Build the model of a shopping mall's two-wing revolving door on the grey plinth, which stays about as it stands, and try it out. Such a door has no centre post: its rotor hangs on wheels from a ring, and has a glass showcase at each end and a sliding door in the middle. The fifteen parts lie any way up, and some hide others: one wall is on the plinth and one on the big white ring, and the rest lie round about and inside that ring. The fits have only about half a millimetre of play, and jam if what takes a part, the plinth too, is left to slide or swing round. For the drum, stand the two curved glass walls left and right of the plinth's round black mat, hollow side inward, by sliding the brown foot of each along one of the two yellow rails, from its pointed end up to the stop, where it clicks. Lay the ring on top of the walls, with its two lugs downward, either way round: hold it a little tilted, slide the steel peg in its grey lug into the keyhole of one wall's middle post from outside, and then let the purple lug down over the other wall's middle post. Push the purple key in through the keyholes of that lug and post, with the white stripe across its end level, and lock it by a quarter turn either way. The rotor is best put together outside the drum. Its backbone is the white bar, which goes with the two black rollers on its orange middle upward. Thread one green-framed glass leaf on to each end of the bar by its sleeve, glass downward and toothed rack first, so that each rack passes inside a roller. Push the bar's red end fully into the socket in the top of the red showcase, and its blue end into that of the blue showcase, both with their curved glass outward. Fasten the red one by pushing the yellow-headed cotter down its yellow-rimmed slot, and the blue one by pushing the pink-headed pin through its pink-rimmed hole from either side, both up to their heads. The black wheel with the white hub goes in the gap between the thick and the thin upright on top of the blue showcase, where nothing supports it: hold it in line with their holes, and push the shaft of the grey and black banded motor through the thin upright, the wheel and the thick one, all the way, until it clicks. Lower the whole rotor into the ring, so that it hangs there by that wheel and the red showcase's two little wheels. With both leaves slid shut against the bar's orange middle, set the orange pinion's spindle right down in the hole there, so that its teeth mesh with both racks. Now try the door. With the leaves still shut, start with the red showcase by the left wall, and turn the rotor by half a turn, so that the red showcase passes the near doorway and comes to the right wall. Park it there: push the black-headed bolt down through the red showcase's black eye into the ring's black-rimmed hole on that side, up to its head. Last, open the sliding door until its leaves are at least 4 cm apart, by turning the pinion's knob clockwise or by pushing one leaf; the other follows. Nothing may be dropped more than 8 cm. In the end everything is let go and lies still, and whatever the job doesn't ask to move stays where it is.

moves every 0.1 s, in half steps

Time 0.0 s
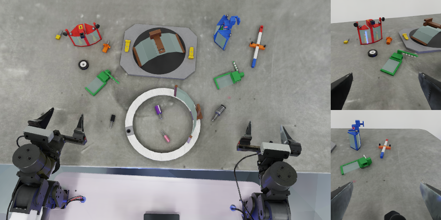C572 R577689301512528595599499488088 L431687310519528594598502479088

R483476508496492504476 L504488504504506513460
R464454514493484507476 L508474509508512526460
R467450515497486508488 L508470509509510524469
R465454522497488508500 L511470509509512522488
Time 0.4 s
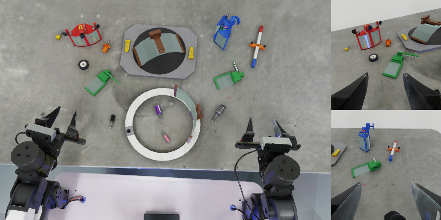C572 R573683303505532595600501495065 L432684311520528594596513475046

R459454530493484510500 L510474510509512524500
R454440535494482511500 L510470510511512526500
R470460523498490510500 L507478507508508517500
R467470526495490510500 L510478507508510517500
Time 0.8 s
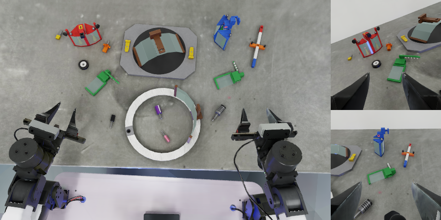C572 R565675309493537593600506505065 L433681313522527594591528471043

R458470537491488508500 L512476510508512520500
R448458546493484510500 L517470512509514524500
R465470530497490508500 L513478507508510517500
R462476530496490507500 L514480506507510516500
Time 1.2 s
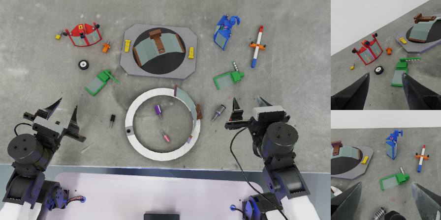C572 R558670315484541590599511512065 L435677315525527593585540466043

R451478541493488507500 L518480508505514520500
R442476549491486508500 L522474509508516523500
R464482531496490507500 L517482506505512514500
R461486531496490507500 L520484503504512513500
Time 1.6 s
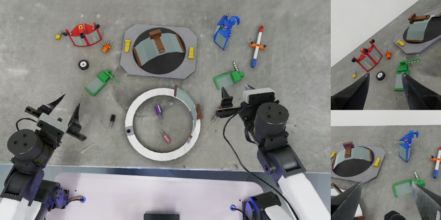C572 R550668323477546586597515519065 L438674316529528592578549461043

R448490541493490507500 L525484504502516514500
R435490548493488507500 L528482504502518517500
R459492530497492506500 L518490502501512513500
R459494530497492506500 L521492499501514513500
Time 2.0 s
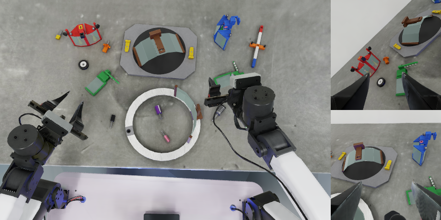C572 R541668330470549582595518524065 L441672317534529590569556456043

R445500538494490505500 L528490498501518516500
R432502545493488507500 L534488498501522518500
R457500527494492505500 L524492499500514511500
R457504527496492504500 L524496496498516513500
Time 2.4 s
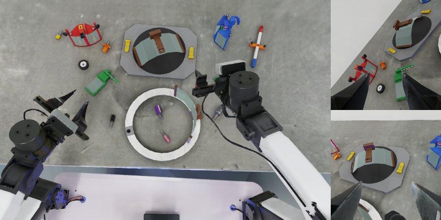C572 R532669336464551578593521529065 L446670316539532586559562449043

R444510534493492504500 L528496495499518517500
R431516537491490505500 L534494495501522518500
R457508524496494504500 L523496495501516513500
R457510524494494503500 L520498495500516511500
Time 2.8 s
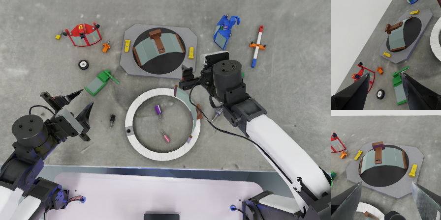C572 R522671342460554574591524533065 L450669316545536582548568444043

R444516534494492503500 L526498492500518514500
R432526536491490503500 L530498491499522517500
R457518521493494501500 L520500492500514511500
R458516523494496500500 L520502492500514511500
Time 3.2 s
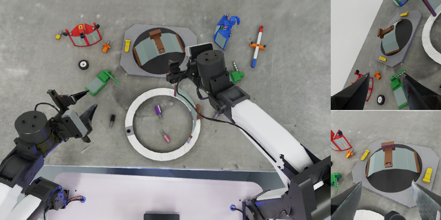C572 R513675347456557569590526536065 L454669315549540577536571440043

R448524530494496500500 L524502491501518513500
R438538533492494497500 L527500491501522516500
R461524523494496497500 L520500492498516510500
R464526526494498497500 L523500489500518511500
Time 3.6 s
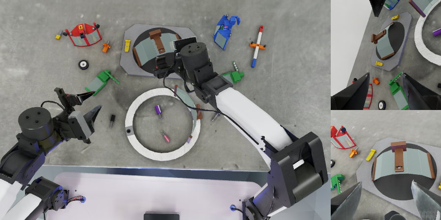C572 R504679353454560566589526539065 L457669314553544572524574437043

R455534534495498494500 L529502487500522514500
R446546539493496493500 L532502484501526516500
R458544545493500487500 L535504481502530520500
R469538554496502481500 L539506477502534523500
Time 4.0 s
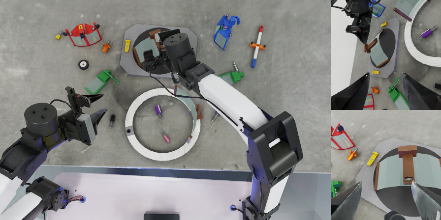C572 R496685360455563563589524539065 L462669312558549565509576436043

R491530561499506476500 L540506476502536523500
R509524563499506470500 L535506476502534520500
R521524563498508469500 L536506474502536520500
R525528562498508469500 L538508470504538521500
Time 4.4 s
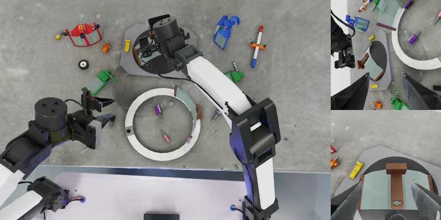C572 R496687374469568566593507536065 L469670307563557552481577439043

R519528535496506479500 L526506478502526514500
R506536524496502487500 L523506478501526513500
R496538528499500493500 L529504475502532514500
R498536521 L525504477502526511500
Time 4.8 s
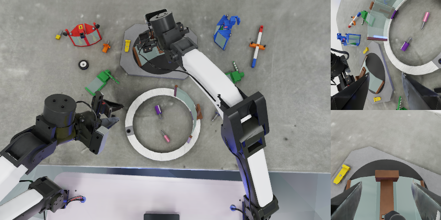C572 R496691379475571566594501535065 L473671304565562544466576444043

R501524510 L522504477502526511500
R500508506 L522504477502526511500
R498508504 L523504475501526510500
R500510503 L515504481500518506500
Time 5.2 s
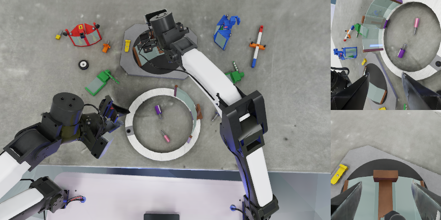C572 R497692380476571566594500534065 L477672301567566535452574452043

R500510503 L512504483498516504500
R499510501 L513502482500516506500
R500506500 L516502482500518506500
L513504482500518506500
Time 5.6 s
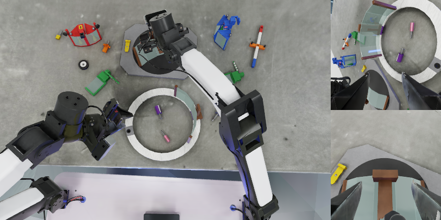C572 R497694380476571566594500534065 L479672299567568531447573457043

L515504481500518506500
L512502483498514504500
L507502487499508501500
L506500492
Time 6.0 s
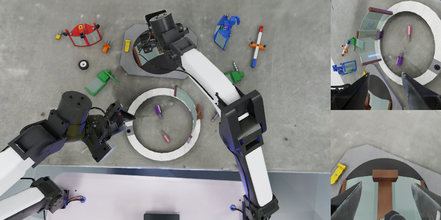C572 R497694380476571566594500534065 L480672297567569527442572462043

L504502493
L503502494
L503502494
L503502494
L502502496
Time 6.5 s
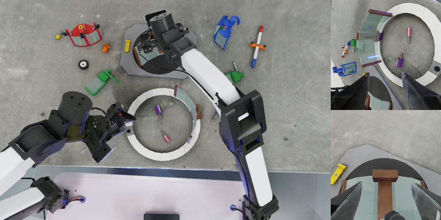C572 R497694380476571566594500534065 L481672297568569526442572462043

hold
hold
R494512511
R490522518
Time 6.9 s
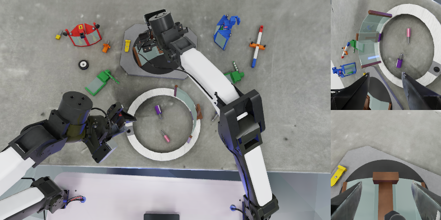C572 R496694382476571566594500534065 L481673297568569526441572462043

R493524513
R495518513
R495510515
R497512514
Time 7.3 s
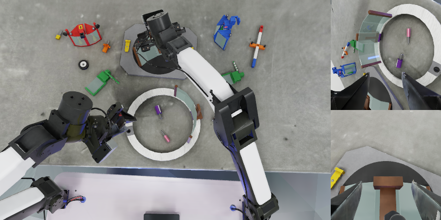C572 R495697384476571566594500534065 L481673297568569526441571462043

R500510508
R501508507
R500510508
R500512511
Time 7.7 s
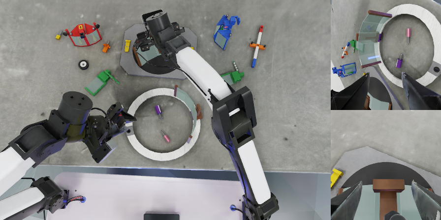C572 R494700385476571566594500534065 L481673297568569526441572462043

R498514513
R500508508
R501504504499500501460
R501502501499500501460
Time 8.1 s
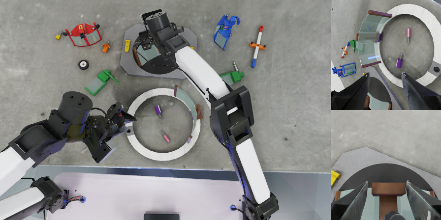C572 R494701387477571566594499534045 L481673297568569526441572462043

R501502501499500501460
R501504501499500501461
R501502501499500501461
R503502500500500500461
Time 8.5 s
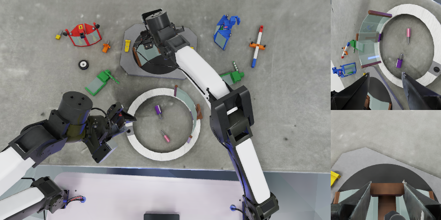C572 R494701387477571566594499534040 L481673297568569526441572462043

hold
hold
hold
hold
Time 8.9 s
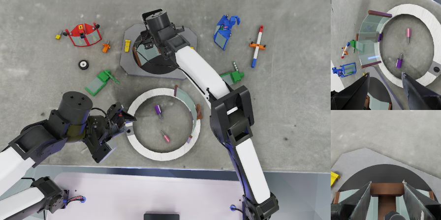C572 R494701387477571566594499534040 L481673297568569526441571462043

R501488499
R500472500
R499458496499502501490
R492444494500502506490
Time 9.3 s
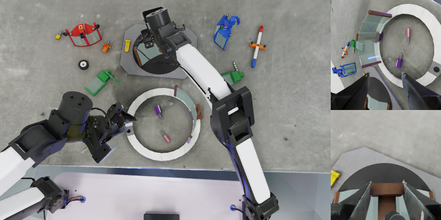C572 R495698386477573564594500533040 L481673297568569526441571462043

R481436474494506511490
R473424457492510515490
R470432459494508517490
R473438457492510518490
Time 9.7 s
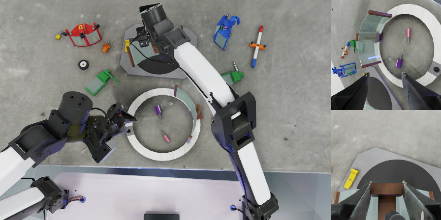C572 R491689379475576560596509528040 L481673297568569526441571462043

R479442451488514517490
R479440446488514517490
R476438440487516518490
R479440437485516519490
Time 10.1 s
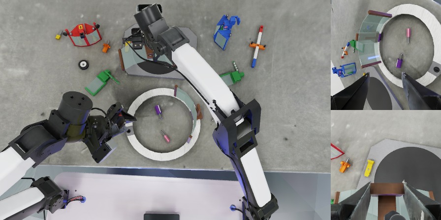C572 R488681369473579555596521518040 L481673297568569526441571462043

R483448441487516518490
R485452437487516518490
R487460430484518518490
R489468439485516514490
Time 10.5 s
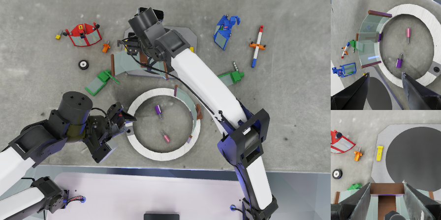C572 R486675357471582549595531505040 L481673297568569526441571462043

R489476436485518514490
R494486429481522515490
R493486443485518514490
R495496445487516512490
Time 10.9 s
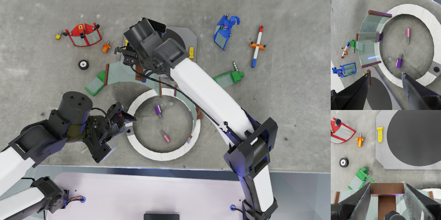C572 R485674345470585543592537490040 L481673297568569526441571462043

R499510438485520514490
R495506447488516511490
R493504452490516512490
R502512446490518512490
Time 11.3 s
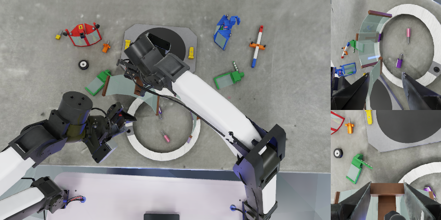C572 R486679334471588537589539476040 L481673297568569526441571462043

R502512449490516510490
R500510450491516511490
R506512448491518511490
R507512449491516508490
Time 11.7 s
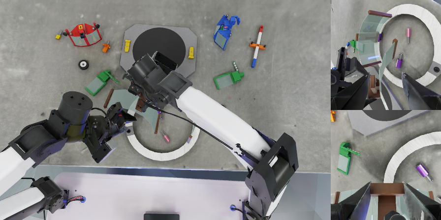C572 R488685323471590532584540463040 L481673297568569526441571462043

R503508459493514507490 L492490497
R502506468496512507490 L485484495
R502502473496508507490 L483480494
R501498480498506507490 L487484495
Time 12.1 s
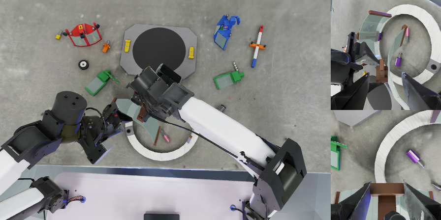C572 R490688317471591529580539455040 L478670296568569526441571462043

R497492491501504504490 L499496499
R494488497 L507504502
R496486501 L510506505
R496486501 L511508506
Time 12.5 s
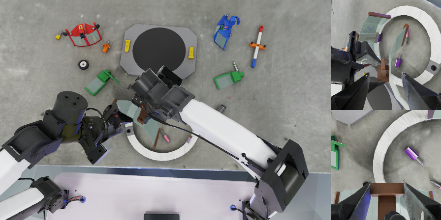C572 R490689316471591528579539454040 L479671296568569524441571462043

R496486501 L513508507
R496486501 L511508509
R497488503 L507504507
R500490503 L503500506
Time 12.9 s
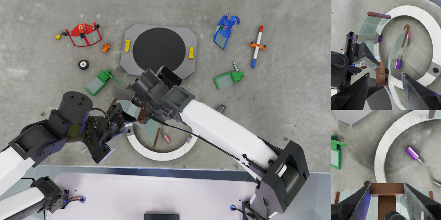C572 R489688316471591529579540454040 L481673296568569524441571462043

R499494501 L501498504
R499496501
hold
hold
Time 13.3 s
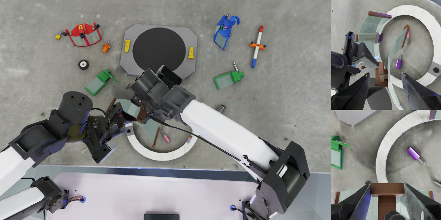C572 R489687316470591530579541455040 L481673296568569525441571462043

hold
L511510509
L519518512
L515516510
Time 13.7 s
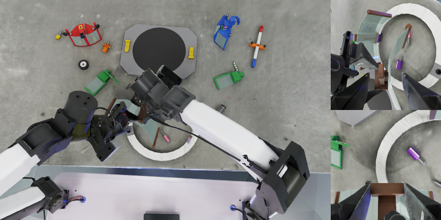C572 R489687316470591530579541455040 L483675298567570525441571462043

L514512509
L515512508
L514512506
L508506503
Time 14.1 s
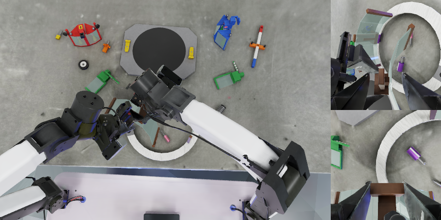C572 R489687316470591530579541455040 L485677299568569525441571462043

L507506504
L510508505
L511510506
L510510505
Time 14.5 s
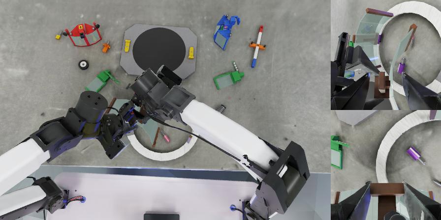C572 R489687316470591530579541455040 L487679300568569525441571462043

L508506503
L504502502501500501460
L501500501501500501460
L500498500500500500474
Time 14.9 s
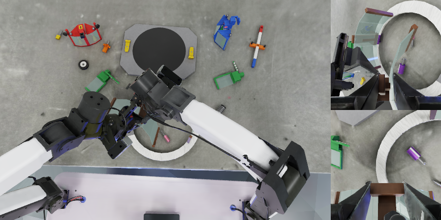C572 R489687316470591530579541455040 L488680300567569526441571462017

L500498500500500500484
L500498500500500500484
L500498500500500500484
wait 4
R500502500500500500515
R500502500500500500515
R500500500500500500512
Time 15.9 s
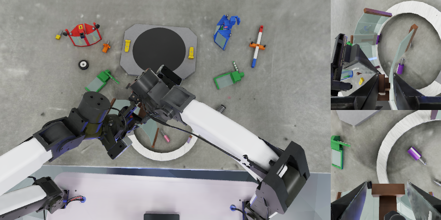C572 R489687316470591530579541455052 L488680299567570525440570461018

hold
L503498503
L503498503
hold
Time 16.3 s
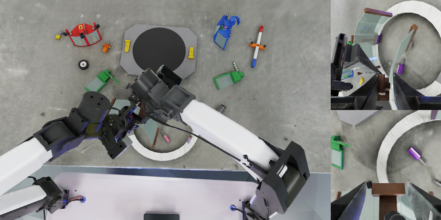C572 R489687316470591530579541455053 L488680300567570525441571462018

hold
hold
R506488495
R510472490
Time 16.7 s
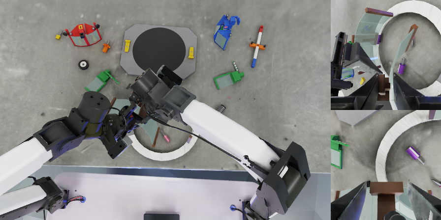C572 R490686315470591530579541455053 L488680300567570526441571462018

R513458490
R513456490
R519454515501494499500 L490476510493486498490
R524450538503490500500 L482454519486472497490
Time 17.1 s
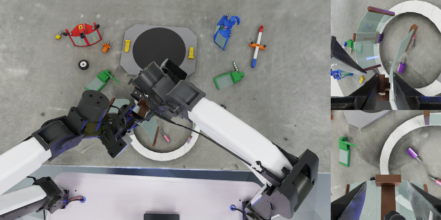C572 R492676317469590531579542456053 L487677301567570527443571457018

R525456550504486502500 L478450521485468495490
R527466555503484500500 L475464515484472498490
R522468553503482500500 L477474511483474499490
R515482530503486500500 L484484507489484500490
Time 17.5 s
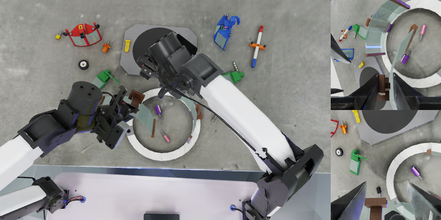C572 R498668328466588532581545463053 L484669304564570532454568443018

R518482527503486500500 L488492511490482498490
R523474539506484500500 L490494518489478497490
R531466553507484502500 L489488524489474497490
R520482530503488500500 L492492515493482498490
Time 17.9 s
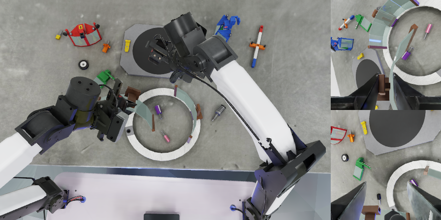C572 R503662336464587534583546470053 L483667307561571536463565434018

R520484525503486500500 L492496515492482497490
R527476535507484502500 L492498521489478497490
R540468548511484500500 L492496527487474495490
R526482531506490500500 L494498517492482497490
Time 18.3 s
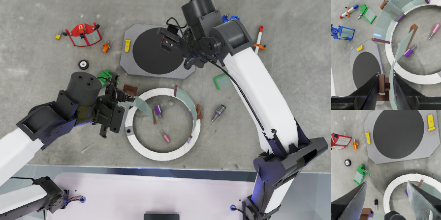C572 R510657344461585536585548478053 L482667311558572539473562426018

R522488526506486500500 L492498518492482497490
R530484538510480502500 L492498524492478497490
R542476551516478502500 L492498529490472495490
R542482556518476499500 L492500532489468494490
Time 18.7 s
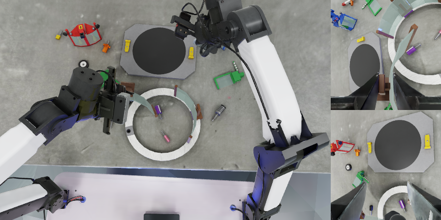C572 R517652352458582539586549489053 L481667315554573542485558420018

R536490556521470499500 L492498538489466491490
R523498542516474499500 L493498531492474491490
R518506546520472498500 L493498534490470490490
R512514554524466499500 L493498539488464490490
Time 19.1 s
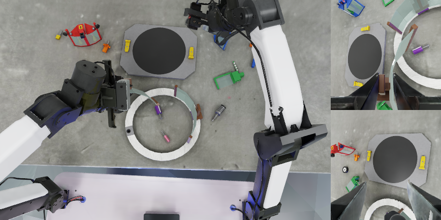C572 R524652361453578541587548509053 L480667321549574546503552414018

R509528565527464499500 L490500548489460488490
R498536565530462499500 L490502548489458488490
R481544556530462499500 L490502542490462487490
R474552552527464499500 L492500538492466488490
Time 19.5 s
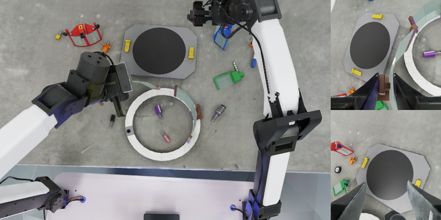C572 R524660373446572543584543534053 L479669328543574552527544414018

R478542535518474502500 L492498527496478493490
R477546528518474502500 L492500529497476491490
R472552529521472502500 L490502536495470489490
R474548527518474502500 L492502532496472490490
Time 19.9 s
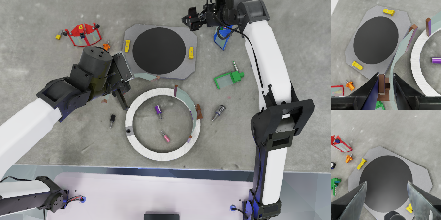C572 R521669378440568542578538550053 L478670334538574555543539418018

R472554523518474499500 L490502534496472490490
R471560522523470501500 L490502539495468489490
R474552516518476502500 L490502534496472490490
R474556513518474502500 L490504534496472490490
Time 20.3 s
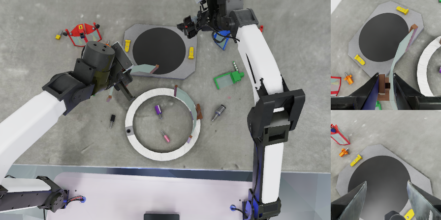C572 R517680382435565540570530564053 L477671339534574558558532425018

R471558513524470502500 L487506539496468487490
R474552508520476503500 L490504534498472489490
R476556504521476502500 L489504535498470489490
R472558505527470502500 L487506542499466487490
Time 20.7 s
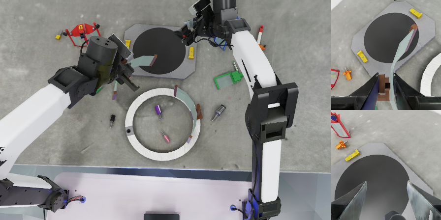C572 R514690383430560539561521577053 L476673345529574561572525435018

R474550502520476503500 L488506534499474490490
R478556494518476502500 L486508535499472490490
R475560494527472502500 L487512542499466487490
R479550492520476503500 L488510536499472490490
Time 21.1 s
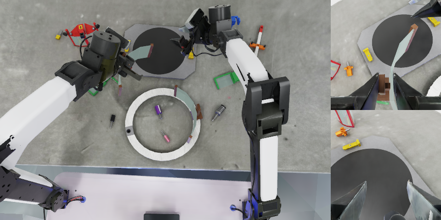C572 R511701383425556536549510586053 L474676351523574564584518449018

R481550488518478502500 L486514538500472489490
R481550485524474502500 L487518548500466486490
R482540487517480503500 L484534559501460483490
R489522488506488503500 L484542562501458483490
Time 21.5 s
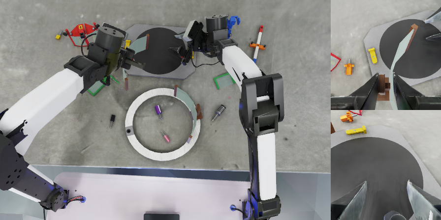C572 R510709382422553534541500591053 L472682359516573566594509467018

R492500494504494504500 L487526545503470489490
R492500494501494504500 L490526539505476490490
R492500494501496504500 L492528541505478490490
R493500493498496504500 L489536538502478493490
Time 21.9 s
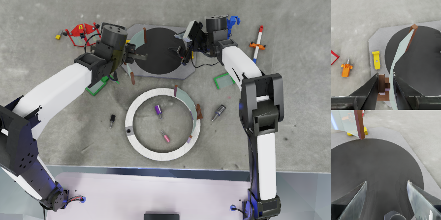C572 R509708382421552534539499592053 L471689366512572568598502480018

R495502494 L489528532502482493490
R496502496 L492514524504486496490
R499502499 L492512518504490499490
R499504499 L494514514503494500490
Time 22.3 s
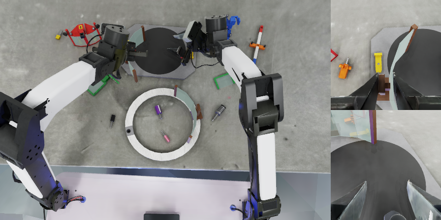C572 R509708381421551533538500592053 L471692369510572569599499487018

L494516514
L493516513501494501490
L494516511
L494514511
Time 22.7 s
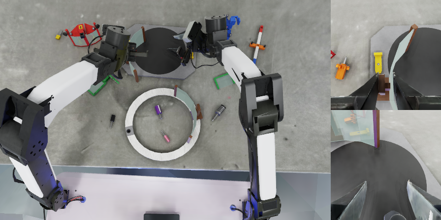C572 R508709381421551533538500592053 L471696371509572569599499488018

L493514513503494500490
L493510510
L493504507
L491504503
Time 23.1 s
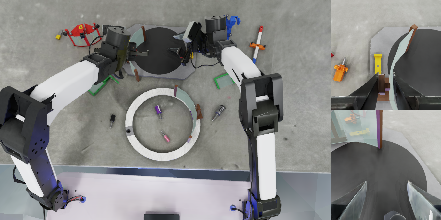C572 R508709381421551533538501592053 L471697372509571570599498489018

L491504503
L491504503
L491502503
L494504503
L496504501
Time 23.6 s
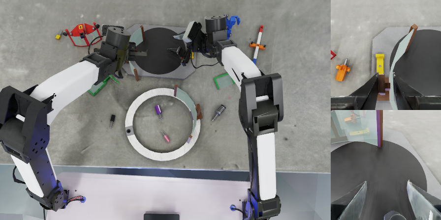C572 R508709381421551533538501592053 L470697372508571570599499490018

hold
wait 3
L500502503
L500506506
L500504511
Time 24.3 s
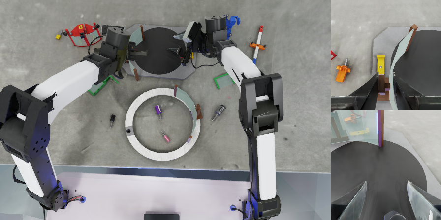C572 R508709381421551533538501592053 L470697372507571570600499491018

L501502513
L501502513
L502504511
L501504507
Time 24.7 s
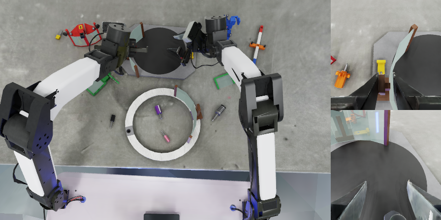C572 R508709381421551533538501592053 L470697376507570571600499491018

hold
L500504497
L500504497
L500504497
L500504497
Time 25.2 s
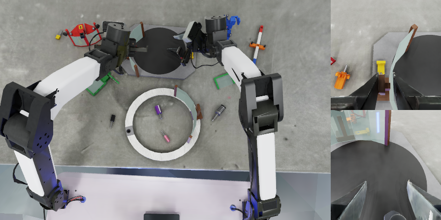C572 R508709381421551533538501592053 L470697376507570571600499491018

L500504497
hold
hold
L501502504
L501502510
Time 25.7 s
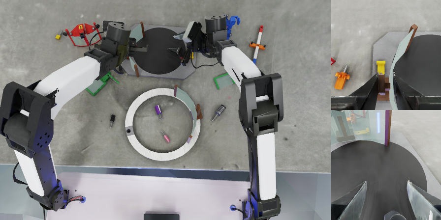C572 R508709381421551533538501592053 L470697376507571570600499491018

L501502510
L501502510
L502502511
L501502510
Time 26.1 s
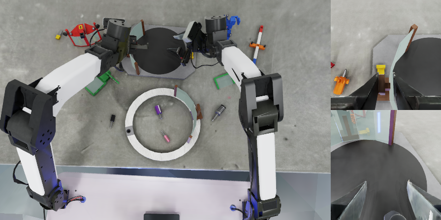C572 R508709381421551533538501592053 L470697378507571570600499491018

L501502510
L501502513
L501502510
L501500510
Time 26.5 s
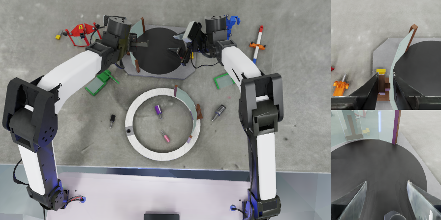C572 R508709381421551533538501592053 L470697381507571570600499491018

L501500513
L502502511
L502502511
L501500513
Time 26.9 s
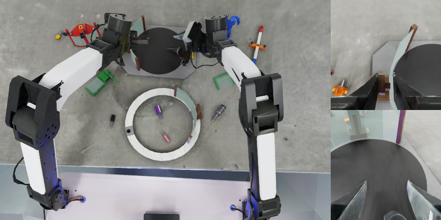C572 R508709381421551533538501592053 L471697383507571570600499491018

L501500510
L501500504
hold
hold
hold
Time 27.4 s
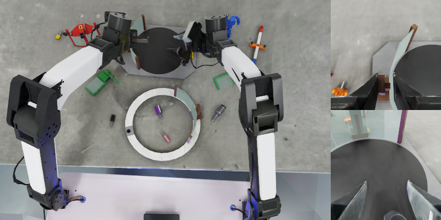C572 R508709381421551533538501592053 L471697384508571570600499490018

R491478484494508497488 L500500503501500501515
R480454470486516494488 L500500503501500501515
R480452475487514495494 L500500503500500500511
R485452473487516495500
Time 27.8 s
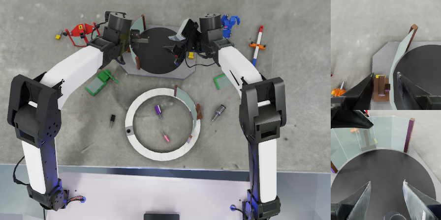C572 R504701376424555534544506590042 L471697384508571570600499490031

R494460462482522492500
R491452459482524492500
R489446456485524492500 L499494490
R497452450483526491500 L498486483
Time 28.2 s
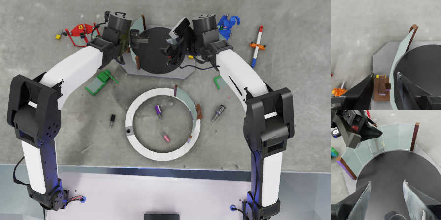C572 R502692368431562537556513582042 L470697383507571570600499490031

R502456449485526492500 L499480479
R504456446486528494500 L501470477
R510458444486528494500 L501468472
R510458444486528494500 L500468467
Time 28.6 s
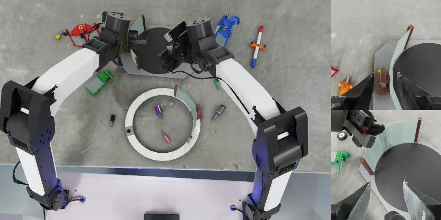C572 R501684358438567541567517572042 L470693380508571570599499490031

R515458442489530494500 L501468477
R520462440490530495500 L502468487
R525462438492530494500 L500466492
R530468439493530496500 L500476494
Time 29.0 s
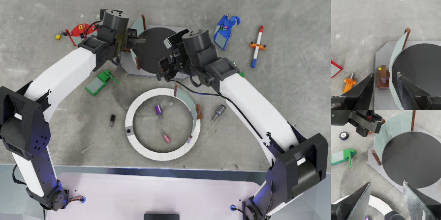C572 R504675344449572546580520557042 L470687377507571570599499490031

R533472436494530497500 L502488496
R534474437496530496500 L502496496
R524482464499520496500 L503496497
R531490463502520496500 L503496497
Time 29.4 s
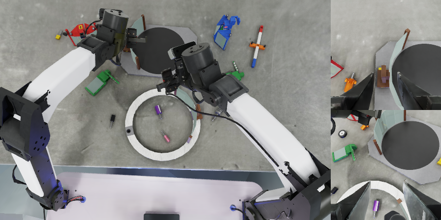C572 R508671334456575550587521545042 L470686377507571570600499490031

R543496449502524496500 L503496497
R544486439503526494500 L501496499
R531488466503518497500
R535504467506516495500
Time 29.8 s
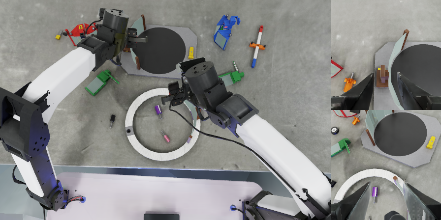C572 R513671324464576555592518535042 L470686377507571570600499490031

R545514455507518490500
R548510452509518492500
R551518458513514490500
R549532459513510488500
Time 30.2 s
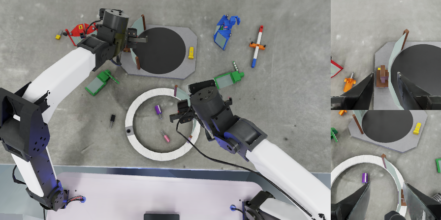C572 R521676314473575560595511529042 L470686377507571570600499490031

R543530467513510488500
R526512487510508493500
R523510492510506496500
R524514491511504495500
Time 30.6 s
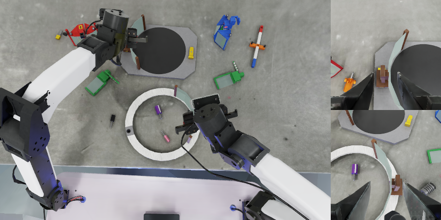C572 R526681309478574563596506527042 L470686377507571570600499490031

R526516489510506493500
R521510494510504493500
R517506498510504496500
R511504506507504499500
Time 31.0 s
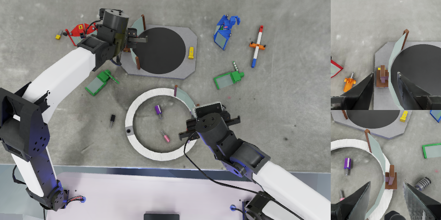C572 R528684307481573565596502526042 L470686377507571570600499490031

R507502513507504499500
R504504516506502500500
R505506514
R504506513
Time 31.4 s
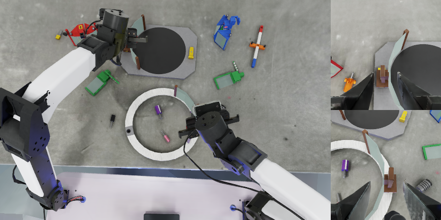C572 R528686309481573566597502526042 L470686377507571570600499490031

R504502510
R504498507
R504496504
R506496503
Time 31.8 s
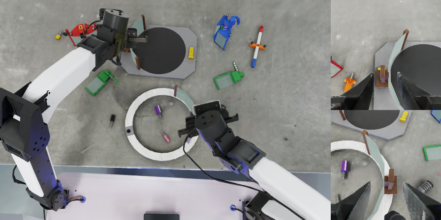C572 R528687310481573566597502526042 L470686377507571570600499490031

R506496503
R506496503
R506496503
R506496503
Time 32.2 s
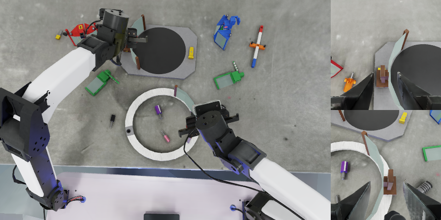C572 R528686310481572567597502526042 L470686377507571570600499490031

R504498502
hold
hold
hold
R497510511
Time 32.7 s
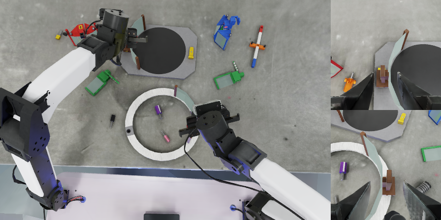C572 R529686310481572567597501525042 L470686377507571570600499490031

R495518521501502499500
R494516517
R494512514
R495512515
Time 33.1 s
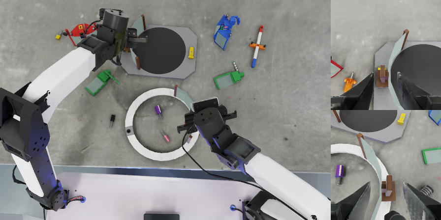C572 R528689313482571568597501524042 L470686377507571570600499490031

R495514513
R496508507
R494508505
R494510508
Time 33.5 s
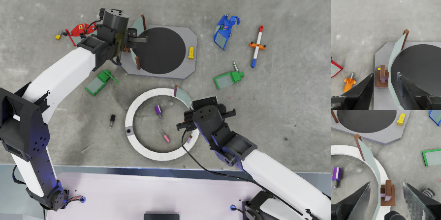C572 R528691316483571568597500524042 L470686377507571570600499490031

R494512508
R494512508
R494508505499498501460
R496504501499498501460
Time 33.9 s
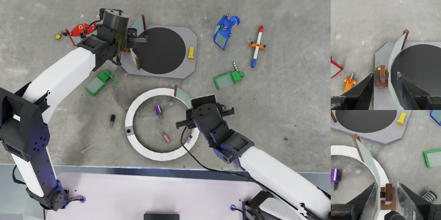C572 R527693317483571568597500524023 L470686377507571570600499490031

R496502498499498501474
R496502498499498501483
R496502498499498501483
R497502500499498501483
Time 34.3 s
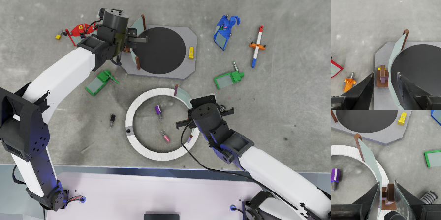C572 R527693317482571568597500524018 L470686377507571570600499490031

hold
hold
hold
hold
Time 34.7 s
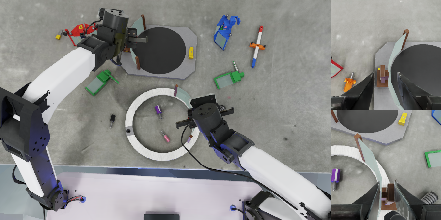C572 R527693317482571568597501525018 L470686377507571570600499490031

R500486500 L505488473503502500485
R500470500 L512478445503502500485
R500472500 L513478458504502499492
R498462507 L508482456504502499500
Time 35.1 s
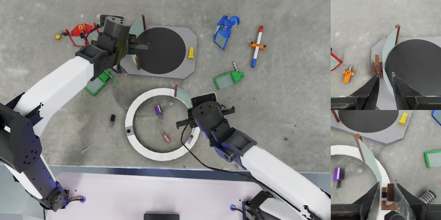C572 R527690316482573566597501526018 L472682368509570571599499488016

R497454511503502500490 L500488442503502500500
R495444513 L506478431504504499500
R498446518504506502490 L506480431506504497500
R499450523503506500490 L501486431504504499500
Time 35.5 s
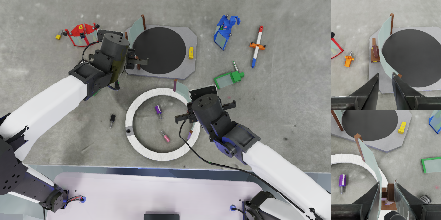C572 R526682319482573566597501525018 L473679355511569572599499485016

R501450527503508500490 L498490431504504499500
R497452544503510500490 L499498443
R494454561504512502490 L501508455504502499500
R495460556504512502490 L502510468
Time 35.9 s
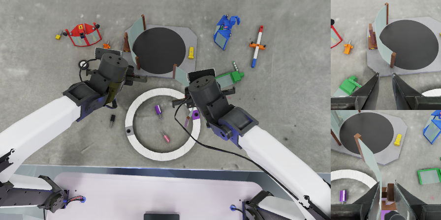C572 R525675327486573567598501520018 L473679343513568573598500483016

R494466561504512502490 L508512485504502499500
R494472569503512500490 L513518499
R492476576503514500490 L516524502504502499500
R496480548504510502490 L510516502
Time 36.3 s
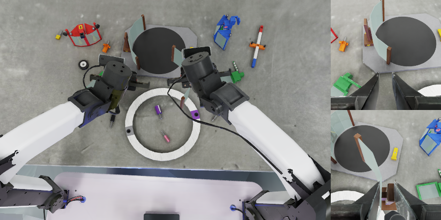C572 R523672339490573567599500514018 L475683342514566574598500481016

R500486550504510502490 L517526515
R499490566506510500490 L525540529
R496492581506512500490 L532554534
R497488552506508500490 L523528525
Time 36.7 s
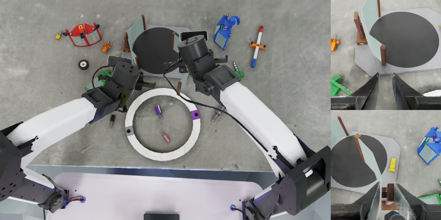C572 R522673350494573568600500509018 L478692346514567573598500481016

R500492552504508502490 L522528523506502497500
R502498567504512502490 L523538528506502497500
R503508579503512500490 L526554531
R503502550503508500490 L516536520
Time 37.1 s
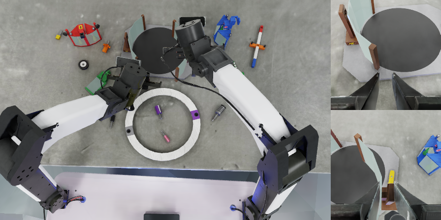C572 R522675362497573568600500504018 L482700350515566574598500481016

R507504548504508502490 L514524517
R507508562506510500490 L512526519
R508518575504512502490 L512536516
R506510550503508500490 L508524512
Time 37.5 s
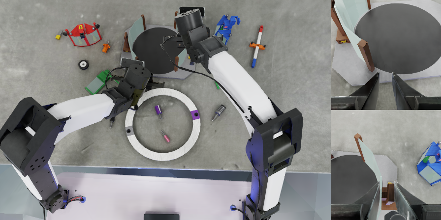C572 R524680372500573568600500499018 L485705352515565574598500481016

R507512545504508502490 L504506507
R507520557506508500490 L501500507
R511532567506510500490 L501500504
R509520544503508500490 L500502503
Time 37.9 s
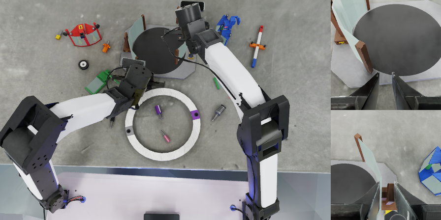C572 R525686382503573568600500495018 L485705353515565575598499481016

R506514536504506502490 L499504501
R503516535506506500490 L500502503
R506524536506506500490
R506522530503506500490
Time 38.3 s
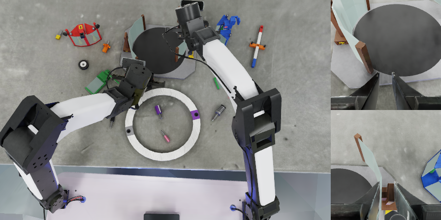C572 R526692387505573568600500493018 L485706353515565575598499481016

R505508528506506500490
R502498520506504500490
R502502511506504500490
R501504507
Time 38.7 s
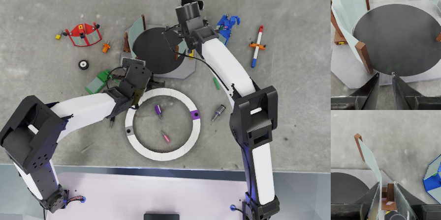C572 R526694389505573568600500493018 L485706353515565575598499480016

R501508507
R503510506
R503512506
R503512503
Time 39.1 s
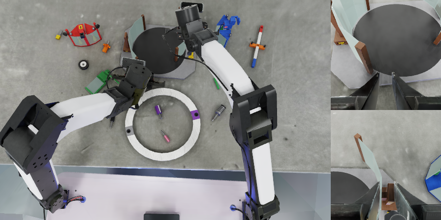C572 R526697389505573569600500492018 L485706353515565575598499480016

R503506506
R503498506
R503498506
R503496506
R503496506
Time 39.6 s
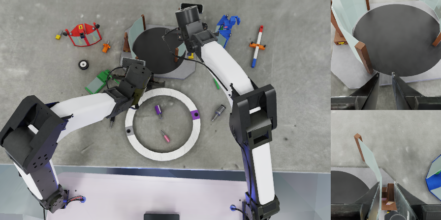C572 R526697389505572569600500492018 L485706353515565575598499480016

R503496506
R501496504
R500496503
hold
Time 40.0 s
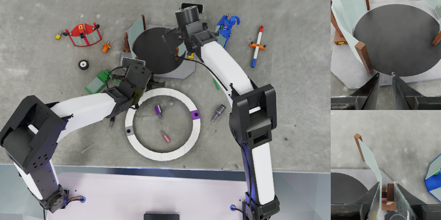C572 R527697389506572569600500491018 L485706353515565575598499480016

hold
L498510504
L500520508
L502524511
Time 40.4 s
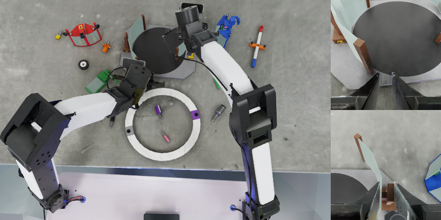C572 R527697389506572569600500491018 L485708354515565574598500480016

L504522513501502499500
L504520513
L504520513
L503512509
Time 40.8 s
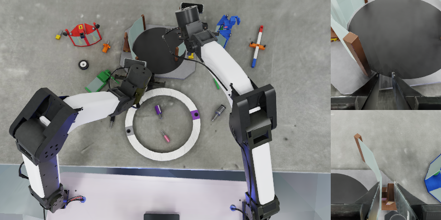C572 R527697389506572570600500491018 L485713356516565574598499480016

L501512504
L501512501
L500516500
L499520496
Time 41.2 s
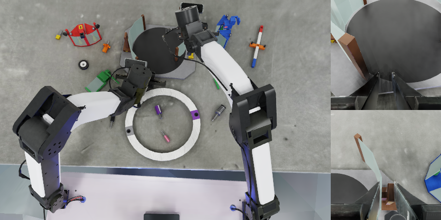C572 R527697389506572570600500491018 L486713358517563576598498480016

L497526494
L495532491496500504500
L493530487493502504500
L492530486491502505500
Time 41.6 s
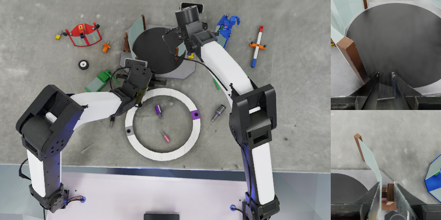C572 R527697389506572570600500491018 L487713359517560578598498481016

L492530483490502507500
L492528483490502507500
L492530483490502507500
L492530483490502507500
L492528483491502505500
L492528483490500504500
L493528484489500505500
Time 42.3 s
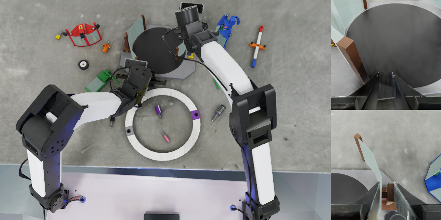C572 R527697389506572570600500491018 L487713359517560578598498481016

L492528483490502507500
L493526484491502505500
R499504496 L492526486490502504500
R499510493 L493526484490502504500
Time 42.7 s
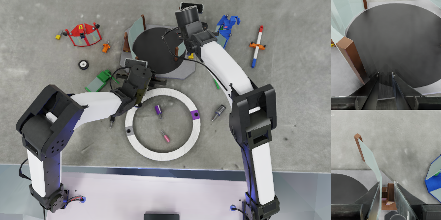C572 R526697390506571570600500491018 L487713359517560578598498481016

R499510487 L493526484490502504500
R499504482 L493526484490502504500
R499506479 L493526484490502504500
R498506477 L493526484490502504500
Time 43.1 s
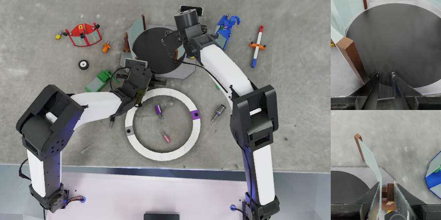C572 R526697387507570571600500491018 L487713359517560578598498481016

R499504484 L493526484490502504500
R499504490 L493526484490502504500
R500506492 L493526484490502504500
R500506492 L493526484491502505500
R502504493 L493526484490502504500
R500504492 L493526484490502504500
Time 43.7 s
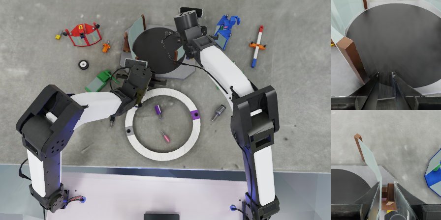C572 R526697387507570571600500491018 L487713359517560578598498481016

R499506493 L492526486490502504500
R500504494 L493526484490502504500
R500504497 L493528484490502504500
R500504497 L493526484490502504500
R500504497 L493526484491502505500
R500504497 L493528484489502505500
L493526484490502504500
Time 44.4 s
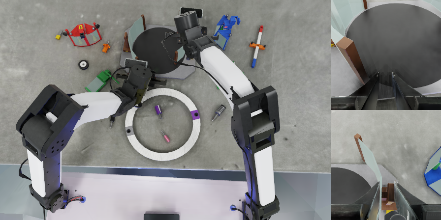C572 R526697386507571570600500491018 L487713359517560578598498481016

L493526484490502504500
L493526484490502504500
R499502493 L493526484490502504500
R499502487 L493526484491502505500
R498502489 L493526484491502505500
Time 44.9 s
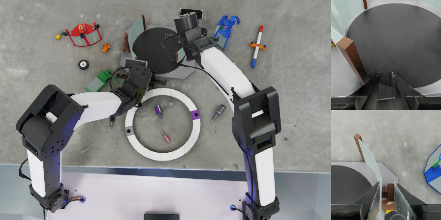C572 R526697385506571570600500491018 L487713359517560578598498481016

R498502489 L493526484490502504500
R499502487 L493526484490502504500
R498502489 L493526484490502504500
R498502489 L493526484489502505500
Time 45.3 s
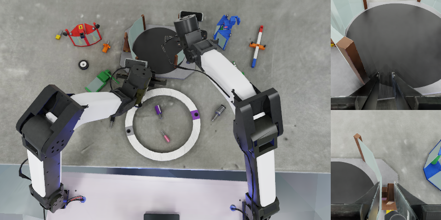C572 R526697383506571570600500491018 L487713359517560578598498481016

R498502486 L493526484489502505500
R499502490 L492528483490502504500
R499502490 L493526484490502504500
R498502489 L493526484491502505500
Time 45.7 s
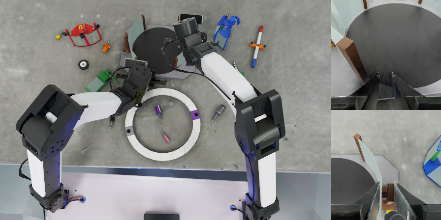C572 R526697381506571570600500491018 L487713359517560578598498480016

R498502489 L492526483491502505500
R498502489 L492526486490500504500
R498502486 L493526484489500505500
R498500489 L493528484490502507500
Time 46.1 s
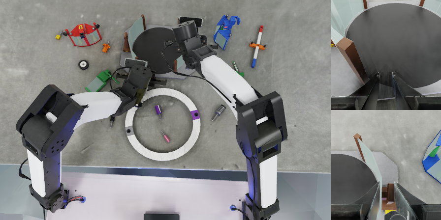C572 R525697378506571570600500491018 L487713359517560578598498481016

R499502496 L492526483491502505500
L493526484490502504500
L493526484490502504500
L492528483490502504500
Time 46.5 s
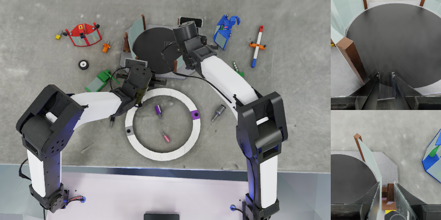C572 R525697378506571570600500491018 L487713359517560578598498481016

L493526484490502504500
L493526484490502504500
L493528484490502507500
L493526484490502507500
L493526484490502504500
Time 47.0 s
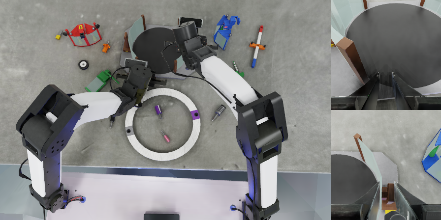C572 R525697378506571570600500491018 L487713359517560578598498481016

L493526484490502504500
L493526484490502504500
R499502499500498497515 L495512491494500503500
R499500499500498497515 L497496497499500501500
R500500500500500500512 L497484494
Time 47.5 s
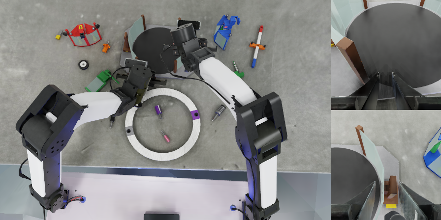C572 R524699376507573568600498492030 L487713359517560578598498481016

R504490513506502503500 L497472491501500499500
R504478502506502503500 L494456479
R499468487 L494440470506500497500
R495460474503498500500 L488424470506502497500
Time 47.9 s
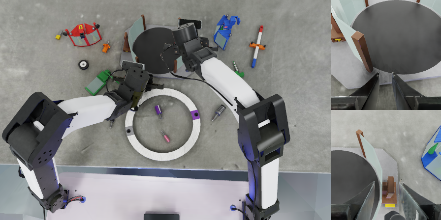C572 R525696375506572569600499492032 L485710354517563576598499478016

R494460470 L478420471506502497500
R498464472499498499500 L474424472503502497500
R493444463493486496517 L464420465501506499500
R486424450489472494517 L453414453500510500500
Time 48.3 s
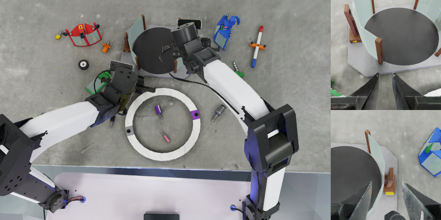C572 R523687368502574568600498499044 L478695345520564574597499475016

R482424451489468494509 L457430466501516501500
R484440457492470494500 L465452481500518503500
R486468450490466493500 L480484511497524503500
R481478441489462494500 L490498536499528501500
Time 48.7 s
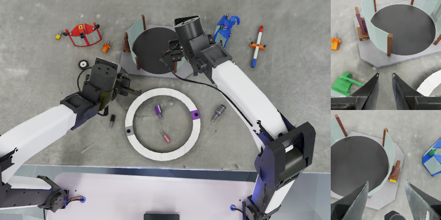C572 R520677360493577563599496516048 L471690341525568569594500465016

R480488444490464495500 L498510557501528499500
R485500449493466496500 L502514567506528497500
R489504456493470496500 L505512569510526496500
R486504456494470497500 L499512569513526493500
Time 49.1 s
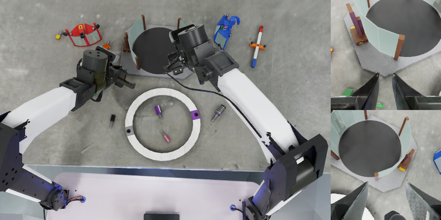C572 R518676350482581555592495539048 L469700352537571560586499449016

R486506453496468498500 L494514569514526492500
R487508454496470498500 L491510566516524493500
R485512449497466500500 L490508559517522495500
R482518437496460501500 L487506556517522495500
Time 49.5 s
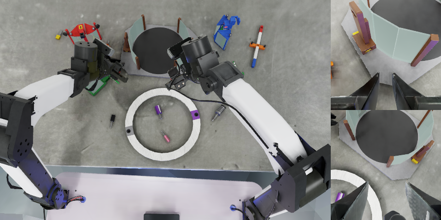C572 R516680340472584547582496556048 L465707362547569556578497438016

R482520432497456503500 L493496539514514495500
R482520432498456504500 L502482523513508496500
R486510459501470504500 L509472516511504498500
R486512459501472504500 L507474516511502498500
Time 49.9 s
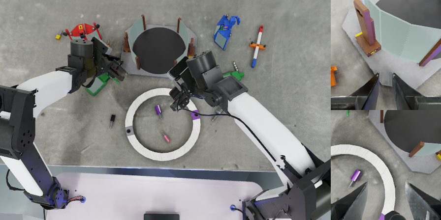C572 R514684328462585537568499574048 L464709364550567555575498434016

R488518446503466506500 L505478514509500497500
R489512453501472504500 L504478513509500497500
R489512453503472506500 L504482510507500499500
R489516442503466509500 L504486507
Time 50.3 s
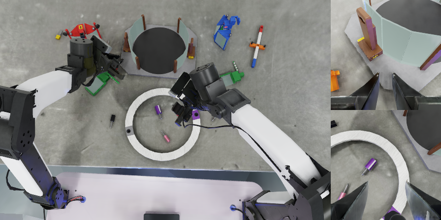C572 R513689318454584529553500585048 L465707366551565556575499434016

R492514450501472507500 L501490504
R492512450503470509500 L500496503
R491516440504466510500
R492512447503472509500
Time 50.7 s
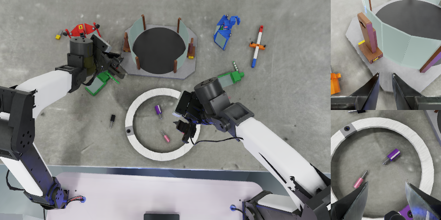C572 R512693307447582519537502593048 L465706366551565557575499434016

R493512446504472510500
R495514439504468513500
R495512445502470511500
R493512443504470513500
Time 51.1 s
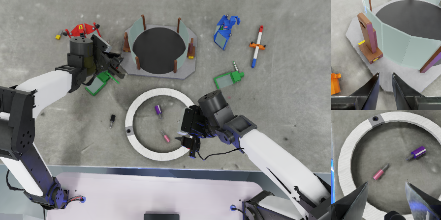C572 R512697297440579510520503598048 L465706366551565557575499434016

R496514438505470514500
R498512442504472513500
R496508452504476513500
R493508457504478513500
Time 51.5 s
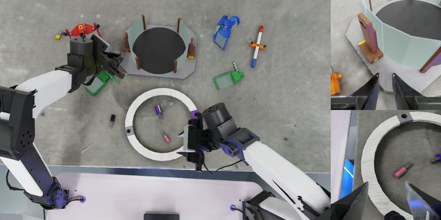C572 R513701286435576501505503600048 L465706366551565557575500434016

R494508462505482511500
R495504469504484510500
R495500474503488509500
R491502484501492507500
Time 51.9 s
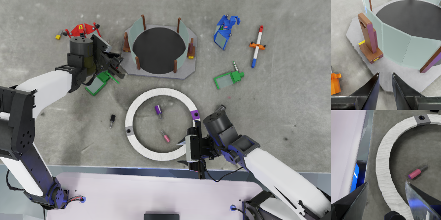C572 R513703281432573497497501600048 L465706366551565557575500434016

R486504491503494506500
R485504495501496504500
R486504494
R487506495
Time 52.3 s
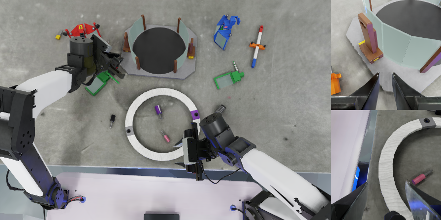C572 R510705280431572496494500600048 L465706366551565557575500434016

R490506498
R494502500
hold
hold
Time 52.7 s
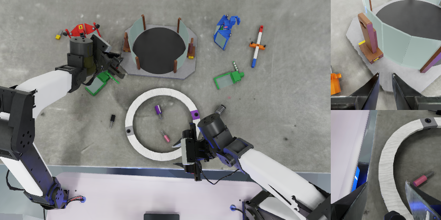C572 R509705280431572496495500600048 L465706366551565557575500434016

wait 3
R487508498 L503508503
R476520498 L507518507
R473524501 L508524509
R474522502501502501500 L511524506
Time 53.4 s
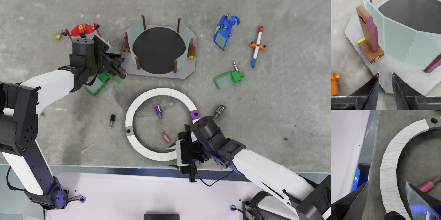C572 R505709279431572495494501600048 L465710367550565557575500434016

R476520504 L513522507
R479520504 L513520507
R486512502 L510512505
R494504503501502501460 L507512502
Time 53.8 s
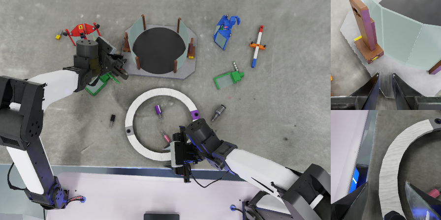C572 R502712279430571496495500600041 L467713369550565557575500434016

R499500501501502501460 L504514502
R500502503500500500467 L504516499
R501502501500500500477 L502520496
R500500500500500500477 L500526492
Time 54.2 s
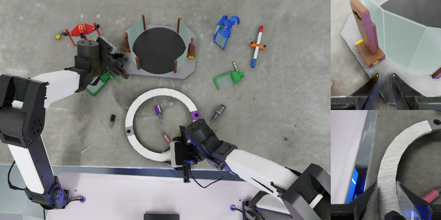C572 R502712279430571496495500600025 L467713370551563559575501434016

R501500501500500500477 L500532489
L498532486493500501500
L498530483490500501500
L496530481489500502500
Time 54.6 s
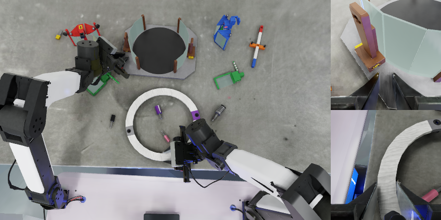C572 R502712280430571497495500600025 L468713371553560560574502433016

L495530480489498502500
L496530481489498502500
L496530481487498504500
L496528481487500504500
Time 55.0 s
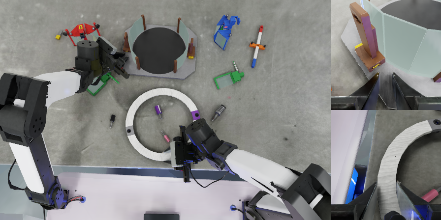C572 R502712280430571497495500600025 L468713371553560560574502433016

L496528481487500504500
L496528481489500502500
L496528481489500502500
L496528481489498502500
L496528481489498502500
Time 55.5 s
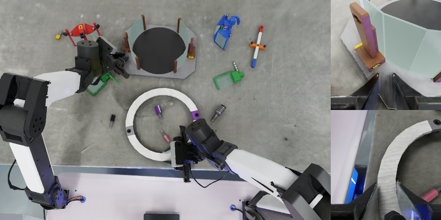C572 R502712280430571496495500600025 L468713371553560560574502433016

L496528481490500504500
R499484499 L495528483490500504500
R497470500 L495528483489500505500
R500448503 L496528481489500505500
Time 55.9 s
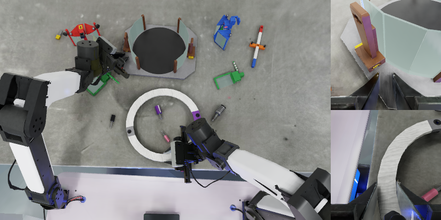C572 R503709279431572495495501600025 L468713371553560560574501433016

R501434504 L496528481490500504500
R517420498 L495528483490500504500
R530410491 L495526483490500504500
R532410487 L496526481490500504500
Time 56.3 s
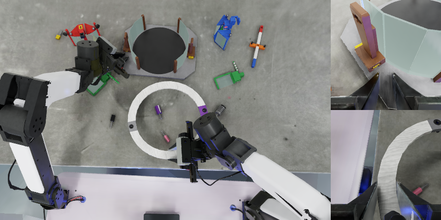C572 R506696279430572497496500600025 L468713371553559560574501433016

R529414487500500500490 L496528481489500505500
R518416505499502499490 L495528483489500505500
R506412524500506500490 L495528483489500505500
R494414547501508499490 L495528483490500504500
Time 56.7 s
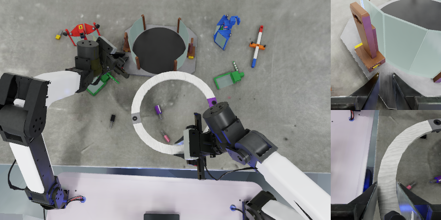C572 R509678281431573499499501600025 L468713371553560560574501433016

R485418560501510499490 L495528483490500504500
R479428574503512497490 L496526481490500504500
R475436581503514497490 L495526483490498504500
R475450578503514497490 L495528483490498504500
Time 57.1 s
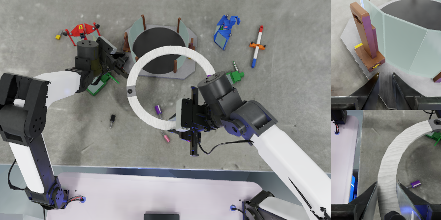C572 R505665295433574504506501600025 L468713371553559560574501433016

R476462574501512499490 L495528483490498504500
R480470566501510499490 L495528483489500505500
R478474567503512500490 L495528483489500505500
R477476571504512499490 L495528483489498505500
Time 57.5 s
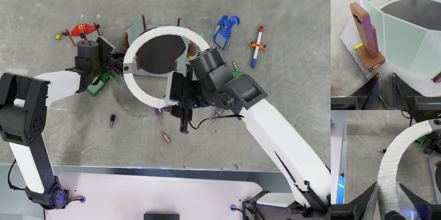C572 R501660308434575508513501599025 L468713371553560560574501433016

R478480570504512499490 L495528483490498504500
R478484570504512499490 L495528483490498504500
R478488573501512499490 L495528483489498505500
R479490572503510500490 L495528483489500505500
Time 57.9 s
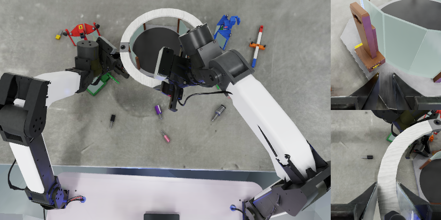C572 R497658320436576512519501598025 L468713371553559560574501433016

R481500570503510500490 L495528483489498505500
R478506573504510499490 L496528481490498504500
R476510577504512499490 L495528483490498504500
R477522571503510500490 L495528483489500505500
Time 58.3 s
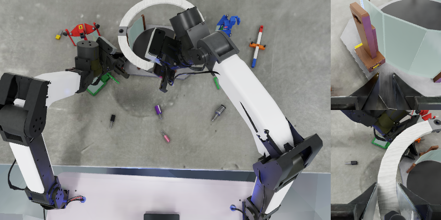C572 R493661335438577516525500597025 L468713371553559560574501433016

R475532567503508500490 L495528483489500505500
R474534563503508500490 L495528483489498505500
R473542556506506500490 L493528481490498504500
R473548550507504502490 L493528481490498504500
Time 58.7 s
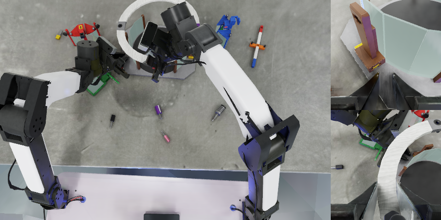C572 R488670344440578517529501596025 L468713371553559560574501433016

R472550546506502503490 L495528483489500505500
R475554537 L495528483489500505500
R481550529 L493528481489498505500
R482540525506502500490 L495528483490498504500
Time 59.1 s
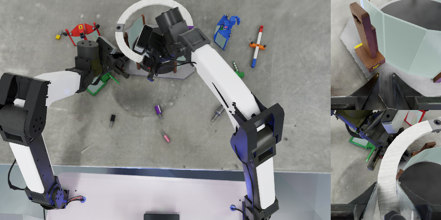C572 R485681349440578518529500596025 L468713371553559560574501433016

R484532521 L495528483489498505500
R488524517 L495526483489500505500
R493520513 L493528481489498505500
R495518510504500499490 L493528481490498504500
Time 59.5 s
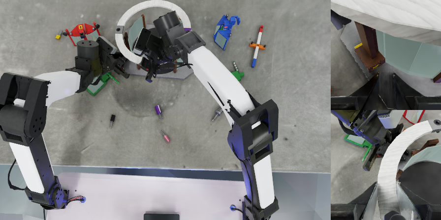C572 R484686351441578519530500596025 L468713371553559560574501433016

R497518508 L495528483490498504500
R498518507503500497490 L495528483489500505500
R498516507 L495528483489500505500
R498516507503500497490 L493528481489498505500
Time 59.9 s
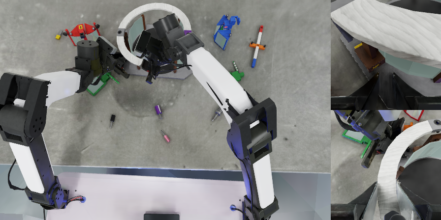C572 R485689351442579518530500595025 L468713371553559560574501433016

R497514508 L493528481490498504500
R497510508 L493528481489498505500
R497504508 L495528483489498505500
R497502508 L493528481489498505500
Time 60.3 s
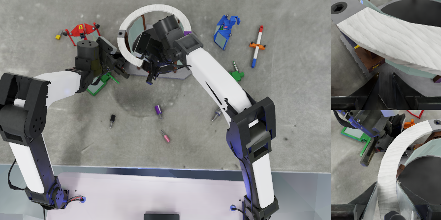C572 R485690351443580518530500595025 L468713371553559560574501433016

R497500508 L493528481489498505500
R497500508 L495528483489498505500
R497502508 L493528481489498505500
R497502506 L493528481489498505500
L495528483489498505500
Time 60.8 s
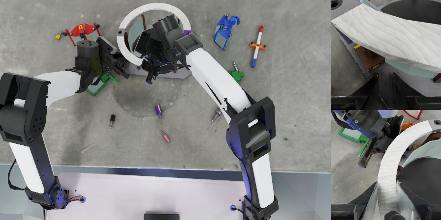C572 R485691352442580519530499595025 L468713371553559560574501433016

L495528483489498505500
L493528481489498505500
L493528481489498505500
R503504500 L493528481489498505500
R507508499501498499490 L495528483489498505500
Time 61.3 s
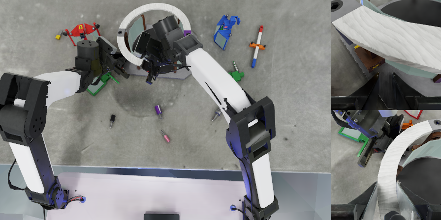C572 R485691352443580519529498596025 L468713371553559560574501433016

R508506500 L495528483489498505500
R511498500 L495528483489498505500
R516496499 L493528481489498505500
R520494498 L493528481489498505500
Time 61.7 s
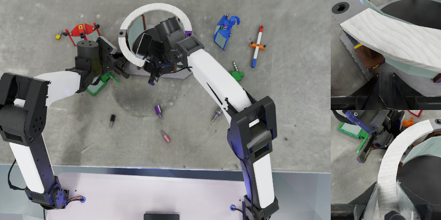C572 R486692352443580519528497596024 L468713371553559560574501433016

R520492498 L495528483489498505500
R513492499 L493528481489498505500
R507494499 L493528481489498505500
R506494500 L495528483489498505500
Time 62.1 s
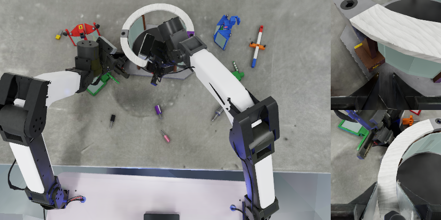C572 R488692351443580519528498596024 L468713371553559560574501433016

R506494500 L493528481489498505500
R504494502 L493528481489498505500
R504494502 L495528483489498505500
R504494502 L493528481489498505500
R503494500 L493528481489498505500
R501496501 L493528481489498505500
L495528483489498505500
L495528483489498505500
R501502501498500504490 L493528481489498505500
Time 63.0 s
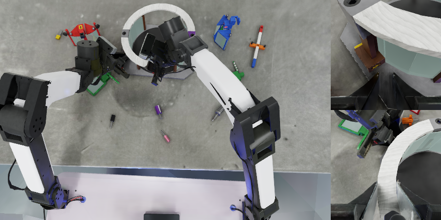C572 R488692351443580519528498596024 L468713371553559560574501433016

R501506501498498507490 L493528481490498504500
R500510500500498511490 L493528481489498505500
R500514500501500513490 L495528483489498505500
R500514500500500514490 L493528481489498505500
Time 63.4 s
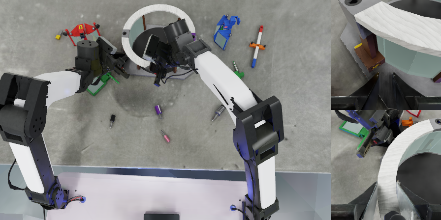C572 R489693351437576519527499596024 L468713371553559560574501433016

R499514501498500516490 L495528483489500505500
R497510500498500510490 L495528483489500505500
R497506500 L493528481489498505500
R499504499 L493528481490498504500
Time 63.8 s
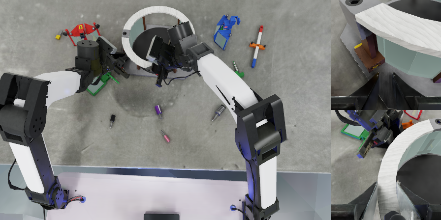C572 R489694352433572518527501596024 L468713371553560560574501433016

R499504499 L495528483490498504500
R499504499 L495528483489498505500
R499504499 L495526483489500505500
R500504500 L493528481489500505500
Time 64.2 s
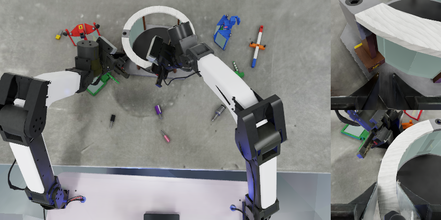C572 R489694351433572519527501596024 L468713371553559560574501433016

L493528481489498505500
L493528481489498505500
R500502500499502499515 L498514489493500504500
R500502500499502499515 L500500494496500501500
R499504499499500499512 L499482496500500500500
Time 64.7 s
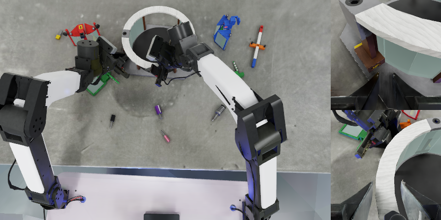C572 R489694352434572520529501596037 L468713371553560559574501433016

R497502494 L499464499504500499500
R507492493 L492442491
R519478491 L485418487507500496500
R517478495 L487434493507500496500
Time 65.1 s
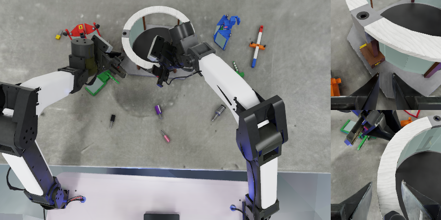C572 R491693351434573519529501596038 L465706368552561560575501434016

R521468494499500501500 L488448490506500497500
R526464487496500498500 L488454481
R517450484487508495500 L480448491506498497500
R501444483479516492500 L479452501507498496500
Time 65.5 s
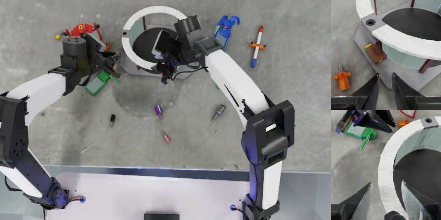C572 R494686350436575518532505595038 L461700365550562561577500436016

R492450477471522486500 L474472519506496497500
R491460470468526483500 L475480535506494497500
R500470462467528479500 L473486547509492497500
R504470458467528479500 L472490549509492497500
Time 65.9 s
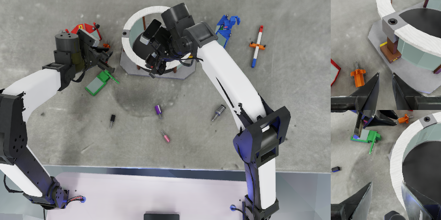C572 R491676346446583513547517587038 L456701370547562562580500440016

R508478456470530479500 L482486536509494497500
R511488454471530478500 L495478521509498497500
R511502454474530475500 L505474514509500497500
R513510455475530474500 L504476513509500497500
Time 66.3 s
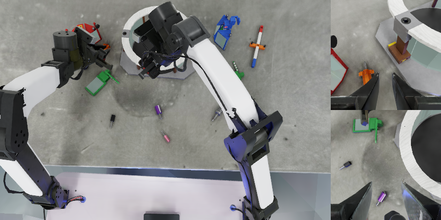C572 R492673339458590508562522575038 L454701372546562563581500441016

R511524459478532474500 L504478513509500497500
R512534464481532474500 L505478511509500497500
R511550468485534473500 L504480510506500497500
R511566468484534471500 L504486504
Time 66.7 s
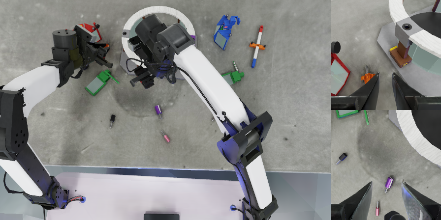C572 R493681331476597503581518556038 L454699373546560565581501442016

R511572471488532473500 L501492501
R512572472492530474500 L503496500
R510550482498522480500
R512538486502518484500
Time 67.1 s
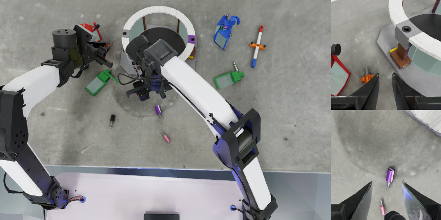C572 R494693325490600500590509542038 L454699373546560565581501441016

R513540488502518484500
R513538485500516486500
R510528488502514487500
R509518492502510490500
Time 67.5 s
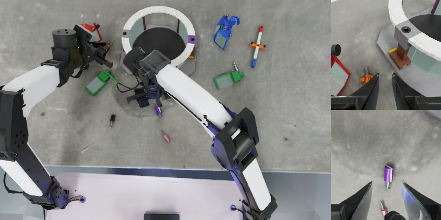C572 R495700322498600500594502534038 L454699373546560565581501441016

R509514497502506493500
R507516499
R508518500
R507518499
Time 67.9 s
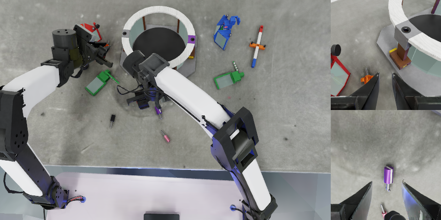C572 R495703322499600500595501532038 L454699373546560565581501441016

R507516499
R507516499502502496500
R508514500
R506506500
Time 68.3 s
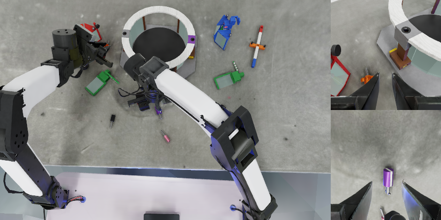C572 R496706321500600500595500532038 L454699373546560565581501441016

R506500500
R506500500
R506500500
R506500500
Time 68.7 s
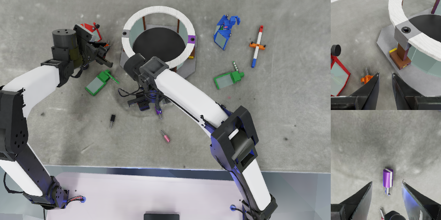C572 R496706322500600500595500531038 L454699373546560565581501441016

R504500499
R504500499
hold
R504516499497498500500
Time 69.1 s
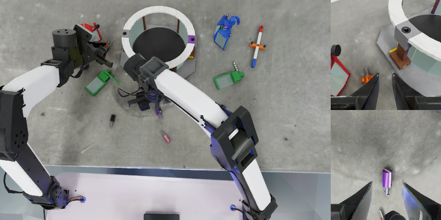C572 R496706322501600501595499531038 L454699373546560565581501441016

R504528499496498501500
R503524500
R499522501
R496522501
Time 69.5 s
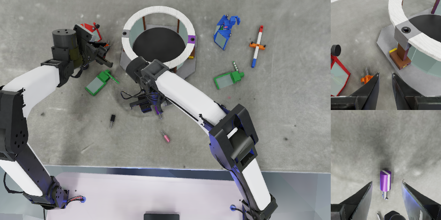C572 R497711321501600499595499532038 L454699373546560565581501441016

R497522500
R497514500
R499512501
R499516501
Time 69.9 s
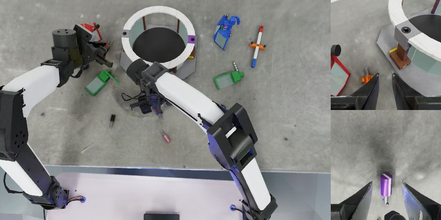C572 R497713321501600499595499532038 L454699373546560565581501441016

R497518500
R499518501
R499512501
R500506500499498501462
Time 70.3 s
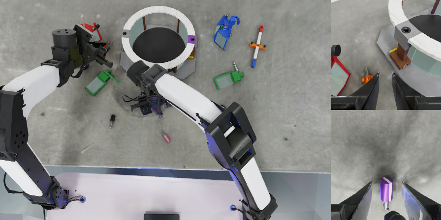C572 R497716321501600499595499532038 L454699373546560565581501441016

R500504500499498501462
R500502500499500501478
R500502500499500501485
R500502500499500501485
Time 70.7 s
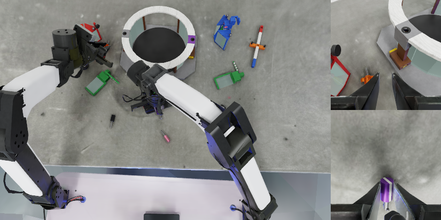C572 R497716321501600499595499532016 L454699373546560565581501441016

R499502499499500501485
R499502499
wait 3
R499486501
R499470501
R501448499
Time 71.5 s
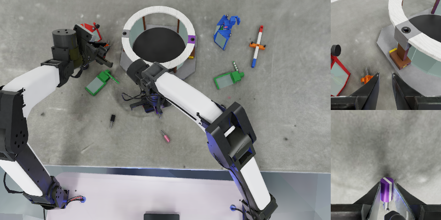C572 R497714321500600498595500532016 L454699373546560565581501441016

R506432495
R512420486501500501490
R516416482
R515424481
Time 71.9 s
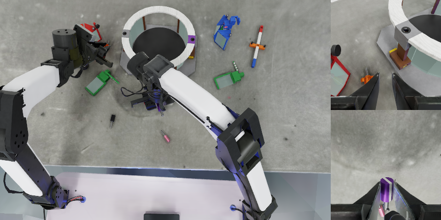C572 R498702320500600499595501532016 L454699373546560565581501441016

R522412471503500503490 L505474485501504501491
R531396463 L509450469501508501491
R538396470507508504490 L513430449499514501500
R540410481510518505490 L513432435494516503500
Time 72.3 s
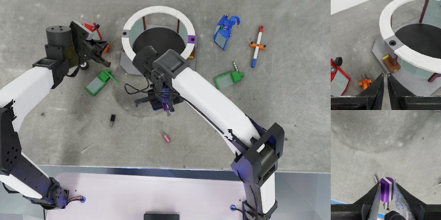C572 R504683314497600502595502530016 L456686368550558564578502437004

R535438500514526506490 L512442434493514504500
R531458512517530506490 L513452438493514504500
R522474515514526506490 L509470454494510503500
R519474523515530508490 L519476465496514504500
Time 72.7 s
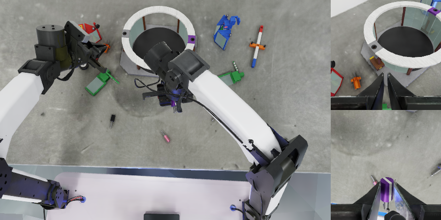C572 R509677315495599509599504516016 L458677359554560560573502432004

R520474530518534510490 L531476471496518504500
R523474536521538511490 L551478482497524503500
R521476537522538512490 L565482494497528503500
R519480535519534512490 L574500502496530504500
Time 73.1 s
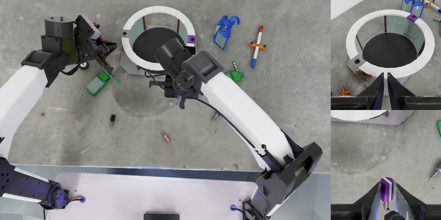C572 R513674321492597522599510493016 L469671357562561550562502421004

R515480533519532512490 L572512506496528504500
R513482529515528510490 L566516509496526504500
R513482529515526510490 L568516508496524504500
R516482529515528510490 L571520505497526503500
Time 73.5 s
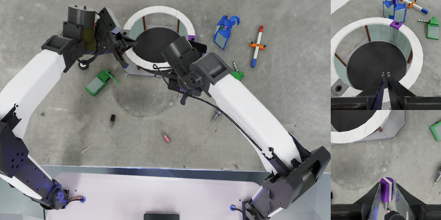C572 R516673326490595531596517478016 L483672359568563538548502412004

R516482529515526510490 L568524502496524501500
R518482527517526512490 L566526501496524501500
R518482527517528512490 L568526499497524503500
R516480529517526512490 L567528495497524503500
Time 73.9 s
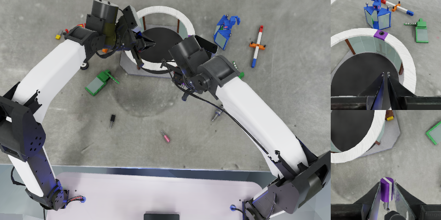C572 R518673331490591539590525465017 L497676360573563527534501406004

R516480529517526512490 L567532492497524503500
R519480529518528513490 L567534489497524503500
R518480527517526512490 L558532489496520501500
R518480527517526512490 L553530486496518501500
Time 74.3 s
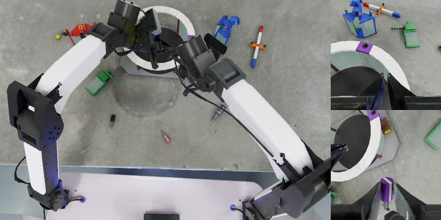C572 R521672334490588547583533455017 L508680359575563518522501402004

R520480528517528515490 L550530486496518501500
R526478533519532518490 L530524488497512503500
R529476536522536520490 L510518490497506503500
R529474536522536520490 L499510499
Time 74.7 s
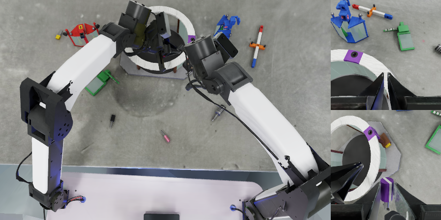C572 R526671340492582557568547443016 L515682358576564512515500401004

R529474536522536520490 L497510500
R530474535523536522490 L496510498
R532476534523536522490 L496512498
R532476534525534523490 L497510500
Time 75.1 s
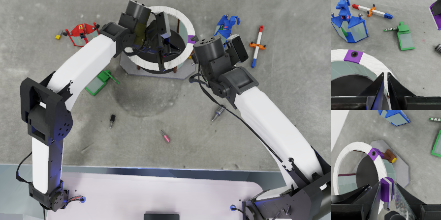C572 R530670345495575566551559437017 L515683358576564512515500401004

R533476535525534523490 L497508500
R531476536523534525490
R533478535525534526490
R533484535525532526490
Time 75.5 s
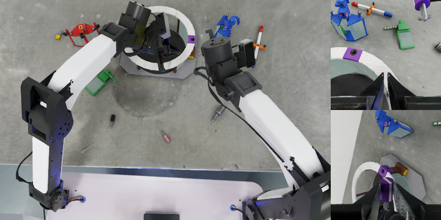C572 R537669352500565576525574437017 L514684358576564511514500401004

R534486536526532525490
R531494542526532525490
R531504548525532526490
R521524549519524520490
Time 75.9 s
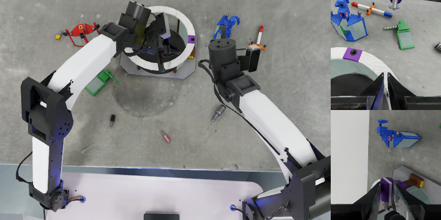C572 R543673359506555583503583444016 L514684358576564511514500401004

R511534550517516515490
R504530540512510510490
R500532535510506505490
R496540537507504502490
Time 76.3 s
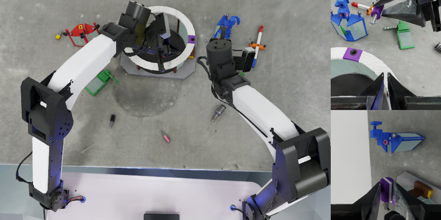C572 R543681366508552585496586448016 L514684358576564511514500401004

R498548535
R501528524
R498516521507500502490
R497516520506500503490
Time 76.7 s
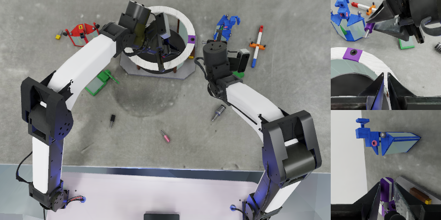C572 R543690370509552585495586449017 L514684358576564511514500401004

R497524517
R495518513
R495508513
R497504511
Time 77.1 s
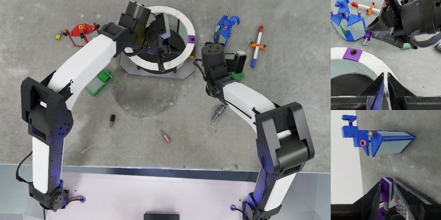C572 R543697372508552585495585448017 L514684358576564511514500401004

R497496508
R494492508
R488490508
R483492508
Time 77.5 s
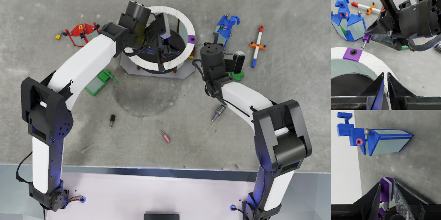C572 R541698373508552585496585448017 L514684358576564511514500401004

R480490508
R488490508
R496488507
R500486506
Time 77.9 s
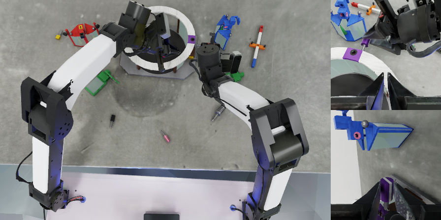C572 R539699373507552585496585448017 L514684358576564511514500401004

R500484506
R500484506
R500490503
R499492501
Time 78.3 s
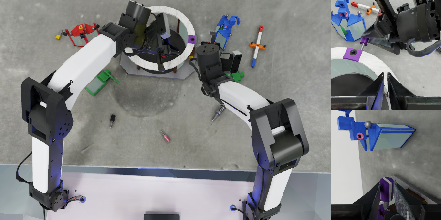C572 R540698374508551585495586449017 L514684358576564511514500401004

R499492501
R499494501
hold
hold
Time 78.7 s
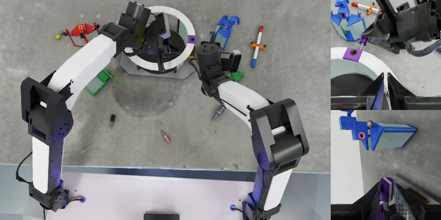C572 R539698374508551586495586449017 L514684358576564511514500401004

hold
L506510500
L510518502
L513526502
L516526499
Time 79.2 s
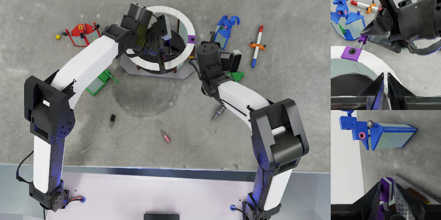C572 R539697374508551586495586449017 L516687358576564511514500401004

L516526499
L516524502
L510518502
L506516500
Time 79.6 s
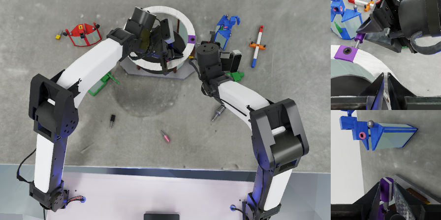C572 R539697374508551586495586449017 L517690358576564510514500401004

L503516500
L503520500
L503520500
L501524499
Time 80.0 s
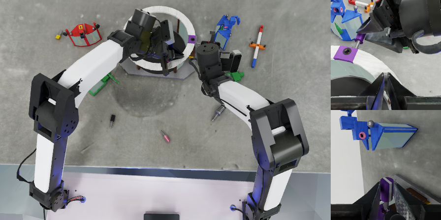C572 R539697374508551586495586449017 L518691358577563511513501401004

L499530499
L497530497497498506500
L494528497496496507500
L496528496496496507500
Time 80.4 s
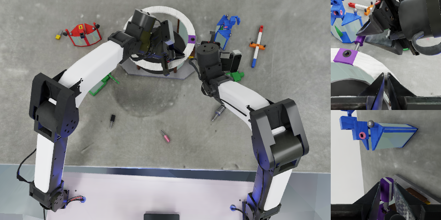C572 R539697374508551586495586449017 L519691358579561511512502401004

L496528496496496507500
L493528496494496508500
L493528496494496508500
L493526496494496508500
L494526497494496508500
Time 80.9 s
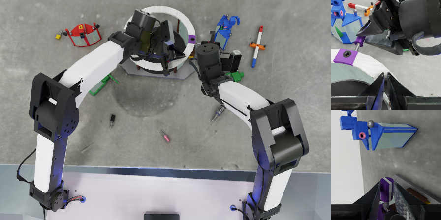C572 R539697374508551586495586449017 L519691359579561511513501401004

L493526496494496508500
L493526496496496507500
L493526496497496508500
L493526496497496508500
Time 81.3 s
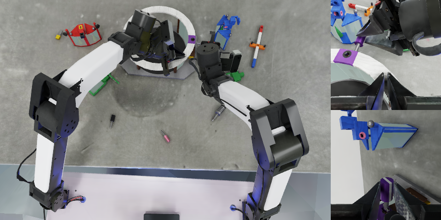C572 R539697374508551586495586449017 L519691359579560511513501401004

R500500503 L493526496495496510500
R498500504499498501490 L493526496495496510500
R497502503 L493526496495496510500
R494508500 L493526496494498508500
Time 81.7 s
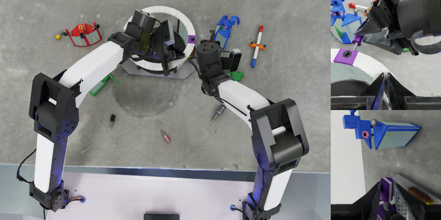C572 R539696374508550586495586450017 L519691359579560511513502401004

R490508498 L493526496494498508500
R484508501 L493524496496496507500
R489510500 L493524496496496507500
R493510498 L494524497496498507500
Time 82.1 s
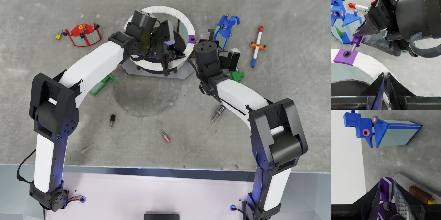C572 R538696375509550586495587450017 L519691359579560511513501401004

R492510497 L493524496496498507500
R492510497 L493524496496498507500
R492510497 L494524497496498507500
R492510497 L493524496496498507500
R493508498 L493524496496496507500
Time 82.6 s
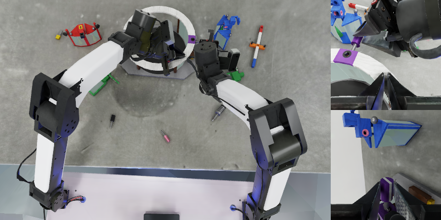C572 R538697375509550586495586450017 L519691359579560511513501401004

R496506498 L493524496496498507500
R496504498 L493524496497498508500
L493524496494498508500
L493524496494496508500
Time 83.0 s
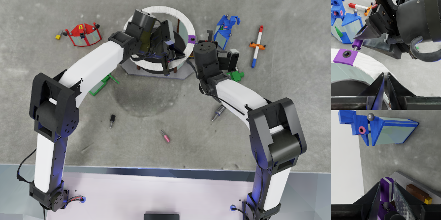C572 R537697374508551585495586449017 L519691359579561511513501401004

L493524496497496508500
R494500503 L493524496497498508500
R489500502 L493526496497498508500
R490500501 L493524496496496507500
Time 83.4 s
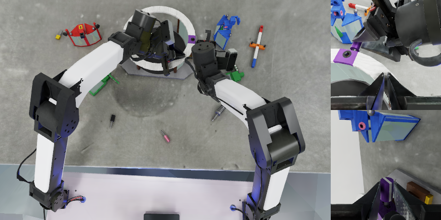C572 R536697375507551586495586449017 L519691359579560511513501401004

R492500500 L493524496496496507500
R487500501 L493524496494498508500
R490500501 L493524496495498510500
R492500500 L493524496497498508500
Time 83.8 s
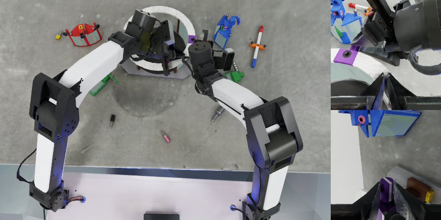C572 R534697375506551586495586449017 L519691359579561511513501401004

R490500501 L493524496497496508500
R493500501 L492524497497496508500
L493524496496498507500
L493524496496498507500
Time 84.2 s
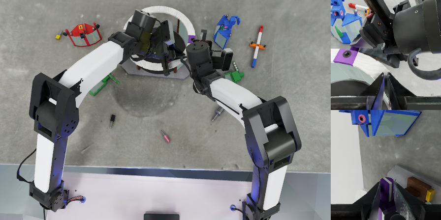C572 R533697375508551586495586449017 L519691359579560511513501401004

L493524496496498507500
L493524496496498507500
L493524496496498507500
L493524496496498507500
L493524496496498507500
L493524496496498507500
R499500499490500501490 L493524496496498507500
R499502499479500501490 L493524496496498507500
R499502496473500503490 L493524496494498508500
R499504496472498505490 L493524496494498508500
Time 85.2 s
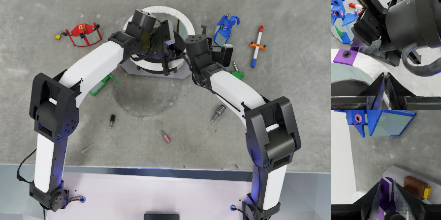C572 R533697375509560580495580440017 L519691359579561511513501401004

R499504496472498505490 L493524496496498507500
R499504496472498505490 L493524496496498507500
R499504496472500505490 L493524496496498507500
R499504496472500505490 L493524496496498507500
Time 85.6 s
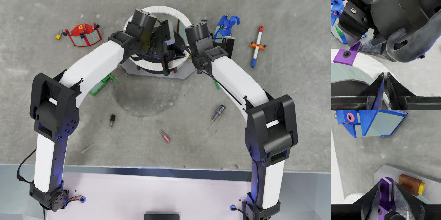C572 R533697375508575566493566425017 L519691359579561511513501401004

R499504496472498505490 L493524496496498507500
R499504496472498505490 L493524496496498507500
R499504496472500505490 L493524496496498507500
R499504496473500503490 L493524496496498507500
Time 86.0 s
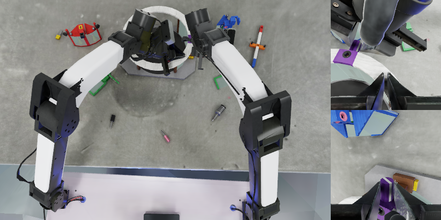C572 R533697375506585553493553416017 L519691359579561511513501401004

R497504494474500505490 L493524496496498507500
R499504493473500506490 L493524496496498507500
R499502493483500505490 L493524496496498507500
R497504491491500503490 L493524496496498507500
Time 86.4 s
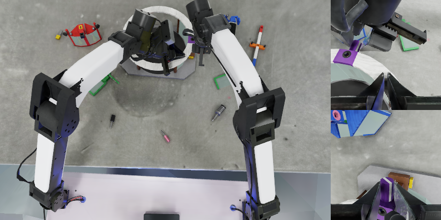C572 R533697375504591540492540409017 L519691359579561511513501401004

R499502493 L493524496496498507500
R499502493 L493524496496498507500
R499502493 L493524496496498507500
R499502493 L493524496496498507500
R499502493 L493524496496498507500
R499502493 L493526496496498507500
R499502496 L493524496496498507500
R497502497 L493524496496498507500
R497502497 L493524496496498507500
R497502497 L493524496496498507500
R497502497 L493524496496498507500
R499502496 L493524496496498507500
R497502497 L493524496496498507500
L493524496496498507500
L493524496496498507500
L493524496496498507500
L493524496496498507500
L493524496496498507500
L493524496496498507500
R500500500 L493524496496498507500
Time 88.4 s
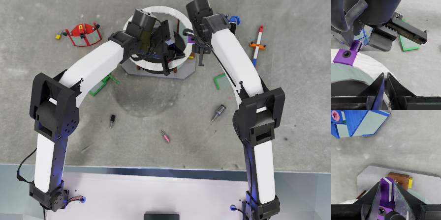C572 R533697375504592540491540409017 L519691359579561511513501401004

R503500503500500500490 L493524496496498507500
R503500503500500500530 L493524496497496508500
R503500503501500499530 L493524496497496508500
R510498507504502496523 L493526496497498508500
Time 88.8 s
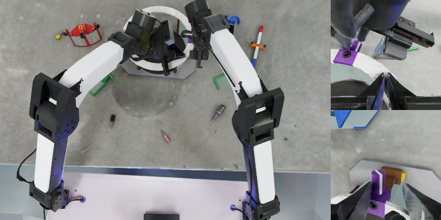C572 R531698372500593536492536407043 L519691359579561511513501401004

R521494519509506492505 L493526496496498507500
R522492520510506493500 L493524496496498507500
R522492520510506493500 L493524496496498507500
R519492518507506493500 L493524496496498507500
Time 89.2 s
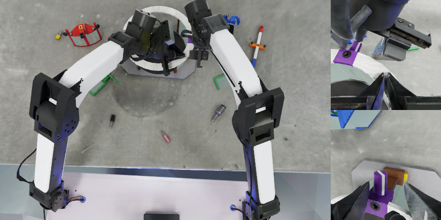C572 R531698373501593537492537408046 L519691359579560511513501401004

R519494512516506493500 L493524496496498507500
R513498507523504495500 L493524496496498507500
R504494510530502497500 L493524496496498507500
R498488513533500497500 L493524496496498507500
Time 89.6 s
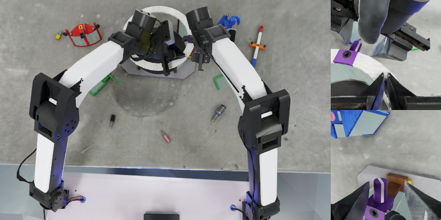C572 R533699373505587549491549413046 L519691359579560511513501401004

R500488511533500497500 L493524496496498507500
R502490511531502498500 L493524496496498507500
R502490511531502498500 L493524496496498507500
R500490511533502497500 L493524496496498507500
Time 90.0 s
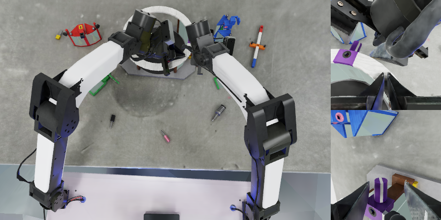C572 R533699374506577564492564423046 L519691359579560511513501401004

R498488510533500497500 L493524496496498507500
R500486508533500497500 L493524496496498507500
R501486510533502497500 L493524496496498507500
R501486510533502497500 L493524496496498507500
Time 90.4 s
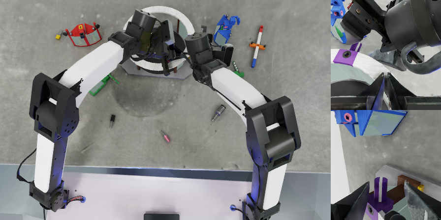C572 R533699374507564577494577436046 L519691359579560511513501401004

R501486507531502498500 L493524496496498507500
R501484507531500498500 L493524496496498507500
R501484507534500498500 L493524496496498507500
R501486507534500498500 L493524496496498507500
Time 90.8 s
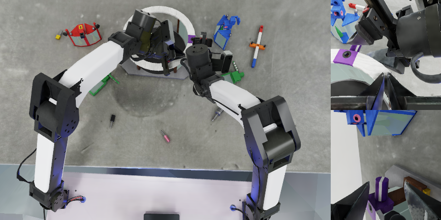C572 R533699374508551586495586449046 L519691359579560511513501401004

R501488507531502498500 L493524496496498507500
R500492506530502497500 L493524496496498507500
R500492503530500497500 L493524496496498507500
R501492501530500497500 L493524496496498507500
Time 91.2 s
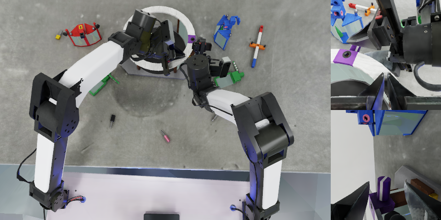C572 R533698375509534594496594466046 L519691359579560511513501401004

R501490501520500498500 L493524496496498507500
R501492501510500499500 L493524496496498507500
R500494500504500499460 L493524496496498507500
R500500500501500499460 L493524496496498507500
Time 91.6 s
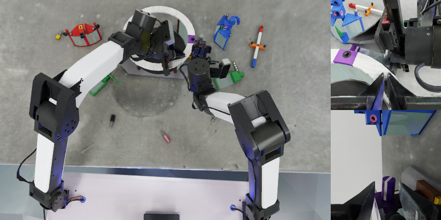C572 R533697375509526596496597475024 L519691359579560511513501401004

R501504499500500500470 L493524496496498507500
R501504499500500500484 L493524496496498507500
R501504499500500500484 L493524496494498508500
R501502499500500500484 L493524496496498507500
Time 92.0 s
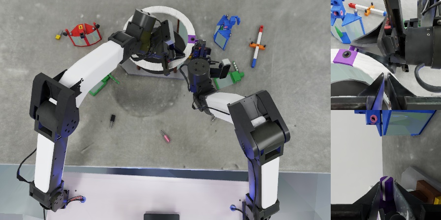C572 R533697375509525596496597475017 L519691359579561511513501401004

L493524496496498507500
L493524496497498508500
L493524496497496508500
L493526496497496508500
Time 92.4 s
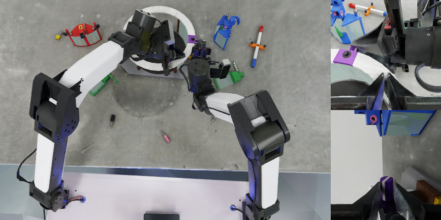C572 R533697375509525596496597475017 L519691359579560511513501401004

L492524497497496508500
L492524497495498510500
L492526497494496508500
L493524496496496507500
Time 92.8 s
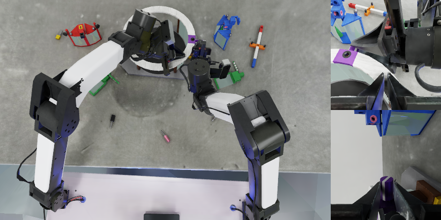C572 R533697375509525596496597475017 L519691359579560511513501401004

L493524496497498508500
L493524496497498508500
L493526496494496508500
R499500499490500501490 L493526496494496508500
R496498496480500502490 L492524497496498507500
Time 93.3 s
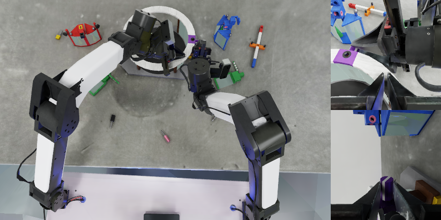C572 R533697375509527596496596474017 L519691359579560511513501401004

R496498498473500503490 L493524496497498508500
R496500498473500503490 L493524496494496508500
R496500498473500503490 L493524496496496507500
R496500498474500505490 L493524496497498508500
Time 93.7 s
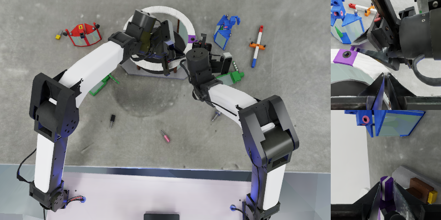C572 R533697375509545589495589456016 L519691359579560511513502401004

R496500498474498505490 L493524496497498508500
R496500498472498505490 L493526496494498508500
R496500498472500505490 L493524496494498508500
R497500497473500503490 L493524496496498507500
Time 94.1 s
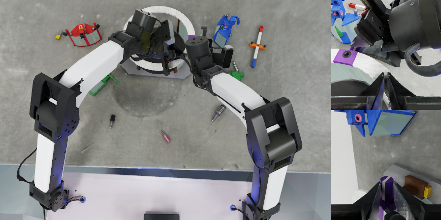C572 R533697375508558581494581442016 L519691359579561511513501401004

R497500497473500503490 L493524496496498507500
R497500497473500503490 L493524496497496508500
R497500497474500505490 L493524496497496508500
R497500497474500505490 L492526497497496508500
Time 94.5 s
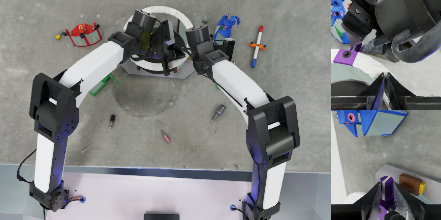C572 R533697375507571570493570429016 L519691359579560511513501401004

R497500497473500503490 L492526497497498508500
R497500497473502503490 L493524496494498508500
R497500497473502503490 L493524496494496508500
R497500497473502503490 L493524496496496507500
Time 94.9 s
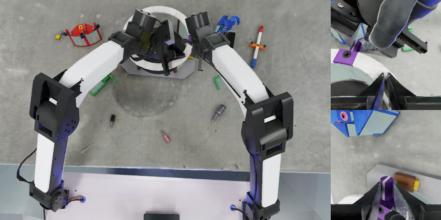C572 R533697375506584555492555417016 L519691359579561511513501401004

R497500494483500502490 L493524496497498508500
R499498493494500503490 L493524496497498508500
R497498497 L493524496494498508500
R497498497 L493524496496498507500
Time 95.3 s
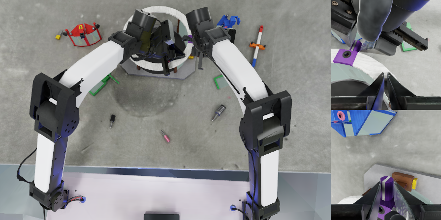C572 R533697375505586551492552415016 L519691359579561511513501401004

R497498497 L493526496496498507500
R497498497 L493524496497496508500
R497498497 L493524496497496508500
R497498497 L492524497497496508500
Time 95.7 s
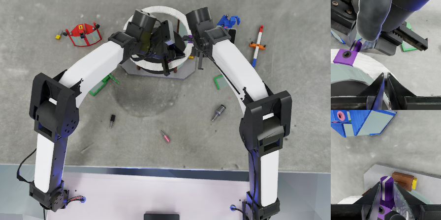C572 R533697375505586551491552415016 L519691359579560511513501401004

R497498497 L493526496495498510500
R497498497 L492526497495498510500
L492524497496496507500
L493524496496496507500
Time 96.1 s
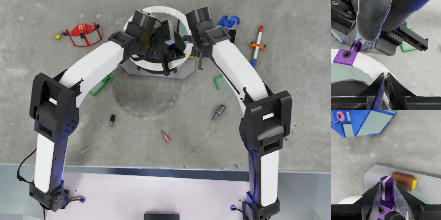C572 R533697374505586551491552415016 L519691359579560511513501401004

L492524497496496507500
L492524497497498508500
L493524496497498508500
R499500499499500499527 L496508498497498506500
R499500499500500500527 L500490500499500501500
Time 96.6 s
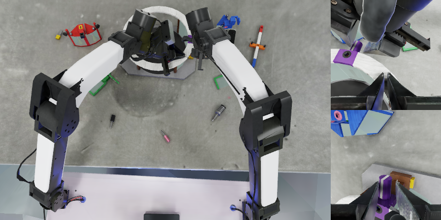C572 R532698373505587549492550414031 L519691359578561511513501401004

R500498503501500501520 L494470500500500497500
R504494513 L490450498
R504480504 L470434498501498499540
R502468493 L456418500503494500540
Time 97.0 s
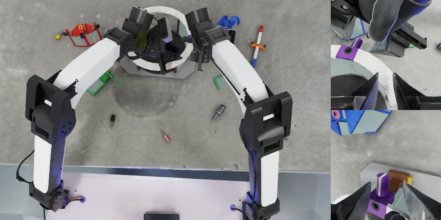C572 R532696372504587550492550414042 L515687357576564511515499401028

R500474492 L469436502504496499540
R502480490 L463450496503494500530
R506482489499500496500 L451454489500490503517
R509476486 L435442490500486503506
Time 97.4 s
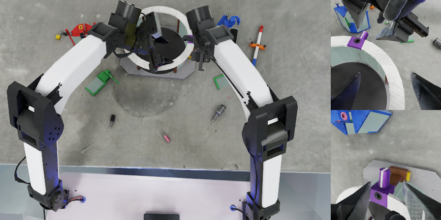C572 R532692371504587550492550414042 L508681356573567513519498402067

R507482490 L458452496503492500500
R517484492500492492500 L458460490500492503500
R529488490500484486500 L448462480498490504500
R539490488499480484500 L434450480498486504500
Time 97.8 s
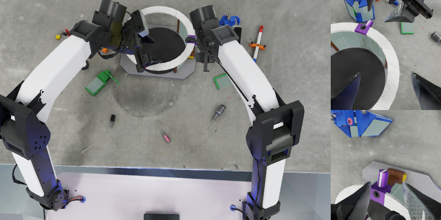C572 R535689368505587549500549413042 L496675353568571518528497404068

R528492495500486489500 L458458490501490501500
R526496498500484489500 L458468485500490503500
R530498494499480487500 L447470473497488506500
R537496493499478484500 L433460472497484506500
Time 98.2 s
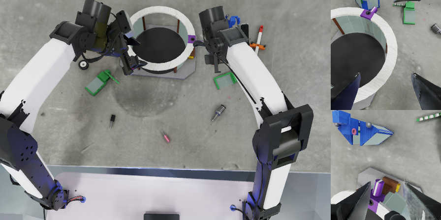C572 R541688366506587549513548413042 L485671349562575521535496407068

R526494498500484489500 L457466483501490501500
R524496496500482489492 L457482483500490503500
R531498492498478486492 L446490477497486506500
R537498493499476484500 L434486477497482508500
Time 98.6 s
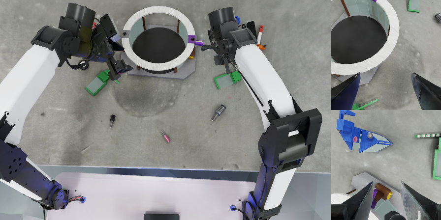C572 R547687364507587549527545415035 L475671344556580523544495410068

R540500490499472482500 L438500484497482508500
R543502490498470480500 L438516490495480510500
R533500497499476484500 L458512496498484507500
R528502498500478486500 L467518506500486506500
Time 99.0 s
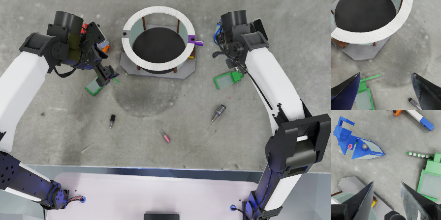C572 R554688362508587548545540420035 L464676341546586524554495416068

R530506497499476484500 L468532516501486504500
R533506497499476484500 L467538520500486506500
R531508498500476486500 L468542522500486506500
R530508499500476486500 L468544522503486506500
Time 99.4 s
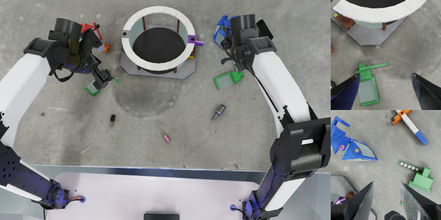C572 R560690360509588547559533427035 L457687343537590523561495421068

R531510501499476484500 L467550523501484507500
R521504502500482489500 L481526521503490503500
R521508502500482489500 L480524516504490502500
R524512502502478487500 L473534515503488503500
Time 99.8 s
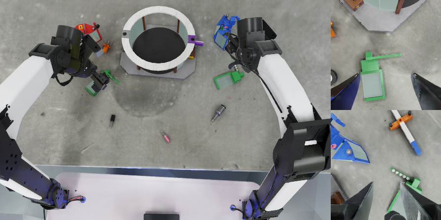C572 R564692359510588547570527434035 L451697344530592523567496426068

R532516502500476486500 L464548514501484507500
R538520503499472482500 L466546513501484507500
R542524504499466479500 L468540513503486506500
R545528501498462477500 L483516514504492502500
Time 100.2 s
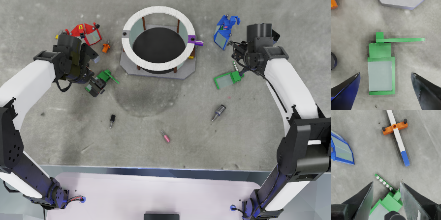C572 R572697358511588546584517448035 L444708343522595521573499432068

R545528501498462477500 L497496514506496497500
R527516505500476486500 L505484514507498496500
R522516506500480489500 L505484514507500496500
R521520505500478489500 L504484513507500496500
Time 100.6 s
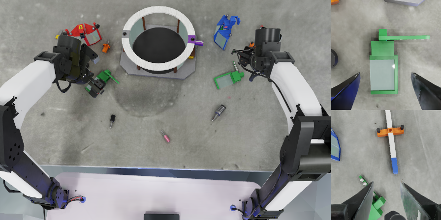C572 R578701358512588547592507463035 L443709344521595522574499433068

R525524501499480487500 L505484511507500496500
R518518505499484490500 L505486511506500495500
R510516510500490494500 L504490507
R505516511501494499500 L503494503
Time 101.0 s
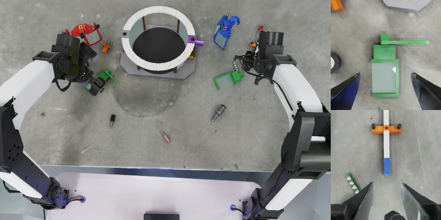C572 R581704358513588546596501471035 L444707345523594524574499433068

R505514511
R505514511
R505516511503498500500
R502516511
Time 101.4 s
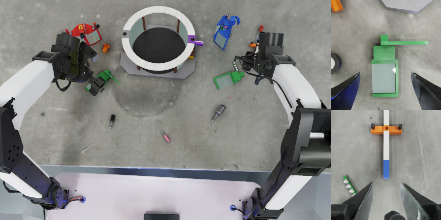C572 R582707359513588546596501472035 L444707345523594524574499433068

R503510509
R501504507
R500502506
R500502506
R500502506
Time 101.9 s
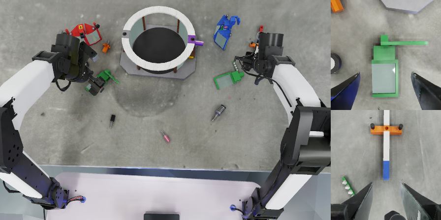C572 R582707359513588547596501472035 L444707345523594524574499433068

R501502504
R501500504
hold
hold
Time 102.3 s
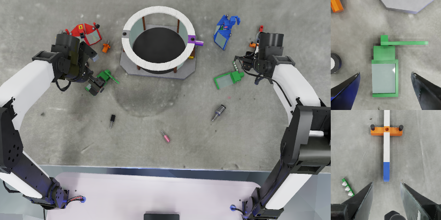C572 R582708360512587547596502472035 L444707345523594524574499433068

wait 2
R503514509500500497500
R504526513500500494500
R504520513
R504512513
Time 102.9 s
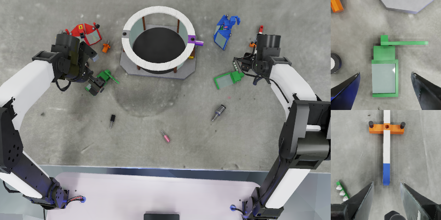C572 R583712361513587547596500472035 L444707345523594524574499433068

R502512514
R504512513
R504504510
R504502510
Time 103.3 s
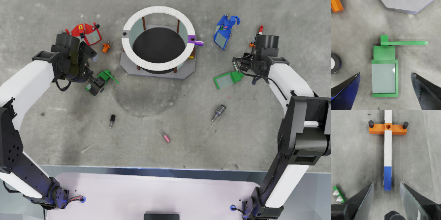C572 R583715363514587547596500473035 L444707345523594524574499433068

R505506511
R505510511
R504510510
R504502507
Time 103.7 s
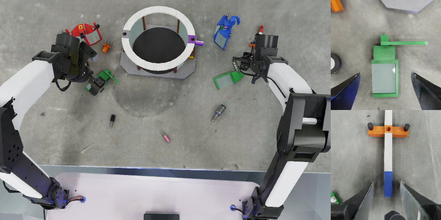C572 R583716364514587547596500473035 L444707345523594524574499433068

R503502503501502499466
R503502500500502500466
R503502500499502499481
R501502499499502499491
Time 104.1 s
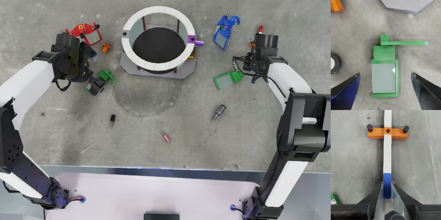C572 R583716365514587548596500472010 L444707345523594524574499433068

R501502499499502499491
R501502499499502499491
hold
hold
hold
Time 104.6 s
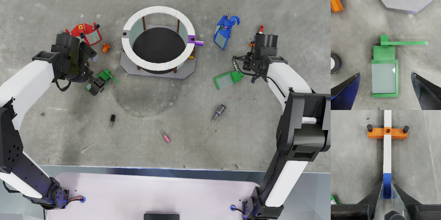C572 R583716365515587548596499472010 L444707345523594524574499433068

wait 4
R500486497
R500468497
R497448494500498503491
R492430497503496503491
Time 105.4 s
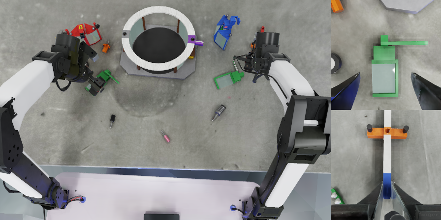C572 R584712363515588545596498471010 L444707345523594524574499433068

R482420492507494504491
R474420481505490506491
R470428479504490507491
R471436472503490509491
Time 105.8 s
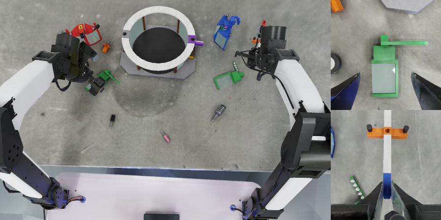C572 R581700360512588546597500474010 L444707345523594524574499433068

R470434468503490509491
R469428464504488507491
R475454477503490506491
R475458474503490506491
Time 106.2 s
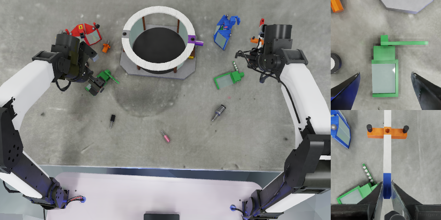C572 R577690353507588546598503478010 L444707345523594524574499433068

R473450465501490507491
R467434457504488510491
R475454474504490507491
R471458472504488507491
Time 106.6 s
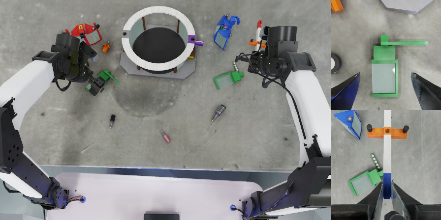C572 R573682345502589545598507483010 L444707345523594524574499433068

R461456465504486510491
R453442456504482513491
R467462474504488510491
R457468477501484513491
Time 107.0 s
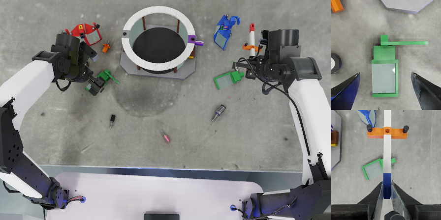C572 R567676338494590544599512490010 L444707345523594524574499433068

R443460477502478517491
R436454475504476519491
R430460484504474519491
R422470491504472521491
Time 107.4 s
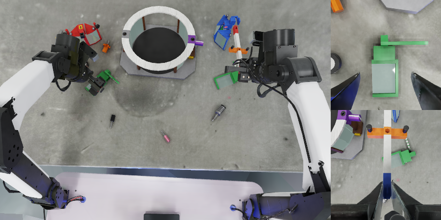C572 R557671334482589541598520500010 L444707345523594524574499433068

R432476495502476520491
R431480502502476520491
R423484509502474523491
R429486509502474520491
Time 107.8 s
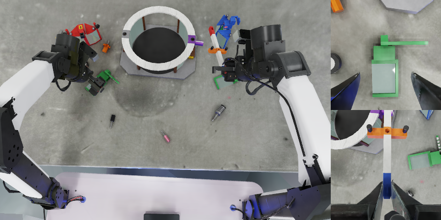C572 R543670334464587534593533514010 L444707345523594524574499433068

R428486511504474521491
R419484510502474523491
R426486509502476523491
R426484506502474523491
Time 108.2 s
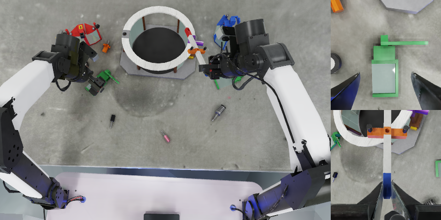C572 R531671335451584525587543525010 L444707345523594524574499433068

R421484506504474524491
R425484502502476523491
R425484499502474523491
R421484498502472526491
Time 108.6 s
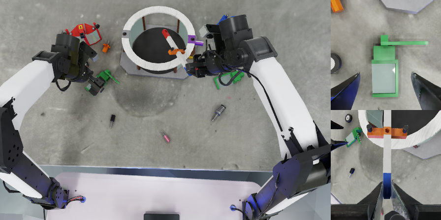C572 R518672335439578515577553535010 L444707345523594524574499433068

R427484495501476524491
R431482494501478524491
R437480494502478523491
R441482493502478523491
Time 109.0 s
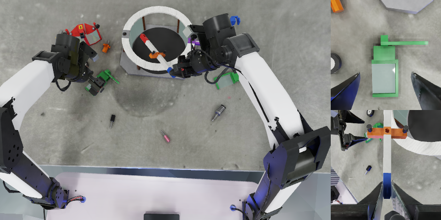C572 R507672334430571504566563541010 L444707345523594524574499433068

R451482494502482520491
R459482494504486516491
R465480495504488516491
R469480496505488514491
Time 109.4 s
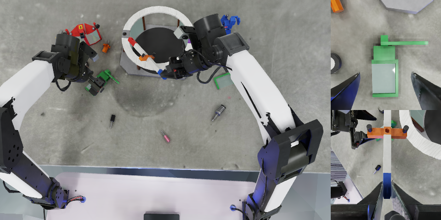C572 R501673333426568499561567543010 L444707345523594524574499433068

R472482496505490514491
R475482496504490513491
R475482496504490513491
R476484495504490513491
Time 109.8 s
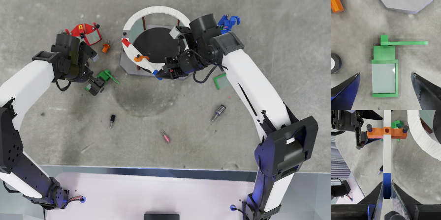C572 R497673332424565495556569545010 L444707345523594524574499433068

R479482495504490513491
R484480498504492510491
R489480500505494509491
R492482497505496509491
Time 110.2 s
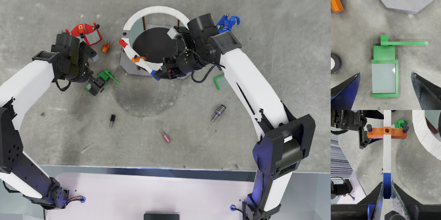C572 R496673332423564493554570546010 L444707345523594524574499433068

R492482497505496509491
R492482497505496509491
R492480497504496507491
R493486498504496504491
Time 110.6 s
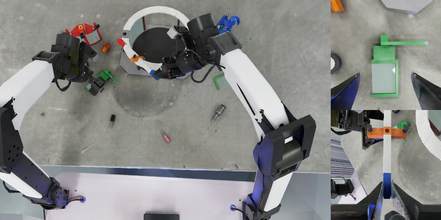C572 R496672332422562493553571547010 L444707345523594524574499433068

R497492500
R499494501
R500496500
hold
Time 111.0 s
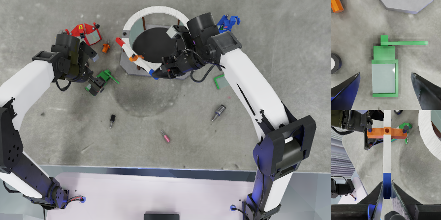C572 R495671332422562493551571548010 L444707345523594524574499433068

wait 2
L503516506499500501500
L507526510
L505524509
L504520507
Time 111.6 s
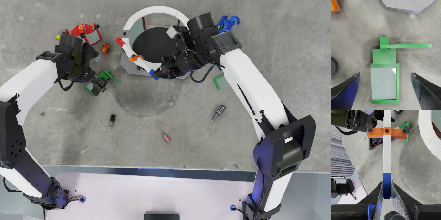C572 R495671332422562493551571548010 L445710346523594524574499432068

L504522507
L504524504
L503516500
L501514501
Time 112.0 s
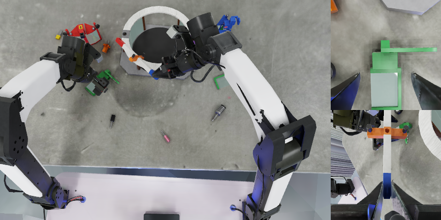C572 R495671332422562493551571548010 L446713347523594524574499432068

L503518503
L503520503
L503520500
L500514500497500503460
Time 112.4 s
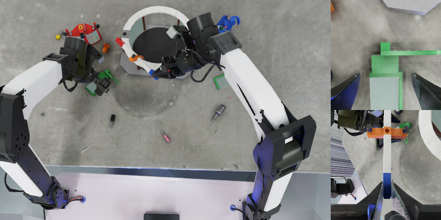C572 R495671332422562493551571548010 L446715348523594524574499432061

L500510500497500503460
L500506500499500501460
L500504497499500501460
L500504497499500501460
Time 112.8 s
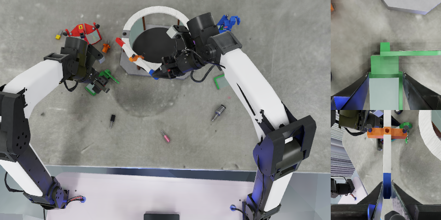C572 R495671332422562493551571548010 L446716348523594524574499432043

L500504497499500501460
L500504497
L500504497
L499504499
L499504499
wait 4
L499486499
L499470499
R504512477496500498491 L502448496501498499490
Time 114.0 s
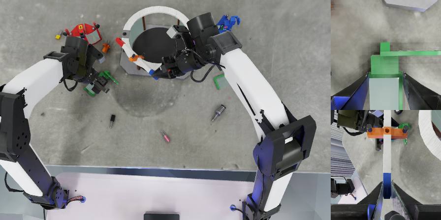C572 R495671331422562493551571548010 L446714347522595522574499433043

R509522454489498497491 L504428499507498496490
R507526441486496497491 L510420490513494493490
R506526439486494497491 L512420481519492491490
R506522445487494498491 L512424478517492489490
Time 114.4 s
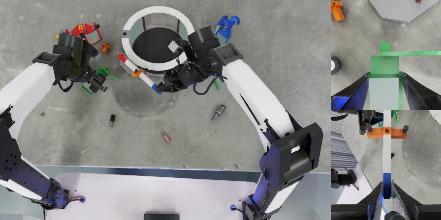C572 R497675321423563487552573544010 L448701344524593530576501435043

R505510438487486504491 L506452492513494493490
R502502426487480510491 L506478500506496495490
R498492431487478515491 L506466486510496493490
R496488443488480517491 L509440475519492488490
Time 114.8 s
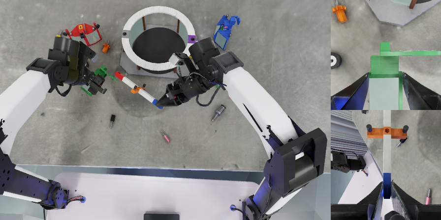C572 R498674310422557474543579544010 L448695340526590535578502438043

R497486450491482517491 L512420472525490485490
R500492465494490511491 L509444486517492489490
R500490467494490511491 L508450479516494488490
R498486466493490513491 L507444466519492485490
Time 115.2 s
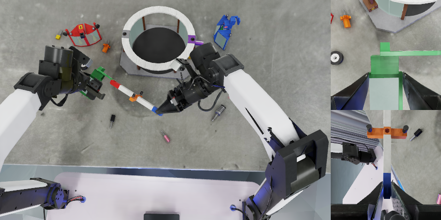C572 R498672305420551468534583545010 L449687336529586543581502441043

R498484460491488514491 L508428462525490482490
R498490472494492511491 L508448482517494486490
R499496484496496507491 L506462483516494488490
R499500490 L506464475515494486490
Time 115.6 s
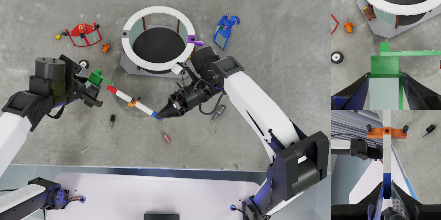C572 R498670301418545463527586544010 L451679328533578553584501445043

R499500493 L508458476517494486490
R500502494 L506462483514496489490
R502508496 L507468487512498489490
R504510499497500494491 L513474490509500492490
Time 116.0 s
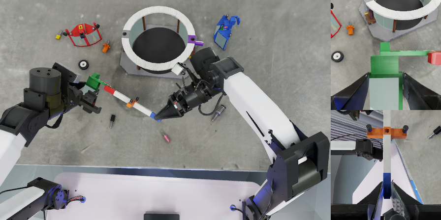C572 R497668300417541462522587544010 L451675324534574558586501448043

R504512502499502493491 L519478493507500493490
R504512502499502493491 L520478495507502493490
R503510503499502493491 L520478495507502493490
R504510502499502493491 L524476494509502492490
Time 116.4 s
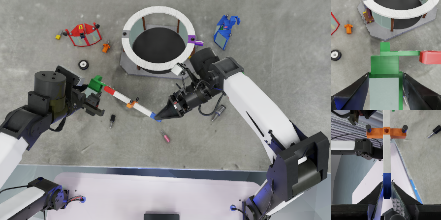C572 R497669299417541462523587544010 L453676322533574558586501449043

R504508502 L524474494509504492490
R503506503 L518472499509504492490
R501506501 L514472503509504492490
R501506501 L514472503509504489490
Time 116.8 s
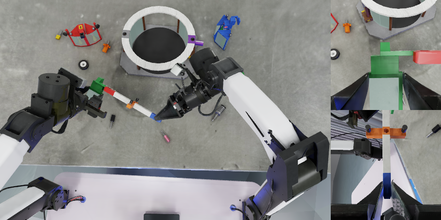C572 R497669299418542462524587544010 L454676322533574558586502450043

R501504501 L514472503509504489490
L514470503510504490490
L515470505510504490490
L515474505507504490490
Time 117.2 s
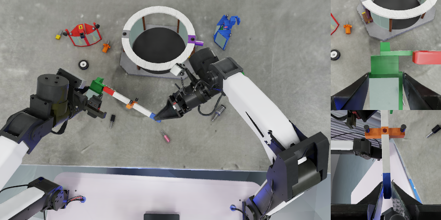C572 R496669299418542462524586544010 L454675321533573559586502450043

R501504501 L513480505506504492490
R503504500 L511482503504504493490
R503506500 L508486503503504494490
R503508500 L507490502
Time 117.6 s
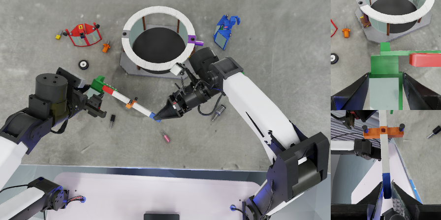C572 R496669299418542462523586544011 L455674322536572560586500449043

R503508500 L504494502
R503508500 L504496502
R504508499 L503496500
R504508499 L500492500503500503490
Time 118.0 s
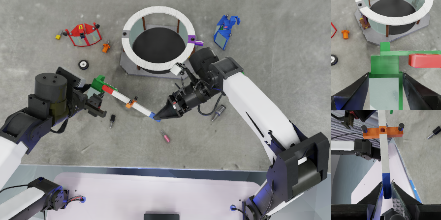C572 R496668300417542462523586545011 L455673322537571560586500448043

R504508499 L497486497504498507490
R504510499 L493484496505498511490
R495488494498496510491 L477500496501490518490
R485472492501494518491 L465520495495486524490
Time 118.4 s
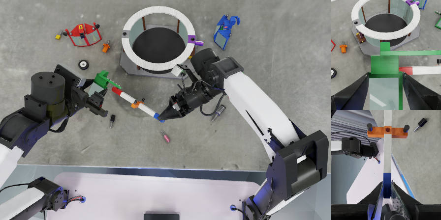C572 R499673300421549463532585542010 L459664322541565564583501445043

R486474494501496516491 L462520495496486525490
R492480497501498513491 L463526496495486524490
R494488500501498507491 L466532496494488520490
R497492500 L466536496492488518490
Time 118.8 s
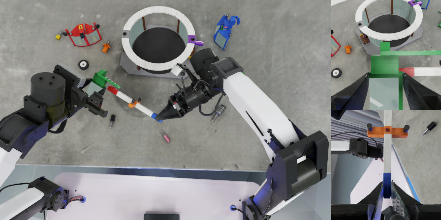C572 R498671300419544462527586543010 L459663321539565565584505446043

R500496500 L468536498492488518490
L468538498491488520490
L468538498490488518490
L473528498494492514490
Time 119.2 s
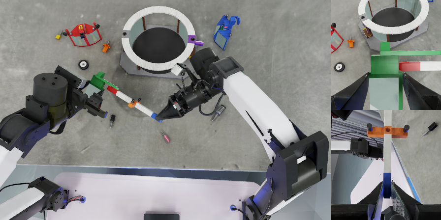C572 R497670300419544462527586543010 L456666321534569564585507448043

L483516499497494508490
L490508501498496504490
L496504501
L497502500
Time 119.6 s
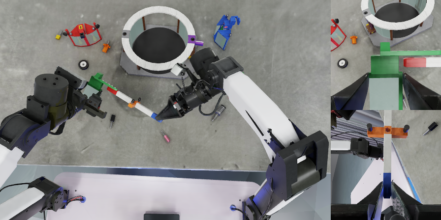C572 R497670300419544462527586543010 L455667321531570564586509449043

hold
hold
L501506501
L503510503
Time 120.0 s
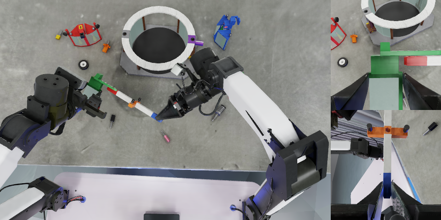C572 R497670300419544462527586543010 L455668321530571564586509449043

L504512504500502500490
L505510506
L505510506500502497490
L505510506
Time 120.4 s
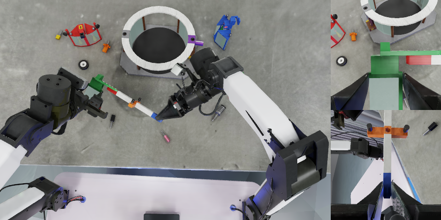C572 R498670300419544462527586543010 L455670321530571564586509450043

L507504504
L506500503
L504498502
L506498500
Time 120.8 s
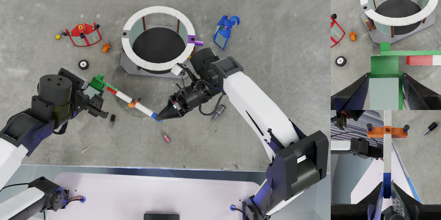C572 R498670300419544462527586543010 L455671322530571564586509450043

L504498502
L504498502
L503498500
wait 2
L501502501501502499490
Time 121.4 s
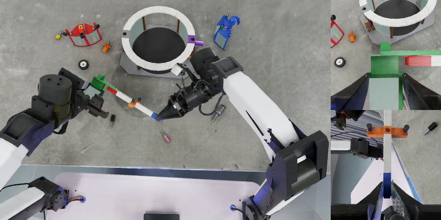C572 R498670300419544462527586543010 L455671322531570564586508449043

L503506503503504497490
L504504502
L507500499
L510498496
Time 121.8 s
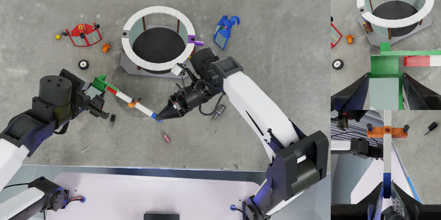C572 R498670300419544462527586543010 L457672322533569564584508447043

L512500492
L509500495
L507500496
L510502493
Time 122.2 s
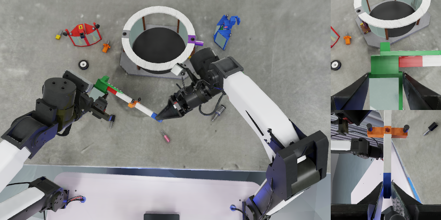C572 R497670300419544462526586543010 L458672321533569564584509447043

L509502495
L509500495
L510500493
L509500495
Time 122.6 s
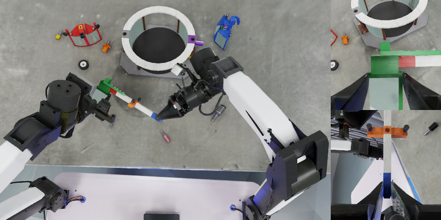C572 R497670300419544462526587543010 L460672320533569564584509447043

L509502495
L513502490
L513502490
L513500493
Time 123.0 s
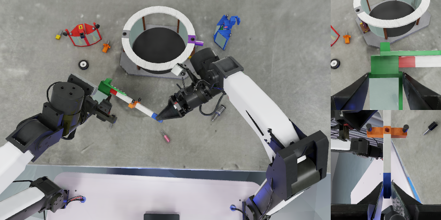C572 R498670300419544462527586543010 L460672319531569565586510449043

L511500495
L511500495
L511500495
L510500493
L510500493
L510500493
L510500493
L506500497499502499509
L500502500501500501500
L499500501
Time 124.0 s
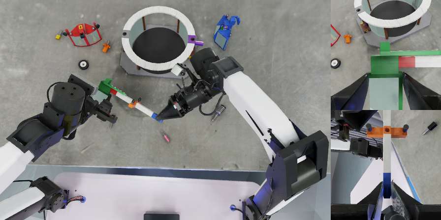C572 R498670300419544462527586543010 L460672320530569566586511450044

L504500496
L510500493
L513502490
L519502488
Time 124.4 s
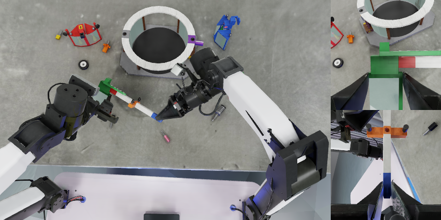C572 R498670300419544462526586543010 L460672320527569568587513452044

L525502485497504497500
L526502484496506496500
L530500483495508494500
L535498481496510493500
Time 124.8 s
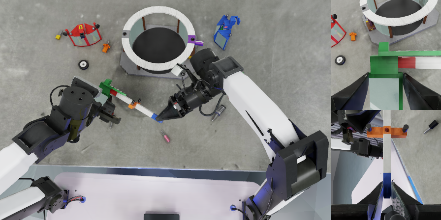C572 R498670299419544461527587542010 L460673319522569569588516456044

R498500504 L536498480495512491500
R497500506 L542498477496514490500
R497500506 L546498476495516489500
R498500507 L549498476493518487500
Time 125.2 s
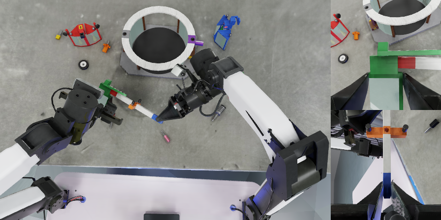C572 R498670299419544461527587541010 L460673318519569570589518459044

R497502508 L555498473493520487500
R497502508 L500500500500500500500
R495502510506500503491 L500500500500500500500
R497502508506500503491 L504500499
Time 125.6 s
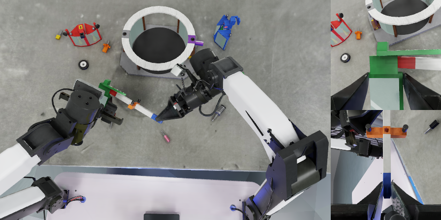C572 R498670299419544461526587542010 L460673318517568571590520461044

R500500506 L507502496
R501500504 L509502495
R500500503 L509502497
L509504497497504500500
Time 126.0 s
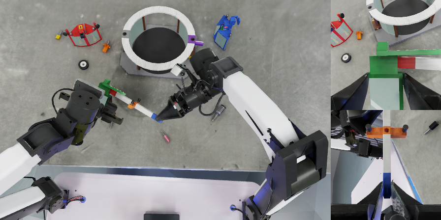C572 R497670299419544461526587543010 L460673319516568572590520461044

L514504495
L519502491
L519502488
L525502485496506496500
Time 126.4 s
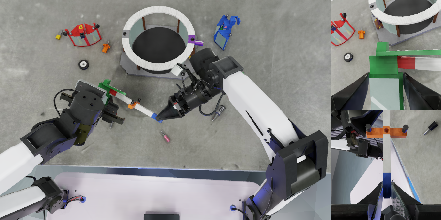C572 R498670300419544461526586543010 L460673319513568572590523463044

L530502483496508496500
L532502484496510493500
L536500483495512491500
R498498504 L542500480493512490500
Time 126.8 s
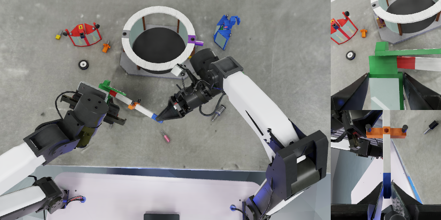C572 R498670299419544461526587543010 L460673318509568573591525466044

R498498504 L543500482493514490500
R497498506 L500500500500500500500
R497498506 L500500500
R497498506
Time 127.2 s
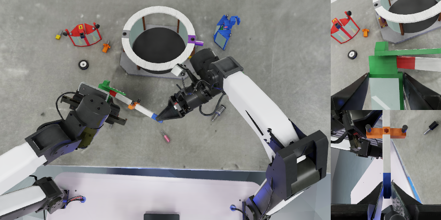C572 R498670299419544461526586543010 L460673318507567574591526467044

L506502497
L506502497
L506502497
L507504499497502500500
L507504502
L504502499497500500500
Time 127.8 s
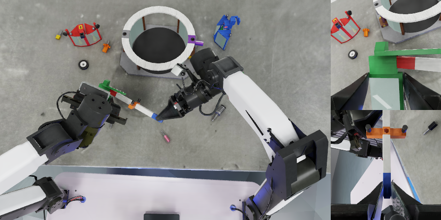C572 R498671300419544461526586543010 L460673318506567574591527468044

L503500494
L503502494
L507506496497502497500
L507506499
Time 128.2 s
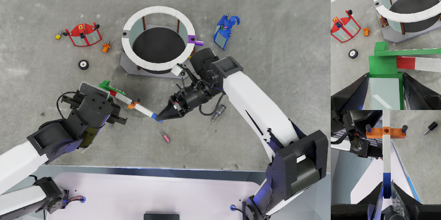C572 R498671300419544461526586543010 L460673318506568574591527468044

L510504502497506497500
L511502500499508499500
L511500500499508499500
L511498498500506500500
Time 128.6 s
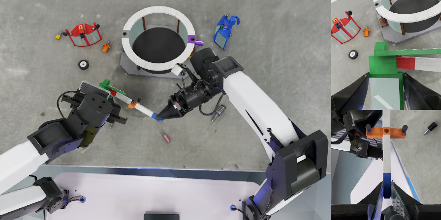C572 R498671300419544462526586543010 L460673318506567574591527468044

L510496496
L510496493500502500500
L509496492
L516502491
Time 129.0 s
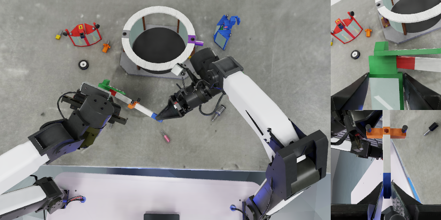C572 R498670300419543461526587543010 L459673318504567575591529469044

L523504489497504494500
L526504489496506493500
L529504487495508491500
L534502484495508491500
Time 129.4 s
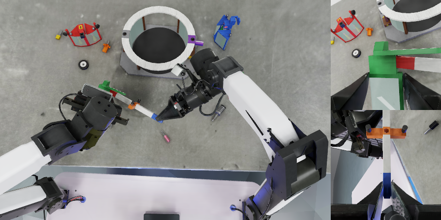C572 R498670299419543461526587542010 L460674317501566575591531471044

L537502484495510491500
R498500504 L540500484495510491500
R497500506 L546500482495512489500
R497500506 L549500482495512486500
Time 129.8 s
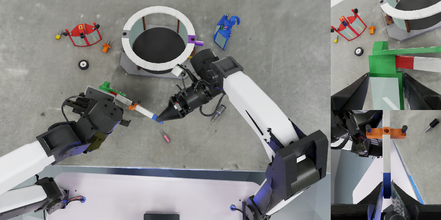C572 R498670299419544461527587541010 L460674316498566575590534473044

R496500507 L554500482493514484500
R494498505 L553500483493514484500
R494498505 L554500482493516484500
R494498505506500503491 L500500500500500500500
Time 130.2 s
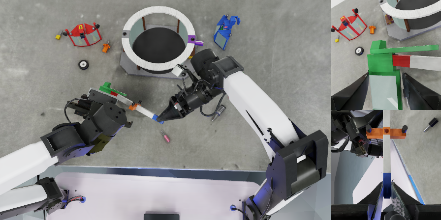C572 R498671299419544461527587541010 L461674316496565576590535475044

R494498505506500503491 L500500500
R494498505 L504500499
R500498494 L489494505504496504500
R502500490 L483494508505494506500
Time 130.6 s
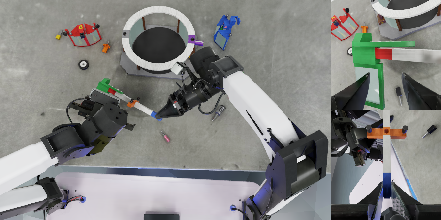C572 R497670301418544463526586544010 L464675314501567574590531470042

R503500492 L483494508505494506500
R502500496 L486494508505494506500
L491498505504494504500
L494500503
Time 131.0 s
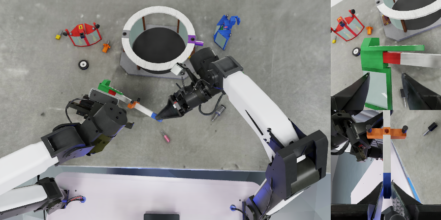C572 R497670300419544462527586543010 L462674315498566575590534473042

L496500498
L497500494500496500500
L499504496
L501506499499500499500
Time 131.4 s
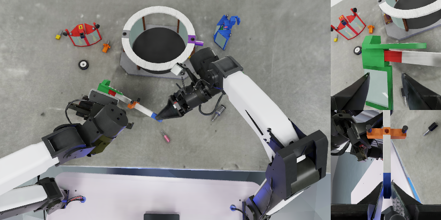C572 R497670300419544462526586543010 L461674315497565575590534474042

L506504503
L507504504499504499500
L507500504
L506498503500504500500
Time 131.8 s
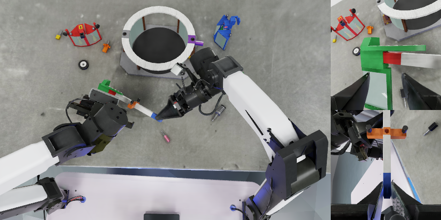C572 R497670300419544462526586543010 L462674316497566575590534473042

L504496502500502503500
L504494499
L502496496501498501500
L499498493
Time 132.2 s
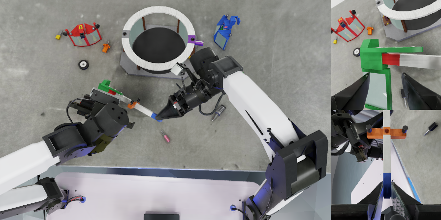C572 R497670300419544462526586543010 L462674315497565576590535473042

L504500493
L510504493
L511504495499500499500
L511502495
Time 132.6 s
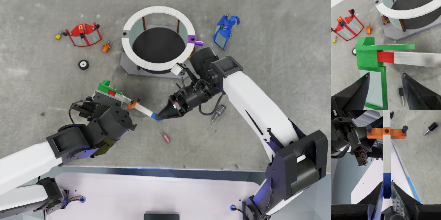C572 R497670300419544462526586543010 L463674314497565576590535473042

L514500492
L514500492
L510500493
L510500493
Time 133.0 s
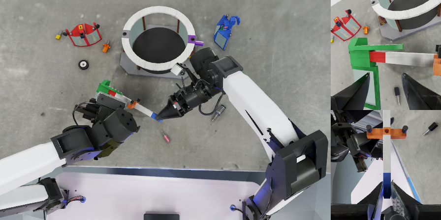C572 R497670300419544462526587543010 L466674313497566575590535473042

L510500493
L513500493
L513500493
L512500492
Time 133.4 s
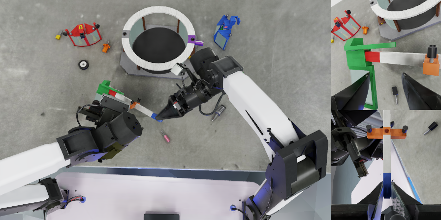C572 R497670300419544461526587542010 L468674312497565576590535473042

L516500491
L514500492
L510500493
L510500493
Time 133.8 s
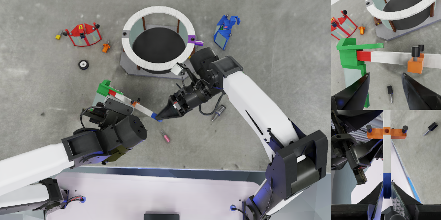C572 R497670300419544462526587543010 L471674310497566575590535473042

L512500492
L510500493
L510500493
L512500492
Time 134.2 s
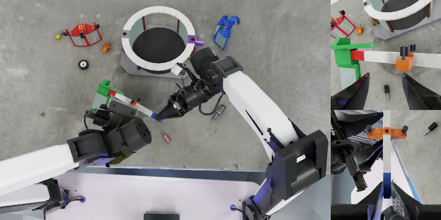C572 R497670300419544462526587543010 L473674309497566575590535473042

L510500493
L510500493
L512500492
L510500493
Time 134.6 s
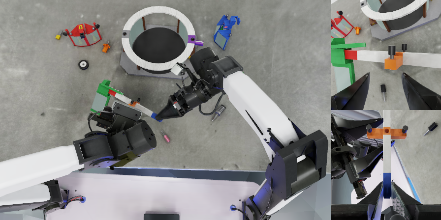C572 R497670300419544462526586543010 L475674308498566575590535473042

L504500496
hold
hold
hold
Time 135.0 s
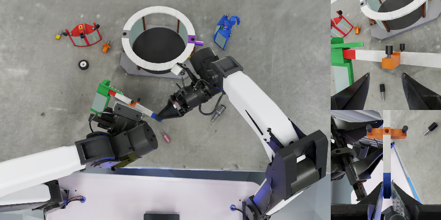C572 R497670300419544462526586543010 L476674307497566575590534473042

hold
hold
hold
L494498503501498501500
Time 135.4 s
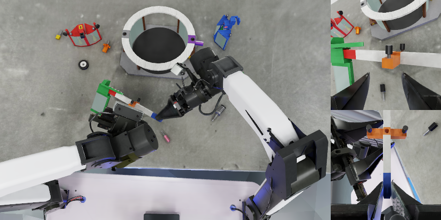C572 R497670300419544462526586543010 L476674307497566575590535473042

L490496507504496504500
L486494508504494504500
L489496502503494503500
L492500497501494501500
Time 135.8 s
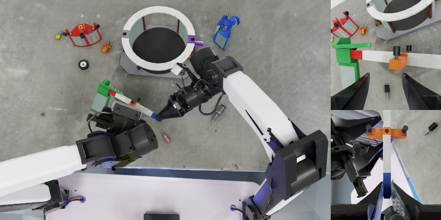C572 R497670300419544462526586543010 L474674308493564577590537477042

L497504497
L501506501499500499500
L504504504
L504504507499504499500
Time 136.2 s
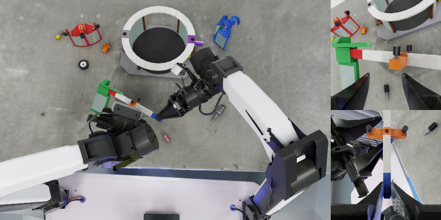C572 R497670300419544462526586543010 L474674308493563577590537478042

L503502506
L504498504499506501500
L503496500500504503500
L502494496
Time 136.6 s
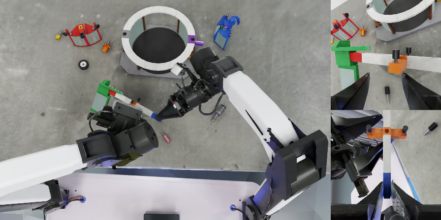C572 R497670300419544462526586543010 L474673309494563577589538476042

L499496493500498503500
L497498491
L502504496500496500500
L507506496497500497500
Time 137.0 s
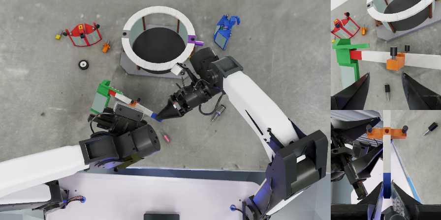C572 R497670300419544462526586543010 L475673308492563577589539477042

L510504496
L513502493
L509504495
L503504497
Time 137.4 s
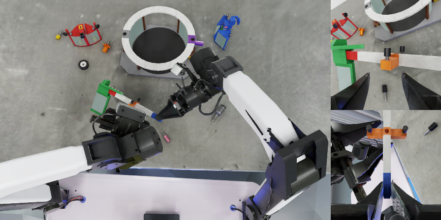C572 R497670300419544462526586543010 L476673307493563577589538477042

L501504499
L500504497
hold
hold
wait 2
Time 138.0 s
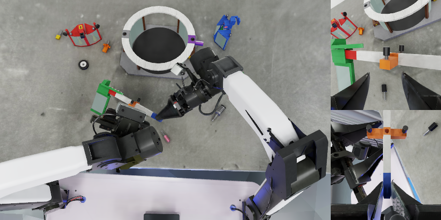C572 R497670300419544462526586543010 L476674307493564577590538476042

hold
hold
L500494492500500500514
L503488483
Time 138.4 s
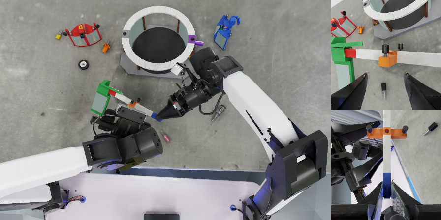C572 R497670300419544462526586543010 L476673306494565576589538476051

L505478476500498500494
L502474473500498500487
R500504497504500499491 L497470470501498501493
R500510497509502497491 L495466469
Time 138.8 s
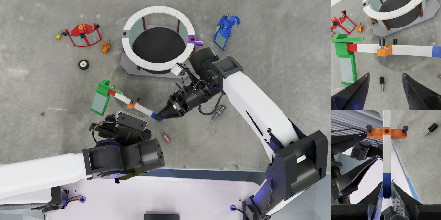C572 R497670300418544462526586544010 L478668300494565575590537475043

R502520496514502495491 L489466480497498503500
R502528496519502491491 L483470491493498504500
R502534493524504488491 L476474504484500504500
R502538493529504487491 L471474513476500504500
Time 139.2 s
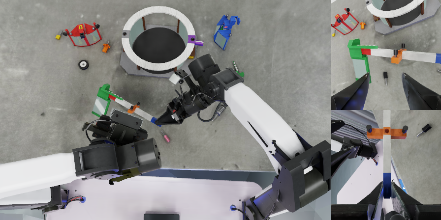C572 R497675297420551468529579554010 L475663298493570571590535474043

R500540497532504487491 L473478518474504505500
R500542500534504487491 L475484518476508504500
R503542500534506487491 L474490522473510503500
R501540501534506487491 L472492526472510502500
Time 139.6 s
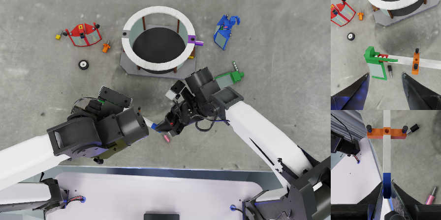C572 R497682295424562480534564569010 L469659303494581558589530467043

R501534504530506488491 L471502530470512503500
R501530504527506491491 L472510532469512502500
R503522506521506494491 L473518536470512501500
R501514507514504495491 L478522535473512498500
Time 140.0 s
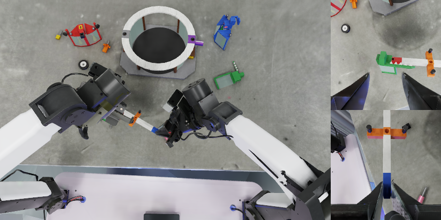C572 R497687294427567490538552577010 L463662309496591541588523458043

R503508509510504496491 L486516526482510498500
R503506506506504497491 L494514522487510498500
R503504506503504497491 L494514520490508495500
R504504507 L494512520493506496500
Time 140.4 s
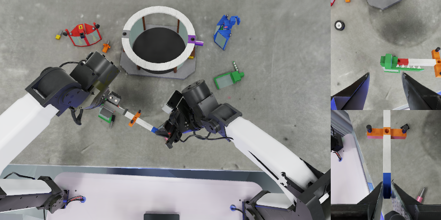C572 R497687294427568491538550578010 L460664313499595533587517453043

R504504507 L498508516494504497500
R503504506 L501512510
R503502506 L503512509
L503514509
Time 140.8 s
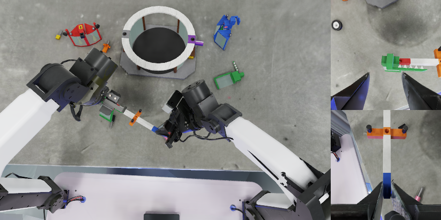C572 R497688295428569493539549578010 L460667315499595530586516452043

L504514510
L503514509
L504510507
L503504506
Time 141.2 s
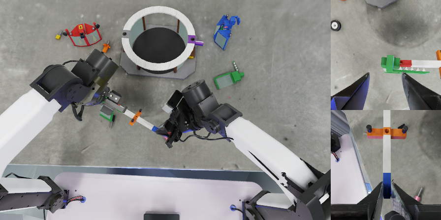C572 R497688295428569493540549578010 L460669315499595530586516452043

L503500506
L501500504
L503500503
L503500503
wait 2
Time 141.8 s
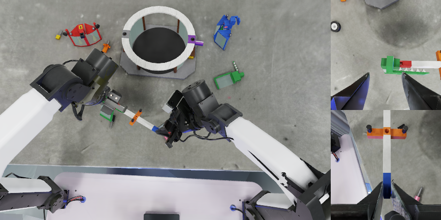C572 R497688295428569493540549577010 L460669316500595531586516452043

hold
hold
L503510503499502496500
L507518504497502494500
L508524503497504494500
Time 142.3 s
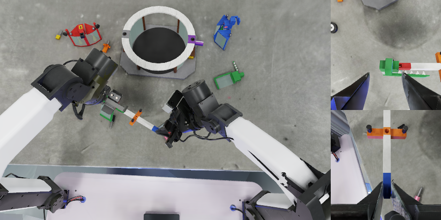C572 R497688295428569493540549577010 L461671316502595530586514451043

L508524503497504494500
L505524506
L504520507
L503518506
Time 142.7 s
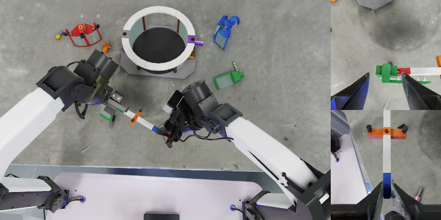C572 R497688295428569493540549577010 L462675317505596529586511449043

L500512503
L500512503
L500514503
L500516503
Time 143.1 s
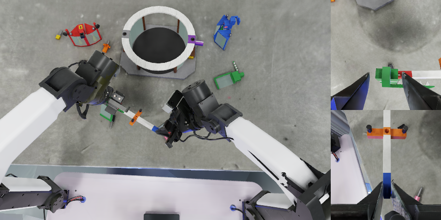C572 R497688295428569493540549577010 L462677318505596529586511449043

L500514503
L501508501
L500504500
hold
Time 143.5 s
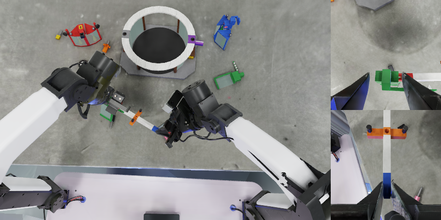C572 R497688295428569493540549577010 L462679318505596529586511449043

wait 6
L503502497497498500500
L504504493
L504504493497498500460
L503502494497500500460
L500502497497500500473
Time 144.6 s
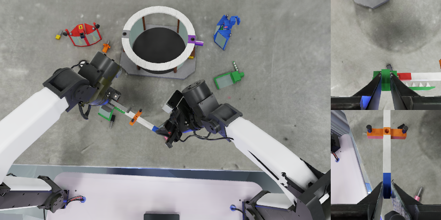C572 R497688295428569493540549577010 L463679318505596527586510449011

L500500497499500501490
L500500497499498501491
L500500497499498501491
hold
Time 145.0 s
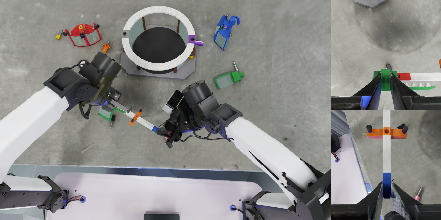C572 R497688295428569493540549577010 L463679318505596527586510450011

hold
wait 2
L504500496500500500508
L510502493
L510502493
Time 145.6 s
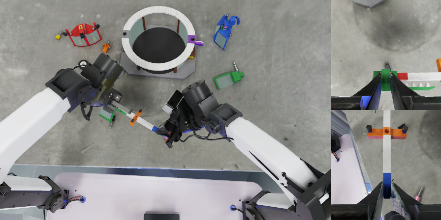C572 R497688295428569493540549577010 L464679317504596527586510450011

L510502493
L511502495
L510502493
L510502493
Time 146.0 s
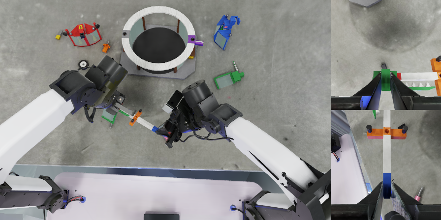C572 R497688295428569493539549577010 L466680316504596527586510450011

L511502495
L511502495
L511502495
L513502493
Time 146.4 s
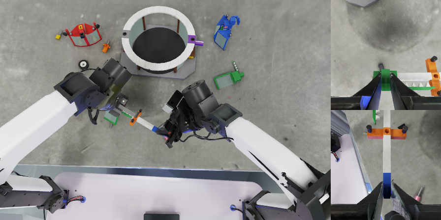C572 R497688295428569493540549577010 L468680315504596527586510450011

L511500495
L514500492
L519502491
L520502489
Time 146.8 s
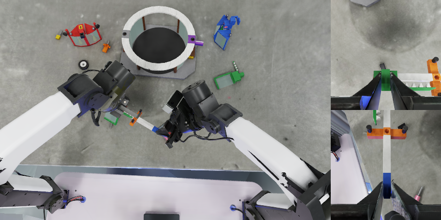C572 R497688295428569493540549577010 L468680314500596529586514451011

L526502487497504494500
L500500500500500500500
hold
hold
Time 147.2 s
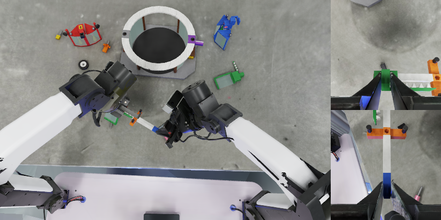C572 R497688295428569493540549577010 L468680315499596530586516452011

hold
hold
L503498497497502494509
L503496497493504490500
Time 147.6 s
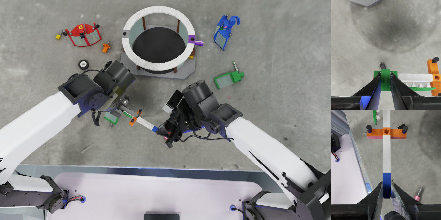C572 R497688295428569493540549578010 L468680315500596529586514452011

L509498495495504491500
L513502493497502494500
L511500495
L513500493
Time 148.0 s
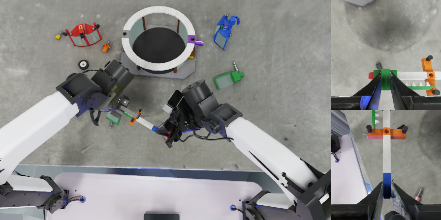C572 R497688295428569494540549578010 L469680314504596527586510450011

L517502492
L516502493
L514502495
L514500495
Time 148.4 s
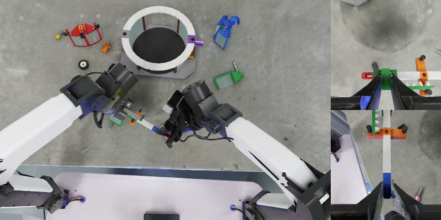C572 R497688295428569493540549577010 L471680312505596526586510450011

L514500495
L513500496
L513500496
L513500496
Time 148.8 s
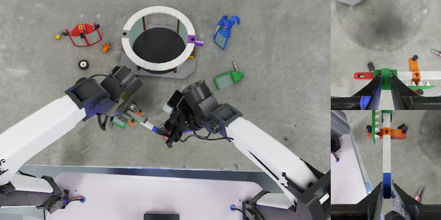C572 R497688295428569493540549577010 L474681311505596526586509450011

L513500496
L513500496
L510500496
L510500496
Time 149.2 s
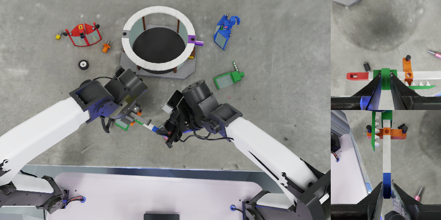C572 R497688295428569493540549577010 L476681309505596526586509450011

L513500496
L511500498
L510500496
L511500495
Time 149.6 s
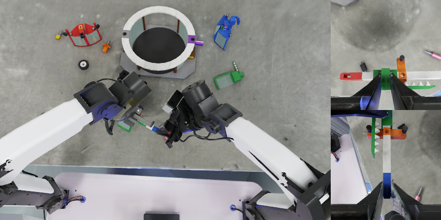C572 R497688295428569493540549577010 L478681308505596526586509450011

L510500496
L506500500
L506498500
L506498500
L506498500
L506498500
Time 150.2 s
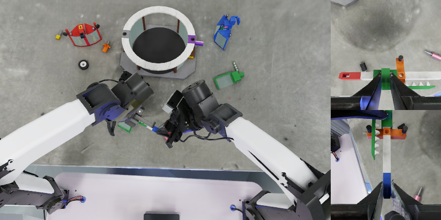C572 R497688295428569493540549577010 L478681308504596527586510450011

L506498500
L506498500
L506498500
L504500499
L504500499
L504500499
L504500499
L504500499
L504500499
L504500499
L504500499
L504500499
L504500499
L500500500
hold
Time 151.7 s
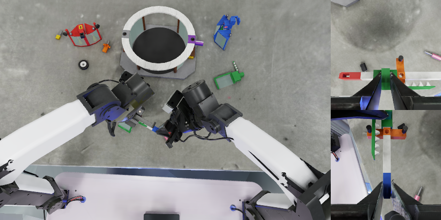C572 R497688295428569493540549577010 L478681308504596527586510451011

hold
hold
hold
L500500500499500501525
L500500500499500501525
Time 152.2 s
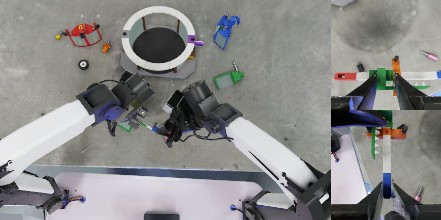C572 R497688295428569493540549577010 L479681308506596526586508450022

L491502503501498504513
R502502496 L484504507503498509500
R502504496 L484488501503498509500
R502504496 L486472497503498509500
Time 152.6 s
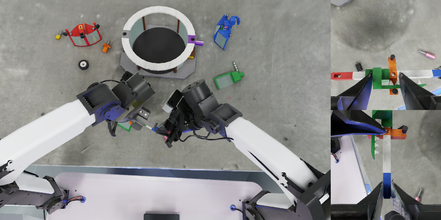C572 R497687296427569494540549578010 L480680307507597525586507449035

R503502497 L485460495503498506500
R503502497 L482460495503496506500
R501500501503490492491 L460468516503488506500
R500496508506482483491 L441478536501480507500
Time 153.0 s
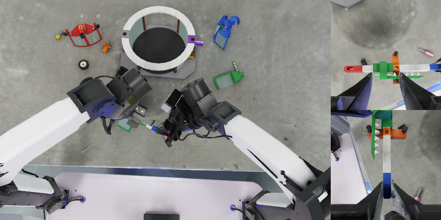C572 R497687296430571492538547579010 L477673308505597525588508453035

R498494513512474483491 L428488549500476506500
R500496511517470486491 L428496549498478507500
R503500506514476492491 L447498534500486506500
R501498507513476493491 L450498531496500507500
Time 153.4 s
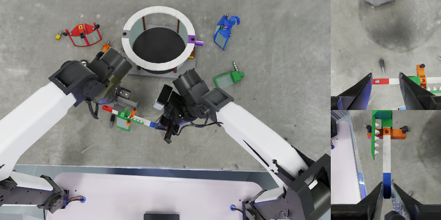C572 R496685299436576488528538588010 L466672316501597525593508464035

R501496510516474493491 L440500535491512508500
R501496510514478495491 L440500532491514508500
R501496510517474495491 L456500520490526507500
R498496513520468495491 L466498516489536505500
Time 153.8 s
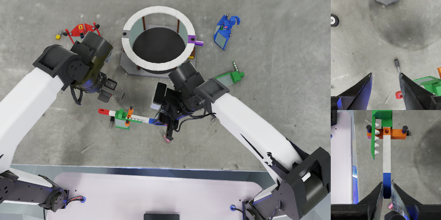C572 R495684302440579486514527595010 L457672322501598519588508454035

R500494514523464495491 L471498510490542504500
R501494513524464496491 L476498506490544504500
R501494513523464498491 L481496504490546501500
R501496513524462499491 L484498504492546500500
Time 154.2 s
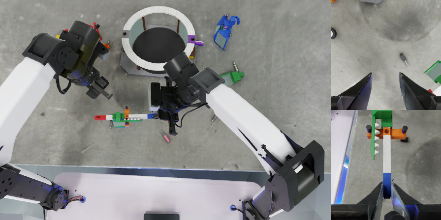C572 R494682305444581486491511599010 L454672324506599513573505432035

R501496513523462501491 L487498501493544498500
R501496513521464502491 L490496501493544498500
R502496514523466504491 L494496500494544497500
R502496514522464506491 L496496498496544496500
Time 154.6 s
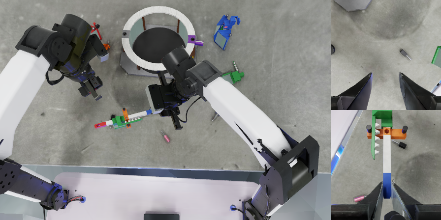C572 R493680308445582486469495595010 L453671325512599508552501415035

R501496513522464506491 L499494496497544494500
R500496511521464508491 L502494496497544494500
R498494510518464510491 L507494493497546494500
R500494511518464513491 L510496490497546494500
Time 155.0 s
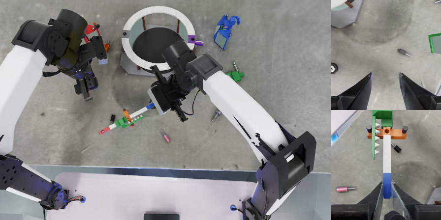C572 R493679312443581487449478583010 L454669325518598504527499404035

R498494510517464515491 L517496486500544494500
R497494508515464516491 L525494482500544494500
R497496508514464517491 L539494474500542494500
R497498508514464520491 L548496466499542496500
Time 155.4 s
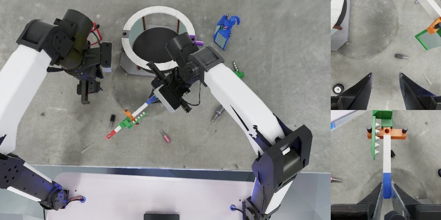C572 R492678316438577484435462566010 L461668323523597501500501400035

R495498510514464520491 L554498461497536497500
R494500511512466522491 L554498458496532498500
R494504514509466522491 L531500471497518500500
R492508515508466523491 L508502485497508500500
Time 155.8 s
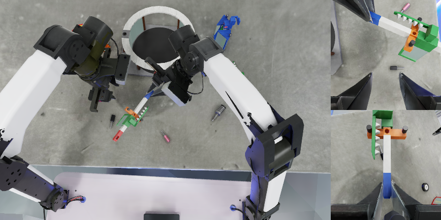C572 R491678321432570479430446546010 L469668317524597496483501401035

R491514514506468521491 L512506483497510500500
R490516510502474517491 L525506474497516500500
R491516508500480514491 L529506470497516500500
R493514504497486511491 L523506475499514501500
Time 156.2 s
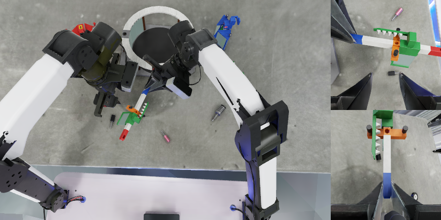C572 R489681325429565472430436531010 L474669313524597494475500403035

R496514504498488510491 L513510485499508501500
R496514501500490508491 L505516490
R496514501500490506491 L499516496
R497512503500492506491 L502512496
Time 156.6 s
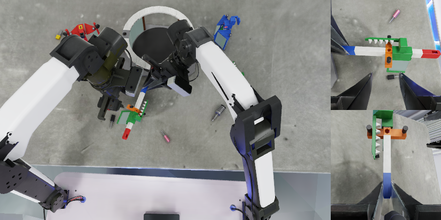C572 R487683327428563470431431523010 L476671312524597493472500404035

R497512500498492504491 L502512496
R499512501497492506491 L500514494
R499512499496494504491 L499510496
R502508493493496501491 L497504497
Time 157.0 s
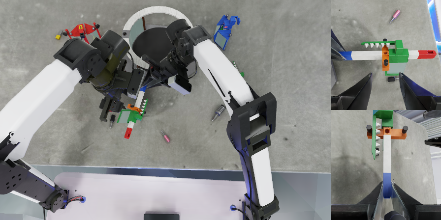C572 R486685329427561469432429517010 L477673312524597493472500404035

R503504492492498500491 L496502496
R503504492490500498491 L496502496
R503504492490502498491 L496500496
R503504492490502498491 L496500496
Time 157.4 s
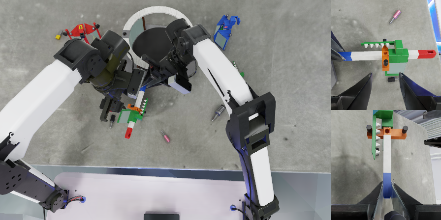C572 R486684329428561469432428516010 L477673312524597493472500404035

R503504492490502498491 L496500496
R503504492492502500491 L496500498
R503504494 L496500498
hold
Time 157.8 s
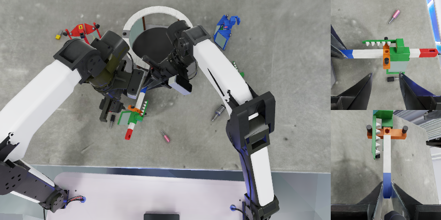C572 R487685328428560467432429519010 L476673312524597493472500404035

hold
hold
L501516499
L506530497
L507524499
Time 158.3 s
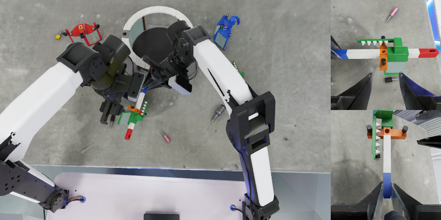C572 R487685328427560467432429520010 L476677311523597492472498404035

L510518502
L510518502
L510518502
L507510502
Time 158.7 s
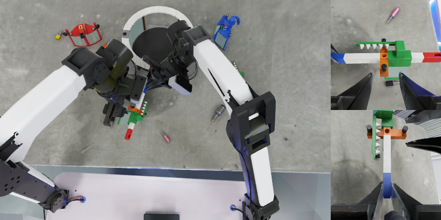C572 R487685328427560467432429520010 L477680310523597492472499404035

L506510503
L506512500
L507516502
L507516502
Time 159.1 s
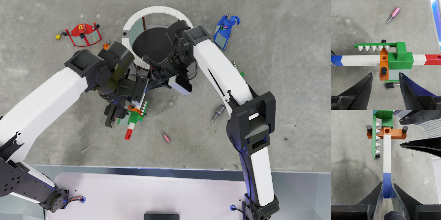C572 R487685328427560467432429520010 L478682310523597492472499404035

L507510502
L504506502501500499465
L504502502501500499465
L503502500501500499480
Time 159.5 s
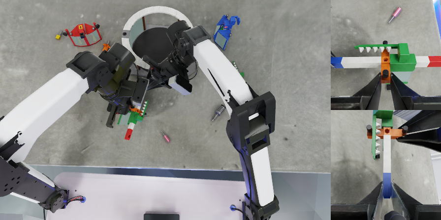C572 R487685328427560467432429520010 L478683311523597493472500404011

L503500500501500499490
L503500500499500499490
L501500499499500499490
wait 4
R500500500500500500515
R500500500500500500515
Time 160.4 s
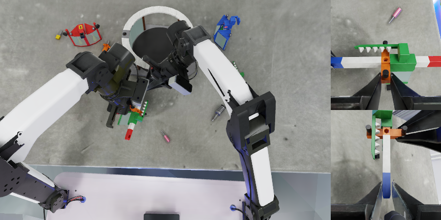C572 R487685328427560467433429520018 L478683310524597493472500404011

R500500500500500500511
hold
R511494506
R522486512
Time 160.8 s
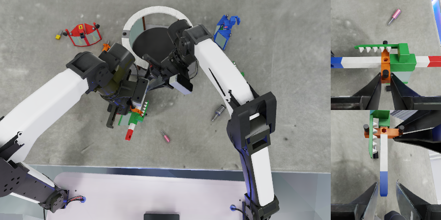C572 R488683328427559467433428520023 L479683310524597492472499404011

R533482518502500496500
R541486517497500494500
R553494521496508487512 L520500506502494490490
R567504528493516481512 L539500510502488479490
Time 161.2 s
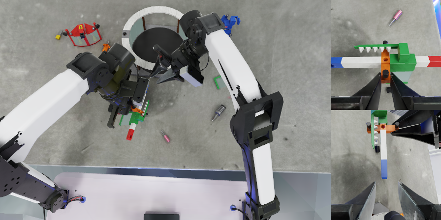C572 R494679332427561469432430522029 L479684310525596493473500404011

R557508523495514483506 L542498510502486476490
R559506522493516481500 L546492509502486473490
R563506523492520480500 L554490507499486470490
R559506522493520481500 L549488506498488472490
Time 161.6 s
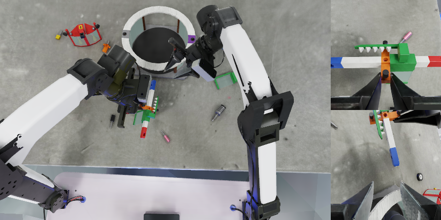C572 R507680338430568476429439535035 L487684312542591496484503401011

R552506517495518483500 L552484506498488469490
R548506513495516483500 L556478505498486463490
R563512518492520480500 L561472503498488458490
R574514521489524477500 L559468502498490458490
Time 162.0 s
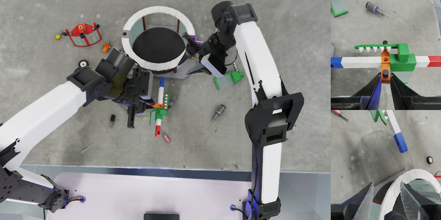C572 R518681342435574482428448546035 L496682312560580499493504400011

R558512515491520481500 L545472501501494469490
R555512514492520483500 L541468497499496470490
R563516518491522481500 L543464493497496465490
R556514513492520483500 L538468494498498469490
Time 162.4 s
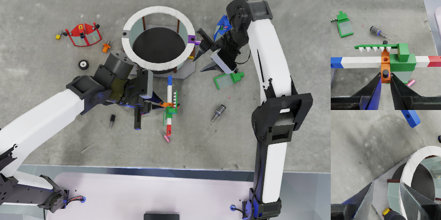C572 R529683345440579487431458559035 L503678311574567500498502400011

R559516513489520483500 L536462491497500467490
R563522515488522481500 L536458486495500466490
R555520512491518484500 L532462487497502470490
R558526512489520483500 L520472495499502482490
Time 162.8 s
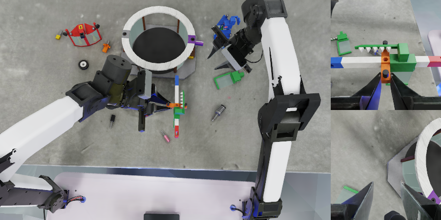C572 R540685348446584490436467570035 L507673309584554498498499400011

R560528515489522483500 L510484502500500492490
R555526512489520486500 L506490500
R558526512488520484500 L506490500
R562530513486522483500 L504490502
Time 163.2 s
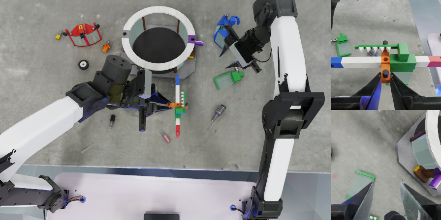C572 R549688351451587492443475579035 L508673309585553497498498400011

R549526506489516486500 L504490502
R545526504490514487500 L504492502
R544524506492516488500 L503494500
R563534506489522486500 L503496500
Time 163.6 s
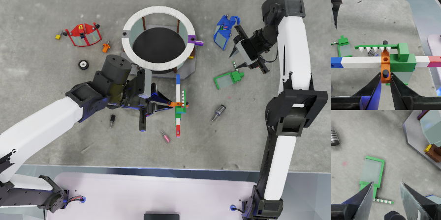C572 R558692352457590492452484586035 L508672309585552498498499400011

R569536506488524484500
R559534505488520484500
R547528503490516487500
R538524500492512488500
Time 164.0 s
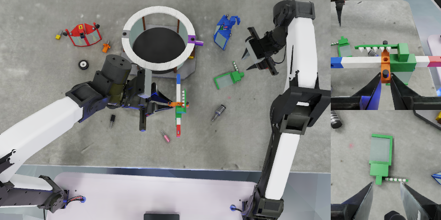C572 R570698354464593492465494593035 L508672309585552498498499400011

R535524500493510490500
R528522501495508491500
R524518502496508493500
R517516501496504496500
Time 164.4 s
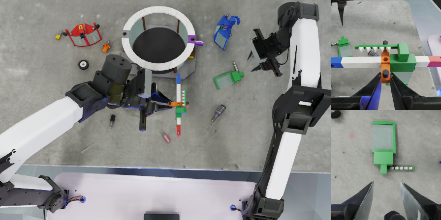C572 R574700354467594492470497595035 L508672309585552498498499400011

R507518499
R500520497
R497522497
R497516500
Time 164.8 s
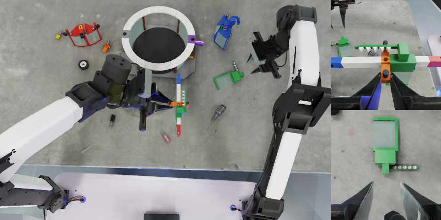C572 R575704353467594491471499596035 L508672309585552498498499400011

R497514500
R499510499
R500504500
hold
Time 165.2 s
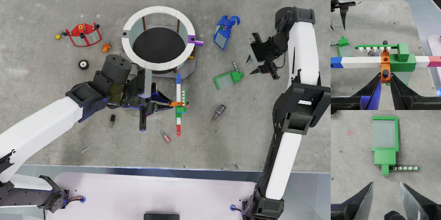C572 R575705353467594491471499596035 L508672309585552498498499400011

hold
R494516497
R492528494
R493526498
R496520501
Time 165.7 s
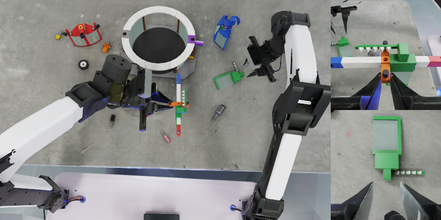C572 R573708352467594491471499596035 L508672309585552498498499400011

R497518500
R496520498
R497512500
R497510500
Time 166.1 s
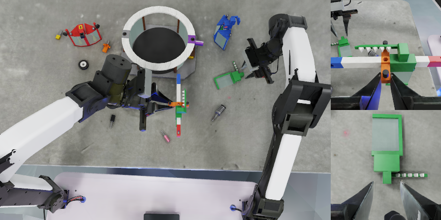C572 R573711352468594491471499596035 L508672309585552498498499400011

R496514498
R494518497
R494516500
R497508500499500499465
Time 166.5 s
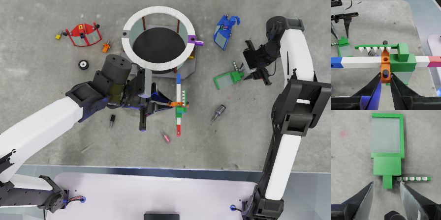C572 R572714352468594491471499596027 L508672309585552498498499400011

R500504500499500499465
R501504499499500499481
R501504499499498499490
R501504499499498499490
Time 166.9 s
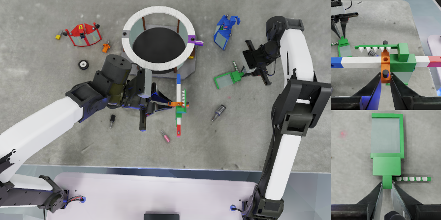C572 R572714352468594491471499596011 L508672309585552498498499400011

R500504497499498499490
R499504499
R499504499
R499504499
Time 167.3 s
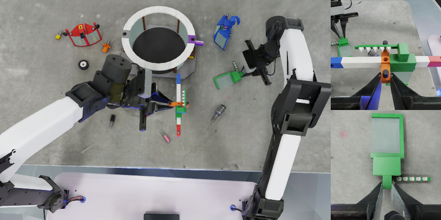C572 R572714352468594491471500596011 L508672309585552498498499400011

hold
R501504499
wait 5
R500486500
R501470501
R498446504501504501490
R493430507504510504490
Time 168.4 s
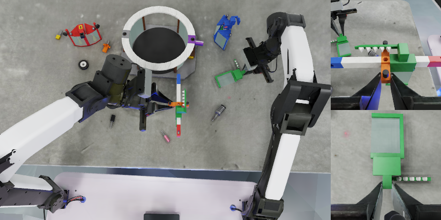C572 R572709353470595490471500596011 L508672309585552498498499400011

R483406514508522506490
R475384520514532506490
R468376522515538510490
R467382517515538513490
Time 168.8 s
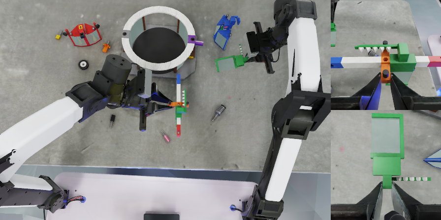C572 R569691356469595503488493599011 L508672309585552498498499400011

R469396510509540516490
R466400507508540517490
R465412503505542520490
R462420500501542521490
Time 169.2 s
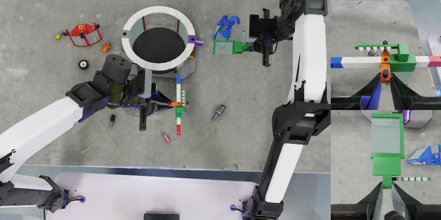C572 R565676358465593514513490599011 L508672309585552498498499400011

R462430500498542524490
R462436497494542525490
R463440496494540525490
R462442495491540525490
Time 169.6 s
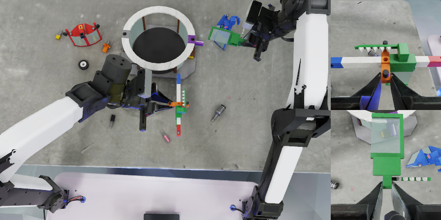C572 R559668357459590518538498593011 L508672309585552498498499400011

R462446495491540525490
R463448493489538527490
R465452495489538527490
R465452495486536526490
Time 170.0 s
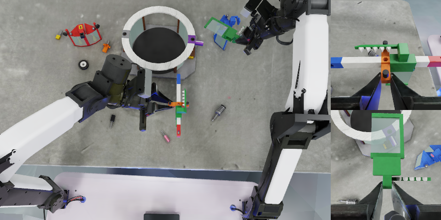C572 R554663356454586520558512580011 L508672309585552498498499400011

R465452495486536526490
R466456493485536528490
R466460493484534526490
R466456493485534525490
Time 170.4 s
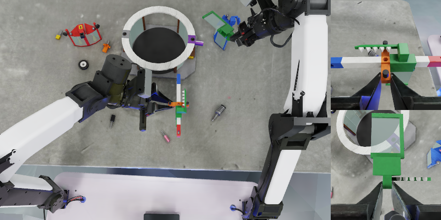C572 R549658354448583520572529563011 L508672309585552498498499400011

R466456493484534526490
R468456492484532526490
R469460493482532525490
R468460492481532526490
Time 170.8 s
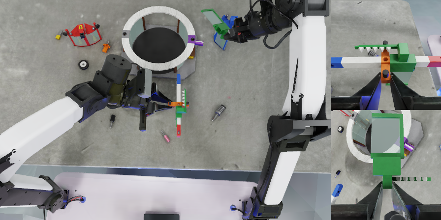C572 R544655353443579520578546541011 L508672309585552498498499400011

R468460492479530525490
R471458492479530525490
R472464491481528523490
R473468492480526522490
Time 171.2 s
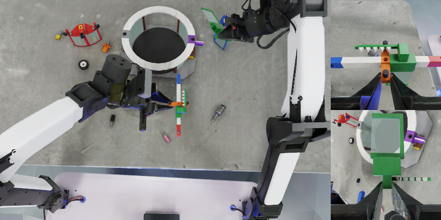C572 R539652351438576519578560518011 L508672309585552498498499400011

R472464493480526522490
R471462492478528523490
R472466491475528523490
R473466492477528522490
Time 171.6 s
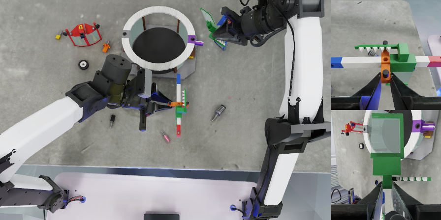C572 R535649349433572517572569493011 L508672309585552498498499400011

R472464491477526522490
R472464491477526522490
R475466491474526522490
R476466492474526522490
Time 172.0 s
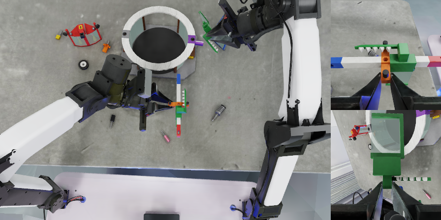C572 R530647347428568515561572467011 L508672309585552498498499400011

R475468491474524522490
R473468492474524522490
R473468492472524520490
R475470494472522520490
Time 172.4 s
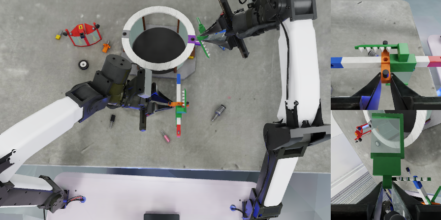C572 R526645346424564513547568444011 L508672309585552498498499400011

R476472492471522519490
R476474492471522519490
R478476494470522517490
R476478495470522517490
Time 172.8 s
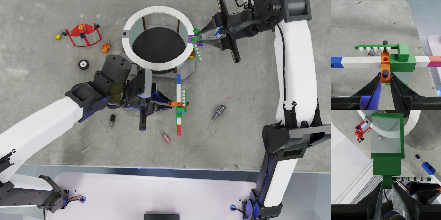C572 R522645345420560510533556424011 L508672309585552498498499400011

R476484495470520517490
R476486498470520517490
R477490499470520517490
R477496499468518516490
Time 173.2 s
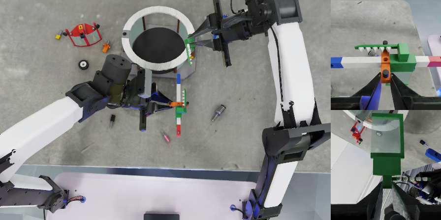C572 R518647344417556507518539410011 L508672309585552498498499400011

R476512504468518516490
R476526506466518516490
R479540506467516515490
R480538502470514515490
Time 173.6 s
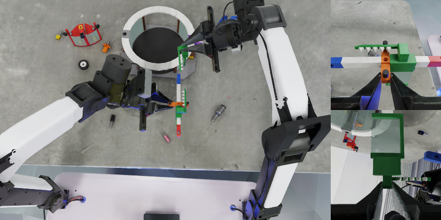C572 R514658345415552503506516401011 L508672309585552498498499400011

R484520501481510512490
R486508497487508510490
R490504493490508510490
R490506490490508510490
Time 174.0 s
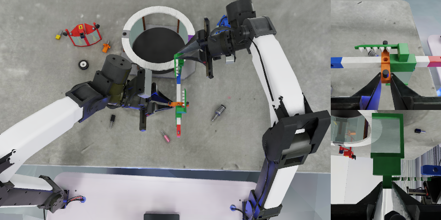C572 R512665344413550501500503400011 L508672309585552498498499400011

R492502494491506508490
R493492498496504507490
R496488493
R498484486
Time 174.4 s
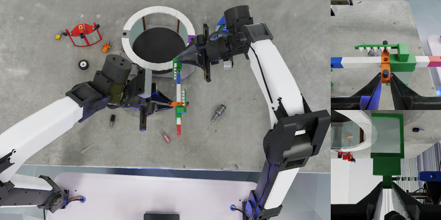C572 R511668342413549501498498400011 L508672309585552498498499400011

R498480483504500504490
R498478486504500504490
R499482487
R498482489
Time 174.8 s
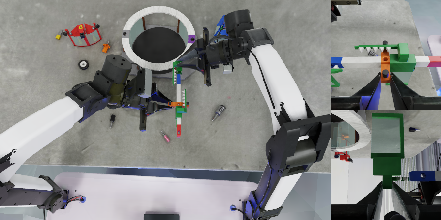C572 R511667339413549501498498400011 L508672309585552498498499400011

R497480494
R499480499
R500482500
R500482500
R500480500
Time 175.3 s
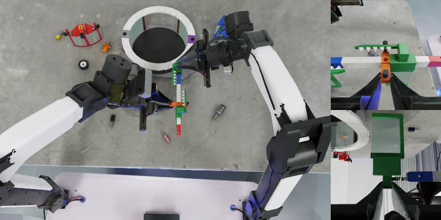C572 R511668338413548501498498400011 L508672309585552498498499400011

R500480500
R499484501
R499490501
R500492500
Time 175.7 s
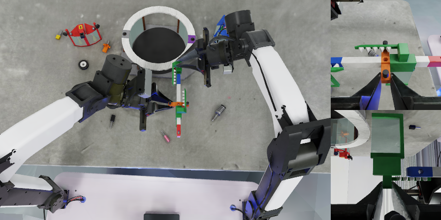C572 R511666338412548501498499400011 L508672309585552498498499400011

R500494500
R501496501
hold
hold
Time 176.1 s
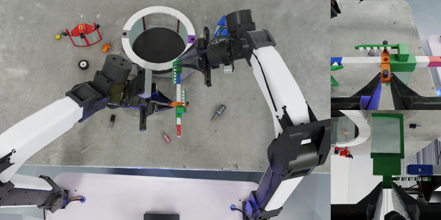C572 R511665339412547502498500400011 L508672309585552498498499400011

hold
R497500497
R496498496
R497498494
R497502491
R499504487
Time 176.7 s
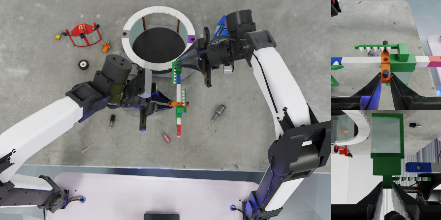C572 R511664338412547502498500400011 L508672309585552498498499400011

R499504484
R499502487
R498504489
R498504486
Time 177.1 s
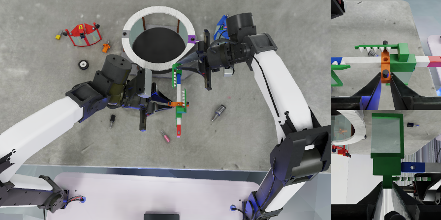C572 R511664336412547502498500400011 L508672309586552498498499400011

R499504487
R499502487
R498504483
R498504486
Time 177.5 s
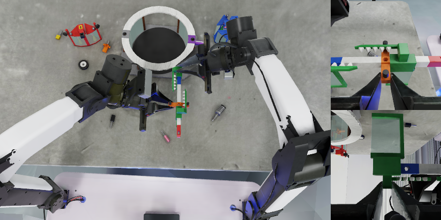C572 R511664333412547502498500400011 L509671309586551497497499400011

R499504487
R499504484
R499502487
R499504493
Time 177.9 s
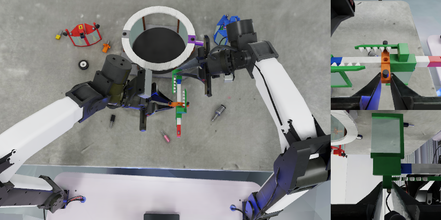C572 R511664331412547502498500400011 L509671309586552498498499400011

R499504496
R499504499
R499504499
R500504497
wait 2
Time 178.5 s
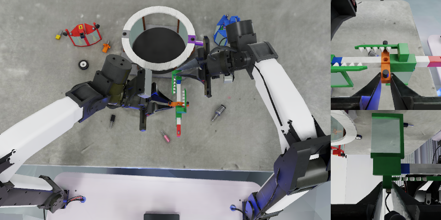C572 R511665331412547502498500400011 L508672309585552498498499400011

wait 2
R500500500499498499509
R499500499497494500500
R500500494
R499500487
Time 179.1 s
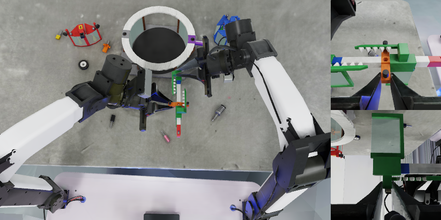C572 R511665331412547500500499400011 L508672309585552498498499400011

R499498487
R499498484
R498498480
R498498480 L498500504
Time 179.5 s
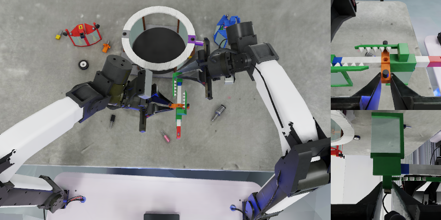C572 R511665329412548501499501400011 L509672308586551495496498400011

R496498479 L498500507
R495496474494498503500 L498500507
R494496476494496503500 L498500510
R494496473493496504500 L497500511504496502490
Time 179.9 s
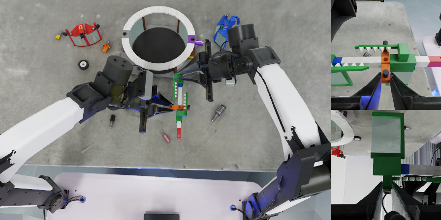C572 R512665328412548503498502400011 L509672307586551494495498400011

R500500500500500500500 L497500511504496502490
R500500500 L497500511504494502490
L497500511504494502490
R500502494 L497500506
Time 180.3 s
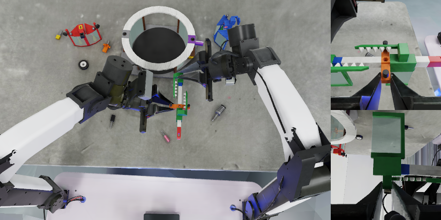C572 R512664329412548504498505400011 L509671308586551496496499400011

R500504492 L497502506
R500504492 L497502506
R500504492 L498502504
R500504492 L498502504
R502504496492500500490 L497502506
R500504500484502501490 L497502506
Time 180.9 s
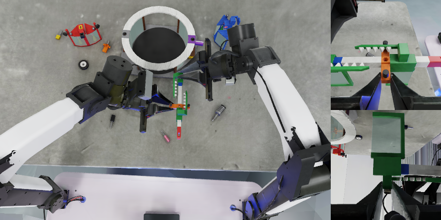C572 R511664329412547502498502400011 L509671309586551498497500400011

R499504493487502501490 L498502504
R503504492494504497490 L500500492
R505504490 L502500490497506500490
R505502490 L500500492
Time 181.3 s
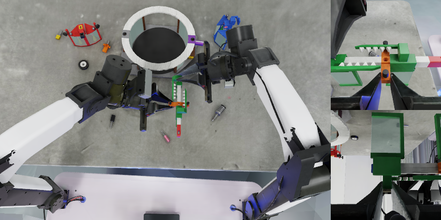C572 R511664327412547501498499400011 L509671309586552498498500400011

R505502487 L502500493
R505502490 L502500496
R505502490
R503504489
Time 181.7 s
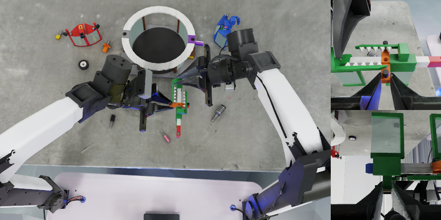C572 R511664324412547501498498400011 L509671308586552497497499400011

R502502490
R502502493
R502502496
hold
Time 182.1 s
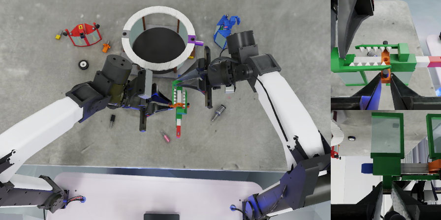C572 R511664323412548501497498400011 L509671309585552497497499400011

hold
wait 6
R500502497500498500509
R499504493497496500500
R499502487
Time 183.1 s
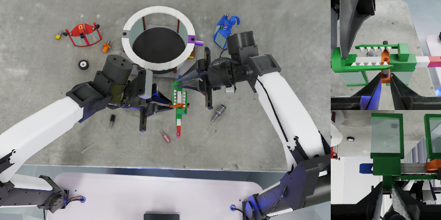C572 R511665323412548501498497400011 L509672308585552497497499400011

R499502484
R499500484
R498500483
R496502481
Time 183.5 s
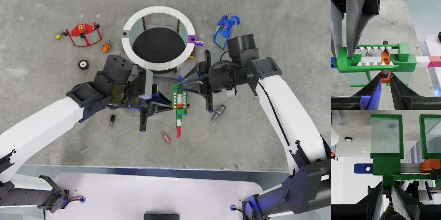C572 R511665320412548500498497400011 L509672308585552496496499400011

R496502484
R496502484
R496500484
R496500487
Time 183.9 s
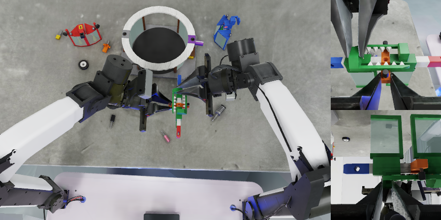C572 R511665318412548500498497400011 L509672309585552497497499400011

R498500486
R496500484
R496502484
R495502483
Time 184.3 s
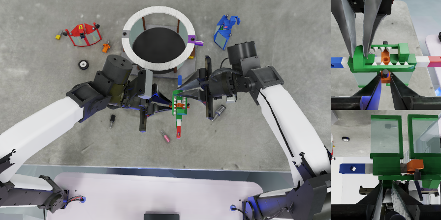C572 R511665316412548501498498400011 L509672308585552496496499400011

R495502480
R496500481
R496500487
R496500493
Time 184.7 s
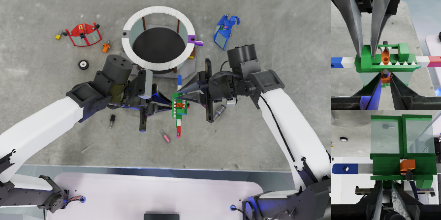C572 R511665314412548501498498400011 L509672308585552496496499400011

R496502493
R496502493
R496502493
R496500493
R496500493
R497500494
R497500494
R497500494
R497498494
R500500500500500500500
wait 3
R500500500500500500515
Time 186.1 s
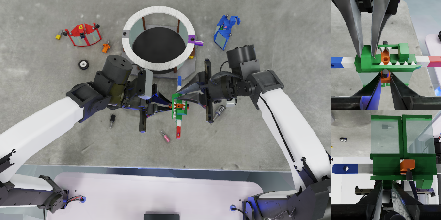C572 R511665314412548501498497400015 L509672308585552497497499400011

R500500500500500500515
R501500501500500500508
L502498493
R501500504 L502500493
R501500504 L502500493
R501500504 L502500496
R501500504 L502500496
R515492505
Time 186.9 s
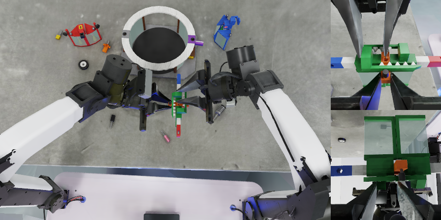C572 R511665313412548500498496400026 L508672309585552498498500400011

R527484505
R535480505507500499500 L499502496
R535478505511498500500 L497504494
R531484518526494498531 L499504493
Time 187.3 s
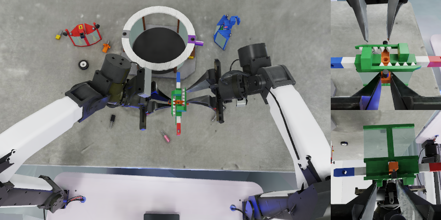C572 R518663313414550500498497400033 L508671310585552500499501400011

R526492528540492496531 L502504490
R522500535547492492518 L504504496498510510490
R521504537548492487500 L507502502501518518490
R520504539550492486500 L503504500504526524490
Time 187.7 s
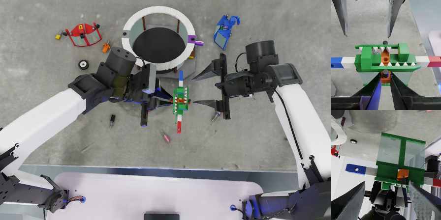C572 R522664318417555507504519402057 L509670312582557495493501400011

R520506539550492486500 L496508496503528527490
R520504542550492486500 L490508490501530527490
R521504543549492485500 L486508485499532525490
R521502543549492485500 L488510484499522517490
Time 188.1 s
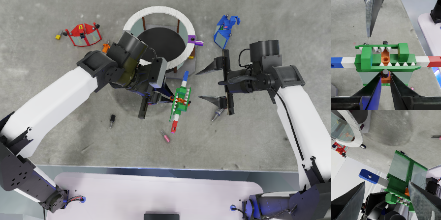C572 R526667323421559517512542410057 L509669312571569483476501403011

R521500543550490483500 L492512486498512510490
R520496542547492483500 L496508490498504504490
R519496540544492483500 L499506493
R518496543544492483500 L499506493
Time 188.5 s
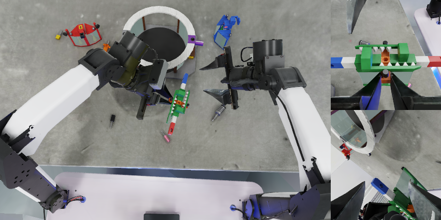C572 R529668328426562526522559422057 L508670311569570482473501404011

R521496549546492482500 L500504494
R523498550547494480500 L500504494
R524498552547494477500 L499502496
R524498554547494477500
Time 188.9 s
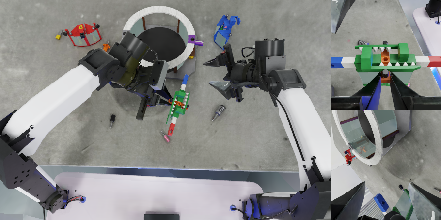C572 R533670334432564537534571439057 L508670310568571481473500404011

R524494557549492476500
R525498559546492476500
R525498559545494474500
R526498560546494473500
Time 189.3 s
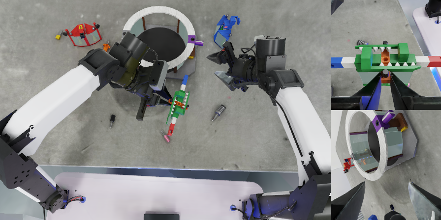C572 R537673342440564548547577457057 L508670310568571481473500404011

R525496562546494473500
R526496563546494473500
R526496563545496472500
R529496563543496470500
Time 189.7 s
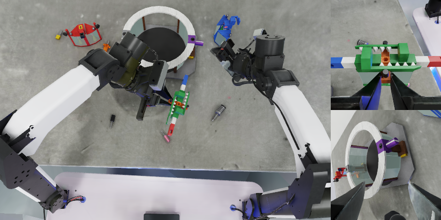C572 R542676351448562559562575475057 L508671310568571481473500404011

R529496563543496470500
R529498563543496470500
R529498563545498469500
R529496563543498467500
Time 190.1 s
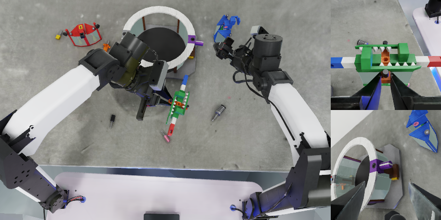C572 R546679359457558569575566492057 L508670310568571481473500404011

R529494563542498466500
R529496560541500467500
R531498559541500467500
R532498555539502466500
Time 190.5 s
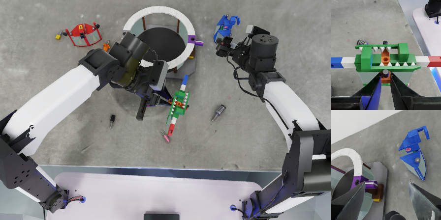C572 R551684368467552579587549504057 L508670310568571481473500404011

R532494552539502466500
R532492549539504466500
R533492546538504464500
R534492542538506464500
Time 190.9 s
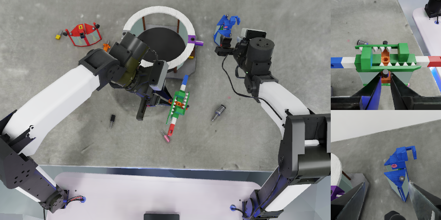C572 R556688375478544587595528509057 L508670310568571481473500404011

R534492539537506463500
R533490535534508466500
R529486531531506471500
R525484526528506477500
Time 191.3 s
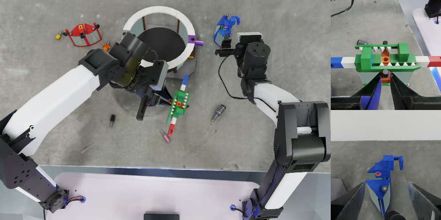C572 R561690379488536593599509509057 L508670310568571481473500404011

R516482523522504485500
R509482522514502492500
R506480524513502496500
R505478526511502498500
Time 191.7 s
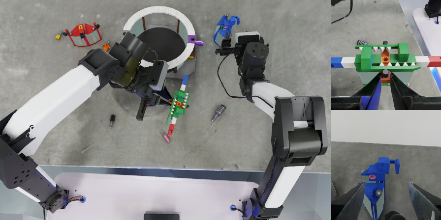C572 R562692382491532594600502509057 L508670310568571481473500404011

R505480523511502498500
R504480521511502498500
R504482516510502499500
R504478513510502499500
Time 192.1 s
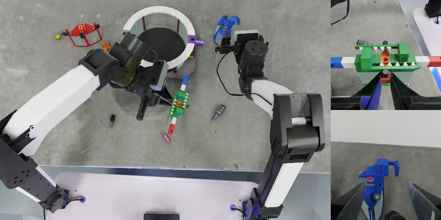C572 R563692384492532594600501508057 L508670310568571481473500404011

R504476510511502500500
R503478509511500500500
R503478509510500499500
R503478509510502499500
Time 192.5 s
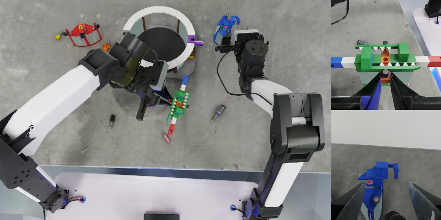C572 R563691385492530595600500508057 L508670310568571481473500404011

R503482506508502500500
R501488504
R500494503
hold
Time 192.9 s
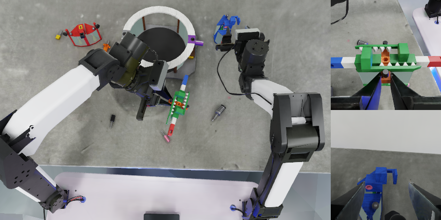C572 R563690385493527596600500508057 L508670310568571481473500404011

hold
R498504516
R498506527501502499500
R498508521
R497508517
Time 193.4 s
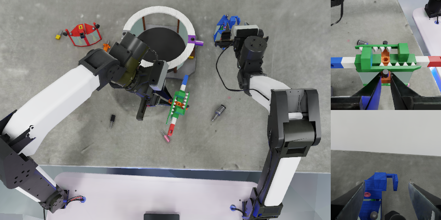C572 R563690390494526596600500507057 L508670310568571481473500404011

R498506518
R497508517
R497508508
R498508507
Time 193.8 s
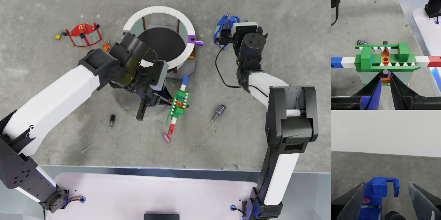C572 R563691392494526596600500507057 L508670310568571481473500404011

R497508511
R497508514
R498508513
R498506507499500499460
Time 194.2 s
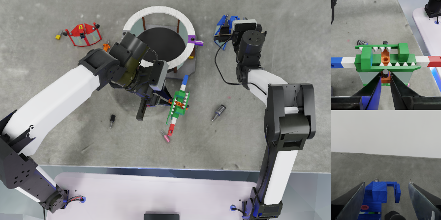C572 R563691395494526596600499507050 L508670310568571481473500404011

R499506501497500500460
R497506500497500500460
R497506500500500500468
R499506499500500500468
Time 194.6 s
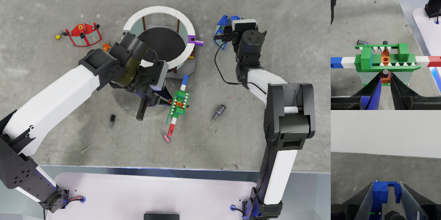C572 R563691395494526596600499506034 L508670310568571480473500404011

R499504499500500500468
R499504499
R499504499
R499504499
R499504499
R499504499
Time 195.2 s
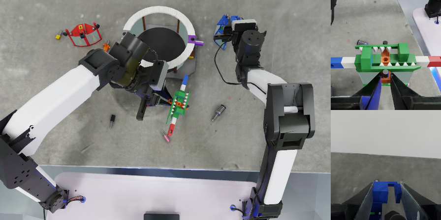C572 R563691395494525597600499506034 L508670310568571480473500404011

R499504499
hold
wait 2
R500486500 L503524500496514493490
R500472500 L506548500490526487490
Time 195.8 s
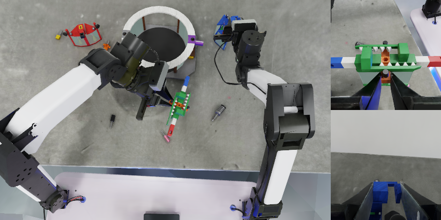C572 R563691395494526596600499506034 L509673310569568476468499405011

R497450494497496500490 L504560504488530481490
R497428491500494500490 L501556501489528477490
R491408478504488499490 L501542501491524473490
R488398470509484497490 L501536501492518474490
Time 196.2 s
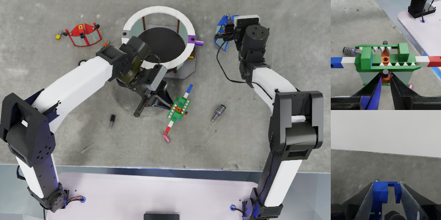C572 R562686392491532594600499509034 L509683311571558461454497411011

R485406467509482497490 L499530501494514476490
R484418460506480497490 L499516501496508484490
R485424451504480499490 L499502501499504493490
R483420447506480500490
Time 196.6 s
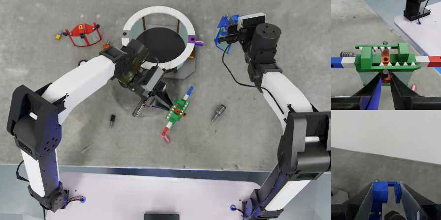C572 R558674383480533592598499521034 L509687311574550455448500414011

R490434469508486500490
R488440464507486499490
R486440450506482497490
R479428440507478499490
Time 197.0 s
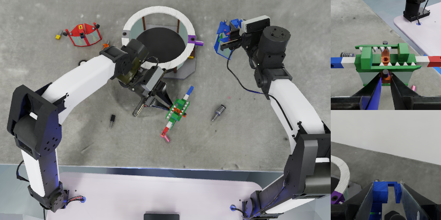C572 R555666373470535589595499532034 L509687311574549455448500415011

R487438463511484500490
R484452460508482500490
R479458446507478499490
R469450435508472500490
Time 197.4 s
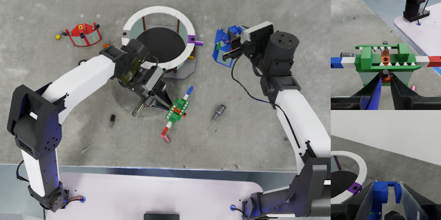C572 R552662363460535584590500543034 L509686311574549455448500415011

R460460437510468502490
R457478436510464502490
R469484458508474500490
R466496469510472502490
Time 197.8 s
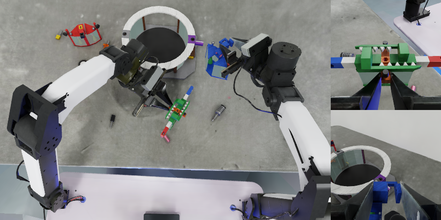C572 R545663353445535576581501559034 L509686311574549455448500415011

R460510472511468503490
R462504478513472505490
R465508483513472505490
R462516489515470505490
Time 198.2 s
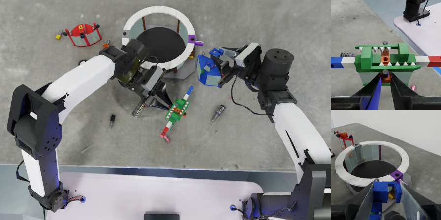C572 R538671349432533565570503571034 L509686311574549455448500415011

R461528485513470505490
R464522479514472506490
R467506479515476508490
R472500482514478506490
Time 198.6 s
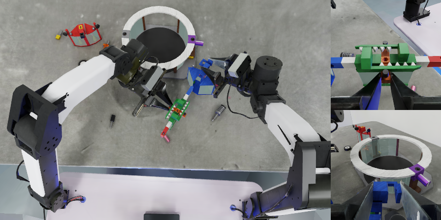C572 R532680345422530555559504581034 L509686311574549455448500415011

R478496485513482505490
R482494487511486503490
R483486485511490503490
R486480485511492503490
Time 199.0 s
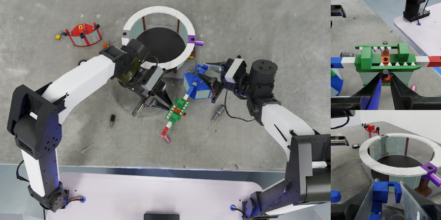C572 R530683343419529551554504584034 L509686311574549455448500415011

R488476487511494503490
R488474487510494502490
R489474488510496502490
R490476487508496503490
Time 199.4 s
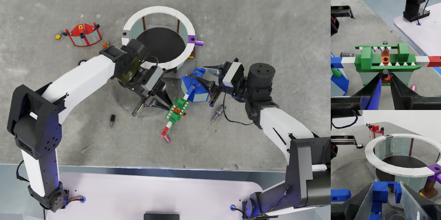C572 R528683340418529550552503585034 L509686311574549455448500415011

R495478494508498503490
R497474500508498503490
R498474504510498502490
R500474503508498503490
R500474503508498503490
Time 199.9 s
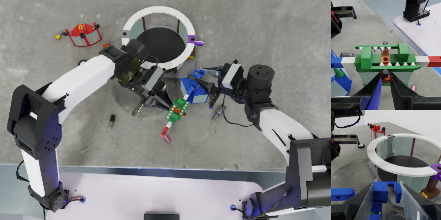C572 R527683339418528549552503585034 L509686311574549455448500415011

R497474503508498503490
R499480501507498502490
R499486501
R499492501
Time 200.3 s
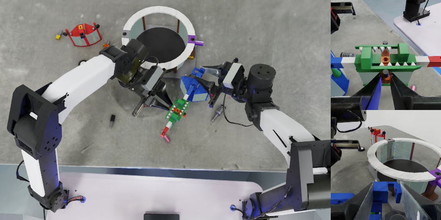C572 R527681339417526549552501586034 L509686311574549455448500415011

R500494500
R500498500
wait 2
R500498500
R499498499503502500490
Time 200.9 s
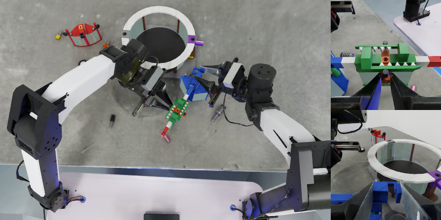C572 R527680339417526550551500586034 L509686311574549455448500415011

R496498496
R496500493
R495506491
R496506490
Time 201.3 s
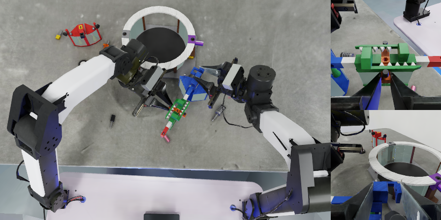C572 R526679338417525550551499586034 L509686311574549455448500415011

R495506489
R495504489
R496506493
R497506494
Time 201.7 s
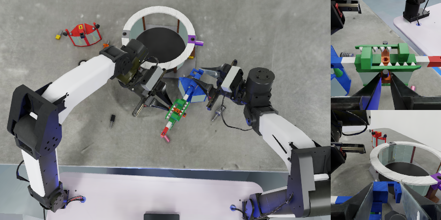C572 R526679337417525551552498585034 L509686311574549454448499415011

R496506496
R496506496
R497506494
R497506494
R497506494
R497504497
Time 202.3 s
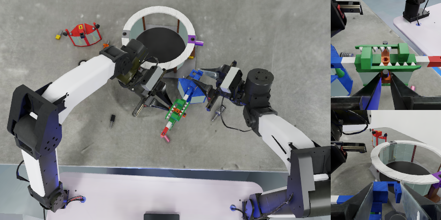C572 R525680337418525551552499585034 L509686311574549454448499415011

hold
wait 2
R497500494
R495500491
R495500491
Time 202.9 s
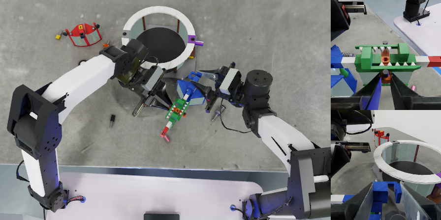C572 R524680335417525549551500586034 L509686311574549455448500415011

R496500493
R496500490
R496500493
R497500494
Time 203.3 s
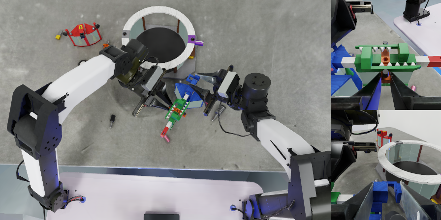C572 R523680333417525549551500586034 L509686311574549455448500415011

R497500494
R497500494
R497500494
R499500496
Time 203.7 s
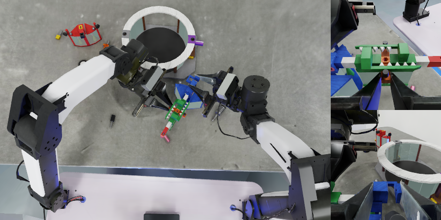C572 R523680332418525551553499585034 L509686311574549454448499415011

R497500497
R497500497
R497500497
R497500497
R497500497
hold
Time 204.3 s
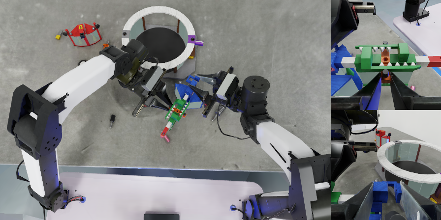C572 R523680332418525551553499585034 L509686311574549454448499415011

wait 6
R499498499500498500523
R499500499500498500523
R500500500499500499518
R510506510497506497500 L503494497
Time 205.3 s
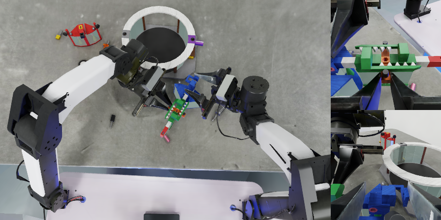C572 R521679331416524548549500587055 L508688311574551455448499414011

R524502502497506497500 L504494496
R537496495500506497500 L504494496
R540490481 L504494496
R540490473 L503494494
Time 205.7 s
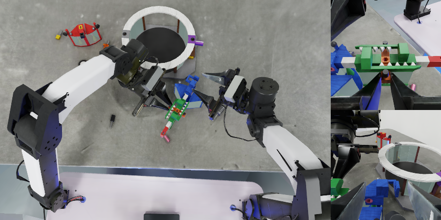C572 R528677329417524551552499585055 L509687311574550455448499414011

R539462469 L504468510502500496490
R538438464 L505442526504498496490
R528428460494500497500 L503410535507496493490
R518434455490500498500 L496400537506494495490
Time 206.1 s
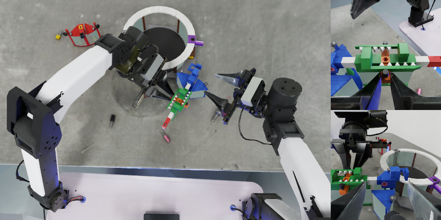C572 R534663322417524551552498585055 L510675317576549458450504414011

R501462460482500498479 L492406527503494497490
R490486469476502495479 L488418517500494500490
R485498475475504494489 L487434510
R481506477471506492500 L480438511499494501490
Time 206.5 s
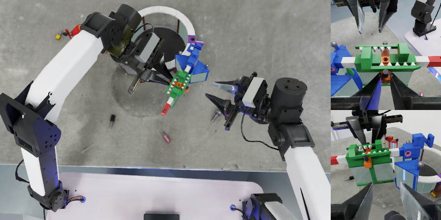C572 R531659316418532547552508585035 L508659321579549462453507412011

R475514474464506490500 L474438513499492501490
R481516480471506492500 L477454511499494501490
R481522477469508488500 L473470515499492501490
R474528472467508482500 L465482522497488503490
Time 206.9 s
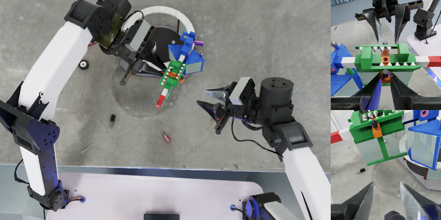C572 R525661311421546540554521582035 L504651323580549465457506410011

R473534465464508479500 L452496540499482501490
R479540463464508476500 L443510548501480501490
R489528477475508482500 L462508533503488500490
R496522481482506484500 L464516529503488500490
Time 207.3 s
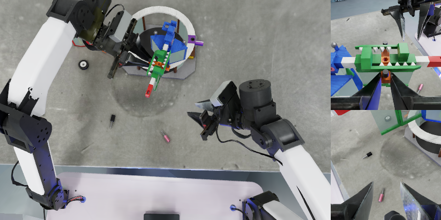C572 R521667305428562532559530575035 L495653331583549473467504406011

R495520480485506481500 L458526531503486500490
R492522477484504480500 L446532542503482500490
R495524477482506478500 L442532541501482501490
R498524474484506477500 L444532534500482503490
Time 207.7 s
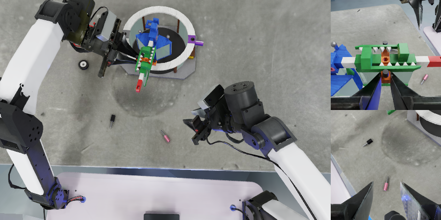C572 R518670301435571526562531572035 L487659337585549481477502403011

R499522476488506478500 L447530528497484503490
R500526467487506471500 L448528527497486503490
R501530460484506463500 L448528521496486501490
R507534458487504457500 L468520513499492501490
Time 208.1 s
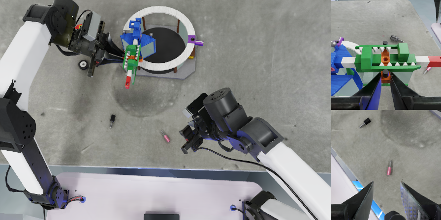C572 R516675294448583519568526569035 L477665341586549488487498401011

R511536459491504456500 L489506505
R508538468497504456500
R505540476501504455500
R496552496504504466500
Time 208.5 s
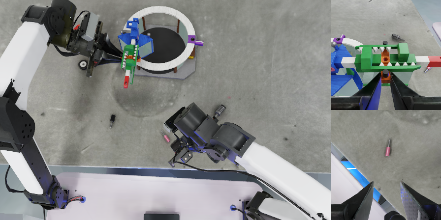C572 R515683286474596515572509569035 L475666342586549489489497401011

R487562512505504476500
R487550518506502486500
R487550521504502493500
R488550522
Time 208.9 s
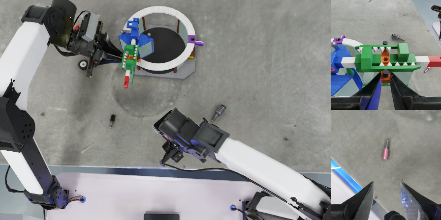C572 R512693288482597516573502568035 L475666342586549489488498401011

R488552519
R490540518
R497526514
R500522511
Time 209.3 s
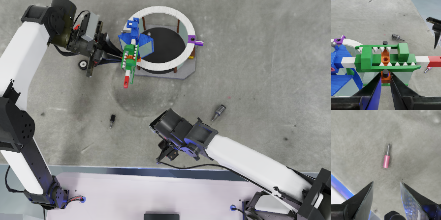C572 R509700290481597517573502568035 L475666342586549489488498401011

R503524509
R504524507
R504520507
R503518509
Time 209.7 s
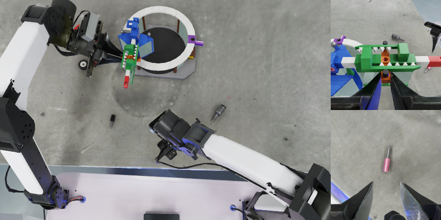C572 R508704291481597517574502568035 L475666342586549489488498401011

R504518507
R505520506
R505516506
R507510504
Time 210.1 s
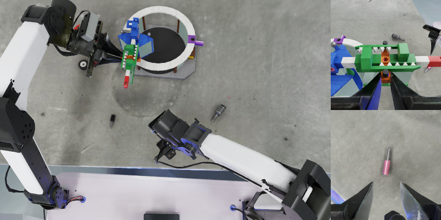C572 R508706292481597517574502568035 L475666342586549489488498401011

R507506504
R508504503
R508504503
R507504502
R507504502
R507504502
R507502502
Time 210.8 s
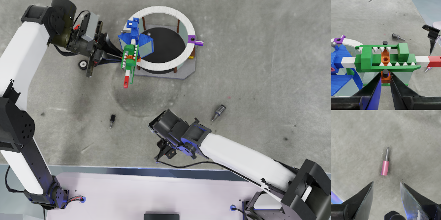C572 R508707292482597517574501568035 L475666342586549489488498401011

R506502500
hold
hold
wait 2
R493516498500512500500
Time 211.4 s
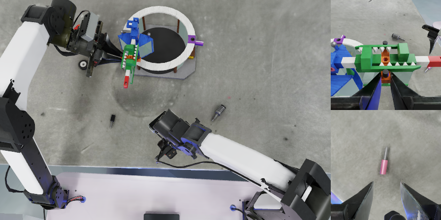C572 R509707292483597518574501567035 L475666342586549489488498401011

R486528500500524500500
R486524500500524500500
R489516505501514501500
R493516507501506501500
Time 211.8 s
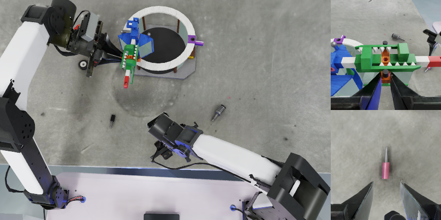C572 R507712292486597519581500559035 L475666342586549489488498401011

R493516507
R496510504
R494508505
R496512507
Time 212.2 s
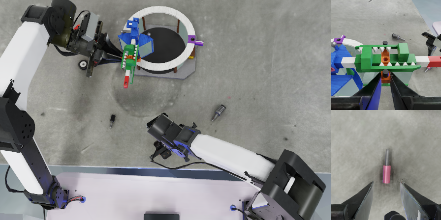C572 R507714293486597519581500559035 L475666342586549489488498401011

R497514506
R496514504
R496508504
R496502504500500503466
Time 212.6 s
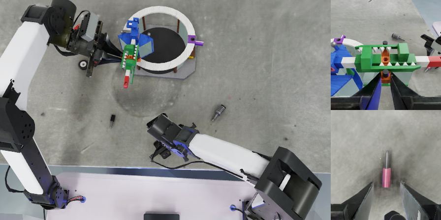C572 R506716293486597519581500559027 L475666342586549489488498401011

R497500503501500501466
R497502500501500501481
R497500500501500501492
R499500499500500500492
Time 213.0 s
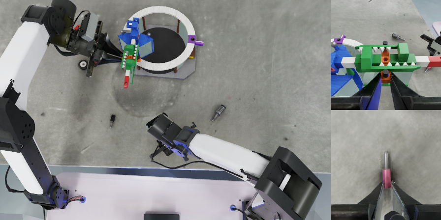C572 R506716294486597520581500558010 L475666342586549489488498401011

R499502499499500501492
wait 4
R500484500
R500468500
R504450507504498499492 L519482482504506499490
R504442516510496499492 L541464464507514499490
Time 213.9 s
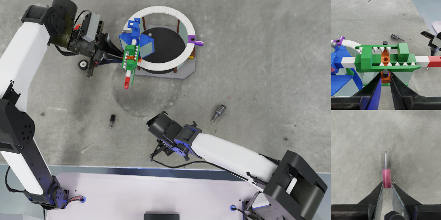C572 R506711294485597520581500559010 L477664340586550488486500401011

R518438527517490495492 L552458454509518497490
R530434538523486489492 L551464452507518496490
R527444535522486491492 L534478466503514497490
R530446535523484489492 L535486467503514497490
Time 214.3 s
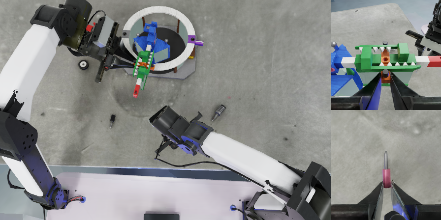C572 R511701299488595530575489565010 L486658332585550481475506403011

R534442536526484487492 L541490462501516499490
R530448535523486487492 L538494464501514499490
R533446532523486487492 L532500467499512499490
R539440532525486482492 L531508471499510499490
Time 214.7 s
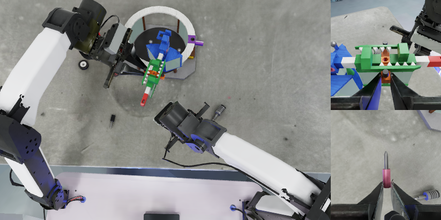C572 R517693304493591542568474569010 L493657326583549473466506406011

R535444528522488485492 L526510475499510499490
R539446527522488485492 L529514475499510499490
R544440527523488481492 L531522474497510500490
R539444524522490482492 L528522477497510500490
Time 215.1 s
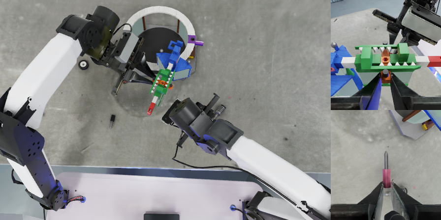C572 R525683308498585553559458569010 L499660320581549467459506409011

R540446520520490481492 L532532473493512501490
R545442518520490481492 L539546469491512503490
R545442518520492481492 L541550464491514503490
R543442517520492478492 L533542471494512503490
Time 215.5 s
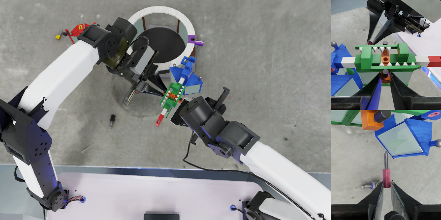C572 R533675311505578562548444567010 L506667314577549459451502413011

R542444515518494478492 L525534480494508503490
R541448514516494479492 L517530484494506503490
R527462511512496486492 L512524489496504501490
R514474512510498490492 L506514495
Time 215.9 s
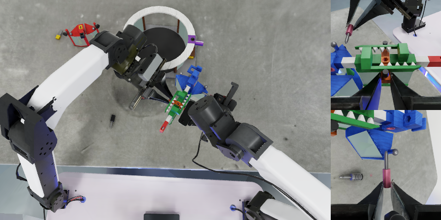C572 R539669313511573568539434564010 L509671311574549455448501415011

R505480514510498490492 L503508500
R494488517509500495492 L500506500
R487496515 L501506499
R484498512 L501506499
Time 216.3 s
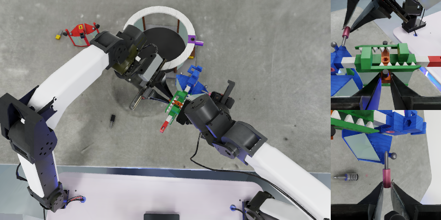C572 R538669315514570569535431563010 L509671311574549455448501415011

R487494512 L500506500
R487494512 L500506500
R486494511
R486494511504502504492
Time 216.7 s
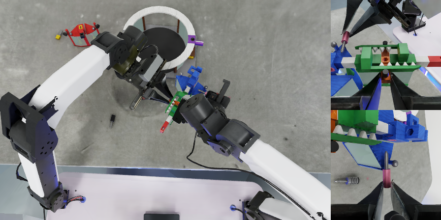C572 R536671316514571569534431563010 L509672311574549455448500415011

R490492510504502504492
R493488507504502504492
R494486505504502504492
R496486504506502503492
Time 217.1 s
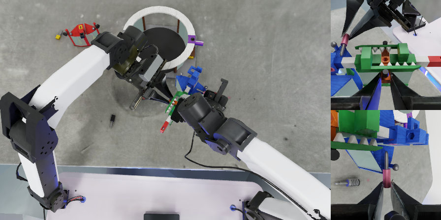C572 R535672317514571569535431563009 L509672311574549454448500415011

R498486504506502503492
R498486504504502504492
R498488504
R500494503
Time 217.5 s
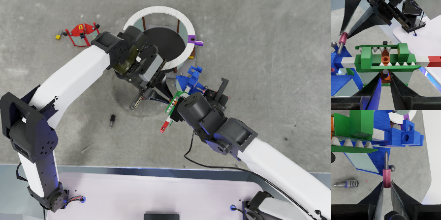C572 R535670317514570570536430562009 L509672311574549454448500415011

hold
hold
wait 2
R496502504503494503492
R491506508505488506492
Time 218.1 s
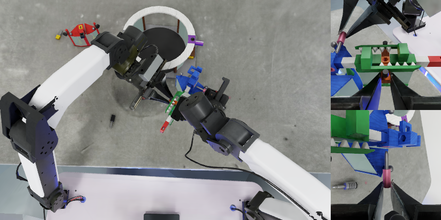C572 R535670318512569572537430561009 L509672311574549454448500415011

R487508510504488502492
R484506509501492499492
R489504505
R493502501
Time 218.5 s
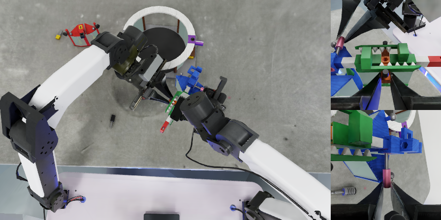C572 R533671319509568573535429561009 L509672311574549454448500415011

R496500498
R496502498
R496502498
hold
hold
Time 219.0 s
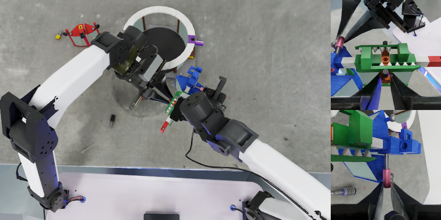C572 R533671319509567573534429561009 L509672311574549454448499415011

hold
R501500499
R507500499501500499492
R511500495
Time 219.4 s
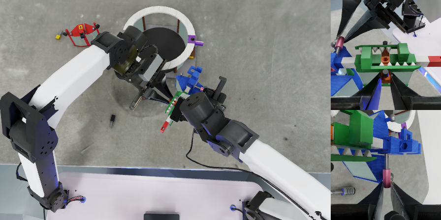C572 R533670319509567574534428561009 L509672311574548454448499415011

R514502492499500501492
R513502490
R510504493
R510506496
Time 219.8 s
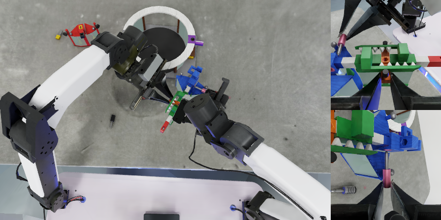C572 R534670318507567574534429562009 L509672311575548454448500415011

R509506497
R509504497
R509504497
R507504499
R504504499
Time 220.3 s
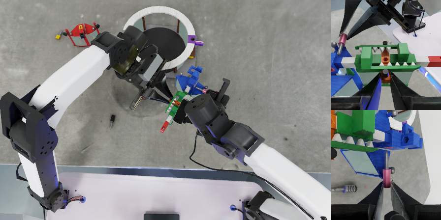C572 R535670318507568573534429562009 L509672311575548454448500415011

hold
hold
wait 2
R501500501504500504492
R500500503508496506492
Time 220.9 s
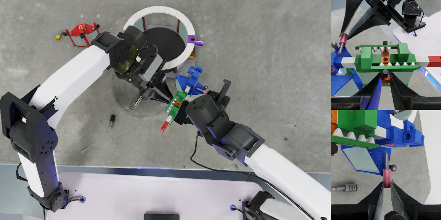C572 R535671318507567574535429561009 L509672311574549454448500415011

R494498505511494509492
R490496507512492510492
R490496504504496504492
R492492500496500498492
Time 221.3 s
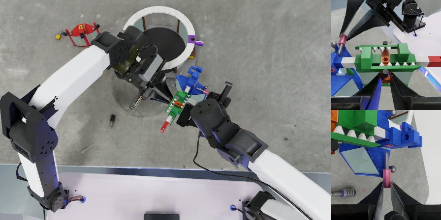C572 R535672318504564576535428559009 L509672311574549454448500415011

R492494500499500501492
R491496503507496507492
R487496507508496506492
R481494509504498504492
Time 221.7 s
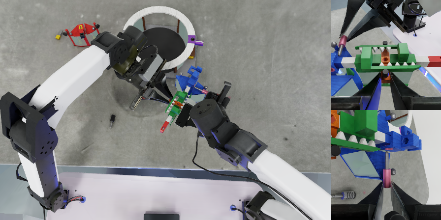C572 R534672318502563577536427559009 L509672311574549454448500415011

R484496507
R491492505
R493490504
R493490504
R491490503
R491490503
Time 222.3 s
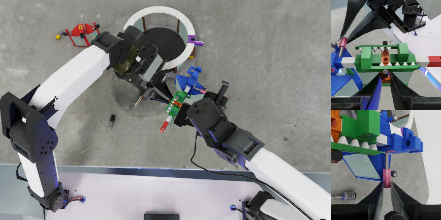C572 R533672319503564577535427559009 L509672311574549455448500415011

R493490504
R493494504
R494496503 L503498497
R496496501 L503498497
R496496501 L503498497
R496496501 L503498497
R496496501 L502498496
R496496501 L502498496
R496498501
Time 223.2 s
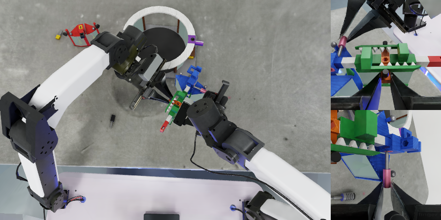C572 R533671319503563578536427558009 L509672311575549455448500414011

R496498501
R496496501
R496498501
R496498501
R501500499501500499492
R509502497
R513500496
R517502495500498500492
R514508495
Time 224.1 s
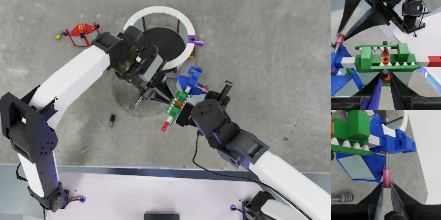C572 R534670319501561579537426556009 L509672311575548454448500415011

R511512495496500496492 L498502504
R511514495495500494492 L498502504
R511514495495500494492 L498502504
R511516495495500494492 L498502504
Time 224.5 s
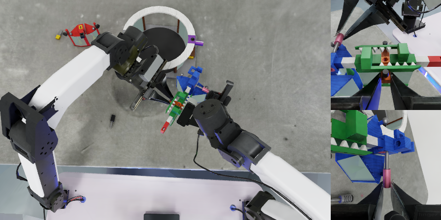C572 R534669319500561579538427556009 L509672311575548454448500415011

R511516495496500493492 L498502504
R511514495496500493492 L498502504
R510512496496502493492 L498500504
R510510496496502493492 L498500504
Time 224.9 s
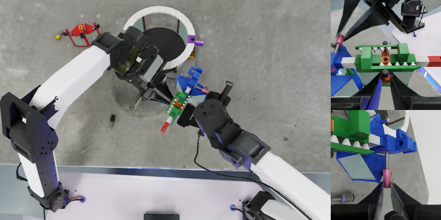C572 R534670319500562578537427558009 L509672311574548454447500415011

R507508496 L498500504
R506502497 L498500504
R504500499 L498500504
hold
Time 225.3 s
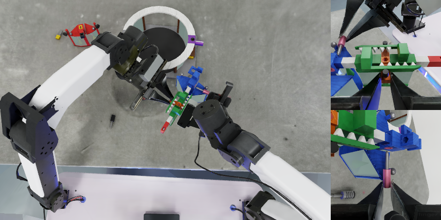C572 R535671318501563578536427558009 L509671311574548454447500415011

L497502503
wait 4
R499498501500500503492
R496498501
R493496501
R490496501
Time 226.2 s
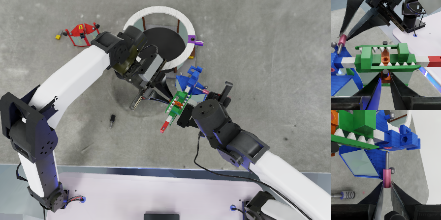C572 R534671318501563578536427558009 L509672311574549454448500415011

R489498502
R487498507
R491498505
R494498503
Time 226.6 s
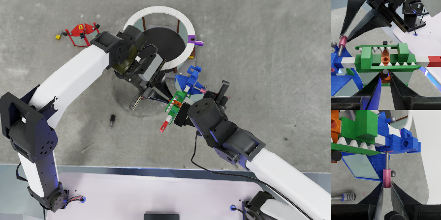C572 R533671319502563577535427559009 L509672311574549455448500415011

R496496501 L503498497
R496496501 L503500497
R496496501 L503498497
R496496501 L503498497
R496496501
R496496501
R496496501
R496496501
R497498503
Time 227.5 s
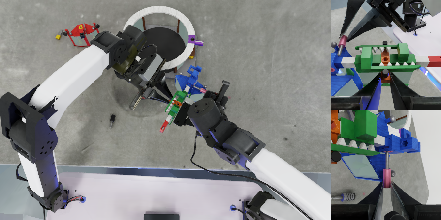C572 R533671319502563578536427558009 L509672312574549455448500414011

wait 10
R501500499
R506502497501500499492
R511502495500500500492
R516502493
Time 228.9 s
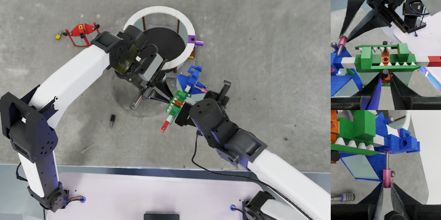C572 R534670319501562578537427557010 L509671311575548454448500415011

R514504492497500500492
R512508492 L496504501
R510510493 L496504504
R510512493497500494492 L496504504
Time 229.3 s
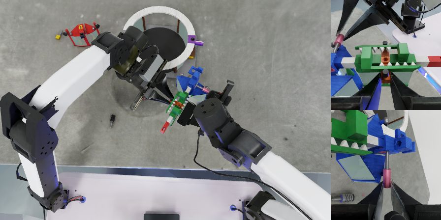C572 R534669319500562579539428557010 L509671311575548454447500415011

R510512493497500494492 L497502506
R510512493497500494492 L497502506
R510512493496500493492 L496502504
R509512495496500493492 L497502506
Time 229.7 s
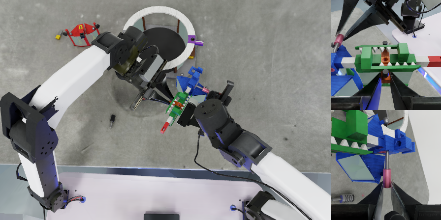C572 R534669319499562579538427557010 L509671310574548454447499415011

R509510495495500494492 L497502506
R509510495496500496492 L497502506
R506506497 L498502504
R503502497 L498502504
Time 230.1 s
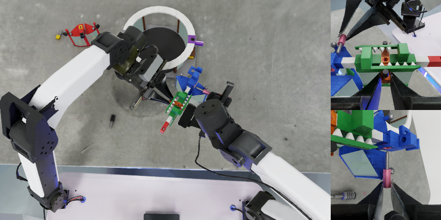C572 R535671318500563577537428559010 L509672311574548454448500415011

hold
hold
hold
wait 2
R497500503502496496492
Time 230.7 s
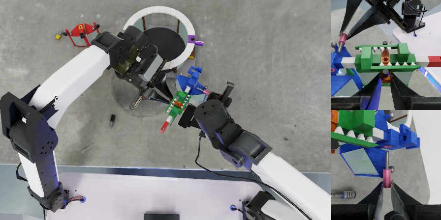C572 R535671318500563577536428559010 L509672311574549454448500415011

R496502504505492490492
R493502504504494493492
R490498504
R489498505
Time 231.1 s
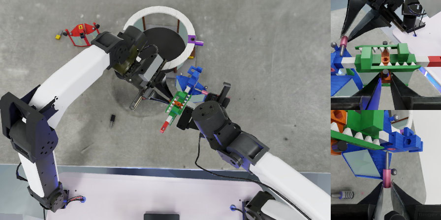C572 R534672318500562578531426559010 L509672311574549454448500415011

R486498508
R488492508
R493490507
R497492506
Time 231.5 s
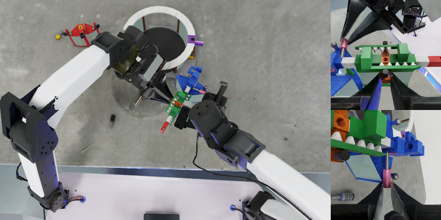C572 R533672318500562578531426559010 L509672311574549454448500415011

R497494506
R496494504
R497494503
R497494503
R499496501
hold
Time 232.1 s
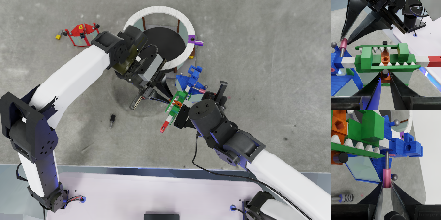C572 R532671319500562578531426559010 L509672311574549454448500415011

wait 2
R496498504507500496492
R491498505514498492492
R489500505519496491492
R487500507519496491492 L502500496
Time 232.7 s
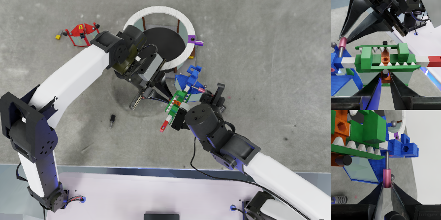C572 R532671320504555584528419552010 L508672312574550455448500414011

R486498505517494492492 L503498494
R484496507519494493492 L503498494
R479496506519492493492 L504496493
R500500500500500500492 L504496493
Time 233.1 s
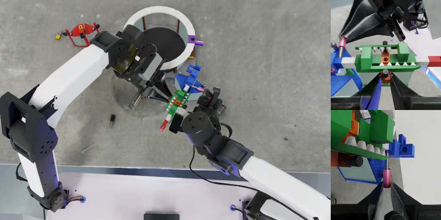C572 R531671320507546589522413543010 L508672312574550456449500414011

R500500500500500500492 L503496492
L503496492
R496500501 L503496494
R494500500 L503494494
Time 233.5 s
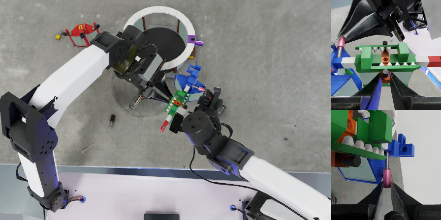C572 R532671320508546588522413544010 L508672312574550455449500414011

R493502501 L502496496
R493502501 L502496496
R500502497 L502496496
R506502495 L502496496
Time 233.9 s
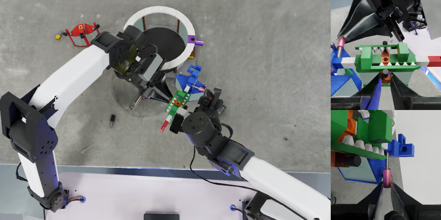C572 R532671320508545589522412543010 L509672312574549455448500415011

R509502492 L502498496
R512504492 L500498500
R511504495
R509506497492502500492 L497502506
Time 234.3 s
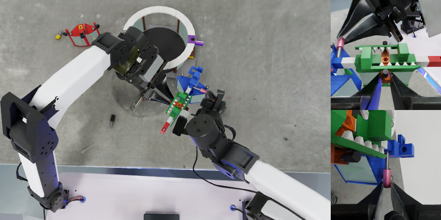C572 R533670319505546589523413543010 L509672310574548453447500415011

R509506497483504502492 L496502507
R510508499479506504492 L496502507
R511510498477508505492 L496502507
R511510498477508505492 L497502506
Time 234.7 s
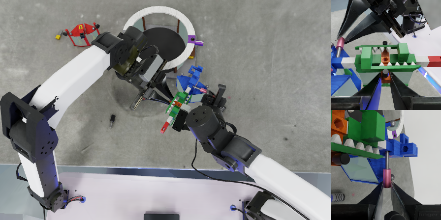C572 R533670319504556583527420553010 L509672311575548454447500415011

R514510498477508505492 L498502504
R514510498477508505492 L498502504
R516508496476510504492
R517510495476510504492
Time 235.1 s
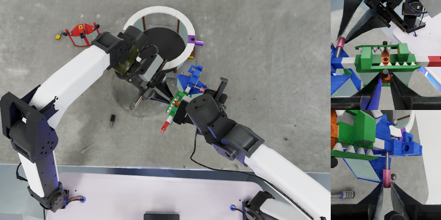C572 R533671319503567574534429562010 L509672311575549454448500415011

R517510495477510502492
R517510495484508498492
R517508495492506497492
R516506493496504496492
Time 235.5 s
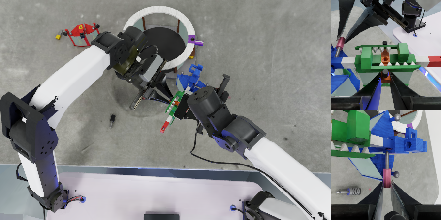C572 R534671319503572569537435566009 L509672311574549454448500415011

R513504496497504494492
R513502496499504496492
R513502496
R509502497
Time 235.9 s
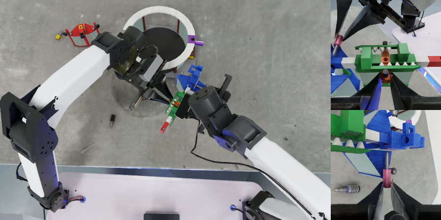C572 R535671319505572569537435566010 L509672311574549454448499415011

R503504497
hold
hold
hold
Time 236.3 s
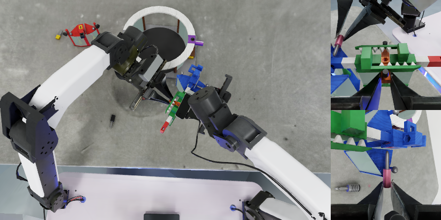C572 R535671319506573568537435566010 L509672311574549454448499415011

hold
hold
R500498500497500497492
R500496503496500493492
R496496504
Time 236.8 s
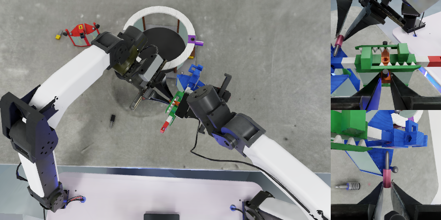C572 R536671319508574567536435567010 L509672311574549454448500415011

R493496504
R491496505
R490496507
R493498504
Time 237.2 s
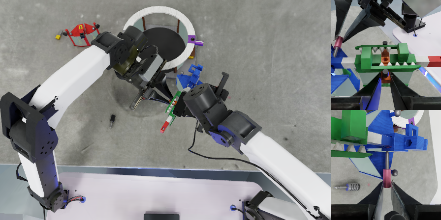C572 R535672320509574567535435567010 L509672311574549454448500415011

R496496501
R496496501
R496496501
R496496501
R496496501
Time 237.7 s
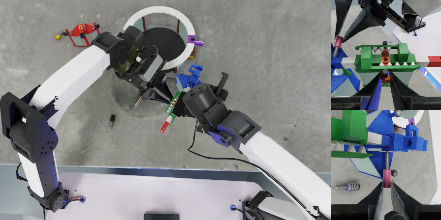C572 R534671320509574567535435567010 L509672311574549454448500415011

R496496501
R496498501
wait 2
R500500500501504504492
R501500499504510507492
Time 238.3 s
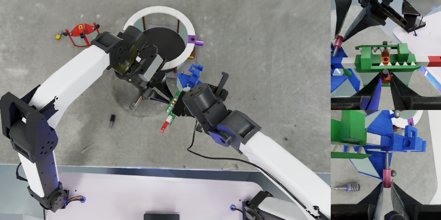C572 R534671320509574567537435566010 L509672311574549454448500415011

R501500499503508506492
R504500502
hold
R503502500
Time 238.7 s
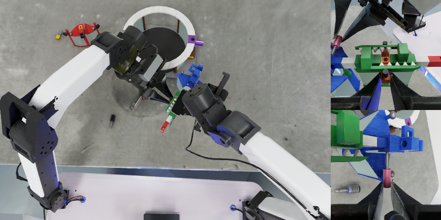C572 R534671320509573568540435565010 L509672311574549454448500415011

R501502501
R499502501
hold
hold
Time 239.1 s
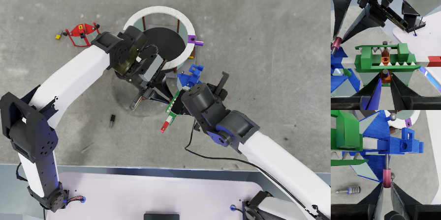C572 R534671320509573568540435565010 L509672311574549454448500415011

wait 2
R500500497499502496492
R499498496499504496492
R496500493
R495500491
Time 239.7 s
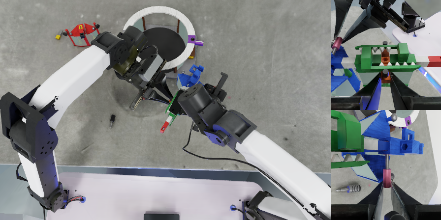C572 R533671320512573568540434564010 L509672311574548454448499415011

R493500493
R492502491
R490502490
R489502488 L500502503
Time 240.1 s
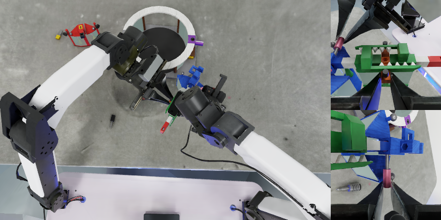C572 R533670319513572568540433563010 L509672311574548454448499415011

R492502491
R493502496
R494500497
R494500497
R494502497
R494502497
R494500497
R494502497
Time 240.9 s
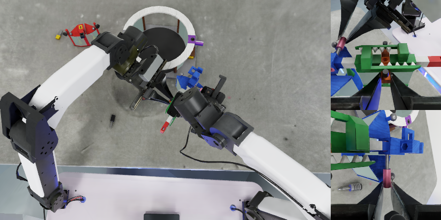C572 R533670318513572568540434563010 L509672311574548454448500415011

R496502498
R496502498
R496502498
R496502498
R496502498
R496502498
R496502498
R496502498
R496502498
R496502498
R496502501
R497502503
R494502505
R493502510
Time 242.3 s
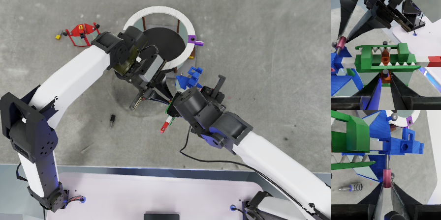C572 R532671318513573567539434564010 L509672311574549454448499415011

R490500512
R487498512 L501496499
R484496512 L504494496
R483496514 L506494495
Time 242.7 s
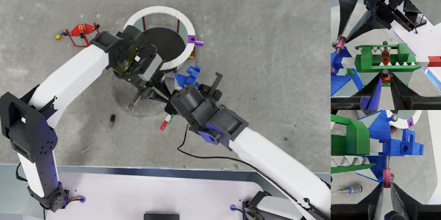C572 R531671320513573567539434565010 L508673312574551455449499414011

R481496512 L506494492
R486496511 L504494493
R491496508 L504494493
R494498505 L504494493
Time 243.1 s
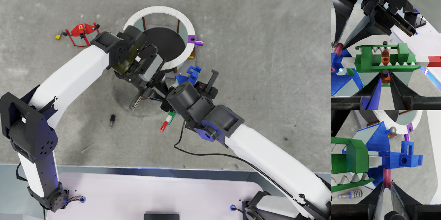C572 R528671322512573567539435565010 L508672311574550455448499414011

L503496494
L503496497
L503496497
R500498503 L503496497
R500498503 L501496499
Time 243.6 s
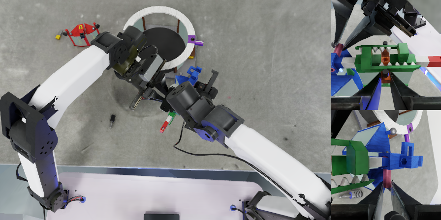C572 R528671321512573567539435565010 L509672311574550455448499414011

R500498503 L501496499
R500498503 L501496499
R500498503 L501496499
R500498503 L500496497
L500496497
L502496496
L502496496
L502496496
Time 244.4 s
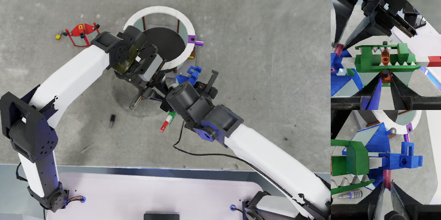C572 R528671322512573567540434564010 L509672312574550455448500414011

R500498503500502500514 L502498496
R500498503500502500512 L502498496
R503500500500502500508
R510502499 L497504503
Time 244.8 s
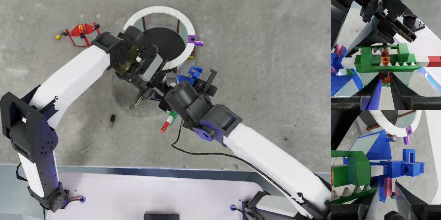C572 R527671322511573567540435564020 L509671311575548454448500415011

R505490490 L497504503
R498478480 L497504503
R495468472 L496506504
R497462470 L496508504
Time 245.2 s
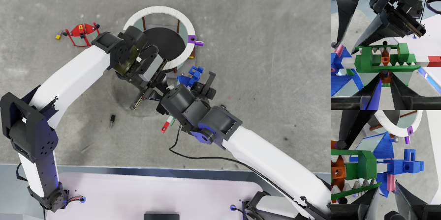C572 R525667318511574566540436565020 L509671311575547453447500415011

R491474476500502506500 L468504519497490508490
R485488481497502511500 L442502532494482511490
R492498488497502508500 L440502532493480510490
R489506491495502513540 L435506528495480510490
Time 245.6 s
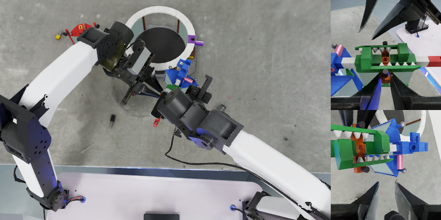C572 R521665315503576565544441567020 L503670315578547458454497411011

R478512491492500518540 L430508525497480508490
R478514491492498518540 L433506525500482508490
R471516489489496521531 L440524515501492507490
R462518489488496525519 L442540502500500506490
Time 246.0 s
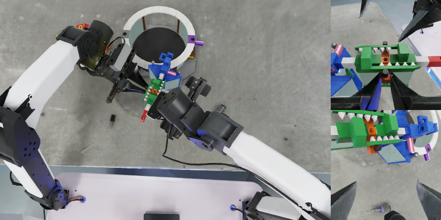C572 R512667312486579559552455573081 L491670319581548466463497407011

R461518490488496528507 L444558487498508507490
R466516490488496525500 L448570477500516506490
R476512495490498518500 L458564476500518506490
R472510493489496521500 L457562472503520503490
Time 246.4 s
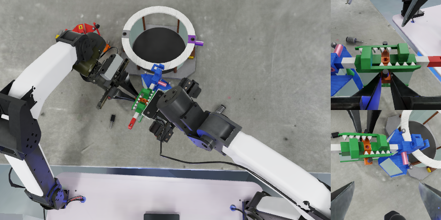C572 R503669310468579552555471578085 L484680315578548459455498411011

R465512489488494525500 L454560466507522499490
R458510485486492529500 L464544473504516502490
R458506485486492529500 L478524485501508504490
R479504492491496517500 L487510493
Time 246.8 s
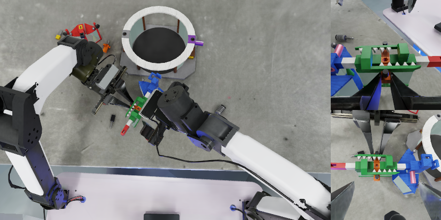C572 R494670307449575542553490584085 L480686313576548456448503415011

R483506497493498513500 L487508493494502505490
R483510497493498513500 L487508493494500505490
R482512495493496513500 L487508493494500505490
R492510500494498505500 L490508493494500505490
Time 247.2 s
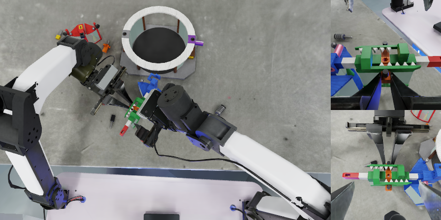C572 R488670305439570535550500587085 L480686312575548455448502415011

R498514507 L493504496
R502520511500504494500 L496504496
R502520514502504496500
R504520513502504496500
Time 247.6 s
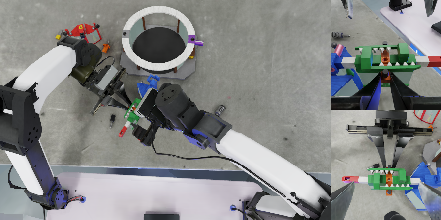C572 R486671306437570534549502587085 L479687312575549454448500415011

R502522511500504494500
R502522511500504492500
R507518510502504493500
R510510507503504494500
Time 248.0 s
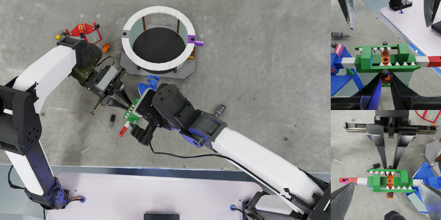C572 R485673307437570534549502587085 L479687311575549454448500415011

R511506509503506494500
R514510506502506493500
R514510506502504493500
R514510506502504493500
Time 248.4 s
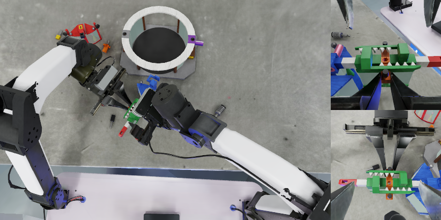C572 R485673307438570535550501587085 L479687311575549454448500415011

R513510505500504494500
R508506503
R506502503
hold
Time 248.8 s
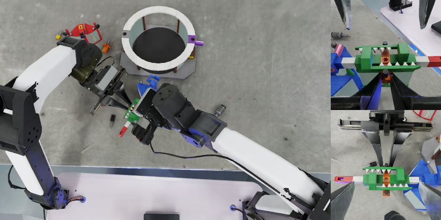C572 R486674307439571536551500586085 L479687311575549454448500415011

hold
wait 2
R490512504
R483522508
R484522507
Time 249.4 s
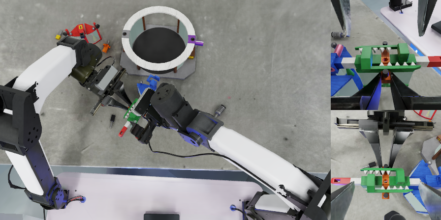C572 R485676308440571536551500586085 L479687311575549454448500415011

R484518507
R483514508
R484514507
R489506502
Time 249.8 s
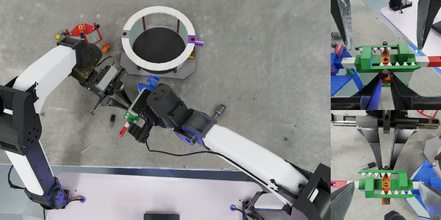C572 R483680309440572536551500586085 L479687311575549454448500415011

R487506504
R486508505
R486510505
R484508507
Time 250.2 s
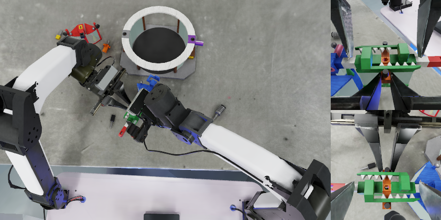C572 R482682310440572535551500586085 L479687311575549454448500415011

R489502505
R493498504501500504460
R494496503501500504460
R493496501500498503460
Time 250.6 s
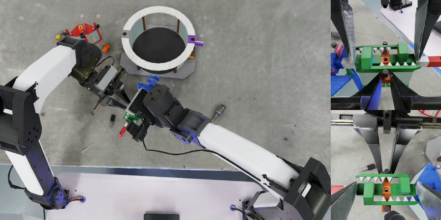C572 R481682311440572536551500586079 L479687312574549454448500415011

R493496501500498503460
R494496500500498503460
R494498500
R494496500
R494496500
R496496501
R496496501
R497496500
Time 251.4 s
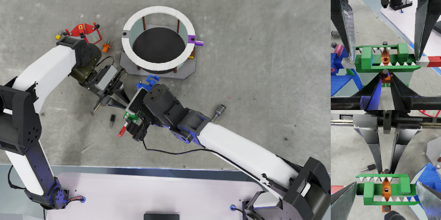C572 R481682311440571535551500586079 L479687312574549454448499415011

R497498500
R497496500
R497496500
R497498500
hold
hold
R497498500
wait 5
R497498500501500501514
R497498500501500501508
R497498500501500501505
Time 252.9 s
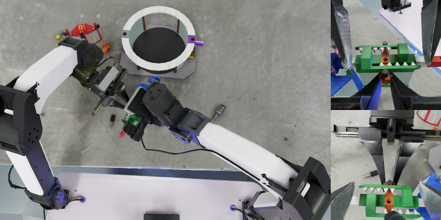C572 R478680311435568535549501587085 L480687311574548454447501415011

R516514499497504491500 L494500505
R518516499496506490500 L491502505
R514512500499504493500 L493502504
R508506500 L496502501
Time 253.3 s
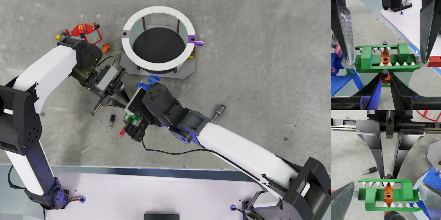C572 R480682311438570535550501587085 L479686311575548454448501415011

R506504500 L496502501
R503504500
R503504500
hold
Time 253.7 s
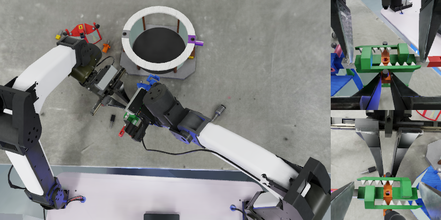C572 R480682311439570536550500586085 L479687312575548454448500415011

hold
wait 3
R500498500
hold
hold
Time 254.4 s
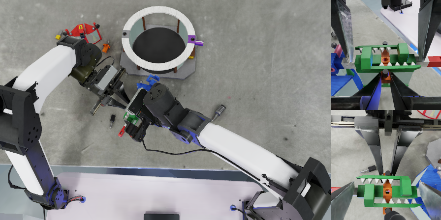C572 R480682311439571536551500586085 L479687312575549454448500415011

R500498500500500500460
R500498500500500500460
R500498503500500500460
R499498499499500501460
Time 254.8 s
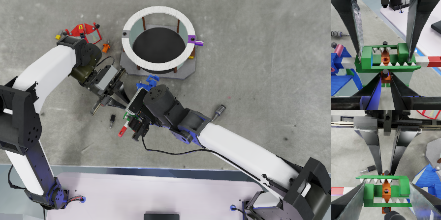C572 R481682311439571536551500586055 L479687312574549454448499415011

R499498499499500501460
R497498500499500501460
hold
hold
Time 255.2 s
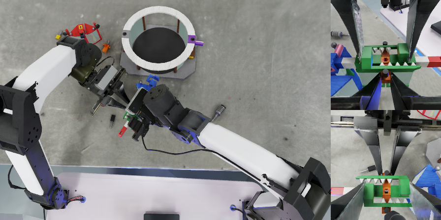C572 R481682311439571536551500586055 L479687311574549454448499415011

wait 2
L501500501501500499515
L501500501501500499515
L500502500501500501511
R497494503 L499504499
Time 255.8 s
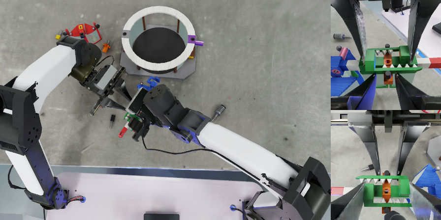C572 R481683310440572534551502586055 L479686312576547455448501414025

R497492503 L486498505
R497494503 L474490513
R495468513 L463488516498500507500
R492440524503502500490 L459494511497502511500
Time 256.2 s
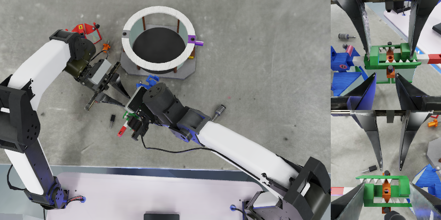C572 R480680311439571534551502586055 L476683315576548456449502414025

R495448521 L469502505498502513500
R501448521 L472516496498500521519
R508444520500504494490 L469526496498496530519
R506434524502506496490 L467526500499494534510
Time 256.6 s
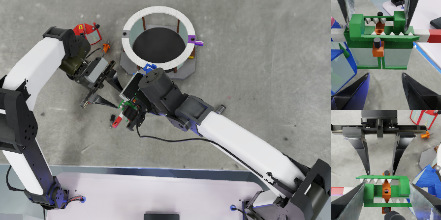C572 R479668315439571535552502585055 L471683316572555457451497413043

R509432524501506499490 L470528503499490537500
R516436523500506497490 L470532503499488537500
R516448520500506497490 L473528503500488533500
R522456529502510496490 L471530508500484535500
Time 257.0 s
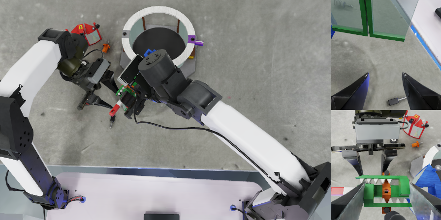C572 R480656319440570537554502584055 L468687316564567463459489409044

R528460542500512494490 L470530512503480538500
R538474561500516494490 L470530517504476540500
R542488571502518496490 L471528519506474536500
R535500555502514496490 L477522516505480528500
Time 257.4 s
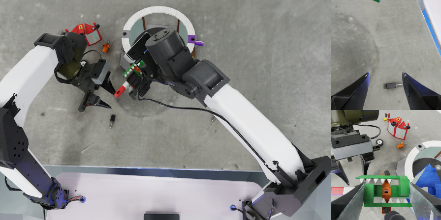C572 R485651328444571542561502579055 L464690318556578472473485405044

R535500552502514496490 L478518518505480526500
R538498561502514496490 L477518519508478526500
R539498565503516497490 L475516520508478526500
R541502558502514496490 L472516526509472527500
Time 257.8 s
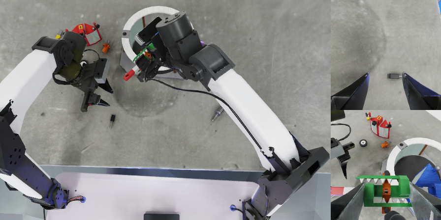C572 R492652340450573547569501573055 L461692321548586482489485402044

R539500554500514497490 L469516529512466527500
R527498535501508499490 L469510534513462526500
R514498515 L469508537515460525500
R503496503 L469506537516460523500
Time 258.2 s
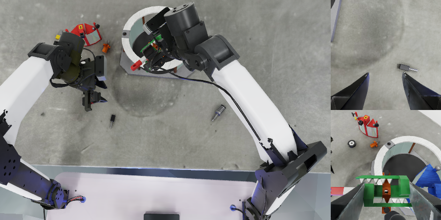C572 R496653346453573549572500569055 L457693325540591496510491401044

L469502540518458522500
R503496503 L470498542518458519500
R501498501 L469498543518456516500
L469496543519456515500
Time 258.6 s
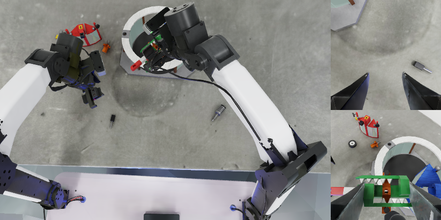C572 R496653346452573549572500570055 L452692331529595514536503407044

L470492544522456512500
L472490546522456509500
L472488546524454508500
L472486546524454505500
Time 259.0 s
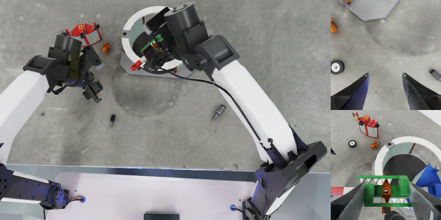C572 R496653346452573549572500570055 L449691337520593530558514420044

L470482547524454505500
L472480549524456502500
L473480547525456501500
L473478547528456498500
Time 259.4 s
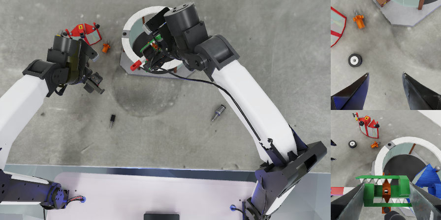C572 R496652346452573549572500570055 L445689343512589545576521438044

L472476549527454497500
L472476549528454495500
L473476547530456494500
L472476549529456492500
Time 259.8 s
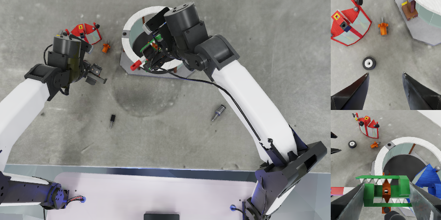C572 R496652346452573549572500570055 L442686350504581558589524461044

L473474550530456491500
L473480553531458490500
L474484554530458488500
L475490562532458487500
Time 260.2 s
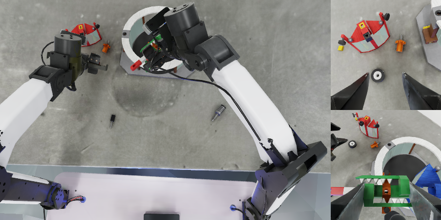C572 R496652346452573549572500570055 L440684356497573568596521482044

L475496567532458487500
L475504570532458487500
L474506571533458485500
L477496549524470491500
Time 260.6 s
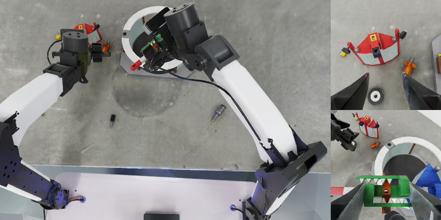C572 R496652346452573549572500570055 L438688368488563576599512506044

L476494542524472491500
L476496545526470489500
L475504543524470491500
L476498536519478493500
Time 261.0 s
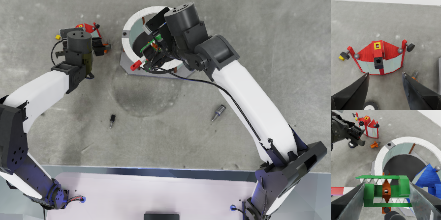C572 R496652346452573549572500570055 L437691374483557580598504518044

L476494530516482496500
L478494526513486499500
L480498522511488500500
L480496519508488500500
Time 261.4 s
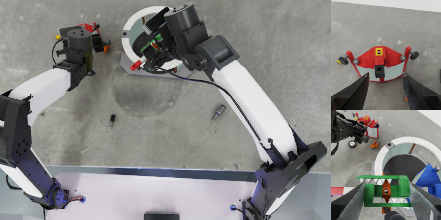C572 R496652346452573549572500570055 L435692378482555582598501521044

L480496519508488500500
L481496521508488500500
L483498516508488500500
L484492509508490500500
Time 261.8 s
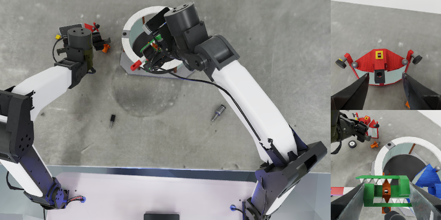C572 R496652346452573549572500570055 L435693380481554582597500522044

L484490507507490502500
L484490507507490502500
L484492507507490502500
L484492507507490502500
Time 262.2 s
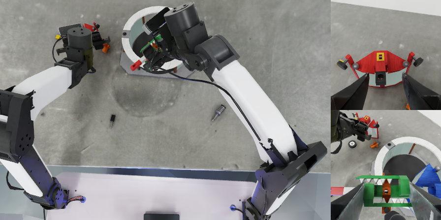C572 R496652346452573549572500570055 L434693381480553583597499524044

L487492504504492502500
L493496501
L496498501
hold
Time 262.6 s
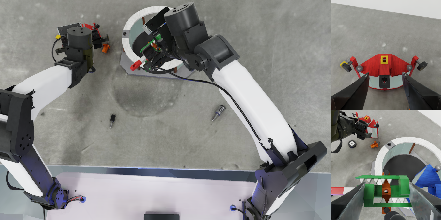C572 R496652346452573549572500570055 L433692381477551583596500527044

hold
hold
L495508513
L492516524503500500500
L494514520
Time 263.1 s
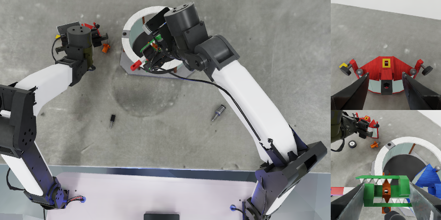C572 R496652346452573549572500570055 L432694383476551583596499528044

L498508516
L501504518
L499510517
L501508510
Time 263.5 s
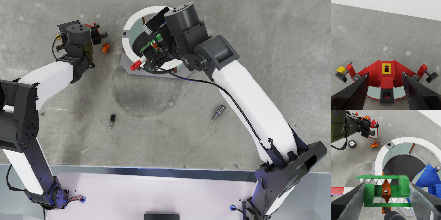C572 R496652346452573549572500570055 L431696386476550583596499528044

L501506507
L500504511
L500508514
L500510514
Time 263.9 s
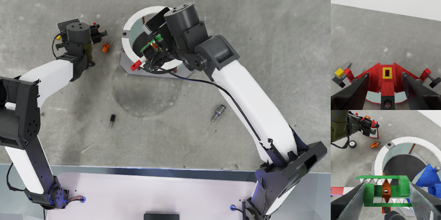C572 R496652346452573549572500570055 L430697389476550583596499528044

L503506509499502501460
L503504503499502501460
L503502500499502501472
L503502497499502501481
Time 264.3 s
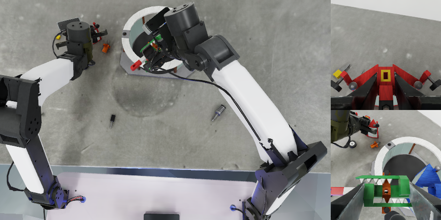C572 R496652346452573549572500570055 L430697389476550583596499528020

L503502497499502501481
L501502499499502501481
L501502499
L501502499
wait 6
R521500502 L501486499
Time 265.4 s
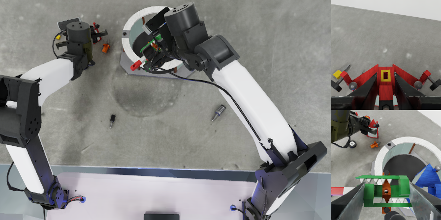C572 R497653346452573549572500570055 L430697389477550583596500527020

R544498503 L501470499
R558498503 L504448496
R562498502 L509428497504502499490
R547500500500496500490 L517412489509504497490
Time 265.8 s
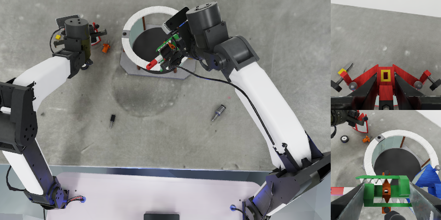C572 R508652346454573550573499568055 L431691387478554581597502525020

R533498497 L522408479511506498490
R521500494 L522418477509506497490
R511500495 L521428470506506497490
R503502497 L520430462504506499490
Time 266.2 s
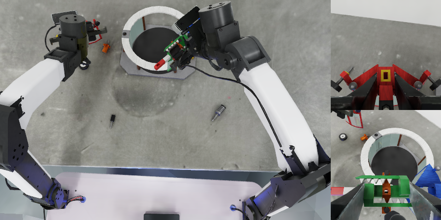C572 R512652346453573550572499569055 L435681381482553583598501520020

R499502496 L522424460507506499490
L515444478509504497490
L515448475507506499490
L518444464504508499490
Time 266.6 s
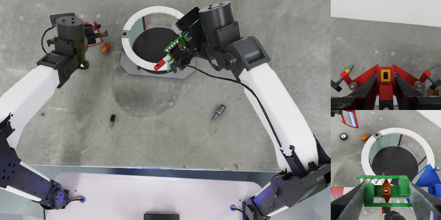C572 R512652346452573549572500570055 L439672373487554583599501515020

L525428454506510497490
L516444474510506496490
L522458471507510496490
L534458460506516497490
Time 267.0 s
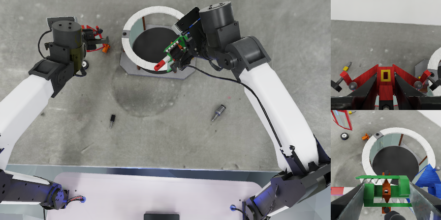C572 R512652346452573549571500570055 L443665365494555584600501507020

L547444451507520496490
L529452473509512497490
L532466476506514497490
L544470465506520497490
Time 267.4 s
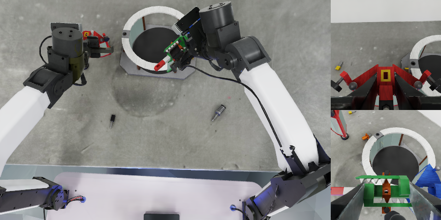C572 R512652346452573549571500570055 L450661357504555583600501495020

L556462458507526496490
L559464461507528496490
L559470461507528496490
L553474466507524496490
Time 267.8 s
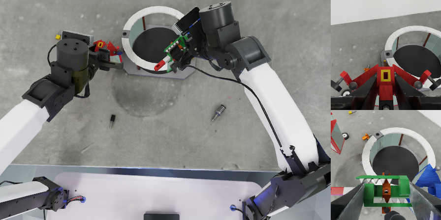C572 R512652346452573549571500570055 L461659348520555581597500476020

L555474468507526496490
L558474465509528495490
L553476469507524493490
L555474468507526493490
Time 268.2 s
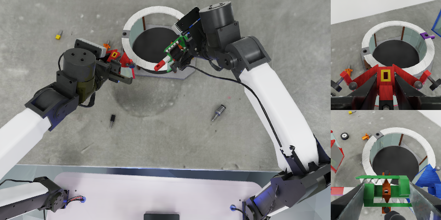C572 R512652346452573549571500570055 L471659340534556576591500459020

L556474464509528495490
L551474466509524495490
L551474463509526492490
L552472459509528492490
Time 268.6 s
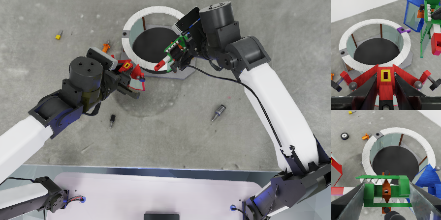C572 R512652346452573549571500570055 L480660332547556568582500443020

L549470465509526492490
L545470472510522490490
L537472479509518492490
L533470483509514492490
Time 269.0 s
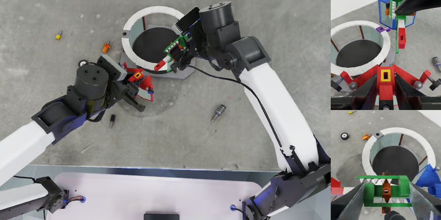C572 R512652346452573549571500570055 L487660325557555561573500432020

L530468485509512492490
L524468491509510492490
L521470502507506490490
L519470512507502490490
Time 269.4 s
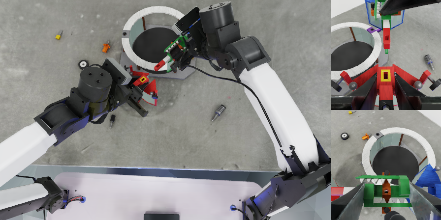C572 R512652346452573549571500570055 L490660323560555558569500428020

L519468518507500490490
L521464519510500490490
L521464519510500490490
L517464515509498489490
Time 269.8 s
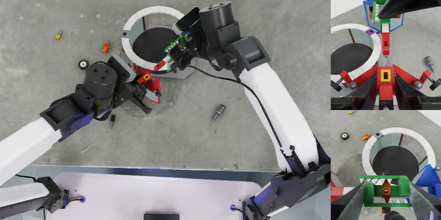C572 R512652346452573549571500570055 L493660325561555557569500427020

L511464512509498489490
L508464509507498490490
L508466509507498490490
L508468509507498490490
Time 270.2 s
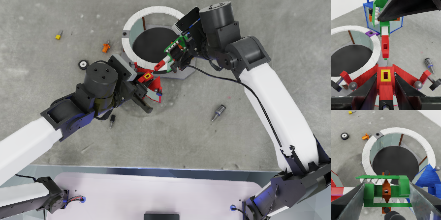C572 R512652346452573549571500570055 L493659325561554558569500427020

L507470507507498490490
L504474507506498492490
L501482504
L501490501
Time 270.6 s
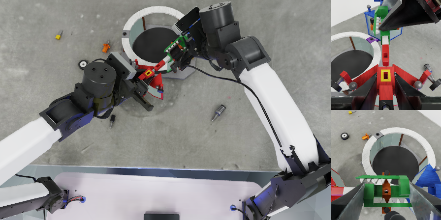C572 R512652346452573549571500570055 L494656326563551559569500428020

L501496501
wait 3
L503502503
L507506504499500501490
L510506507
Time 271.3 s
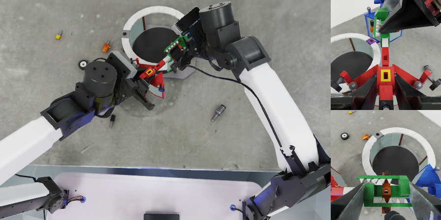C572 R512652346452573549571500570055 L495656327563550559569500427020

L510504507
L507502507
L507504507
L505504506
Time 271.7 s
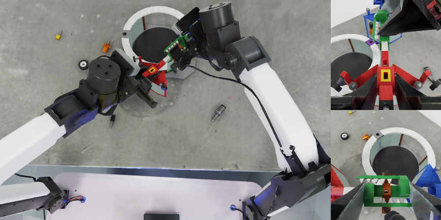C572 R512652346452573549571500570055 L497656328563551559569499427020

L503504503
hold
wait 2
L504502504
L508504509
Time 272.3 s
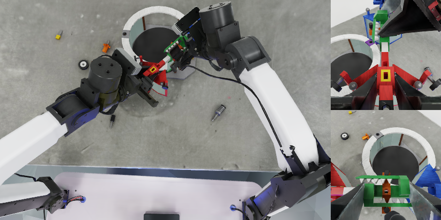C572 R512652346452573549571500570055 L497657329563551559569499427020

L508502509
L508502509
L510502510
L508502509
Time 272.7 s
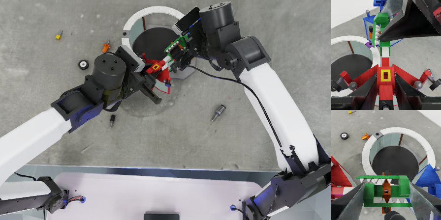C572 R512652346452573549571500570055 L499657331563551559569499427020

L508502509
L510502510
L508502509
L504502504
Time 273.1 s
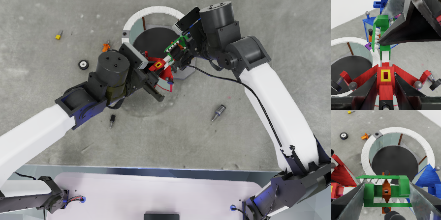C572 R512652346453573549572500570055 L501657332563551559569499427020

hold
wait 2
L501500501500500500523
L501500501500498500523
L500502500500500500518
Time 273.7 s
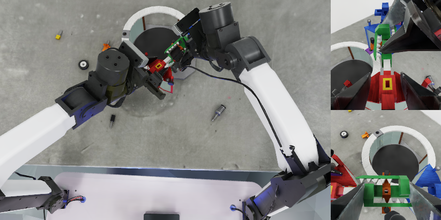C572 R512653345453574548571500570055 L501655333564548560569499428039

R497496503 L496516496496500504500
R500494506 L496516496496500504500
R500496506 L496514496
R500496506 L497510497
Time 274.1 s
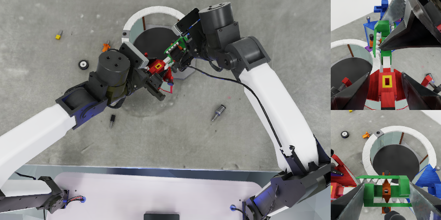C572 R512653345452574548571500570055 L501656332563550560569499428042

R500496503 L499504499
hold
L490492490
L481484482
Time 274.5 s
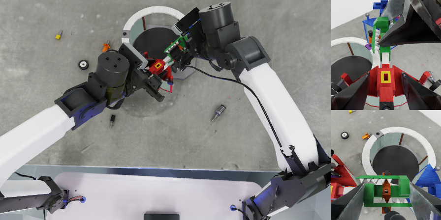C572 R512652345452573548571500570055 L500656332563551559569499428042

L473472474
L468468469
R502498476499496501490 L468454469
R501496452497492503490 L471444472
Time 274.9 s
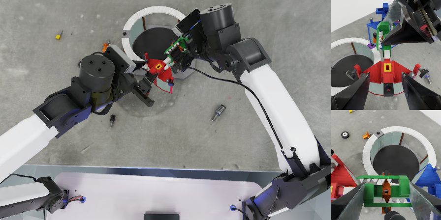C572 R512653344452573548571500571055 L494648326563550560569499428042

R500496442494490503490 L477444475
R499498432494486503490 L477448478
R501506422494486503490 L475452479498500504500
R501508431494488503490 L478458482
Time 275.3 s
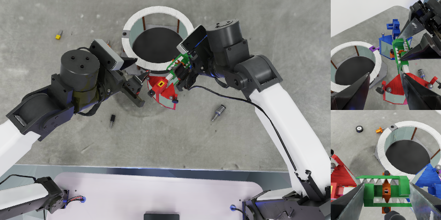C572 R513652331447573543565504576055 L490637322563550560569499428042

R502508432496486501490 L473474498497496506500
R506512428499486501490 L467486515497494508500
R505510441499488501490 L473492515498494507500
R500514450500488500490 L468502527495494510500
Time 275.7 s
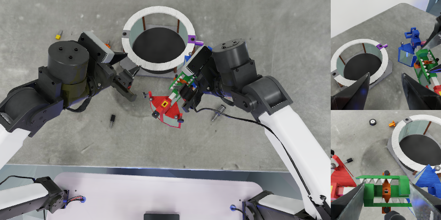C572 R514653321444573538560505579055 L485634324559553561572501430042

R500520453503488497490 L458508545494490514500
R500522450503490497490 L455512551494490514500
R498524466503492497490 L457518548493492513500
R493528481503494497490 L456522550493494513500
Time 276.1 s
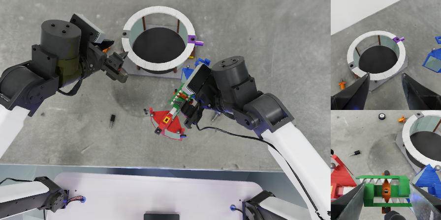C572 R513658312442573536555503583055 L476637335548562563578504437042

R492532488503494497490 L455524551493492513500
R495520491 L472514529496496507500
R493522493504496499490 L472514529496498507500
R490530495504496499490 L462518538496496507500
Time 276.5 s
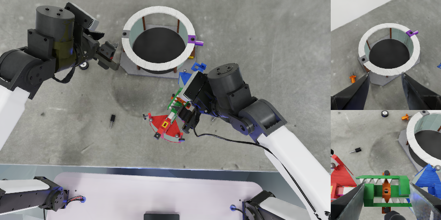C572 R512663311441573535553501585055 L469641343541567562580506441042

R487540493503494497490 L450530549493492510500
R493526496 L471518527494496505500
R496510498 L469518526496498504500
L459520533494496505500
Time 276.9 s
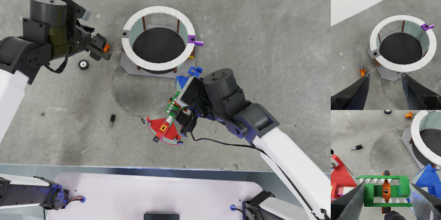C572 R511666310441573535551500586055 L461646350535571561583506445042

L448530544491492508500
R501504499 L469520526493498504500
R501506499 L468520522494498503500
R501504499 L458522528494496503500
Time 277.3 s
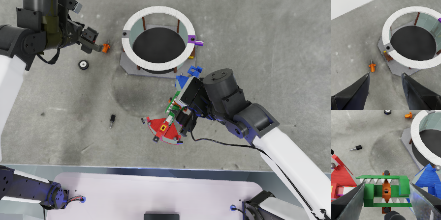C572 R511667310441573535551500586055 L452651356530575559586506449042

R501504499 L444532536493494504500
L465522522494498503500
L465520519494498503500
L457524524493496501500
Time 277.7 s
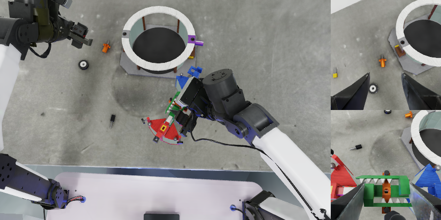C572 R511667310441573535551500586055 L444656361526578557588506452042

L441534531491494503500
L466524516494498503500
L466520516496498501500
L456526520493498501500
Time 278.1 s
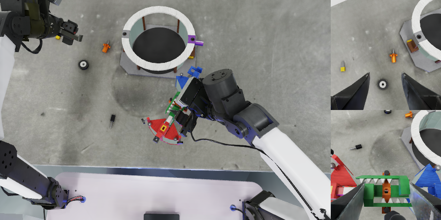C572 R511667310441573535551500586055 L434661365522581554590505456042

L438538525490494501500
L464526514493498501500
L466524513494498500500
L456528517494498500500
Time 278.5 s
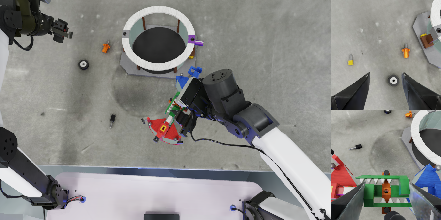C572 R511667310441573535551500586055 L425667369519584551591504459042

L439540519492494500500
L464526512
L469526510496500498500
L459532514494498497500
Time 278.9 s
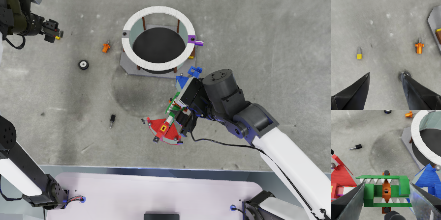C572 R511667310441573535551500586055 L416673372517586548593502463042

L440546518493496498500
L464530512
L471530513497500497500
L465538519497498497500
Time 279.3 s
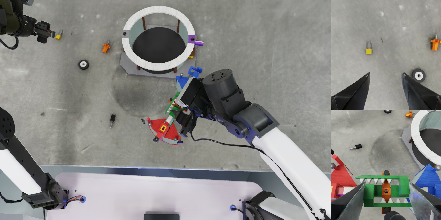C572 R511667310441573535551500586055 L407680374516588546594500466042

L451554521494496497500
L462560527
L478560535
L492542529
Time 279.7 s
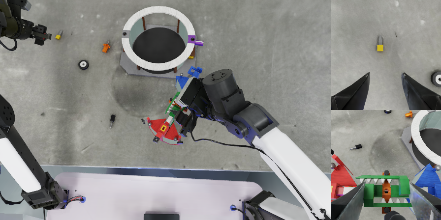C572 R511667310441573535551500586055 L400692379516589543595499468042

L496540528
L498540530
L499546528
L501540521
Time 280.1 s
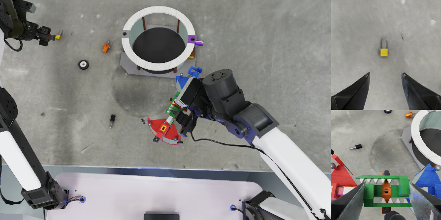C572 R511667310441573535551500586055 L400700383516589543595499468042

L502524517
L504520516
L505520514
L508520512
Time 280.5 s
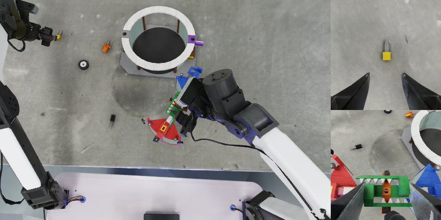C572 R511667310441573535551500586055 L399703385516589544595499468042

L508518512
L508516512
L507518510
L505518509
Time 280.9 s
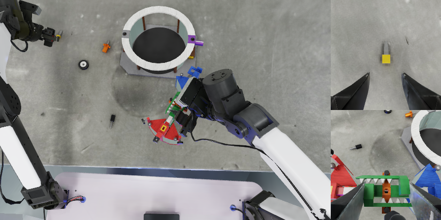C572 R511667310441573535551500586055 L400706387516588544594499467042

L504512507
L503508506
L504504504
L504504504
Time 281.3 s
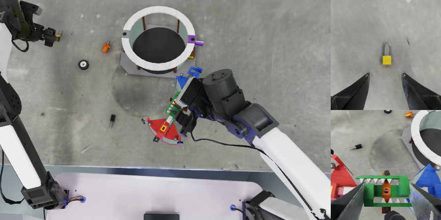C572 R511667310441573535551500586055 L400707387516588544594499467042

L506504503
L504506502
L503504500
hold
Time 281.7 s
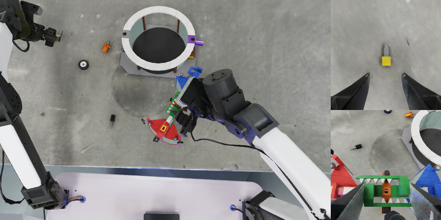C572 R511667310441573535551500586055 L400707387516588544594499467042

hold
hold
L504514507503500500500
L507526513507502502500
L508524512506502500500
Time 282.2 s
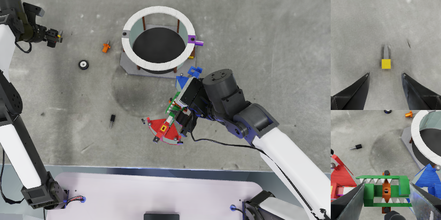C572 R511667310441573535551500586055 L401710389516587546594500467042

L507518510
L505514511
L504518510
L503510506
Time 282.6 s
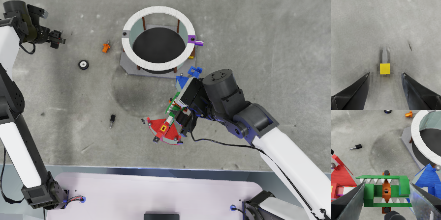C572 R511667310441573535551500586055 L402713390517587546594500466042

L501506507
L503508509
L503512509
L504512507
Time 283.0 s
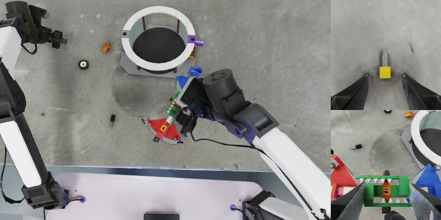C572 R511667310441573535551500586055 L402716391517587546594500466042

L503506506
L501500504501500501460
L499502501500500503460
L500502500499500501474
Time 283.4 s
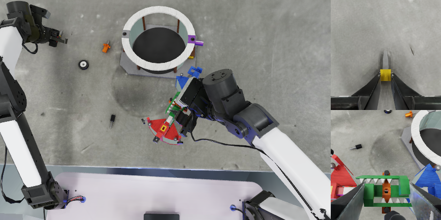C572 R511667310441573535551500586055 L403716392517587547594500466013

L500502500499500501488
L499502499499500501488
L499502499499500501488
hold
hold
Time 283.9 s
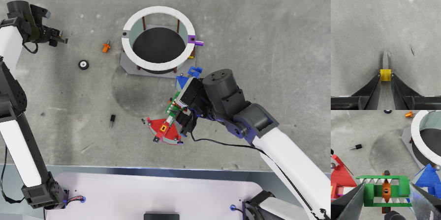C572 R511667310441573535551500586055 L403716392517587547594500466013

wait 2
L499486499
L499470499
L506458500501498499490
L513450499502498496490
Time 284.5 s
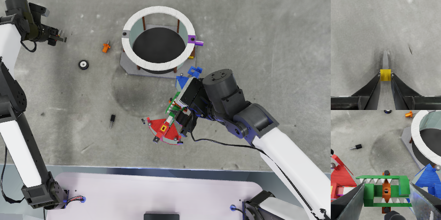C572 R511667310441573535551500586055 L402714391516588545594500466013

L543440493500494486490
L568434485496492476490
L580440480494490473490
L577450477491490473490
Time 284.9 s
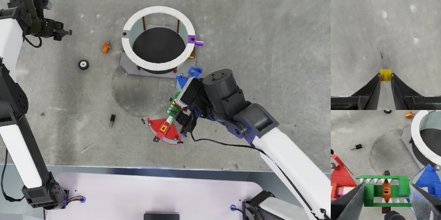C572 R511667310441573535551500586055 L414703389524587543595487472013

L570456475489490474490
L569458471489490474490
L567456470489490474490
L569454471489488474490
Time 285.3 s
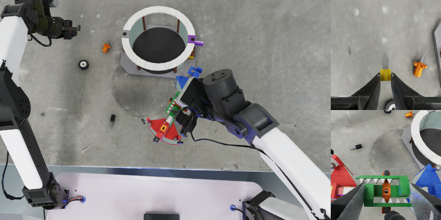C572 R511667310441573535551500586055 L427696383534586538594472480013

L566456468488488476490
L565456464487490477490
L563456462485490478490
L563456460485490478490
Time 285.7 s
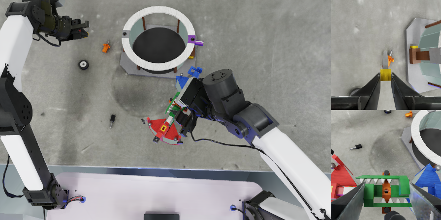C572 R511667310441573535551500586055 L438690377543585532590458490013

L562456458484490477490
L559456458484490477490
L557458455482488478490
L557458452481490480490
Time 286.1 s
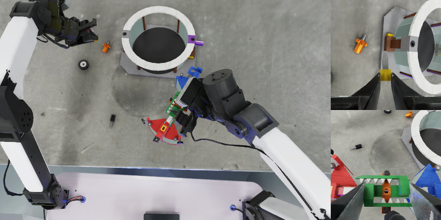C572 R511667310441573535551500586055 L449683369551582525585447501013

L555456454482490481490
L552458451479490481490
L551456449478490482490
L548460449479490484490
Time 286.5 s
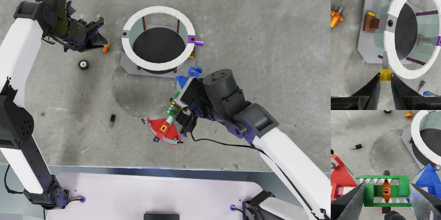C572 R511667310441573535551500586055 L459677360558580517579440514013

L546458446479490484490
L546458443478490482490
L543460446479492484490
L541460445478492485490
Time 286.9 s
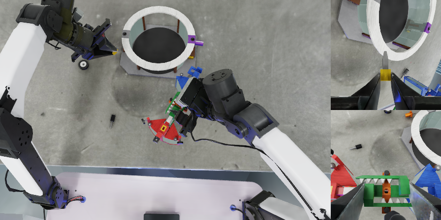C572 R511667310441573535551500586055 L467671350564576510572436527013

L541460442475490485490
L537464446476492487490
L536464445475492488490
L536462439473492489490
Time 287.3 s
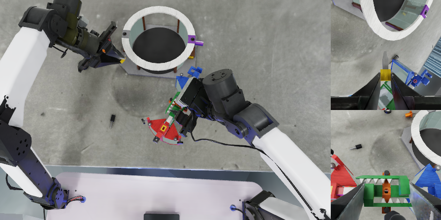C572 R511667310441573535551500586055 L474666341568573502567437540013

L533464444476492489490
L531464443473492489490
L530466439472492491490
L527468444475494491490
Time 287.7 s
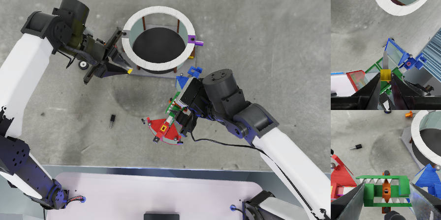C572 R511667310441573535551500586055 L481660329572569492561442554013

L526466443473492492490
L527468436469492493490
L523470446475494494490
L523472446473494495490
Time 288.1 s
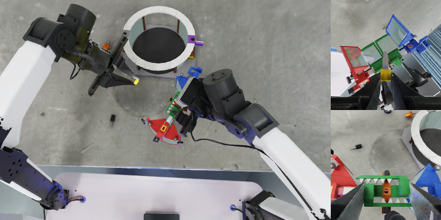C572 R511667310441573535551500586055 L485656320574565485557450565013

L526472437468492495490
L521474447475496496490
L520474448472494496490
L523476440466494499490
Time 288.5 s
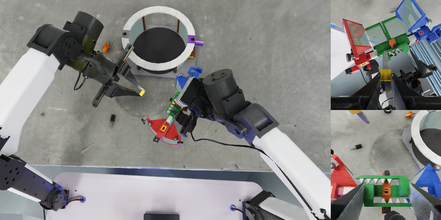C572 R511667310441573535551500586055 L490653309575561475554464576013

L530478436463494499490
L531486443463494499490
L534496452465494500490
L537498457466496502490
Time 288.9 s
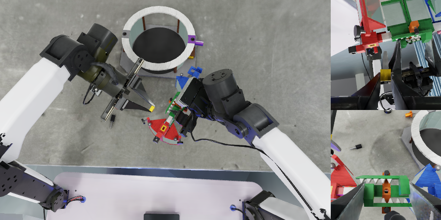C572 R511667310441573535551500586055 L496652299575555464552483583013

L523496472479496501490
L518500475482496501490
L518504475482498501490
L519500471482500501490
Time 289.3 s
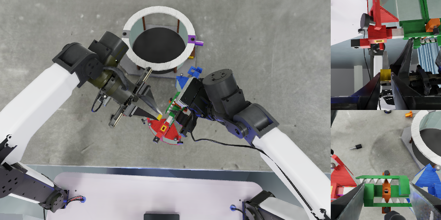C572 R511667310441573535551500586055 L500654294574552458552495586013

L515498478486498500490
L507504487490498498490
L503506494
L500506494
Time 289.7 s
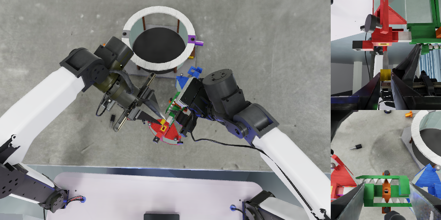C572 R511667310441573535551500586055 L502657293574550456551501586013

L500506494
L500504494
L502500496
L500496497
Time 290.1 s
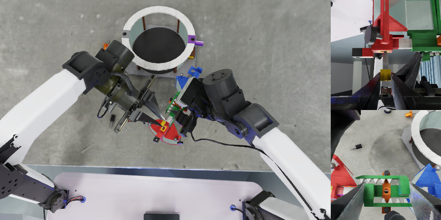C572 R511667310441573535551500586055 L502659293574550456551501586013

L499492496
L499492496
L499494496
L499492496
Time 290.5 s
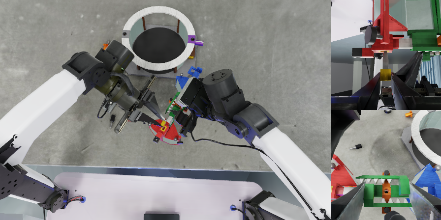C572 R511667310441573535551500586055 L502659292575550456551500586013

L499492496
L500494497
hold
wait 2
L501502499500504500490
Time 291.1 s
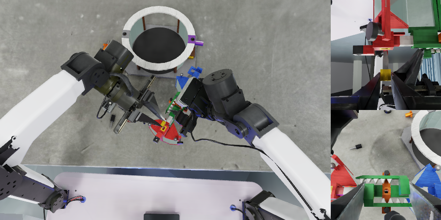C572 R511667310441573535551500586055 L502658292575549456551500586013

L501502499499508499490
L501502499499506499490
L500504500
L500508500
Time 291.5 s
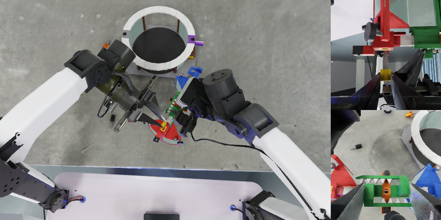C572 R511667310441573535551500586055 L502659292574548453553501585013

L500514500
L501512501
L500506503
L500504503
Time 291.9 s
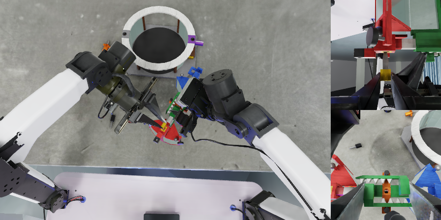C572 R511667310442574535551500586055 L502660291574548453553501585013

L500504503
L500504503
L500504503
L500504503
L500504503
L500504503
L500504503
L500504503
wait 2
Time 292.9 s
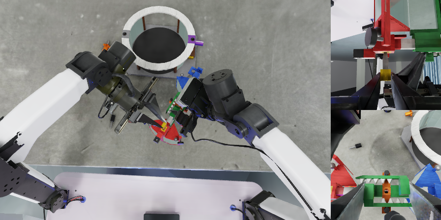C572 R511667310442573535551500586055 L503660292574548453553500585013

hold
hold
hold
L500502497
L500508497
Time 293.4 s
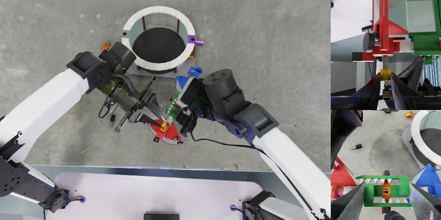C572 R511667310441573534551500586055 L503661292574548453553500584013

L499508499
L500512500
L503510500
L503506500
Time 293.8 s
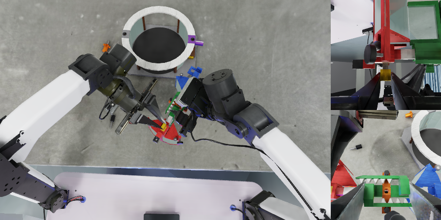C572 R511667310441573535551500586055 L502663292574549453553501585013

L503508500
L503510500
L503506500
L503506500
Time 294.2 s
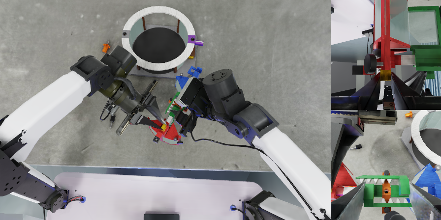C572 R511667310441573535551500586055 L502665292574549453553501585013

L503510500
L503506500
hold
hold
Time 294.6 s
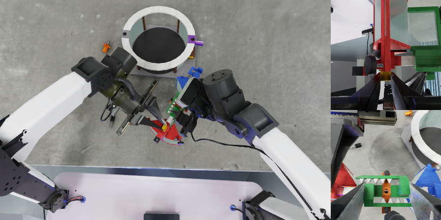C572 R511667310442574535551500586055 L503666292574548453553500584013

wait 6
L500502500500500500514
L500502500500500500507
hold
hold
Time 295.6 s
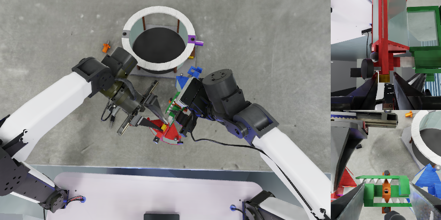C572 R511667310441573535551500586055 L503666292574547453554500584020

hold
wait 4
L490494507
L481488512
L470482520
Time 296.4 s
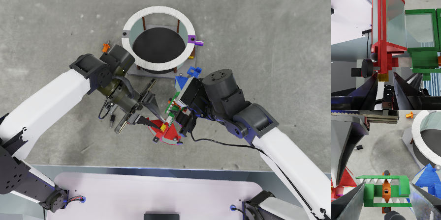C572 R510667310441573534550501586055 L501665293574549453553501585020

L465476522
R486524500500510494490 L459468533500494497500
R467546500499518493490 L456464541500488497500
R458564496497524494490 L456464547499484496500
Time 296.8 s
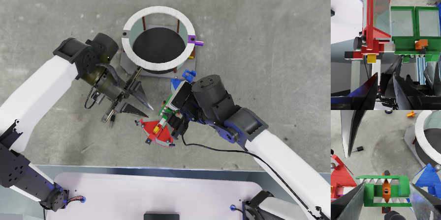C572 R505671309443574536554500584055 L493661301576550458548500588020

R461568496499530496490 L460466545499482496500
R469556499502530496490 L468470539499484496500
R476546501504526499490 L476474530499488496500
R484538504506524500490 L482478522499490496500
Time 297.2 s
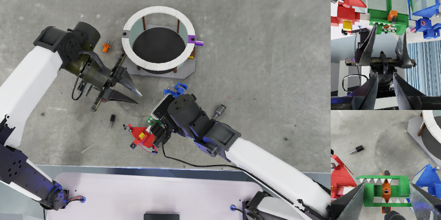C572 R498681306448574543564501576055 L486657308580550466539500592020

R489534502504520499490 L485482517499492496500
R493530504504518499490 L488482514499494496500
R500520506506514497490 L493482510500496494500
R508520512504510496490 L497488503
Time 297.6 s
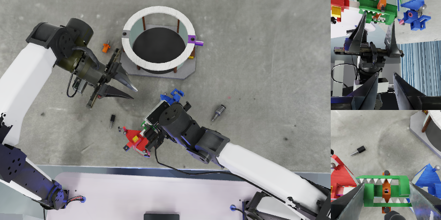C572 R494685304449573545568503573055 L484656311581550469536501593020

R512520513506508495490 L500490500
R512524510506508495490 L503488500
R512524510503508494490 L503488500
R510522510503506494490 L503488500
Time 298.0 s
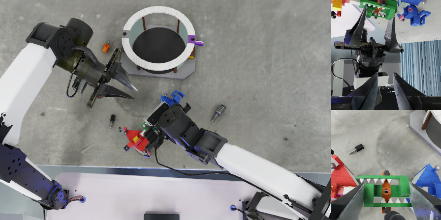C572 R494688304450574546569502572055 L484656311581549468536500593020

R511520509504506496490 L500490500
R512516510504506496490 L500492500
R512512510504506496490 L500496500
R511508512506506495490
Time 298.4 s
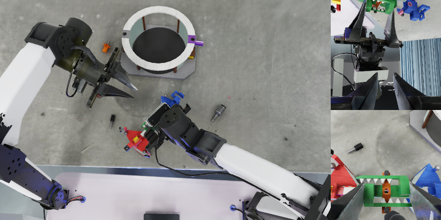C572 R494690305450573546569503572055 L484655311582548469536500593020

R511506509504506493490
R511508509503506494490
R513508507503506494490
R511506509503504494490
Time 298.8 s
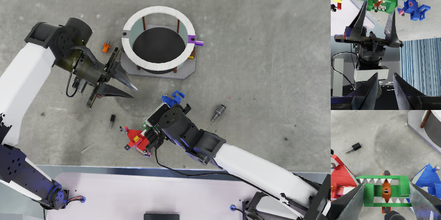C572 R495690305451573547570501571055 L484655311582548469536500593020

R508504506
R504502502
hold
hold
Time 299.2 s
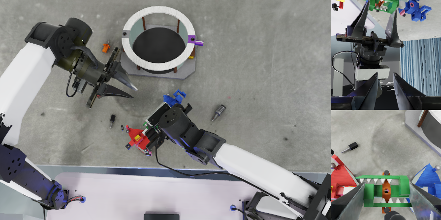C572 R496691306452574548571500570055 L484655311582548469536500593020

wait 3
R499506499
R497512497501498501490
R497510497
R497506500
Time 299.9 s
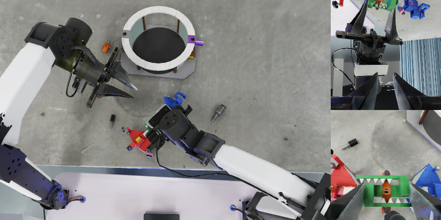C572 R496692305453574548570499571055 L484655311582548469536500593020

R496504501
R497508500
R497510500
R499510499
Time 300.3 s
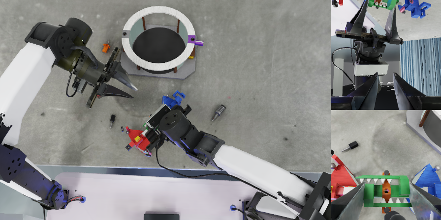C572 R495692306451572549570499571055 L484655311582548469536500593020

R501510499
R503510497
R503510497
R503510497
R503510497
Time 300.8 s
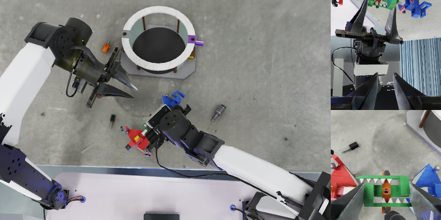C572 R495692306451572549570499571055 L484655311582548469536500593020

R504510496
R504508496
R504508496
R504508496
R504508496
R503506497
R503506497
R503506497
R503506497
R503506497
R503506497
R503506497
R503506497
R503506497
R503504497
R503504497
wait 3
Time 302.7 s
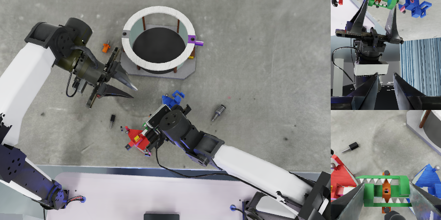C572 R495693306451572549570499571055 L484655311582548469536500593020

R501502499499500499515 L489518521500490506540
R501502499499500499515 L479538542500482508540
R501502499499500499512 L483536538500484508526
R499502496 L480538540501484510507
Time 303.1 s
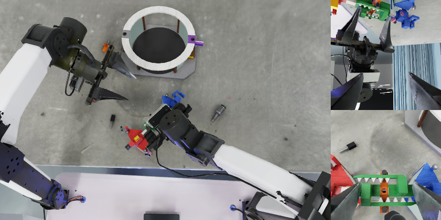C572 R496693306452572550571499570068 L481659316583550476528500596060

R497502497 L473546547500480511500
R497502497 L469552554500478511500
R503492492 L467554553500476511500
R507484487 L463554554500474511500
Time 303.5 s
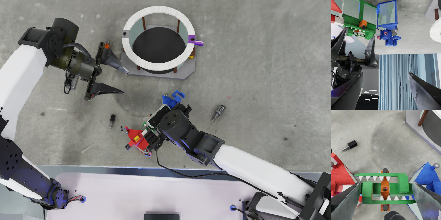C572 R496693305452573548570499571068 L475668325583555487514502599060

R512480486 L463552554500474511500
R514472492 L460550551500474511500
R516462493504500502500 L457552551500474511500
R514458495507500502500 L457548548500474511500
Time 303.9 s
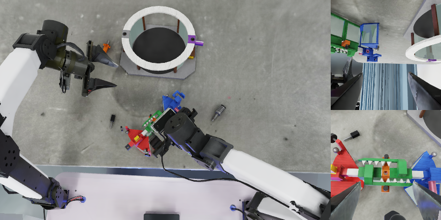C572 R501691300454577545569499572068 L467676334580560501497503600060

R520456503509494495500 L456548547501474510500
R526450514510488488500 L450548547500472508500
R528452515510488488500 L453544544500474508500
R526458514510486488500 L452544542500472508500
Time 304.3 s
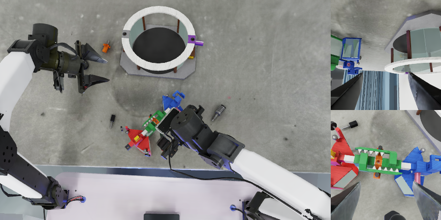C572 R506687300459580543564492577068 L460683340577563512483503598060

R526462514509486486500 L448546541500470508500
R521462513509488489500 L452542537500474508500
R521466516509484489476 L448540535500472508500
R522470520509480486476 L442542535500470508500
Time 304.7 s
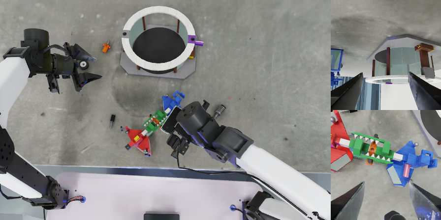C572 R513684300465586538553484584052 L449691347570567526464502593060

R516472523507484487487 L447538531500472506500
R515478525506482486500 L448536530500472506500
R518480527506478486500 L441538531500470506500
R512482524506482489500 L447532525500474506500
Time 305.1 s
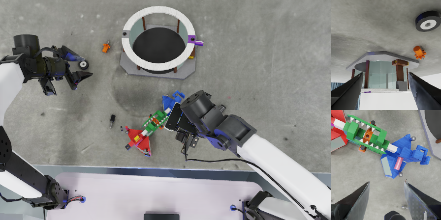C572 R517683302472590532539480590045 L439697352563568537448501585060

R511484526505480490500 L444532522501472504500
R515486530503476489500 L438534522501468504500
R510484529505480490500 L446530521501472504500
R512488530502476490500 L451528521503474506500
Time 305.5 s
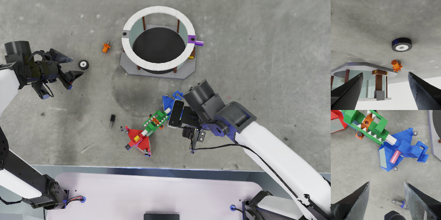C572 R521684304477594525524481595045 L429702355554569548434499576060

R517492536500472489500 L448534521501472504500
R523496539499466487500 L468536524501480504500
R523498536496464487500 L496534525501490501500
R523500539495462491500 L508522517
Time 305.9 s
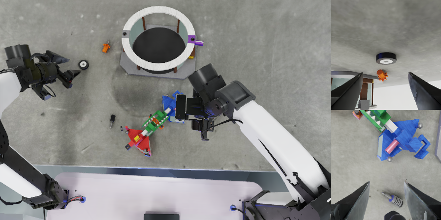C572 R526685309483598513503487599045 L425707358549570553428498569060

R524504538493462493500 L503510509
R526506539493462496500 L498504504
R526508539492460497500 L497506503
R529512539490460501500 L497506503
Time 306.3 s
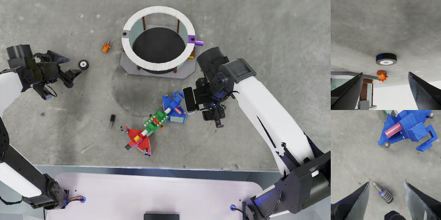C572 R532689315486599500479497598045 L425708359549569553427498569060

R530514538490460504500 L497506503
R533516535490462507500 L499504501
R533516535490462510500
R534518534490462512500
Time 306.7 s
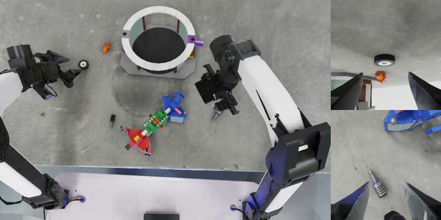C572 R540694320485598485457507590045 L425708359548570554427498568060

R537520531490462515500
R540520528490462518500
R540520528489462521500
R542520524492464524500
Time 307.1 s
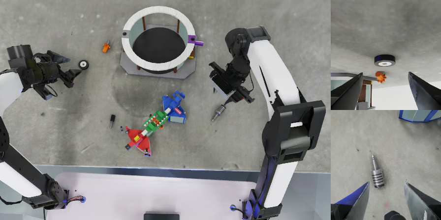C572 R548699324479593471437510577045 L425708359548570554427498568060

R540520520494468525500
R526510516498478518500
R519512512500482514500
R518512510501484516500
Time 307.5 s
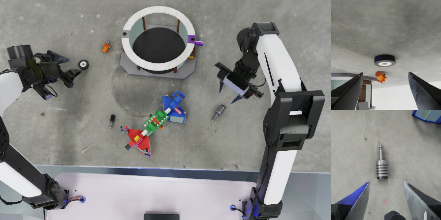C572 R552702326473589464426505568045 L425708359548570554427498568060

R521516511500488514500
R518510510500490511500
R507510507501494507500
R500510503
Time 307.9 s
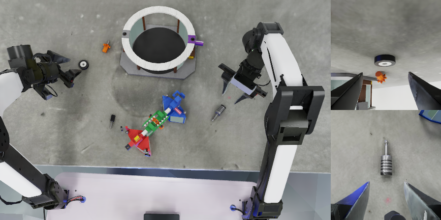C572 R555705326469586460422502563045 L425708359548570554427498568060

R499512501
R497514503
R497512503507498502500
R497508506507500502500
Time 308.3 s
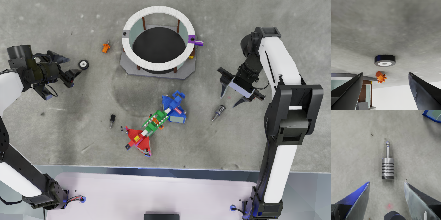C572 R555708324469586459422501562045 L425708359548570554427498568060

R500502508506500500500
R501498510
R501498510
R501498510
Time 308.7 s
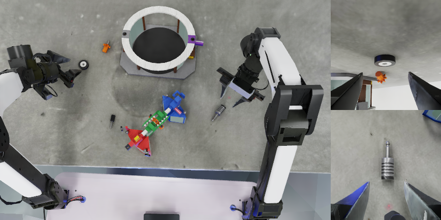C572 R555708324469586459422501562045 L425708359548570554427498568060

R501498510
R501498507
R501498504
hold
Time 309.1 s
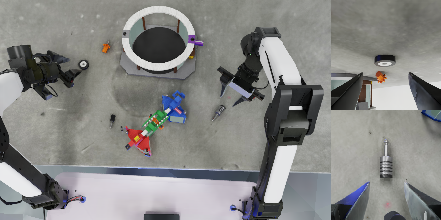C572 R555708325468586460422500562045 L425708359548570554427498568060

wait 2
R496512496 L508512509497502500500
R493524490 L515520516
R493524490 L512516513
R495520491 L510510513
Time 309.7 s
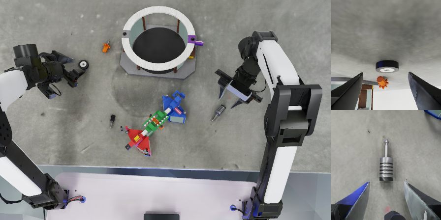C572 R554711324469587461422500562045 L427712360548571552428499569060

R495518491 L508508514
R493518490 L510510513
R495512494 L504504510
R495510494 L503504509
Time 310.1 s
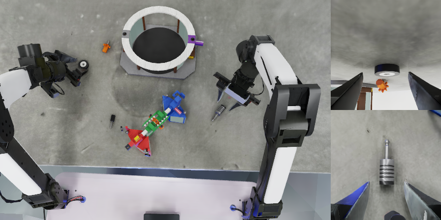C572 R553714323469587461422500562045 L429714362548571552428499569060

R495512491 L504506510
R493514490 L507508510
R493514493 L508508512
R495508494500500500460 L504502510500500500460
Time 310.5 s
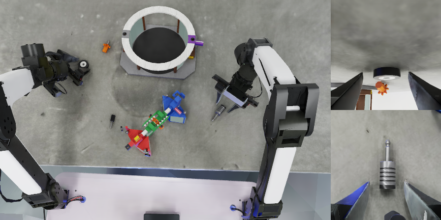C572 R552716322470587461421500562037 L430715364548570552428499569053

R496504496500500500460 L500500506500500500460
R497500497499502501471 L499500501500500500460
R499500496499502501481 L499500499500500500466
R499500496499500501481 L499500499500500500466
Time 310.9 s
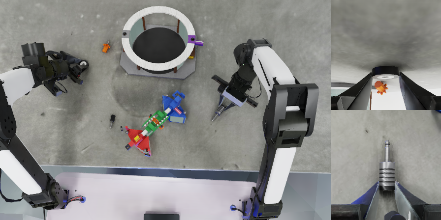C572 R552716322470587461421500562020 L430715364548570552428499569035

R499500496499500501481 L500502500500500500466
hold
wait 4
R501486499 L499484499
R501472499 L499468499
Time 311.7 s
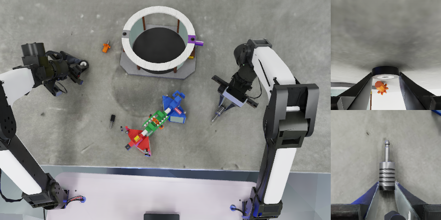C572 R552715321469587461421500562020 L430715364548571552428499569035

R498460504 L503446497500504503490
R494458508504502502490 L509432497505508506490
R478464518511506509490 L520430486508516514490
R464468531518510516490 L528430477511522520490
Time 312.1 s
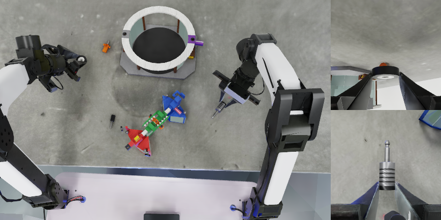C572 R550708323465587465423495563020 L432703362548572551432493573035

R465476533517508515490 L523446481511518517490
R461476540519508518490 L522448477512520519490
R453472547523510522490 L526444470513524523490
R462476538519508518490 L522456477511520517490
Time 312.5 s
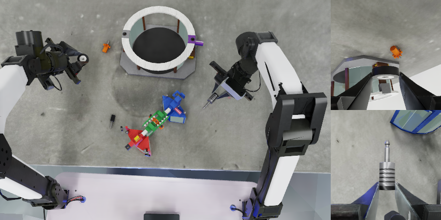C572 R543703329454586477428478565020 L437693357546573550444480580035

R461472537519506520490 L520466481511522520490
R453466541520506525490 L525468480512526524490
R442452546526506531490 L533460480518530527490
R439448543527506532490 L532464484519530526490
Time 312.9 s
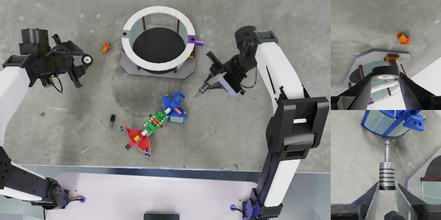C572 R536698335443581488433462564020 L442688354544576548459470586035

R450462523518504522490 L529472484518530527490
R462478503510502513490 L529474487519532529490
R479492498504502504490 L530474488519532529490
R490496504 L529474490519532529490
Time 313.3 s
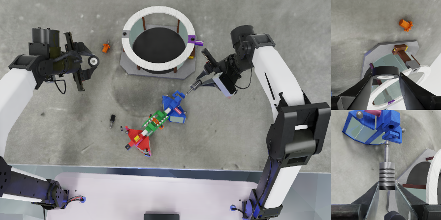C572 R529693336435576495438451562020 L449685350540579547485455588035

R495496510 L529476490519532529490
R496496507 L529476490520532528490
R496496507 L529476490519532526490
R496496507 L527476491519532526490
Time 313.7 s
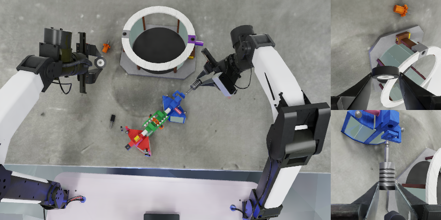C572 R529693337435576495438451562020 L455682348537580547511446584035

R497496506 L529476492520532528490
R498498504 L529478492520532528490
R498498504 L529478492520532528490
R499498501 L527476491520532528490
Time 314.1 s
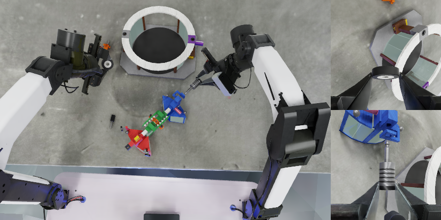C572 R529693337435576496439451562020 L461680345534581547537442573035

L527476491519532526490
L529476492520532525490
L527476491522532526490
L529476490522532526490
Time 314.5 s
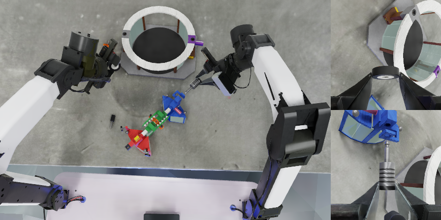C572 R529693337435576496439450561020 L466679343531582549556443559035

L526476492520530525490
L524476494519526523490
L524476494519528523490
L527474491520530525490
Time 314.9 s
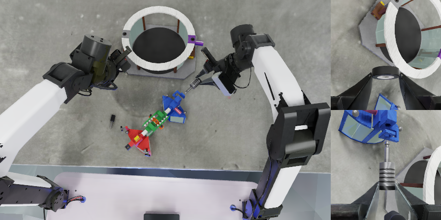C572 R529693337435576496439450561020 L472676340529581551576448539035

L529474490520532525490
L530474488522532526490
L529474490522530526490
L529474490522530526490
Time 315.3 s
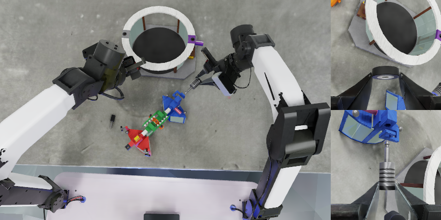C572 R529693337435576496439450561020 L478675338527580554588457520035

L529474490522530526490
L530476488522530526490
L530476488520530525490
L530476488520530525490
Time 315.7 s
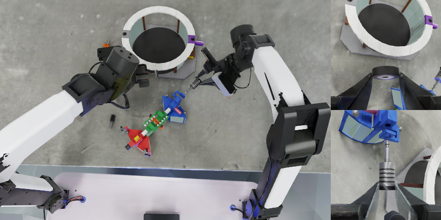C572 R529693337435576496439450561020 L484672334525578558596473495035

L530476488522530526490
L532478487522530526490
L532478487522530526490
L533478488523530525490
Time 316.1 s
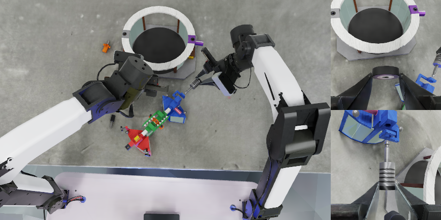C572 R529693337435576496439450561020 L490670330524575561596491474035

L536478488523530525490
L536480488522528523490
L537482487522528523490
L540482487523528522490
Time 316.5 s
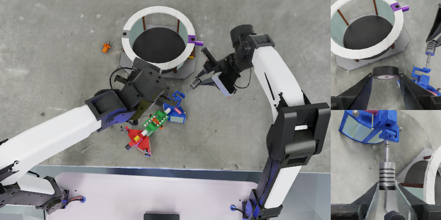C572 R529693337435576496439450561020 L497670327524572565589511456035

L544488489525528523490
L546496490523528525490
L550512494523528525490
L552524497522526523490
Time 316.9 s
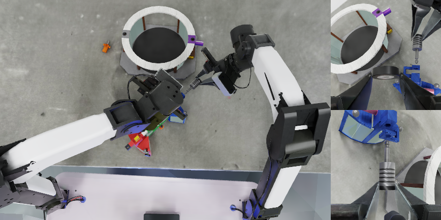C572 R529693337435576496439450561020 L506673324524568570576532443035

L537514501515516513490
L531510501514514509490
L528508501514512509490
L533516497514514512490
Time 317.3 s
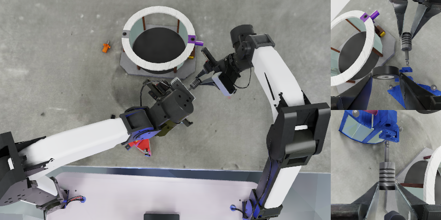C572 R529693337435576496439450561020 L511678324525565572566543438035

L527512497511512509490
L517500501508506503490
L511500503507504499490
L508502503506502497490
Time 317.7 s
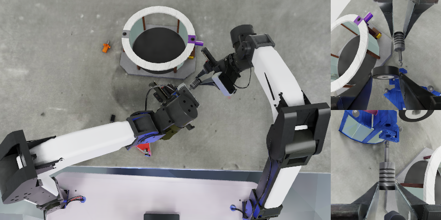C572 R529693337435576496439450561020 L513681323525564573561548437035

L510504502
L510504502504502499490
L510504502
L510504502
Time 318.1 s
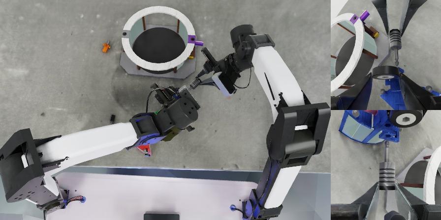C572 R529693337435576496439450561020 L514684323525563573560549437035

L507500502
L507494502
L507490502
L504490502
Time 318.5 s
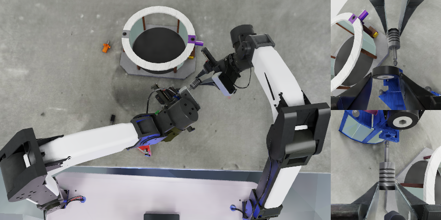C572 R529693337435576496439450561020 L514685323525563573560549437035

L504490502
L506490500
L504492502
L504492502
L501494501
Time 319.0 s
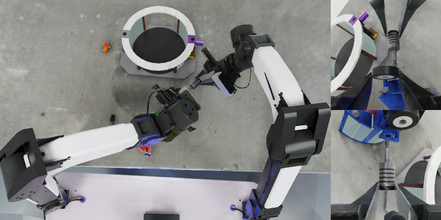C572 R529693337435576496439450561020 L515685323526563574560549437035

L501494501
hold
hold
hold
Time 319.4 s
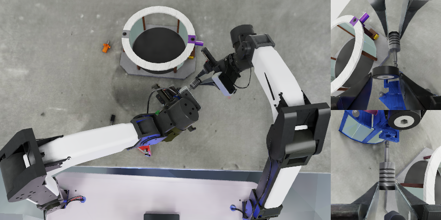C572 R529693337435576496439450561020 L515684323526562574561549437035

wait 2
L500504500
L501508499503500500490
L500508497
L496508496
L497508497
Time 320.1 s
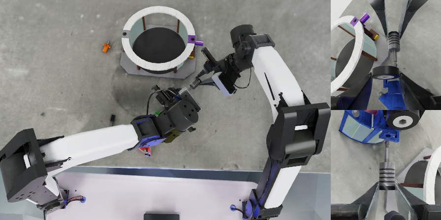C572 R529693337435576496439450561020 L515685323526561575561549438035

L497506497
L499508499
L499514499
L500516500
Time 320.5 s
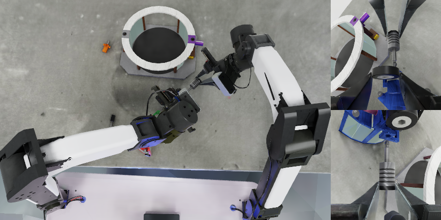C572 R529693337435576496439450561020 L515685323527561575561549438035

L500518500
L500522500
L499522499
L499522499
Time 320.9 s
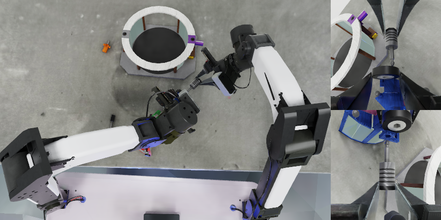C572 R529693337435576496439450561020 L515688323526561575561550438035

L500520500
L500520500
L500520500
L500520500
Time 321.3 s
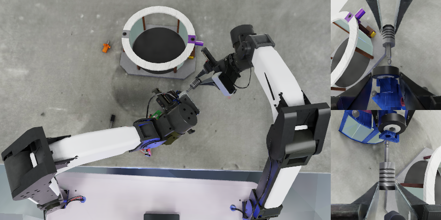C572 R529693337435576496439450561020 L515690323526561575561550438035

L500520500
L499516501
L499510501
L500508500
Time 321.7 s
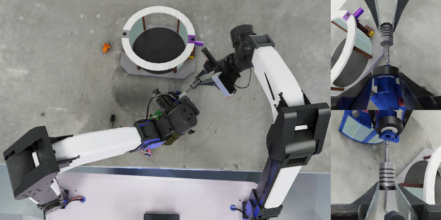C572 R529693337435576496439450561020 L515691323526561575561550438035

L500508500
L499508501
L499508501
L497506500
L499504499
hold
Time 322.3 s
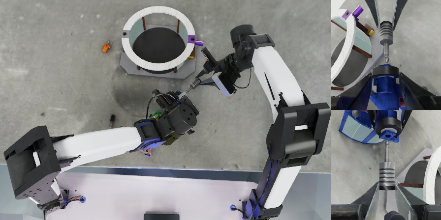C572 R529693337435576496439450561020 L515692323526561575561550438035

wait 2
R497498500 L500502500
R496498498499498501490 L500504500
R494498497
R493498496
R492500494
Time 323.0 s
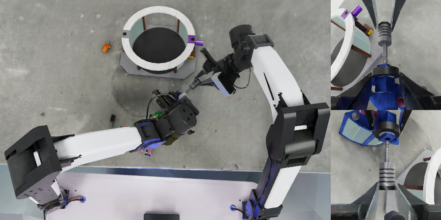C572 R528693336435575495438451561020 L515692323526561575561550438035

R490500493
R493498496
R497498500
hold
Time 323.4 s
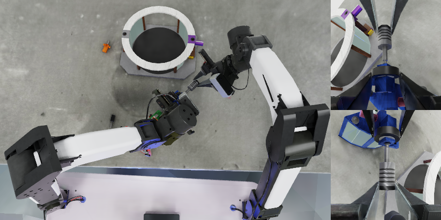C572 R527693336434575495438450561020 L515692323526561575561550438035

hold
R494500497
R490500493
R488500490
R488500490
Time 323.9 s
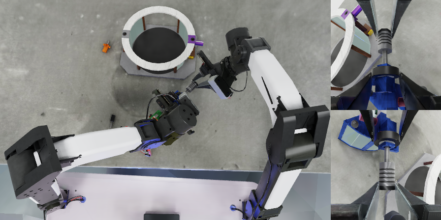C572 R525693334434575495438450561020 L515692323526561575561550438035

R490500493
R489500491
R488500490
R492500491
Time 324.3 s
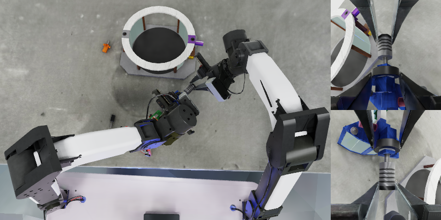C572 R524693333434575495439450561020 L515692323526561575561550438035

R492500491
R492500491
R489500491
R490500490
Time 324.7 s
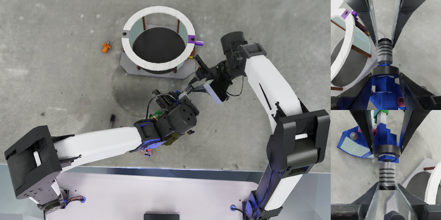C572 R522693331434575495439450561020 L515692323526561575561550438035

R490500490
R493500493
R496500496
R496500496
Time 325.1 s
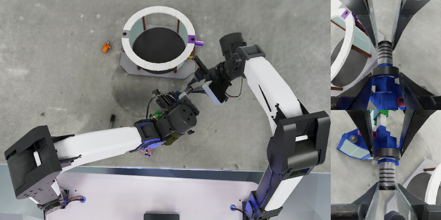C572 R522693331434575496439450561020 L515692323526561575561550438035

R496500496
R496500496
R496500496
R496500496
R496500496
R496500496
R496500496
R497500497
R497500497
R497500497500500500523 L500500500500500500514
R497500497500500500523 L500500500500500500512
R500500500500502500517 L500500500500498500510
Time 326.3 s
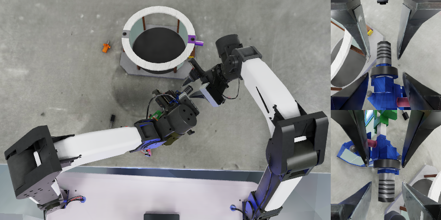C572 R519693328434574493438450561039 L515693323527561574561549438045

R514500515504506499500
R512500513504504499500
R507502507
R504502504
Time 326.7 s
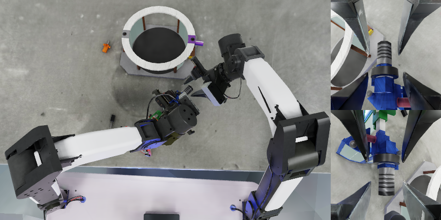C572 R521692330433574495439450562041 L515693323526561575561549438046

R504502504
R503500503
R511490503 L496490487
R523478504 L494480476
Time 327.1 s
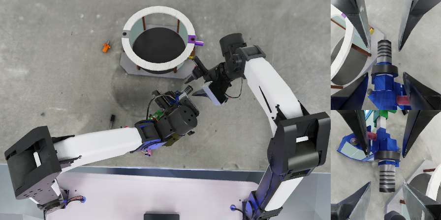C572 R522692330434575496439450562041 L515692322525561575561550438046

R528464501500500497500 L488468467
R526460495 L483464467
R512448475496510493540 L465446475500496500500
R501438458492518488540 L451428486500492500500
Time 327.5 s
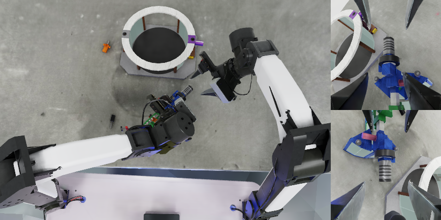C572 R526683328436577499440452564065 L510683316525561575562550439046

R490438446490526487529 L453436497500492500500
R489450442488530487510 L463454505500492500500
R490464452489528488500 L472476505
R494466456490528493500 L461470520500490500500
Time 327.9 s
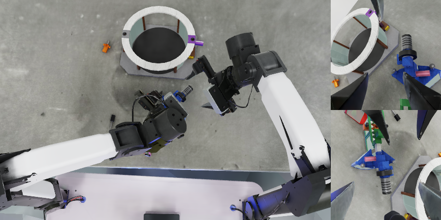C572 R524673318442582505448459575084 L504675317521561576564550442046

R497466453492530494500 L449462534501484499500
R496466455495528494500 L448460535500484497500
R496472457494530497500 L448468538500484500500
R497478459494534497500 L445474544500482500500
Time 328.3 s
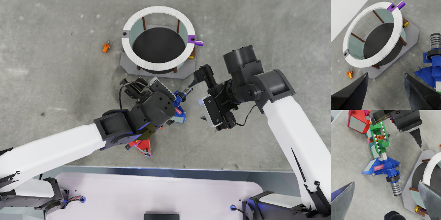C572 R523667310446584511459463583084 L495669323514561578569550448046

R497480470497530500500 L455482537500484500500
R495486477500532503500 L454484538500484497500
R494494479498534504500 L448486544500482497500
R493492487500528506500 L458488537500484497500
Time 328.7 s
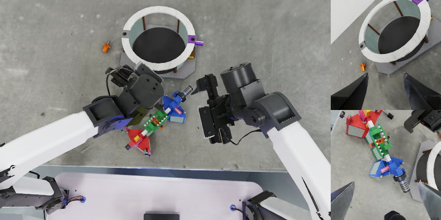C572 R523665303450584520476464590084 L485667331504561579575550457046

R489496494500530508500 L462496538500486497500
R485504492501536510500 L457506548499484499500
R487500498503526509500 L471506536500488500500
R484502507502528511500 L490520534501494499500
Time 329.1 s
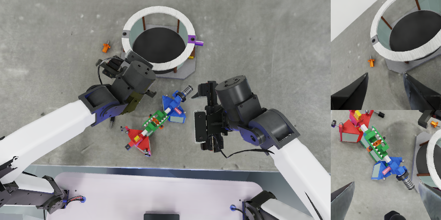C572 R521666301451582529496464593084 L478668339496562579579550465046

R477510505502534517500 L496536542503494497500
R470516506502538523500 L493548548501494499500
R467516512502540526500 L494548544500496497500
R461518514502538528500 L498526527
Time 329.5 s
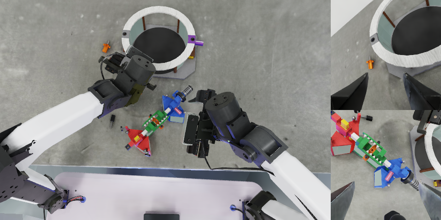C572 R516672300450577539520466592084 L476677347492562578581550469046

R460518513502536531500 L502508511
R461518512500534533500 L506498503
R462518509502534534500 L504498502
R466514505500534535500
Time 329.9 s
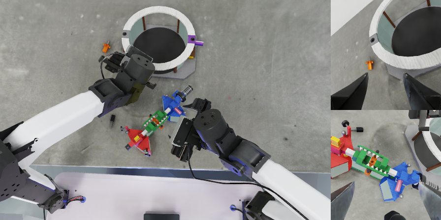C572 R510679300447570549544473586084 L476677348492561579581550469046

R467510503500532538500
R472508499499530540500
R473506495497528541500
R476504495496526539500
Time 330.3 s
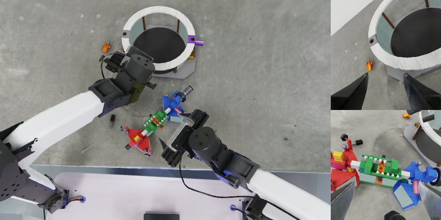C572 R506685297442560555562488578084 L477677348493561579581550469046

R480500499498522535500
R484496501499518528500
R486494508501510518500
R487494512502506511500
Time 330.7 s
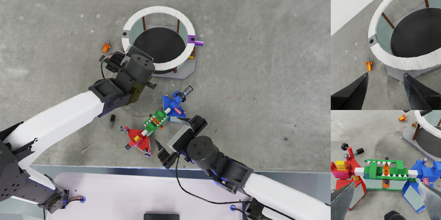C572 R503687297440554559569498572084 L477677348493561579581549469046

R487494515504504507500
R488496514504504507500
R488496514504502507500
R490494512503502506500
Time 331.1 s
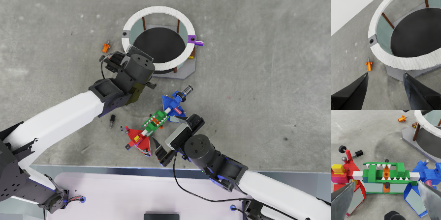C572 R502688299440553560570499571084 L477677348493561579581549468046

R491492508
R494488505504502504500
R496484507505502506500
R494484505504500504500
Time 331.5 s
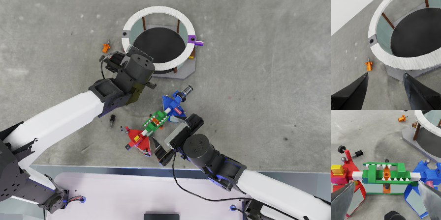C572 R501688299440553560570500571084 L477677348493561579581549469046

R494488505
R496490504
R497492503
R499494501
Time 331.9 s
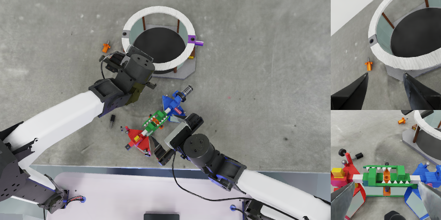C572 R501688299439552560570500571084 L477677348493561579581549469046

R500496503
hold
hold
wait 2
R490508510
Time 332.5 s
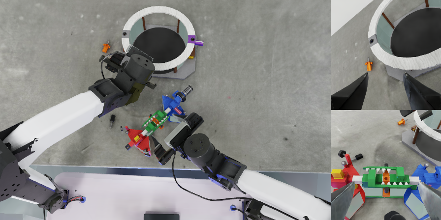C572 R501687300439551561570499571084 L477677348493561579581549469046

R483516516
R485512514
R487506512
R486506511
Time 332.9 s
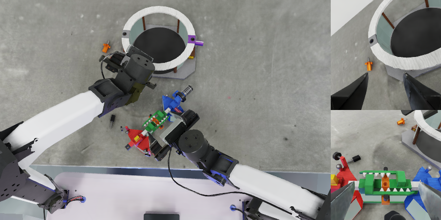C572 R498689302440551561571499571084 L477677348493561579581549469046

R487510510
R493506507
R493504507
R490506507
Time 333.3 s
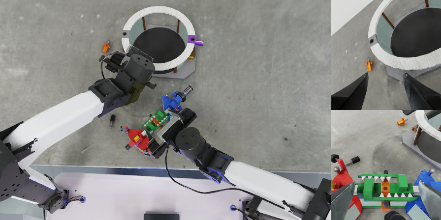C572 R496691304440551561571499570084 L477677348493561579581549469046

R490510507
R491508508
R494504505501500501460
R499502501501500501460
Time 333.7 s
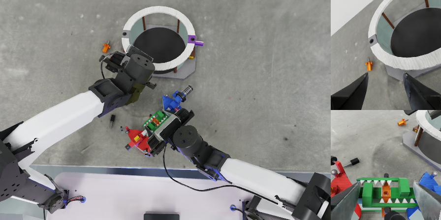C572 R495691306440550562571499570062 L477677348493561579581549469046

R499502499500500500460
R500506497499500499460
R502506496499500499460
R502506496499498499460
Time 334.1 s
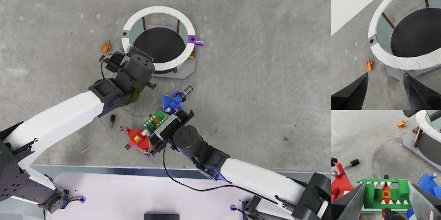C572 R495691306439550562571499570055 L477677348493561579581549469046

R500506497
R501506499
R501506499
R501506499
R501504499
R501504499
R501504499
R501504499
R501504499
R501504499
R501504499
R500504497
R501504499
R501504499
R501504499
hold
R501504499
R501504499
hold
L480506514500488489494
L460512527499476479494
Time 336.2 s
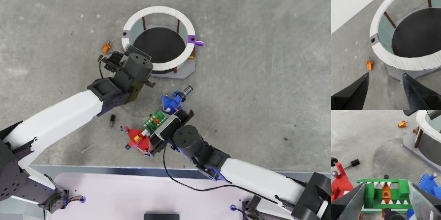C572 R495691306439550562571499571055 L474678349492562578584547472043

L450514531499468473500
L454516530499468470500
R500484500 L455520528500468467500
R499468499 L455520526500468467500
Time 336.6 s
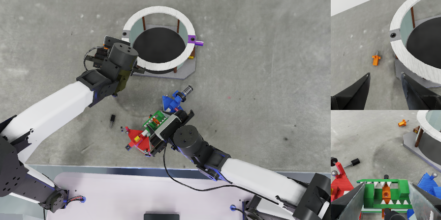C572 R495691305440552561570499571055 L464680355487564576595530491041

R499444501 L457520524501470469500
R494422505 L458520523501470469500
R491398511508502509490 L460520521501470469500
R484374518512504516490 L460518519501470469500
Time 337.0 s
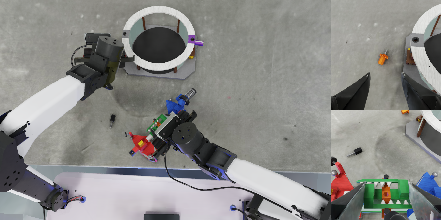C572 R498690302443561555569499572055 L456683359485565574599513508041

R478362529516506520490 L463518516502470468500
R478362535519508523490 L463520516502468468500
R483366546518516522490 L466520516502470468500
R487366556516520517490 L467520515502470468500
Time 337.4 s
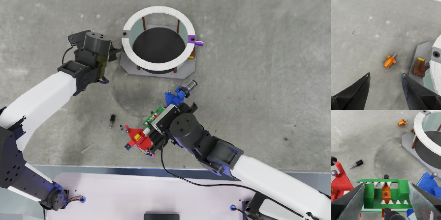C572 R496675305445562556571499570055 L448686363484567572595491530041

R487370565518522519490 L468518513502470468500
R488378563518522519490 L470518512502470468500
R487386565518524519490 L471518510504470469500
R485386572518526519490 L473520509504470469500
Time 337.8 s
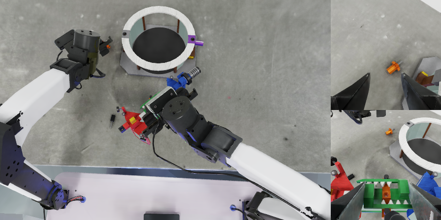C572 R495666313452562562578498563055 L442688365484569571584471546041

R483386579518528519490 L476520509502472468500
R486388582519528520490 L476518509504472466500
R486396582521526519490 L477518508504472466500
R488400583519526518490 L481518507502472468500
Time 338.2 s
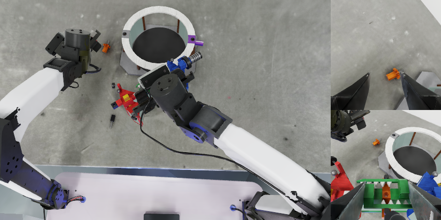C572 R493659325460562567585497553055 L437691367486570570566454559041

R488402583519528518490 L483518505502472468500
R490404583521528519490 L483518505502472468500
R493408583522528518490 L486518505502472465500
R495412585521528516490 L489518505502472465500
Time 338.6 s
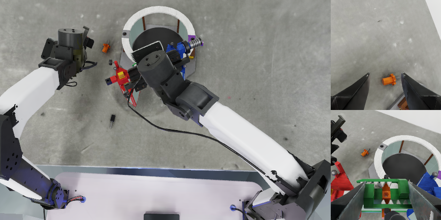C572 R492655337469562572591497542055 L434693368489571570543440568041

R497416585522528515490 L490518504501472466500
R499420583524530516490 L491518503501474466500
R502424584524530516490 L494518503501474466500
R503426582522530515490 L496518504501474466500
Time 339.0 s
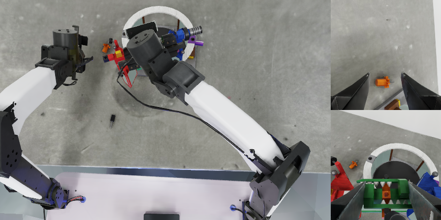C572 R491654349479562576595496530055 L433695369494572569517432572041

R507428581522528515490 L497518503500474465500
R510430578524528513490 L499518501500474465500
R515436577524530513490 L500518500500474465500
R516438575526530514490 L503518500500474465500
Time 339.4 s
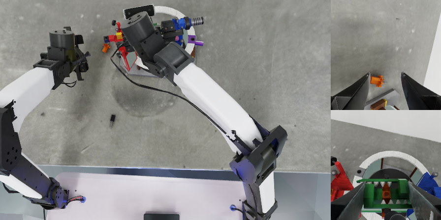C572 R491654361489561578598495518055 L433697369499572570490431571041

R519442576525530512490 L504518502498474463500
R520444574525530512490 L506518500498476463500
R529454574527532511490 L507518499497476465500
R533462576527534511490 L508516500495476463500
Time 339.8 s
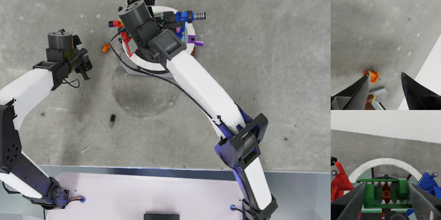C572 R494658372499560580600494505055 L434699370505572570463436568041

R529464563527530511490 L510516499495476463500
R525464547527524511490 L510516499495476463500
R515460530527518511490 L513518496493476463500
R506464524528514512490 L513516496493476463500
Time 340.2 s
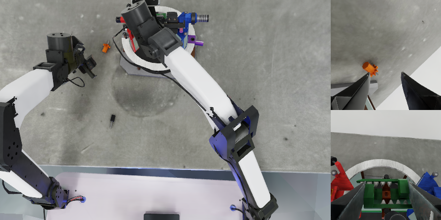C572 R497666378507559581600494496055 L437700370511571569440449562041

R507468519525512512490 L513516496493478466500
R504462516524508511490 L511514498492482469500
R501468513521506508490 L510514496492486474500
R500466514520506506490 L506512497495490486500
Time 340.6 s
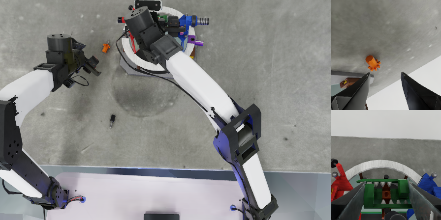C572 R498668378507555583600496495055 L439701370517570569426463556041

R501464513517506506490 L509514495493488481500
R500464511514506506490 L514514495492484471500
R500464508513506507490 L517516495488482467500
R500464508513506507490 L517516495488482467500
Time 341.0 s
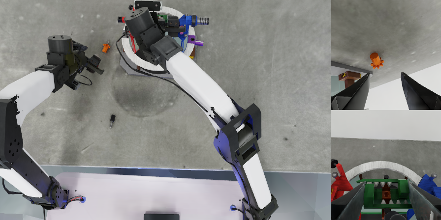C572 R498668379507555584600496495055 L441703369521570568416478549041

R500464508513506507490 L511512495491486476500
R500466508513506507490 L511510495491486476500
R500468508511506506490 L514514495490484471500
R500470508510504505490 L513514493489486474500
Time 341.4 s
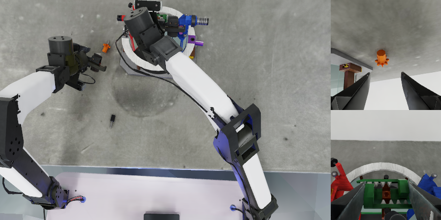C572 R498667379507553584600498493055 L443703369526569568409494542041

R501474507508504503490 L507512493492492486500
R503480506507502502490 L502510496496498496500
R503488503 L502510496
R501494501 L502510496
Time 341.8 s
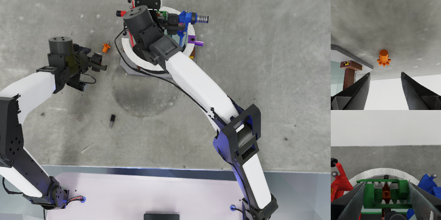C572 R498665380508550586600499492055 L444703369528568568408498540041

R501496499 L502510496
L502508496
L500506497
L500504497
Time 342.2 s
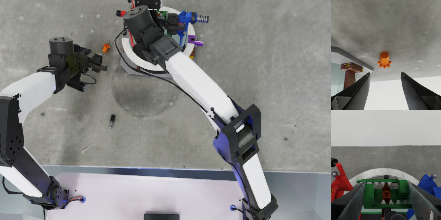C572 R498664380508550586600499492055 L444704369528569567408498540041

hold
hold
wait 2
R500506500
R500512500504500499490
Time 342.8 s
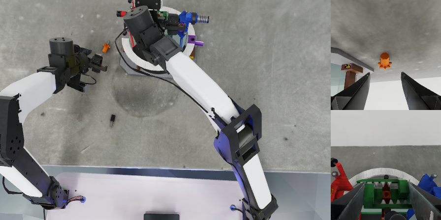C572 R498665380508550586600499492055 L444705369528569567408498540041

R500512500
R499510501
R497508500
R497504500
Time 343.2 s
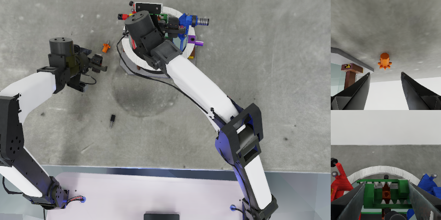C572 R498668379508549587600498492055 L444705369528569567408498540041

R497508500
R497512500
R497510500
R496510501
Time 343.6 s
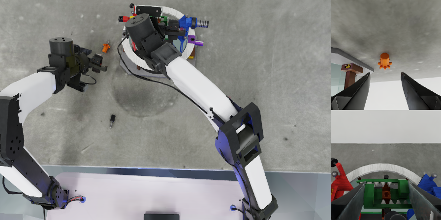C572 R498670379508549587600498492055 L444705369528569567408498540041

R496510501
R497512503
R497514500
R497516500
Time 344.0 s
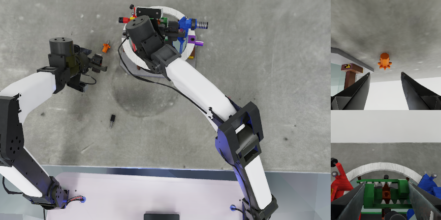C572 R498672379508549587600498492055 L444705369528569567408498540041

R499514501
R497514503
R497514503
R497514503
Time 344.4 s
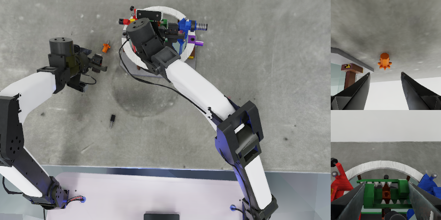C572 R498674379508548587600499492055 L444705369528569567408498540041

R499518501
R499520501
R499520501
R497520503
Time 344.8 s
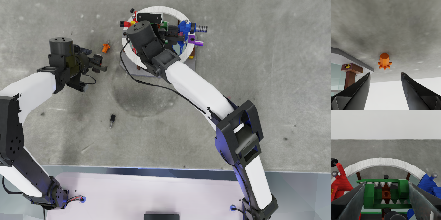C572 R498676379508548587600499492055 L444705369528569567408498540041

R497520503
R497520503
R499524501
R497526503
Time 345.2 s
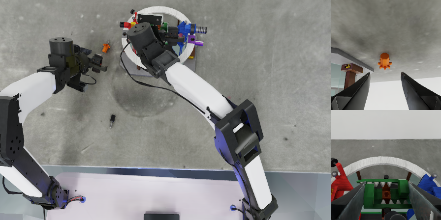C572 R498678379508548587600499492055 L444705369528569567408498540041

R497526503
R497526503
R497526503
R497524503
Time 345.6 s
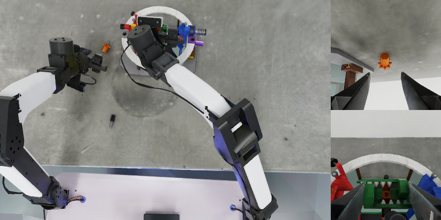C572 R498680379508548587600499492055 L444705369528569567408498540041

R499526501
R499526501
R500524503
R498524504
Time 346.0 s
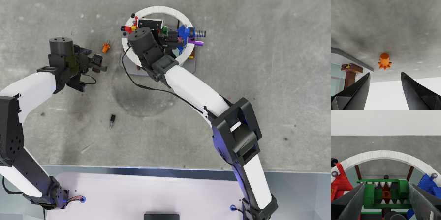C572 R498683379508548587600499492055 L444705369528569567408498540041

R498526504
R499526501
R499528501
R500528503
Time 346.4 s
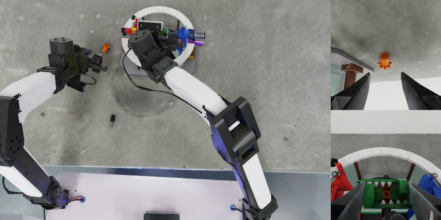C572 R498685379508548587600499492055 L444705369528569567408498540041

R498524504
R500524503
R499526501
R499526501
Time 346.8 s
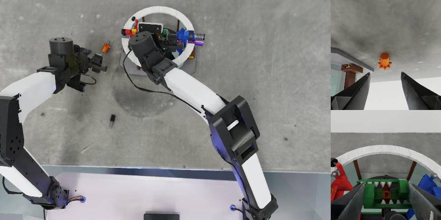C572 R498687379508548588600499492055 L444705369528569567408498540041

R499522501
R499518501
R499516501
R499516501
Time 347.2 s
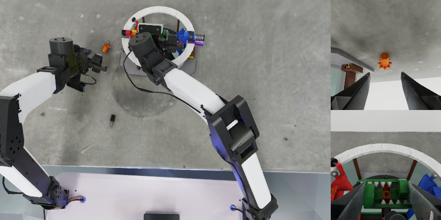C572 R498688379508548588600499492055 L444705369528569567408498540041

R499516501
R500514500
R500512500
R499512499
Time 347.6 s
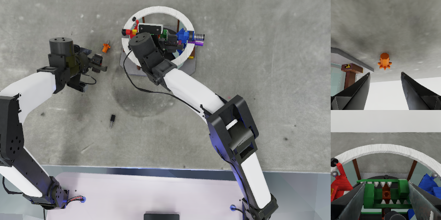C572 R498688380508547588600499491055 L444705369528569567408498540041

R499512499
R499512499
R499510499
R499510499
R499510496
R499510496
R500508497
R499508496
R500508497
R500508497
R500506497
R500506497
R500506497
R501506499
R500506497
R500506497
R500506497
R501504499499500499521 L507514513
R501504499500500500521 L512526527
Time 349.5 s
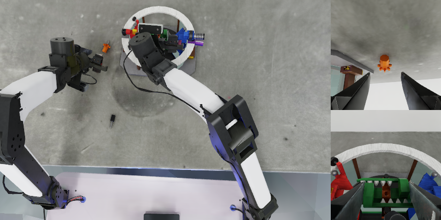C572 R498689379508548587600499492065 L444707370528570566408499540041

R500502500500500500516 L512518522
R501496501 L507502510
R499490487 L503492509
R497482473 L503494506
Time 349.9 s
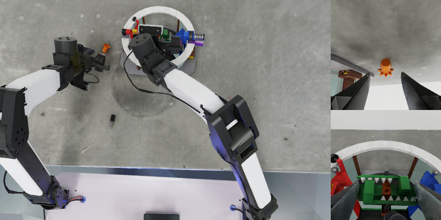C572 R498689379507548587600499492074 L445709371528570566409499540041

R495474463 L501496504
R493468466 L501498504
R495466474 L503498503
R499468484507504502500
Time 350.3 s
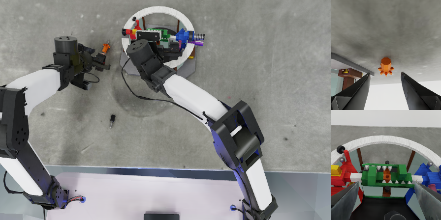C572 R497687372507550586600498493074 L445708372529569566409499540041

R502468493507504502500
R500466497504502502500
R500464500
R499460501506502503500
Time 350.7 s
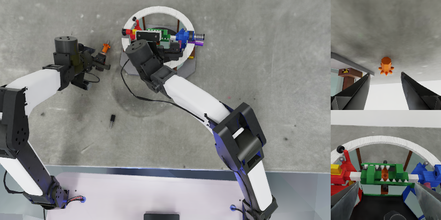C572 R497685370508551586600497492074 L446708372529569566409499540041

R497458503508502503500
R497458503508502503500
R497464503508502503500
R497470503506502503500
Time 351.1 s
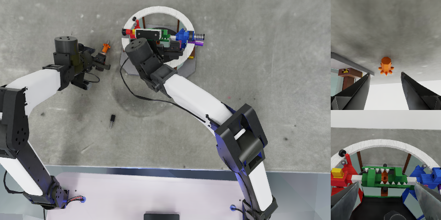C572 R497683370508551586600497492074 L446708372528569566409499540041

R498472504506502503500
R498474504508502503500
R497476506508500503500
R497474506508500503500
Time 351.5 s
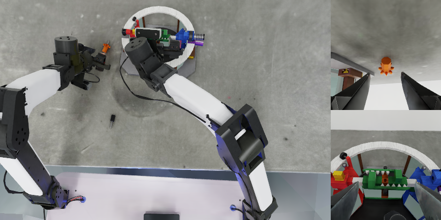C572 R497681371508549587600498492074 L446708372528569566409499540041

R499482501
R499490501
R499496501
hold
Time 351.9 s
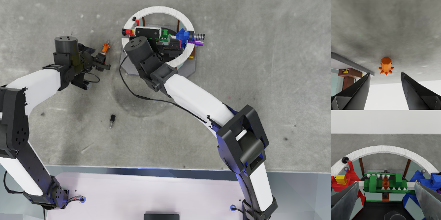C572 R497680371508548588600499492074 L446708372528569566409499540041

hold
hold
hold
L504510510
L507518519500500497500
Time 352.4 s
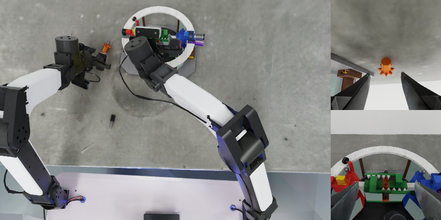C572 R497680371508548588600499492074 L446709372529569566409499540041

L507516516
L505512514
L505510514
L507512513
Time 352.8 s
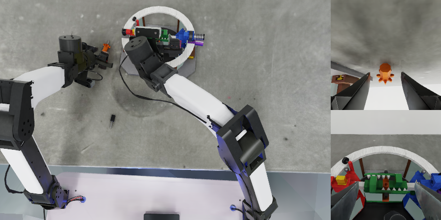C572 R497680371508548588600499492074 L447712376529569566408500540041

L504506507
L503504509
L504508510
L504512510
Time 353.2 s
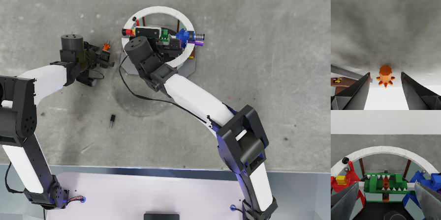C572 R497680371508548588600499492074 L448714377529569566408500540041

L505512509
L503504506500500500460
L501500504500500500460
L500500503500500500476
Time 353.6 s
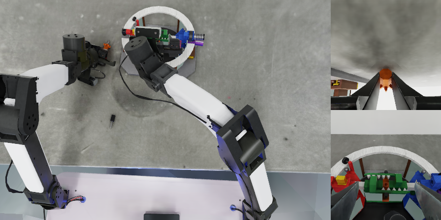C572 R497680371508548588600499492074 L448715378529569566409500540015

L500502500500500500486
L499502499500500500486
L499500499500500500487
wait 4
R520486484497498500500 L500486500
R539470469497494500500 L500470500
R548464463496490501500 L501446504501504501490
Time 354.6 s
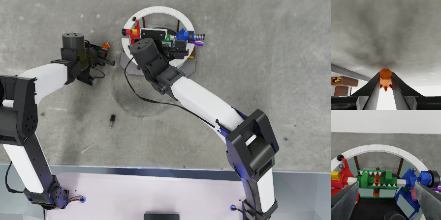C572 R502676367507549587600498494074 L448712378529569566409500540015

R546472465497488503500 L505432509503506503490
R541498470496486501500 L510426510505512509490
R538510476496486501500 L514428509507518513490
R532512481497486503500 L517434509507520516490
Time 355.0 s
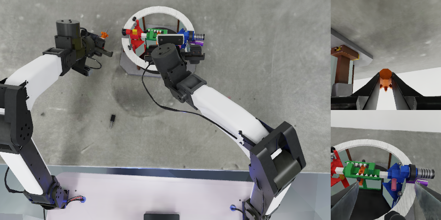C572 R511676361501551586600498500074 L449698381530568567412493546015

R530512483499484501500 L517432506508520517490
R530516483500482503500 L517428503508522517490
R532518481500482503500 L517424503509524516490
R535522473500480503500 L518424502512526519490
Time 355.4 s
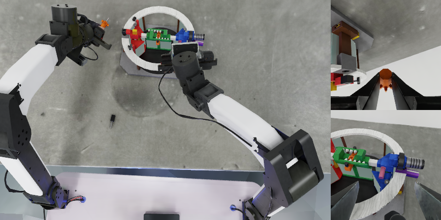C572 R518680357493553585600499508074 L452686383531567567418483555015

R541524464503478503500 L523428498513530523490
R523512475503484503500 L517454495509522516490
R518508478504484502500 L516462496511524517490
R521512470504482502500 L517458498512528522490
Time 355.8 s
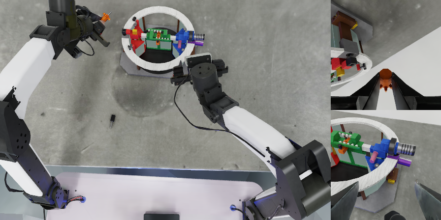C572 R526685351484552584598499519074 L455675382534566567431469566015

R516508479503488503500 L524450499516532523490
R499496493503494503500 L526454495518534525490
R494490500 L523462495516534526490
R496494498 L523460498519534526490
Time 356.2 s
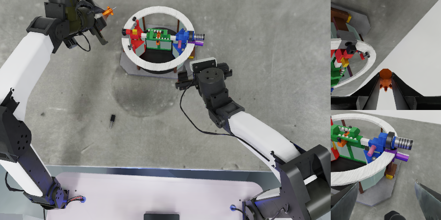C572 R527686349482552584598499522074 L459668382537565566451453574015

R494496497 L524464499519532526490
R494496497 L524470496519532526490
R496498498 L523474498519532526490
L524476499519534526490
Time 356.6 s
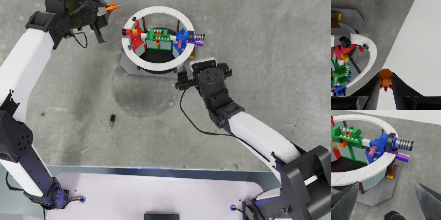C572 R527686349481551584597499522074 L462662382540563566474439575015

L524476499519534526490
L524478499520532525490
L524480499522532526490
L524478499522532526490
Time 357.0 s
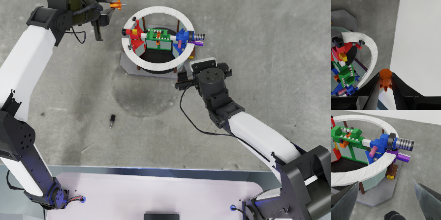C572 R527686349481551584597500522074 L466658382544562565498428570015

L524478499522532526490
L524480499522532526490
L523484501523532525490
L525484501523532525490
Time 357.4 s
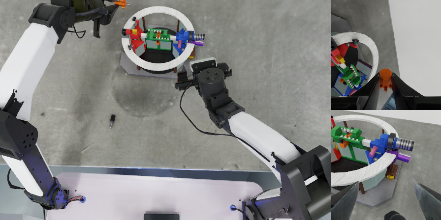C572 R527686349481551584597500522074 L470655382547561564522422558015

L524482502522530523490
L523482501522530523490
L521484499522530523490
L524486499523530525490
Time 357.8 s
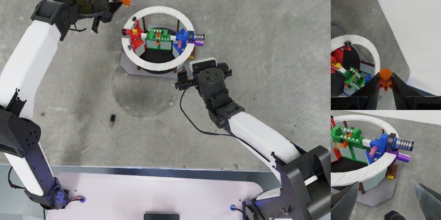C572 R527686349481551584597500522074 L474653382550560563542420543015

L527486499525530523490
L527486499525532523490
L525484501526532525490
L524486499528530523490
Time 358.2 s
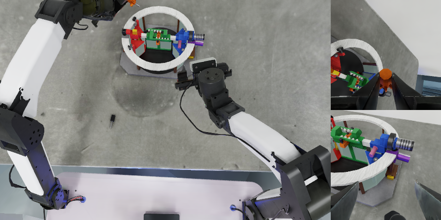C572 R527686349481551584597500522074 L478651382553558562559423522015

L524488499528530523490
L525486501528530523490
L527486502528530523490
L527488499528532523490
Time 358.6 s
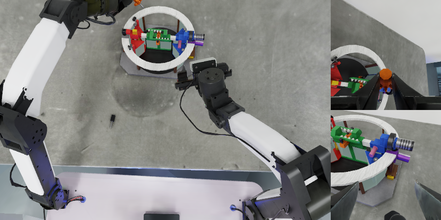C572 R527686349481551584597500522074 L482650382555557561572431499015

L526494498528532523490
L524494499529530522490
L528494501529530522490
L530496502529530522490
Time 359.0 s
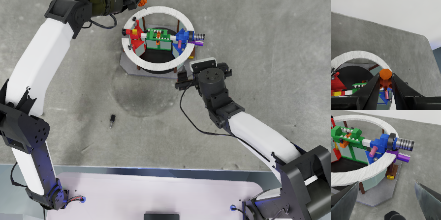C572 R527686349481551584597500522074 L486650381558556559579443476015

L528500501530530521490
L527500502532530519490
L527504502530530521490
L530508502530530521490
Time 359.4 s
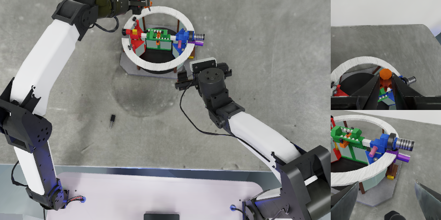C572 R527686349481551584597500522074 L490652381561554558579460454015

L530524502530530521490
L530530502532530519490
L527546499532528519490
L526556498531526518490
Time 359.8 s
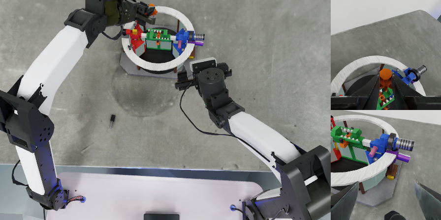C572 R527686349481551584597500522074 L494660381563554556575476438015

L520538498524520511490
L517526498524518508490
L516530496524516508490
L514532492521516508490
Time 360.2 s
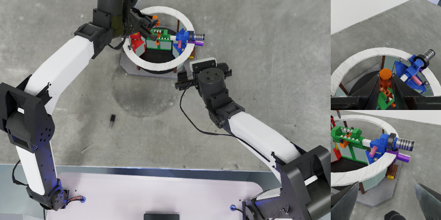C572 R527686349481551584597500522074 L496673379565553555569491428015

L514518495520514506490
L511500498514510503490
L510498499510506499490
L508504500507506499490
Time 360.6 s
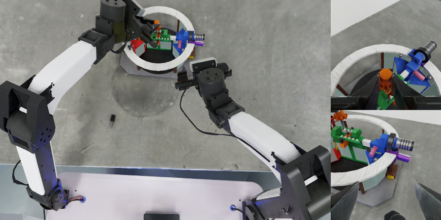C572 R527686349481551584597500522074 L497676378565552555566497425015

L507506499506506500490
L507508499506506500490
L507512499504504499490
L508510500504504499490
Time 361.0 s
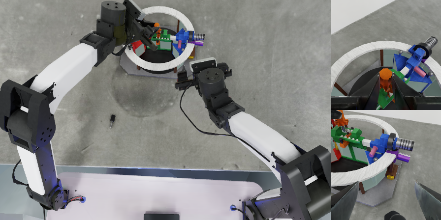C572 R527686349481551584597500522074 L497679378566552555565498424015

L508508500506504500490
L506504500504504499490
L506500500
L507496502
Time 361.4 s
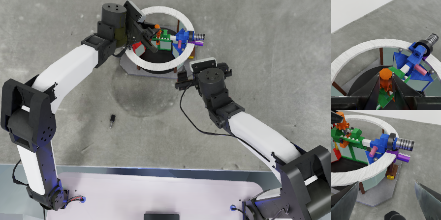C572 R527686349481551584597500522074 L497680378566552555564499423015

L507494502
L506494500
L506494500
L504496502
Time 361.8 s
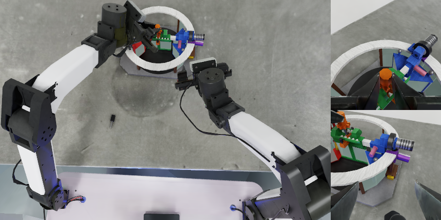C572 R527686349481551584597500522074 L498680378567551555564499423015

L501496501
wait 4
L501504499
L501508499
L501512499
L501514499
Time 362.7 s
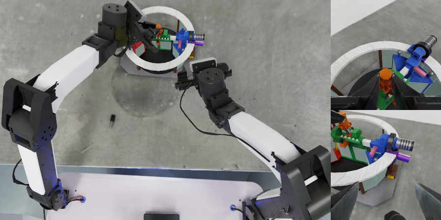C572 R527686349481551584597500522074 L498680378567550555563500422015

L499514499
L499514499
L499512499
L499508499
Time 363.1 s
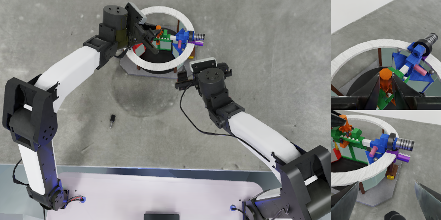C572 R527686349481551584597500522074 L498682378567550555563500422015

L497506500
L499506499
L499506499
L499506499
L499504499
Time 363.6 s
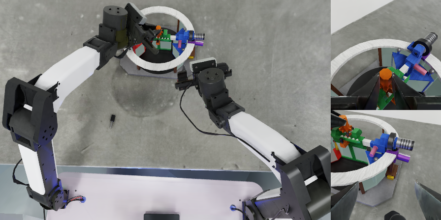C572 R527686349481551584597500522074 L498682378567550555563500423015

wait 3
L499508501
L499514501
L500512500
L500508500
L500504503
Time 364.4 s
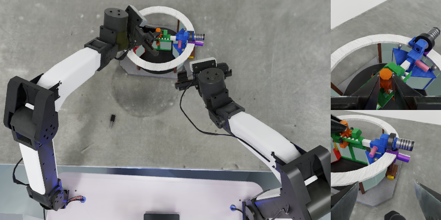C572 R527686349481551584597500522074 L498685378567551554563499423015

L500508503
L500510503
L500508503
L500508500
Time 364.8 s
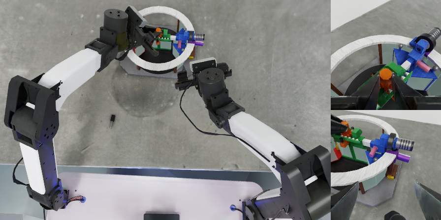C572 R527686349481551584597500522074 L498685378567550555563500423015

L500508500
L499508499
L499508499
L500508500
L500508500
L500500500
L500500500500500500490
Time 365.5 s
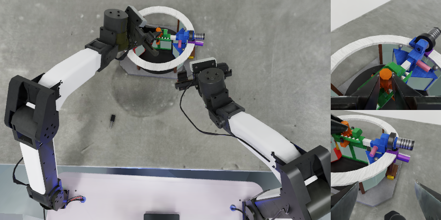C572 R527686349481551584597500522074 L498685378567549555563500423015

hold
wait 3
R527490494 L500500500500500500514
R556482489 L500500500500500500507
R570478484
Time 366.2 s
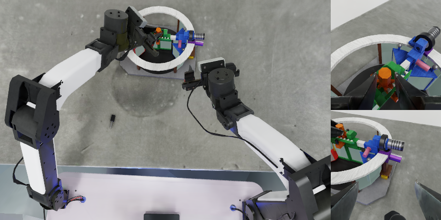C572 R534683348481550584598500522074 L498686378568549555563500422023

R570484478
R550490480
R543492482 L487490493
R545494477 L478482485
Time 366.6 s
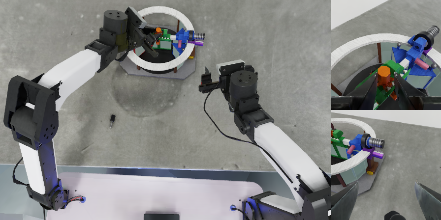C572 R544680344481550584598500522074 L497686377567550554563500422022

R529496484 L469474482
R507500493 L469464482
R500504497 L479442495503506500500
L488424511504510502500
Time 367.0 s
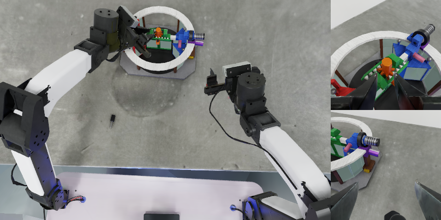C572 R547679343481551584597500522074 L492680375567552553563500422022

L491414520503512503500
L495414518501512504500
L497450508500510503500
L494472505497512503485
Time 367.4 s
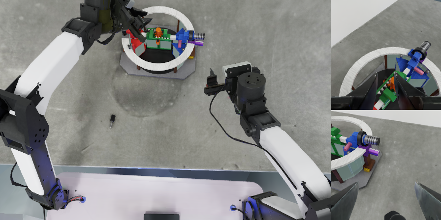C572 R547679343481551584597500522074 L491667379569553550558502418017

L490470512496516504485
L481474518498522504494
L475490515498528504500
L467526517497534503500
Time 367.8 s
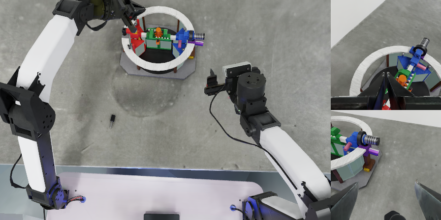C572 R547680342481551584597500522074 L487665383573556539546501411003

L461542517497536500500
L459550514500534494500
L459548509502534490500
L469534508503528489500
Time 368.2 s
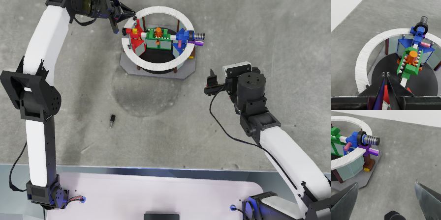C572 R547680342481551584597500522074 L480675387580555525530499405003

L472530502505522487500
L477526499505518487500
L480522502506514489500
L483518502505512490500
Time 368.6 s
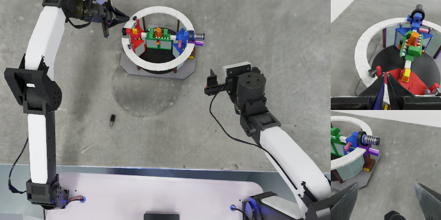C572 R547680342481551584597500522074 L474683388585550516519498402003

L490504501503508492500
L497504497503506494500
L501506499503504494500
L501508499
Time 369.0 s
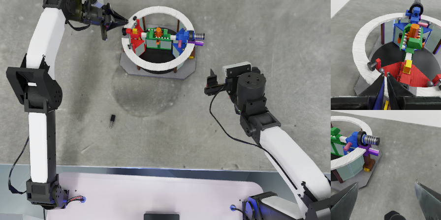C572 R547680342481551584597500522074 L473686388586549514517498401003

L501502501504502496500
L501498501504500496500
L500496503506500497500
L500494503504502496500
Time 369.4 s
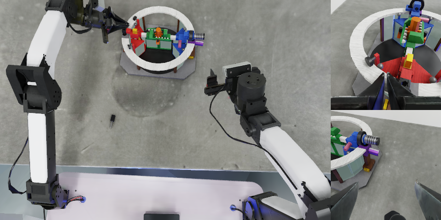C572 R547680342481551584597500522074 L473690387586549514517498401003

L500490503
L500488503
L500492500
L501492499
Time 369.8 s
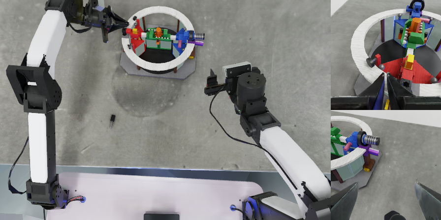C572 R547680342481551584597500522074 L473689388586549514516499401003

L500492500
L500494500
L500496500
hold
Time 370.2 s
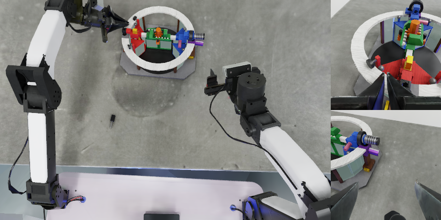C572 R547680342481551584597500522074 L473689388587547514516499401003

hold
L499502487
L497504473503502500500
L495498469
L494490467
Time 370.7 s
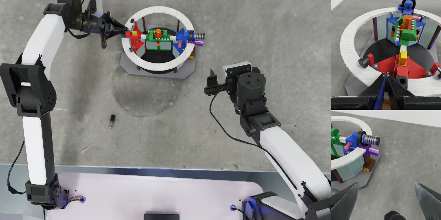C572 R547680342481551584597500522074 L472691382587547513515498401003

L495492466
L498492463501498499500
L503492462501494499500
L505492462503492500500
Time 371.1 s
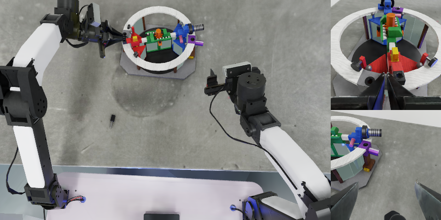C572 R547680342481551584597500522074 L471690374587547514517499401003

L510492466503490500500
L514494468501488501500
L515496469501484501500
L516494471501482501500
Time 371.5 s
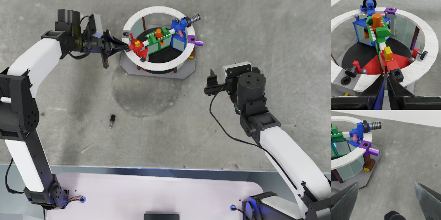C572 R547680342481551584597500522074 L473690366586547521524499403003

L519494474501478501500
L523494472503474500500
L532492470503472500500
L538490470501472499500
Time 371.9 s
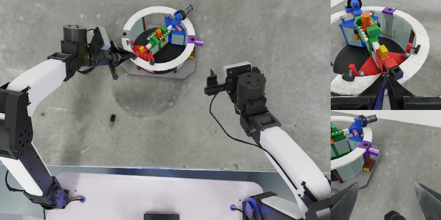C572 R547680342481551584597500522074 L478691359582548533538499407003

L550490469501476499500
L559490469501480499500
L544490480501486499500
L548488487501490499500
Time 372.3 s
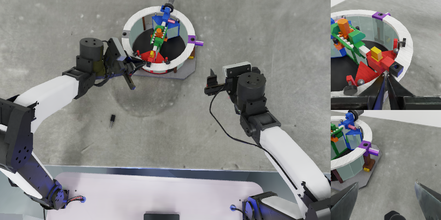C572 R547680342481551584597500522074 L488691352578548539545499411003

L557490490501490501500
L548492493503492500500
L551492502500490503500
L558492512498482510500
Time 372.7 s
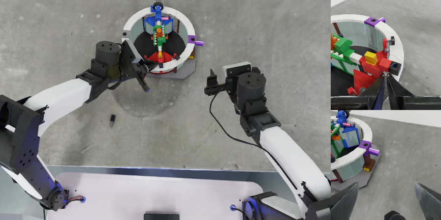C572 R547680342481551584597500522074 L499690351575550543549500413003

L549494506497486508500
L546496511494484511500
L545500524488478517500
L550498527487480518500
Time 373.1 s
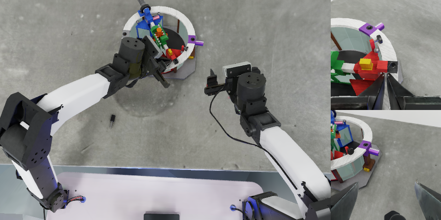C572 R547680342481551584597500522074 L510689354567558546556500417003

L544500527488484517500
L536502532490486512500
L534502534493490510500
L533502541496492507500
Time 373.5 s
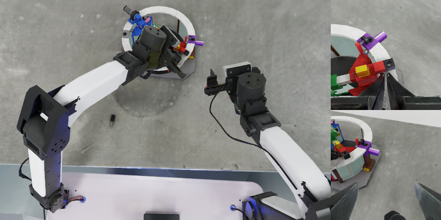C572 R547680342481551584597500522074 L517689359561565546561500420003

L531500542497494506500
L518500527
L512500524
L512498530
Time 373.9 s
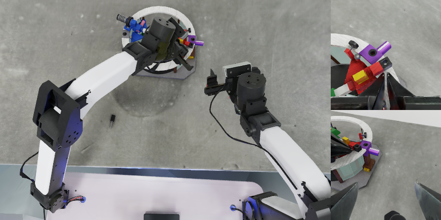C572 R547680342481551584597500522074 L522690365559567545561499421003

L510496531
L505498526
L502498523501494499500
L504498521501492499500
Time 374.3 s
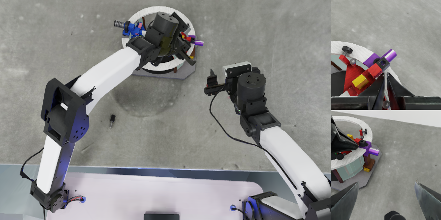C572 R547680342481551584597500522074 L524690369558567545562499421003

L504496521501490501500
L499496523501488501500
L501498521503488500500
L501498518503488500500
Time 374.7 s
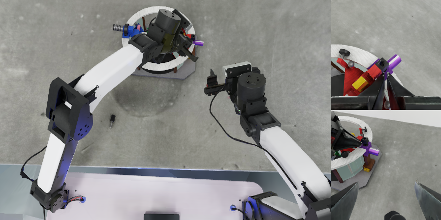C572 R547680342481551584597500522074 L525690372557567548565499424003

L500496511503492500500
L500496506
L500496506
L500496506
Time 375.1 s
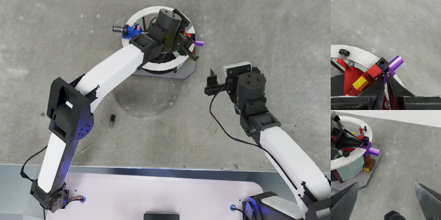C572 R547680342481551584597500522074 L525690373556567548566499425003

L500496506
L500496506
L501496504
hold
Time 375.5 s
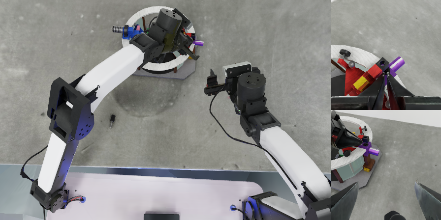C572 R547680342481551584597500522074 L525690373555567550567500426003

hold
hold
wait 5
L498498489501506499500
L496494479501512499500
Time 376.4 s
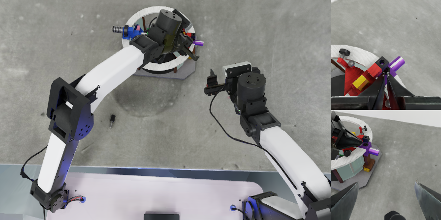C572 R547680342481551584597500522074 L524690372556567549567500425003

L489476477501510499500
L486456480503508497500
L470446474497502500500
L456448465491498503500
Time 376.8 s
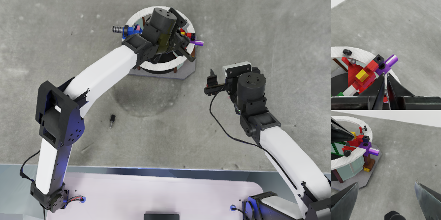C572 R547680342481551584597500522074 L521682368558566548565500424003

L446456457484494507534
L442466453483492508534
L441476451480492508520
L439478450480490508500
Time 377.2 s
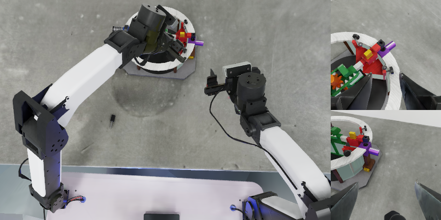C572 R547680342481551584597500522074 L512674360553572545568495427036

L437480447481488509500
L438480446481488509500
L438482446481490509500
L437486444481490509500
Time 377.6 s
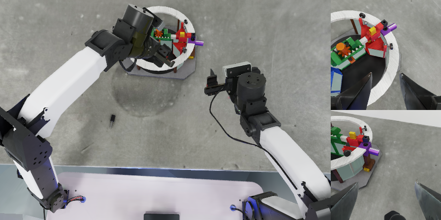C572 R547680342481551584597500522074 L503670352547578541573492432036

L438486443481488509500
L437492441481488509500
L435498440480486511500
L437502441480486511500
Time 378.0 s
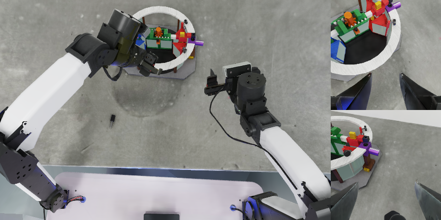C572 R547680342481551584597500522074 L491667341540585535578488439036

L437510441478486512500
L434516441478484512500
L435520443478484512500
L439530447477484513500
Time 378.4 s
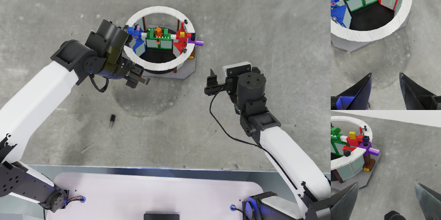C572 R547680342481551584597500522074 L480670331531591527585487448036

L442540450477482513500
L450540456480484514500
L456546465481484512500
L457556469481482515500
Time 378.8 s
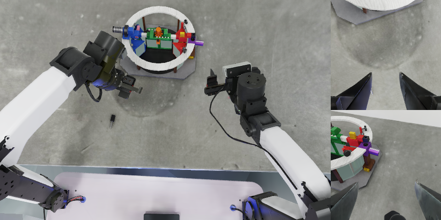C572 R547680342481551584597500522074 L472679325521596518590488459036

L458556470481484515500
L461558471481484515500
L461564471481484515500
L461566471481482515500
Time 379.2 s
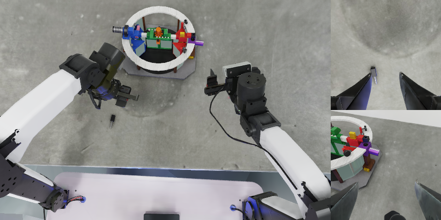C572 R547680342481551584597500522074 L466691320510599508595493469036

L464556473484484512500
L468546475488488511500
L474536478490490510500
L477530481491492508500
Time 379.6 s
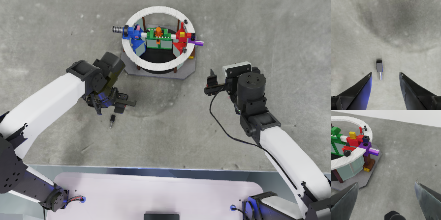C572 R547680342481551584597500522074 L462699316505600502597496476036

L479524484493494507500
L485520487494496505500
L488516490496496504500
L489516491
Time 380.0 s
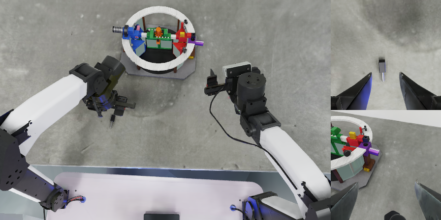C572 R547680342481551584597500522074 L461704315502600500598498479036

L489516491
L490516490
L490514490
L490508493
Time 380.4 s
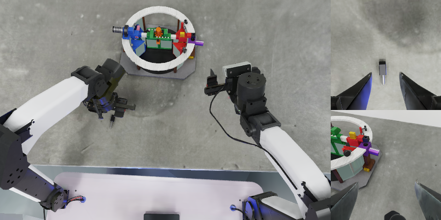C572 R547680342481551584597500522074 L460706315502600500598498480036

L490504493
L490502493
L490500490
L490500490
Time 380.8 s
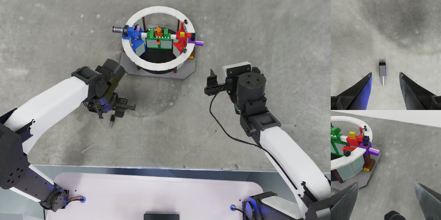C572 R547680342481551584597500522074 L460707315502600500598498480036

L489500491
L492498494
L496498496
L499498496
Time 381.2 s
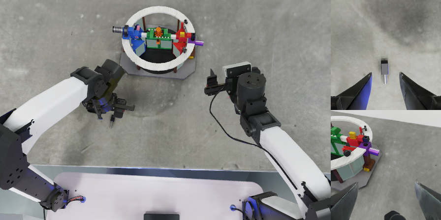C572 R547680342481551584597500522074 L459707314502600499598498480036

hold
hold
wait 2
L499516499501500501500
L497530497504498502500
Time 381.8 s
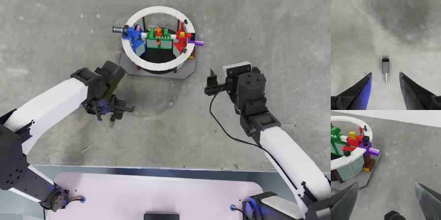C572 R547680342481551584597500522074 L458708313500600499598499480036

L500524500
L504520507
L504520507
L503522503
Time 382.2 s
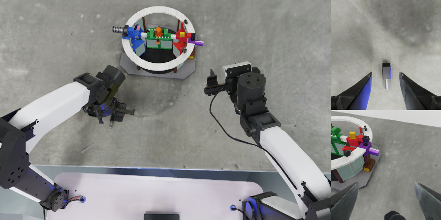C572 R547680342481551584597500522074 L458712313500600500598500481036

L503514503
L501512504
L501514504
L501518504
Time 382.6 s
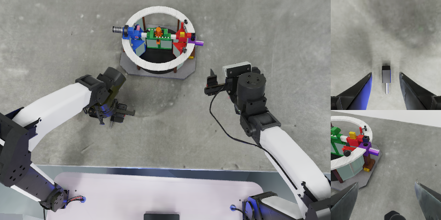C572 R547680342481551584597500522074 L459715313500600500598500481036

L501518504
L501512504
L500506503501500499464
L500502503500500500464
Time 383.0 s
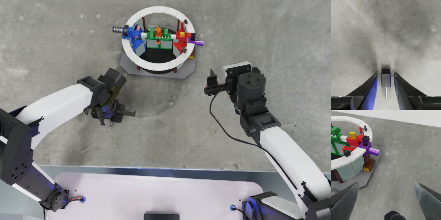C572 R547680342481551584597500522074 L459717313500600500598500481016

L500502503500500500479
L501500504500500500490
L501502504501500499490
L500500503501500499490
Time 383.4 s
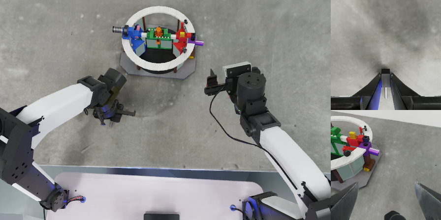C572 R547680342481551584597500522074 L459717313500600500598500481011

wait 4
R491502525497486497500 L501484501
R481504550494472497500 L501468501
R477508563494464497500 L501448501501500501490
R477510563496460498500 L501438499504502502490
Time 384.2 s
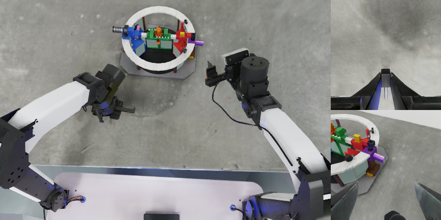C572 R544681352468554578593500538074 L459710315501600503598499480011

R483512555497464500500 L500430497511504503490
R489510546499468501500 L500424494514506503490
R490510539501472501500 L500428497515506505490
R496512539503472503500 L497428494517506503490
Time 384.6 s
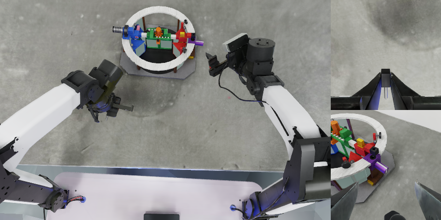C572 R543683362454554570584501554074 L459696315500599513597503476011

R499514540501470504500 L496426493518506502490
R500514535501472504500 L496428493518504502490
R505516537504468507500 L503434506521504502490
R511520544507464510500 L511438517524506502490
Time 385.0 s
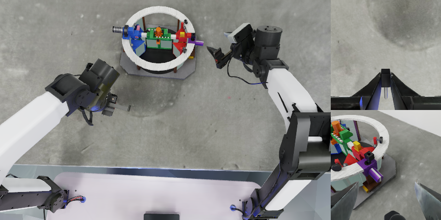C572 R545686370439550562573503569074 L460683315501597526596507473011

R517524539508466512500 L523442536528506501490
R517524530508470512500 L531448548530506499490
R512518522510474510500 L531456548528504498490
R518516519510478510500 L537462551528504498490
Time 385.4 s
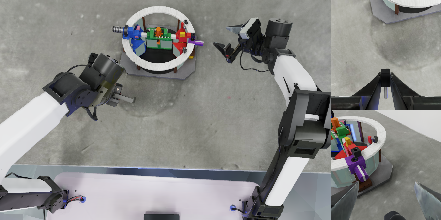C572 R549689376428543554561503579074 L464675322502591541595510472011

R522518518510478510500 L542462556528504498490
R526520516510478513500 L548462562528504498490
R514516506505486509500 L530474541520502498490
R514514503505488509500 L531476539519502496490
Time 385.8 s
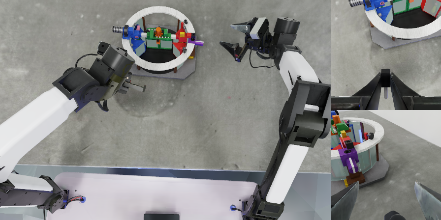C572 R554692380420535548552501585074 L471669332504583555595514472011

R518512508508484512500 L542472548521500496490
R527520508510484513500 L553468560527500497490
R518518502504488510500 L536478541520500498490
R507508499503494506500 L536478541519500496490
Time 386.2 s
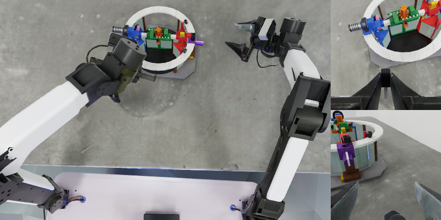C572 R558694382415527545546500589074 L478666341505576565595517473011

R493502496 L545474548521500496490
R494502497 L556472557527500497490
R494506497 L537480537519500496490
R493506496 L537480539520498495490
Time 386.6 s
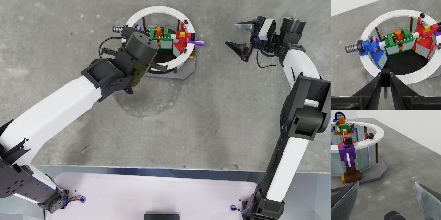C572 R558694382414526544545499589074 L486663349506567574595518476012

R497506497 L547478550524498494490
R499506499 L559478557527498494490
R499504499 L541482535519498496490
L541482535520496495490
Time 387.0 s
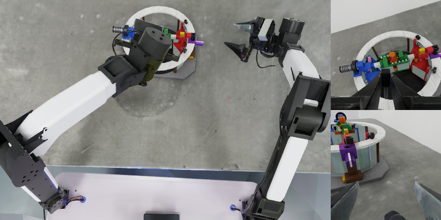C572 R557694382414526543545500589074 L494661357506557582596519479012

L551482545524494494490
L562486554529494492490
L540490534519498493490
L541490532520496492490
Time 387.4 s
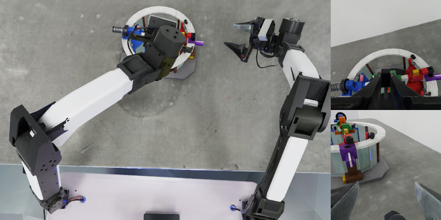C572 R557695381414526543545500589074 L502660365505546589597519485012

L552488541527492491490
L558498541526492492490
L560502537527490491490
L561502539533486485490
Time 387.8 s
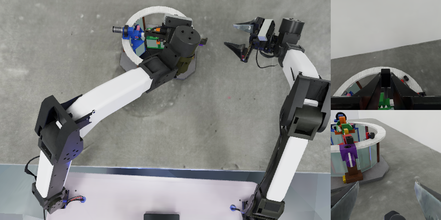C572 R557695381414526543545500589074 L512660373501530595599516494012

L546502525524490488490
L545512518524488488490
L546514520530484483490
L536520510522488488490
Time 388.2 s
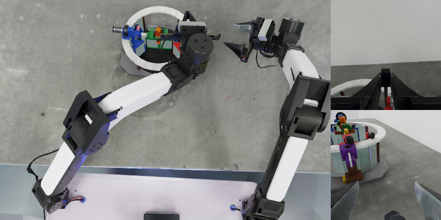C572 R557695381414526543545500589074 L520664378495514599600509504012

L528526501516490491490
L523518501519486485490
L523528498517488484490
L520528495510492490490
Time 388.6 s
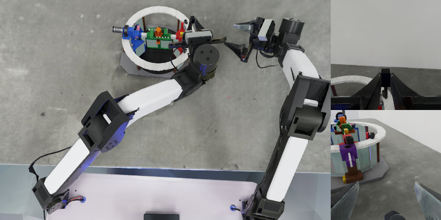C572 R557695381414526543545500589074 L524669378488505599599501512012

L513518496507496493490
L509516497506498495490
L510522496
L510522496501500499490
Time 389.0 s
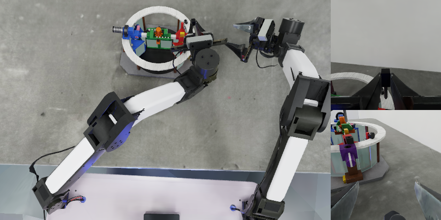C572 R557695381414526543545500589074 L524672378486502599599498514012

L510520493501498499490
L509520495
L510522496503500497490
L510516496
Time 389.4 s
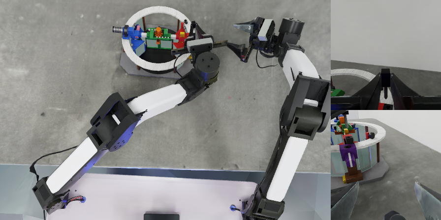C572 R557695381414526543545500589074 L525674378484501599599496516012

L509510497
L507506496
L507508496
L507508496
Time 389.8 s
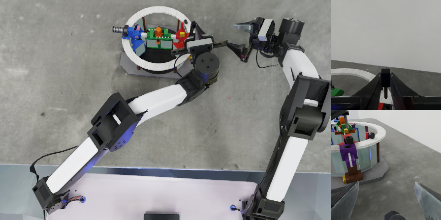C572 R557695381414526543545500589074 L525674378484500599599495516012

L507508496
L507508496
L504506499
hold
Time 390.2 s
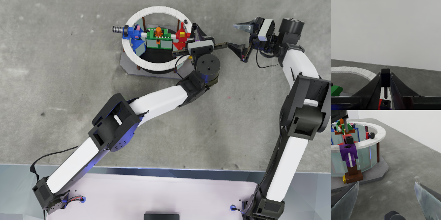C572 R557695381414526543545500589074 L526676377485501599599496515012

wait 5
L499504501499500501490
L498510504
L498512504
L497514503
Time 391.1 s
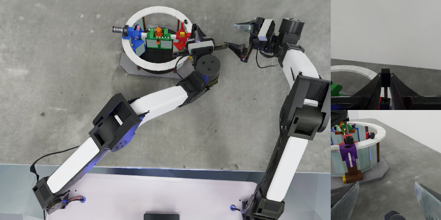C572 R557695381414526543545500589074 L526677377485501599599497515012

L497512503
L497510503
L497514503
L497514503
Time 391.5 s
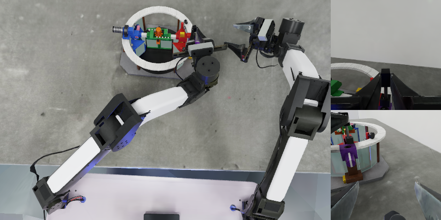C572 R557695381414526543545500589074 L526679377484501599599497516012

L497510503
L499506501
hold
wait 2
L499504499
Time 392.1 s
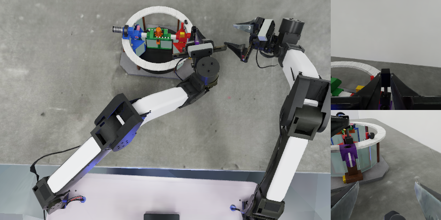C572 R557695381414526543545500589074 L526680377484501599599497516012

L500508497
L500508494
L499510493
L500510492
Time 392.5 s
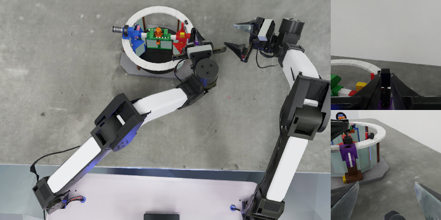C572 R557695381414526543545500589074 L526682377485501599599497515012

L500506492
L502502493
L502498496
L502496496
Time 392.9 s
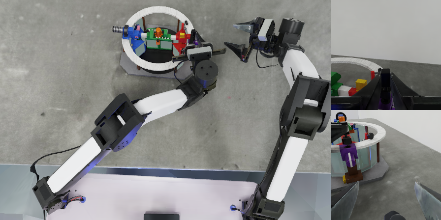C572 R557695381414526543545500589074 L526683376485501599599497515012

L502496496
L502496496
L502496496
L501496499
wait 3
L500504500
L500510500
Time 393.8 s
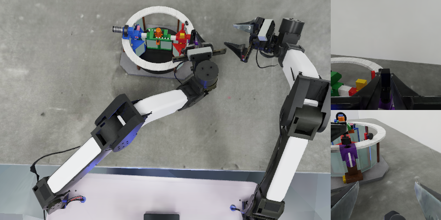C572 R557695381414526543545500589074 L526682376485501599599496516012

L500512500
L500514500
L501518501
L501522501
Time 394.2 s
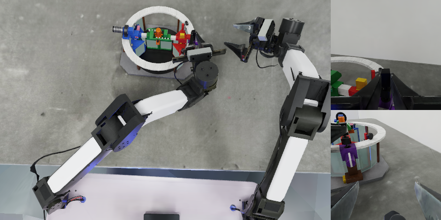C572 R557695381414526543545500589074 L526683376484501599599496516012

L500518500
L500510500
L500510500
L500510500
L500510500
L500510500
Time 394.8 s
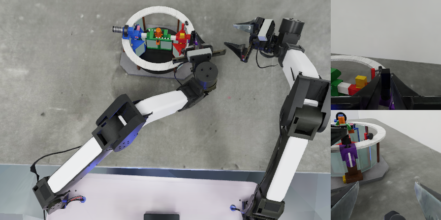C572 R557695381414526543545500589074 L526684376484501599599496516012

L500508500
L500508500
L500508500
L500508500
L500508500
L500506500
L500500500500500500490
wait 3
L500500500500500500515
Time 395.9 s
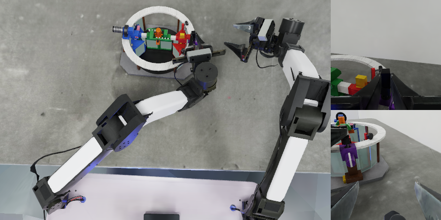C572 R557695381414526543545500589074 L526684376484501599599495516013

L500500500500500500515
L500500500500500500511
L496498501
L499498487
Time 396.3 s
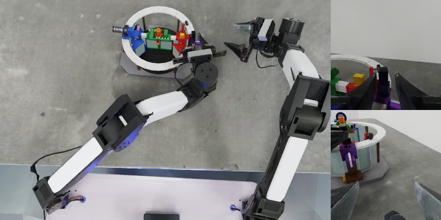C572 R557695381414526543545500589074 L526685376485501599599496515025

L501498472
L504496461
L509494454
L505466468497506500500
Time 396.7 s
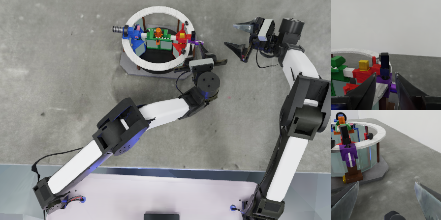C572 R557695381414526543545500589074 L527687368485503599599500515025

L498430483497510497500
L483400497490518498500
L473396501483524499500
L463416499476524501481
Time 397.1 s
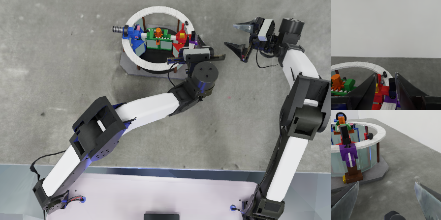C572 R557695381414526543545500589074 L523671367495511599600502505019

L458440493473524501481
L464480490470522501493
L466500493468520498500
L470524498465516498500
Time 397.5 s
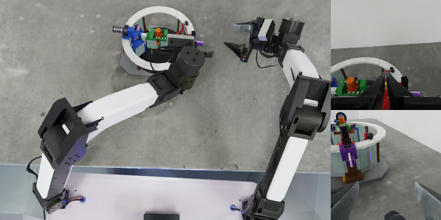C572 R557695381414526543545500589074 L515668365507531595600503492003

L475536499463514496500
L480548502462510492500
L486546502465508489500
L493524504478506491500
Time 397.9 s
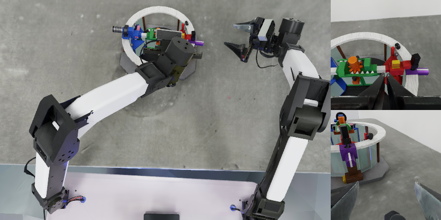C572 R557695381414526543545500589074 L511678365512551585599499486003

L496522504482504492500
L497520503483502491500
L494518505485500492500
L496512507487500493500
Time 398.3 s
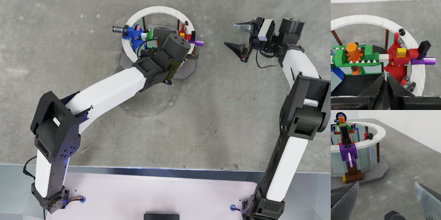C572 R557695381414526543545500589074 L509685366514563577599496486003

L500500506493502493500
L504494510499502493500
L507494513
L507496516
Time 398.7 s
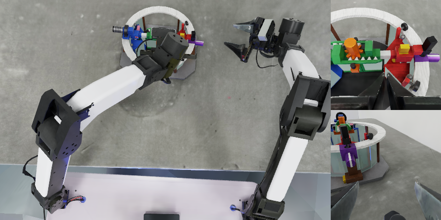C572 R557695381414526543545500589074 L508687366515565574599494485003

L508492517
L509490519503500494500
L509488519504500496500
L505488511
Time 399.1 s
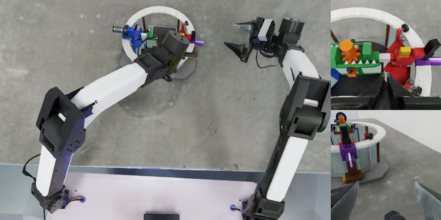C572 R557695381414526543545500589074 L509689368515565574599494486003

L504486507
L504484507
L501484507
L503484506
L503482506
L503484506
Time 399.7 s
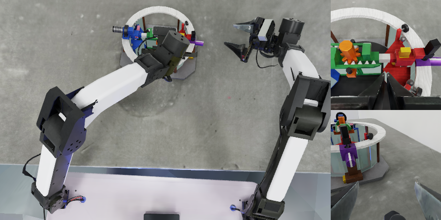C572 R557695381414526543545500589074 L509689369515565575599494486003

L503486506
L501488504
L501494501
hold
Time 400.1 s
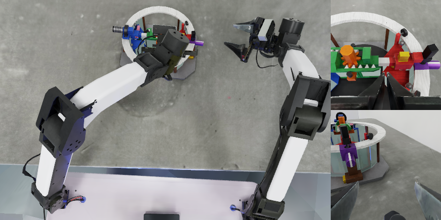C572 R557695381414526543545500589074 L509688369516564575599493486003

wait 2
L501504504
L501508510
L502512511
L502518511
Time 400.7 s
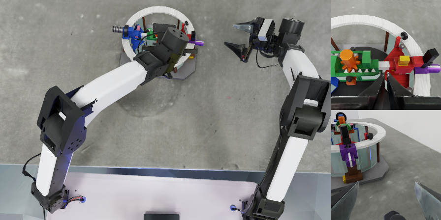C572 R557695381414526543545500589074 L510688371516563576599492486003

L504520510
L502518511
L501514507
L500510503
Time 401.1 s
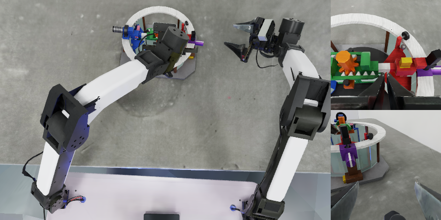C572 R557695381414526543545500589074 L510689373516563576599492486003

L503508500499500499540
L503508500499500499540
L500508500499500501540
L497508500499498501525
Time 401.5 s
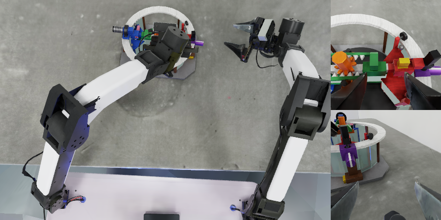C572 R557695381414526543545500589074 L510689373517563575598491485054

L497508500499498501512
L497506500
L497504500
L497504500
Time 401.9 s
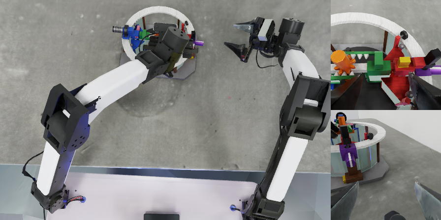C572 R557695381414526543545500589074 L510690373517564575599492485061

hold
hold
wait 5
L500500500500500500489
L500500500500500500489
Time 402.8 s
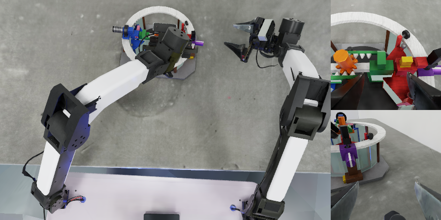C572 R557695381414526543545500589074 L510690373515564575599493486054

L501498499500502500494
L504498499
L504498499
L504496499
L504498499
L503498500
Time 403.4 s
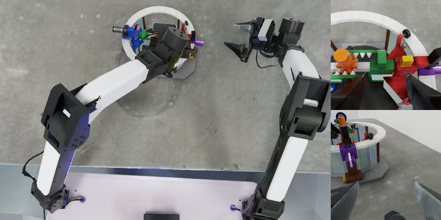C572 R557695381414526543545500589074 L510691373516564575599492486051

L502488490
L498480480
L494468467
L490462463
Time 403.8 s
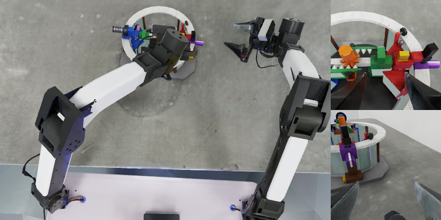C572 R557695381414526543545500589074 L509687368517564575598492484051

L474454458500498500510
L462450454500496500510
L457456460500494500505
L460466466
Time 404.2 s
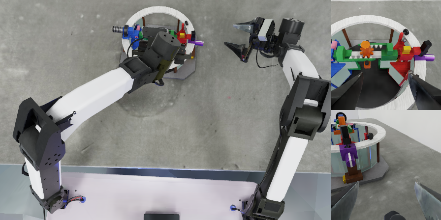C572 R557695381414526543545500589074 L503678361516564575599492485060

L450480465497496503500
L440486463497494503500
L458490479
L462500486
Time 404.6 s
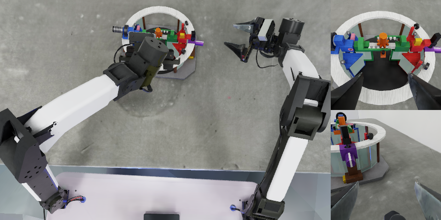C572 R557695381414526543545500589074 L494676355514565574599493487060

L458506485499496501500
L458502485
L469498488501496499500
L482498492
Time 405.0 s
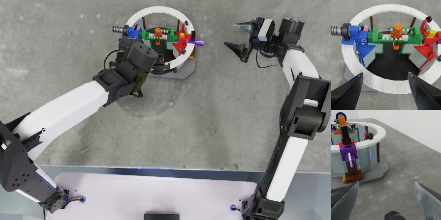C572 R557695381414526543545500589074 L487678352512566574599494490060

L485498495
L483498494
L483498494500498500500
L486496494
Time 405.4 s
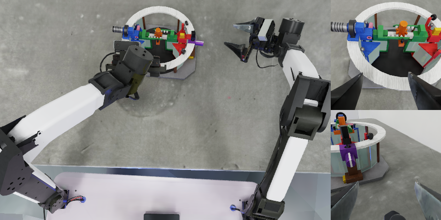C572 R557695381414526543545500589074 L485679351511566574599494491060

L486498494
L485500492
L486498494500498500500
L493496498
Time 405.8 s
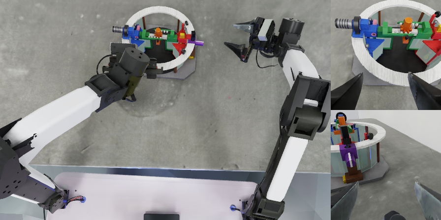C572 R557695381414526543545500589074 L483679349511567574599494491060

L496496501
L496496501
L497496500
L497496500
L497496500
L497496500
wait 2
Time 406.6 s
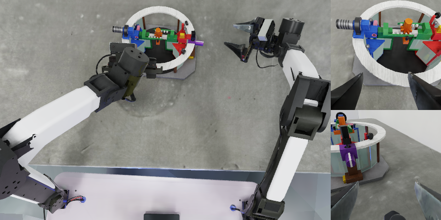C572 R557695381414526543545500589074 L482679349511567574599494491060

hold
hold
hold
hold
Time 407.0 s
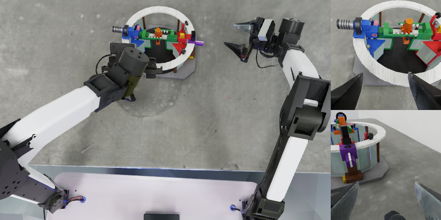C572 R557695381414526543545500589074 L482679349510567574599494491060

hold
hold
hold
hold
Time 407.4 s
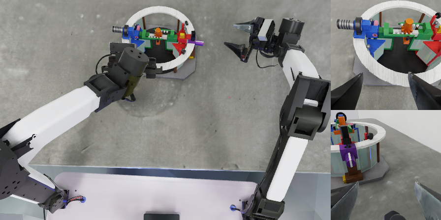C572 R557695381414526543545500589074 L482679349510567574599494491060

hold
hold
hold
hold
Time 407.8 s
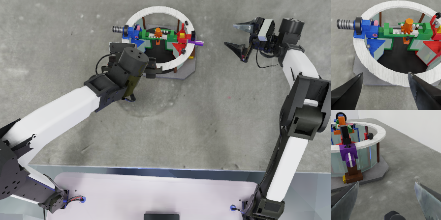C572 R557695381414526543545500589074 L482679349510567574599494491060

done
